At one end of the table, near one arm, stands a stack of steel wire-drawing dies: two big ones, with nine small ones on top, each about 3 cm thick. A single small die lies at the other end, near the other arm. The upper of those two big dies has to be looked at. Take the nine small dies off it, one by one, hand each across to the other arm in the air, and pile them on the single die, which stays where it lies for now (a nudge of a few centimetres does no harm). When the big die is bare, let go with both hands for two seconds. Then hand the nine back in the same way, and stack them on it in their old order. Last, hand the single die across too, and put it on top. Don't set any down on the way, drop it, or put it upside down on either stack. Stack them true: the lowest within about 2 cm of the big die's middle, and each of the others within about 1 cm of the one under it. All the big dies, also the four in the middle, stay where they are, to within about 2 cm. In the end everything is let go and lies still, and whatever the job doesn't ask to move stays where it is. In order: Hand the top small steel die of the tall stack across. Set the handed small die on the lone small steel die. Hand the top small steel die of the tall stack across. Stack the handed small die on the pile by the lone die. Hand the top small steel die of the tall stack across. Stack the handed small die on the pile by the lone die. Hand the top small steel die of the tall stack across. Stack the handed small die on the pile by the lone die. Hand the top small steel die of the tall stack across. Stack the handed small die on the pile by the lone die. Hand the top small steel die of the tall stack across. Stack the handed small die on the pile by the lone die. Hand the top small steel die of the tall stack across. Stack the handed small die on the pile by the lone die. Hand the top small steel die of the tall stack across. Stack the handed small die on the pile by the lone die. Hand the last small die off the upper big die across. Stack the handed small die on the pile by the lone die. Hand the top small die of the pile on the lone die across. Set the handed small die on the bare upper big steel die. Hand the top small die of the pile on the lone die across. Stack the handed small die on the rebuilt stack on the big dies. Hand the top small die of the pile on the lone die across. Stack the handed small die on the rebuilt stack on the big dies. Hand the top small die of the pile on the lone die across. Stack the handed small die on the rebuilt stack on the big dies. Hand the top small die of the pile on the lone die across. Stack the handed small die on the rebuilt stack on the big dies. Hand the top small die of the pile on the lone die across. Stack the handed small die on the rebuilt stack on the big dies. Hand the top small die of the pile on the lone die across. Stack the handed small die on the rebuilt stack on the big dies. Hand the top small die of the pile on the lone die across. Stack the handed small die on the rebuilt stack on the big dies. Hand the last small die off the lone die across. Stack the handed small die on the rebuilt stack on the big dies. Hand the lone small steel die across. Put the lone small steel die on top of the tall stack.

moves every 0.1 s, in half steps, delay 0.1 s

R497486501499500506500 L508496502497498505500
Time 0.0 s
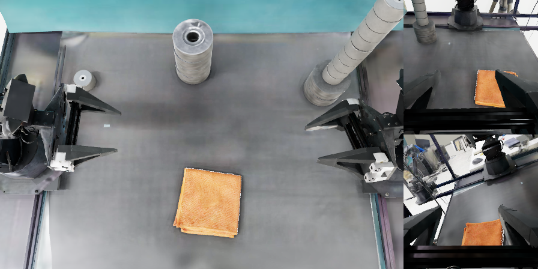C574 R546632281401506491494540592067 L460635289598521498499496400066

R496472503501502512500 L518492505495498509500
R494446515504508522500 L537480510489494517500
R493424528507514530500 L553470516484490523500
R493436521503512524500 L539474516489490517500
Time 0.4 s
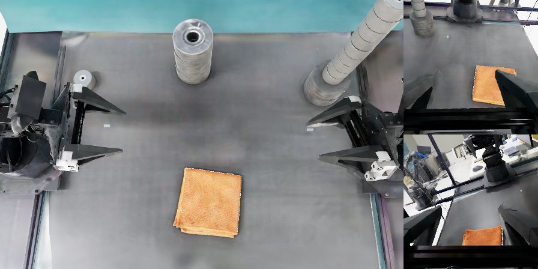C574 R546628282400499493493537593067 L463635288595530498501491400066

R495436536506520523500 L542474519488488519500
R497432550509528522500 L549470523485486524500
R498440539504522518500 L541474521488488519500
R500442547503526515500 L542474524488486519500
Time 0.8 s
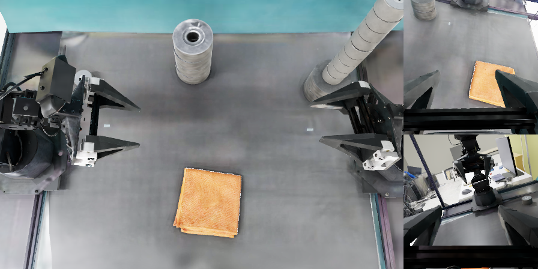C574 R545621288401488503500531595067 L470633290591542500508484402066

R502440557508532515500 L549472527485484524500
R502450544505524512500 L537476524489488517500
R506452550504528509500 L538474526488486519500
R510446564507536508500 L544472527485482521500
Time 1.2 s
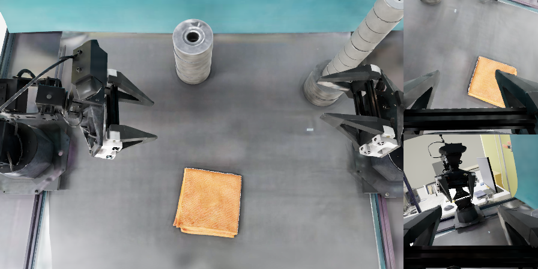C574 R545614296404481519514527595067 L477632293582557503518478404066

R509454548504526506500 L533476524489486517500
R512454551503528504500 L533478528489484517500
R516450560504536502500 L538476531486480522500
R514456548501528503500 L529478526490484515500
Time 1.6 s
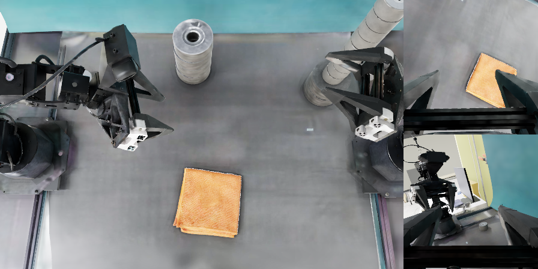C574 R547608305409480536531522592067 L484631296572569505531474408066

R516456547498528499500 L527480530492484516500
R523450557500534496500 L534478531487480520500
R530444565498540490500 L537480537485476526500
R534444565493540487500 L535480541486474527500
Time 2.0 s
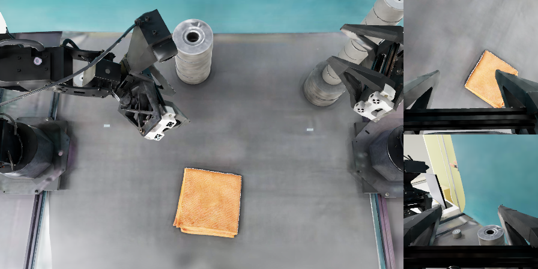C574 R550603315417483553550518585067 L489631299560580506544473414066

R540444559488538485500 L531482541486474527500
R544446554484536483500 L529486540486474527500
R548452547481532479500 L524486541486472527500
R551456540480530478500 L521486542488472528500
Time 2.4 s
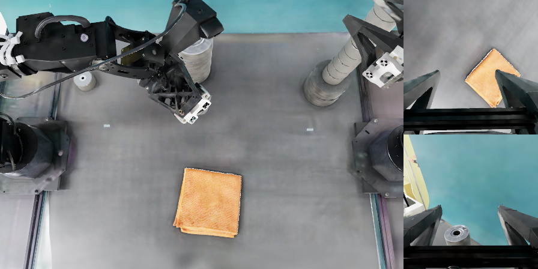C574 R556595325430497572571514569067 L495632304542591506562477425066

R554468535479530480500 L516486540488472528500
R558480532478530482500 L511488539491472527500
R560494528481532484500 L508488538491470527500
R557500525485532486500 L504488536493472523500
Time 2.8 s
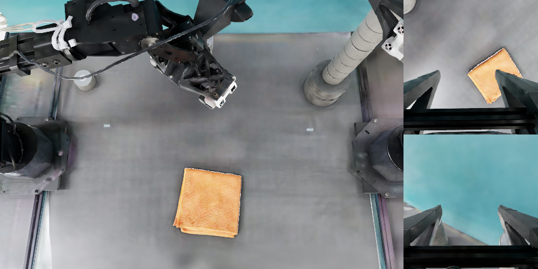C574 R566593332446516583584510553067 L499635309521598504577486438066

R543500517492524489500 L500484531494480515500
R532500512495518493500 L497480528497484510500
R527500509496516494500 L495478522498486508500
R523498507498514495500 L494480520499486506500
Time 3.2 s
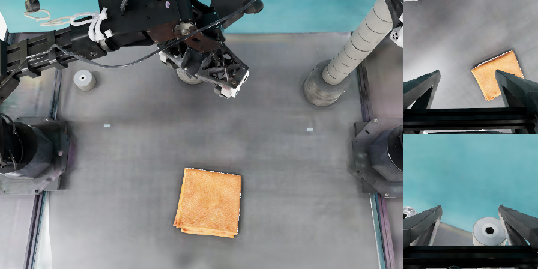C574 R573596335460526588592506540067 L500637313508600502584494447066

R519498507500510496500 L494478520500488504500
R515494506501508498500 L494476520499490502500
R511492505501506498500 L494474517500492500500
R509494505501506498500 L492474516500492500500
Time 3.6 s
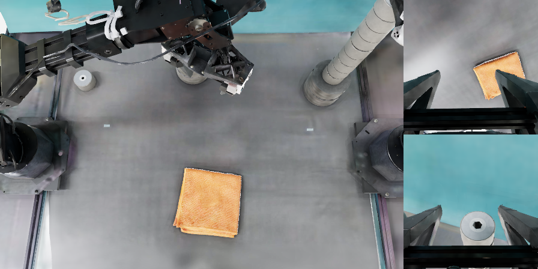C574 R577598336469530590595502532067 L500638314501600501587500452066

R511494505501506498500 L492474516500490500500
R513496505501508498500 L492476516500490500500
R511494505503506499500 L493474514501492498500
R504492505 L493472514502494496500
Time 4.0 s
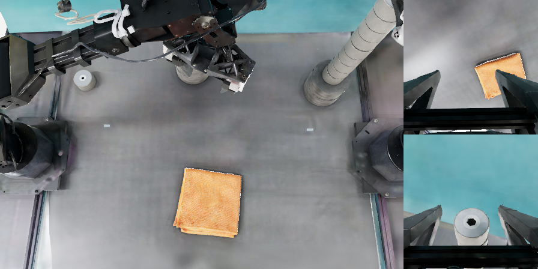C574 R579599336473532591596500528067 L500639315497600500589503454066

R500490504 L494472512501496494500
R498490504 L494472512501496494500
R499490502 L494470512501496494500
R499490502 L495474511503496495500
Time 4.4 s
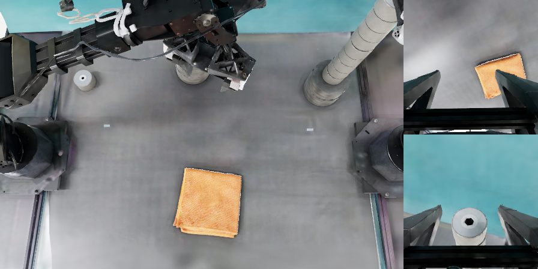C574 R580599336474532591596500527067 L500638316496600500589503455066

R499492502 L495480504
R499494502 L496482500
R500496500 L498486499
L498492499
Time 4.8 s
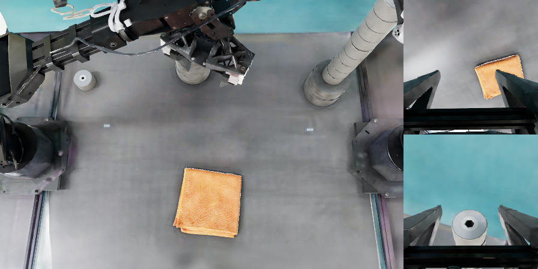C574 R579599336474531591596499527067 L499636317498600500590502457066

hold
hold
hold
hold
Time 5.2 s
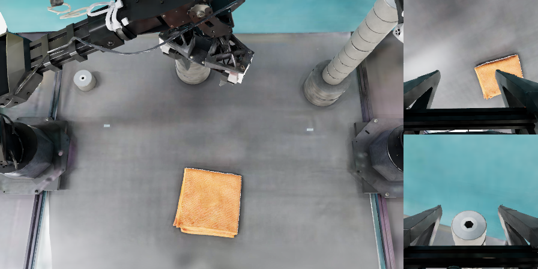C574 R580598337474531592596500527067 L499635317499600501590502457066

hold
R499500502504500502500
R498502504508500502500
R497506505516500504500
R495512506522498505500
R494516508529496506500
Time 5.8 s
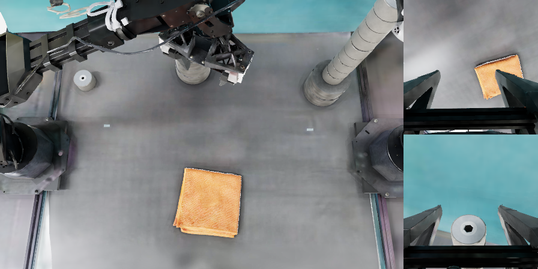C574 R580598338474524594596500526067 L499635317499600501590502457066

R495516511532496508500
R495516509530496507500
R497516510529498506500
R501538507520500501500
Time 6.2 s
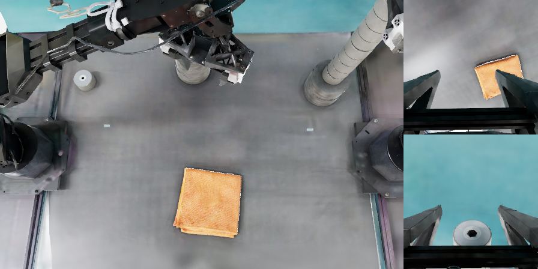C574 R578599339471506595596501529067 L499635317499600501590502457066

R504560505510502498500
R504564502
R504556502
R505540503
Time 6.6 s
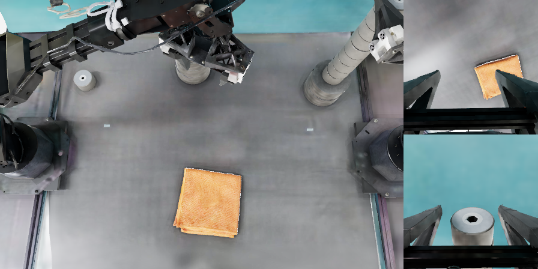C574 R578606339471500596596501529067 L499635317499600501590502457066

R504532502
R504520502
R504514502
R504512502499502497471
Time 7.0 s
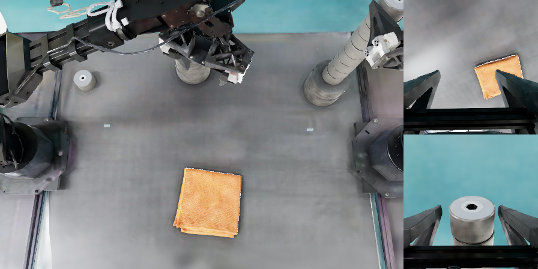C574 R578610339471499596596500529067 L499635317499600501590502457066

R504512502499502497471
R504512502499502497483
R504512502499500497489
R502512501498500499489
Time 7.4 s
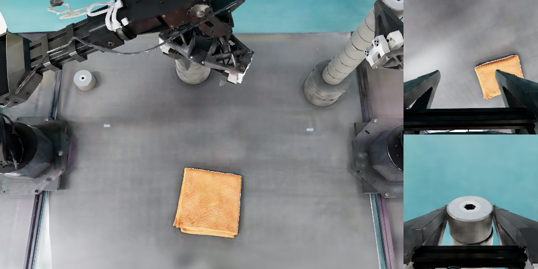C574 R578610339471499596596500529050 L499635317499600501590502457066

R504510502498500499489
R502494501
R502474501
R460470486498494499490
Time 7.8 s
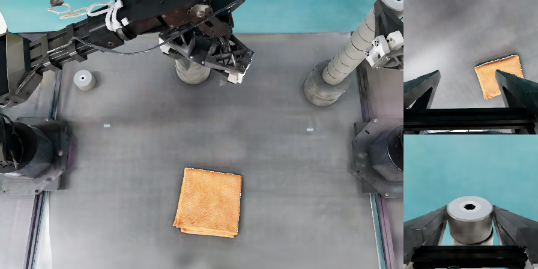C574 R578610339471500596596500529050 L499635317499600501590502457066

R418468471499488502490
R383486456503476504490
R369508448502468505490
R372532452502462505490
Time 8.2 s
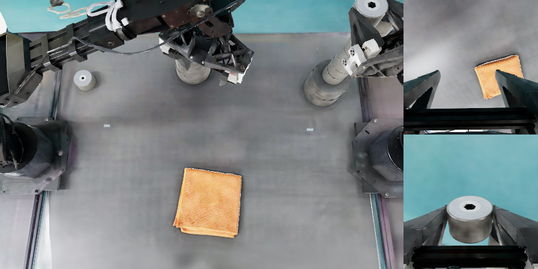C574 R563611334462503593593498538050 L499635317499600501590502457066

R377548455504460506490
R384560458504458505490
R387572458506456501490
R390572459505458503490
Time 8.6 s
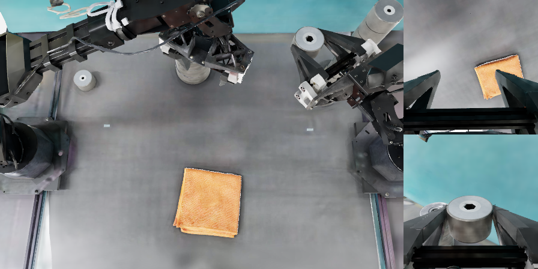C574 R541623326440503580580501560050 L499635317499600501590502457066

R391572462504458502490
R391570462506458501490
R391570462505458503490
R385556475504460505490
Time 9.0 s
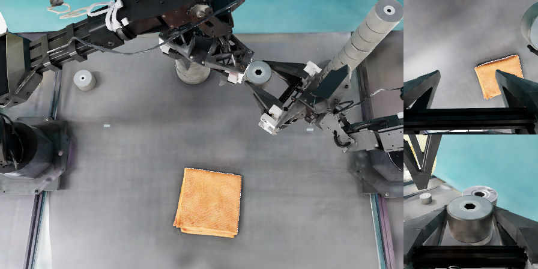C574 R521641318422504562562500579050 L499635317499600501590502457066

R377538486505462507490
R388506508504474509490
R405482523506484510490
R443462523503494513490
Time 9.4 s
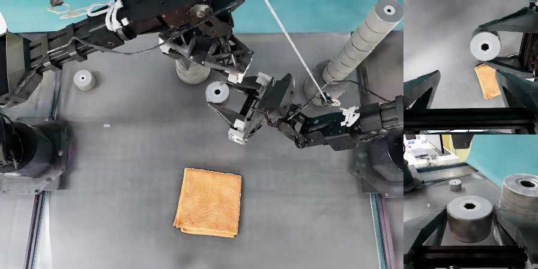C574 R502655316411507544544499590050 L499635317499600501590502457066

R474452516502498514490
R491450509502500514490
R495450506502502514490
R497450510502504514490
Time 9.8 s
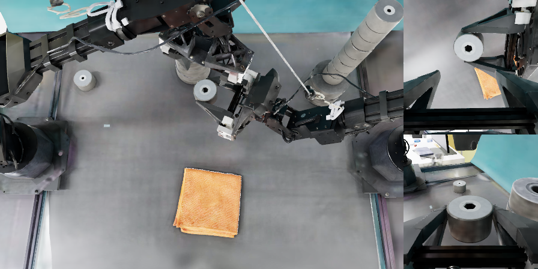C574 R497656317409508541541498591050 L499635317499600501590502457066

R497450510502504514490
R499454506503502513490
R502462505502502510490
R501474503501502507490
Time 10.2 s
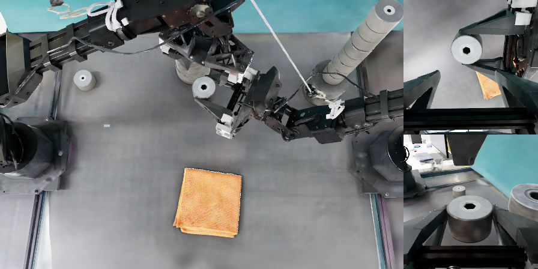C574 R496652318409504542542499591050 L499635317499600501590502457066

R501484503
R501494498
hold
hold
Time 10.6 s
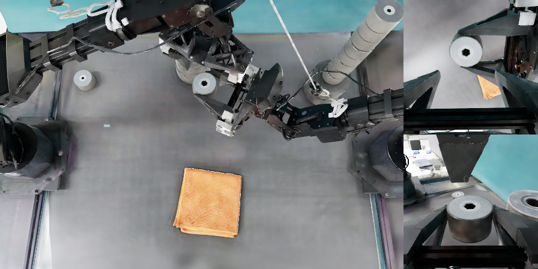C574 R496650318410502543543500590050 L499635317499600501590502457066

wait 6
L501530503
L500558504
L499568506
L498564508
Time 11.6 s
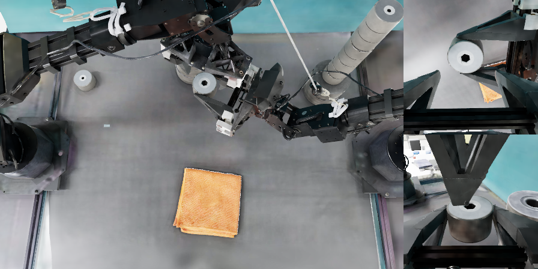C574 R497650318410502543543500590050 L499641317499600501590502457066

L498548508
L496540507
L498524508
L498516508
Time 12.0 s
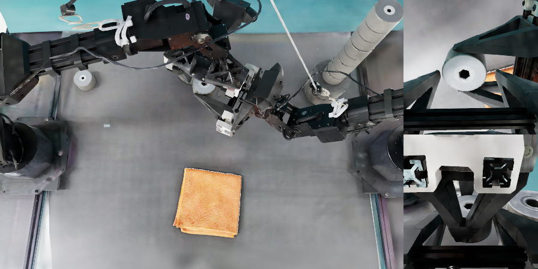C574 R497650318410502543543500590050 L499650317498600501590502456066

L498506508
L498504508
L495500509500498500471
L497502510500500500471
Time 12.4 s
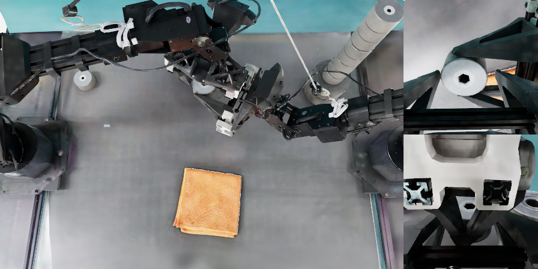C574 R497650318410502543543500590050 L499652317498600501590502457061

L498500508500500500484
L502498505498500499486
L503498504498500499486
L502500505498500499486
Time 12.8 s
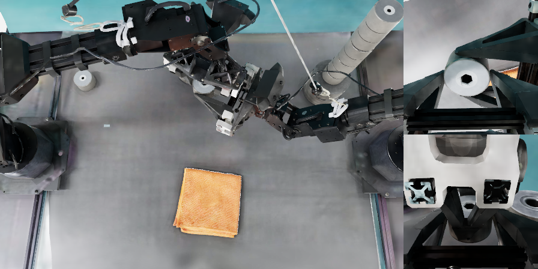C574 R497650319410502543543500590050 L498652317498600501590502457052

R500502500500500500518 L502500505
R500502500500500500518 L500500504
R500506500501500498512
R500514500
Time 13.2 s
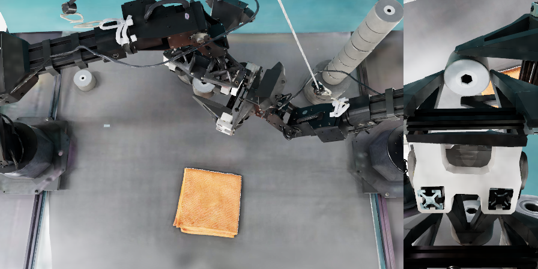C574 R497648318410500543543500590065 L498652318498600500590502457052

R515514492 L487500503
R532514485497502496500 L472500510
R569496484499510497500 L437504522
R596482484499518497500 L408500531
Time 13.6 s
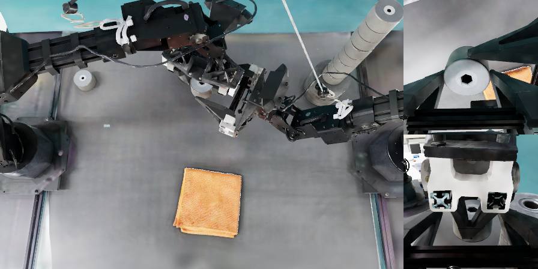C574 R500647317410500544544500590065 L496654319497600500590503456052

R611456503499530497500 L384510533
R615442521497538496500 L371524528
R618434534495542497500 L367534522
R616436537493542496500 L367540517
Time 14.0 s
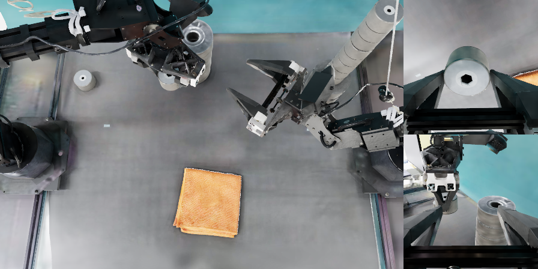C574 R515637317418498557557499582065 L479656325498600500590502456052

R614438536496542495500 L367544515
R612440535496542495500 L366546516
R609438533495542497500 L367548517
R605432532496540498500 L367552517
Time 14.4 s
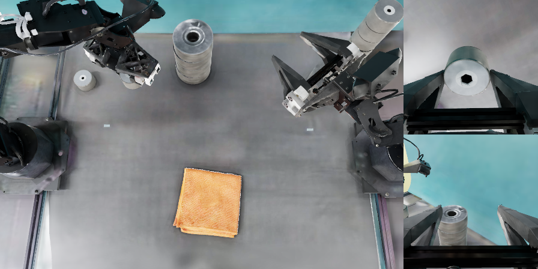C574 R536622324435499576576499565065 L456662328499600500590501456052

R611440534496538498500 L369554514
R617452535496538498500 L367556513
R619476536499534497500 L371554515
R617494535500530496500 L373556516
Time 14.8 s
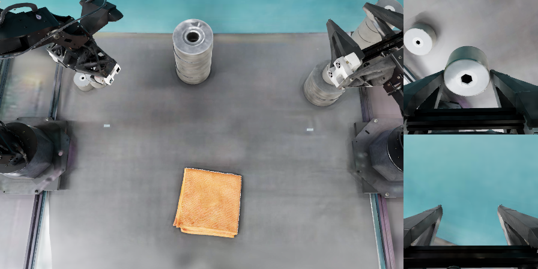C574 R561608332459500591591502541065 L430671333500600501589501455052

R597512530501522494500 L393550510
R578520524502518492500 L413544507
R537518515503510490500 L451530499
R508516506503504490500 L479520493
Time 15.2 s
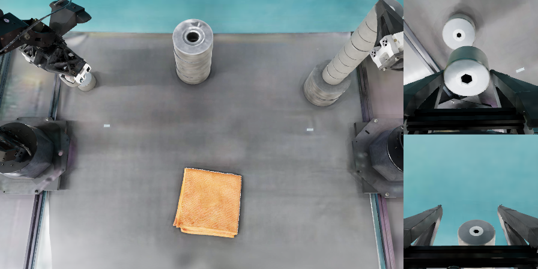C574 R579606337472500596596504528065 L413677337500600502590501456052

R490516502503500490500 L494514490
R487514500503500490500 L498514490
R485514499503500490500 L498514490
R485514499503500490500 L498514490
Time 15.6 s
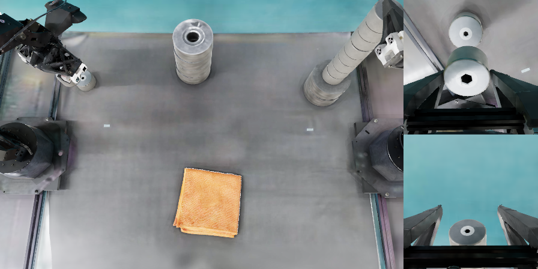C574 R581607337473500596596504527065 L411677337500600502590501457052

R489510499504500493500 L499512493
R491506500503500495500 L500508496
R494502499 L501506498
L501504498
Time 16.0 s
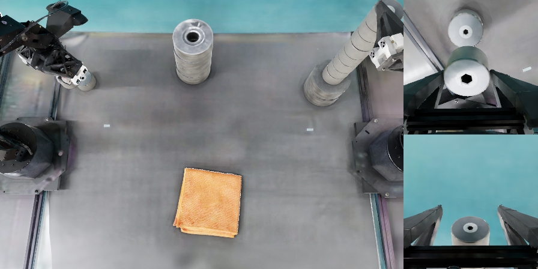C574 R579608337474500596596500526065 L411679336499600500590501457052

hold
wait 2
R501514503 L504506509
R499530506 L509512518
R500538509 L514522534
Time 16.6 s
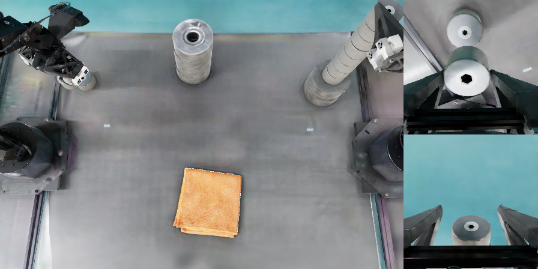C574 R579610337474500596596500526065 L411680336499600499590501457052

R500538509 L517524549
R500534509 L515526541
R501530507 L507526526
R502524505 L501522516
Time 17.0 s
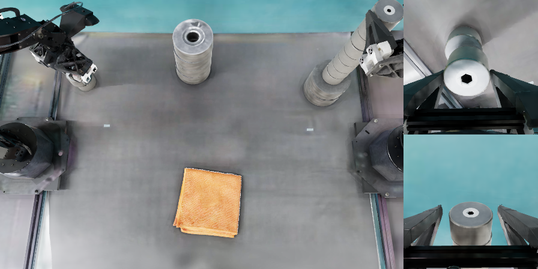C574 R579616339473500596596500527065 L414686341498600498589501455052

R500520504 L497520510
R501512503 L495514504
R501508503 L494508504
L494504504
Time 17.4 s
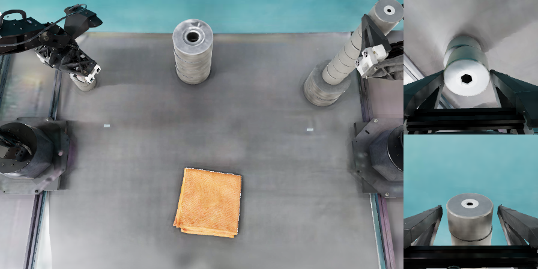C574 R579619339473500596596499527065 L415689342499600499589501455052

L494502504
R500502500500502500472 L494502504500496500515
R500500500500502500472 L494500504500496500515
R500500500500500500484 L494500504500496500512
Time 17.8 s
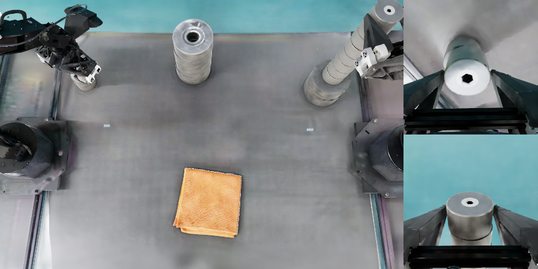C574 R579620340474500596596499526054 L415689342499600499589501455055

R500500500500500500489 L495502502
R500500500499500502489
R500500500499500502489
hold
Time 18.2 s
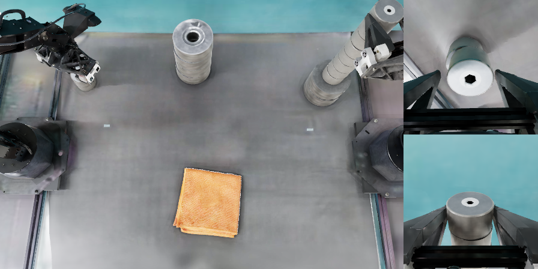C574 R579620340474500597597499526050 L414689343499600499590501457066

R500484500 L500480500
R498464499 L499462497
R460460486499492502490 L516420499
R421456470503486504490 L532388499
R385478457503476504490 L577394486
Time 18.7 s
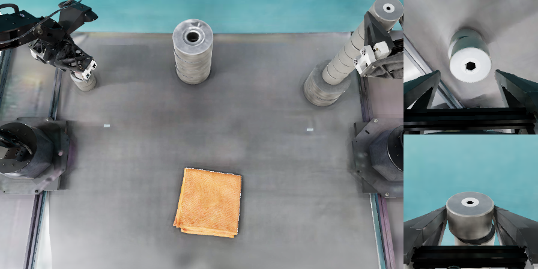C574 R576618339473502596596498527050 L414681342498600498591501458066

R368496450504468506490 L619410474504504497500
R367518452504462506490 L642424465504508497500
R369532453504456505490 L647430463503506499500
R374542453504454505490 L644432464
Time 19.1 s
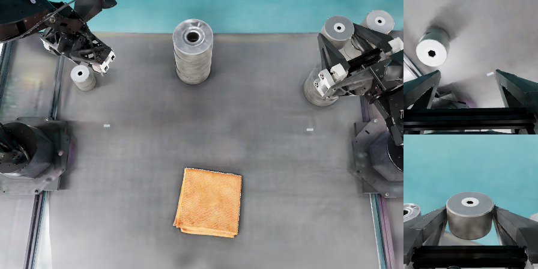C574 R557622332458503591591498542050 L430668338498600499591501458066

R377550455504454505490 L645432462
R381556457504454502490 L644428464
R381556459504454502490 L644428464504504497500
R383556460505454503490 L644428461
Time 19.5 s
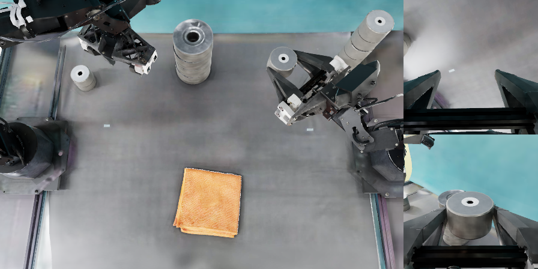C574 R534633323434503575575500566050 L455658332497600499591502459066

R381550459505454503490 L644428460
R375536472506458505490 L644432457
R369520484504462509490 L644440452
R385498504503472511490 L621454452
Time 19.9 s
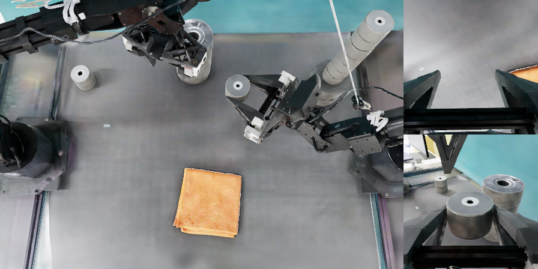C574 R514649316416506554554499584050 L480648326497600500591502458066

R406478521503482511490 L600466455
R444460521505492512490 L558474471
R475454514503498513490 L524476483503502495500
R490450506502502514490 L507476495503502495500
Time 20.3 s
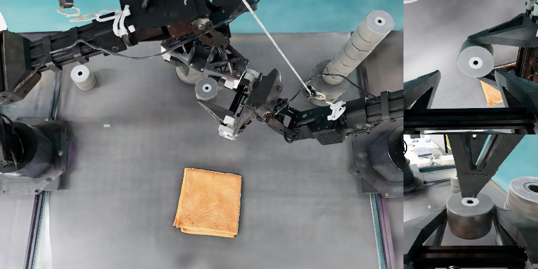C574 R498656318410508542542498591050 L498645319496600500590503457066

R492450503502502514490 L502478496
R494450504502502514490 L502476496
R494452504502502514490 L502476496
R496456503503502513490 L501478498
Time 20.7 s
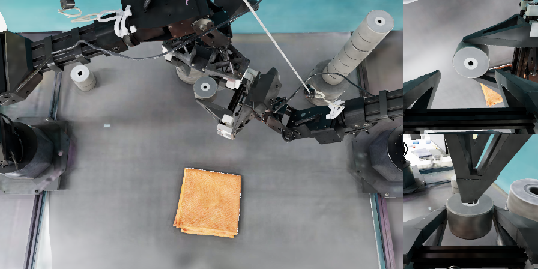C574 R497655318409507542542499591050 L499645319497600500590503457066

R499462502502502510490 L499484497
R502474501501502507490 L500486496
R500484500 L499490497
R500492500 L499490497
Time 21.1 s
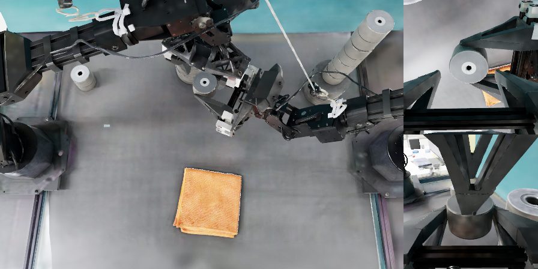C574 R497650319410502543543500590050 L499643319498600501590502457066

L499494497
hold
hold
hold
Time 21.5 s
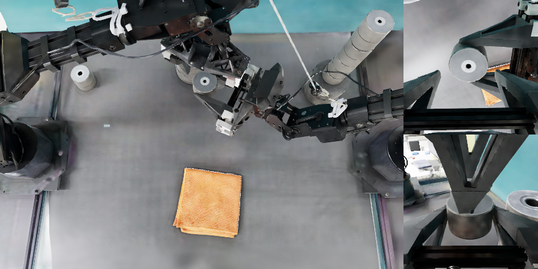C574 R497650319410502543543500590050 L499643318498600501590502457066

L501518503
L503536504
L503542504
L499544506
L497532505
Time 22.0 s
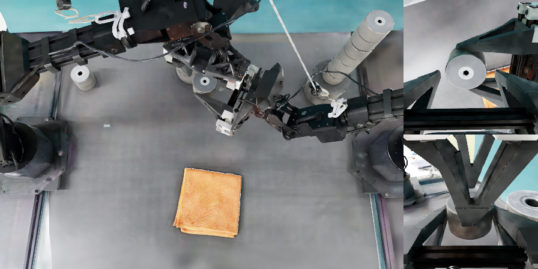C574 R497650319410502543543500590050 L500646319500600501590501457066

L495526504
L495518504
L495514504
L496512503499500502472
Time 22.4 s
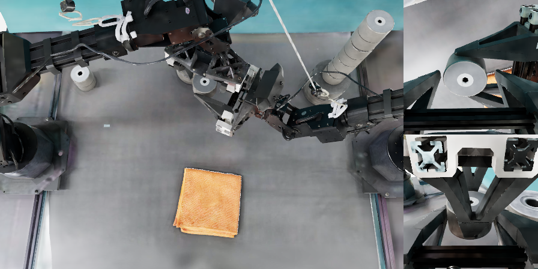C574 R497650318410502543543500590050 L500649319500600501590501457066

L496510503499500502472
L496510503499500502484
L499508502497500501486
L500508500497500501486
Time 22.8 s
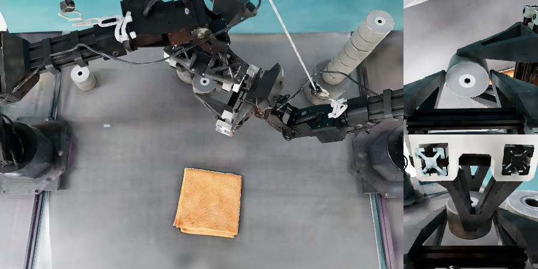C574 R497650319410502543543500590050 L499649319499600501590501457052

L499508502499500502486
R500498500500498500518 L500506500
R500498500500498500518 L499506502
R502508501499500497512 L499504502
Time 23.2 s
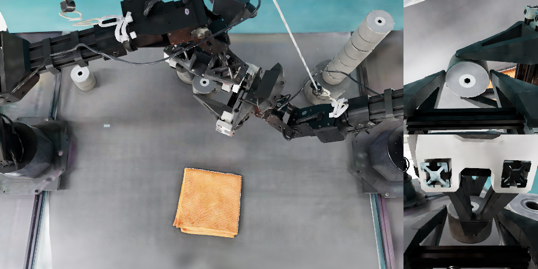C574 R496648318409500542542500591059 L499650319499600501590501456052

R503522504496502494500
R521522495496504494500 L486498511
R537520485498504495500 L468498519
R578500484500514496500 L426500534
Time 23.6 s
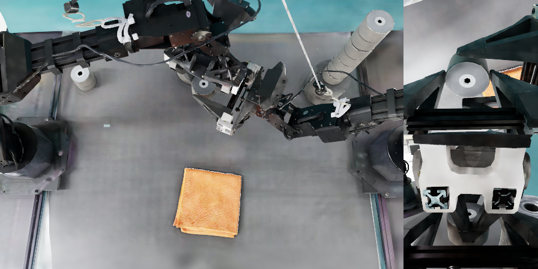C574 R498647318410500544544501590065 L498652319497600500590503456052

R609478489500524496500 L394492544503496495490
R629456508497536496500 L370500548501496494490
R635446527497544496500 L362514546503496495490
R636442538496550495500 L357526541
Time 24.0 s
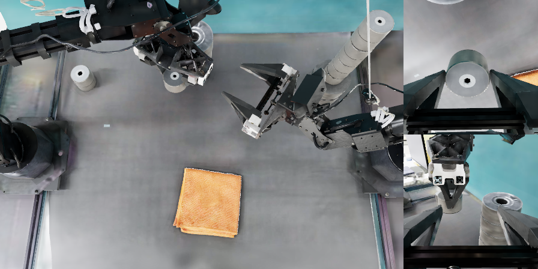C574 R512641317416499555555499584065 L483655325497600500590503456052

R635442540496550495500 L359530538
R631444538496550495500 L357534537
R629444537496550495500 L357536537
R633454539496548495500 L356538539
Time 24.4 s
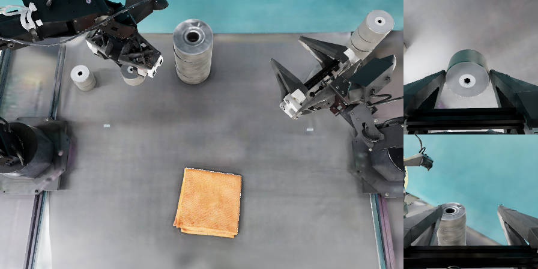C574 R536625324437498578578500563065 L457660332498600500590502456052

R633456539497544496500 L358540540
R635476540497540496500 L361542539
R635496540500534496500 L364546538
R613514533501526494500 L385542531
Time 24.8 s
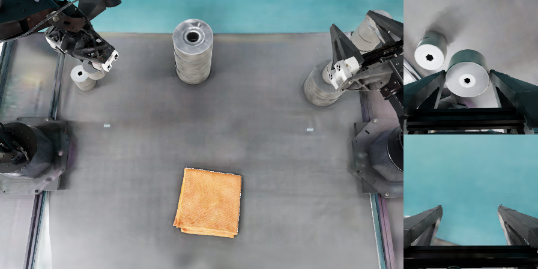C574 R565614333465500594594503535065 L429668340499600500590501455052

R592520527502520492500 L407538524
R548520516503512490500 L449522512
R512516506503504490500 L479512505
R493514501503500490500 L496506500
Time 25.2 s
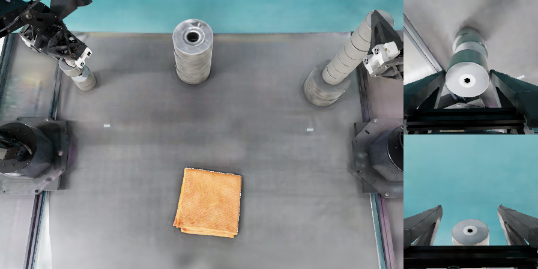C574 R581615337476500597597505524065 L414673344499600501590501457052

R489514499504500488500 L501504498
R487514500504500488500 L501504498
R487514500504498488500 L501504498
R489512499503498490500 L501504498
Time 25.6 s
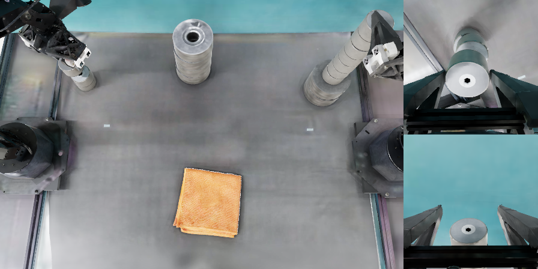C574 R581615337476500597597503524065 L414673344499600501590501457052

R494506499 L501504498
R496502500
hold
hold
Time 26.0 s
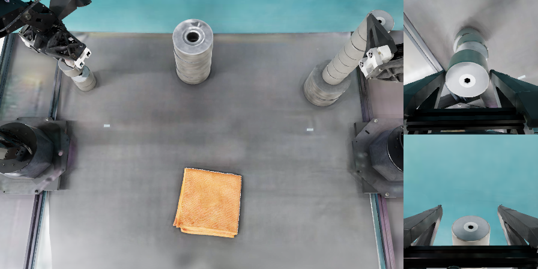C574 R580616337476500597597500524065 L414673344499600501590501457052

hold
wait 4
R499524506 L500514500
R500550513 L504528502
R500556513 L503532499
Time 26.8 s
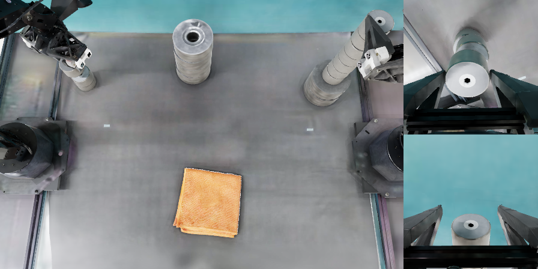C574 R579619338475500597597499525066 L414675344499600500590501457052

R501548512500502500500 L503528499
R499532506 L504518497
R500522504 L501512498
R499510502 L501506498
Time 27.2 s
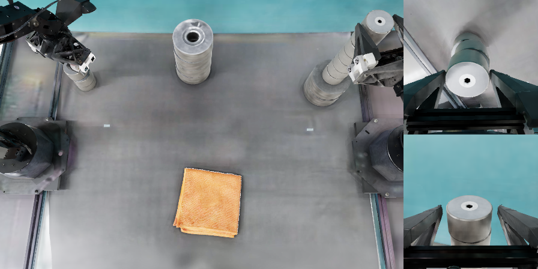C574 R580627340476500597597499524066 L414679344499600500590501457052

hold
R500500500499500502472 L501500498500500500515
R500500500499500502472 L501500498500500500515
R502500501499500502484 L501500498500500500511
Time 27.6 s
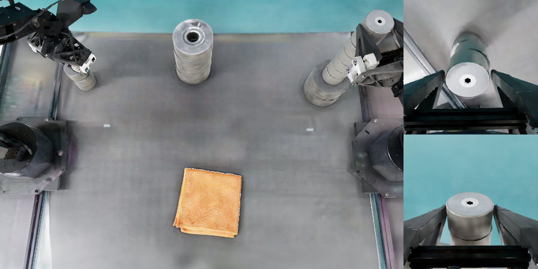C574 R579628340476500597597498524054 L414680344499600500590501457055

R502500501499500502489
R500500500499500502489
R500500500499500502489
hold
R500484500 L498482499
R498466499 L498464499
R462462487499494502490 L514426498
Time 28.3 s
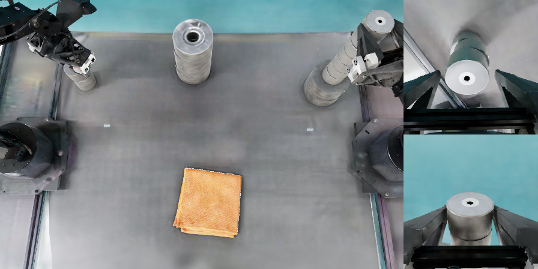C574 R580628340476501597597498524050 L414679343499600500590501457066

R423456474503488504490 L528394499
R387472458503476504490 L573402486
R368488450504468505490 L612426474
R362508449504460505490 L636442467
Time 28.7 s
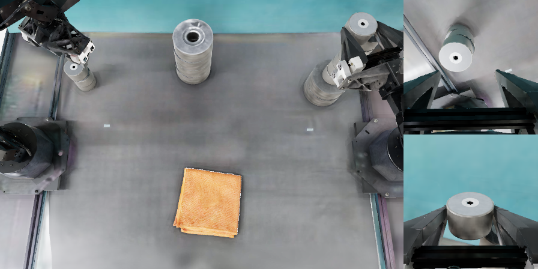C574 R570626337471503596596498529050 L419665342499600500591501459066

R364520450504454505490 L642450465
R366528449504452506490 L640450464
R366530449504450506490 L641448467
R368528450504450505490 L641448467
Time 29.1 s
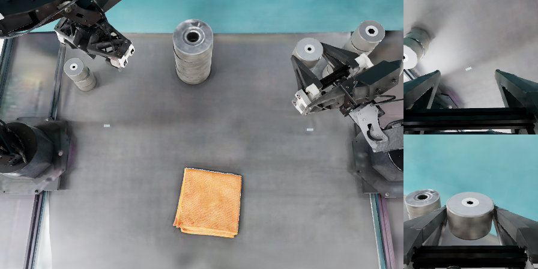C574 R547633329448504586586499552050 L443657335499600500591501458066

R369528453504452505490 L641448467
R371528454504452506490 L641448467
R369528453505450507490 L640448464
R368518468505456507490 L639452461
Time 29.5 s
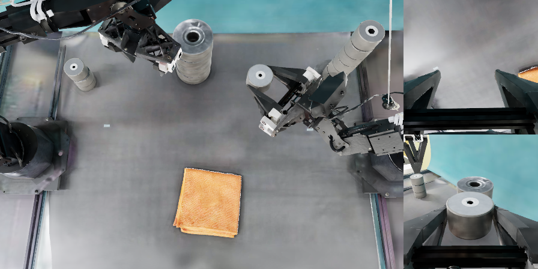C574 R522646319423505564564500577050 L471648328498600500590502457066

R367508483505460507490 L637458460
R386488502504472509490 L616470463
R405472519506480510490 L594478465
R443458515505490512490 L552482482
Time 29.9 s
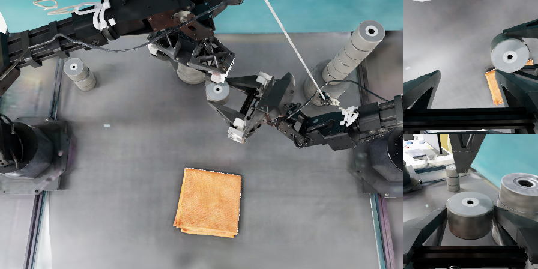C574 R502655317411507545545499589050 L494644320497600500590502457066

R473454509504496513490 L521484498
R488452501503500513490 L506482505
R491452500503500513490 L500484509
R491450500503502513490 L500486509
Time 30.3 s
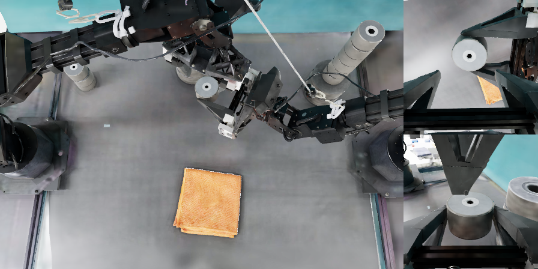C574 R498656318410508542542499591050 L499643317497600500590502456066

R491450500504502513490 L498484508
R496456500503502513490 L499486506
R498464499502500510490 L499490506
R499474497501500507490 L497492505
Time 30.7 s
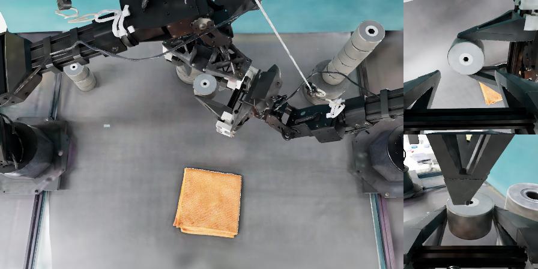C574 R497652319410504543543500590050 L499643318498600501590502456066

R499484497 L498492504
R499492497 L499492502
R499496497 L499492502
L500494500
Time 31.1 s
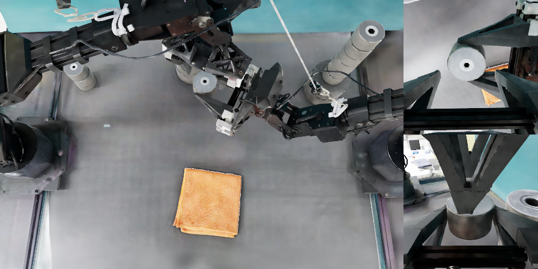C574 R497650319410502543543501590050 L499642318498600501590502457066

hold
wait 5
L500520500
L500542504
L497550501
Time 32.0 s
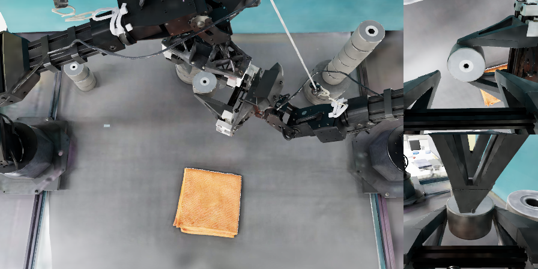C574 R497650318410502543543501590050 L499642318499600501590501457066

L496548503
L495534502
L496524500
L496516500
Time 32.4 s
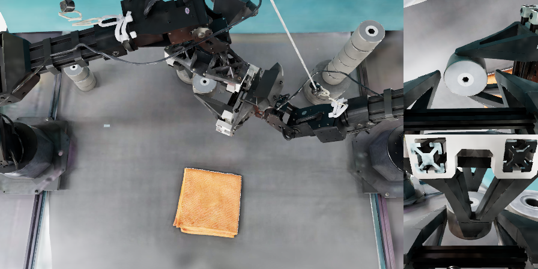C574 R497650319410502543543501590050 L500649319500600501590501457066

L496510500
L496510500498500504472
L495508497498500504472
L496506500499500502484
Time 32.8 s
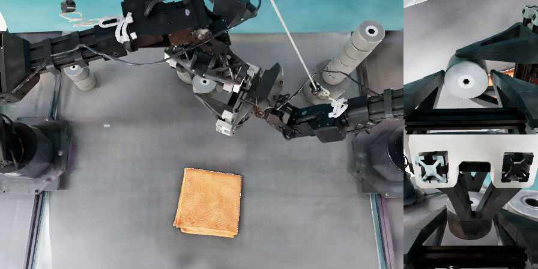C574 R497650319410502543543501590050 L499650319499600501590501457053

L499506497499500502486
L498506499499500502486
L498506499499500502486
R500500500502500501518 L498508499
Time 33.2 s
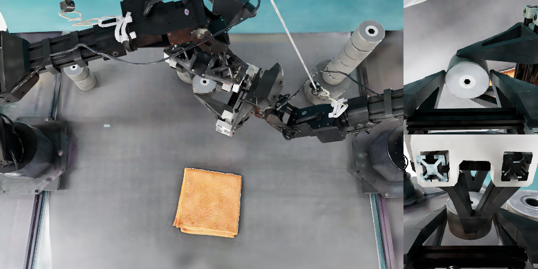C574 R497650318410502543543501590050 L499650319500600501590501457052

R501500498501500498518 L498506499
R502506501499500497512
R504520500498500495500 L504498502
R520520492 L486498509
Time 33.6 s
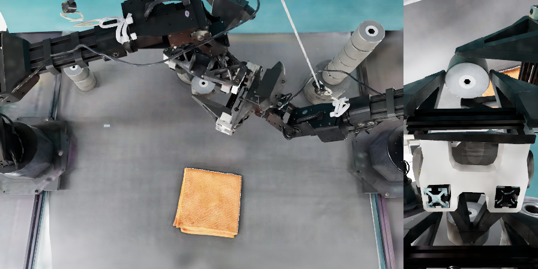C574 R496647318410499543543500590066 L498651319498600500590502457052

R537518485498502495500 L470498518
R577502486498514495500 L430496531
R607486488499526497500 L399486543501500494490
R628470509498538499500 L373488545502500492490
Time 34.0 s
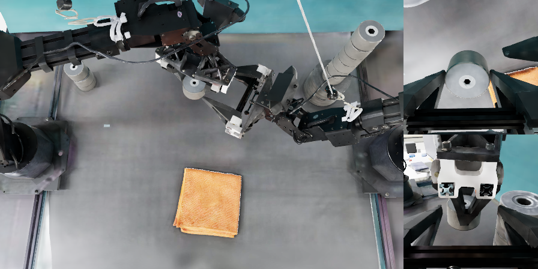C574 R504646317412500548548500588066 L491654322495600499590504456052

R636462529497548496500 L362498546503498495490
R640456543496554495500 L357508537
R642458544496554495500 L357514537
R639460540496552495500 L357516537
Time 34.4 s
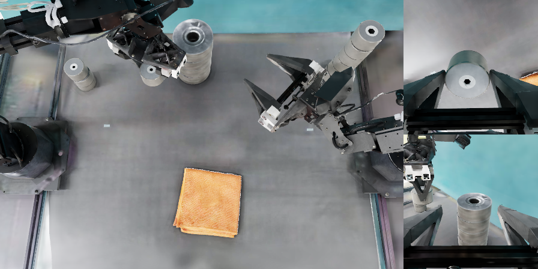C574 R524636320426499568568500574066 L470655329497600499590503457052

R638462542496554495500 L359518538
R640472543496550495500 L359522538
R640480543498548495500 L359524538
R640496543499542493500 L362530537
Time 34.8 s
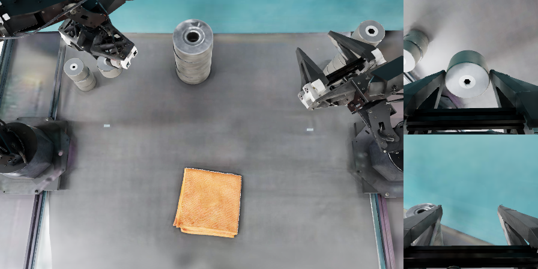C574 R549625328452499588588502548066 L444658335498600500590502456052

R636510541499536493500 L365534536
R615520534499526493500 L387534532
R591520529502522492500 L408532527
R550518517503512490500 L450522515
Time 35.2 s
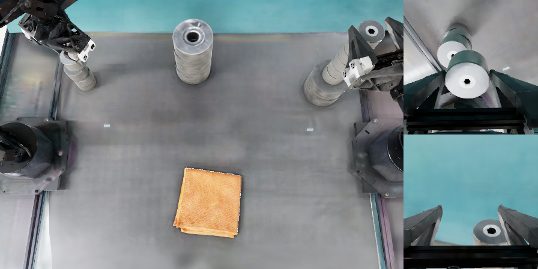C574 R576622336475500597597504525066 L418664343499600500590501457052

R517516506503504490500 L482512504
R497514501503500490500 L500506500
R493514501503500490500 L503504499
R493514501503500490500 L504504500
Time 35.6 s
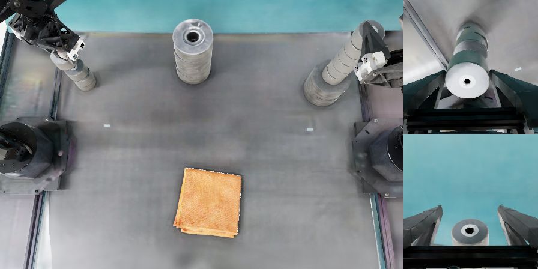C574 R581623337479500598598505521066 L414665344499600500591501458052

R493514501503500490500 L504504500
R493512501502500492500 L504504500
R493506501 L503504499
R496502500 L503504499
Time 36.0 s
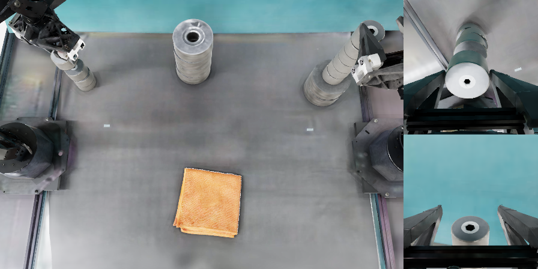C574 R580624337479501598598501521066 L414665344499600500591501458052

L503504499
hold
hold
hold
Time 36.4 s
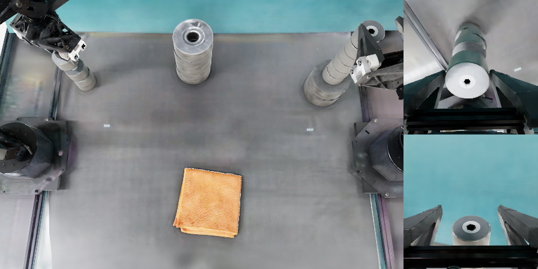C574 R580624337479500598598500521066 L414666344499600500590501457052

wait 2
R499526506 L500516500
R500552513 L500530500
R502556517 L500534500
R502548514 L502530501
R500534509 L500520500
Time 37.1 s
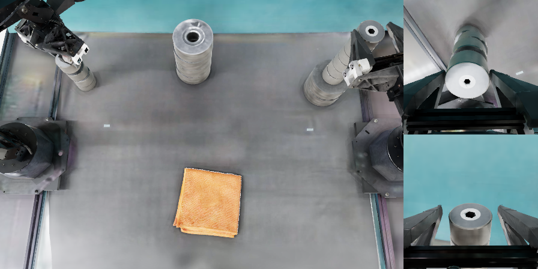C574 R580632340479501598598500521066 L414670344499600500590501457052

R500522504 L500514500
R501510503 L500508500
R502504501
R504500500500502500472 L499504497498500499515
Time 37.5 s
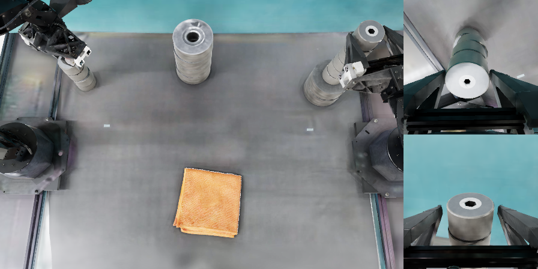C574 R580636340479501598598499521066 L414672344499600500590501457052

R504500500500502500472 L498502499500500500515
R503500499500502500483 L498502499500500500511
R503500499500502500489
R503500499500502500489
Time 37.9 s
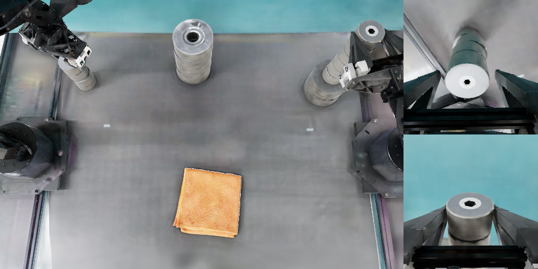C574 R580636340479501598598499521049 L415672344499600500590501457066

R502500501500500500489
hold
R500486500 L500482500
R498468499 L500464500
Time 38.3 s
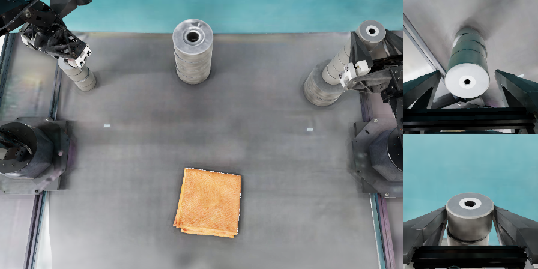C574 R580636341480501598598499520049 L414672344499600500590501457066

R462462487501494503490 L514424498
R422458473501486507490 L527392500
R386472459502476505490 L574406487
R367484452504468506490 L613432473
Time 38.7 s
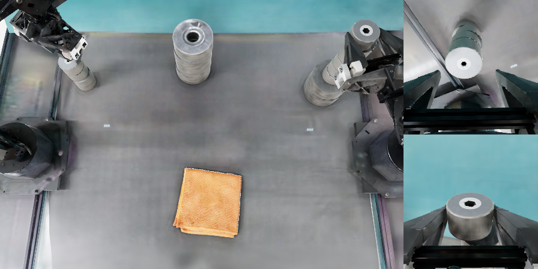C574 R573633338476502597597497524049 L417661343498600499590501457066

R361500451503460508490 L640450464
R361508451503454508490 L645456462
R364514450501450507490 L643460463
R364514450502448505490 L642460465
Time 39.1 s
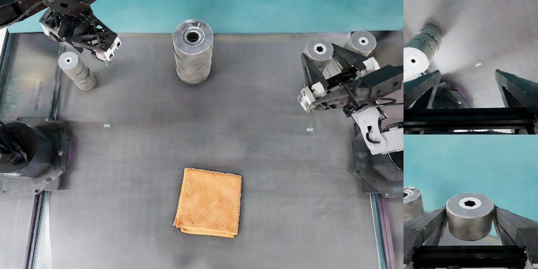C574 R551638330454503589589497546049 L440653337498600500590501457066

R365516451502448505490 L642458465
R368516455503450508490 L643458463
R367512456503450508490 L644456461
R367512456503450508490 L643454463
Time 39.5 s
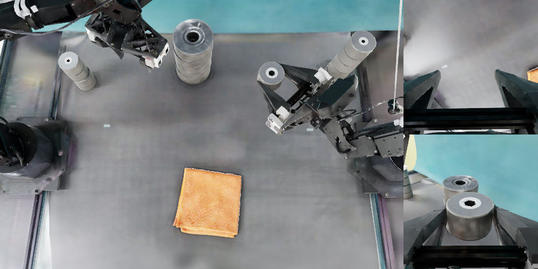C574 R531645322431504573573498569049 L462648331498600500590502457066

R366504472503454508490 L640460460
R365498487503458508490 L637462456
R385482509503472508490 L616470458
R408470522502482510490 L592474462
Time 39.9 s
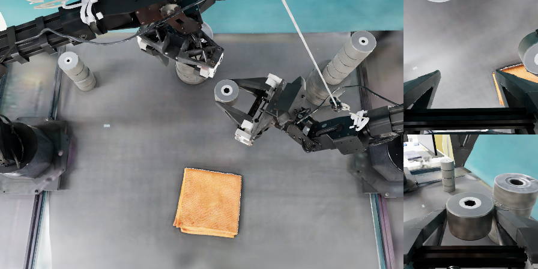C574 R506654315412506548548498588049 L490644323497600500590503457066

R445460519503492513490 L551478479
R473454513503498513490 L522480491
R487452507503500513490 L504478500
R491452504500500513490 L501478503
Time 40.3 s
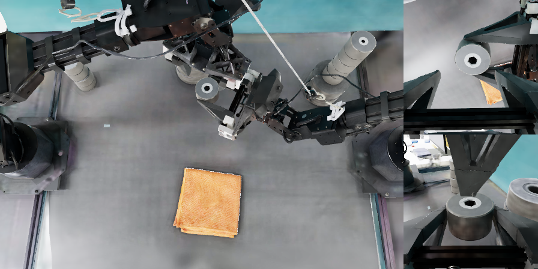C574 R498655317410507542542498591049 L499644318497600500590503456066

R494454508500502513490 L500478504503496495500
R494454508500502513490 L500478504503496495500
R496458507501502512490 L499480502
R499466506500502509490 L500482500
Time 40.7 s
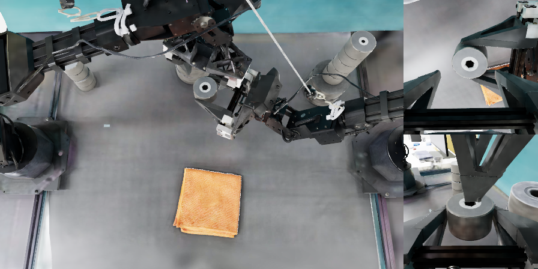C574 R497654317409506542542498591049 L499643318497600500590503457066

R500472504501502507490 L498486499
R501484503 L497488501
R500492500 L498490499
L498496499
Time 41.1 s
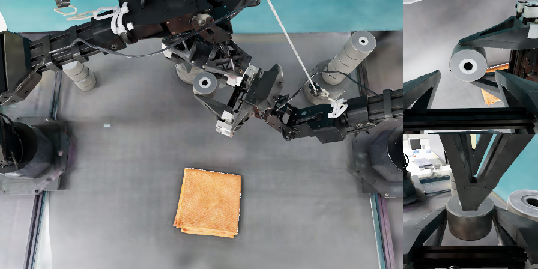C574 R496650318410502543543500590049 L499642319498600501590502457066

hold
hold
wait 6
L500524500
L500546500
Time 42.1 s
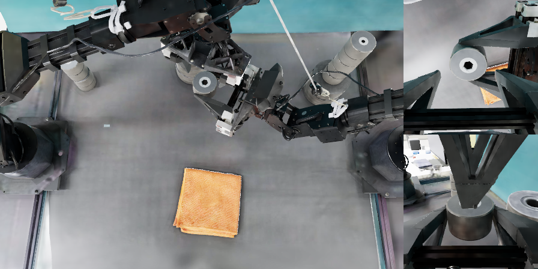C574 R496650318410502543543500590049 L499641319499600501590501457066

L500550500
L500544500
L499528502
L500518500
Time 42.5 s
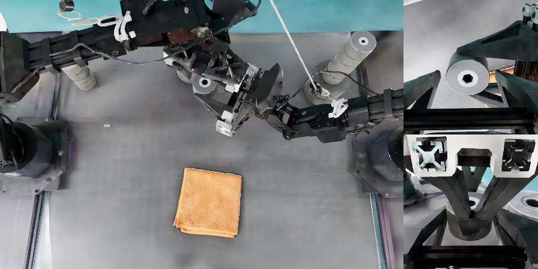C574 R496650318410502543543500590049 L499649319499600501590501457066

L498510499
hold
L500502500500502500472
L500500500499502502472
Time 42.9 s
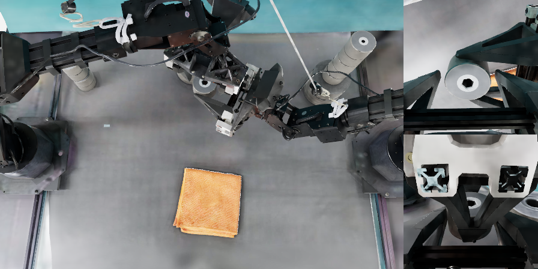C574 R496650318410502543543500590049 L499651319499600501590501457066

L500500500499500502484
L499500502499500502486
L499502502499500502486
L499502502499500502486
R503504499500500500518
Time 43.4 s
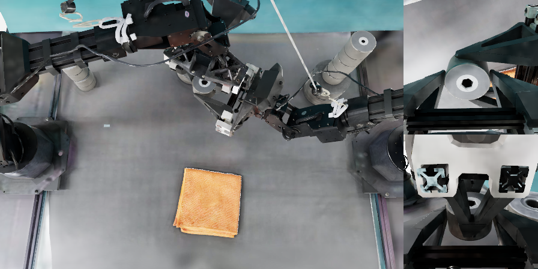C574 R496649318410502543543500590049 L499650318499600501590501457052

R503504499500498500518
R503508499499500497512 L501502503
R503518499 L505502503
R519518494498502495500 L488500510
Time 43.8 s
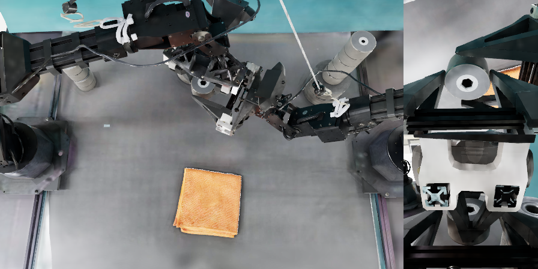C574 R496647318410499543543500590066 L498651318497600500590502457052

R535516484 L470498518
R578504484499514497500 L430500531
R609494484499526497500 L396490541
R627484502499538497500 L372492544503498495490
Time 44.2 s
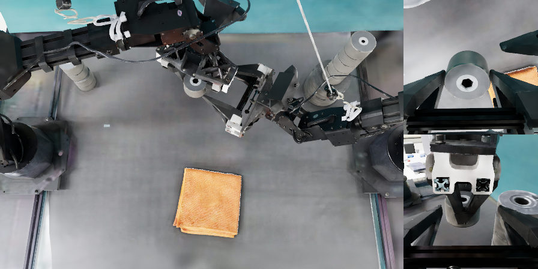C574 R505646318413500549549500587066 L492653322496600500590503456052

R632476523497546496500 L360498540
R637478539497552496500 L355506538
R636478541497554496500 L354512535
R636480538496554495500 L355516538
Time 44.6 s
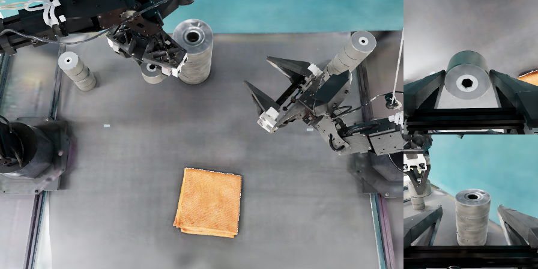C574 R524639321427499568568500573066 L471653329498600500590502456052

R634478537497552496500 L356518536
R640486538498550495500 L354518535
R642492539499550493500 L357518534
R642504539499542493500 L358518535
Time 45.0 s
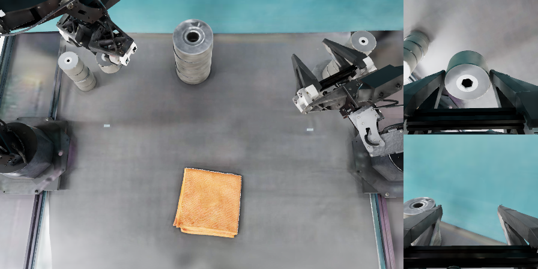C574 R552631330457499590590503543066 L442655337499600501590501456052

R640514538499536493500 L359518533
R616520533500528491500 L383516527
R595520529503522490500 L406516521
R553518516503512490500 L449514507
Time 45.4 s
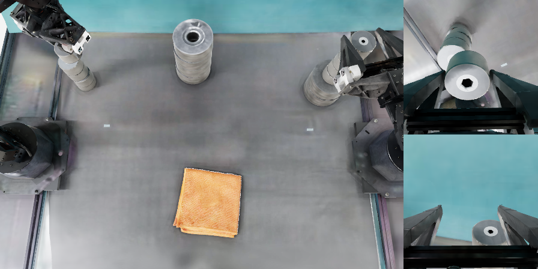C574 R576630336478500597597504522066 L419656343499600501590501456052

R519516507503504490500 L479512501
R497514501503500490500 L497512496
R494512499501500489500 L503512495
R492512498501498489500 L502510496
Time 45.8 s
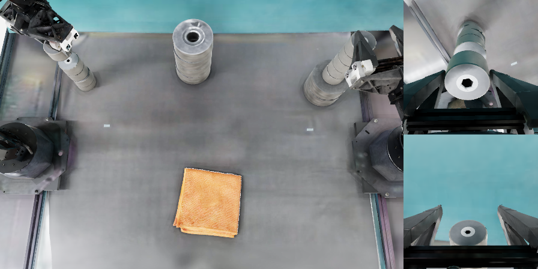C574 R581631338482500598598504518066 L414656345499600501590501457052

R492512498503498490500 L502510496
R492510498502498492500 L502508496
R494506499503498495500 L502508496
R496502500 L501506498
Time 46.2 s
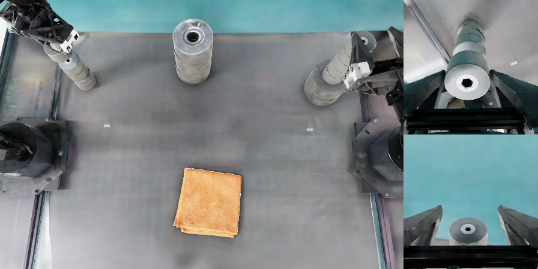C574 R581632338482501598598501518066 L414657344499600501590501457052

hold
hold
hold
hold
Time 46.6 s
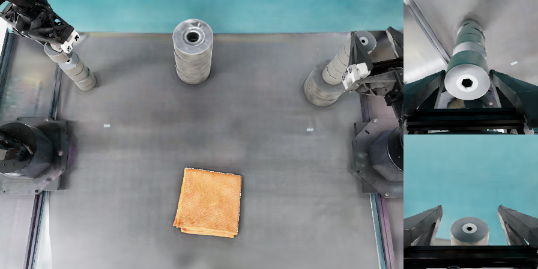C574 R580632338481500598598500519066 L414658344499600500590501457052

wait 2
R500526504 L501516498
R497552510 L500534500
R498556513 L500538500
R501548512 L502534501
R501532507 L500522500
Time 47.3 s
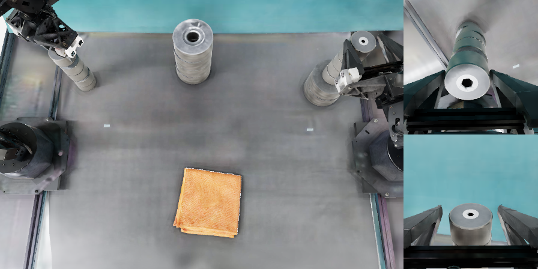C574 R580640339481500598598500519066 L414663344499600500590501457052

R502522505 L501516498
R503510504 L500508500
R505504503
R504502502500500500472 L501502498498500499515
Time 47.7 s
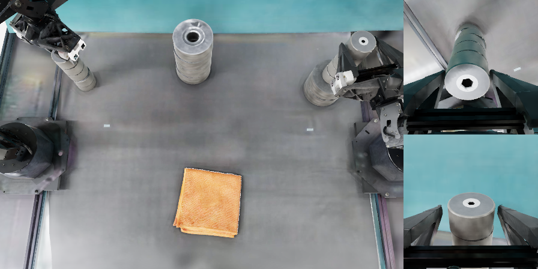C574 R579644340481500598598499519066 L414665344499600500590501456052

R504500502500500500472 L501502498497498501515
R504500502500500500484 L498502499499498502511
R504500500499502502489
R504500500500502500489
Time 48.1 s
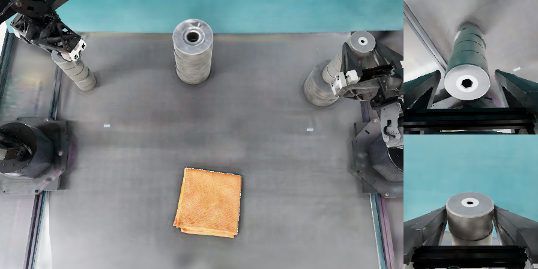C574 R579644340480500598598499520049 L414665344499600500590501457066

R504500500500502500489
hold
R502484501 L500482500
R500468500 L500464500
R460462486499492502490 L514426498
R420458472502486505490 L527398496
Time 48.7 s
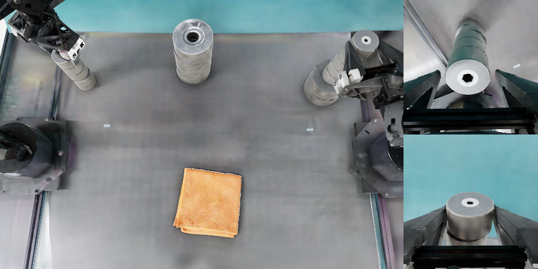C574 R580643340482502598598497518049 L414662343498600499590501457066

R380470458502474505490 L574414484
R359482450502464505490 L611442472
R353492449502456505490 L638466463
R354496447504450506490 L643474463
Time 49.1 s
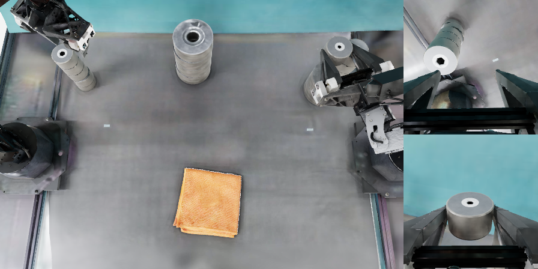C574 R566641335471503596596497529049 L424650341498600500591502459066

R357500449503448508490 L642476465
R360500448501448507490 L642474465
R362498449501448507490 L642474465
R363498452503448508490 L642472465
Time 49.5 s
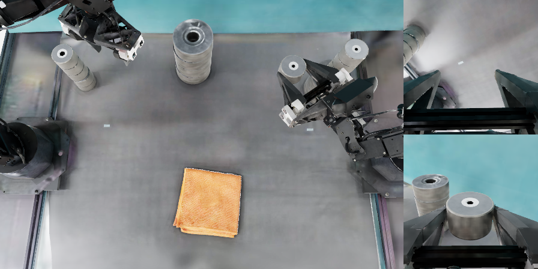C574 R540646325441504581581498559050 L453647333497600500591502458066

R364496455503448508490 L641472462
R364494455504448506490 L641470462
R362490467504452506490 L638472459
R359486481503456508490 L636474458
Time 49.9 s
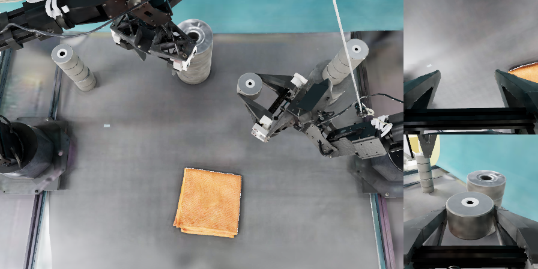C574 R518651317419505559559498581050 L478644326497600500591503458066

R379476503502468510490 L612476461
R401468519503480511490 L590480465
R440460516503490511490 L549480483
R469454509503496513490 L521482495
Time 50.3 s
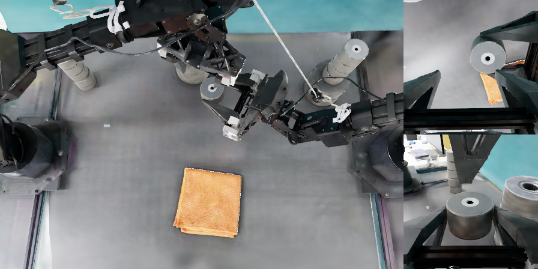C574 R500655318410507544544498590050 L497644319496600500590503457066

R484454501503498513490 L504478505501500494500
R487454500503500513490 L499480506501500494500
R488454501501500512490 L499480506
R488454501501500512490 L497480505
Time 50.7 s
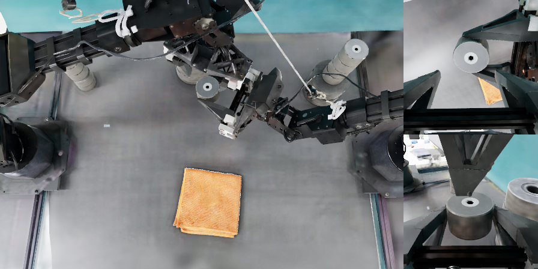C574 R498655318410507543542498590050 L499643318497600500590503456066

R491460500501500512490 L497482505
R496466500502500510490 L497486505
R500474500501500507490 L496488503
R500482500 L497492501
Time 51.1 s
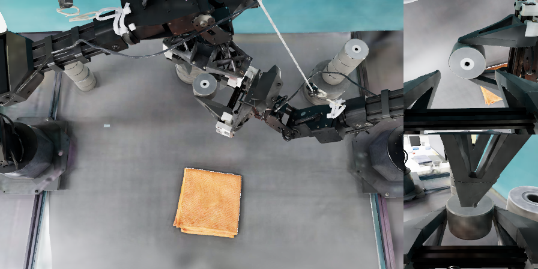C574 R497651318410503543543499590050 L499642318498600500590502457066

R500490500
hold
hold
hold
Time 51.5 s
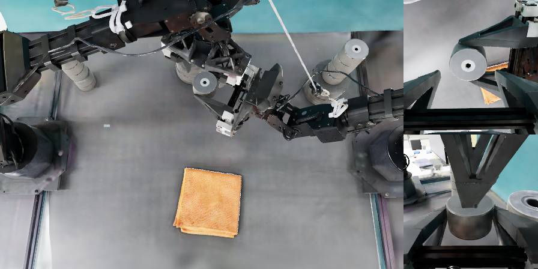C574 R496650318409502542542500591050 L499641319499600500590501457066

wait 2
L498524499
L498544499
L498550499
L498544499
L498530499
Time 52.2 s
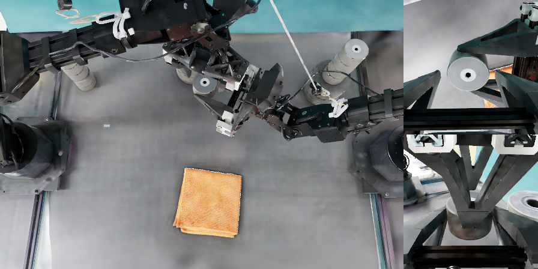C574 R496650318409502542542500591050 L499647318499600500590501457066

L500518500
L500510500
L500504500
L498502499500500500472
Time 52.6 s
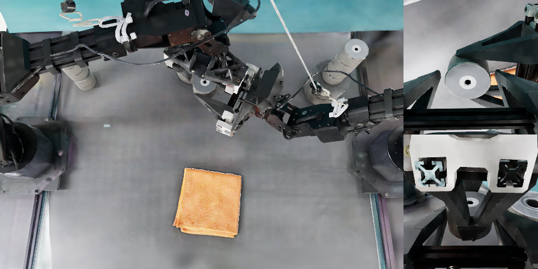C574 R497649318409502542542500591050 L499650318499600500590501457066

L498502499500500500472
L500502500500500500484
L498504499501500503486
L498504499501500503486
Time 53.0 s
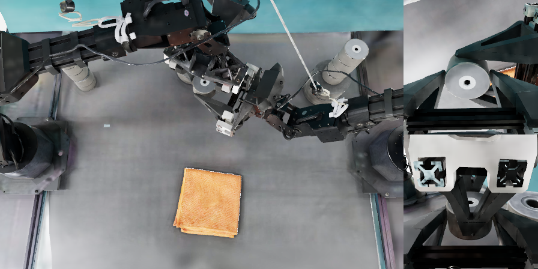C574 R496649318409502542542500591050 L499650318500600500590501457052

L500502500502500501486
R501502498500500500518
R501502498500500500518
R501506498501500498512
R499518497
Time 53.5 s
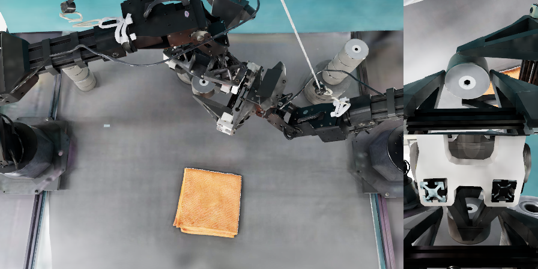C574 R497647318410499543543500590065 L499651319499600501590502457052

R516518490498502495500 L487498504
R533516483498504495500 L470498514
R578510484500516496500 L432492528
R612502488500526496500 L399480543
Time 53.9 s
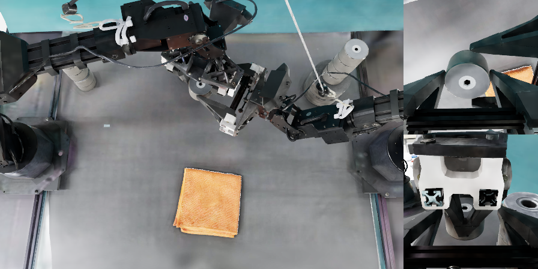C574 R500648318411500546546501589066 L495653319496600500590504456052

R630498506499540497500 L374478552500496496490
R634496524497548496500 L363480551500496496490
R636496536498554495500 L357486546
R638500542498554495500 L357488541
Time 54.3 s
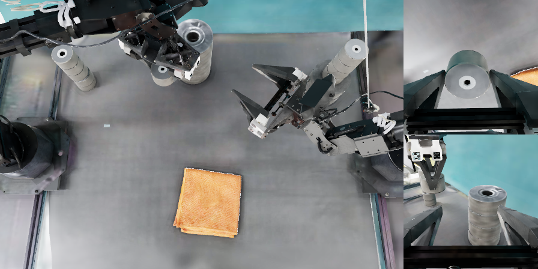C574 R518644319422499562562501578066 L477651326497600500590503456052

R636498541498554495500 L359492538
R636500538499554493500 L360494540
R642502539499552493500 L360498540
R645506541499550493500 L360502540
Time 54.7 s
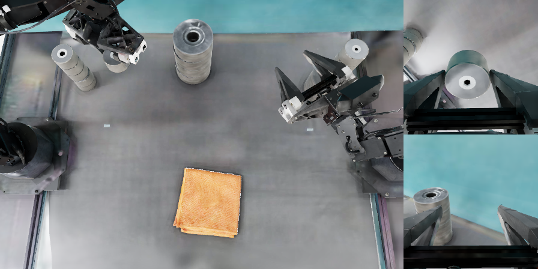C574 R545639327451499587587503549066 L448649334498600501589502455052

R649512543500546491500 L361506539
R648518540500540491500 L362510537
R624522534501530489500 L385512531
R602520530503524490500 L406512526
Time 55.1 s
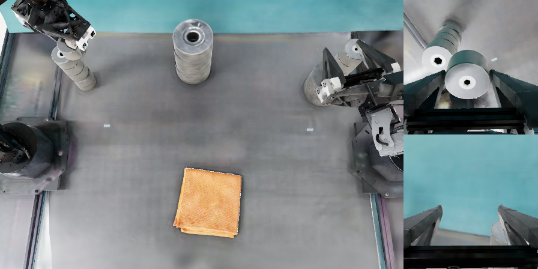C574 R570638335476500597597504524066 L423648341499600501590502456052

R558518519501514489500 L450510515
R525516508502506487500 L480508508
R506514501502500487500 L498508504
R502514501504500488500 L504508502
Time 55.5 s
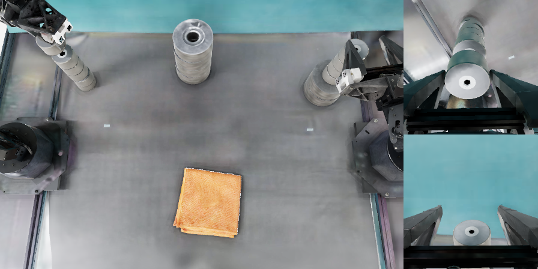C574 R580638338485501599599505515066 L414649344499600501590502457052

R498514499504498488500 L504508502
R498514499504498488500 L504508502
R498510499502498492500 L504508502
R496506500 L502506501
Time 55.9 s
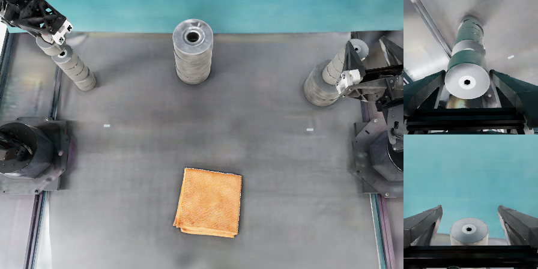C574 R581640338485500599599501515066 L414649344499600501590501457052

R497504501 L502504501
hold
hold
hold
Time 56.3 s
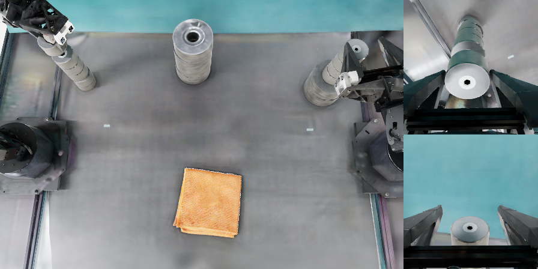C574 R580640338484500599599500516066 L414650344499600500590501457052

hold
R499526506 L500516500
R498550513 L500534500
R500556513 L498540499
R501548512 L499534497
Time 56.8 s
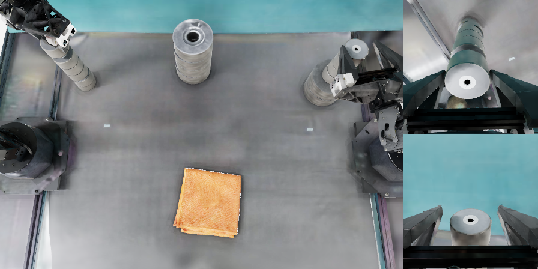C574 R580646339484500599599500516066 L414653344499600500590501457052

R501532507 L499524497
R502522505 L499518497
R501510503 L499510497
R502504501 L499506497
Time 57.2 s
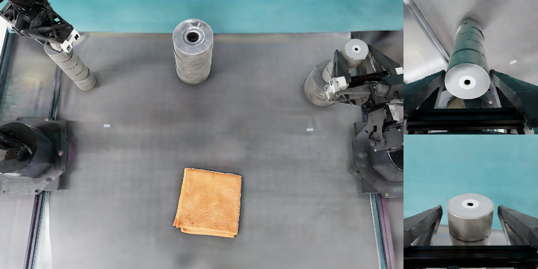C574 R580651340484500599599499516066 L414657344499600500590501457052

R502502501499502502472 L498502499500500500515
R504500500499502502472 L498504499500500500515
R504498500499502502484 L499504497500500500511
R503498499499500502489
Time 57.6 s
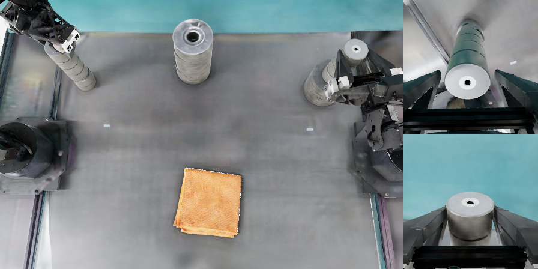C574 R580652340484501599599499516049 L414657344499600500590501457065

R503498499499500502489 L499502497
R502498501500502500489
hold
R500484500 L500482500
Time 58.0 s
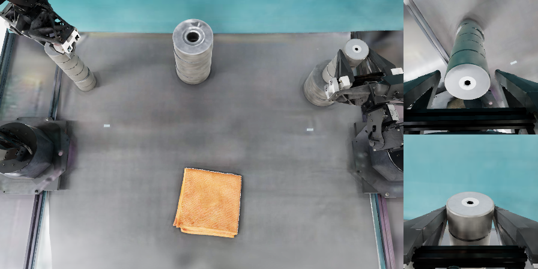C574 R580652340484501599599499516050 L414657344499600500590501457066

R500466500 L500464500
R460460486501492503490 L513428497
R417462473501484507490 L526400498
R378474457501472507490 L574422484
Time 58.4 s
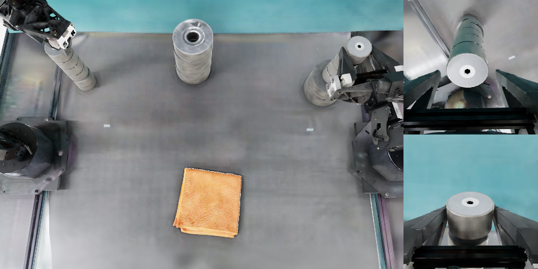C574 R578649340484502599599497516050 L415650343499600499590501457066

R357484449502464505490 L616456472
R354488447503456504490 L643482463
R354488447502450505490 L647488463
R359490450501446507490 L644490464
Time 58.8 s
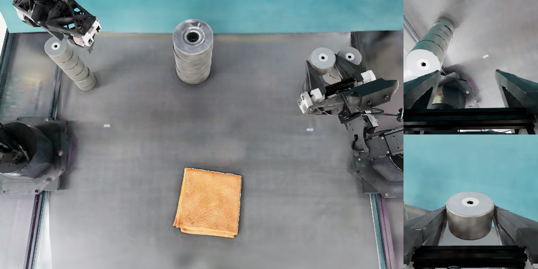C574 R557648332464503593593497536050 L434643338499600500591501458066

R359488450501444507490 L643490466
R364488450502446505490 L644490464
R366484454501448507490 L644490464
R366482454501448507490 L644488464
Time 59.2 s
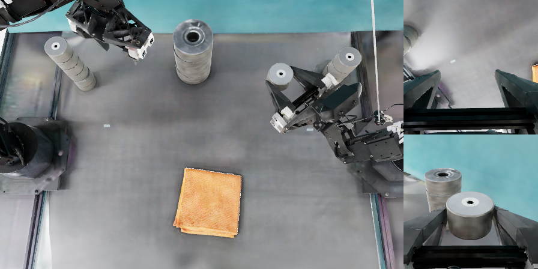C574 R537650324439504579579497561050 L456643332498600500590501457066

R365482456501448507490 L644488464
R363480470501452507490 L642488460
R357476481503454508490 L639488457
R379470503504468509490 L616488458
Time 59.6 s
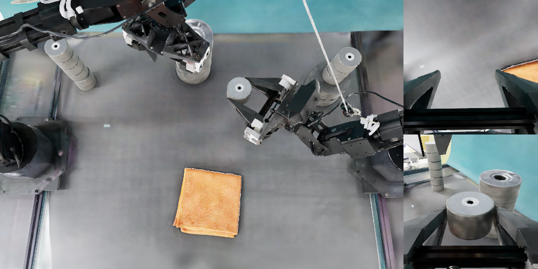C574 R515653317418505557557499582050 L481642325498600500590502457066

R401468519503478508490 L592486462
R440464516502490510490 L551484479
R468460510503496511490 L522484493
R485458503503498513490 L506484501
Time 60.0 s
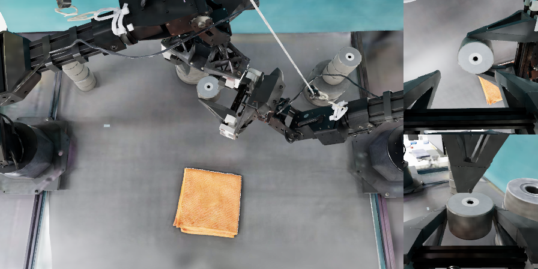C574 R498655318410507543543498590050 L499643318497600500590502456066

R488456501501498512490 L501484503
R489456503501500512490 L500484504
R490458506501502512490 L499486502
R494462504501502512490 L500488500
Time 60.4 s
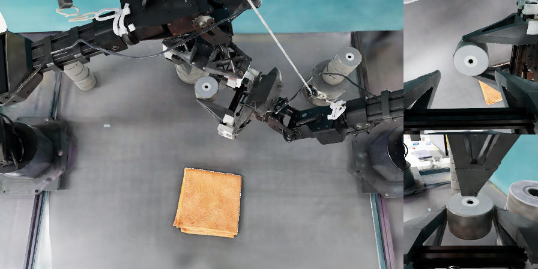C574 R497654318409506542542498591050 L499642318498600500590502456066

R496470503500500509490 L500490500
R499474502501500507490 L500492500
R501482503 L498494499
R500492500 L498492499
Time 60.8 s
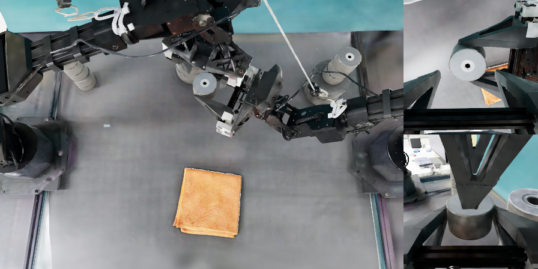C574 R496650318409502542542500591050 L499642318498600501590502457066

L498494499
L500496500
hold
hold
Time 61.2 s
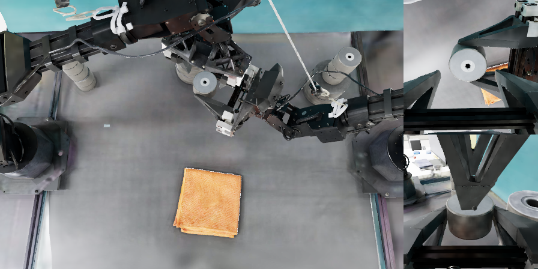C574 R496650318409502542542500591050 L499641318499600501590502457066

hold
L498520499
L498544499
L496554498
L496552498
L496536498
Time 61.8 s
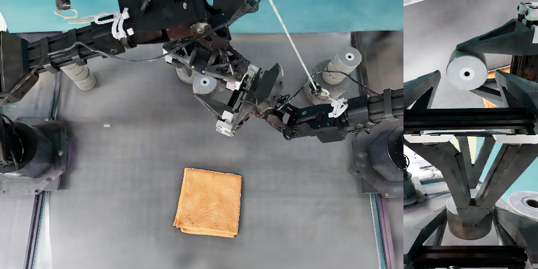C574 R496650318409502542542500591050 L499647318500600501590501457066

L496526498
L496518498
L496512500
L496508500499500502472
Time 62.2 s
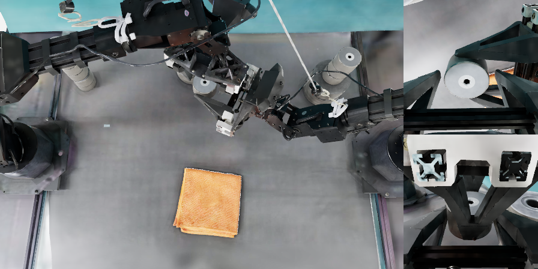C574 R496650318409502542542500591050 L499650318500600501590501457066

L496508500499500502472
L496510500498500504484
L496508498498500504486
L497508496498500504486
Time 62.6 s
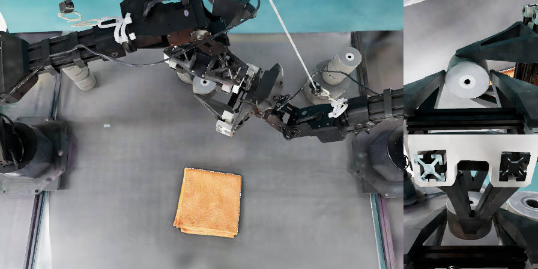C574 R496650318409502542542500591050 L499650319500600502590501457052

L496508498499500502486
R501500498498500499518 L497508496
R500502500500500500518 L498508499
R503506499499500497513
R503520499498500495500
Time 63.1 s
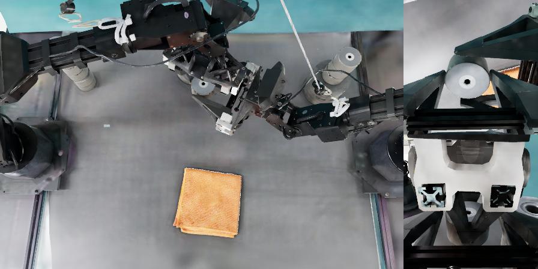C574 R496647318409499542542500591065 L498651318498600501590502457052

R521520490498502495500 L486498511
R540518484498504495500 L468498518
R581512483500516496500 L432490532
R615510491499530497500 L398474544
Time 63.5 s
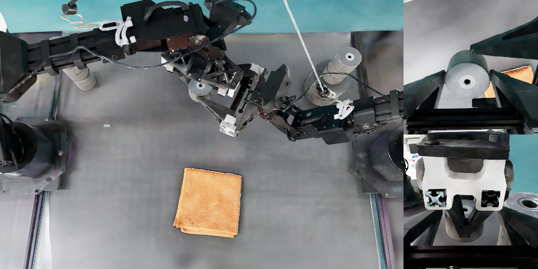C574 R500648318411500545545500589066 L495654319496600500590503456052

R629512508499542497500 L374460552501498494490
R632512523497550496500 L363458553501496494490
R635514535497554496500 L358458549
R636516538497556496500 L359462542
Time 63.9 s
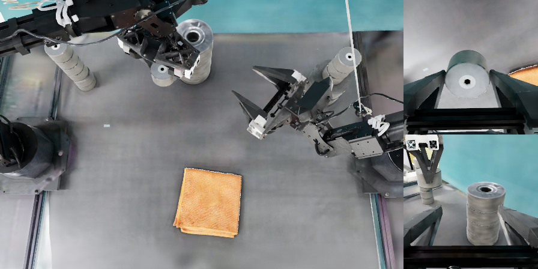C574 R519646319423499564564501577066 L477650326497600500590503456052

R634518537498556495500 L358466540
R632518536499554493500 L357470541
R640518538499554493500 L357478541
R648518540500552491500 L356484543
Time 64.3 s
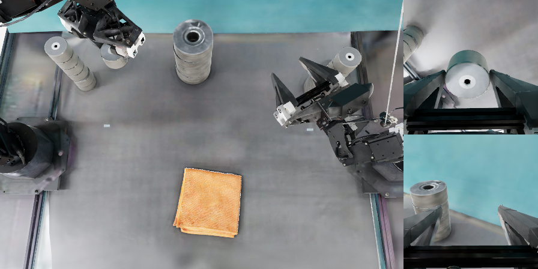C574 R544646327453500588588503547066 L448643334499600500590501456052

R652518542502548492500 L357494541
R652520542502542492500 L359502538
R630520535500532491500 L382506532
R610520532500526491500 L405508528
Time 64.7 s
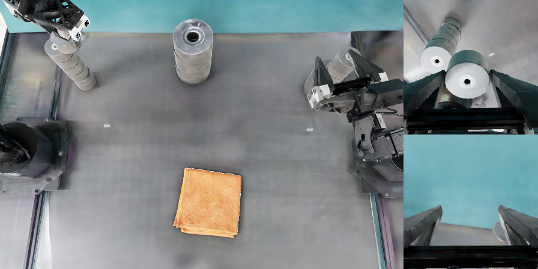C574 R567646334477500597597503523066 L426641341500600500590501456052

R564518520501514489500 L447508516
R531514509503506490500 L478508507
R510512503503500490500 L496508503
R504512500503498490500 L501506503
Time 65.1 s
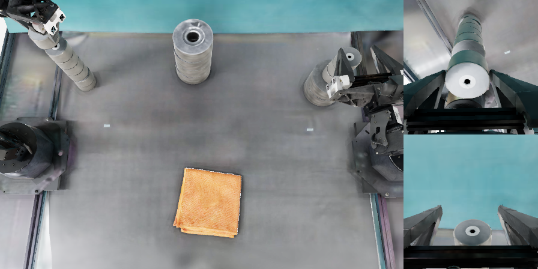C574 R580647338489501599599504511066 L414641344500600500591501458052

R504512500501498489500 L503504504
R504512500501498489500 L503504504
R500510500502498492500 L503504504
R498508499 L503504504
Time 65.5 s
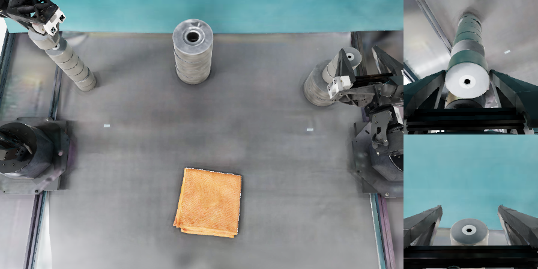C574 R581648338489501599599502511066 L414641344500600500590500457052

R498504499 L503504504
hold
hold
hold
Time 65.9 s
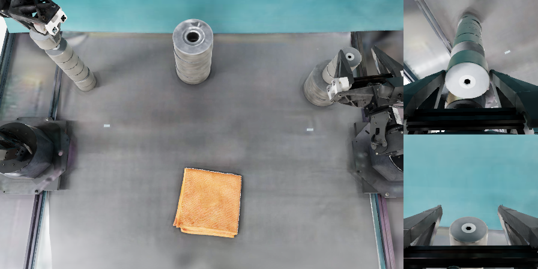C574 R581648338488500599599499512066 L414642344499600500590500457052

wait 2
R497526505 L500514500
R496552512 L500530500
R500556513 L501536498
R503548513 L499534497
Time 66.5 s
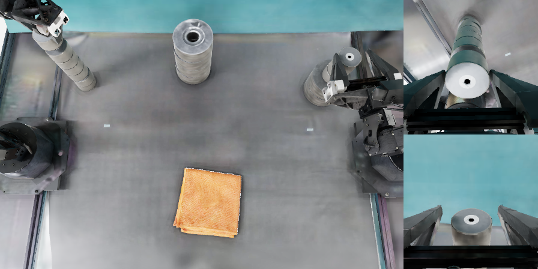C574 R580654339488500599599501512066 L414644344500600500590500457052

R501532507 L497524496
R504520506 L497518496
R504510505 L497512496
R505504503 L497508496
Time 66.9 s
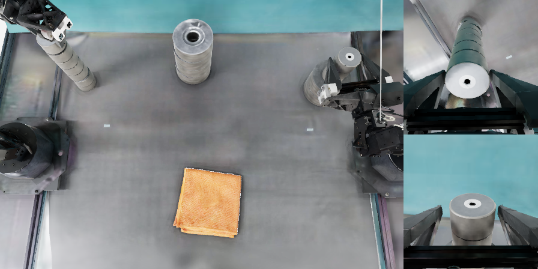C574 R579659340487500599599500513066 L414648344500600500590500457052

R506502501500502500471 L497506496499500502515
R506500501500502500471 L499506497499500502515
R508500502500502500484 L499506497499500502511
R506500501500502500489 L497506496
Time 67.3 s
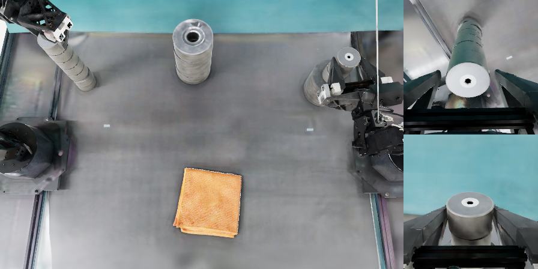C574 R580660340488500599599499512050 L414648345500600501590500457065

R504500502500500500489 L497506496
R504500502500500500489 L497504496
L499502497
R502484501 L501484498
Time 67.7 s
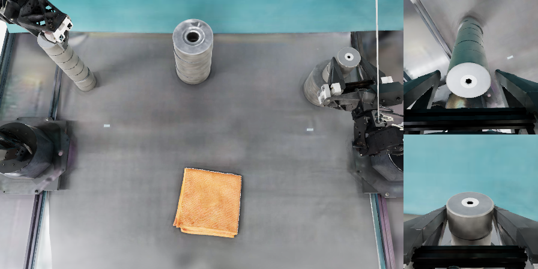C574 R580660340487500599599499513050 L414648344499600500590501457066

R502468501 L501466498
R467460490502488501490 L514428498
R429460477501476503490 L527400496
R387468462502460505490 L574426484
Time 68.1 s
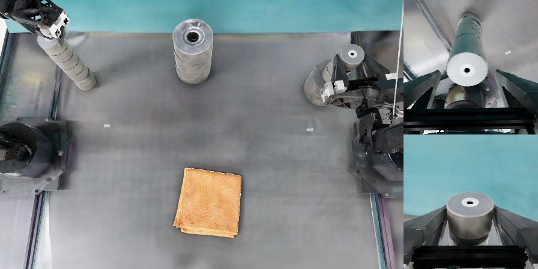C574 R579656340486502599599497514050 L415641343499600499590501457066

R361472451502450505490 L613462473
R351476448502446505490 L638490463
R349476447502446505490 L644500461
R350476446503448504490 L643504463
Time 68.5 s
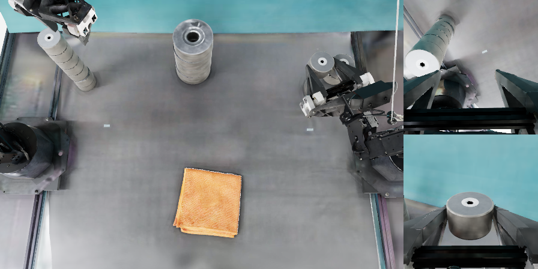C574 R562654334464503593593498536050 L431636339498600499591502458066

R350474446502448505490 L643506466
R350472446504448506490 L643508466
R354470447503448508490 L643508466
R355468450501450507490 L642506465
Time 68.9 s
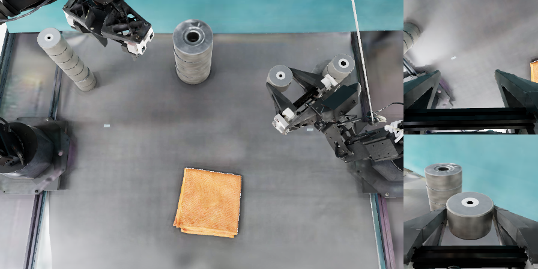C574 R535654324434504575575498566050 L459639331497600499590502457066

R353464449501450507490 L643504463
R355464463503454508490 L639502461
R355464480503458508490 L636498458
R380464501504470509490 L612492461
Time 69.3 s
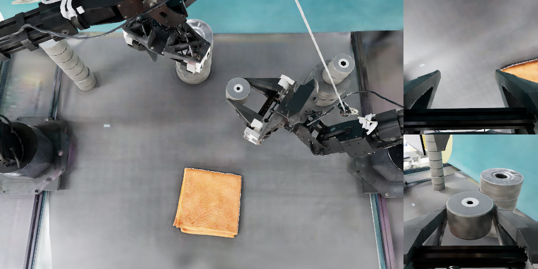C574 R515654317417506556556499583050 L481642325497600500590503457066

R401462517504480509490 L590488465
R437460513503488511490 L551482484
R465458507503494511490 L521480495
R479456501503498513490 L505478503
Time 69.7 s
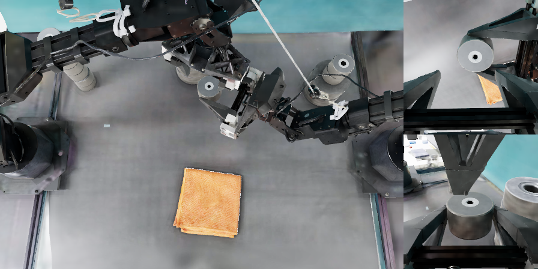C574 R499655318410507544544499590050 L498644318496600500590503456066

R483456498503498513490 L501478507
R485456499503498513490 L499478506
R485456499503498513490 L499480506
R489462499502500510490 L499482506
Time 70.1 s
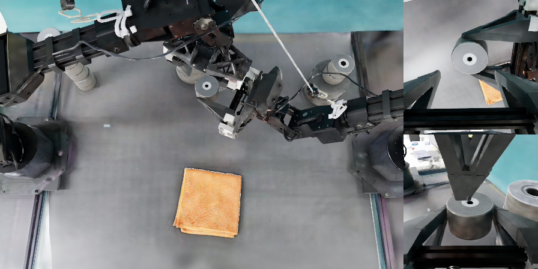C574 R498654318410506542542499591050 L499643318497600500590503456066

R496472500501500507490 L498484504
R498478499502500505490 L496486503
R500482500 L496490503
R500486500 L496492503
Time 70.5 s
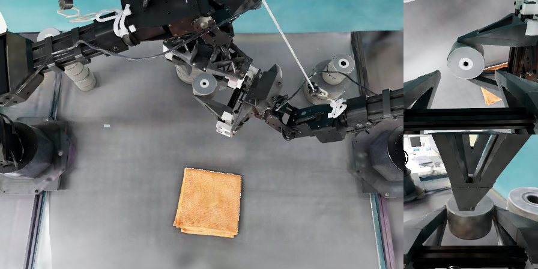C574 R497651318409503542542500591050 L499642318498600501590502457066

R501494498 L498494504
R500496500
hold
hold
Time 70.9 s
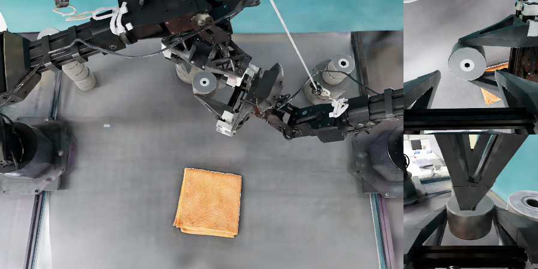C574 R497650318409502542542500591050 L499641318498600501590502457066

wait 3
L500522500
L498546499
L496552500
L496548500
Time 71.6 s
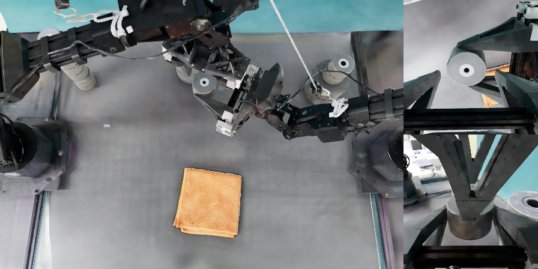C574 R496650318409502542542500591050 L499645318499600501590501457066

L494534499
L494524499
L496514500
L497508501
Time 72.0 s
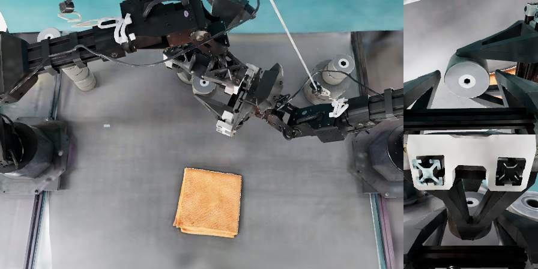C574 R496650318409502542542500591050 L499650318499600501590501457066

L496506500499500502472
L496506500499500502472
L497504501499500502484
L496506500499500502486
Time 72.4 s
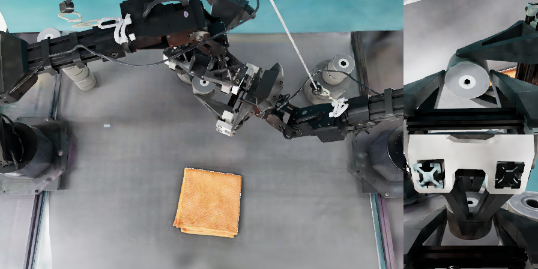C574 R496649318409502542542500591050 L499650318499600501590501457052

L497506501499500502486
L496504500499500502486
R500502500500502500518 L497504501
R500502500500502500518
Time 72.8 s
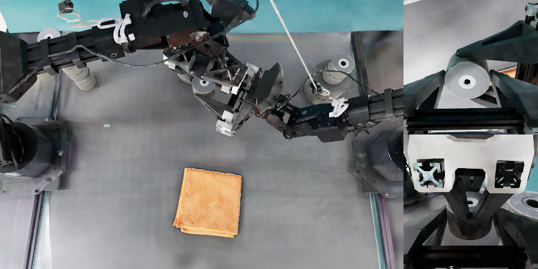C574 R496649318409502542542500591052 L499651318499600501590501457052

R501504498498500499512
R503510495
R520514488497500496500 L487498504
R537512481499504497500 L470498514
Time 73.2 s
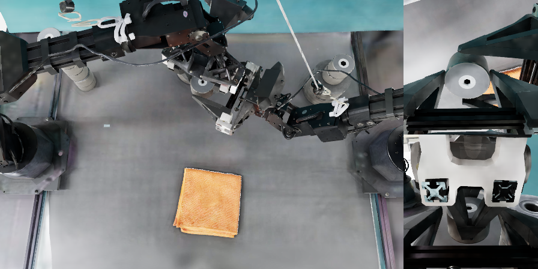C574 R497648319410500543543500590065 L498652319498600500590502457052

R581512483499516497500 L432484528
R614516489499528497500 L400466541
R632518510499540497500 L377450547503498495490
R637522527497550496500 L367444544
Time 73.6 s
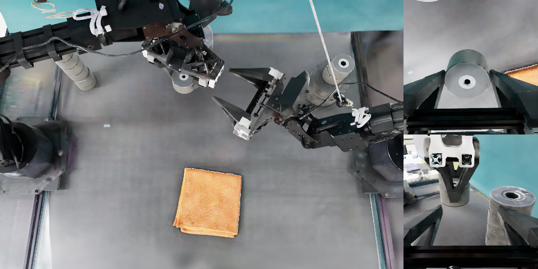C574 R508647317414500551551500586065 L488652322496600500590503456052

R639524540497554496500 L364442538
R640526543498556495500 L364444538
R640526543499556493500 L362448537
R642526544499556493500 L362452537
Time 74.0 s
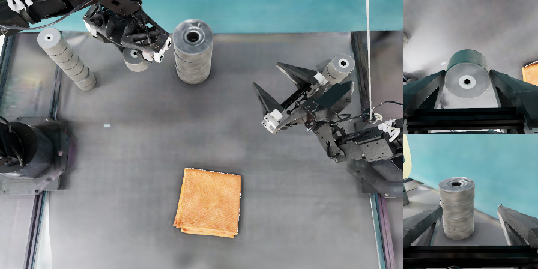C574 R534648324438499578578502562065 L461641331499600500590501456052

R641526541499554493500 L362460537
R641526541501554494500 L362470537
R645532541502552492500 L362488537
R649538538500550491500 L363500540
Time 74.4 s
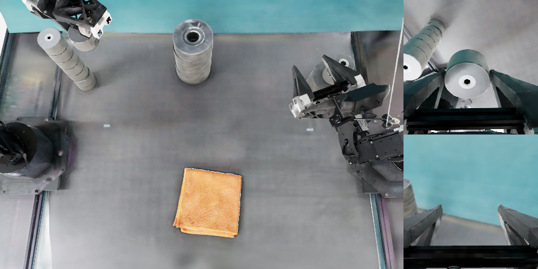C574 R555649331464500593593503536066 L439634337499600501590501456052

R630540531500540491500 L384508533
R611540525502532492500 L407508528
R568530517502518492500 L450510515
R536518509503508490500 L483508507
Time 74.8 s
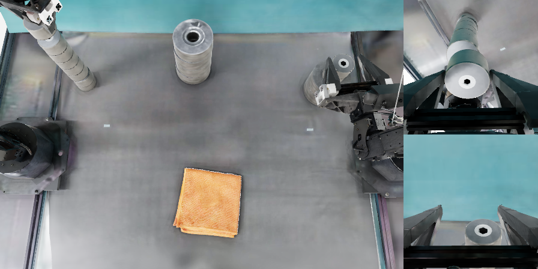C574 R577654337491501600599504509066 L415633344499600501591501458052

R516512504501502489500 L501508503
R511512501500500491500 L505506503
R510512503502500492500 L506506501
R510510503503498490500 L506506501
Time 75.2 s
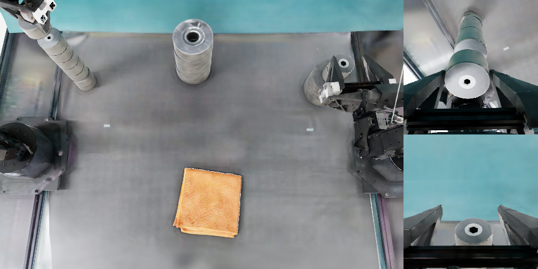C574 R580655338493501600600503507066 L413633344499600501591501458052

R506508501502500492500 L505506503
R504504500 L505506503
L505506503
hold
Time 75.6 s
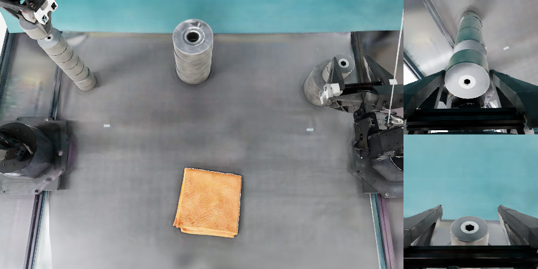C574 R581656338493500600600500507066 L414634344499600500591501458052

hold
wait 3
R499526506 L500516500
R497552514 L500534500
R498556517 L498538499
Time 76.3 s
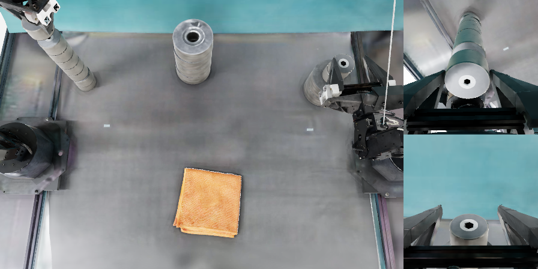C574 R581659338493500600600500507066 L414635344499600500590501457052

R497550514 L496532498
R498534508 L496520498
R501522507 L497510496
R500510504
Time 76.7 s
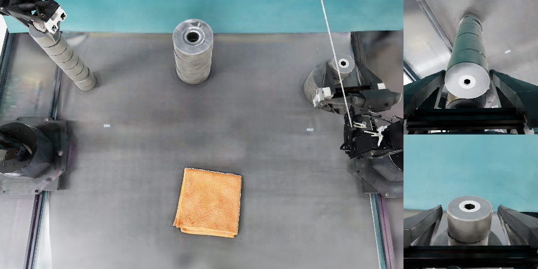C574 R580667340493500600600499507066 L414641344499600500590501457052

R501506503 L497502496
R502502501498500504472 L498502499500500500515
R502502501498500504472 L499502497500500500515
R502500501499500502484 L497502496500500500511
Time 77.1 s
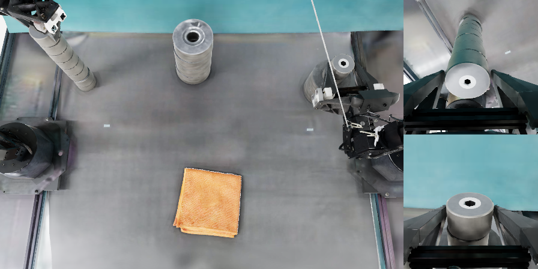C574 R580668341493500600600498507052 L414641344499600500590501457060

R502500501499500502489
R502500501499500502489
R502500501499500502489
hold
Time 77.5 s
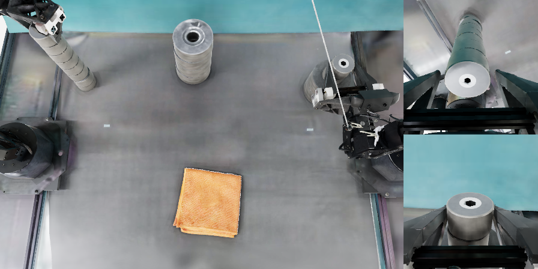C574 R580668341492500600600499508050 L414641344499600500590501457066

R500484500 L500482500
R500468500 L499464502
R466456487500486500490 L514428498
R431454476502474501490 L529402497
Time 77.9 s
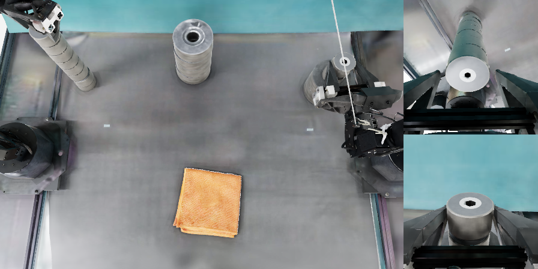C574 R580665341492502600600499508050 L414637343499600500590501457066

R394460461504460502490 L576430483
R367464452503452504490 L617466473
R356464448503448504490 L643498463
R354462447503446504490 L644512461
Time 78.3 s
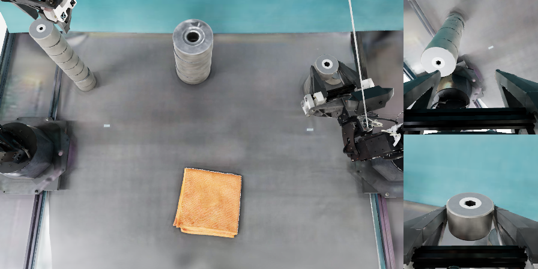C574 R564660335470503595595498530050 L428628340499600500591501458066

R355460446502446505490 L642522465
R356458444504446506490 L641526467
R358456445504448506490 L641528467
R358456447504448506490 L641528467
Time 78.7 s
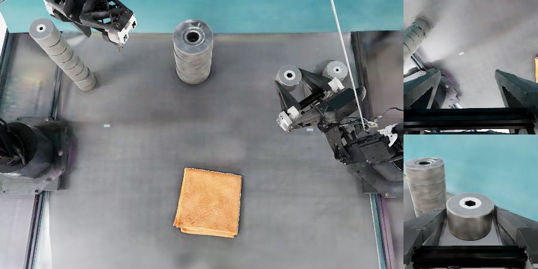C574 R541657326442504581581499559050 L453633333498600500590502457066

R357456451504448506490 L642526465
R357454451504448506490 L642526465
R355454463504452506490 L639520461
R353454476503456508490 L638514459
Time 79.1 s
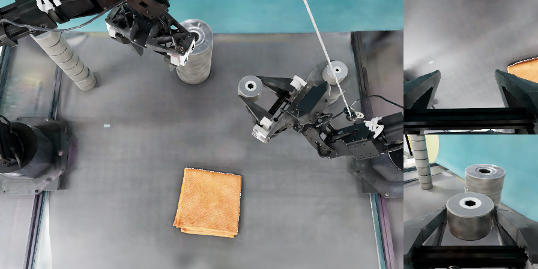C574 R521655319422505562562499578050 L475639327497600500590502457066

R373458498504468509490 L615502460
R396460514504480509490 L593494464
R435460514506490510490 L552486482
R463458506505494512490 L521484495
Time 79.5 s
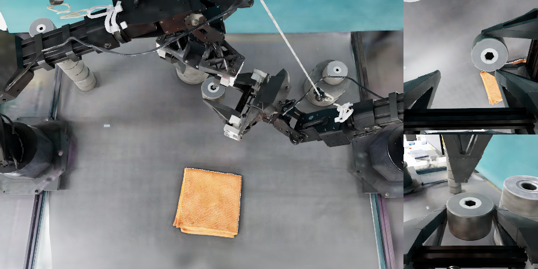C574 R500654318411507544544500590050 L497643318497600500590503456066

R478458500505498512490 L505482503
R481458497503498511490 L501482507
R483458498503498511490 L499482506
R483456498503500511490 L499484506
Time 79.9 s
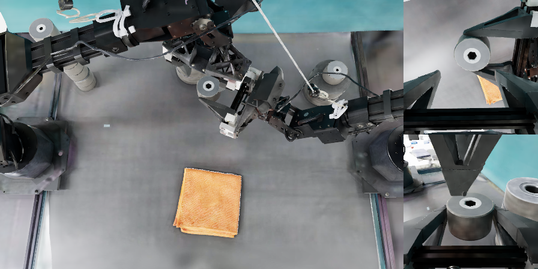C574 R498654318410507543543499590050 L499643318497600500590503456066

R487464498503500511490 L499486506
R494472499503500508490 L498488504
R498482499 L498490504
R500488500 L497492501
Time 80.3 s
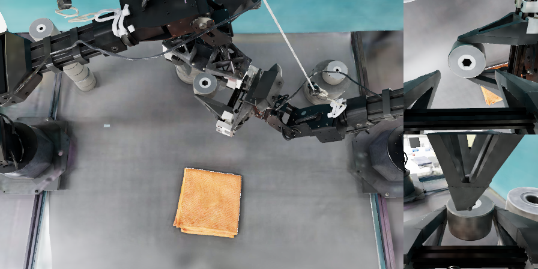C574 R497651319410503543543500590050 L499643318498600501590502456066

R499490497 L499492502
R500490500 L499492502
R501492498 L499494502
R501496498 L499496502
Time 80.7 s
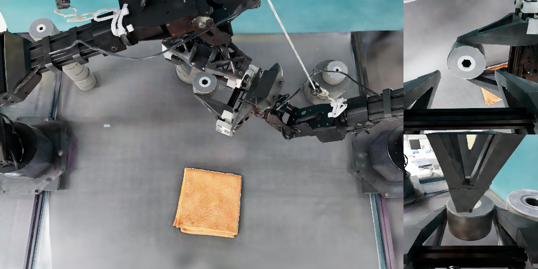C574 R497650319410502543543500590050 L499642318498600501590502456066

hold
hold
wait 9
L499522502
L499542502
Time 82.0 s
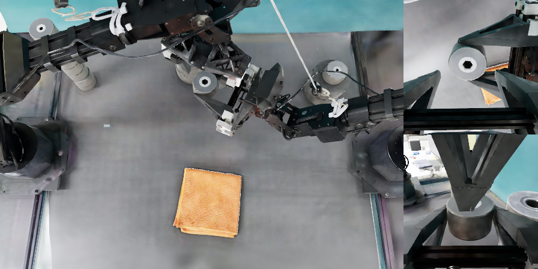C574 R497649318410502543543500590050 L499642318499600501590501456066

L497550501
L496548503
L496534500
L496522500
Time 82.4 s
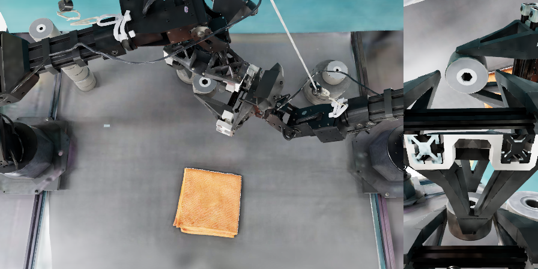C574 R497649318410502543543500590050 L499648319499600501590501457066

L496514500
L496510500
L496508500499500502472
L496508498499500502472
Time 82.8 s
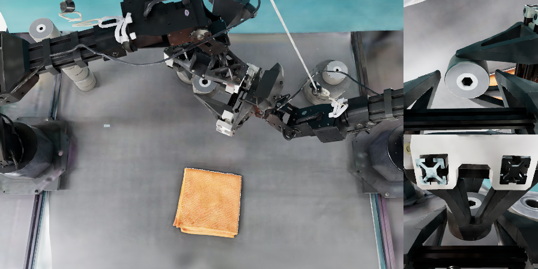C574 R497649318410502543543500590050 L499650319499600501590501457060

L496508498499500502484
L496508498499500502486
L496506498499500502486
L496506498498500504486
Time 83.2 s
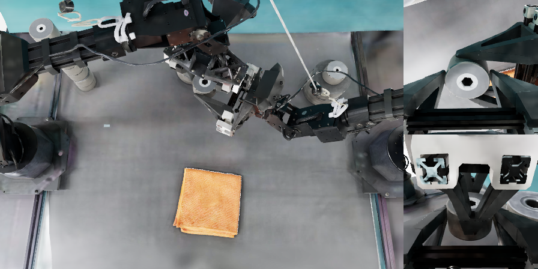C574 R497649318410502543543500590050 L499650319500600501590501457052

R502500501500500500518 L496506498
R500500500500500500518 L498506499
R502504501498500499512
R500512500 L504502500
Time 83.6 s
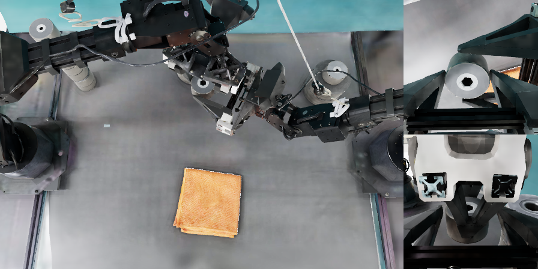C574 R497648318410500543543500590065 L498651319498600501590502457052

R514510494499502497500 L489500508
R530510486 L475498514
R567512483499512497500 L442486526
R598516485499524497500 L414464537
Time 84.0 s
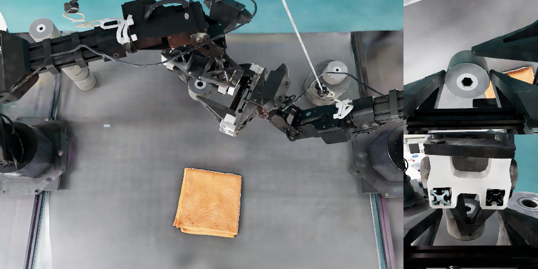C574 R499648318410500544544501590066 L497653319496600500590504457052

R614520502499536497500 L394440540502500492490
R620526521499544497500 L386430538502500492490
R621530535500550496500 L380428533
R624532539500550496500 L379430530
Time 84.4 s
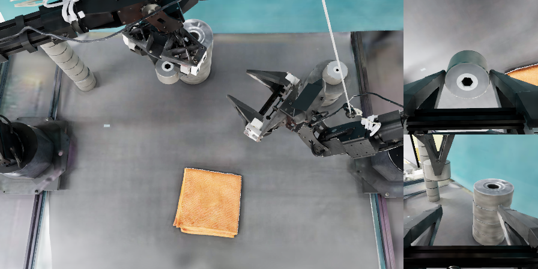C574 R519649319423500563563501577066 L477646327497600500590502457052

R622532538500550496500 L380432528
R622532538500550496500 L381434531
R623532536501550494500 L380438528
R623532536499550493500 L379442530
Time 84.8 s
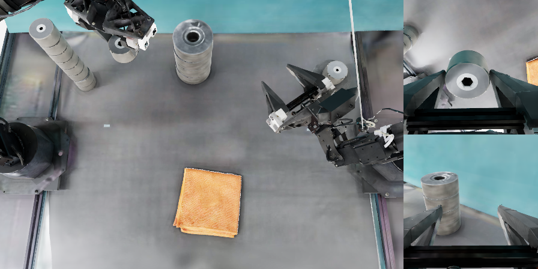C574 R539652326446500584584502554066 L456634333499600500590501456052

R624532534500550491500 L376454531
R626532535501550494500 L374466532
R630536535501548494500 L375484533
R635542535502546492500 L375498533
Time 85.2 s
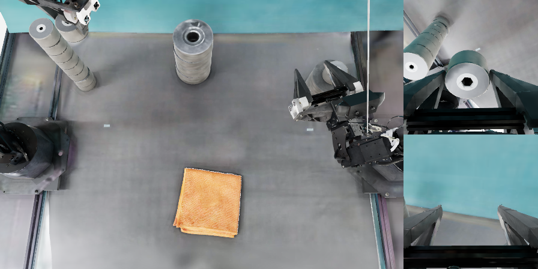C574 R560656332474500597597503526066 L433625339500600501590501456052

R618542529500536491500 L398506528
R602538525501528489500 L418508523
R562526514501516489500 L458508512
R535516507501508489500 L487506504
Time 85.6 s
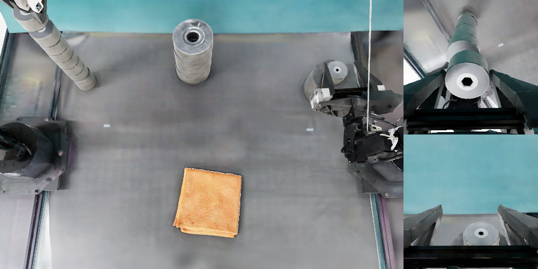C574 R578661337494501600600504506066 L415625344500600501591501458052

R518510505503504490500 L502506501
R513508502502502492500 L504506500
R512508504502502492500 L506506501
R512508504502500492500 L506506501
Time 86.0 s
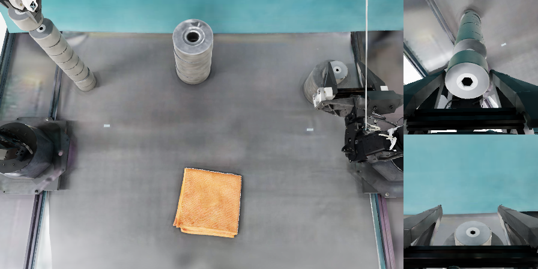C574 R579661337496501600600503504066 L413625344500600501591501458052

R510506503501500494500 L504504502
R506504501 L504504502
L504504502
L504502502
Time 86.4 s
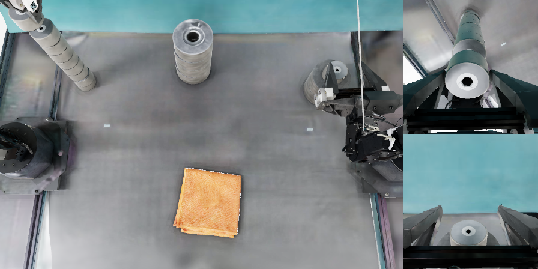C574 R581662338497500600600500503066 L414625344500600500590500457052

hold
hold
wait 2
R497526505 L500516500
R496552512 L502530501
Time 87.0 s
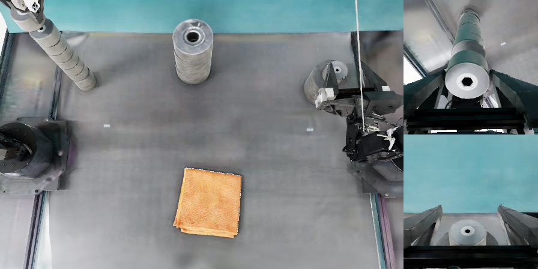C574 R581663338496500600600500504066 L414626344499600499590500457052

R497556514 L502534501
R498548513 L500530500
R496532507 L501518498
R495520504 L499510497
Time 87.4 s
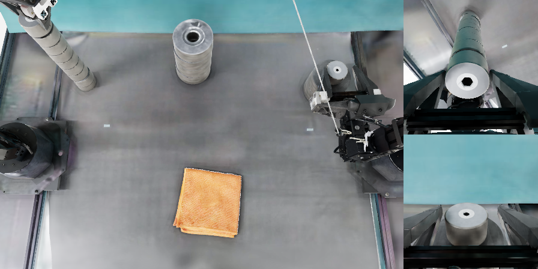C574 R581672340496500600600499504066 L414632345499600499590500457052

R495508502 L499504497
R496504503
R497502501499500502472 L499502497499500502515
R497500501499500502472 L499502497499500502515
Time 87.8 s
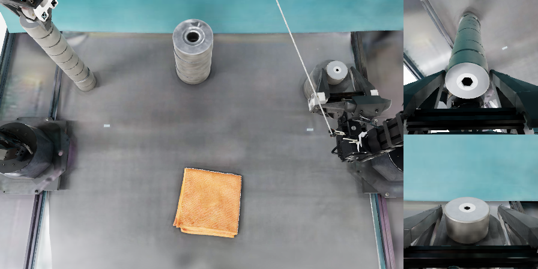C574 R581674340496500600600498504060 L414632345500600500590500457054

R497500501499500502484 L499502497499500502511
R500500500499502502488
R500500500499502502488
R497500501499502502488
hold
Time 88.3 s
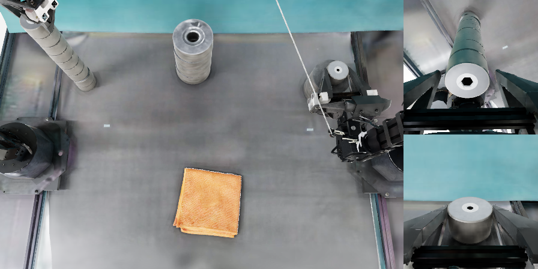C574 R580674340496500600600499504050 L414632344499600500590501456066

R498482499 L500482500
R498466499 L500464500
R463450488502484501490 L516428499
R431446476504470502490 L533404497
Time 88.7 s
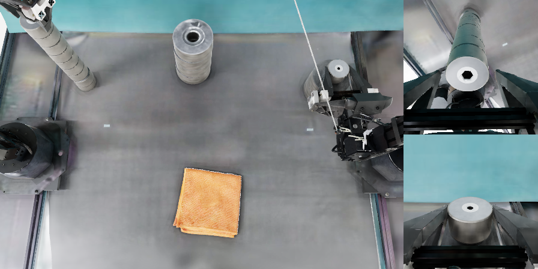C574 R579671340496502600600499504050 L414629344498600499590501457066

R398450463504456502490 L581432483
R375452454504448502490 L618470471
R365454448503446504490 L642508465
R363454447503446504490 L644524464
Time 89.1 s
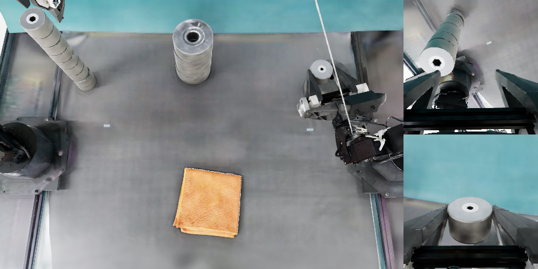C574 R564664335473503596596498527050 L429620340498600499591501458066

R361452447502444505490 L642536465
R361448447504444506490 L639544466
R361446447504444506490 L638548468
R363444447504446506490 L641546467
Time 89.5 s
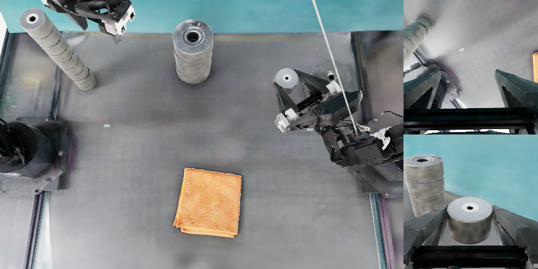C574 R541659326443504582582498557050 L453628333497600499590502457066

R364440450503448508490 L641546467
R363436447503446508490 L640544464
R360438462504450509490 L638536463
R357442476504452509490 L637528460
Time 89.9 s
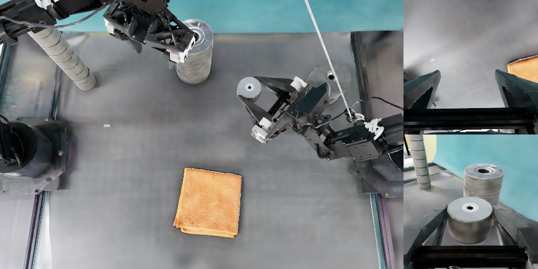C574 R519654318421505560561499580050 L478638326496600499590503457066

R377456500505466507490 L617514461
R399462513505476507490 L595500463
R436468510504488509490 L556490479
R467466503504494509490 L525484495503500495500
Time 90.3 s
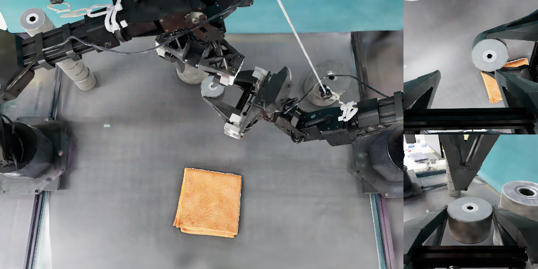C574 R501652317411506545545500589050 L496643319496600499590503456066

R481464497504496509490 L507482504503498495500
R485464494502496510490 L501484507
R486462497502498510490 L501482507
R487464498503500511490 L502482505
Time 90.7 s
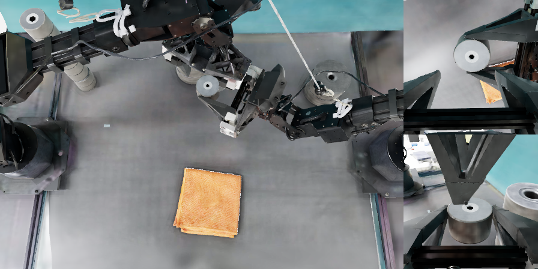C574 R498652318410506543543499590050 L499643318497600500590503456066

R492470498503500508490 L500486504
R495478497502500505490 L500490504
R498484499 L500490504
R501488498 L498492504
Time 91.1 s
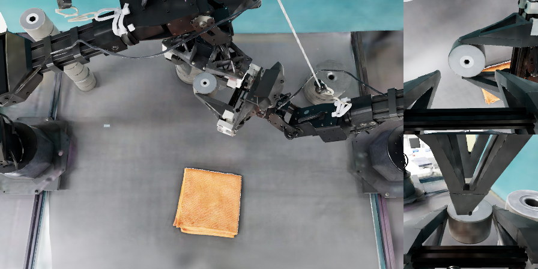C574 R497649318410503543543500590050 L499642318497600500590502456066

R501492498 L498494504
R501492498 L498494504
R500492500 L498496504
R500496500 L497494501
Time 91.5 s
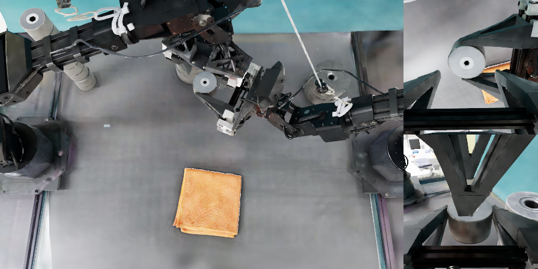C574 R497648318410503543543500590050 L499642318498600500590502457066

L497496501
hold
hold
hold
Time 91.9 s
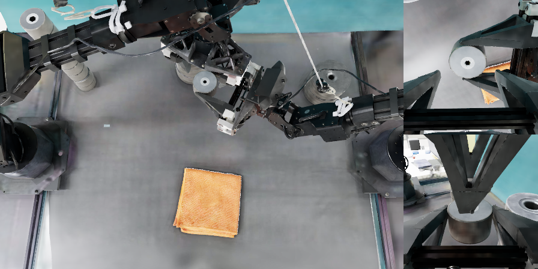C574 R497648318410502543543500590050 L499641318499600501590501457066

hold
L500526500
L497550501
L497554501
L497546501
L497532501
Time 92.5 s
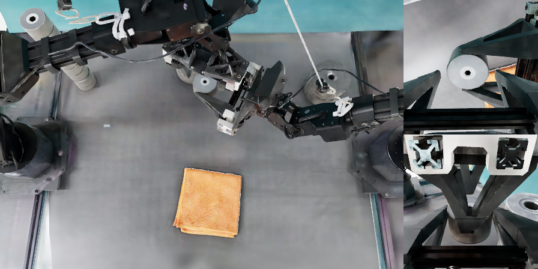C574 R497648318410502543543500590050 L499646318499600501590501457066

L497522501
L497512501
L498508499
L498504499500500500472
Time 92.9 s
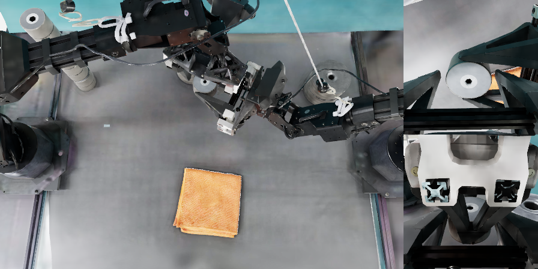C574 R497648318410502543543500590050 L499650319499600501590501457066

L498504499500500500472
L498502499499502502484
L495502502499500502486
L496502503499500502486
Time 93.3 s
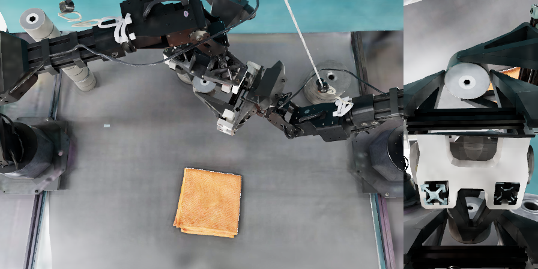C574 R497648318410502543543500590050 L499651319500600501590500457052

L497502501499500502486
R500500500500500500517
R499502497500498500517
R501504498500500500512
R502518501 L504498500
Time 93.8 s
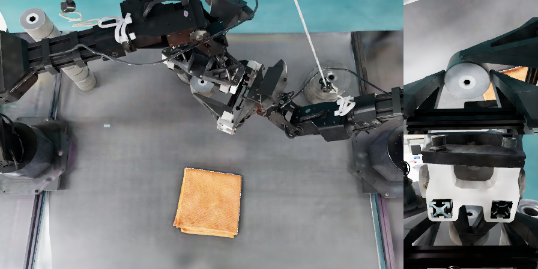C574 R497645318410500543543500590064 L498651319498600500590502457052

R511520497 L491498504
R518520491 L475498510
R533518483 L441482523
R546516476 L414462537
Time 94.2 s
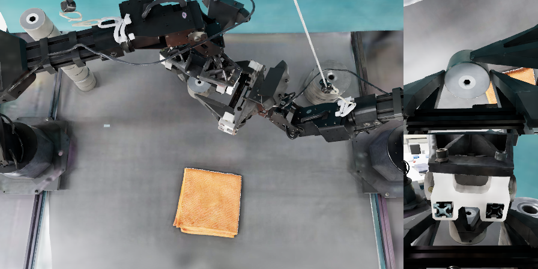C574 R498646318410500543543500590066 L496653319496600500590503457052

R544516475 L396436541503498495490
R536514483 L389422537
R523516490 L385416531
R513516496 L384418528
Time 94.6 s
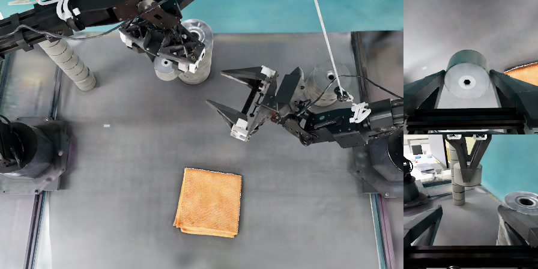C574 R504646315410500543543501590066 L477643327498600500590502457052

R508516497 L384420528
R506516496 L386422529
R506516496 L386426529
R506516496 L386428529
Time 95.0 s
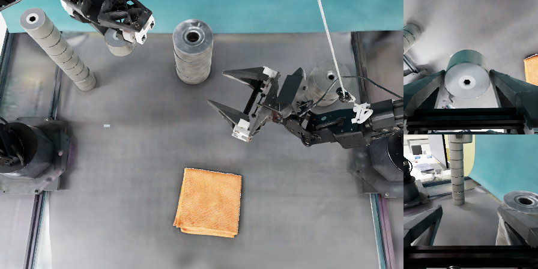C574 R505646315410500543543501590066 L456628333499600501590501456052

R505514498 L382442532
R503508499 L379454534
R501506498 L375474537
L375494537
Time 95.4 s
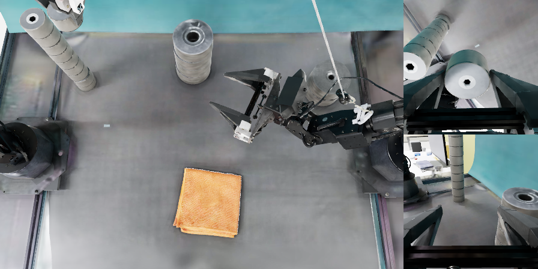C574 R505647314410501543543500590066 L434617338499600501590501456052

L396506532
L417510527
L458510517
L486510509
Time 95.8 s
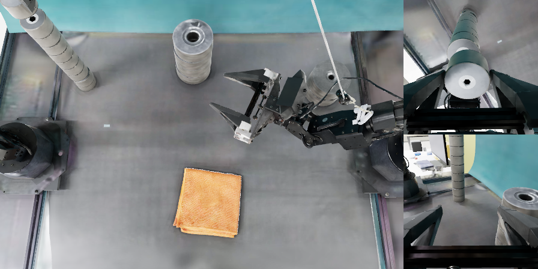C574 R505647314410501543543500590066 L415616343499600502591501458052

L504510505
L509510505
L509510505
L509510505
L507510504
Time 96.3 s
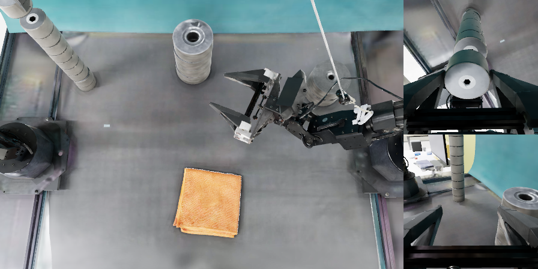C574 R505647314410501543543500590066 L413616344499600501591501458052

L507508504
L505506503
L504502502
hold
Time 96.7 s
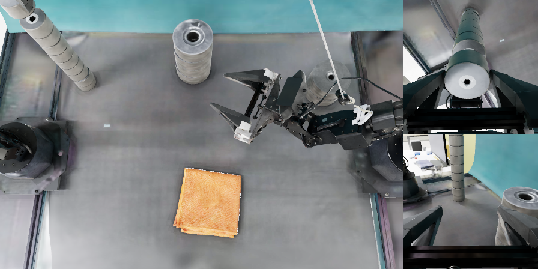C574 R505647314410501543543500590066 L414617344499600500591501458052

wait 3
L500518500
L500536500
L499538497
L500530496
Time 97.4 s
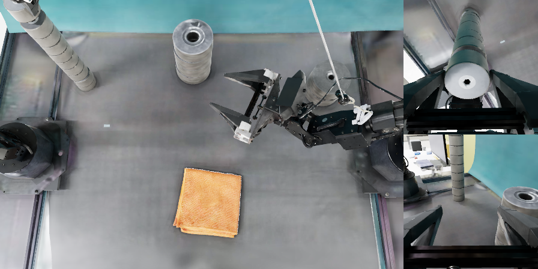C574 R505648314410501543543500590066 L414621345499600499590501457052

L500518496
L500510496
L497504496
L498502495
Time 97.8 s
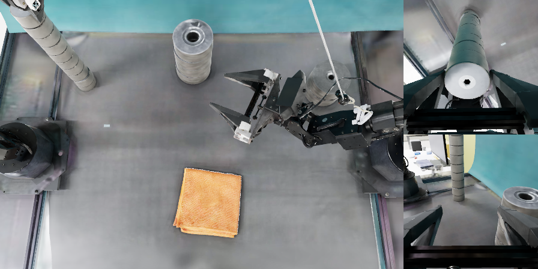C574 R505648314410501543543500590066 L414625344499600500590501457052

L497502496500500500515
L497502496500500500515
L497502496497500501512
L499502497
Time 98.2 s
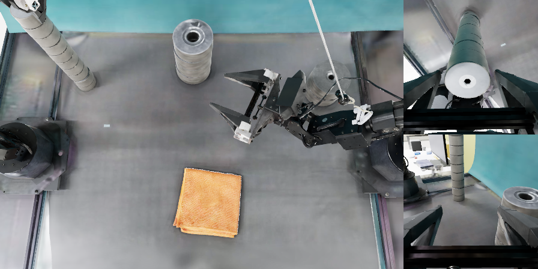C574 R505648314410501543543500590066 L414625344499600501590501457065

hold
hold
hold
L498492499
L500482500
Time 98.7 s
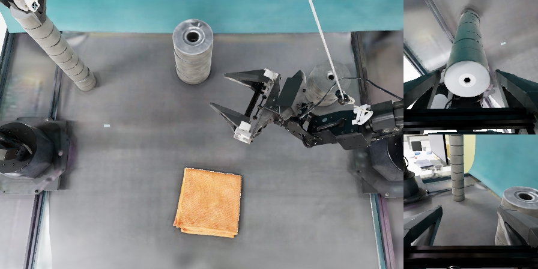C574 R505648314410501543543500590066 L414625344499600500590501457066

L501462503
L503446504
L500450504
L501458503
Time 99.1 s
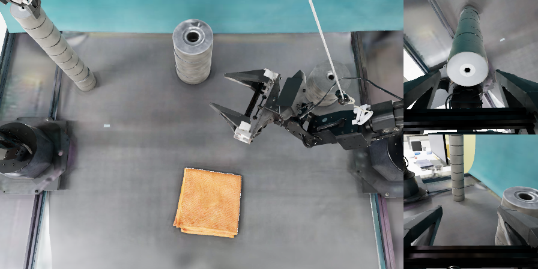C574 R505648314410501543543500590066 L414619343498600498590501457066

L501474503
L501486503
L500492504
L503492504
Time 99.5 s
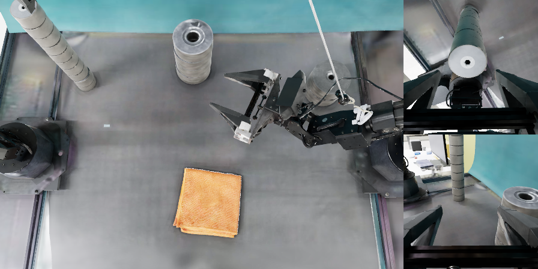C574 R505648314410501543543500590066 L414616343498600498590501457066

L502494505
L503494504
L501494503
L501496503
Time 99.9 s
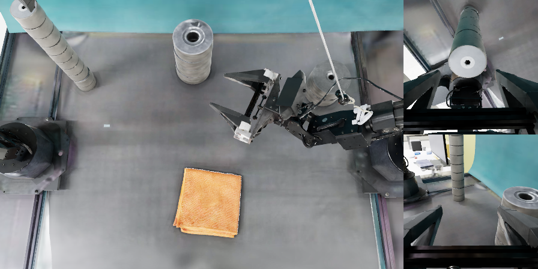C574 R505648314410501543543500590066 L414616344499600499590501457066

hold
hold
hold
hold
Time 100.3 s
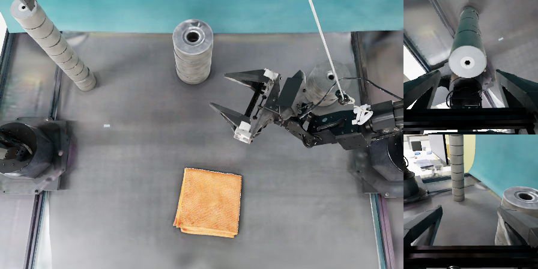C574 R505648314410501543543500590066 L414615344499600499590501457066

hold
hold
hold
hold
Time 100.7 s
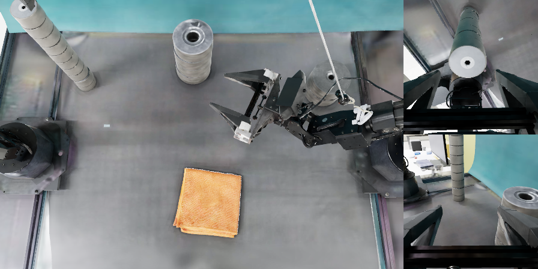C574 R505648314410501543543500590066 L414615344499600499590501457066

hold
hold
hold
hold
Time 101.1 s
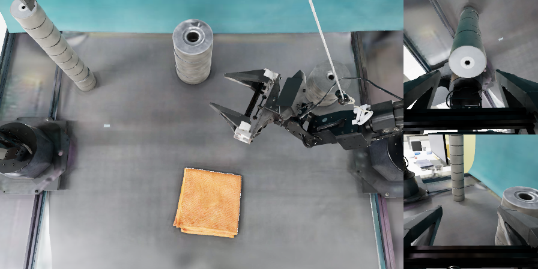C574 R505648314410501543543500590066 L414615344499600499590501457066

hold
hold
hold
hold
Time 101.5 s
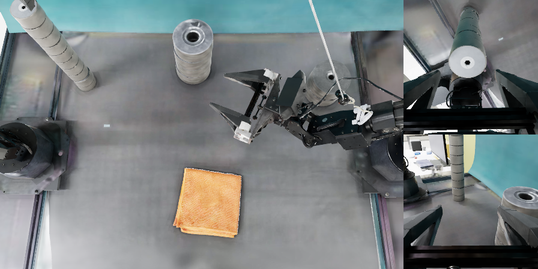C574 R505648314410501543543500590066 L414615344499600499590501457066

hold
hold
L500524500
L501544503
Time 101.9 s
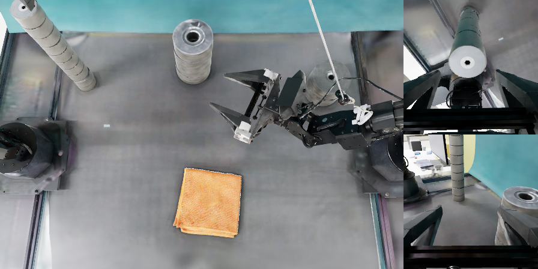C574 R505648314410501543543500590066 L414615344499600499590501457066

L501550503
L500546500
L498532499
L499524497
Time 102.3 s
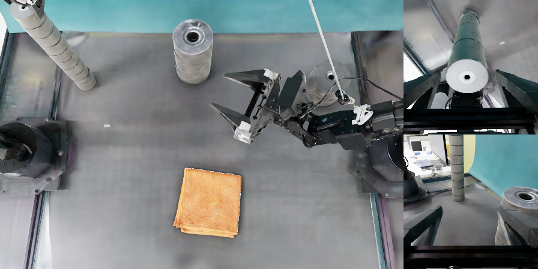C574 R505648314410501543543500590066 L415622345499600499590501457066

L497514496
L497506496
L497504496500500500472
L497504496500500500472
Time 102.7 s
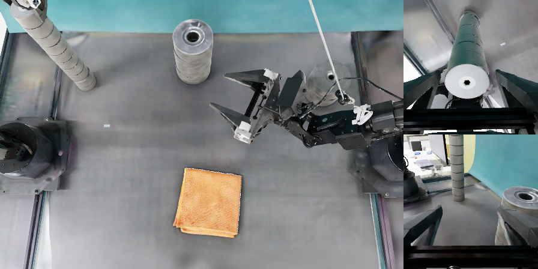C574 R505648314410501543543500590066 L415624345499600499590501457060

L497504496500500500484
L497504496500500500486
L497504496500500500486
L499504497500500500486
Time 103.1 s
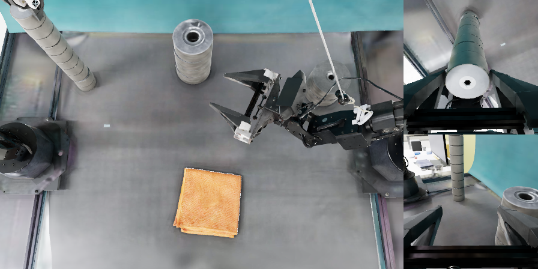C574 R505648314410501543543500590066 L415624345499600500590501457052

L499488497
L501470498
L541464490
L583464482
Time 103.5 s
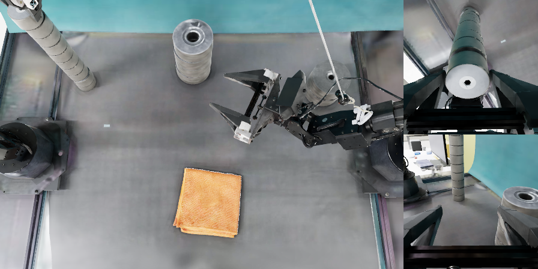C574 R505648314410501543543500590066 L415623344498600498591501458052

L624486469
L638504463504504497490
L638526463
L635538466505502496490
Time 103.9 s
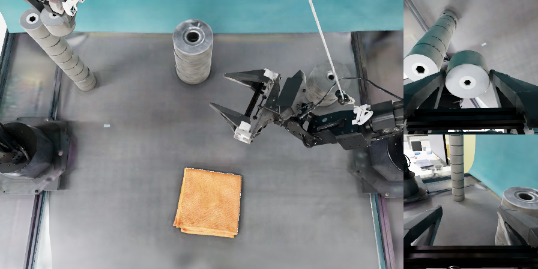C574 R505648314410501543543500590066 L434624339497600498591502458052

L632548467
L632552467
L633552465503502495490
L630550466503502495490
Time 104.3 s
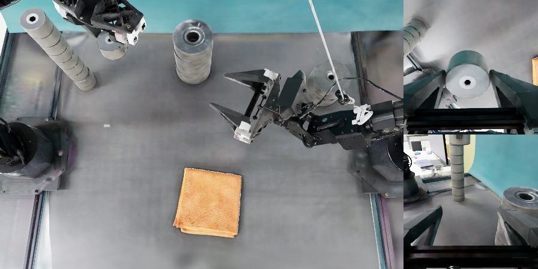C574 R505648314410501543543500590066 L453633333496600499591503458052

L631548464503502495490
L634546463504502493490
L636536459504502493490
L635526457504502493490
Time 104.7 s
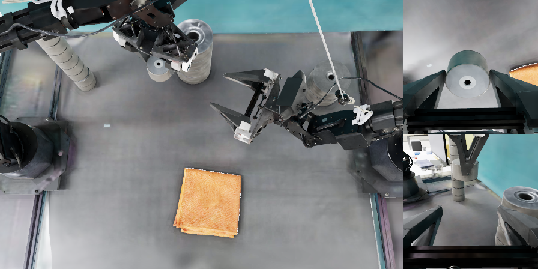C574 R505648314410501543543500590066 L478648326495600499590504457052

L617506457504502493490
L597490460504500493490
L558476476505500491490
L528470490505500491490
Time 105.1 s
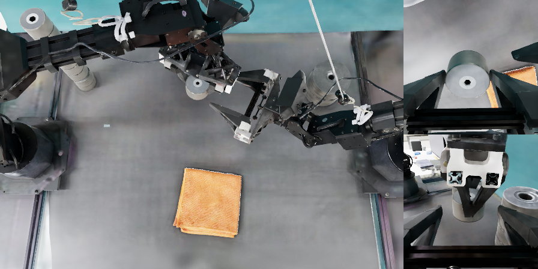C574 R505648314410501543543500590066 L496654319495600499590504456052

L512468499504498493490
L507468504504498493490
L506470501504498493490
L506470501504498493490
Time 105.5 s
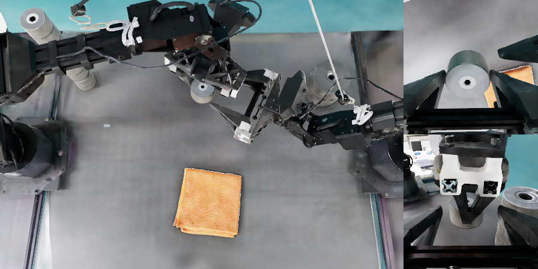C574 R505648314410501543543500590066 L498654318495600499590504456052

L504472502504498493490
L502478501501500494490
L501482498
L502482496
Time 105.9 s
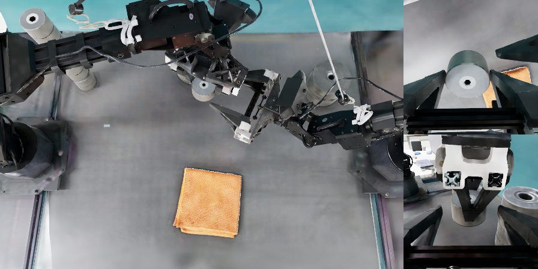C574 R505648314410501543543500590066 L499652319496600500590503457052

L500486500
L500492500
hold
hold
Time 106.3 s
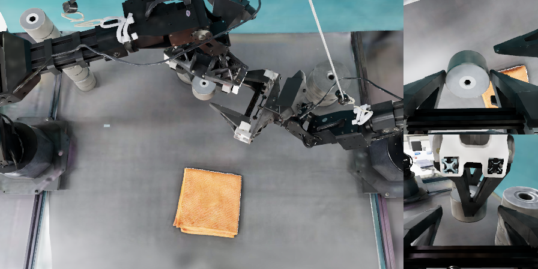C574 R505648314410501543543500590066 L499650318498600500590502457052

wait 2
R479502510
R460500517
R453498521
R459496526
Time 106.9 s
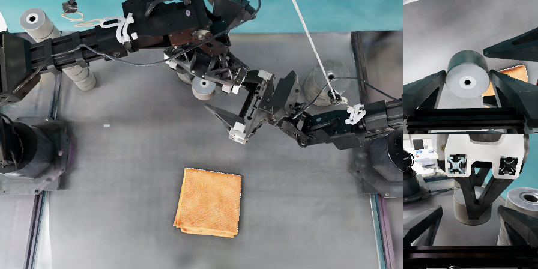C574 R502649314409502542542499591066 L499650318498600500590502457052

R471494521
R480492517
R487492511
R492492512
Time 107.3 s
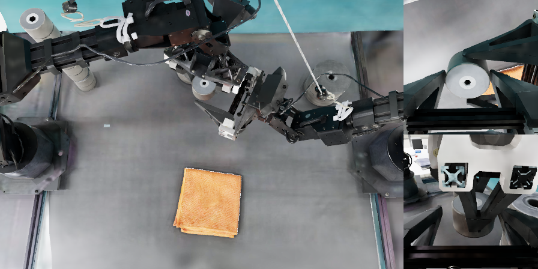C574 R498649316409502542542499591066 L499650318498600500590502457052

R495492509
R497492510
R497492510
R496492512
R498494508
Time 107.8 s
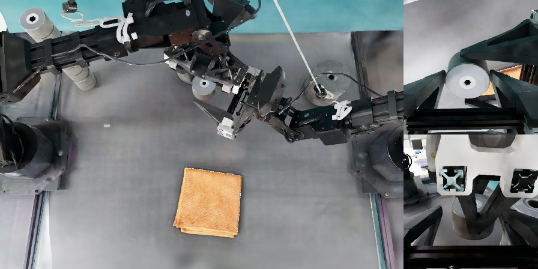C574 R497649316409502542542499591066 L499650318498600500590502457052

R498496504
R499498502500500500472
R499500502500500500472
R500500500500500500484
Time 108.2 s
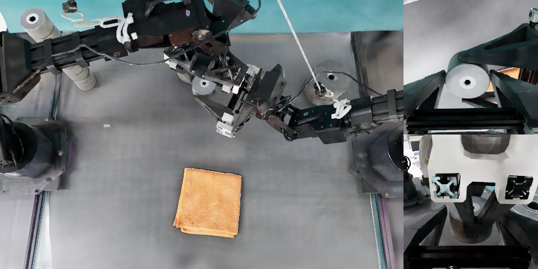C574 R497648317410502543543500590052 L499650318498600500590502457052

R499498497500500500488
R499500497500500500488
R500498500500500500488
L500500500500500500515
L500498500501500498515
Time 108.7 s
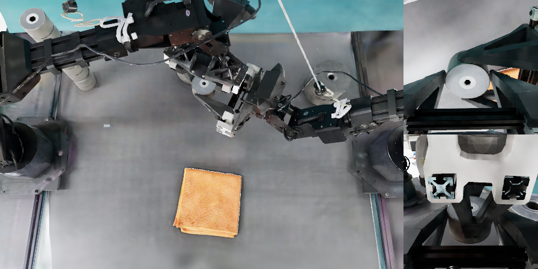C574 R497648318410502543543500590050 L499650318498600500590502457054

L499502502500500500511
R501492498 L499512502
R500490500 L498502499
R501492498 L498492499
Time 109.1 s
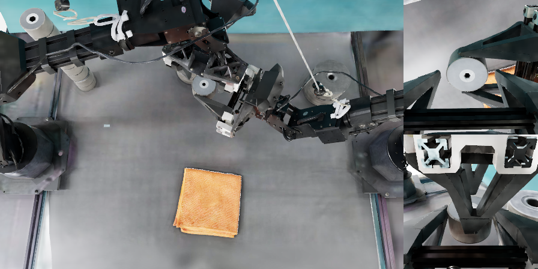C574 R497649318410503543543500590050 L499648318500600501590500457066

R500494500 L494464504
R500490500 L490446506
R517494493 L453456521
R530496486499502502490 L420474538
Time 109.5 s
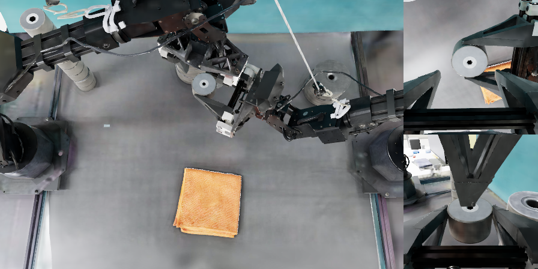C574 R497649318410502543543500590050 L498641318500600501590500457066

R568502486499514502490 L395478547
R599508486500524500490 L388478543
R617518504500536500490 L387480536
R621526526500544500490 L388482530
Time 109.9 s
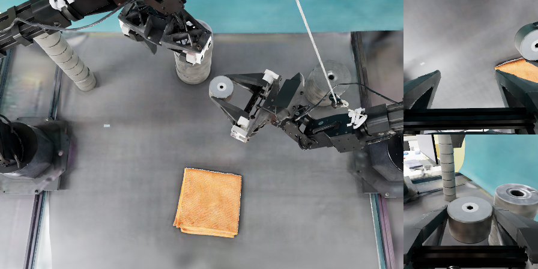C574 R506649316413501550550500587050 L483634325500600501590500457066

R625534542498550499490 L386482529
R626536547499552497490 L386484529
R626538544499550497490 L389484528497498505500
R623538541502550496490 L391486529497498505500
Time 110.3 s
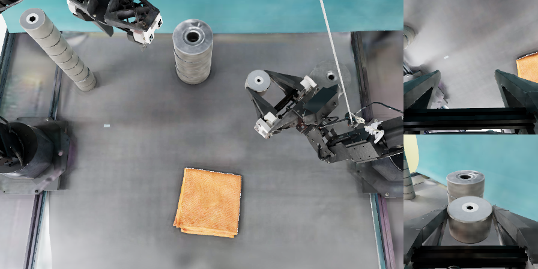C574 R529653323434501575575501566050 L460626331501600502590499456066

R623538541502550496490 L388488530496498507500
R623542541501550494490 L387494532496498507500
R627546541499550493490 L387504532495498506500
R627548541499548493490 L389510533495498506500
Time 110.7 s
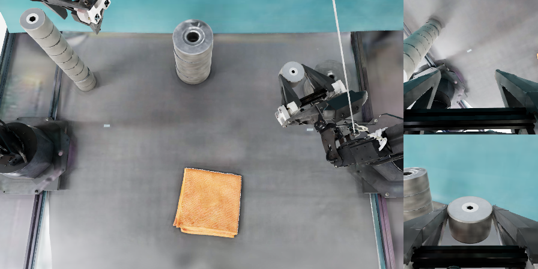C574 R547656330457500590590502543050 L443621336501600503590500456066

R633550539500546491490 L391518532495498506500
R636552541501546489490 L397524530493498505500
R623546536501538489490 L415526526493498505500
R606540530501528489490 L432526523491496504500
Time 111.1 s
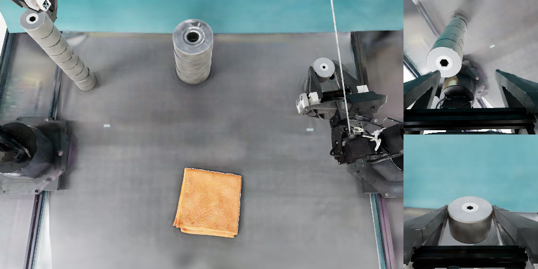C574 R570664337487501599599504513050 L421620342501600504590501456066

R568526517501514489490 L466526514491498504500
R539516507501508489490 L487524507491498504500
R525510504501504489490 L500522504491500504500
R521508502501502489490 L503522504491502504500
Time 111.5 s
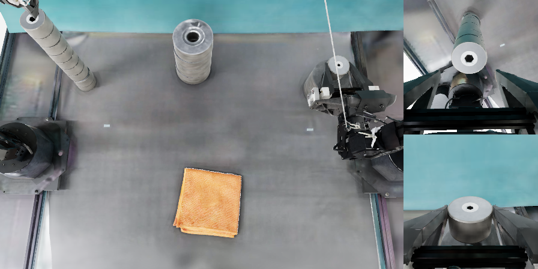C574 R578667340496501600600503504050 L414620344501600504591501458066

R520508501503500490490 L504524505491502504500
R520508501503500490490 L504524505491500504500
R515506501501500494490 L504518505494500504500
R509502500 L503512504
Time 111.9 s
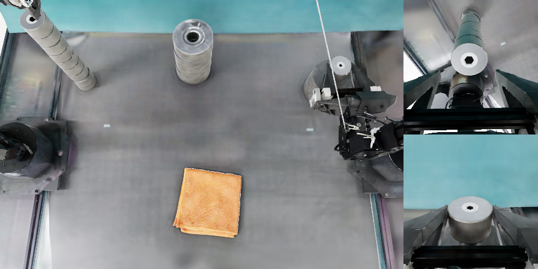C574 R580668340496500600600501504050 L414622344500600501590501457066

R504502500 L504506502
L502504501
hold
hold
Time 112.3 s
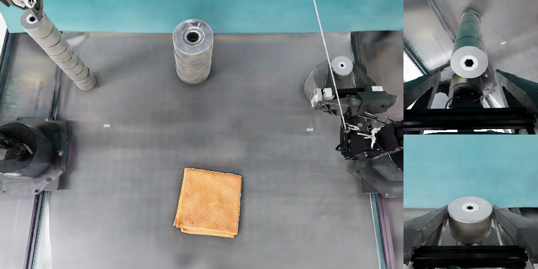C574 R581668340496500600600500504050 L414623344499600500590501457066

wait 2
R497514501 L502522501
R496526500 L502544501
R496528500 L503548499
R496524500 L501538498
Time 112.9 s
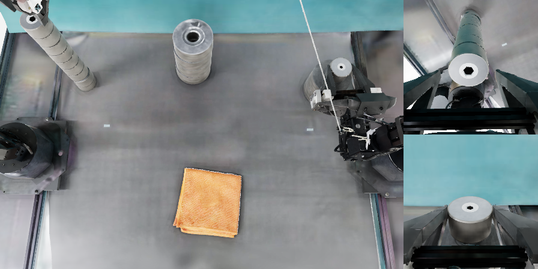C574 R581670340496500600600500504050 L414627344499600500590501457066

R494518499 L501524498
R494512499 L501516498
R494506499 L499506497
R494504499
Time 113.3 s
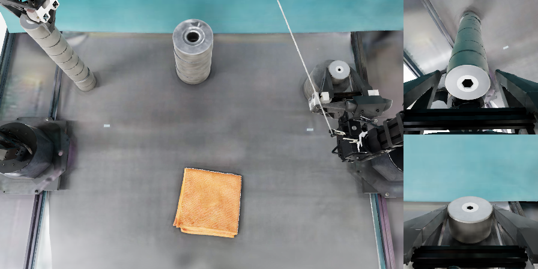C574 R581673340496500600600499504050 L414633345498600499590501457066

R494502499499502502517 L499496497501500498472
R496502500499502502517 L501496498501500498472
R496502500497502501512 L499496497501500498484
R496502500 L500496500501500498486
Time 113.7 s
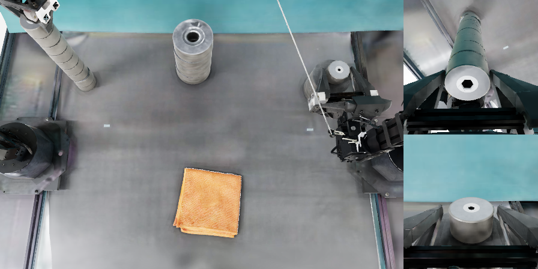C574 R581673340497500600600499503065 L414633344499600499590501457052

L498496499501500498486
L500496500500500500486
hold
R500482500 L500480500
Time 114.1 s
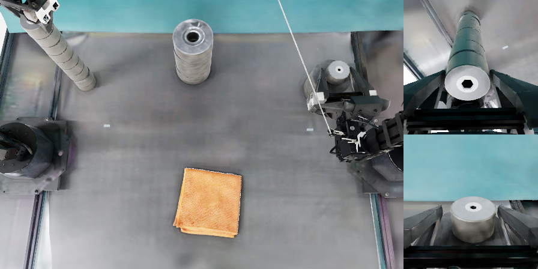C574 R580674340497500600600499503065 L414633344499600499590501457052

R500462500 L500464500
R495422497502496501500 L539460493
R491390495502494501500 L577466486
R451410477501474503500 L615488474
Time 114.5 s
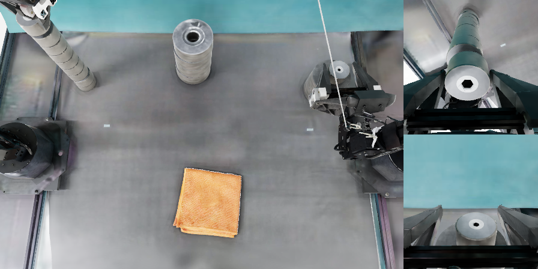C574 R579665340497501600600498503065 L417629343498600499591501458052

R411446459501456503500 L632504467
R380470445501444503500 L636522467
R368478441501442503500 L635532468
R369482440501442503500 L635540470
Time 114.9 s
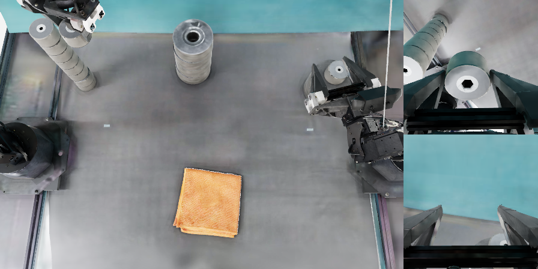C574 R565655333473501596596499527065 L439631337498600499590502457052

R369482440501442503500 L633542469
R368482437502442501500 L634544468
R368484437503440499500 L634544468
R368484437501442498500 L632542467
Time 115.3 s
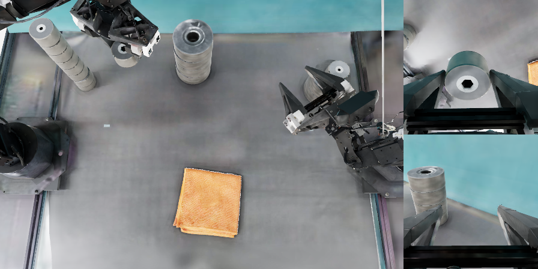C574 R544653323442501581581500558065 L462641330497600499590502457052

R371482440500442500500 L632540467
R363482452499444502500 L632530462
R356482464501446503500 L631522459
R374488491502460501500 L610508460503500495490
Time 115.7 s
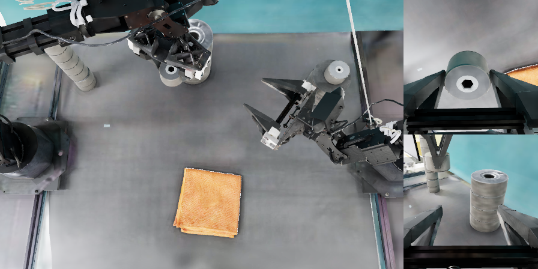C574 R521651313417502556556500583065 L484650324496600499590503457052

R392490510502472501500 L591496463
R435492512502486501500 L553486480
R466490505503494504500 L523482494
R485490499 L507480504
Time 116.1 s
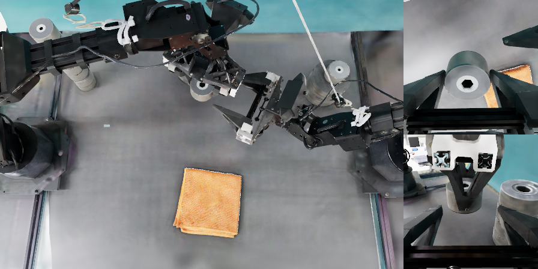C574 R507651314410503544544499590065 L498653318497600499590503456052

R489488499 L504480505
R491488500 L504480505
R490486497 L504480505
R494490499 L503484504
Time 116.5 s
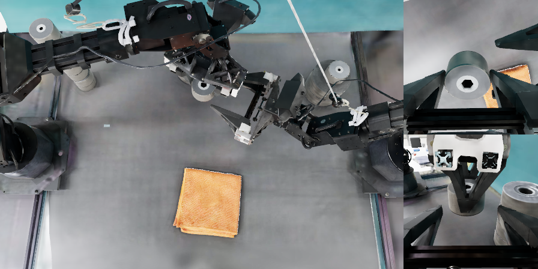C574 R506651314410502543543499590065 L498652318497600499590503456052

R496494500 L500490504
R497496501 L498490504
L499492502
L499492502
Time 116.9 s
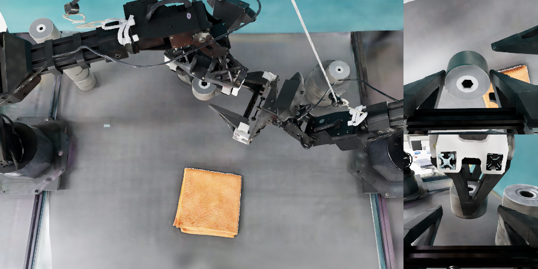C574 R505650314410501543543500590065 L499651318498600500590502457052

L499492502
R480500508 L499492502
R460498517 L499494502
R457500523 L499494502
R463500524 L500494500
R477500515
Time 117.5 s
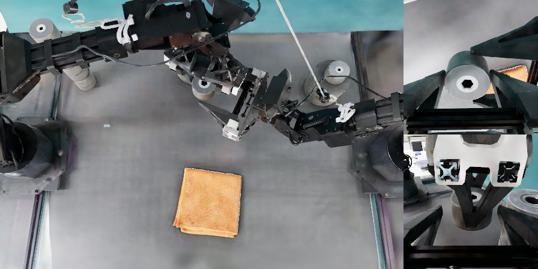C574 R499649316409501542542499591065 L499651318498600500590502457052

R484498510
R492500507
R497498505
R499500506
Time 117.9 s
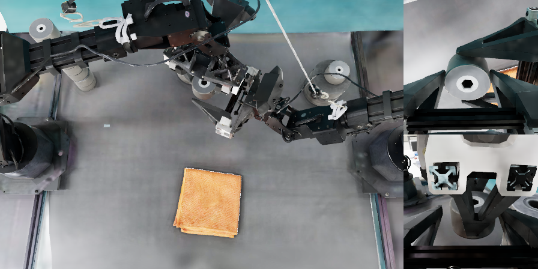C574 R496649317409501542542499591065 L499651318498600500590502457052

R502498505
R500498504
R500498504
R503498504498500499472
R501498503500500500472
R501498503500500500484
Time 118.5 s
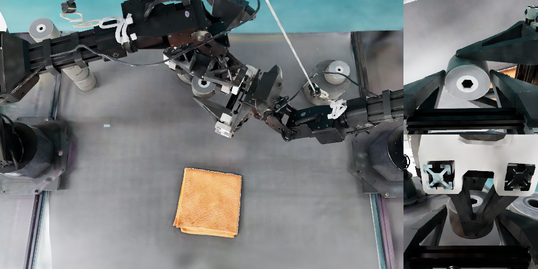C574 R496650318410502543543500590052 L499651318498600500590502457052

R501496498500500500489
R501498498500500500489
R501498498500500500489
L500500500500500500515
L502502501500500500515
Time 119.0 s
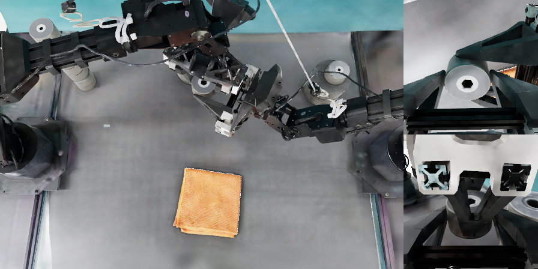C574 R496650318410502543543500590050 L499650318498600500590501457054

R501494498 L501502498500502500511
R501494498 L498514499
R500494500 L498502499
R500494500 L498488499
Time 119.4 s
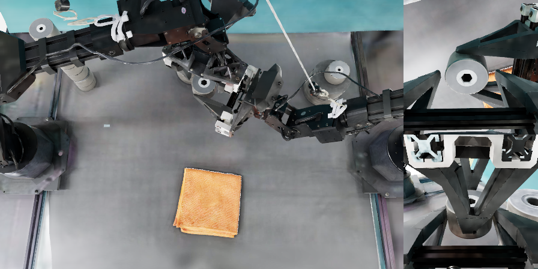C574 R496650318410503543543500590050 L499648318500600501590500457066

R500494500 L488456505
R499494497 L478438511
R518496491 L439452527
R538498483500504500490 L405470541
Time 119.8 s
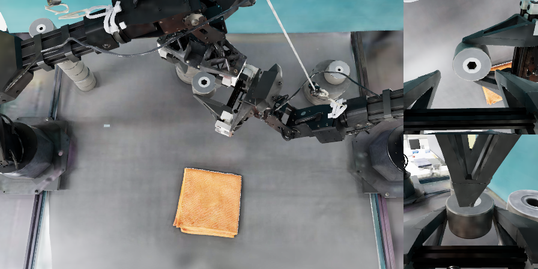C574 R496650318410502543543500590050 L496641319499600501590501456066

R579500487499516502490 L381482544
R611506494499528502490 L375492542
R630514518499542502490 L376494535
R636522538498552499490 L376496531
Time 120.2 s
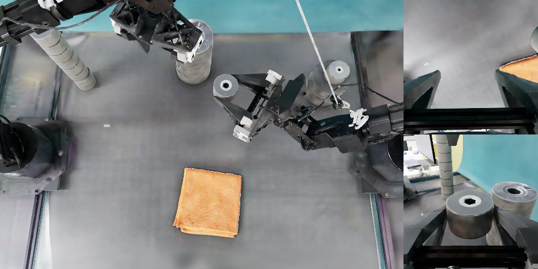C574 R510650317415501553553500585049 L476634327501600501590500456066

R636524550498556499490 L376496531
R639528553498556499490 L375498533497498505500
R638528551499556497490 L375502533496498507500
R639530549500556496490 L376504531496498507500
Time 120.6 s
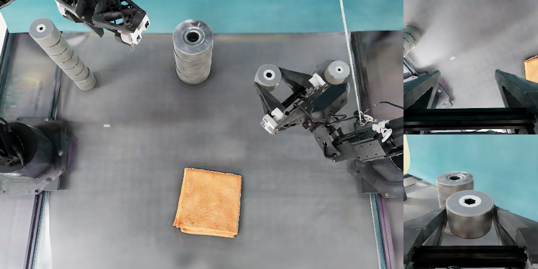C574 R534652325438500578578501562050 L454630333502600502590499456066

R640532547500556496490 L376508531495500506500
R641532545500554496490 L377514534495500506500
R644538545500552496490 L380520533495498506500
R648542545501550494490 L385524531493498505500
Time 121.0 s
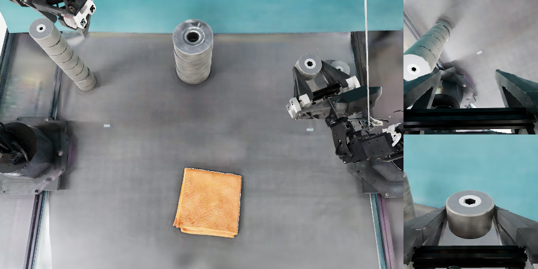C574 R558655334468500595595502532050 L432628339501600503590500456066

R629542537501540494490 L406526526493498505500
R610540532500532491490 L424528522491498504500
R567530519501518489490 L461526511491500504500
R536520509501508489490 L486524506491500504500
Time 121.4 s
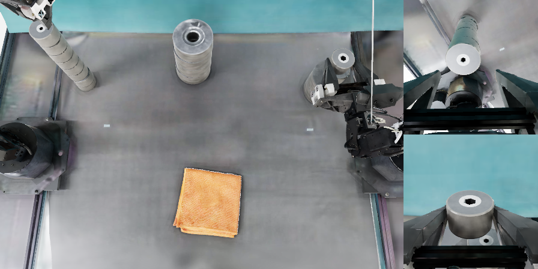C574 R576660339489501599599504511050 L416628343501600504590501457066

R516514504500502491490 L502524501491502504500
R513512502500500491490 L506522501491502504500
R513512502500500491490 L506522501491502504500
R511512501502500492490 L506522501491502504500
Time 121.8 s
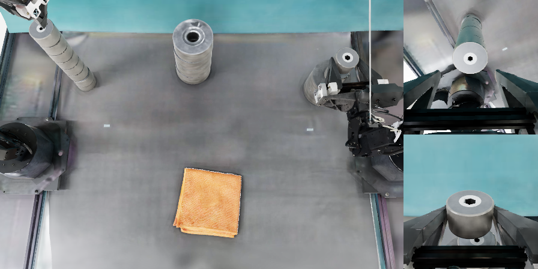C574 R579661340492501600600503508050 L413628344501600504591501458066

R506510501501500494490 L506520501492502503500
R504504500 L504512500495502502500
L503506499
hold
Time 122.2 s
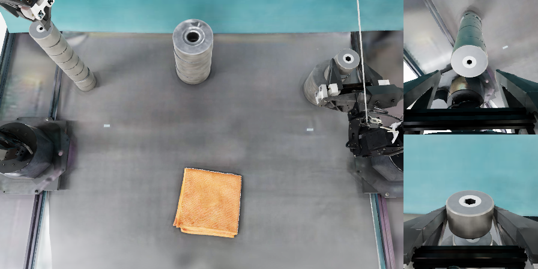C574 R580662340492501600600500508050 L414631344499600501591501458066

hold
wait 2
R499514502 L500524500
R500528500 L501546503
R500530500 L503548504
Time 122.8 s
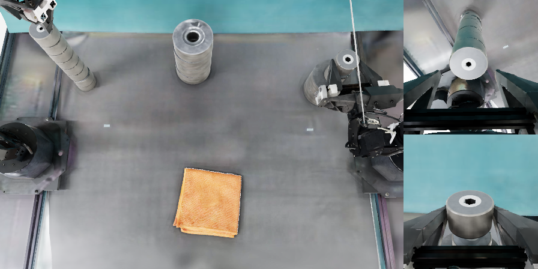C574 R580664340492500600600499508050 L414633344499600500590501457066

R500526500 L502540501
R500518500 L500526500
R502512501 L502516501
R502506501 L500506500
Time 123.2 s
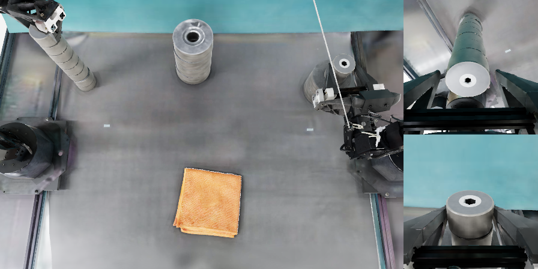C574 R580668340492500600600499508050 L414641344499600499590501457066

hold
R500502500499502502518 L500498500501500498472
R502502501497502501518 L500496500501498498472
R502502501497502501512 L499496502503498499484
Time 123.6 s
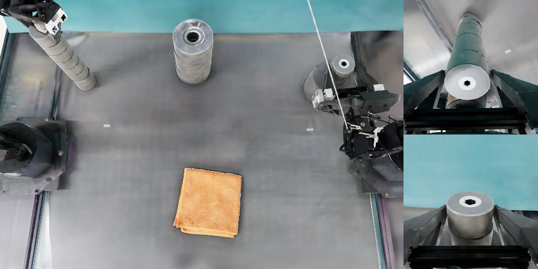C574 R580668340492499600600499508059 L414642344499600499590501457053

L499496502503498499486
L500496500503500499486
L500496500500500500486
hold
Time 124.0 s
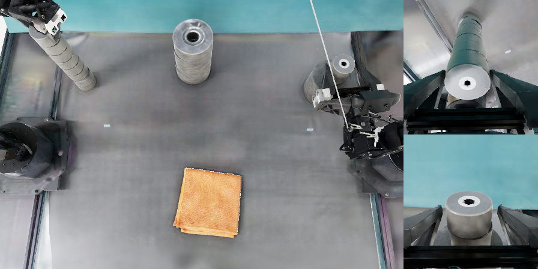C574 R581668341492500600600499508065 L414642344499600499590501457052

R498482499 L500480500
R498464499 L501464503
R495424497501498503500 L537460494
R489394495501496503500 L575464485
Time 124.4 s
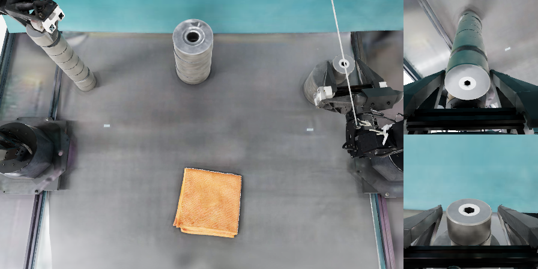C574 R581664340493501600600498507065 L414639343498600499591501457052

R445416476500476504500 L613482473
R403450457499458506500 L631496468
R373476441501444503500 L635512466
R366486438501442503500 L635520466
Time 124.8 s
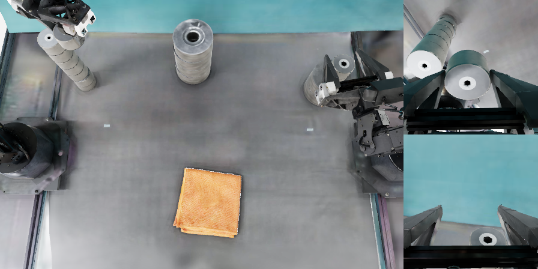C574 R574652338483501598598499517065 L430637339498600499591501458052

R364490437501442503500 L634522468
R364492437502442501500 L634524468
R365492435502442501500 L634526468
R364492432499442502500 L635526466
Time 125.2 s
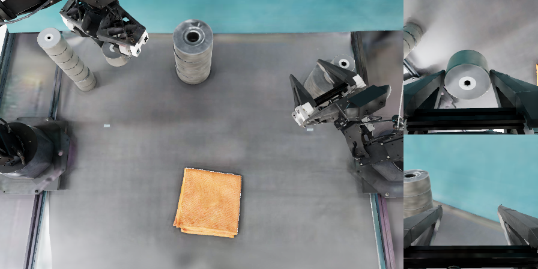C574 R550650326447501585585499553065 L456643332497600499590502457052

R366492433499444502500 L635524466
R367492436501444503500 L635522466
R361490451502446501500 L634516463
R356490462502448501500 L630510461
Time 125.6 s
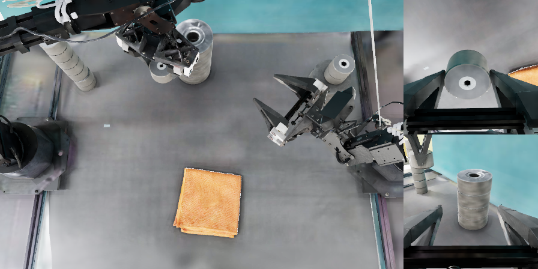C574 R527650315422502562563500578066 L479650326497600499590503457052

R374490487502460501500 L607498463
R393490506502472501500 L585490465
R436490507501486503500 L550482481503500495490
R468488501501492503500 L522480496503500495490
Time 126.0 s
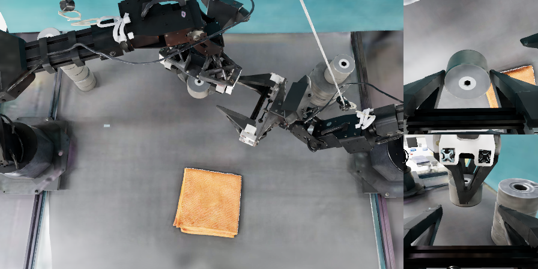C574 R509651314411503545545499589066 L496653319496600499590503457052

R485488494 L507478504503500495490
R488488496 L502478505
R490488497 L502478505
R492488498 L502478505
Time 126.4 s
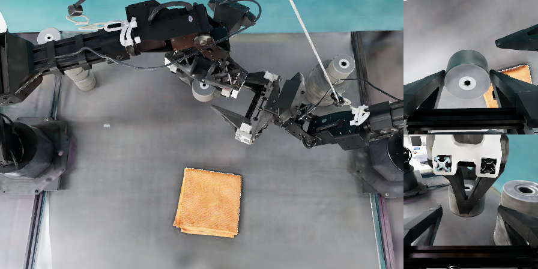C574 R506651314410503543543499590066 L498653318496600499590503456052

R494492499 L500480504
R496496500 L500486504
R498496499 L498488504
L498488504
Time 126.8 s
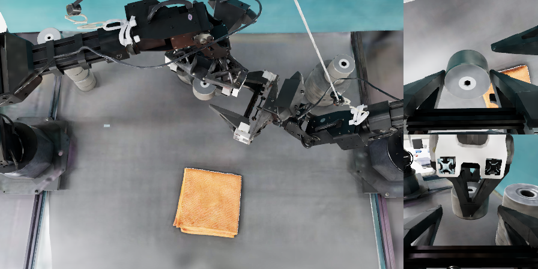C574 R505650314409502542542500591066 L499652318497600500590503456052

L499488502
L498490504
L499492502
L499494502
hold
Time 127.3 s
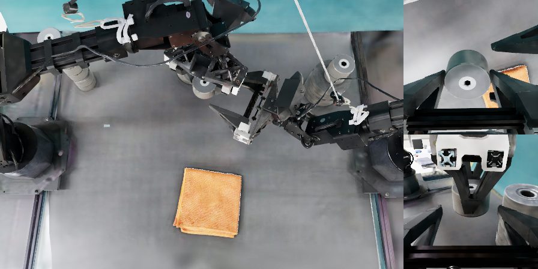C574 R505650314409502542542500591066 L499651318498600500590502456052

hold
hold
R479498510
R460498520
R456498525
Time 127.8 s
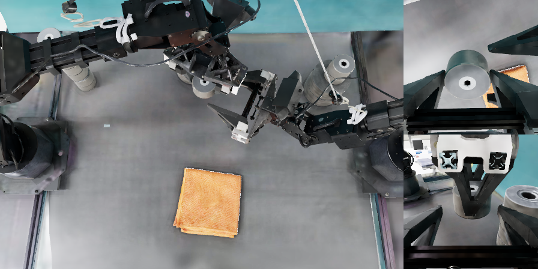C574 R504649314409502542542500591066 L499651318498600500590502456052

R462500521
R473500513
R482500509
R491500504
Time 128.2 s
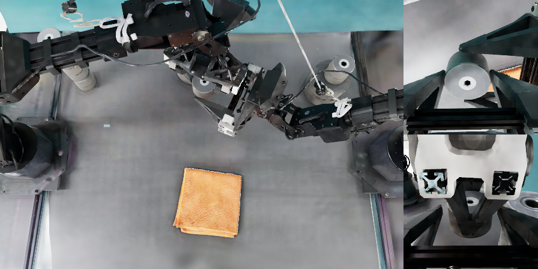C574 R497649318409502542542500591066 L499651318498600500590502456052

R496500503
R498502499500500500472
R500500500500500500472
R499502502500502500484
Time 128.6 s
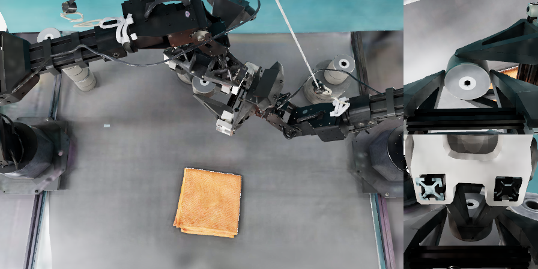C574 R496649318409502542542500591052 L499651318498600500590502456052

R500502500500500500489
R498500499500500500489
R498502499500500500489
R498502499 L501498498500498500515
R500500500 L501498498500500500515
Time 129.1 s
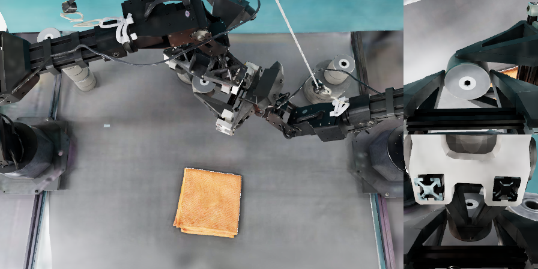C574 R496649319410502543543500590050 L499651318498600500590502456054

L501500498500500500511
R500488500 L499510497
R501490498 L501498498
R501490498 L501482498
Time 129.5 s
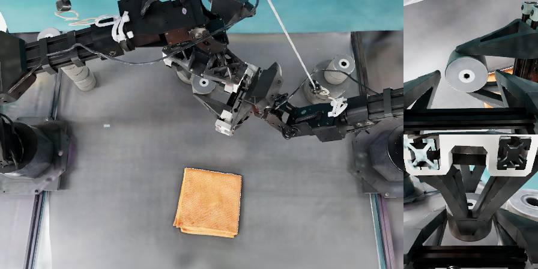C574 R496650319410503543543500590050 L499649319500600501590500457066

R502490501 L489456503
R502490501 L478438507
R520492492501502503490 L438454524
R538492483501504503490 L404474543
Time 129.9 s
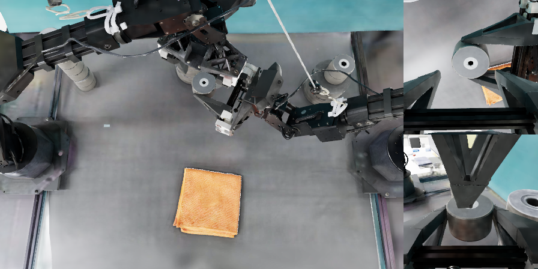C574 R496650319410503543543500590050 L496641319499600501590501456066

R579498487501518503490 L380494549
R611504490502528501490 L374508543
R629510512501542498490 L373512533
R633514530499550497490 L374516532
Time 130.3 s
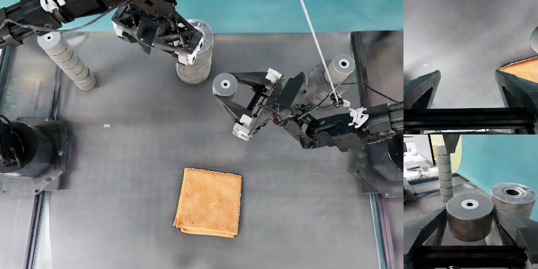C574 R510649317416501554554500584050 L476636327501600502590500457066

R634520542499556497490 L375516533
R633522544499556497490 L374518534497498505500
R632524541500556496490 L375520533497498505500
R634524542501554494490 L375520533495500504500
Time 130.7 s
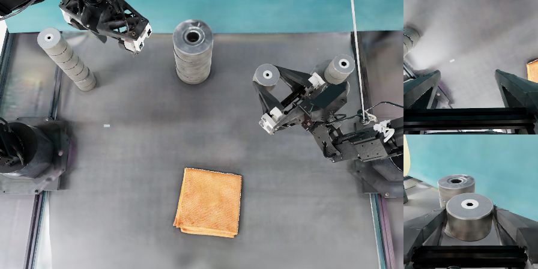C574 R530650324435500576576502565050 L457635332501600502590500457066

R639524544502554492490 L377524534495500506500
R645524545502552492490 L377524534495498506500
R652524546502548492490 L381526531495498506500
R652522546502542492490 L383528530493498505500
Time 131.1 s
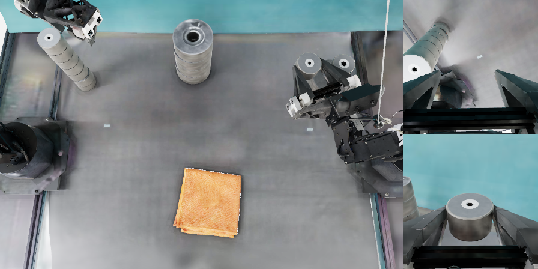C574 R557651333468500595595503532050 L432635339502600503590500456066

R631518543502532492490 L402528524492498507500
R611518537502526492490 L422528521490498506500
R566516520500514491490 L457526509491500504500
R531514509500506491490 L482524504491500504500
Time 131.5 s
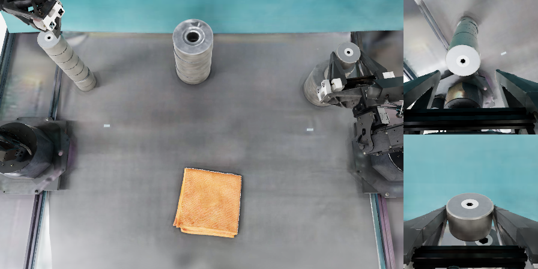C574 R576652339486500599599503514050 L416636343501600504590501457066

R511512501501500489490 L497522501491502504500
R506512501501498489490 L504524500489502503500
R504512500501498489490 L503524499489502503500
R504512500501498489490 L503524499491502504500
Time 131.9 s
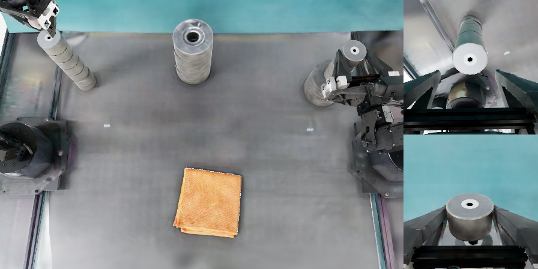C574 R580653340489501599599504511050 L414636344501600504591501458066

R503510499500498491490 L503520499492502503500
R500506500501498494490 L502512501
R498504499 L502506501
hold
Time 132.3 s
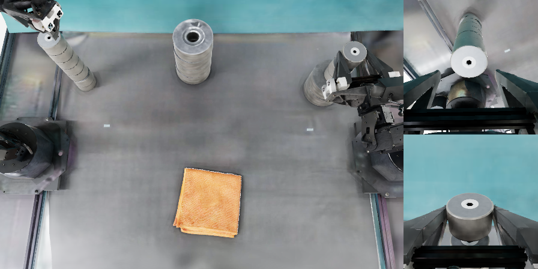C574 R580654340488501599599500512050 L414639344499600500590501457066

hold
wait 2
R500512500 L500522500
R502524501 L502544501
R502526501 L502548501
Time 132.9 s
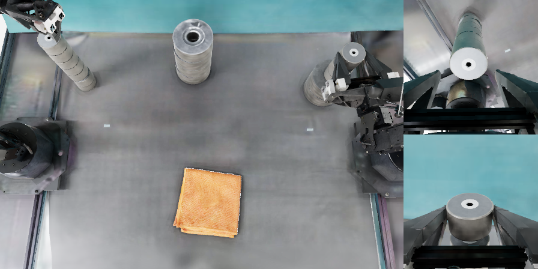C574 R580655340488501599599499512050 L414640344499600499590501457066

R503522499 L504542502
R504516500 L502530501
R504510500 L504518502
R504504500 L502510501
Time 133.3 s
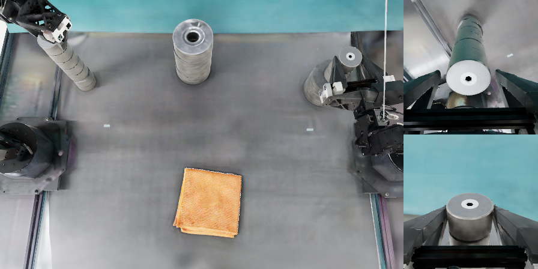C574 R580659340488501599599499512050 L414648344499600499590501457066

L502504501
R504502500500502500518 L503502499500500500472
R504502500500502500518 L502500501500500500472
R504502500499502502512 L502500501500500500484
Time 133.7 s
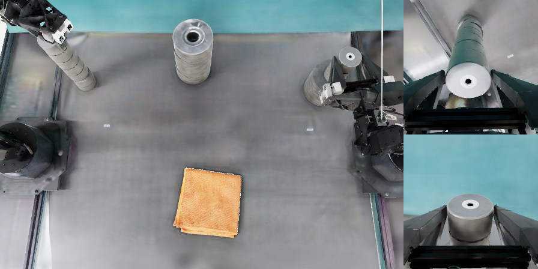C574 R580659340488500599599499512059 L414649344499600499590500457053

R504502500 L502500501502500501486
L502500501500500500486
L502500501500500500486
hold
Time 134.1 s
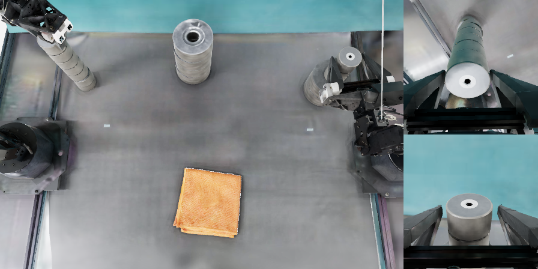C574 R581659340488500599599500512065 L414649344499600499590500457052

R500482500 L502484501
R500462500 L502468501
R492422498 L536462491
R480390494499498502500 L573458486
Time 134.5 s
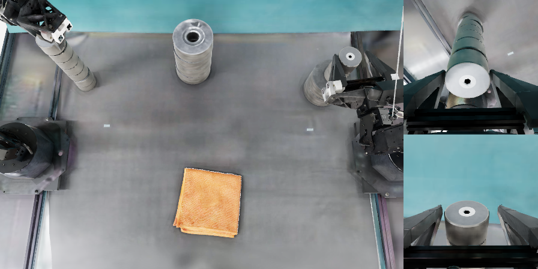C574 R581655340489500599599498511065 L414648344498600498591501458052

R431414472497486505500 L613470473504504497490
R386452450498474508500 L632480467505504496490
R358484436500458504500 L635490464505504496490
R354498434499450502500 L637494465505504496490
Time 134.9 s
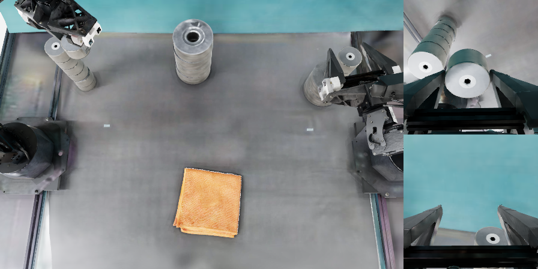C574 R570643335479501598598498521065 L432646339497600498591502458052

R360504439498446504500 L636496467505502496490
R367504443498444504500 L638496468505502494490
R375504445500444504500 L638496468505502494490
R375504445501442503500 L637496465504502493490
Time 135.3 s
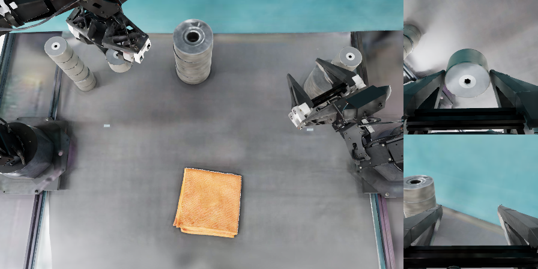C574 R547646324449502586586498551065 L456649332496600499591503458052

R379504447501444503500 L635494464504502493490
R379504451501446503500 L636492462504502493490
R370502460501446503500 L634488459504502493490
R362500472501446503500 L630482457504502493490
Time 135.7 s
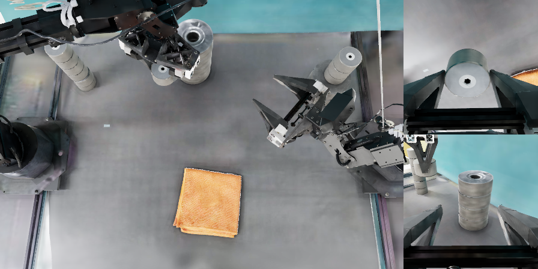C574 R527649314422502563563499578065 L479653326495600499591504458052

R376494497501460503500 L608476461504502493490
R394486518503474504500 L586470463502502492490
R435482518503488504500 L550466481502502492490
R467478512502496505500 L522464491503500490490
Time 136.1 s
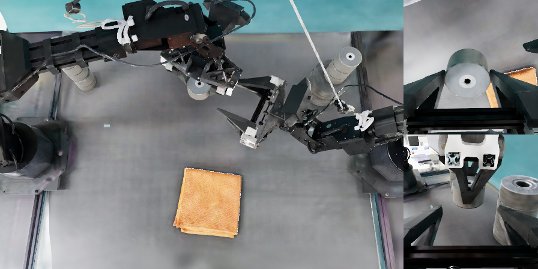C574 R509652313410504544544500590065 L496655319495600499590505457052

R484478505 L506462501503498490490
R488478505 L505462503503498490490
R489476503501500507500 L504462502503500490490
R492476507501500507500 L504462502503500490490
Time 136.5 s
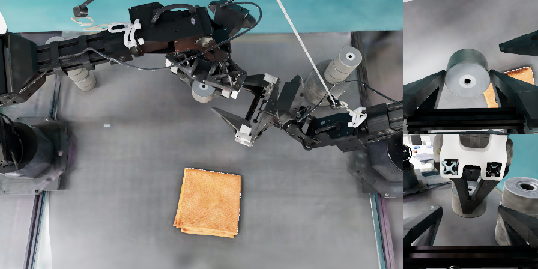C574 R506652314410504543542499591065 L498655318495600499590504456052

R494480504 L501466503502500492490
R497486505 L499470502501500494490
R499488506 L500476500
R500492504 L500482500
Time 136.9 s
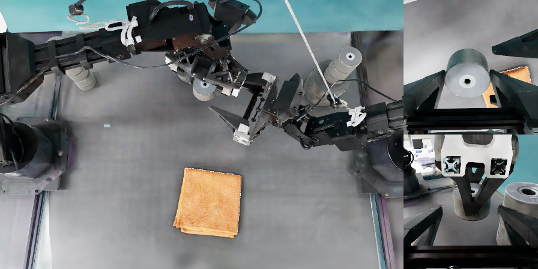C574 R505650314409502542542500591065 L499652318497600500590503456052

R502494501 L499490502
R500496500
hold
hold
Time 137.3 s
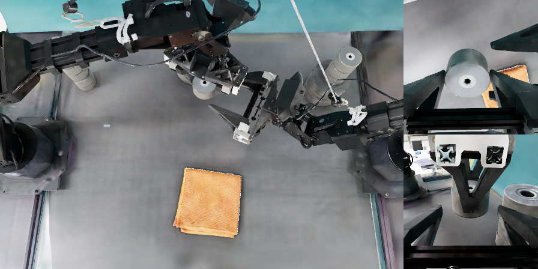C574 R505650314409501542542500591065 L499651318498600500590502456052

hold
R480500508
R461498518
R457506523
R462514521
R473514513
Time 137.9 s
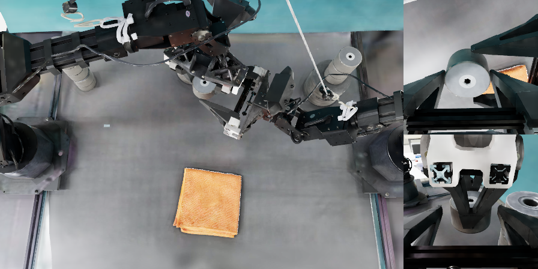C574 R499648317409500542542500591065 L499651318498600500590502457052

R480514508
R489512503
R496512503
R498512504500500496472
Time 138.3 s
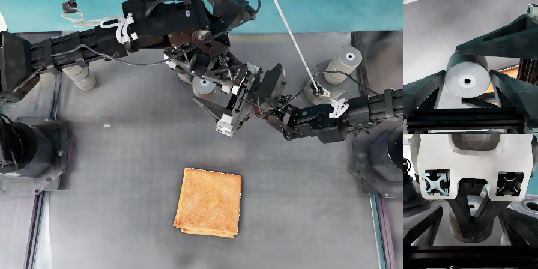C574 R497648318409500542542500591065 L499651318498600500590502457052

R499512502500500496472
R499512502499502497484
R499508497499500497489
R499508497499500497489
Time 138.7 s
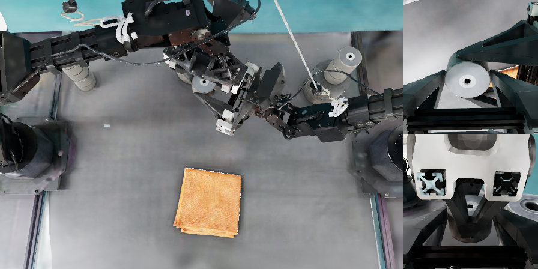C574 R496648318410500543543500590050 L499650318498600500590502456052

R500510500499500497489
R500510500 L501502498501500498515
R501508498 L501502498501498498515
L499504497500498500511
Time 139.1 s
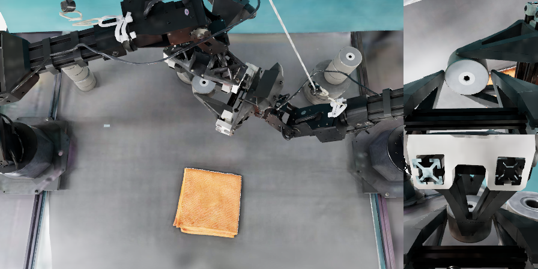C574 R496649319410501543543500590050 L499650319499600500590501456055

R501488498 L496514498
R501488498 L497504496499502506500
R501488498 L497488496499502506500
R501488498 L488460505
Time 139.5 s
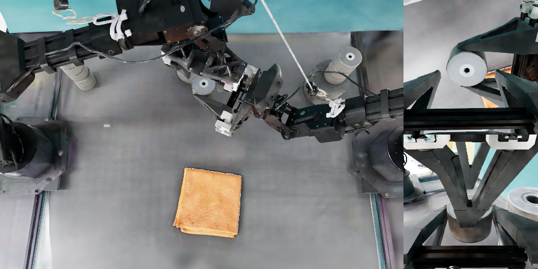C574 R496651319410503543543500590050 L498647319500600501590500457066

R501490498 L481440511
R519492489502502501490 L442460526
R536492483 L406484544
R575490485500516500490 L380504551
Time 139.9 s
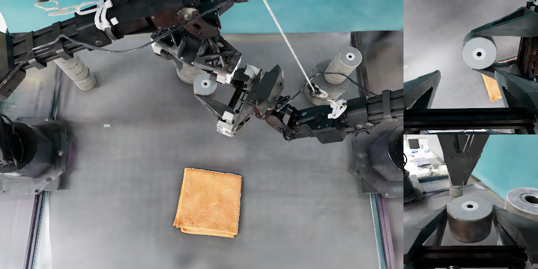C574 R498651318410502544544500590050 L493639320499600500589501455066

R608488495499528502490 L374520548
R626488518499542502490 L373528541
R629492537499550502490 L373530536
R633494548497554501490 L373532536
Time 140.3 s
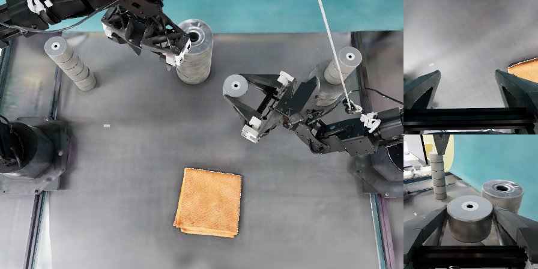C574 R513649317417501555555499583050 L474639327500600501590500456066

R634498551498556499490 L375534537
R633498548499556497490 L374534534
R632500545499556497490 L374536534
R636502545499552497490 L374534534497498505500
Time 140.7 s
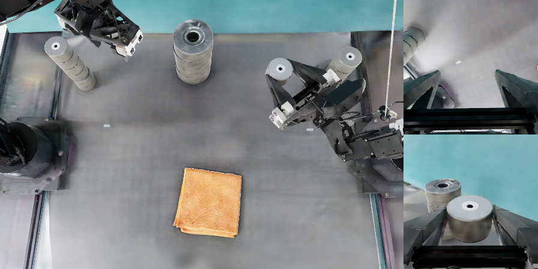C574 R536646325440500580580500560050 L451642334501600502590500456066

R643506546499550497490 L376532535495498504500
R644512547500544496490 L377528534495496504500
R643514549501540494490 L380528533495496504500
R619514543501532494490 L402526528494498504500
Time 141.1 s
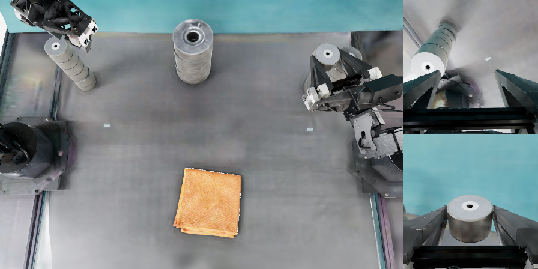C574 R564644334470500595595503530050 L427644341501600503590501456066

R599514535501526494490 L421524522494498504500
R555514519500512491490 L457524509494498504500
R520512508500504491490 L483520502492498503500
R499510502500500491490 L498520499492500503500
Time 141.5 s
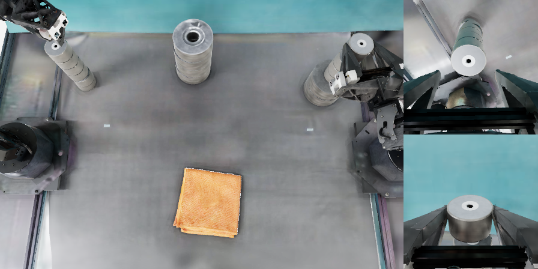C574 R580645340484501599599504516050 L414644344501600503591501458066

R495510502502498492490 L500520500492502503500
R495510502502498492490 L500520500491502504500
R493510501503498490490 L500520500492500503500
R495508502502498492490 L500518500494500504500
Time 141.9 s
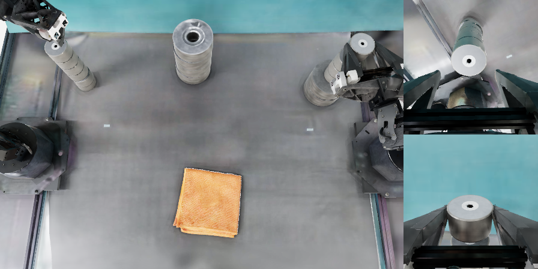C574 R581645340485501599599502515050 L414645344500600502590501457066

R497504501 L500510500
L502506501
L500504500
hold
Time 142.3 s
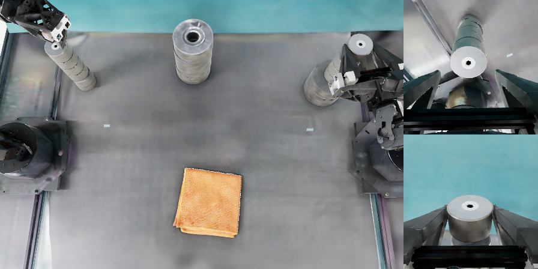C574 R580646340484500599599500516050 L414647344499600500590501457066

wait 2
R500510500 L502524501
R502520501 L502546501
R502522501 L500550500
R504520500 L501544498
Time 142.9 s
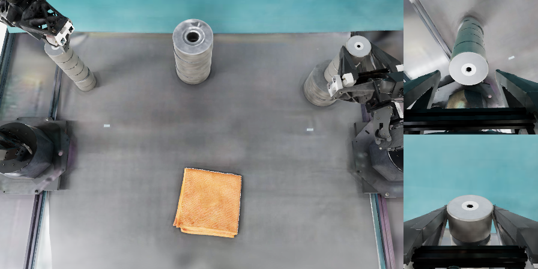C574 R580648340484501599599499516050 L414652344499600500590501457066

R504512500 L501530498
R504508500 L501520498
R504504500 L500508500
L500504500
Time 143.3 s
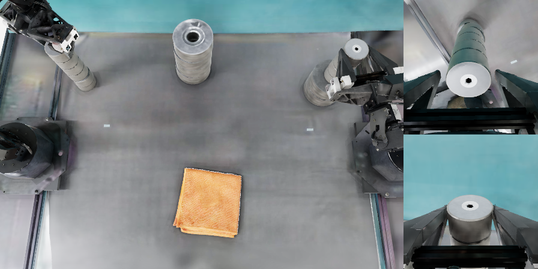C574 R580650340483501599599499517050 L414657344499600500590501457066

R504502500499502502518 L500502500500500500472
R503500499499502502518 L501500498500500500472
R504502500499502502512 L501500498500500500484
R502504501 L501500498500500500486
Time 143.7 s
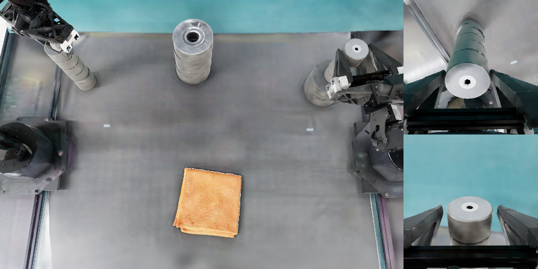C574 R580650340484500599599499516065 L414657344499600500590501457052

R502504501 L501500498500500500486
L501500498500500500486
hold
R502482501 L501484498
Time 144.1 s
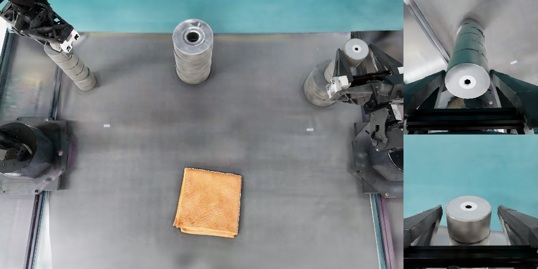C574 R581650340484500599599500516066 L414657344499600500590501457052

R500462500 L500470500
R493422496499498502500 L536462491
R485390494 L573456488
R436414472500486504500 L615466478504504497490
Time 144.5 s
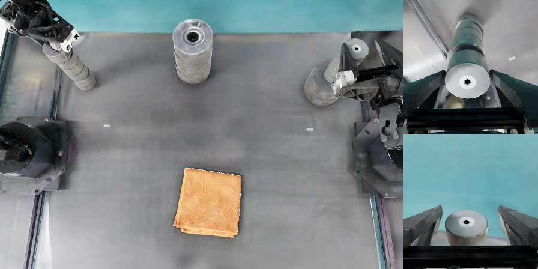C574 R581642340485500599599497515066 L416655342497600498591502459052

R389450450499476506500 L631474473504506497490
R359488437499460502500 L636480471505504496490
R356508435499454502500 L638480472503504495490
R365520439499448502500 L640480473503502495490
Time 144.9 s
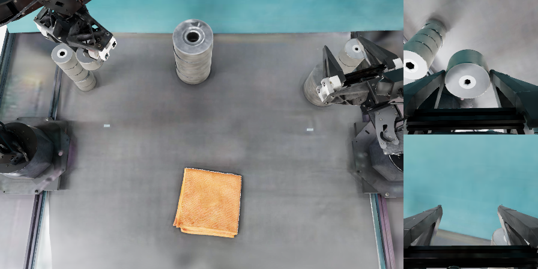C574 R567635334473501596596498527066 L435653337496600498591503458052

R371524440501444503500 L641480471505502496490
R375526442501444503500 L640478468505502494490
R375526440501444503500 L640478468504502493490
R376526443499444502500 L640478468504502493490
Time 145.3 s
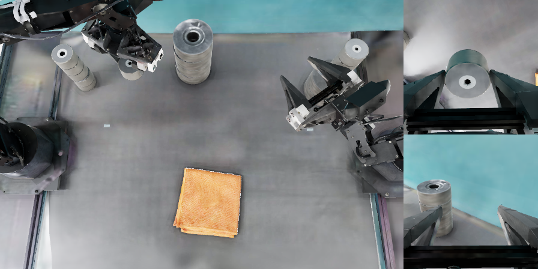C574 R544641323444501583583499556066 L458653331496600499591503458052

R379526447501444503500 L637476469503502495490
R373522459502446501500 L635474464504502493490
R365520469502448501500 L635472461504502493490
R379506494501462503500 L611470463504502493490
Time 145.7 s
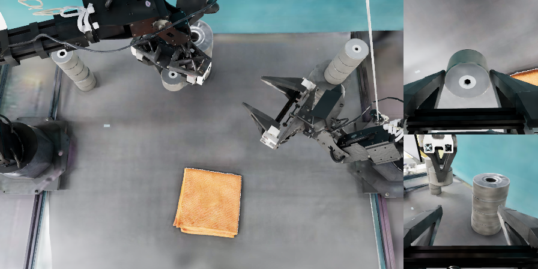C574 R521649313417503556556500583066 L484654324495600499591504458052

R399496513503474504500 L590470470502502492490
R439486514503488504500 L553468484503502490490
R471482508503496504500 L523466498503500490490
R488478501 L508464506503498490490
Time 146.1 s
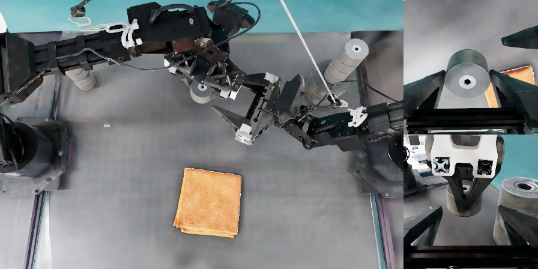C574 R507652314410504544544499590066 L498655318495600499590505456052

R491478500501498507500 L505464507502498492490
R493478501501498507500 L505464507503500490490
R493478501501500507500 L505466507503500490490
R498482504 L504470506502500492490
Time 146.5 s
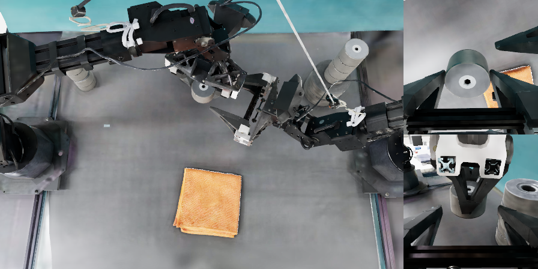C574 R505652314409503542542499591066 L498654318495600499590504456052

R498486504 L502472505503500495490
R499490502 L500476504
R501490503 L498482504
R501492503 L499490502
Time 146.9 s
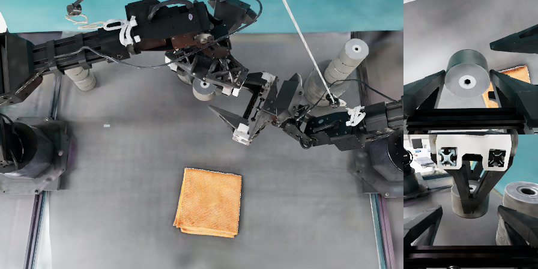C574 R505651314409502542542500591066 L499652318497600500590503457052

R500496500 L499496502
hold
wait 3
R480500508
R460502517
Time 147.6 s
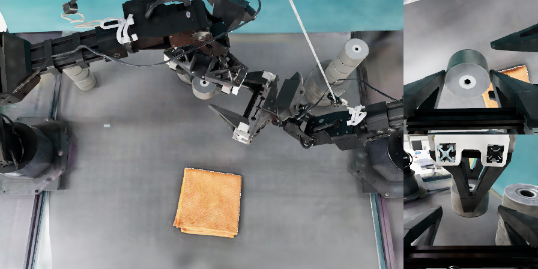C574 R505649314409501543543500591066 L499651318498600501590502457052

R457508523
R462514521
R473514513
R480512508
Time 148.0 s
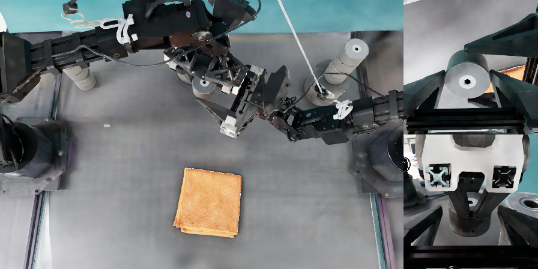C574 R498648317410500543543500590066 L499651318498600501590502457052

R489510503
R495512504
R498512504497500496472
R498512504497500496472
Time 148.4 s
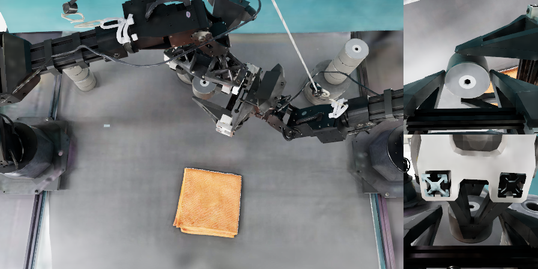C574 R496648318409500542542499591060 L499651318498600501590502457052

R499510502497500496483
R498510499498500499489
R498510499499500497489
R500508500498500499489
R500508500 L500500500498500499515
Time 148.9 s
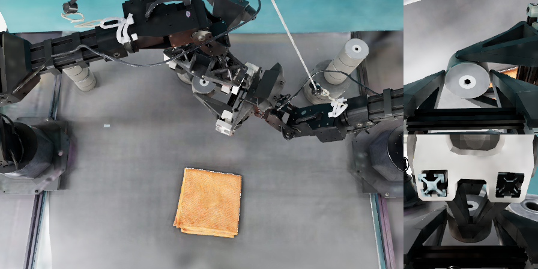C574 R496649318410500543543500590050 L499651318498600501590503457052

R500508500 L500500500498500499515
R501506498 L501502498500500500511
R501488498 L500510500
R503488499 L498498499
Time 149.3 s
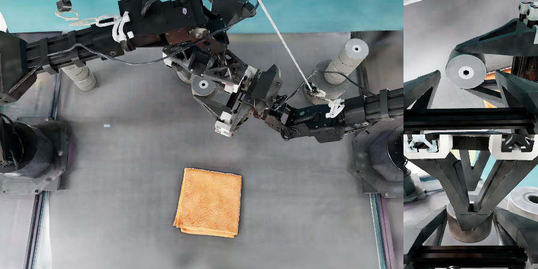C574 R496652318409503542542500591050 L499649318500600501590501456066

R503488499 L500484500
R503490499 L488456505
R502492501 L475440510
R519492494502502501490 L436464528
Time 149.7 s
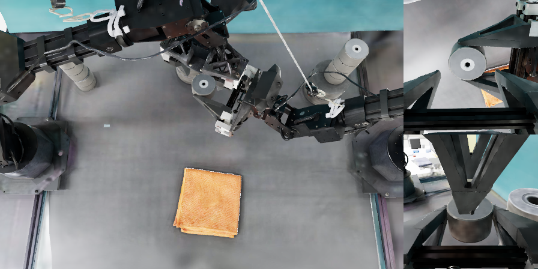C574 R496651319410502543543500590050 L498644318500600501590501456066

R535492484502504501490 L401488544
R574484484502514501490 L378518550
R604480486501524503490 L373540545
R623472509499538502490 L373550536
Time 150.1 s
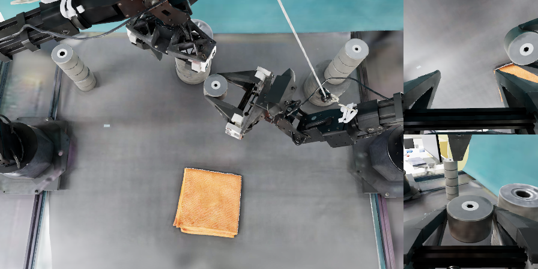C574 R502651318411502546546499589050 L485639324500600501590500456066

R630472531500548500490 L375554533
R635472544498554499490 L374554532
R634474546497554501490 L374554534497498505500
R631476543498552499490 L374554534495496504500
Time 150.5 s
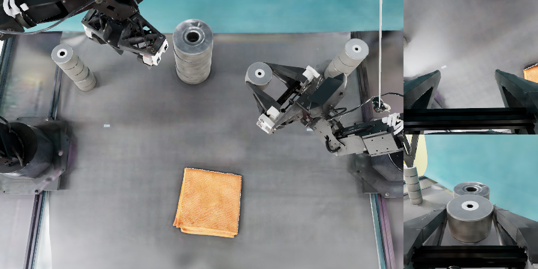C574 R528643323430500572572500570050 L460645331501600502590500456066

R629478542499552497490 L374554532495496504500
R634484542499550497490 L372550531495496504500
R635490543500548496490 L374546530495498506500
R635498543500540496490 L374538530495498506500
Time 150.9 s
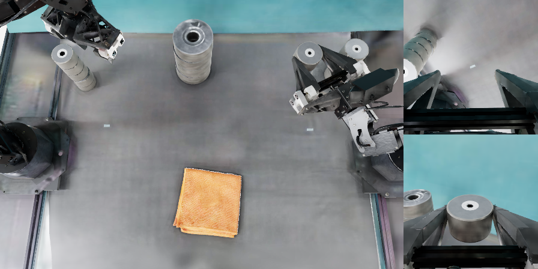C574 R552638331458501591591502542050 L438650338501600503590500456066

R635506543503536495490 L377532529495498506500
R613512538503528495490 L396530523493496505500
R591512533502522492490 L417528518493496505500
R545510517502510492490 L453526508491498504500
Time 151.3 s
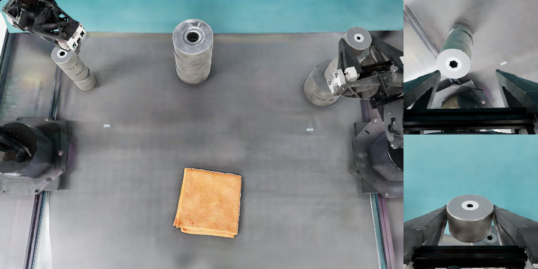C574 R576637339479501598598503521050 L418652344501600503590501456066

R512508506502502492490 L479524501491498504500
R491506500503496490490 L494524495491500504500
R487506498503496490490 L498524495491500504500
R485506499503494490490 L498524495491500504500
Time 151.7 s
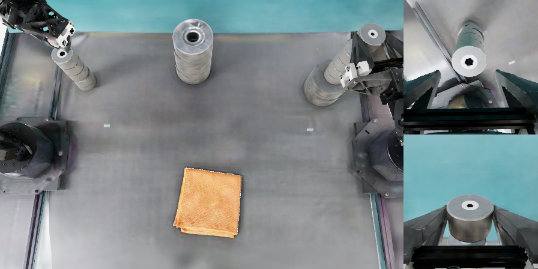C574 R582637340483501599599504517050 L414652345501600504590501457066

R485506499503494490490 L498522495492500503500
R486504497504496493490 L500520496492500503500
R492502498503498495490 L501512498
R496500500 L500508500
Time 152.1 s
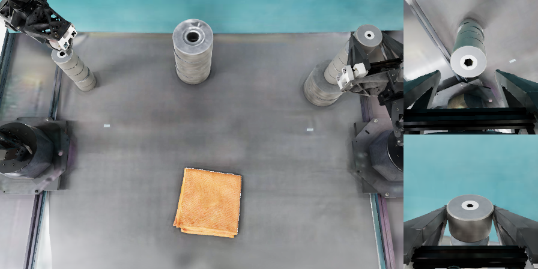C574 R580638340482501598598500518050 L414654344499600501590501457066

hold
hold
hold
hold
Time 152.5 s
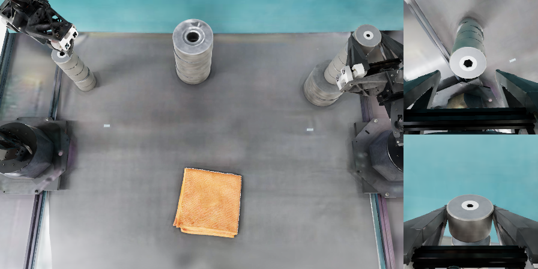C574 R580638340481501598598500519050 L414655344499600500590501457066

hold
R502512501 L498524499
R503522499 L500544500
R503522499 L500548500
R503520499 L500542500
R503512499 L500530500
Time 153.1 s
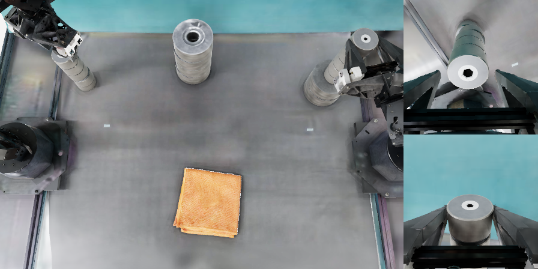C574 R580641340481501598598499519050 L414661344499600499590501457066

R502508501 L502520501
L501510498
hold
R503500499501502503518 L500500500500500500472
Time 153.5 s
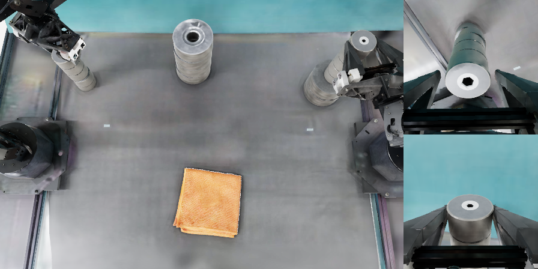C574 R580643340481501598598499519050 L414665344499600499590500457066

R503500499499502502518 L501498498502500501472
R503502499500500500512 L501498498502500501484
R502506501 L500500500500500500486
R502506501 L500500500500500500486
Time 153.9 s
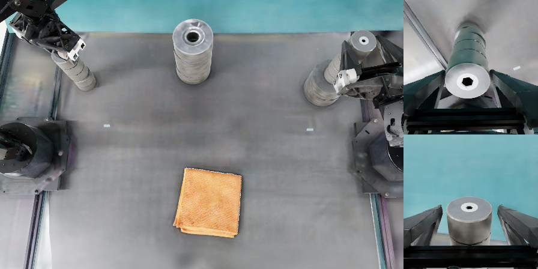C574 R580642340481499598598500519066 L414665344499600499590500457052

R500504500 L499498502502500501486
hold
R500484500 L500484500
R502466501 L500468500
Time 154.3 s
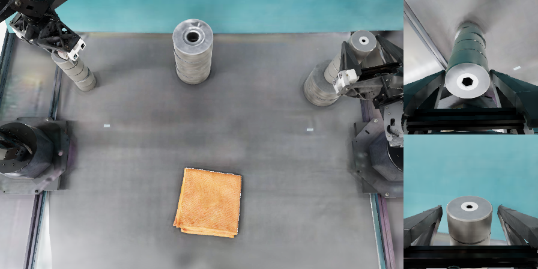C574 R580642340481500598598500519066 L414665344499600499590501457052

R495422497 L536458491
R487388495 L574448487
R438410472497488505500 L616454476505504496490
R395448451499478506500 L634464472502504496490
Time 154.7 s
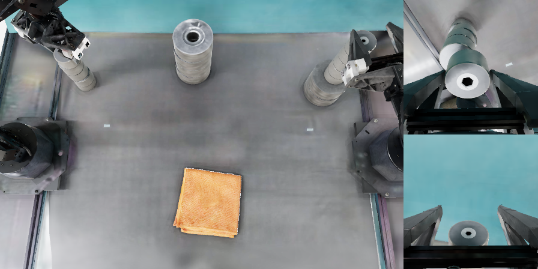C574 R580632340481500598598497519066 L418661342497600499591502459052

R364490437498464504500 L640470468
R359516434499456502500 L641470467
R365530439500450504500 L641470467503502495490
R371538440500446504500 L641470467503504495490
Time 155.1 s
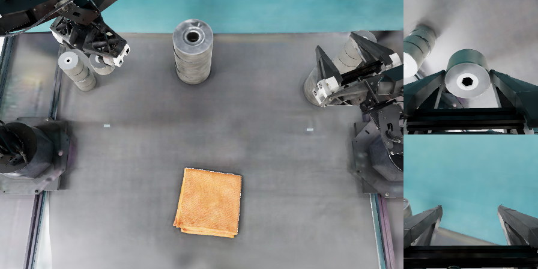C574 R558631330461501592592498539066 L443657335497600499591503458052

R376542443501444503500 L640470464
R379546442500444500500 L639468466
R383550447501446498500 L640466464
R385550448502446501500 L640466464
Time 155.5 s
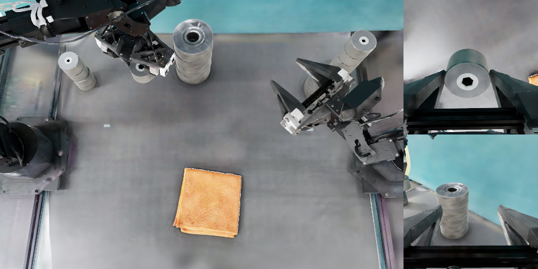C574 R538639320435501576576500565066 L464655330496600500590503457052

R377542459502448501500 L637466460
R368534473502452501500 L635468457501500494490
R382512498503464504500 L610470460501500494490
R401496514502476505500 L589472463501502494490
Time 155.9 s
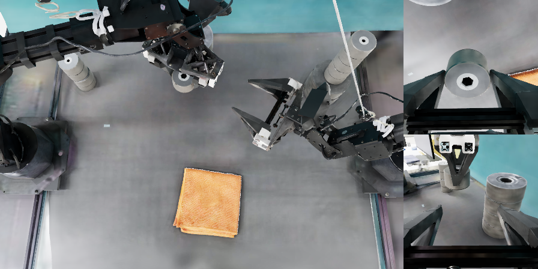C574 R515651312413504549549499587066 L490654322495600500590504457052

R440484516502490505500 L552470477502502492490
R471478508502496505500 L523470490502500492490
R487474503501500507500 L508468497502500492490
R492474503500500509500 L505468503502498492490
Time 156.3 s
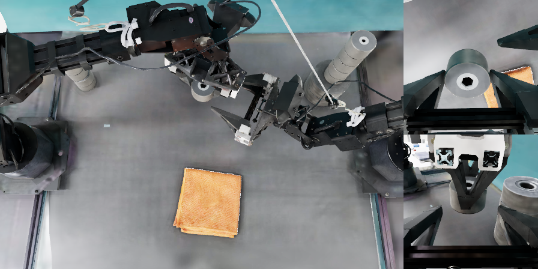C574 R506653314410504543543498590066 L498654318495600500590504456052

R495474502500500509500 L505470503501498494490
R495472502500502509500 L506470501502500492490
R496478503499502506500 L504476500
R498482504 L502482501
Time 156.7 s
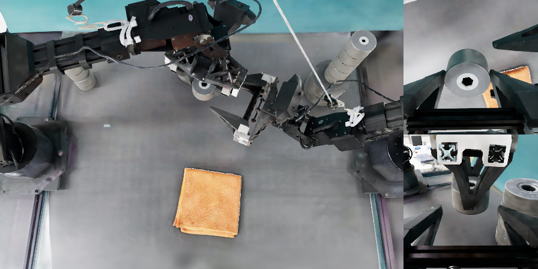C574 R505652314410503542542499591066 L499653318497600500590503456052

R499486502 L502482501
R500490500 L500484500
R500494500 L500486500
L498490499
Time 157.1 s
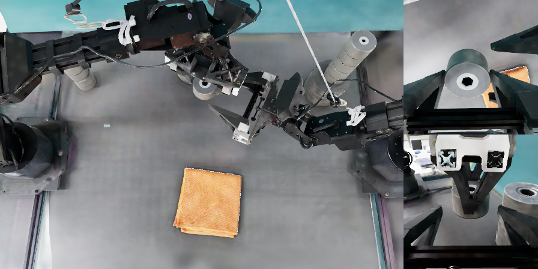C574 R505650314410501543543500590066 L499652318498600501590502456052

L498494499
hold
hold
hold
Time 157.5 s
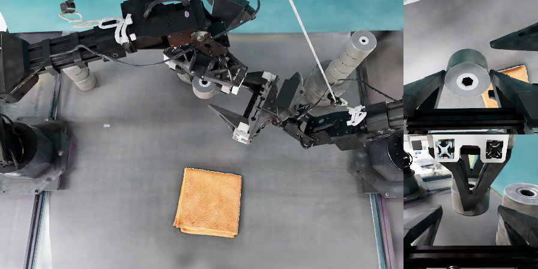C574 R505650314410501543543500590066 L499650318499600501590501456052

hold
R481502511
R460502520
R458506525
R461510523
R473512513
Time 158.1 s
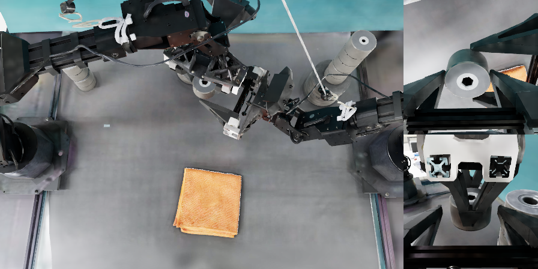C574 R499649317410501543543500590066 L499650318499600501590501456052

R482512509
R491510504
R495508504
R498508504499500497472
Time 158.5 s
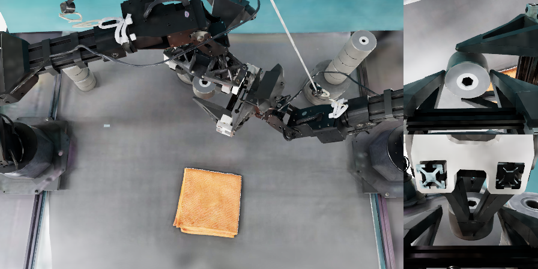C574 R497649318410501543543500590066 L499650318499600501590501456052

R498510504499500497472
R498510504501500498484
R499508502500500500489
R499508502500500500489
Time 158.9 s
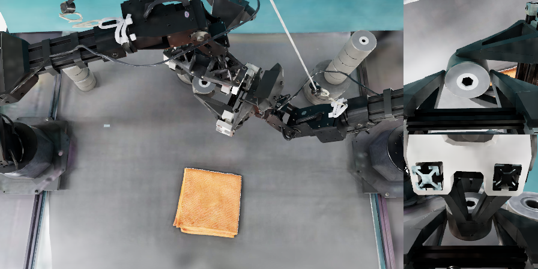C574 R496649318410501543543500590050 L499650318499600501590502457052

R500506500501500498489
R502506501 L502498501500500500515
R502506501 L503498499500500500515
L503500499500500500511
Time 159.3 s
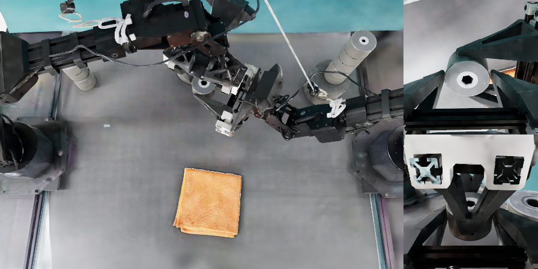C574 R496650318410501543543500590050 L499650318499600501590502457055

R504492502 L502506501
R502490501 L500492500
R502490501 L500476500
R502490501 L487452507
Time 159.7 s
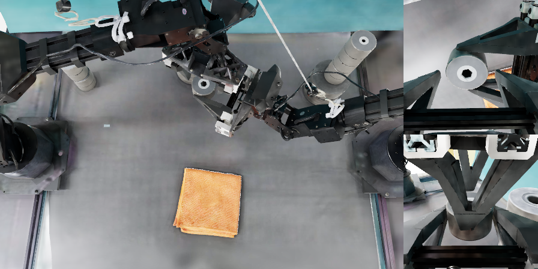C574 R496652318410503542542500591050 L499648318500600501590501457066

R502490501 L476434512
R519494494499502502490 L435458530
R535494484 L400488545
R574482484499514502490 L380522551
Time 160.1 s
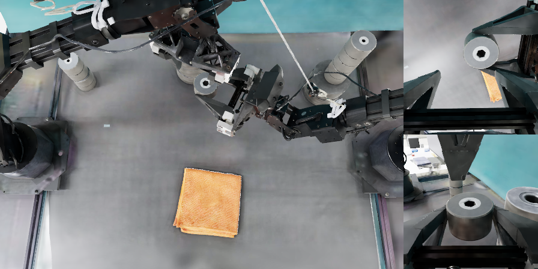C574 R498652319410503544544500590050 L492639320500600501590501455066

R601470482501524503490 L375544546
R621456501498536504490 L375554537
R628452523498546504490 L374556534
R633452539497550501490 L374558534497498505500
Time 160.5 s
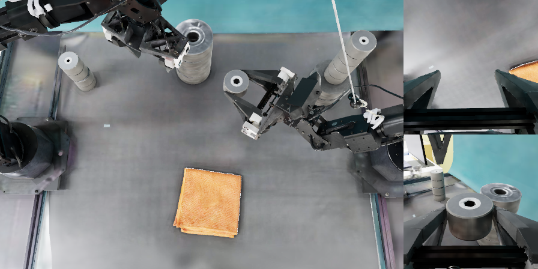C574 R516645319419501558558498581050 L470642328501600502590500456066

R634454542496552500490 L374560534497498505500
R632456541496552500490 L376558535497498505500
R630458535496550500490 L374560534495498504500
R631468538498548499490 L374562534495498506500
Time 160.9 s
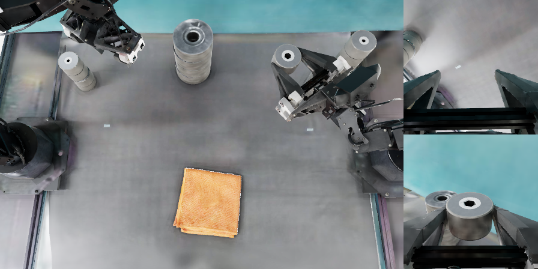C574 R540634328443500582582500557050 L448649334501600502590500456066

R631476538498544499490 L375562533495496506500
R629492537499538497490 L378562532495498506500
R628502539500532496490 L381562531495498506500
R604508533503524495490 L400556525495496504500
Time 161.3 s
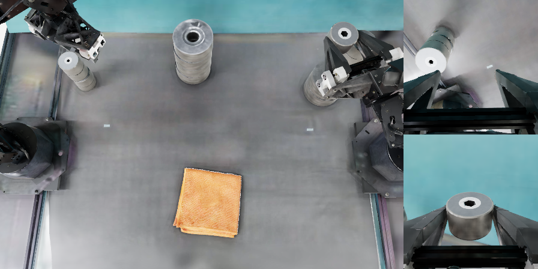C574 R566629335469501595595502531050 L427656341501600503590500455066

R584510530503518495490 L420552520493496505500
R540510514503508495490 L455540508493498505500
R507508504503500495490 L479530501493500505500
R486506497504496493490 L493524496494502504500
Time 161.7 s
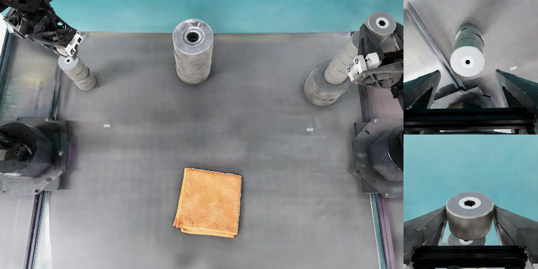C574 R582629340481501598598503519050 L415660344501600503590501457066

R479504496504494493490 L496522495492502503500
R479504496502494492490 L497522496491500504500
R479504496502494492490 L497522496491498504500
R482502495503494495490 L496520498494500504500
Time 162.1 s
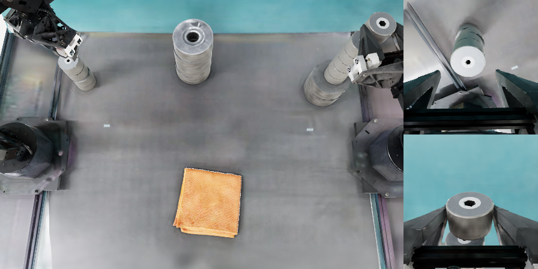C574 R582630340481501598598503519050 L415660344501600503590501456066

R487500498502496496490 L496514498
R492498498 L498508499
R496498498
hold
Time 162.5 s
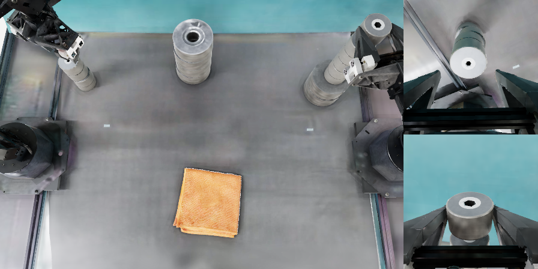C574 R580630340479501598598500521050 L414663344499600500590501456066

hold
hold
hold
R500512500 L500522500
R500524500 L503544499
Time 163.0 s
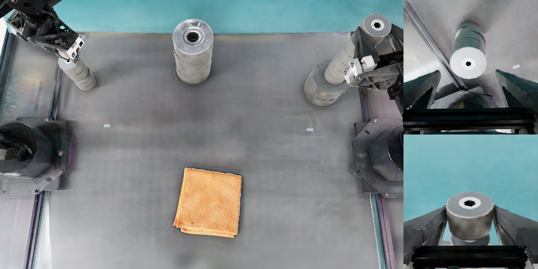C574 R580631340479501598598499521050 L414663344499600500590501456066

R503528499 L501550498
R504528500 L501544498
R504520500 L503528499
R506516501 L503518499
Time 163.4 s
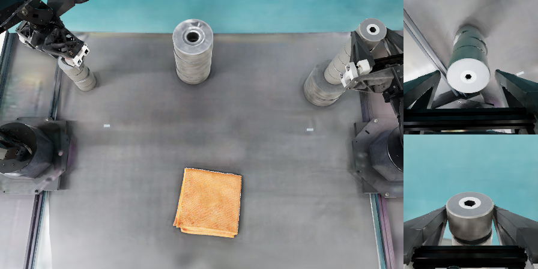C574 R579634340479501598598500521050 L414671344499600500590501456066

R506510501 L503508499
R506506501 L503504499
R508506502502502501518 L503502499500500500472
R506506501500500500518 L503500499500498500472
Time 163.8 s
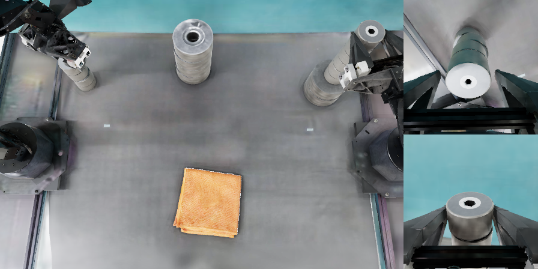C574 R579635340479501598598500521050 L414673344499600500590501456066

R506508501498502499512 L501500498500500500484
R506512501 L501500498500500500486
R504510502 L501500498500500500486
R502508501 L501500498500500500486
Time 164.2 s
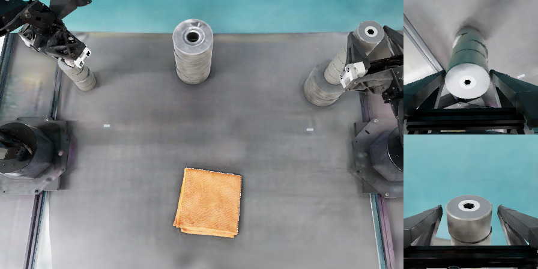C574 R580635340479500598598500521065 L414673344499600500590501456052

R502504501
R500486500 L501484498
R502464501 L501468498
R495420497 L536454491
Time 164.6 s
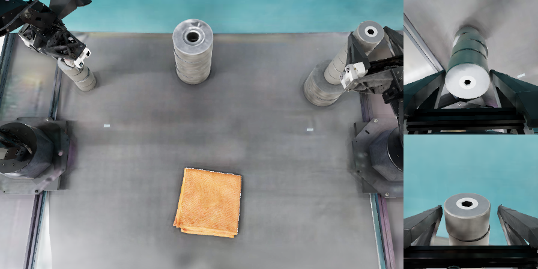C574 R580635340479501598598498521065 L414673343499600499590501457052

R488386496500498504500 L574440491
R441408474501488507500 L614442480506504496490
R396444453499478506500 L633448474505506496490
R367492439499466502500 L639454470504504497490
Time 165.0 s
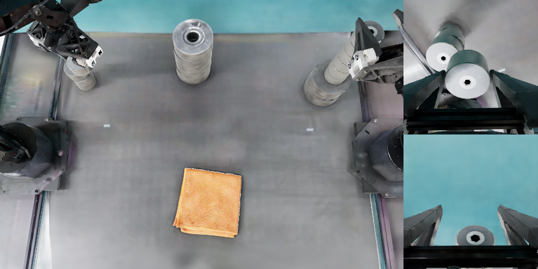C574 R575621338476500597597498524065 L426666339498600498591502458052

R364522437498458504500 L641454471504504497490
R369542440500452504500 L641454471505504496490
R375552442500448504500 L639452470505504496490
R376562443501446503500 L639452470505502496490
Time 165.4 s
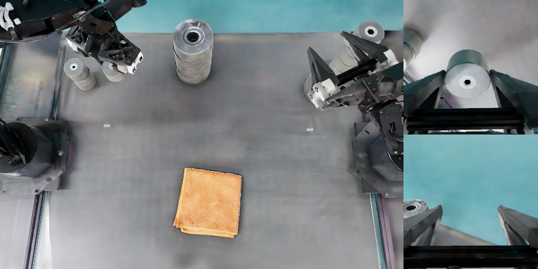C574 R552627327452501588588500548065 L449661333497600499591502458052

R381570443503444499500 L639450470503502495490
R383570447504446497500 L640450468503504495490
R386570450501448498500 L641446467504502493490
R381562461503450499500 L637452460504502493490
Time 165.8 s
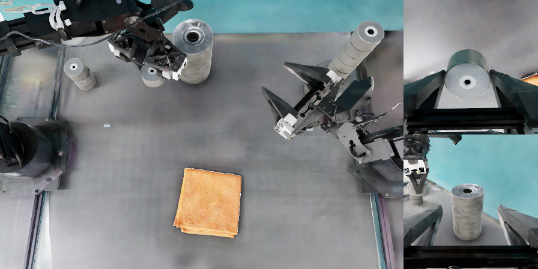C574 R530641316425501567567500575065 L473657328496600499591503458052

R372552473502452501500 L635454457504502493490
R386522500503466504500 L613460459504504493490
R403500518503478504500 L591464463504504493490
R443482520502490505500 L552466482504502493490
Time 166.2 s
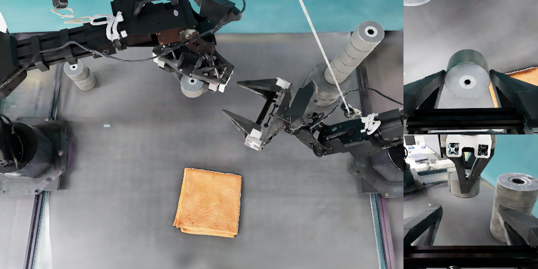C574 R510653312411504545545499589065 L494655320495600499590504457052

R474478511501496507500 L523466494502500492490
R490474506501500507500 L509464505502498492490
R493472505501502507500 L506464505503498490490
R493470505500502509500 L506464505503500490490
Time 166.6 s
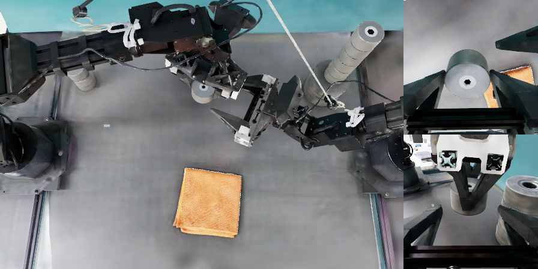C574 R506654313409505542542498591065 L498655318494600499590505456052

R495472504500502509500 L504464506503500490490
R498478504501502507500 L503468504502500492490
R500480504 L501472503502500492490
R501484503 L498476504
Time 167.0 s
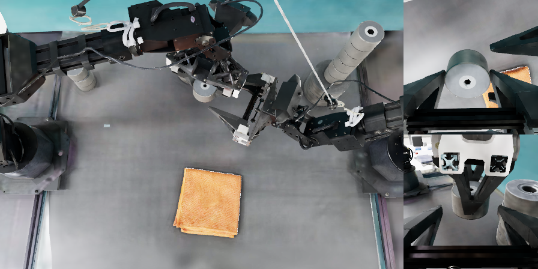C574 R505652314409503542542499591065 L499654318496600500590504456052

R501490503 L499482502
R501496503 L499492502
hold
hold
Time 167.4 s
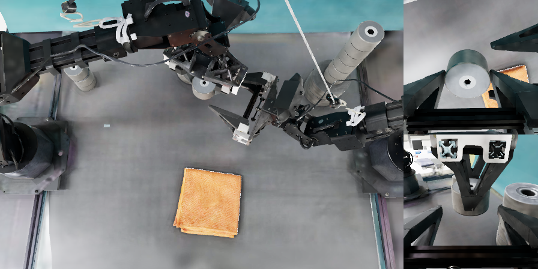C574 R505650314409501542542500591065 L499651318498600500590501457052

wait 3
R479500510
R460502517
R455508522
R460514517
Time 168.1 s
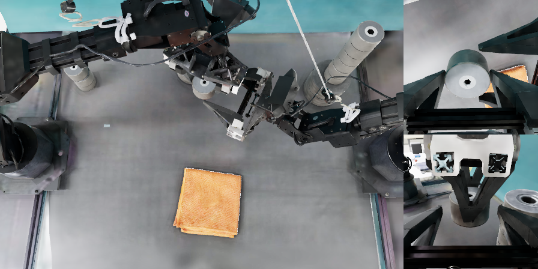C574 R501649316410499543543500590065 L499650318499600500590501457052

R472512510
R481512506
R490512502
R494514499
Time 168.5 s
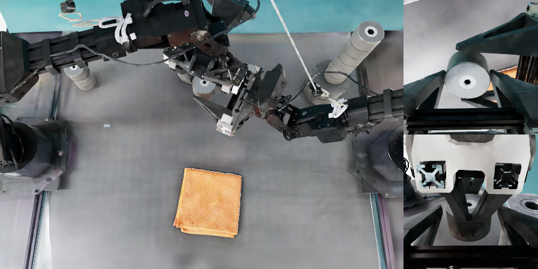C574 R497649318410499543543500590065 L499650318499600500590501457052

R498514499497500496472
R498514499497500496472
R498512499497500496484
R498510499497500496489
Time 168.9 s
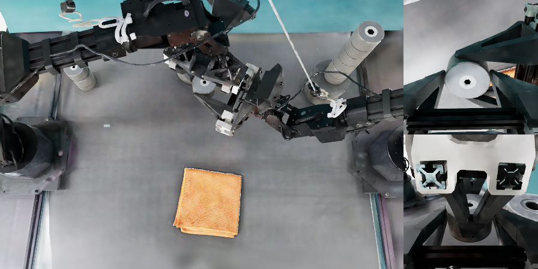C574 R496649318410500543543500590049 L499650318499600500590501457052

R498512499499500497489
R500512500499500497489
R498510499 L502500501500500500515
R501510498 L501500498500500500515
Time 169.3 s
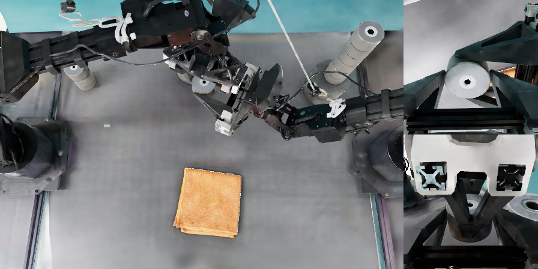C574 R496649319410500543543500590049 L499650318499600500590501456054

R501504498 L503500499500500500511
R503488499 L504508497
R501488498 L503494499
R501488498 L501478498
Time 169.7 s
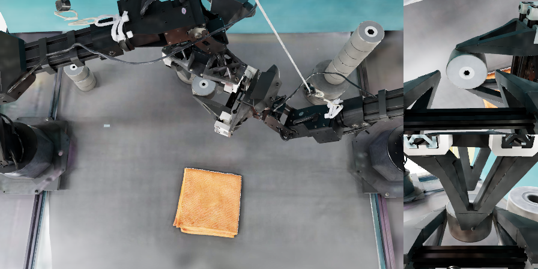C574 R496652319410503543543500590049 L499648319500600501590500456066

R501490498 L486454506
R503492499 L470440514
R520492492 L431466530
R537490485501502503490 L397498544
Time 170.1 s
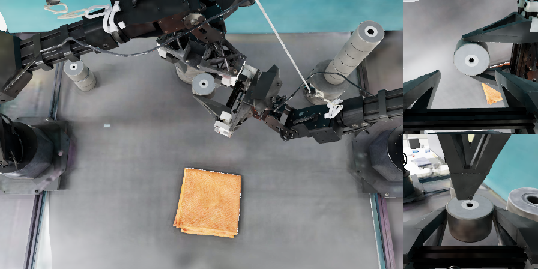C574 R496652319410502543543500590049 L496641319499600501590501456066

R574476487499514502490 L377532547
R603462488499524502490 L373556542
R622444509499536502490 L374566534
R629434528499546502490 L376568531
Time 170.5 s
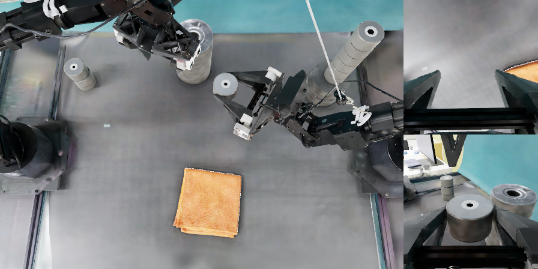C574 R510647317415501552552499585049 L475643327501600501590500456066

R634434542497552501490 L375572533497498505500
R634436546496552500490 L375572533497498505500
R629438542496550500490 L375574533496498507500
R628440539496548500490 L374574530496498507500
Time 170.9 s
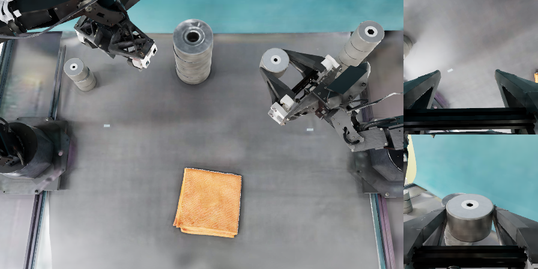C574 R534632325435499576576499565049 L454652333502600502590499456066

R628450539496546498490 L374572530497498505500
R630460540499544497490 L374574530495498504500
R630482540499538497490 L377572529495498506500
R629496542500532496490 L377570529495498506500
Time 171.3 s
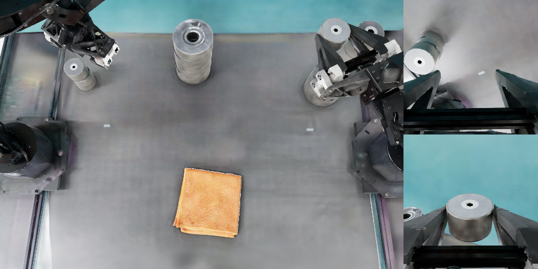C574 R559622333461500592592502539049 L432661339502600503590500456066

R606508534501524494490 L397560521493498505500
R587510531503520495490 L415552517493498505500
R541508517504510493490 L451540504493500505500
R506506505504502493490 L478530495491500504500
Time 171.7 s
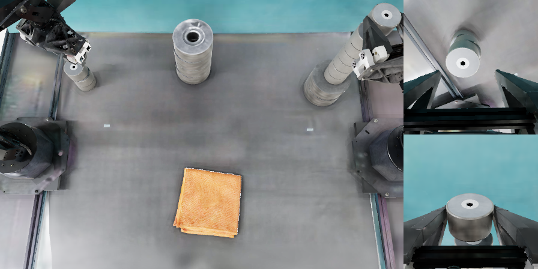C574 R580621339477501597597504523049 L416668345501600503590501457066

R485504499505496491490 L493524492491500504500
R479504498505494491490 L496522491491502504500
R479504498503494490490 L496522491491502504500
R477502497505494491490 L496522491491500504500
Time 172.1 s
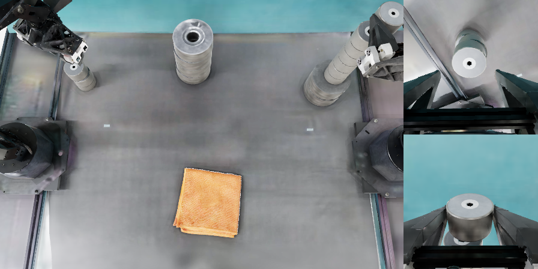C574 R582622340478501598598503521049 L414668345501600503590501457066

R483500498504496493490 L497518492494500504500
R487500498 L498512495
R494498499 L499506497
R496498498
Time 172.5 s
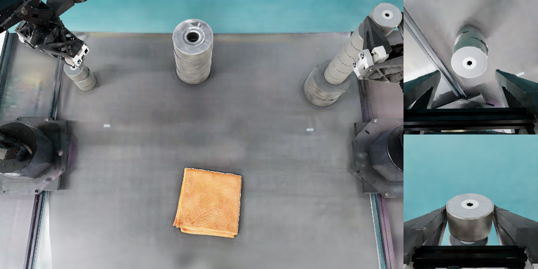C574 R580622340477501597597500523049 L414670344499600500590501457066

hold
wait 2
R502510501 L500524500
R500522500 L503546499
R500528500 L503552499
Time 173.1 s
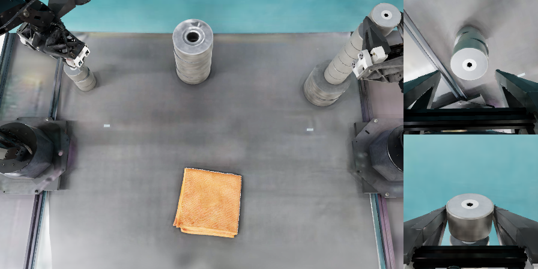C574 R579623340477500597597499523049 L414673344499600500590501457066

R502528501 L503544499
R502520501 L501530498
R504512502 L501520498
R504508502 L500510500
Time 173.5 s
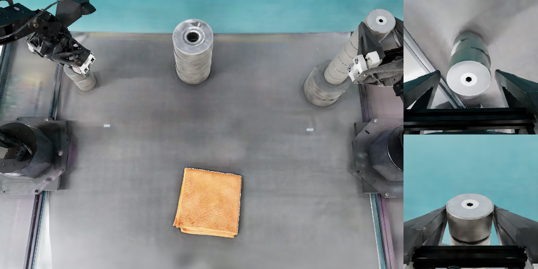C574 R579626340476500597597499524049 L414680344499600500590501457066

R504506502 L501504498
R502506501499500502518 L501502498500500500472
R503506499499500502518 L501500498500500500472
R504508500498500499513 L503500499500500500484
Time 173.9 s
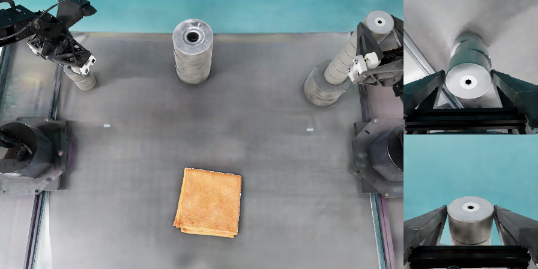C574 R579626340476499597597499524059 L414681344499600500590501457053

R504510500 L500500500500500500486
R504510502 L501500498500500500486
R500506500 L501500498500500500486
R502504501
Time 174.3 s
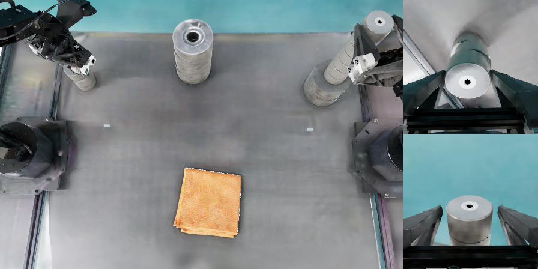C574 R579627340476500597597500524066 L414681344499600500590501457052

R502482501 L501484498
R500462500 L501466498
R492418498 L538448492
R485384494 L576434492
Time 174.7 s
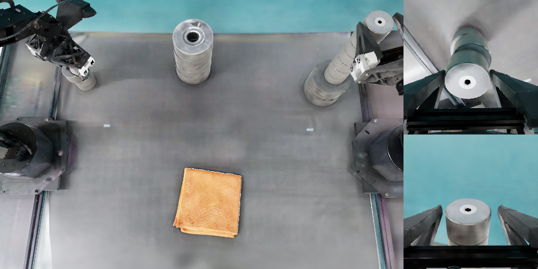C574 R580624340476501597597497524066 L414680342497600497590501457052

R439410471499488506500 L612432483505504496490
R391452449498478508500 L629434476505504496490
R365506435498464504500 L635440473505502496490
R363536434501458503500 L637442474505502496490
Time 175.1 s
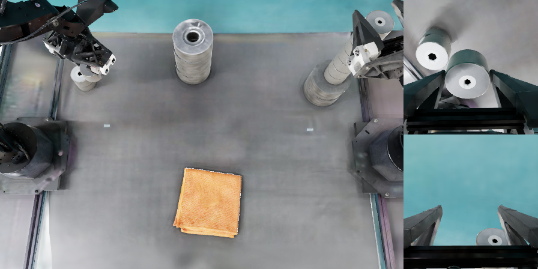C574 R571612336471501596596498529066 L429672338497600498591502458052

R371560440501452503500 L637440474505502496490
R376576443502450501500 L637438474
R381590443501448498500 L638436472
R385592443501448498500 L638436472
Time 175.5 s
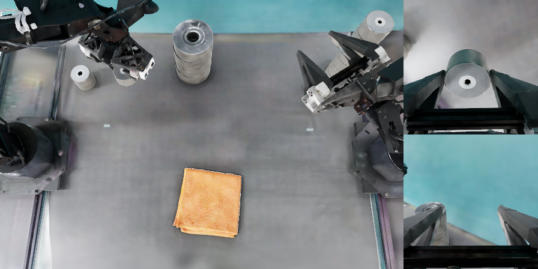C574 R545624324443501582582500557066 L455663331497600499591503458052

R388592447501448498500 L636436471503502495490
R389590450503448499500 L636434471503502495490
R383582460503450499500 L635438468504502493490
R378574471503452499500 L634444463504500493490
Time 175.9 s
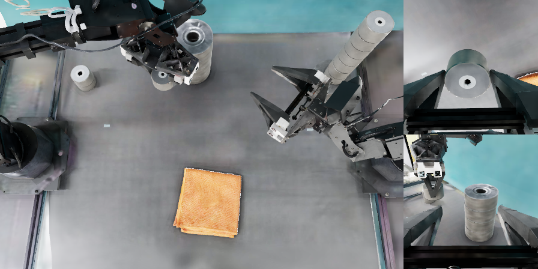C574 R525642314420502560560501580066 L478657325496600499590504457052

R390542495502466501500 L611454463504502493490
R403508513503478504500 L591460468504502493490
R440488516502490505500 L552462486504500493490
R470480510502496505500 L523464498503498490490
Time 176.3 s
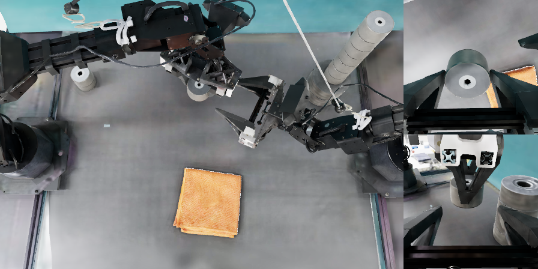C574 R507653313410504543543499590066 L497655318495600499590504456052

R490478502499500506500 L507464508503498490490
R495478502498500508500 L503462511503498490490
R496476503498502508500 L503464511503498490490
R496474503498502508500 L503464511503498490490
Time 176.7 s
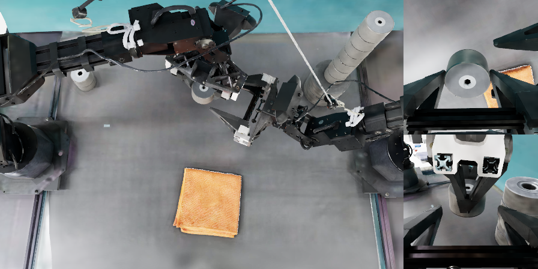C574 R505653314409504542542498591066 L498654317495600499590504456052

R498478504499502506500 L502468510504498493490
R499482502 L500474509503498495490
R500486500 L499478506
R500492500 L498482504
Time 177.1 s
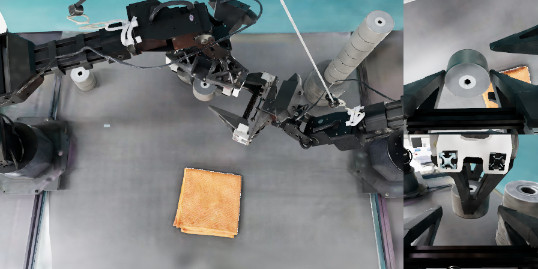C574 R505651314410502543543500591066 L499652318497600500590503457052

R500494500 L498488499
L498496499
hold
hold
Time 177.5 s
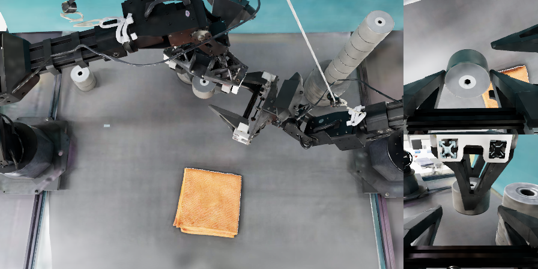C574 R505650314410502543543500590066 L499650319498600501590502457052

hold
R479500510
R459502519
R456508525
R461512523
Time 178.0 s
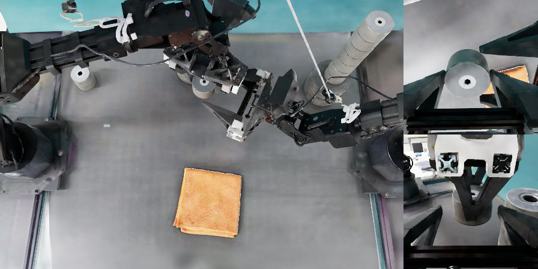C574 R501649316409500543543501591066 L499650319498600501590502457052

R472514515
R482512509
R489512503
R495512504
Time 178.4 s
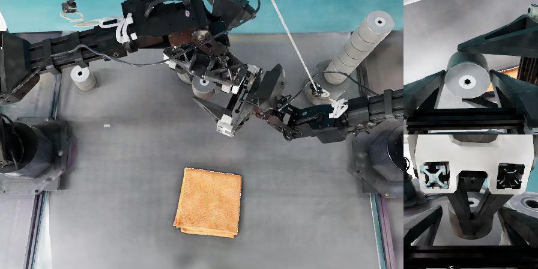C574 R497649318410500543543500590066 L499650319498600501590502457052

R498510504499500497472
R496510503501500498472
R498510504501500498484
R498512499499500497489
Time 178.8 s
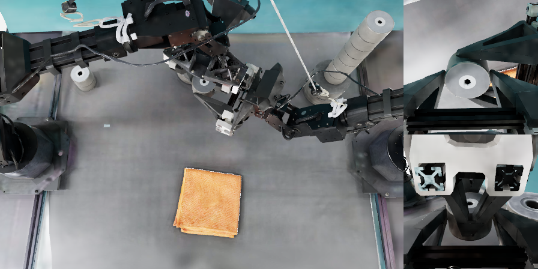C574 R496649319410500543543500590050 L499650319498600501590502457052

R498510499499500497489
R498510499499500497489
R498508499 L502500501498500499515
R498510499 L502500501498500499515
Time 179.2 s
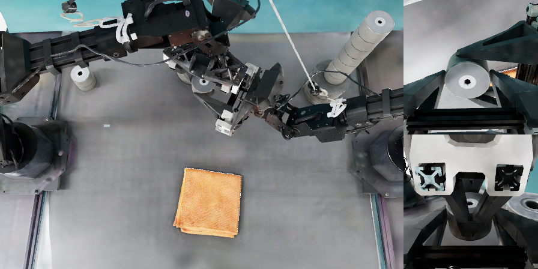C574 R496649319410500543543500590050 L498650319498600501590502457052

R498506499 L503500499500500500511
R501490498 L499506502
R501486498 L499494502
R502488501 L499480502
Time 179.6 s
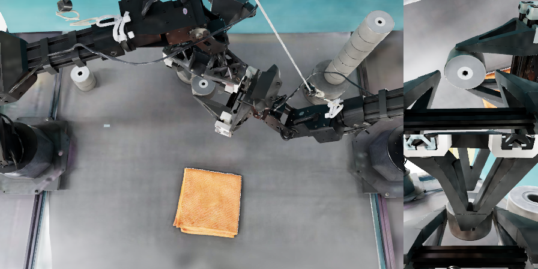C574 R496652319410503543543500590050 L499649318500600501590501457066

R500488500 L488456505
R502490501 L479440510
R515490492 L442464526
R531492487502502501490 L408492543
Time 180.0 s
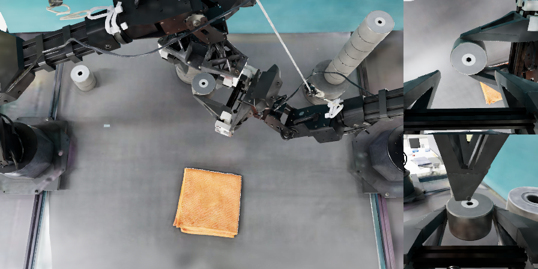C574 R496652319410502543543500590050 L497641318499600501590501456066

R567482483502510501490 L389530549
R593472480500518500490 L387558545
R610448500500528500490 L387574536
R615434521498536499490 L387578532
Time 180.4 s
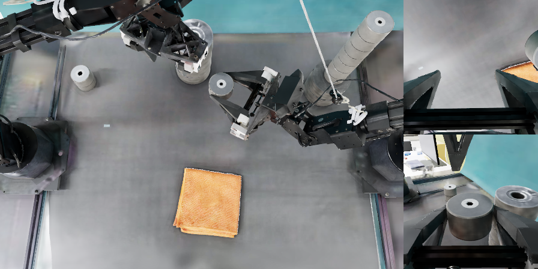C574 R508647317413501550550499587050 L479643326501600501590500457066

R619430536498542499490 L387578532
R617432540496544500490 L386578534
R614436536496542500490 L385580531
R611436533496540498490 L386580529497500505500
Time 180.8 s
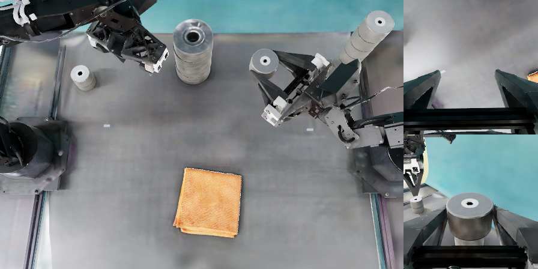C574 R528631323429499571571500571050 L460653331501600502590500456066

R611438534497540496490 L386582529497500505500
R609438533497540496490 L384582528495498506500
R611446534498538499490 L385582526495498506500
R611452534500534500490 L385580526495498506500
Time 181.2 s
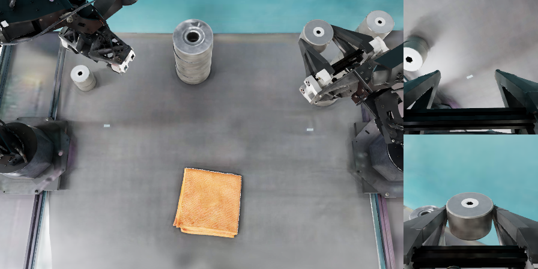C574 R550619330451501587587500549050 L440664337501600502590500456066

R612472535501530498490 L386576525495498506500
R612490535502526496490 L387572523495496506500
R594506532504522493490 L403560518493496505500
R573512529505516491490 L419552513493498505500
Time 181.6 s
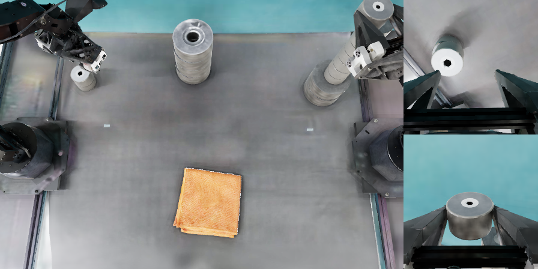C574 R572613337469501595595504531050 L422673343501600503590500456066

R531510514505506491490 L452538502493500505500
R500508504505500491490 L476530494492498503500
R480508499505496489490 L489524490492500503500
R479508498505496489490 L495522488491500504500
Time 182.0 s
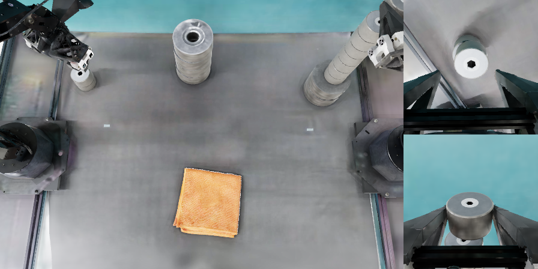C574 R582613340476502597597505524050 L415676345501600503590501457066

R479506498505496489490 L492522489491500504500
R477506497505496489490 L492522489491500504500
R481504497506496492490 L494520490494500504500
R487502498505496496490 L496512495
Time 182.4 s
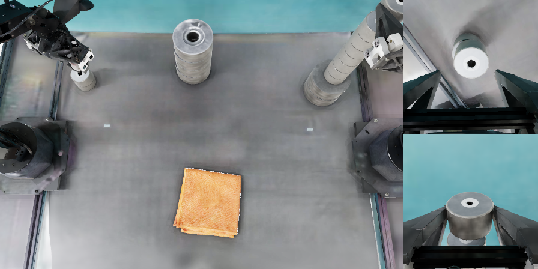C574 R580614340475501597597502525050 L414677344500600502590501456066

R494500499 L496508498
L498504499
hold
hold
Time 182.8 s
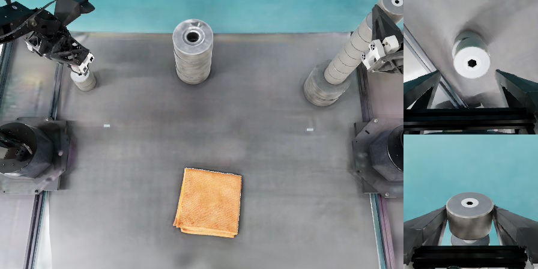C574 R579614340474500597597500526050 L414679344499600500590501457066

hold
R500510500 L505500498
R500520500 L509500496
R500524500 L509522496
R502522501 L508546497
R502518501 L506550496
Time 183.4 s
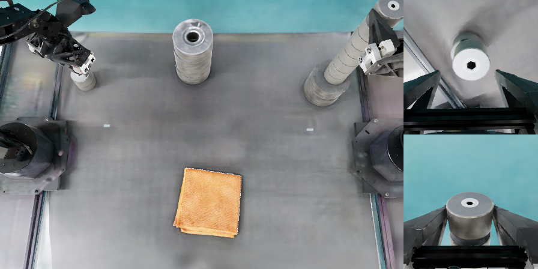C574 R579617340474500596596500526050 L414681344499600500590501457066

R500514500 L505542496
R501508498 L505528496
R503504499 L505518498
L505508498
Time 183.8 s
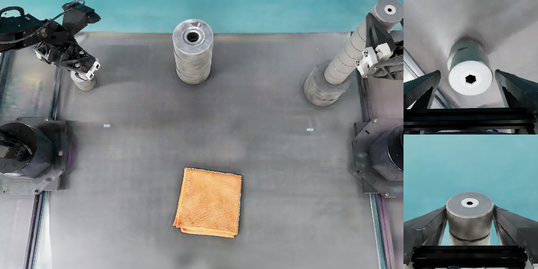C574 R579619340474500597597499526050 L414688344500600500590501457066

L504504497
R502502501499500502518 L503502495499500502472
R500502500499500502518 L504500497499500502472
R500504500497500501512 L502500496499502502484
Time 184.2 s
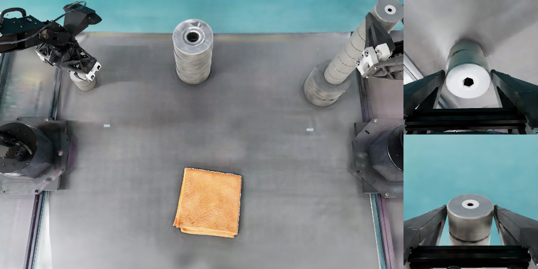C574 R579619340474499596596499526054 L415689344500600500590500457054

R502508501 L504500497500502500486
R502506501 L504500497500502500486
R500504500 L502500496500500500486
L502500496
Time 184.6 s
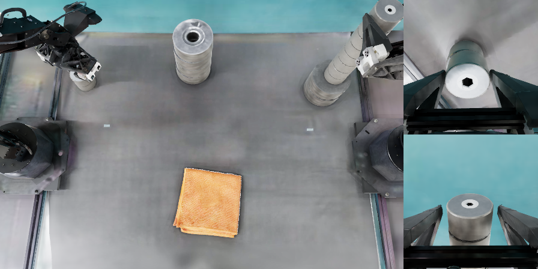C574 R579619340474500597597500526065 L415689344499600500590501457052

R500486500 L503486499
R500466500 L504472497
R498424499 L529452492
R495392497 L559434494
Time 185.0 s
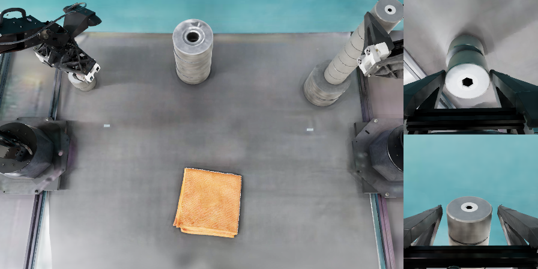C574 R580618340474501597597499526065 L414688342498600498590501457052

R451408477500492504500 L596426489506504496490
R409440458500484504500 L615428482505504496490
R379492442500472500500 L624430478505502496490
R375526442500466500500 L624432478505502496490
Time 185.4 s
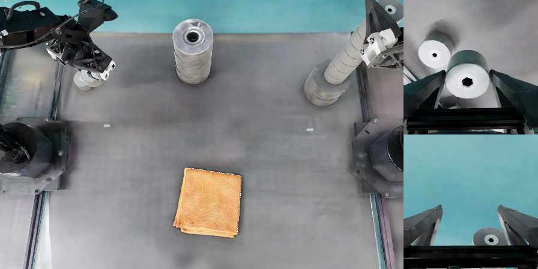C574 R570604335468500595595499532065 L429678338497600498590502457052

R383556447499462502500 L625432476505502496490
R391574450502458501500 L625432476505502496490
R397590451503456499500 L624432474
R401596451504456497500 L624430474503502495490
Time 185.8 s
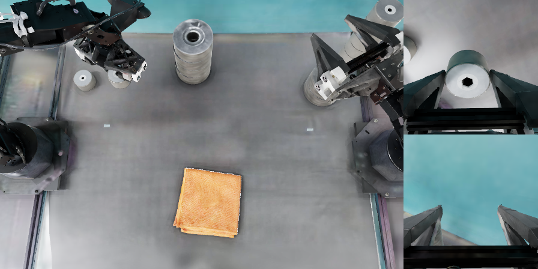C574 R549615326447500585585501553065 L449669333497600499590503457052

R403598452502456496500 L624430474503502495490
R406598456502458496500 L624428474503500495490
R407596459504458497500 L625428472504500493490
R407594459504458497500 L624426469504502493490
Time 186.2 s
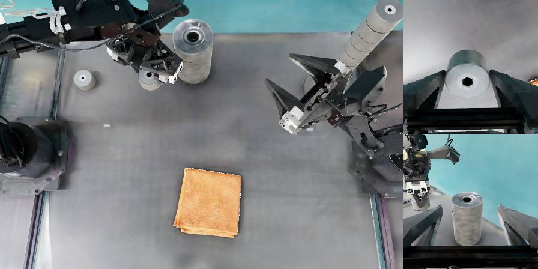C574 R531633317426501567567502574065 L470661328496600499590503457052

R400584471504460497500 L622434464504502493490
R393574485503462499500 L621442461504500493490
R402540506504472502500 L601452464504500493490
R415510521503482504500 L581460470504500493490
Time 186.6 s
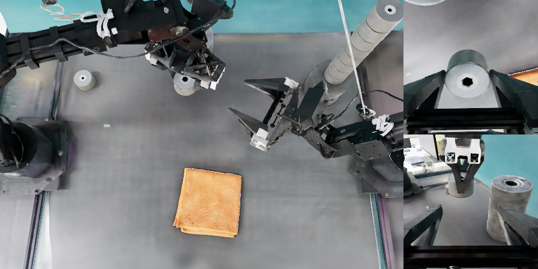C574 R513650312412504548548500588065 L490655322495600499590504457052

R448488518502492505500 L547464484504500493490
R476482512502498505500 L522464496503500490490
R493478505501502507500 L508464502503500490490
R497476505501502507500 L506464505503498490490
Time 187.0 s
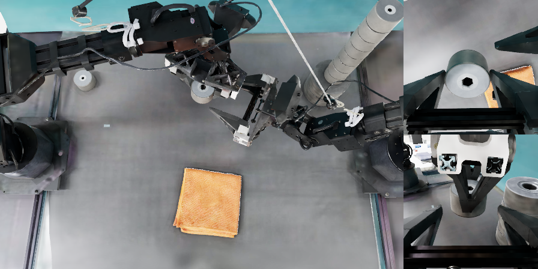C574 R505653314409504542542499591065 L498655318494600499590505456052

R498474504501502507500 L506464505503498490490
R499476506501502507500 L506464505503498490490
R500478504499502506500 L503468504504498493490
R501480503 L499474502503498495490
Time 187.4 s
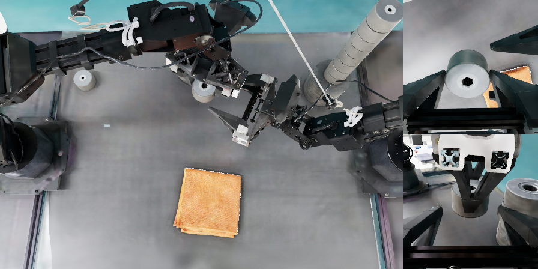C574 R505652314409503542542499591065 L499653318496600500590504456052

R501486503 L498478504
R502494501 L499482502
L499488502
L499494502
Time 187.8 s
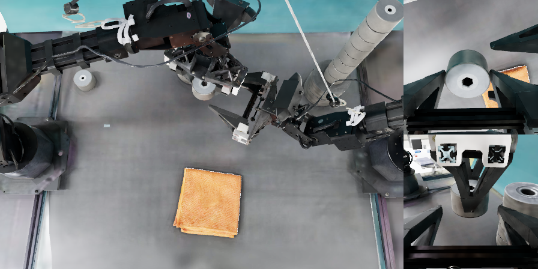C574 R505650314410502543543500590065 L499651318498600501590502457052

hold
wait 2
R479502510
R459502519
R453508521
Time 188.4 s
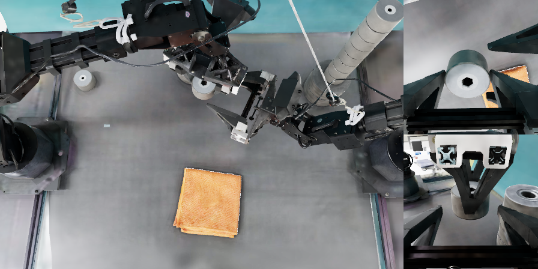C574 R503649315410501543543500590065 L499650318498600501590502457052

R459512519
R472512510
R481512506
R489510503
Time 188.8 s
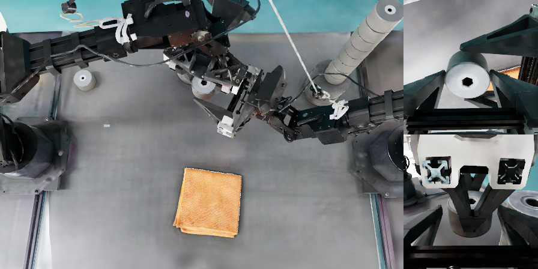C574 R497650318410501543543500590065 L499650318498600501590502457052

R492510503
R496510503501500498472
R496510503501500498472
R497510501499500497484
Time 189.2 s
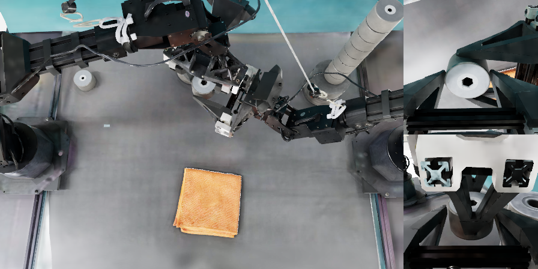C574 R496650318410501543543500590052 L499650318498600501590502457052

R498510499498500499489
R498508499499500497489
R498508499501498498489
R498508499 L503500499499502497515
R499508497 L501502498498502499515
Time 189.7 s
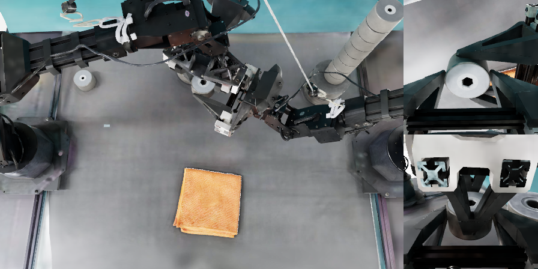C574 R496650318410501543543500590050 L498650319498600501590503457052

R500504496 L500502496500502500511
R502490496 L499514497
R503486499 L498500499
R503488499 L499484497
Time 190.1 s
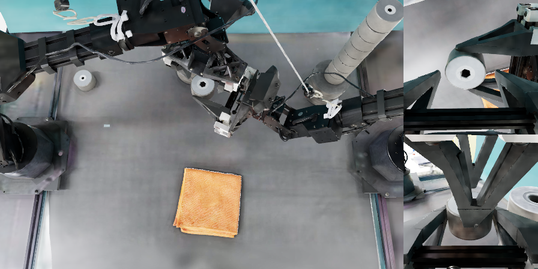C574 R496652318410503543543499590050 L499648319500600501590500457066

R503488499 L488458505
R502490501 L477440510
R519490494499502502490 L438470524
R535490484499504502490 L405502541
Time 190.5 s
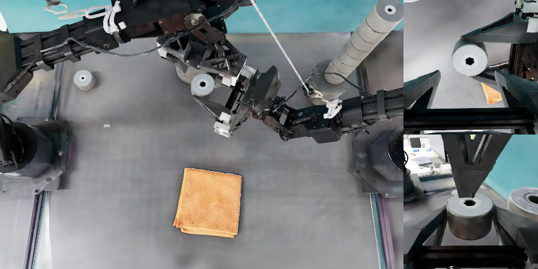C574 R496652318410503543543499590050 L496641319499600501590501456066

R567476483499512502490 L389542546
R592460482502518501490 L386570543
R606434503502528501490 L390584534
R610422523500536500490 L391588529
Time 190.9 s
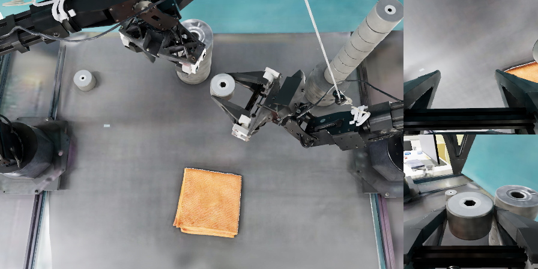C574 R506648316412502548548500588050 L480643325501600501590500456066

R610414536497540501490 L389590528
R609416538496540500490 L389590528497498505500
R606420534496540498490 L389590528497498505500
R603420532496538498490 L390592526497498505500
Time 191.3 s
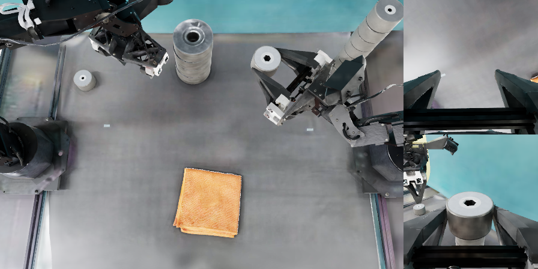C574 R526630322426499567567499574050 L462656331501600502590500456066

R599418531496538498490 L388592526497498505500
R596410531496536500490 L388592526495498504500
R601418532497536501490 L386592525495498506500
R606430534500534500490 L384590524495498506500
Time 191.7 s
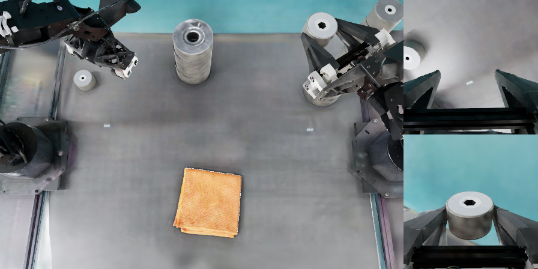C574 R549614330448501586586500552050 L441670337501600502590500456066

R611458534501530498490 L385584522495498506500
R613476538503528499490 L385580522495498504500
R594494532504522497490 L400566516493496505500
R575506529504518493490 L416552511493496505500
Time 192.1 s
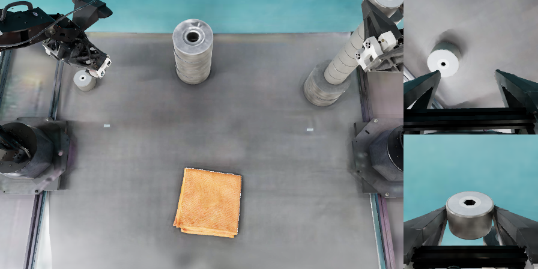C574 R569606336465501594593503535050 L424680342501600503589500455066

R528506515505506491490 L451538499493498505500
R497504505505500489490 L476530490492500503500
R479504498505496489490 L489524486492502503500
R472504497505496489490 L492520485492500503500
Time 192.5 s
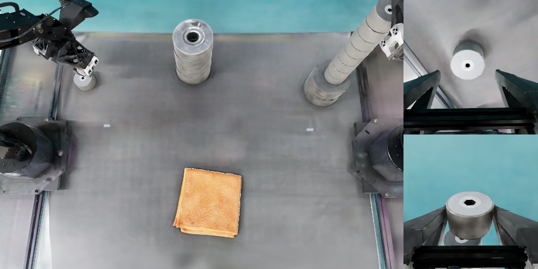C574 R583606340474501597597505526050 L415684346501600503590501456066

R472502497505496489490 L491520486491498504500
R472502497505494489490 L493520487491498504500
R477500497505496491490 L492520489494500504500
R485498499503498495490 L496512491
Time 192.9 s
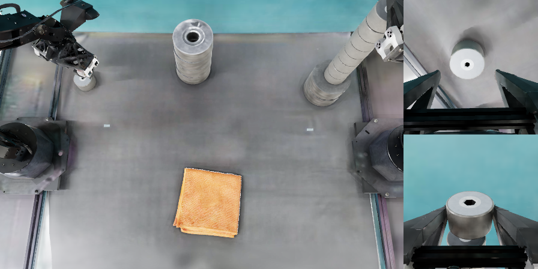C574 R580606340473501596596502527050 L414685345500600501590501456066

R494498499 L497506496
R498496499
hold
hold
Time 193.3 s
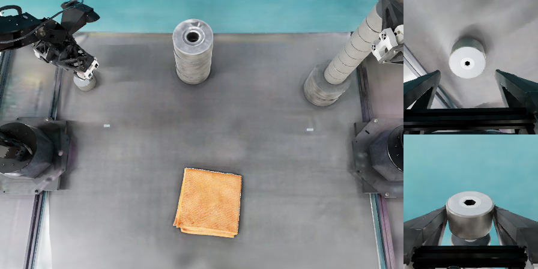C574 R579607340472501596596500528050 L414686344499600500590501456066

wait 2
R500510500 L499522502
R500524500 L499546502
R503530499 L499550502
R503532499 L500542500
R502524501 L498528499
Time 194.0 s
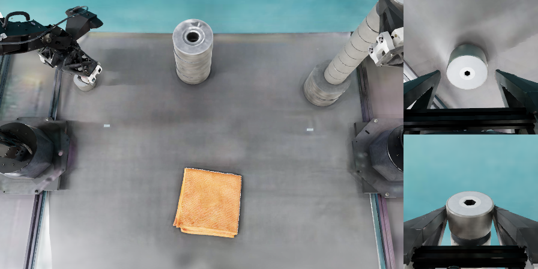C574 R579609339472500596596500528050 L414693344500600500590500456066

R502518501 L498518499
R502510501 L498510499
R504508502 L500504500
R504506502500500500518 L498502499499500502472
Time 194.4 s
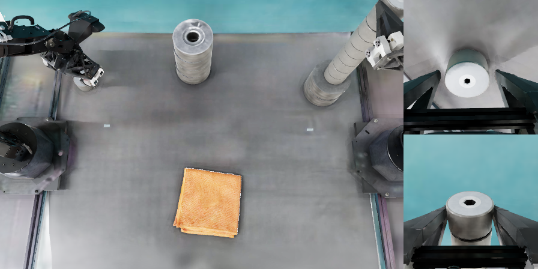C574 R579611339472500596596500528050 L414696344500600500590500456066

R504508502500500500518 L498500499499500502472
R504510502500502500512 L500500500500500500484
R502514501 L500500500500500500486
R502512501 L500500500500500500486
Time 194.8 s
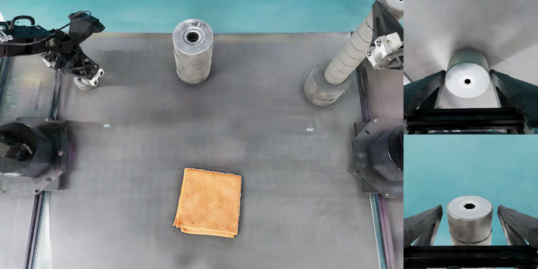C574 R579610339472499596596500528066 L414697344499600500590501456052

R500510500 L500500500500500500486
R500506500
R500486500 L500484500
R500464500 L500468500
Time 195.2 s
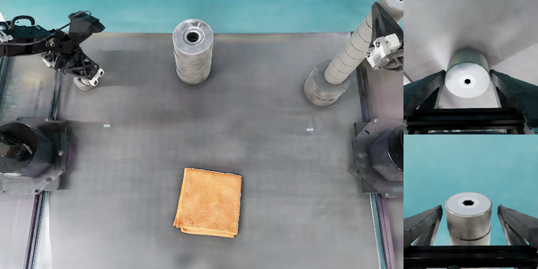C574 R579612339472500596596500528066 L414697344499600500590501456052

R495420497 L528448494
R491384495499498502500 L563428496
R446408474498488504500 L599420488506502496490
R400446453500480504500 L620420481506506496490
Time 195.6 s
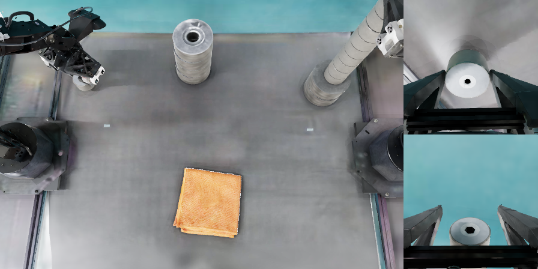C574 R578600339472500596596498528066 L418690341497600497591501459052

R375504440499470502500 L628420478505506496490
R375538440501464503500 L629420476505504496490
R389568450501462503500 L627422475505504496490
R399590452502460501500 L626424473505504496490
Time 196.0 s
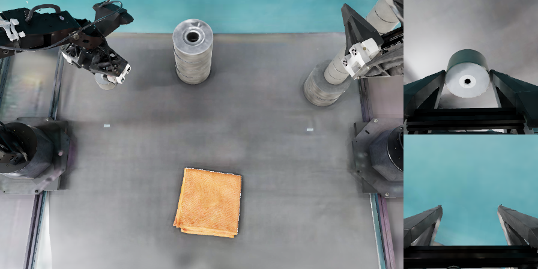C574 R558602330456501590590500544066 L438678336497600498591502458052

R402602454501458498500 L626424473505504496490
R403604452501456498500 L628420474505502496490
R407604454503458499500 L629420472503502495490
R409602458503460499500 L628418469503504495490
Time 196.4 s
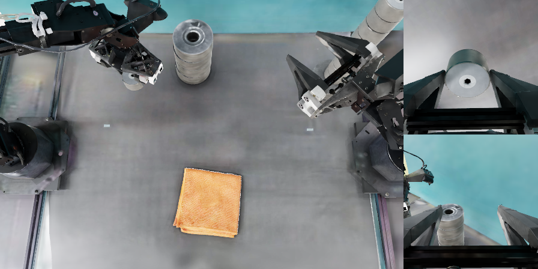C574 R539621321434501575575501566066 L458668331496600499591503458052

R410602461503460499500 L626418468503504495490
R411602459503460499500 L627418467504502493490
R403592470505462498500 L628426460504502493490
R396580480504462500500 L627434458504502493490
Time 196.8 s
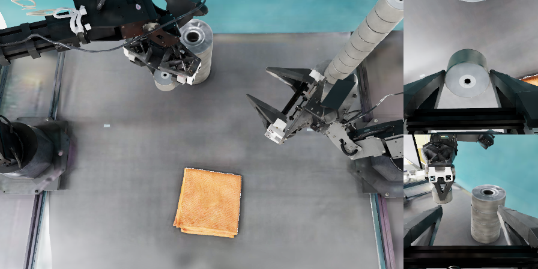C574 R522642313418502557557501582066 L479658326495600499591504458052

R402542503504472502500 L607448458504504493490
R412508522503482504500 L588458460502504492490
R445484519503492508500 L553464476502502492490
R476474512503498508500 L528468490503500490490
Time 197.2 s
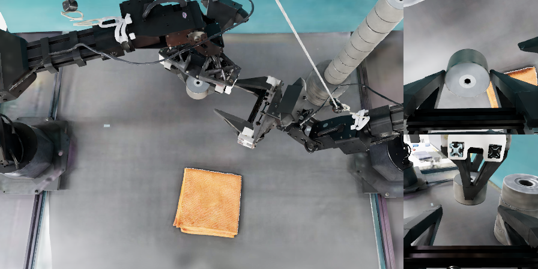C574 R507654313410505543543499590066 L496654319495600499590504457052

R491470504500500509500 L513466497503500490490
R496470503500502509500 L509466500505500491490
R496470503500502509500 L507466499505500491490
R498470504500502509500 L508468497503502490490
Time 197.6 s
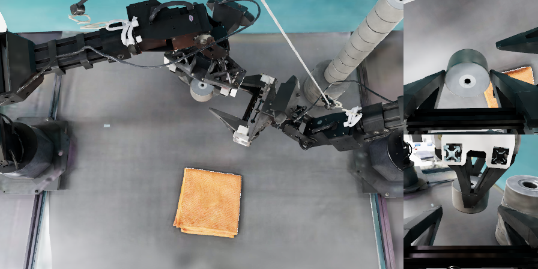C574 R505654314409505542542498591066 L498654319495600499590504457052

R499474502501502507500 L505472498502502492490
R499476502499502506500 L504474497501502494490
R500484500 L501478498
R500490500 L499484497
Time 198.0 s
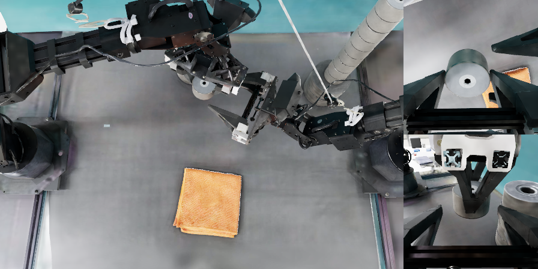C574 R505651314410502543543500590066 L499652319497600500590503457052

R500496500 L499488497
L501494498
hold
hold
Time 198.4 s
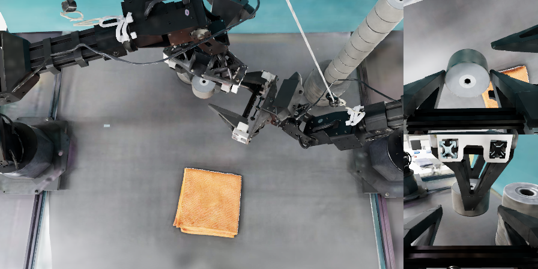C574 R505650315410502543543500590066 L499651319498600500590502457052

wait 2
R479502510
R461502518
R456508525
R460510525
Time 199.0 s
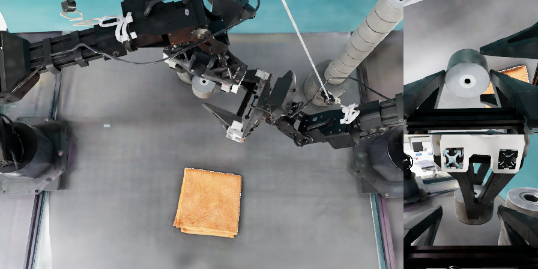C574 R502649315409501542542500591066 L499650319498600500590502457052

R472512519
R481510511
R492510507
R495510504
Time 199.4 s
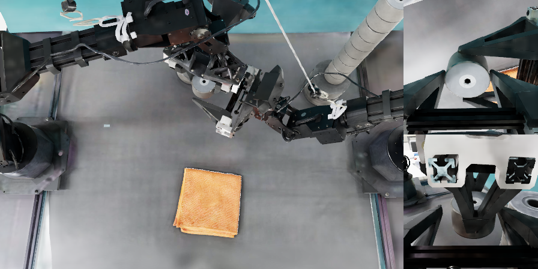C574 R496650318409501543543500591066 L499650319498600500590502457052

R497510505498500499472
R499512506499500497472
R498510504501500498484
R497508501501500498489
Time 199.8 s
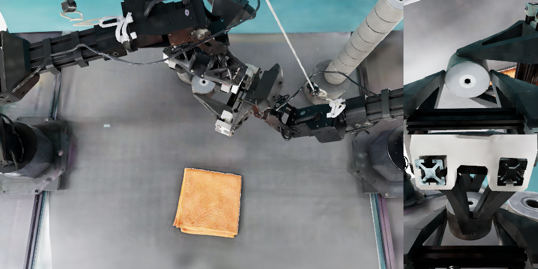C574 R496650319410501543543500590050 L498650319498600500590502457052

R498508499499500497489
R498508499499500497489
R498508499 L501500498500498500515
R500508500 L501500498501498498515
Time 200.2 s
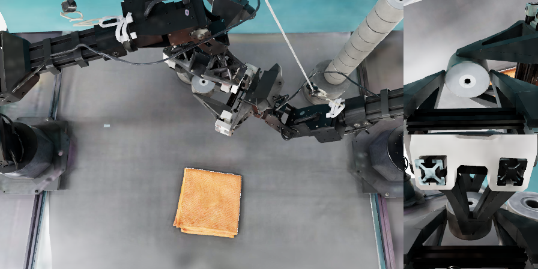C574 R496650319410501543543500590050 L498650319498600500590502456054

R500504500 L501500498500500500511
R502488501 L498510499
R502488501 L498496499
R502490501 L498478499
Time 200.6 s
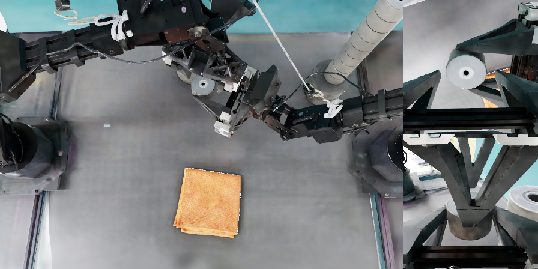C574 R496653319410504543543500590050 L499648319500600501590500457066

R502490501 L479460510
R500490500 L459448519
R518492491 L428458535
R535492484501502503490 L405466553
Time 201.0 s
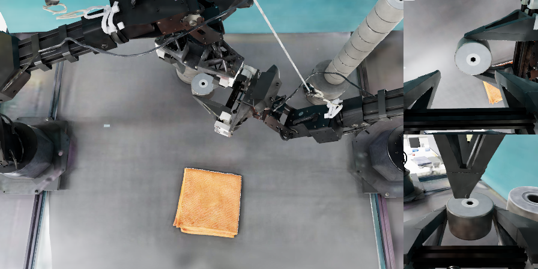C574 R496652319410503543543500590050 L495641319499600501589501455066

R571470485501512503490 L415488551
R598452485500520500490 L435502539
R610420505499530502490 L463510519
R612406522497534501490 L482512509
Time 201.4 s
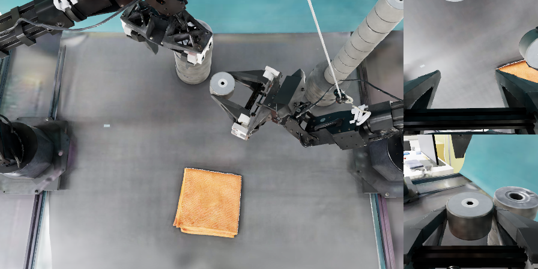C574 R508645317414501551551499586050 L482636326500600501590500456066

R611402534496538500490 L492514507
R608406535496538500490 L495514506
R603410531496536500490 L495514506
R600404529496536500490 L495514506
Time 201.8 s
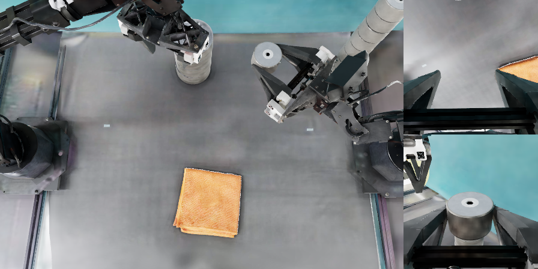C574 R526628322426500568568499574050 L481636326500600501590500456066

R595396529496536500490 L496512507
R594392528496536503490 L497508505
R601404532499534502490 L498506504
R606416534499534502490 L499506502
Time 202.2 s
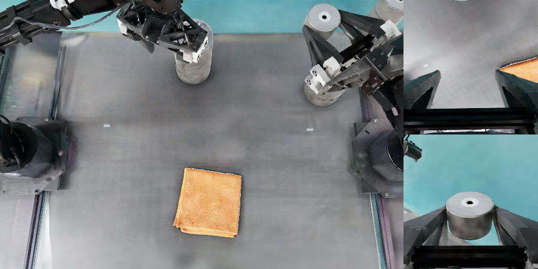C574 R548608329448501585585499552050 L481636327499600501590501457066

R614444536502532501490 L500504500
R619470539503528499490 L500504500
R602488534504522497490
R580504532505518496490
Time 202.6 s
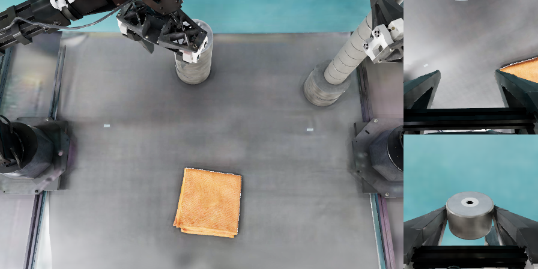C574 R572598336466501594594503534050 L481637327499600501590501457066

R532508516506510492490
R497506505507502490490
R479504498507496490490
R474502498507494490490
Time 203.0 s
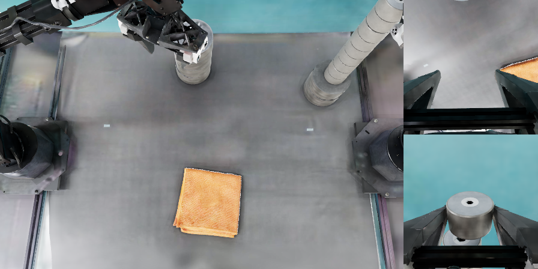C574 R582598340474502597597505526050 L481637327499600500590501457066

R472502497507494490490
R472502497507496490490
R479502498506498492490
R486500497505498496490
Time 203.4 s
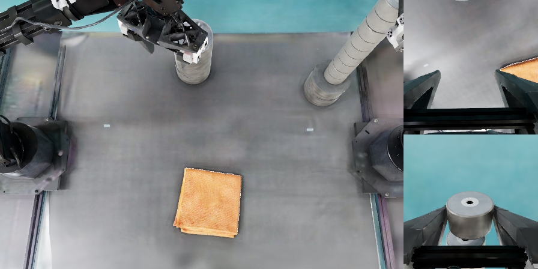C574 R580598340473501596596501527050 L481637327499600500590501457066

R494498499
hold
hold
hold
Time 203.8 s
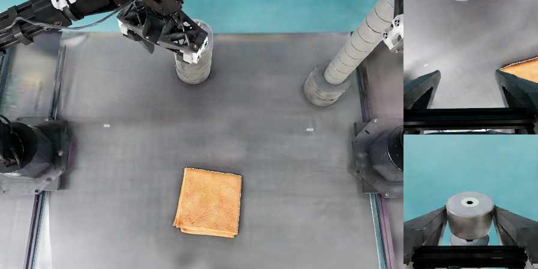C574 R579598339472500596596500528050 L481637327499600500590502457066

hold
R500514500
R500528500
R503530499
R503524499
R503514499
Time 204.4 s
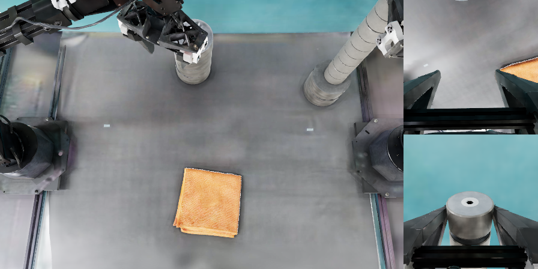C574 R579602339472500596596498528050 L481637327499600500590502457066

R503510499
R503504499
hold
R502502501497500501518
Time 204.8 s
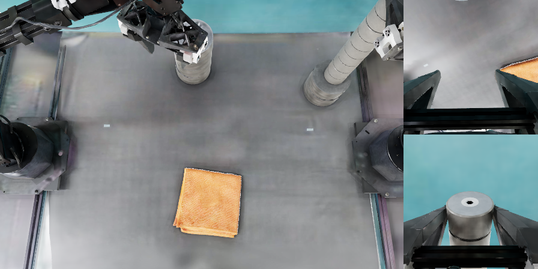C574 R579604339472499596596498528050 L481637327499600500590502457066

R502504501497500501518
R502504501496500503512
R500506500
R500506500
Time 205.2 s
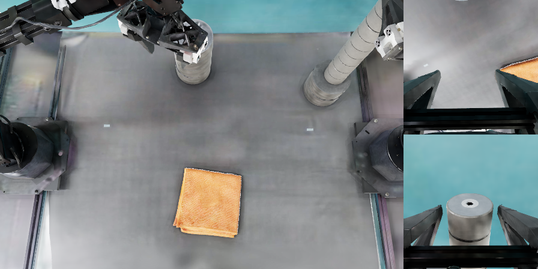C574 R579603339472499596596499528066 L481637327499600500590502457066

R502504501
hold
R500486500
R500470500
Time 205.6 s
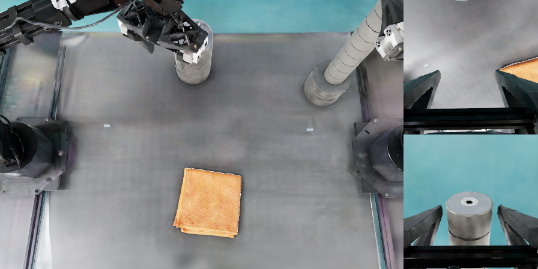C574 R579604339472500596596500528066 L481637327499600500590502457066

R504438493495494497500
R506416488491490495500
R511426474482480495500
R514446464474472493500
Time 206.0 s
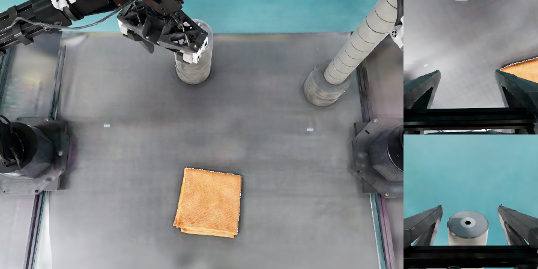C574 R580596339470503595595498530066 L481637327499600500590502457066

R513464462472470493500
R514474464473472491500
R512482472479478493500
R507486479485482494500
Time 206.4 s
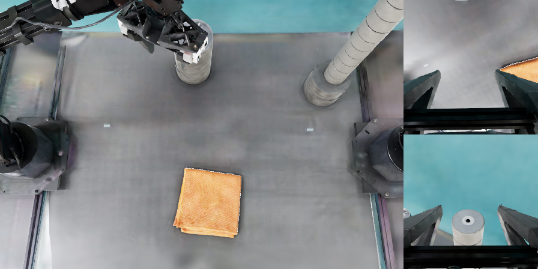C574 R583588332455520587589499546066 L481637327499600500590502457066

R502492487492490498500
R501494494
R497496496
R496494498
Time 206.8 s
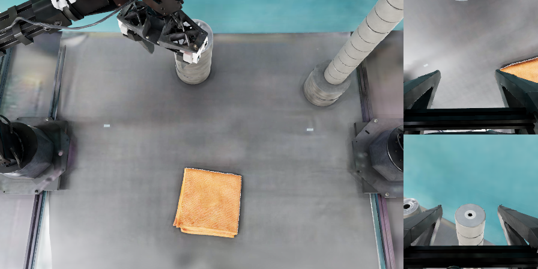C574 R584587330451525583586500551066 L481637327499600500590502457066

R498494499
R496494498
R498496499
R496498498
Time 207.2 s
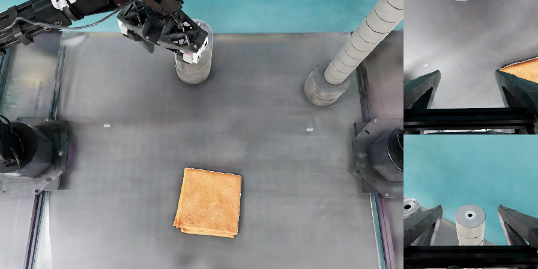C574 R584586330450525583586501551066 L481637327499600500590502457066

hold
hold
hold
hold
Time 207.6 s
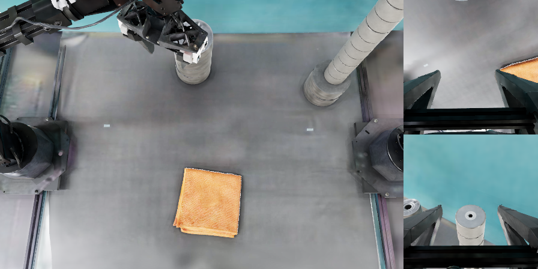C574 R584586330450525583586501552066 L481637327499600500590502457066

hold
hold
hold
hold
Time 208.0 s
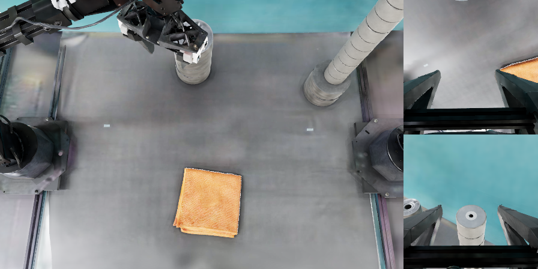C574 R584586330450525583586500552066 L481637327499600500590502457066

hold
hold
hold
hold
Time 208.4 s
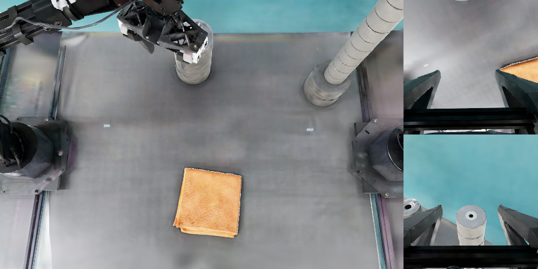C574 R584586330450525583586500552066 L481637327499600500590502457066

hold
hold
hold
hold
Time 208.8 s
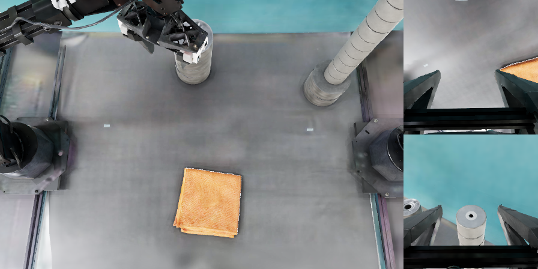C574 R584586330450525583586500552066 L481637327499600500590502457066

done
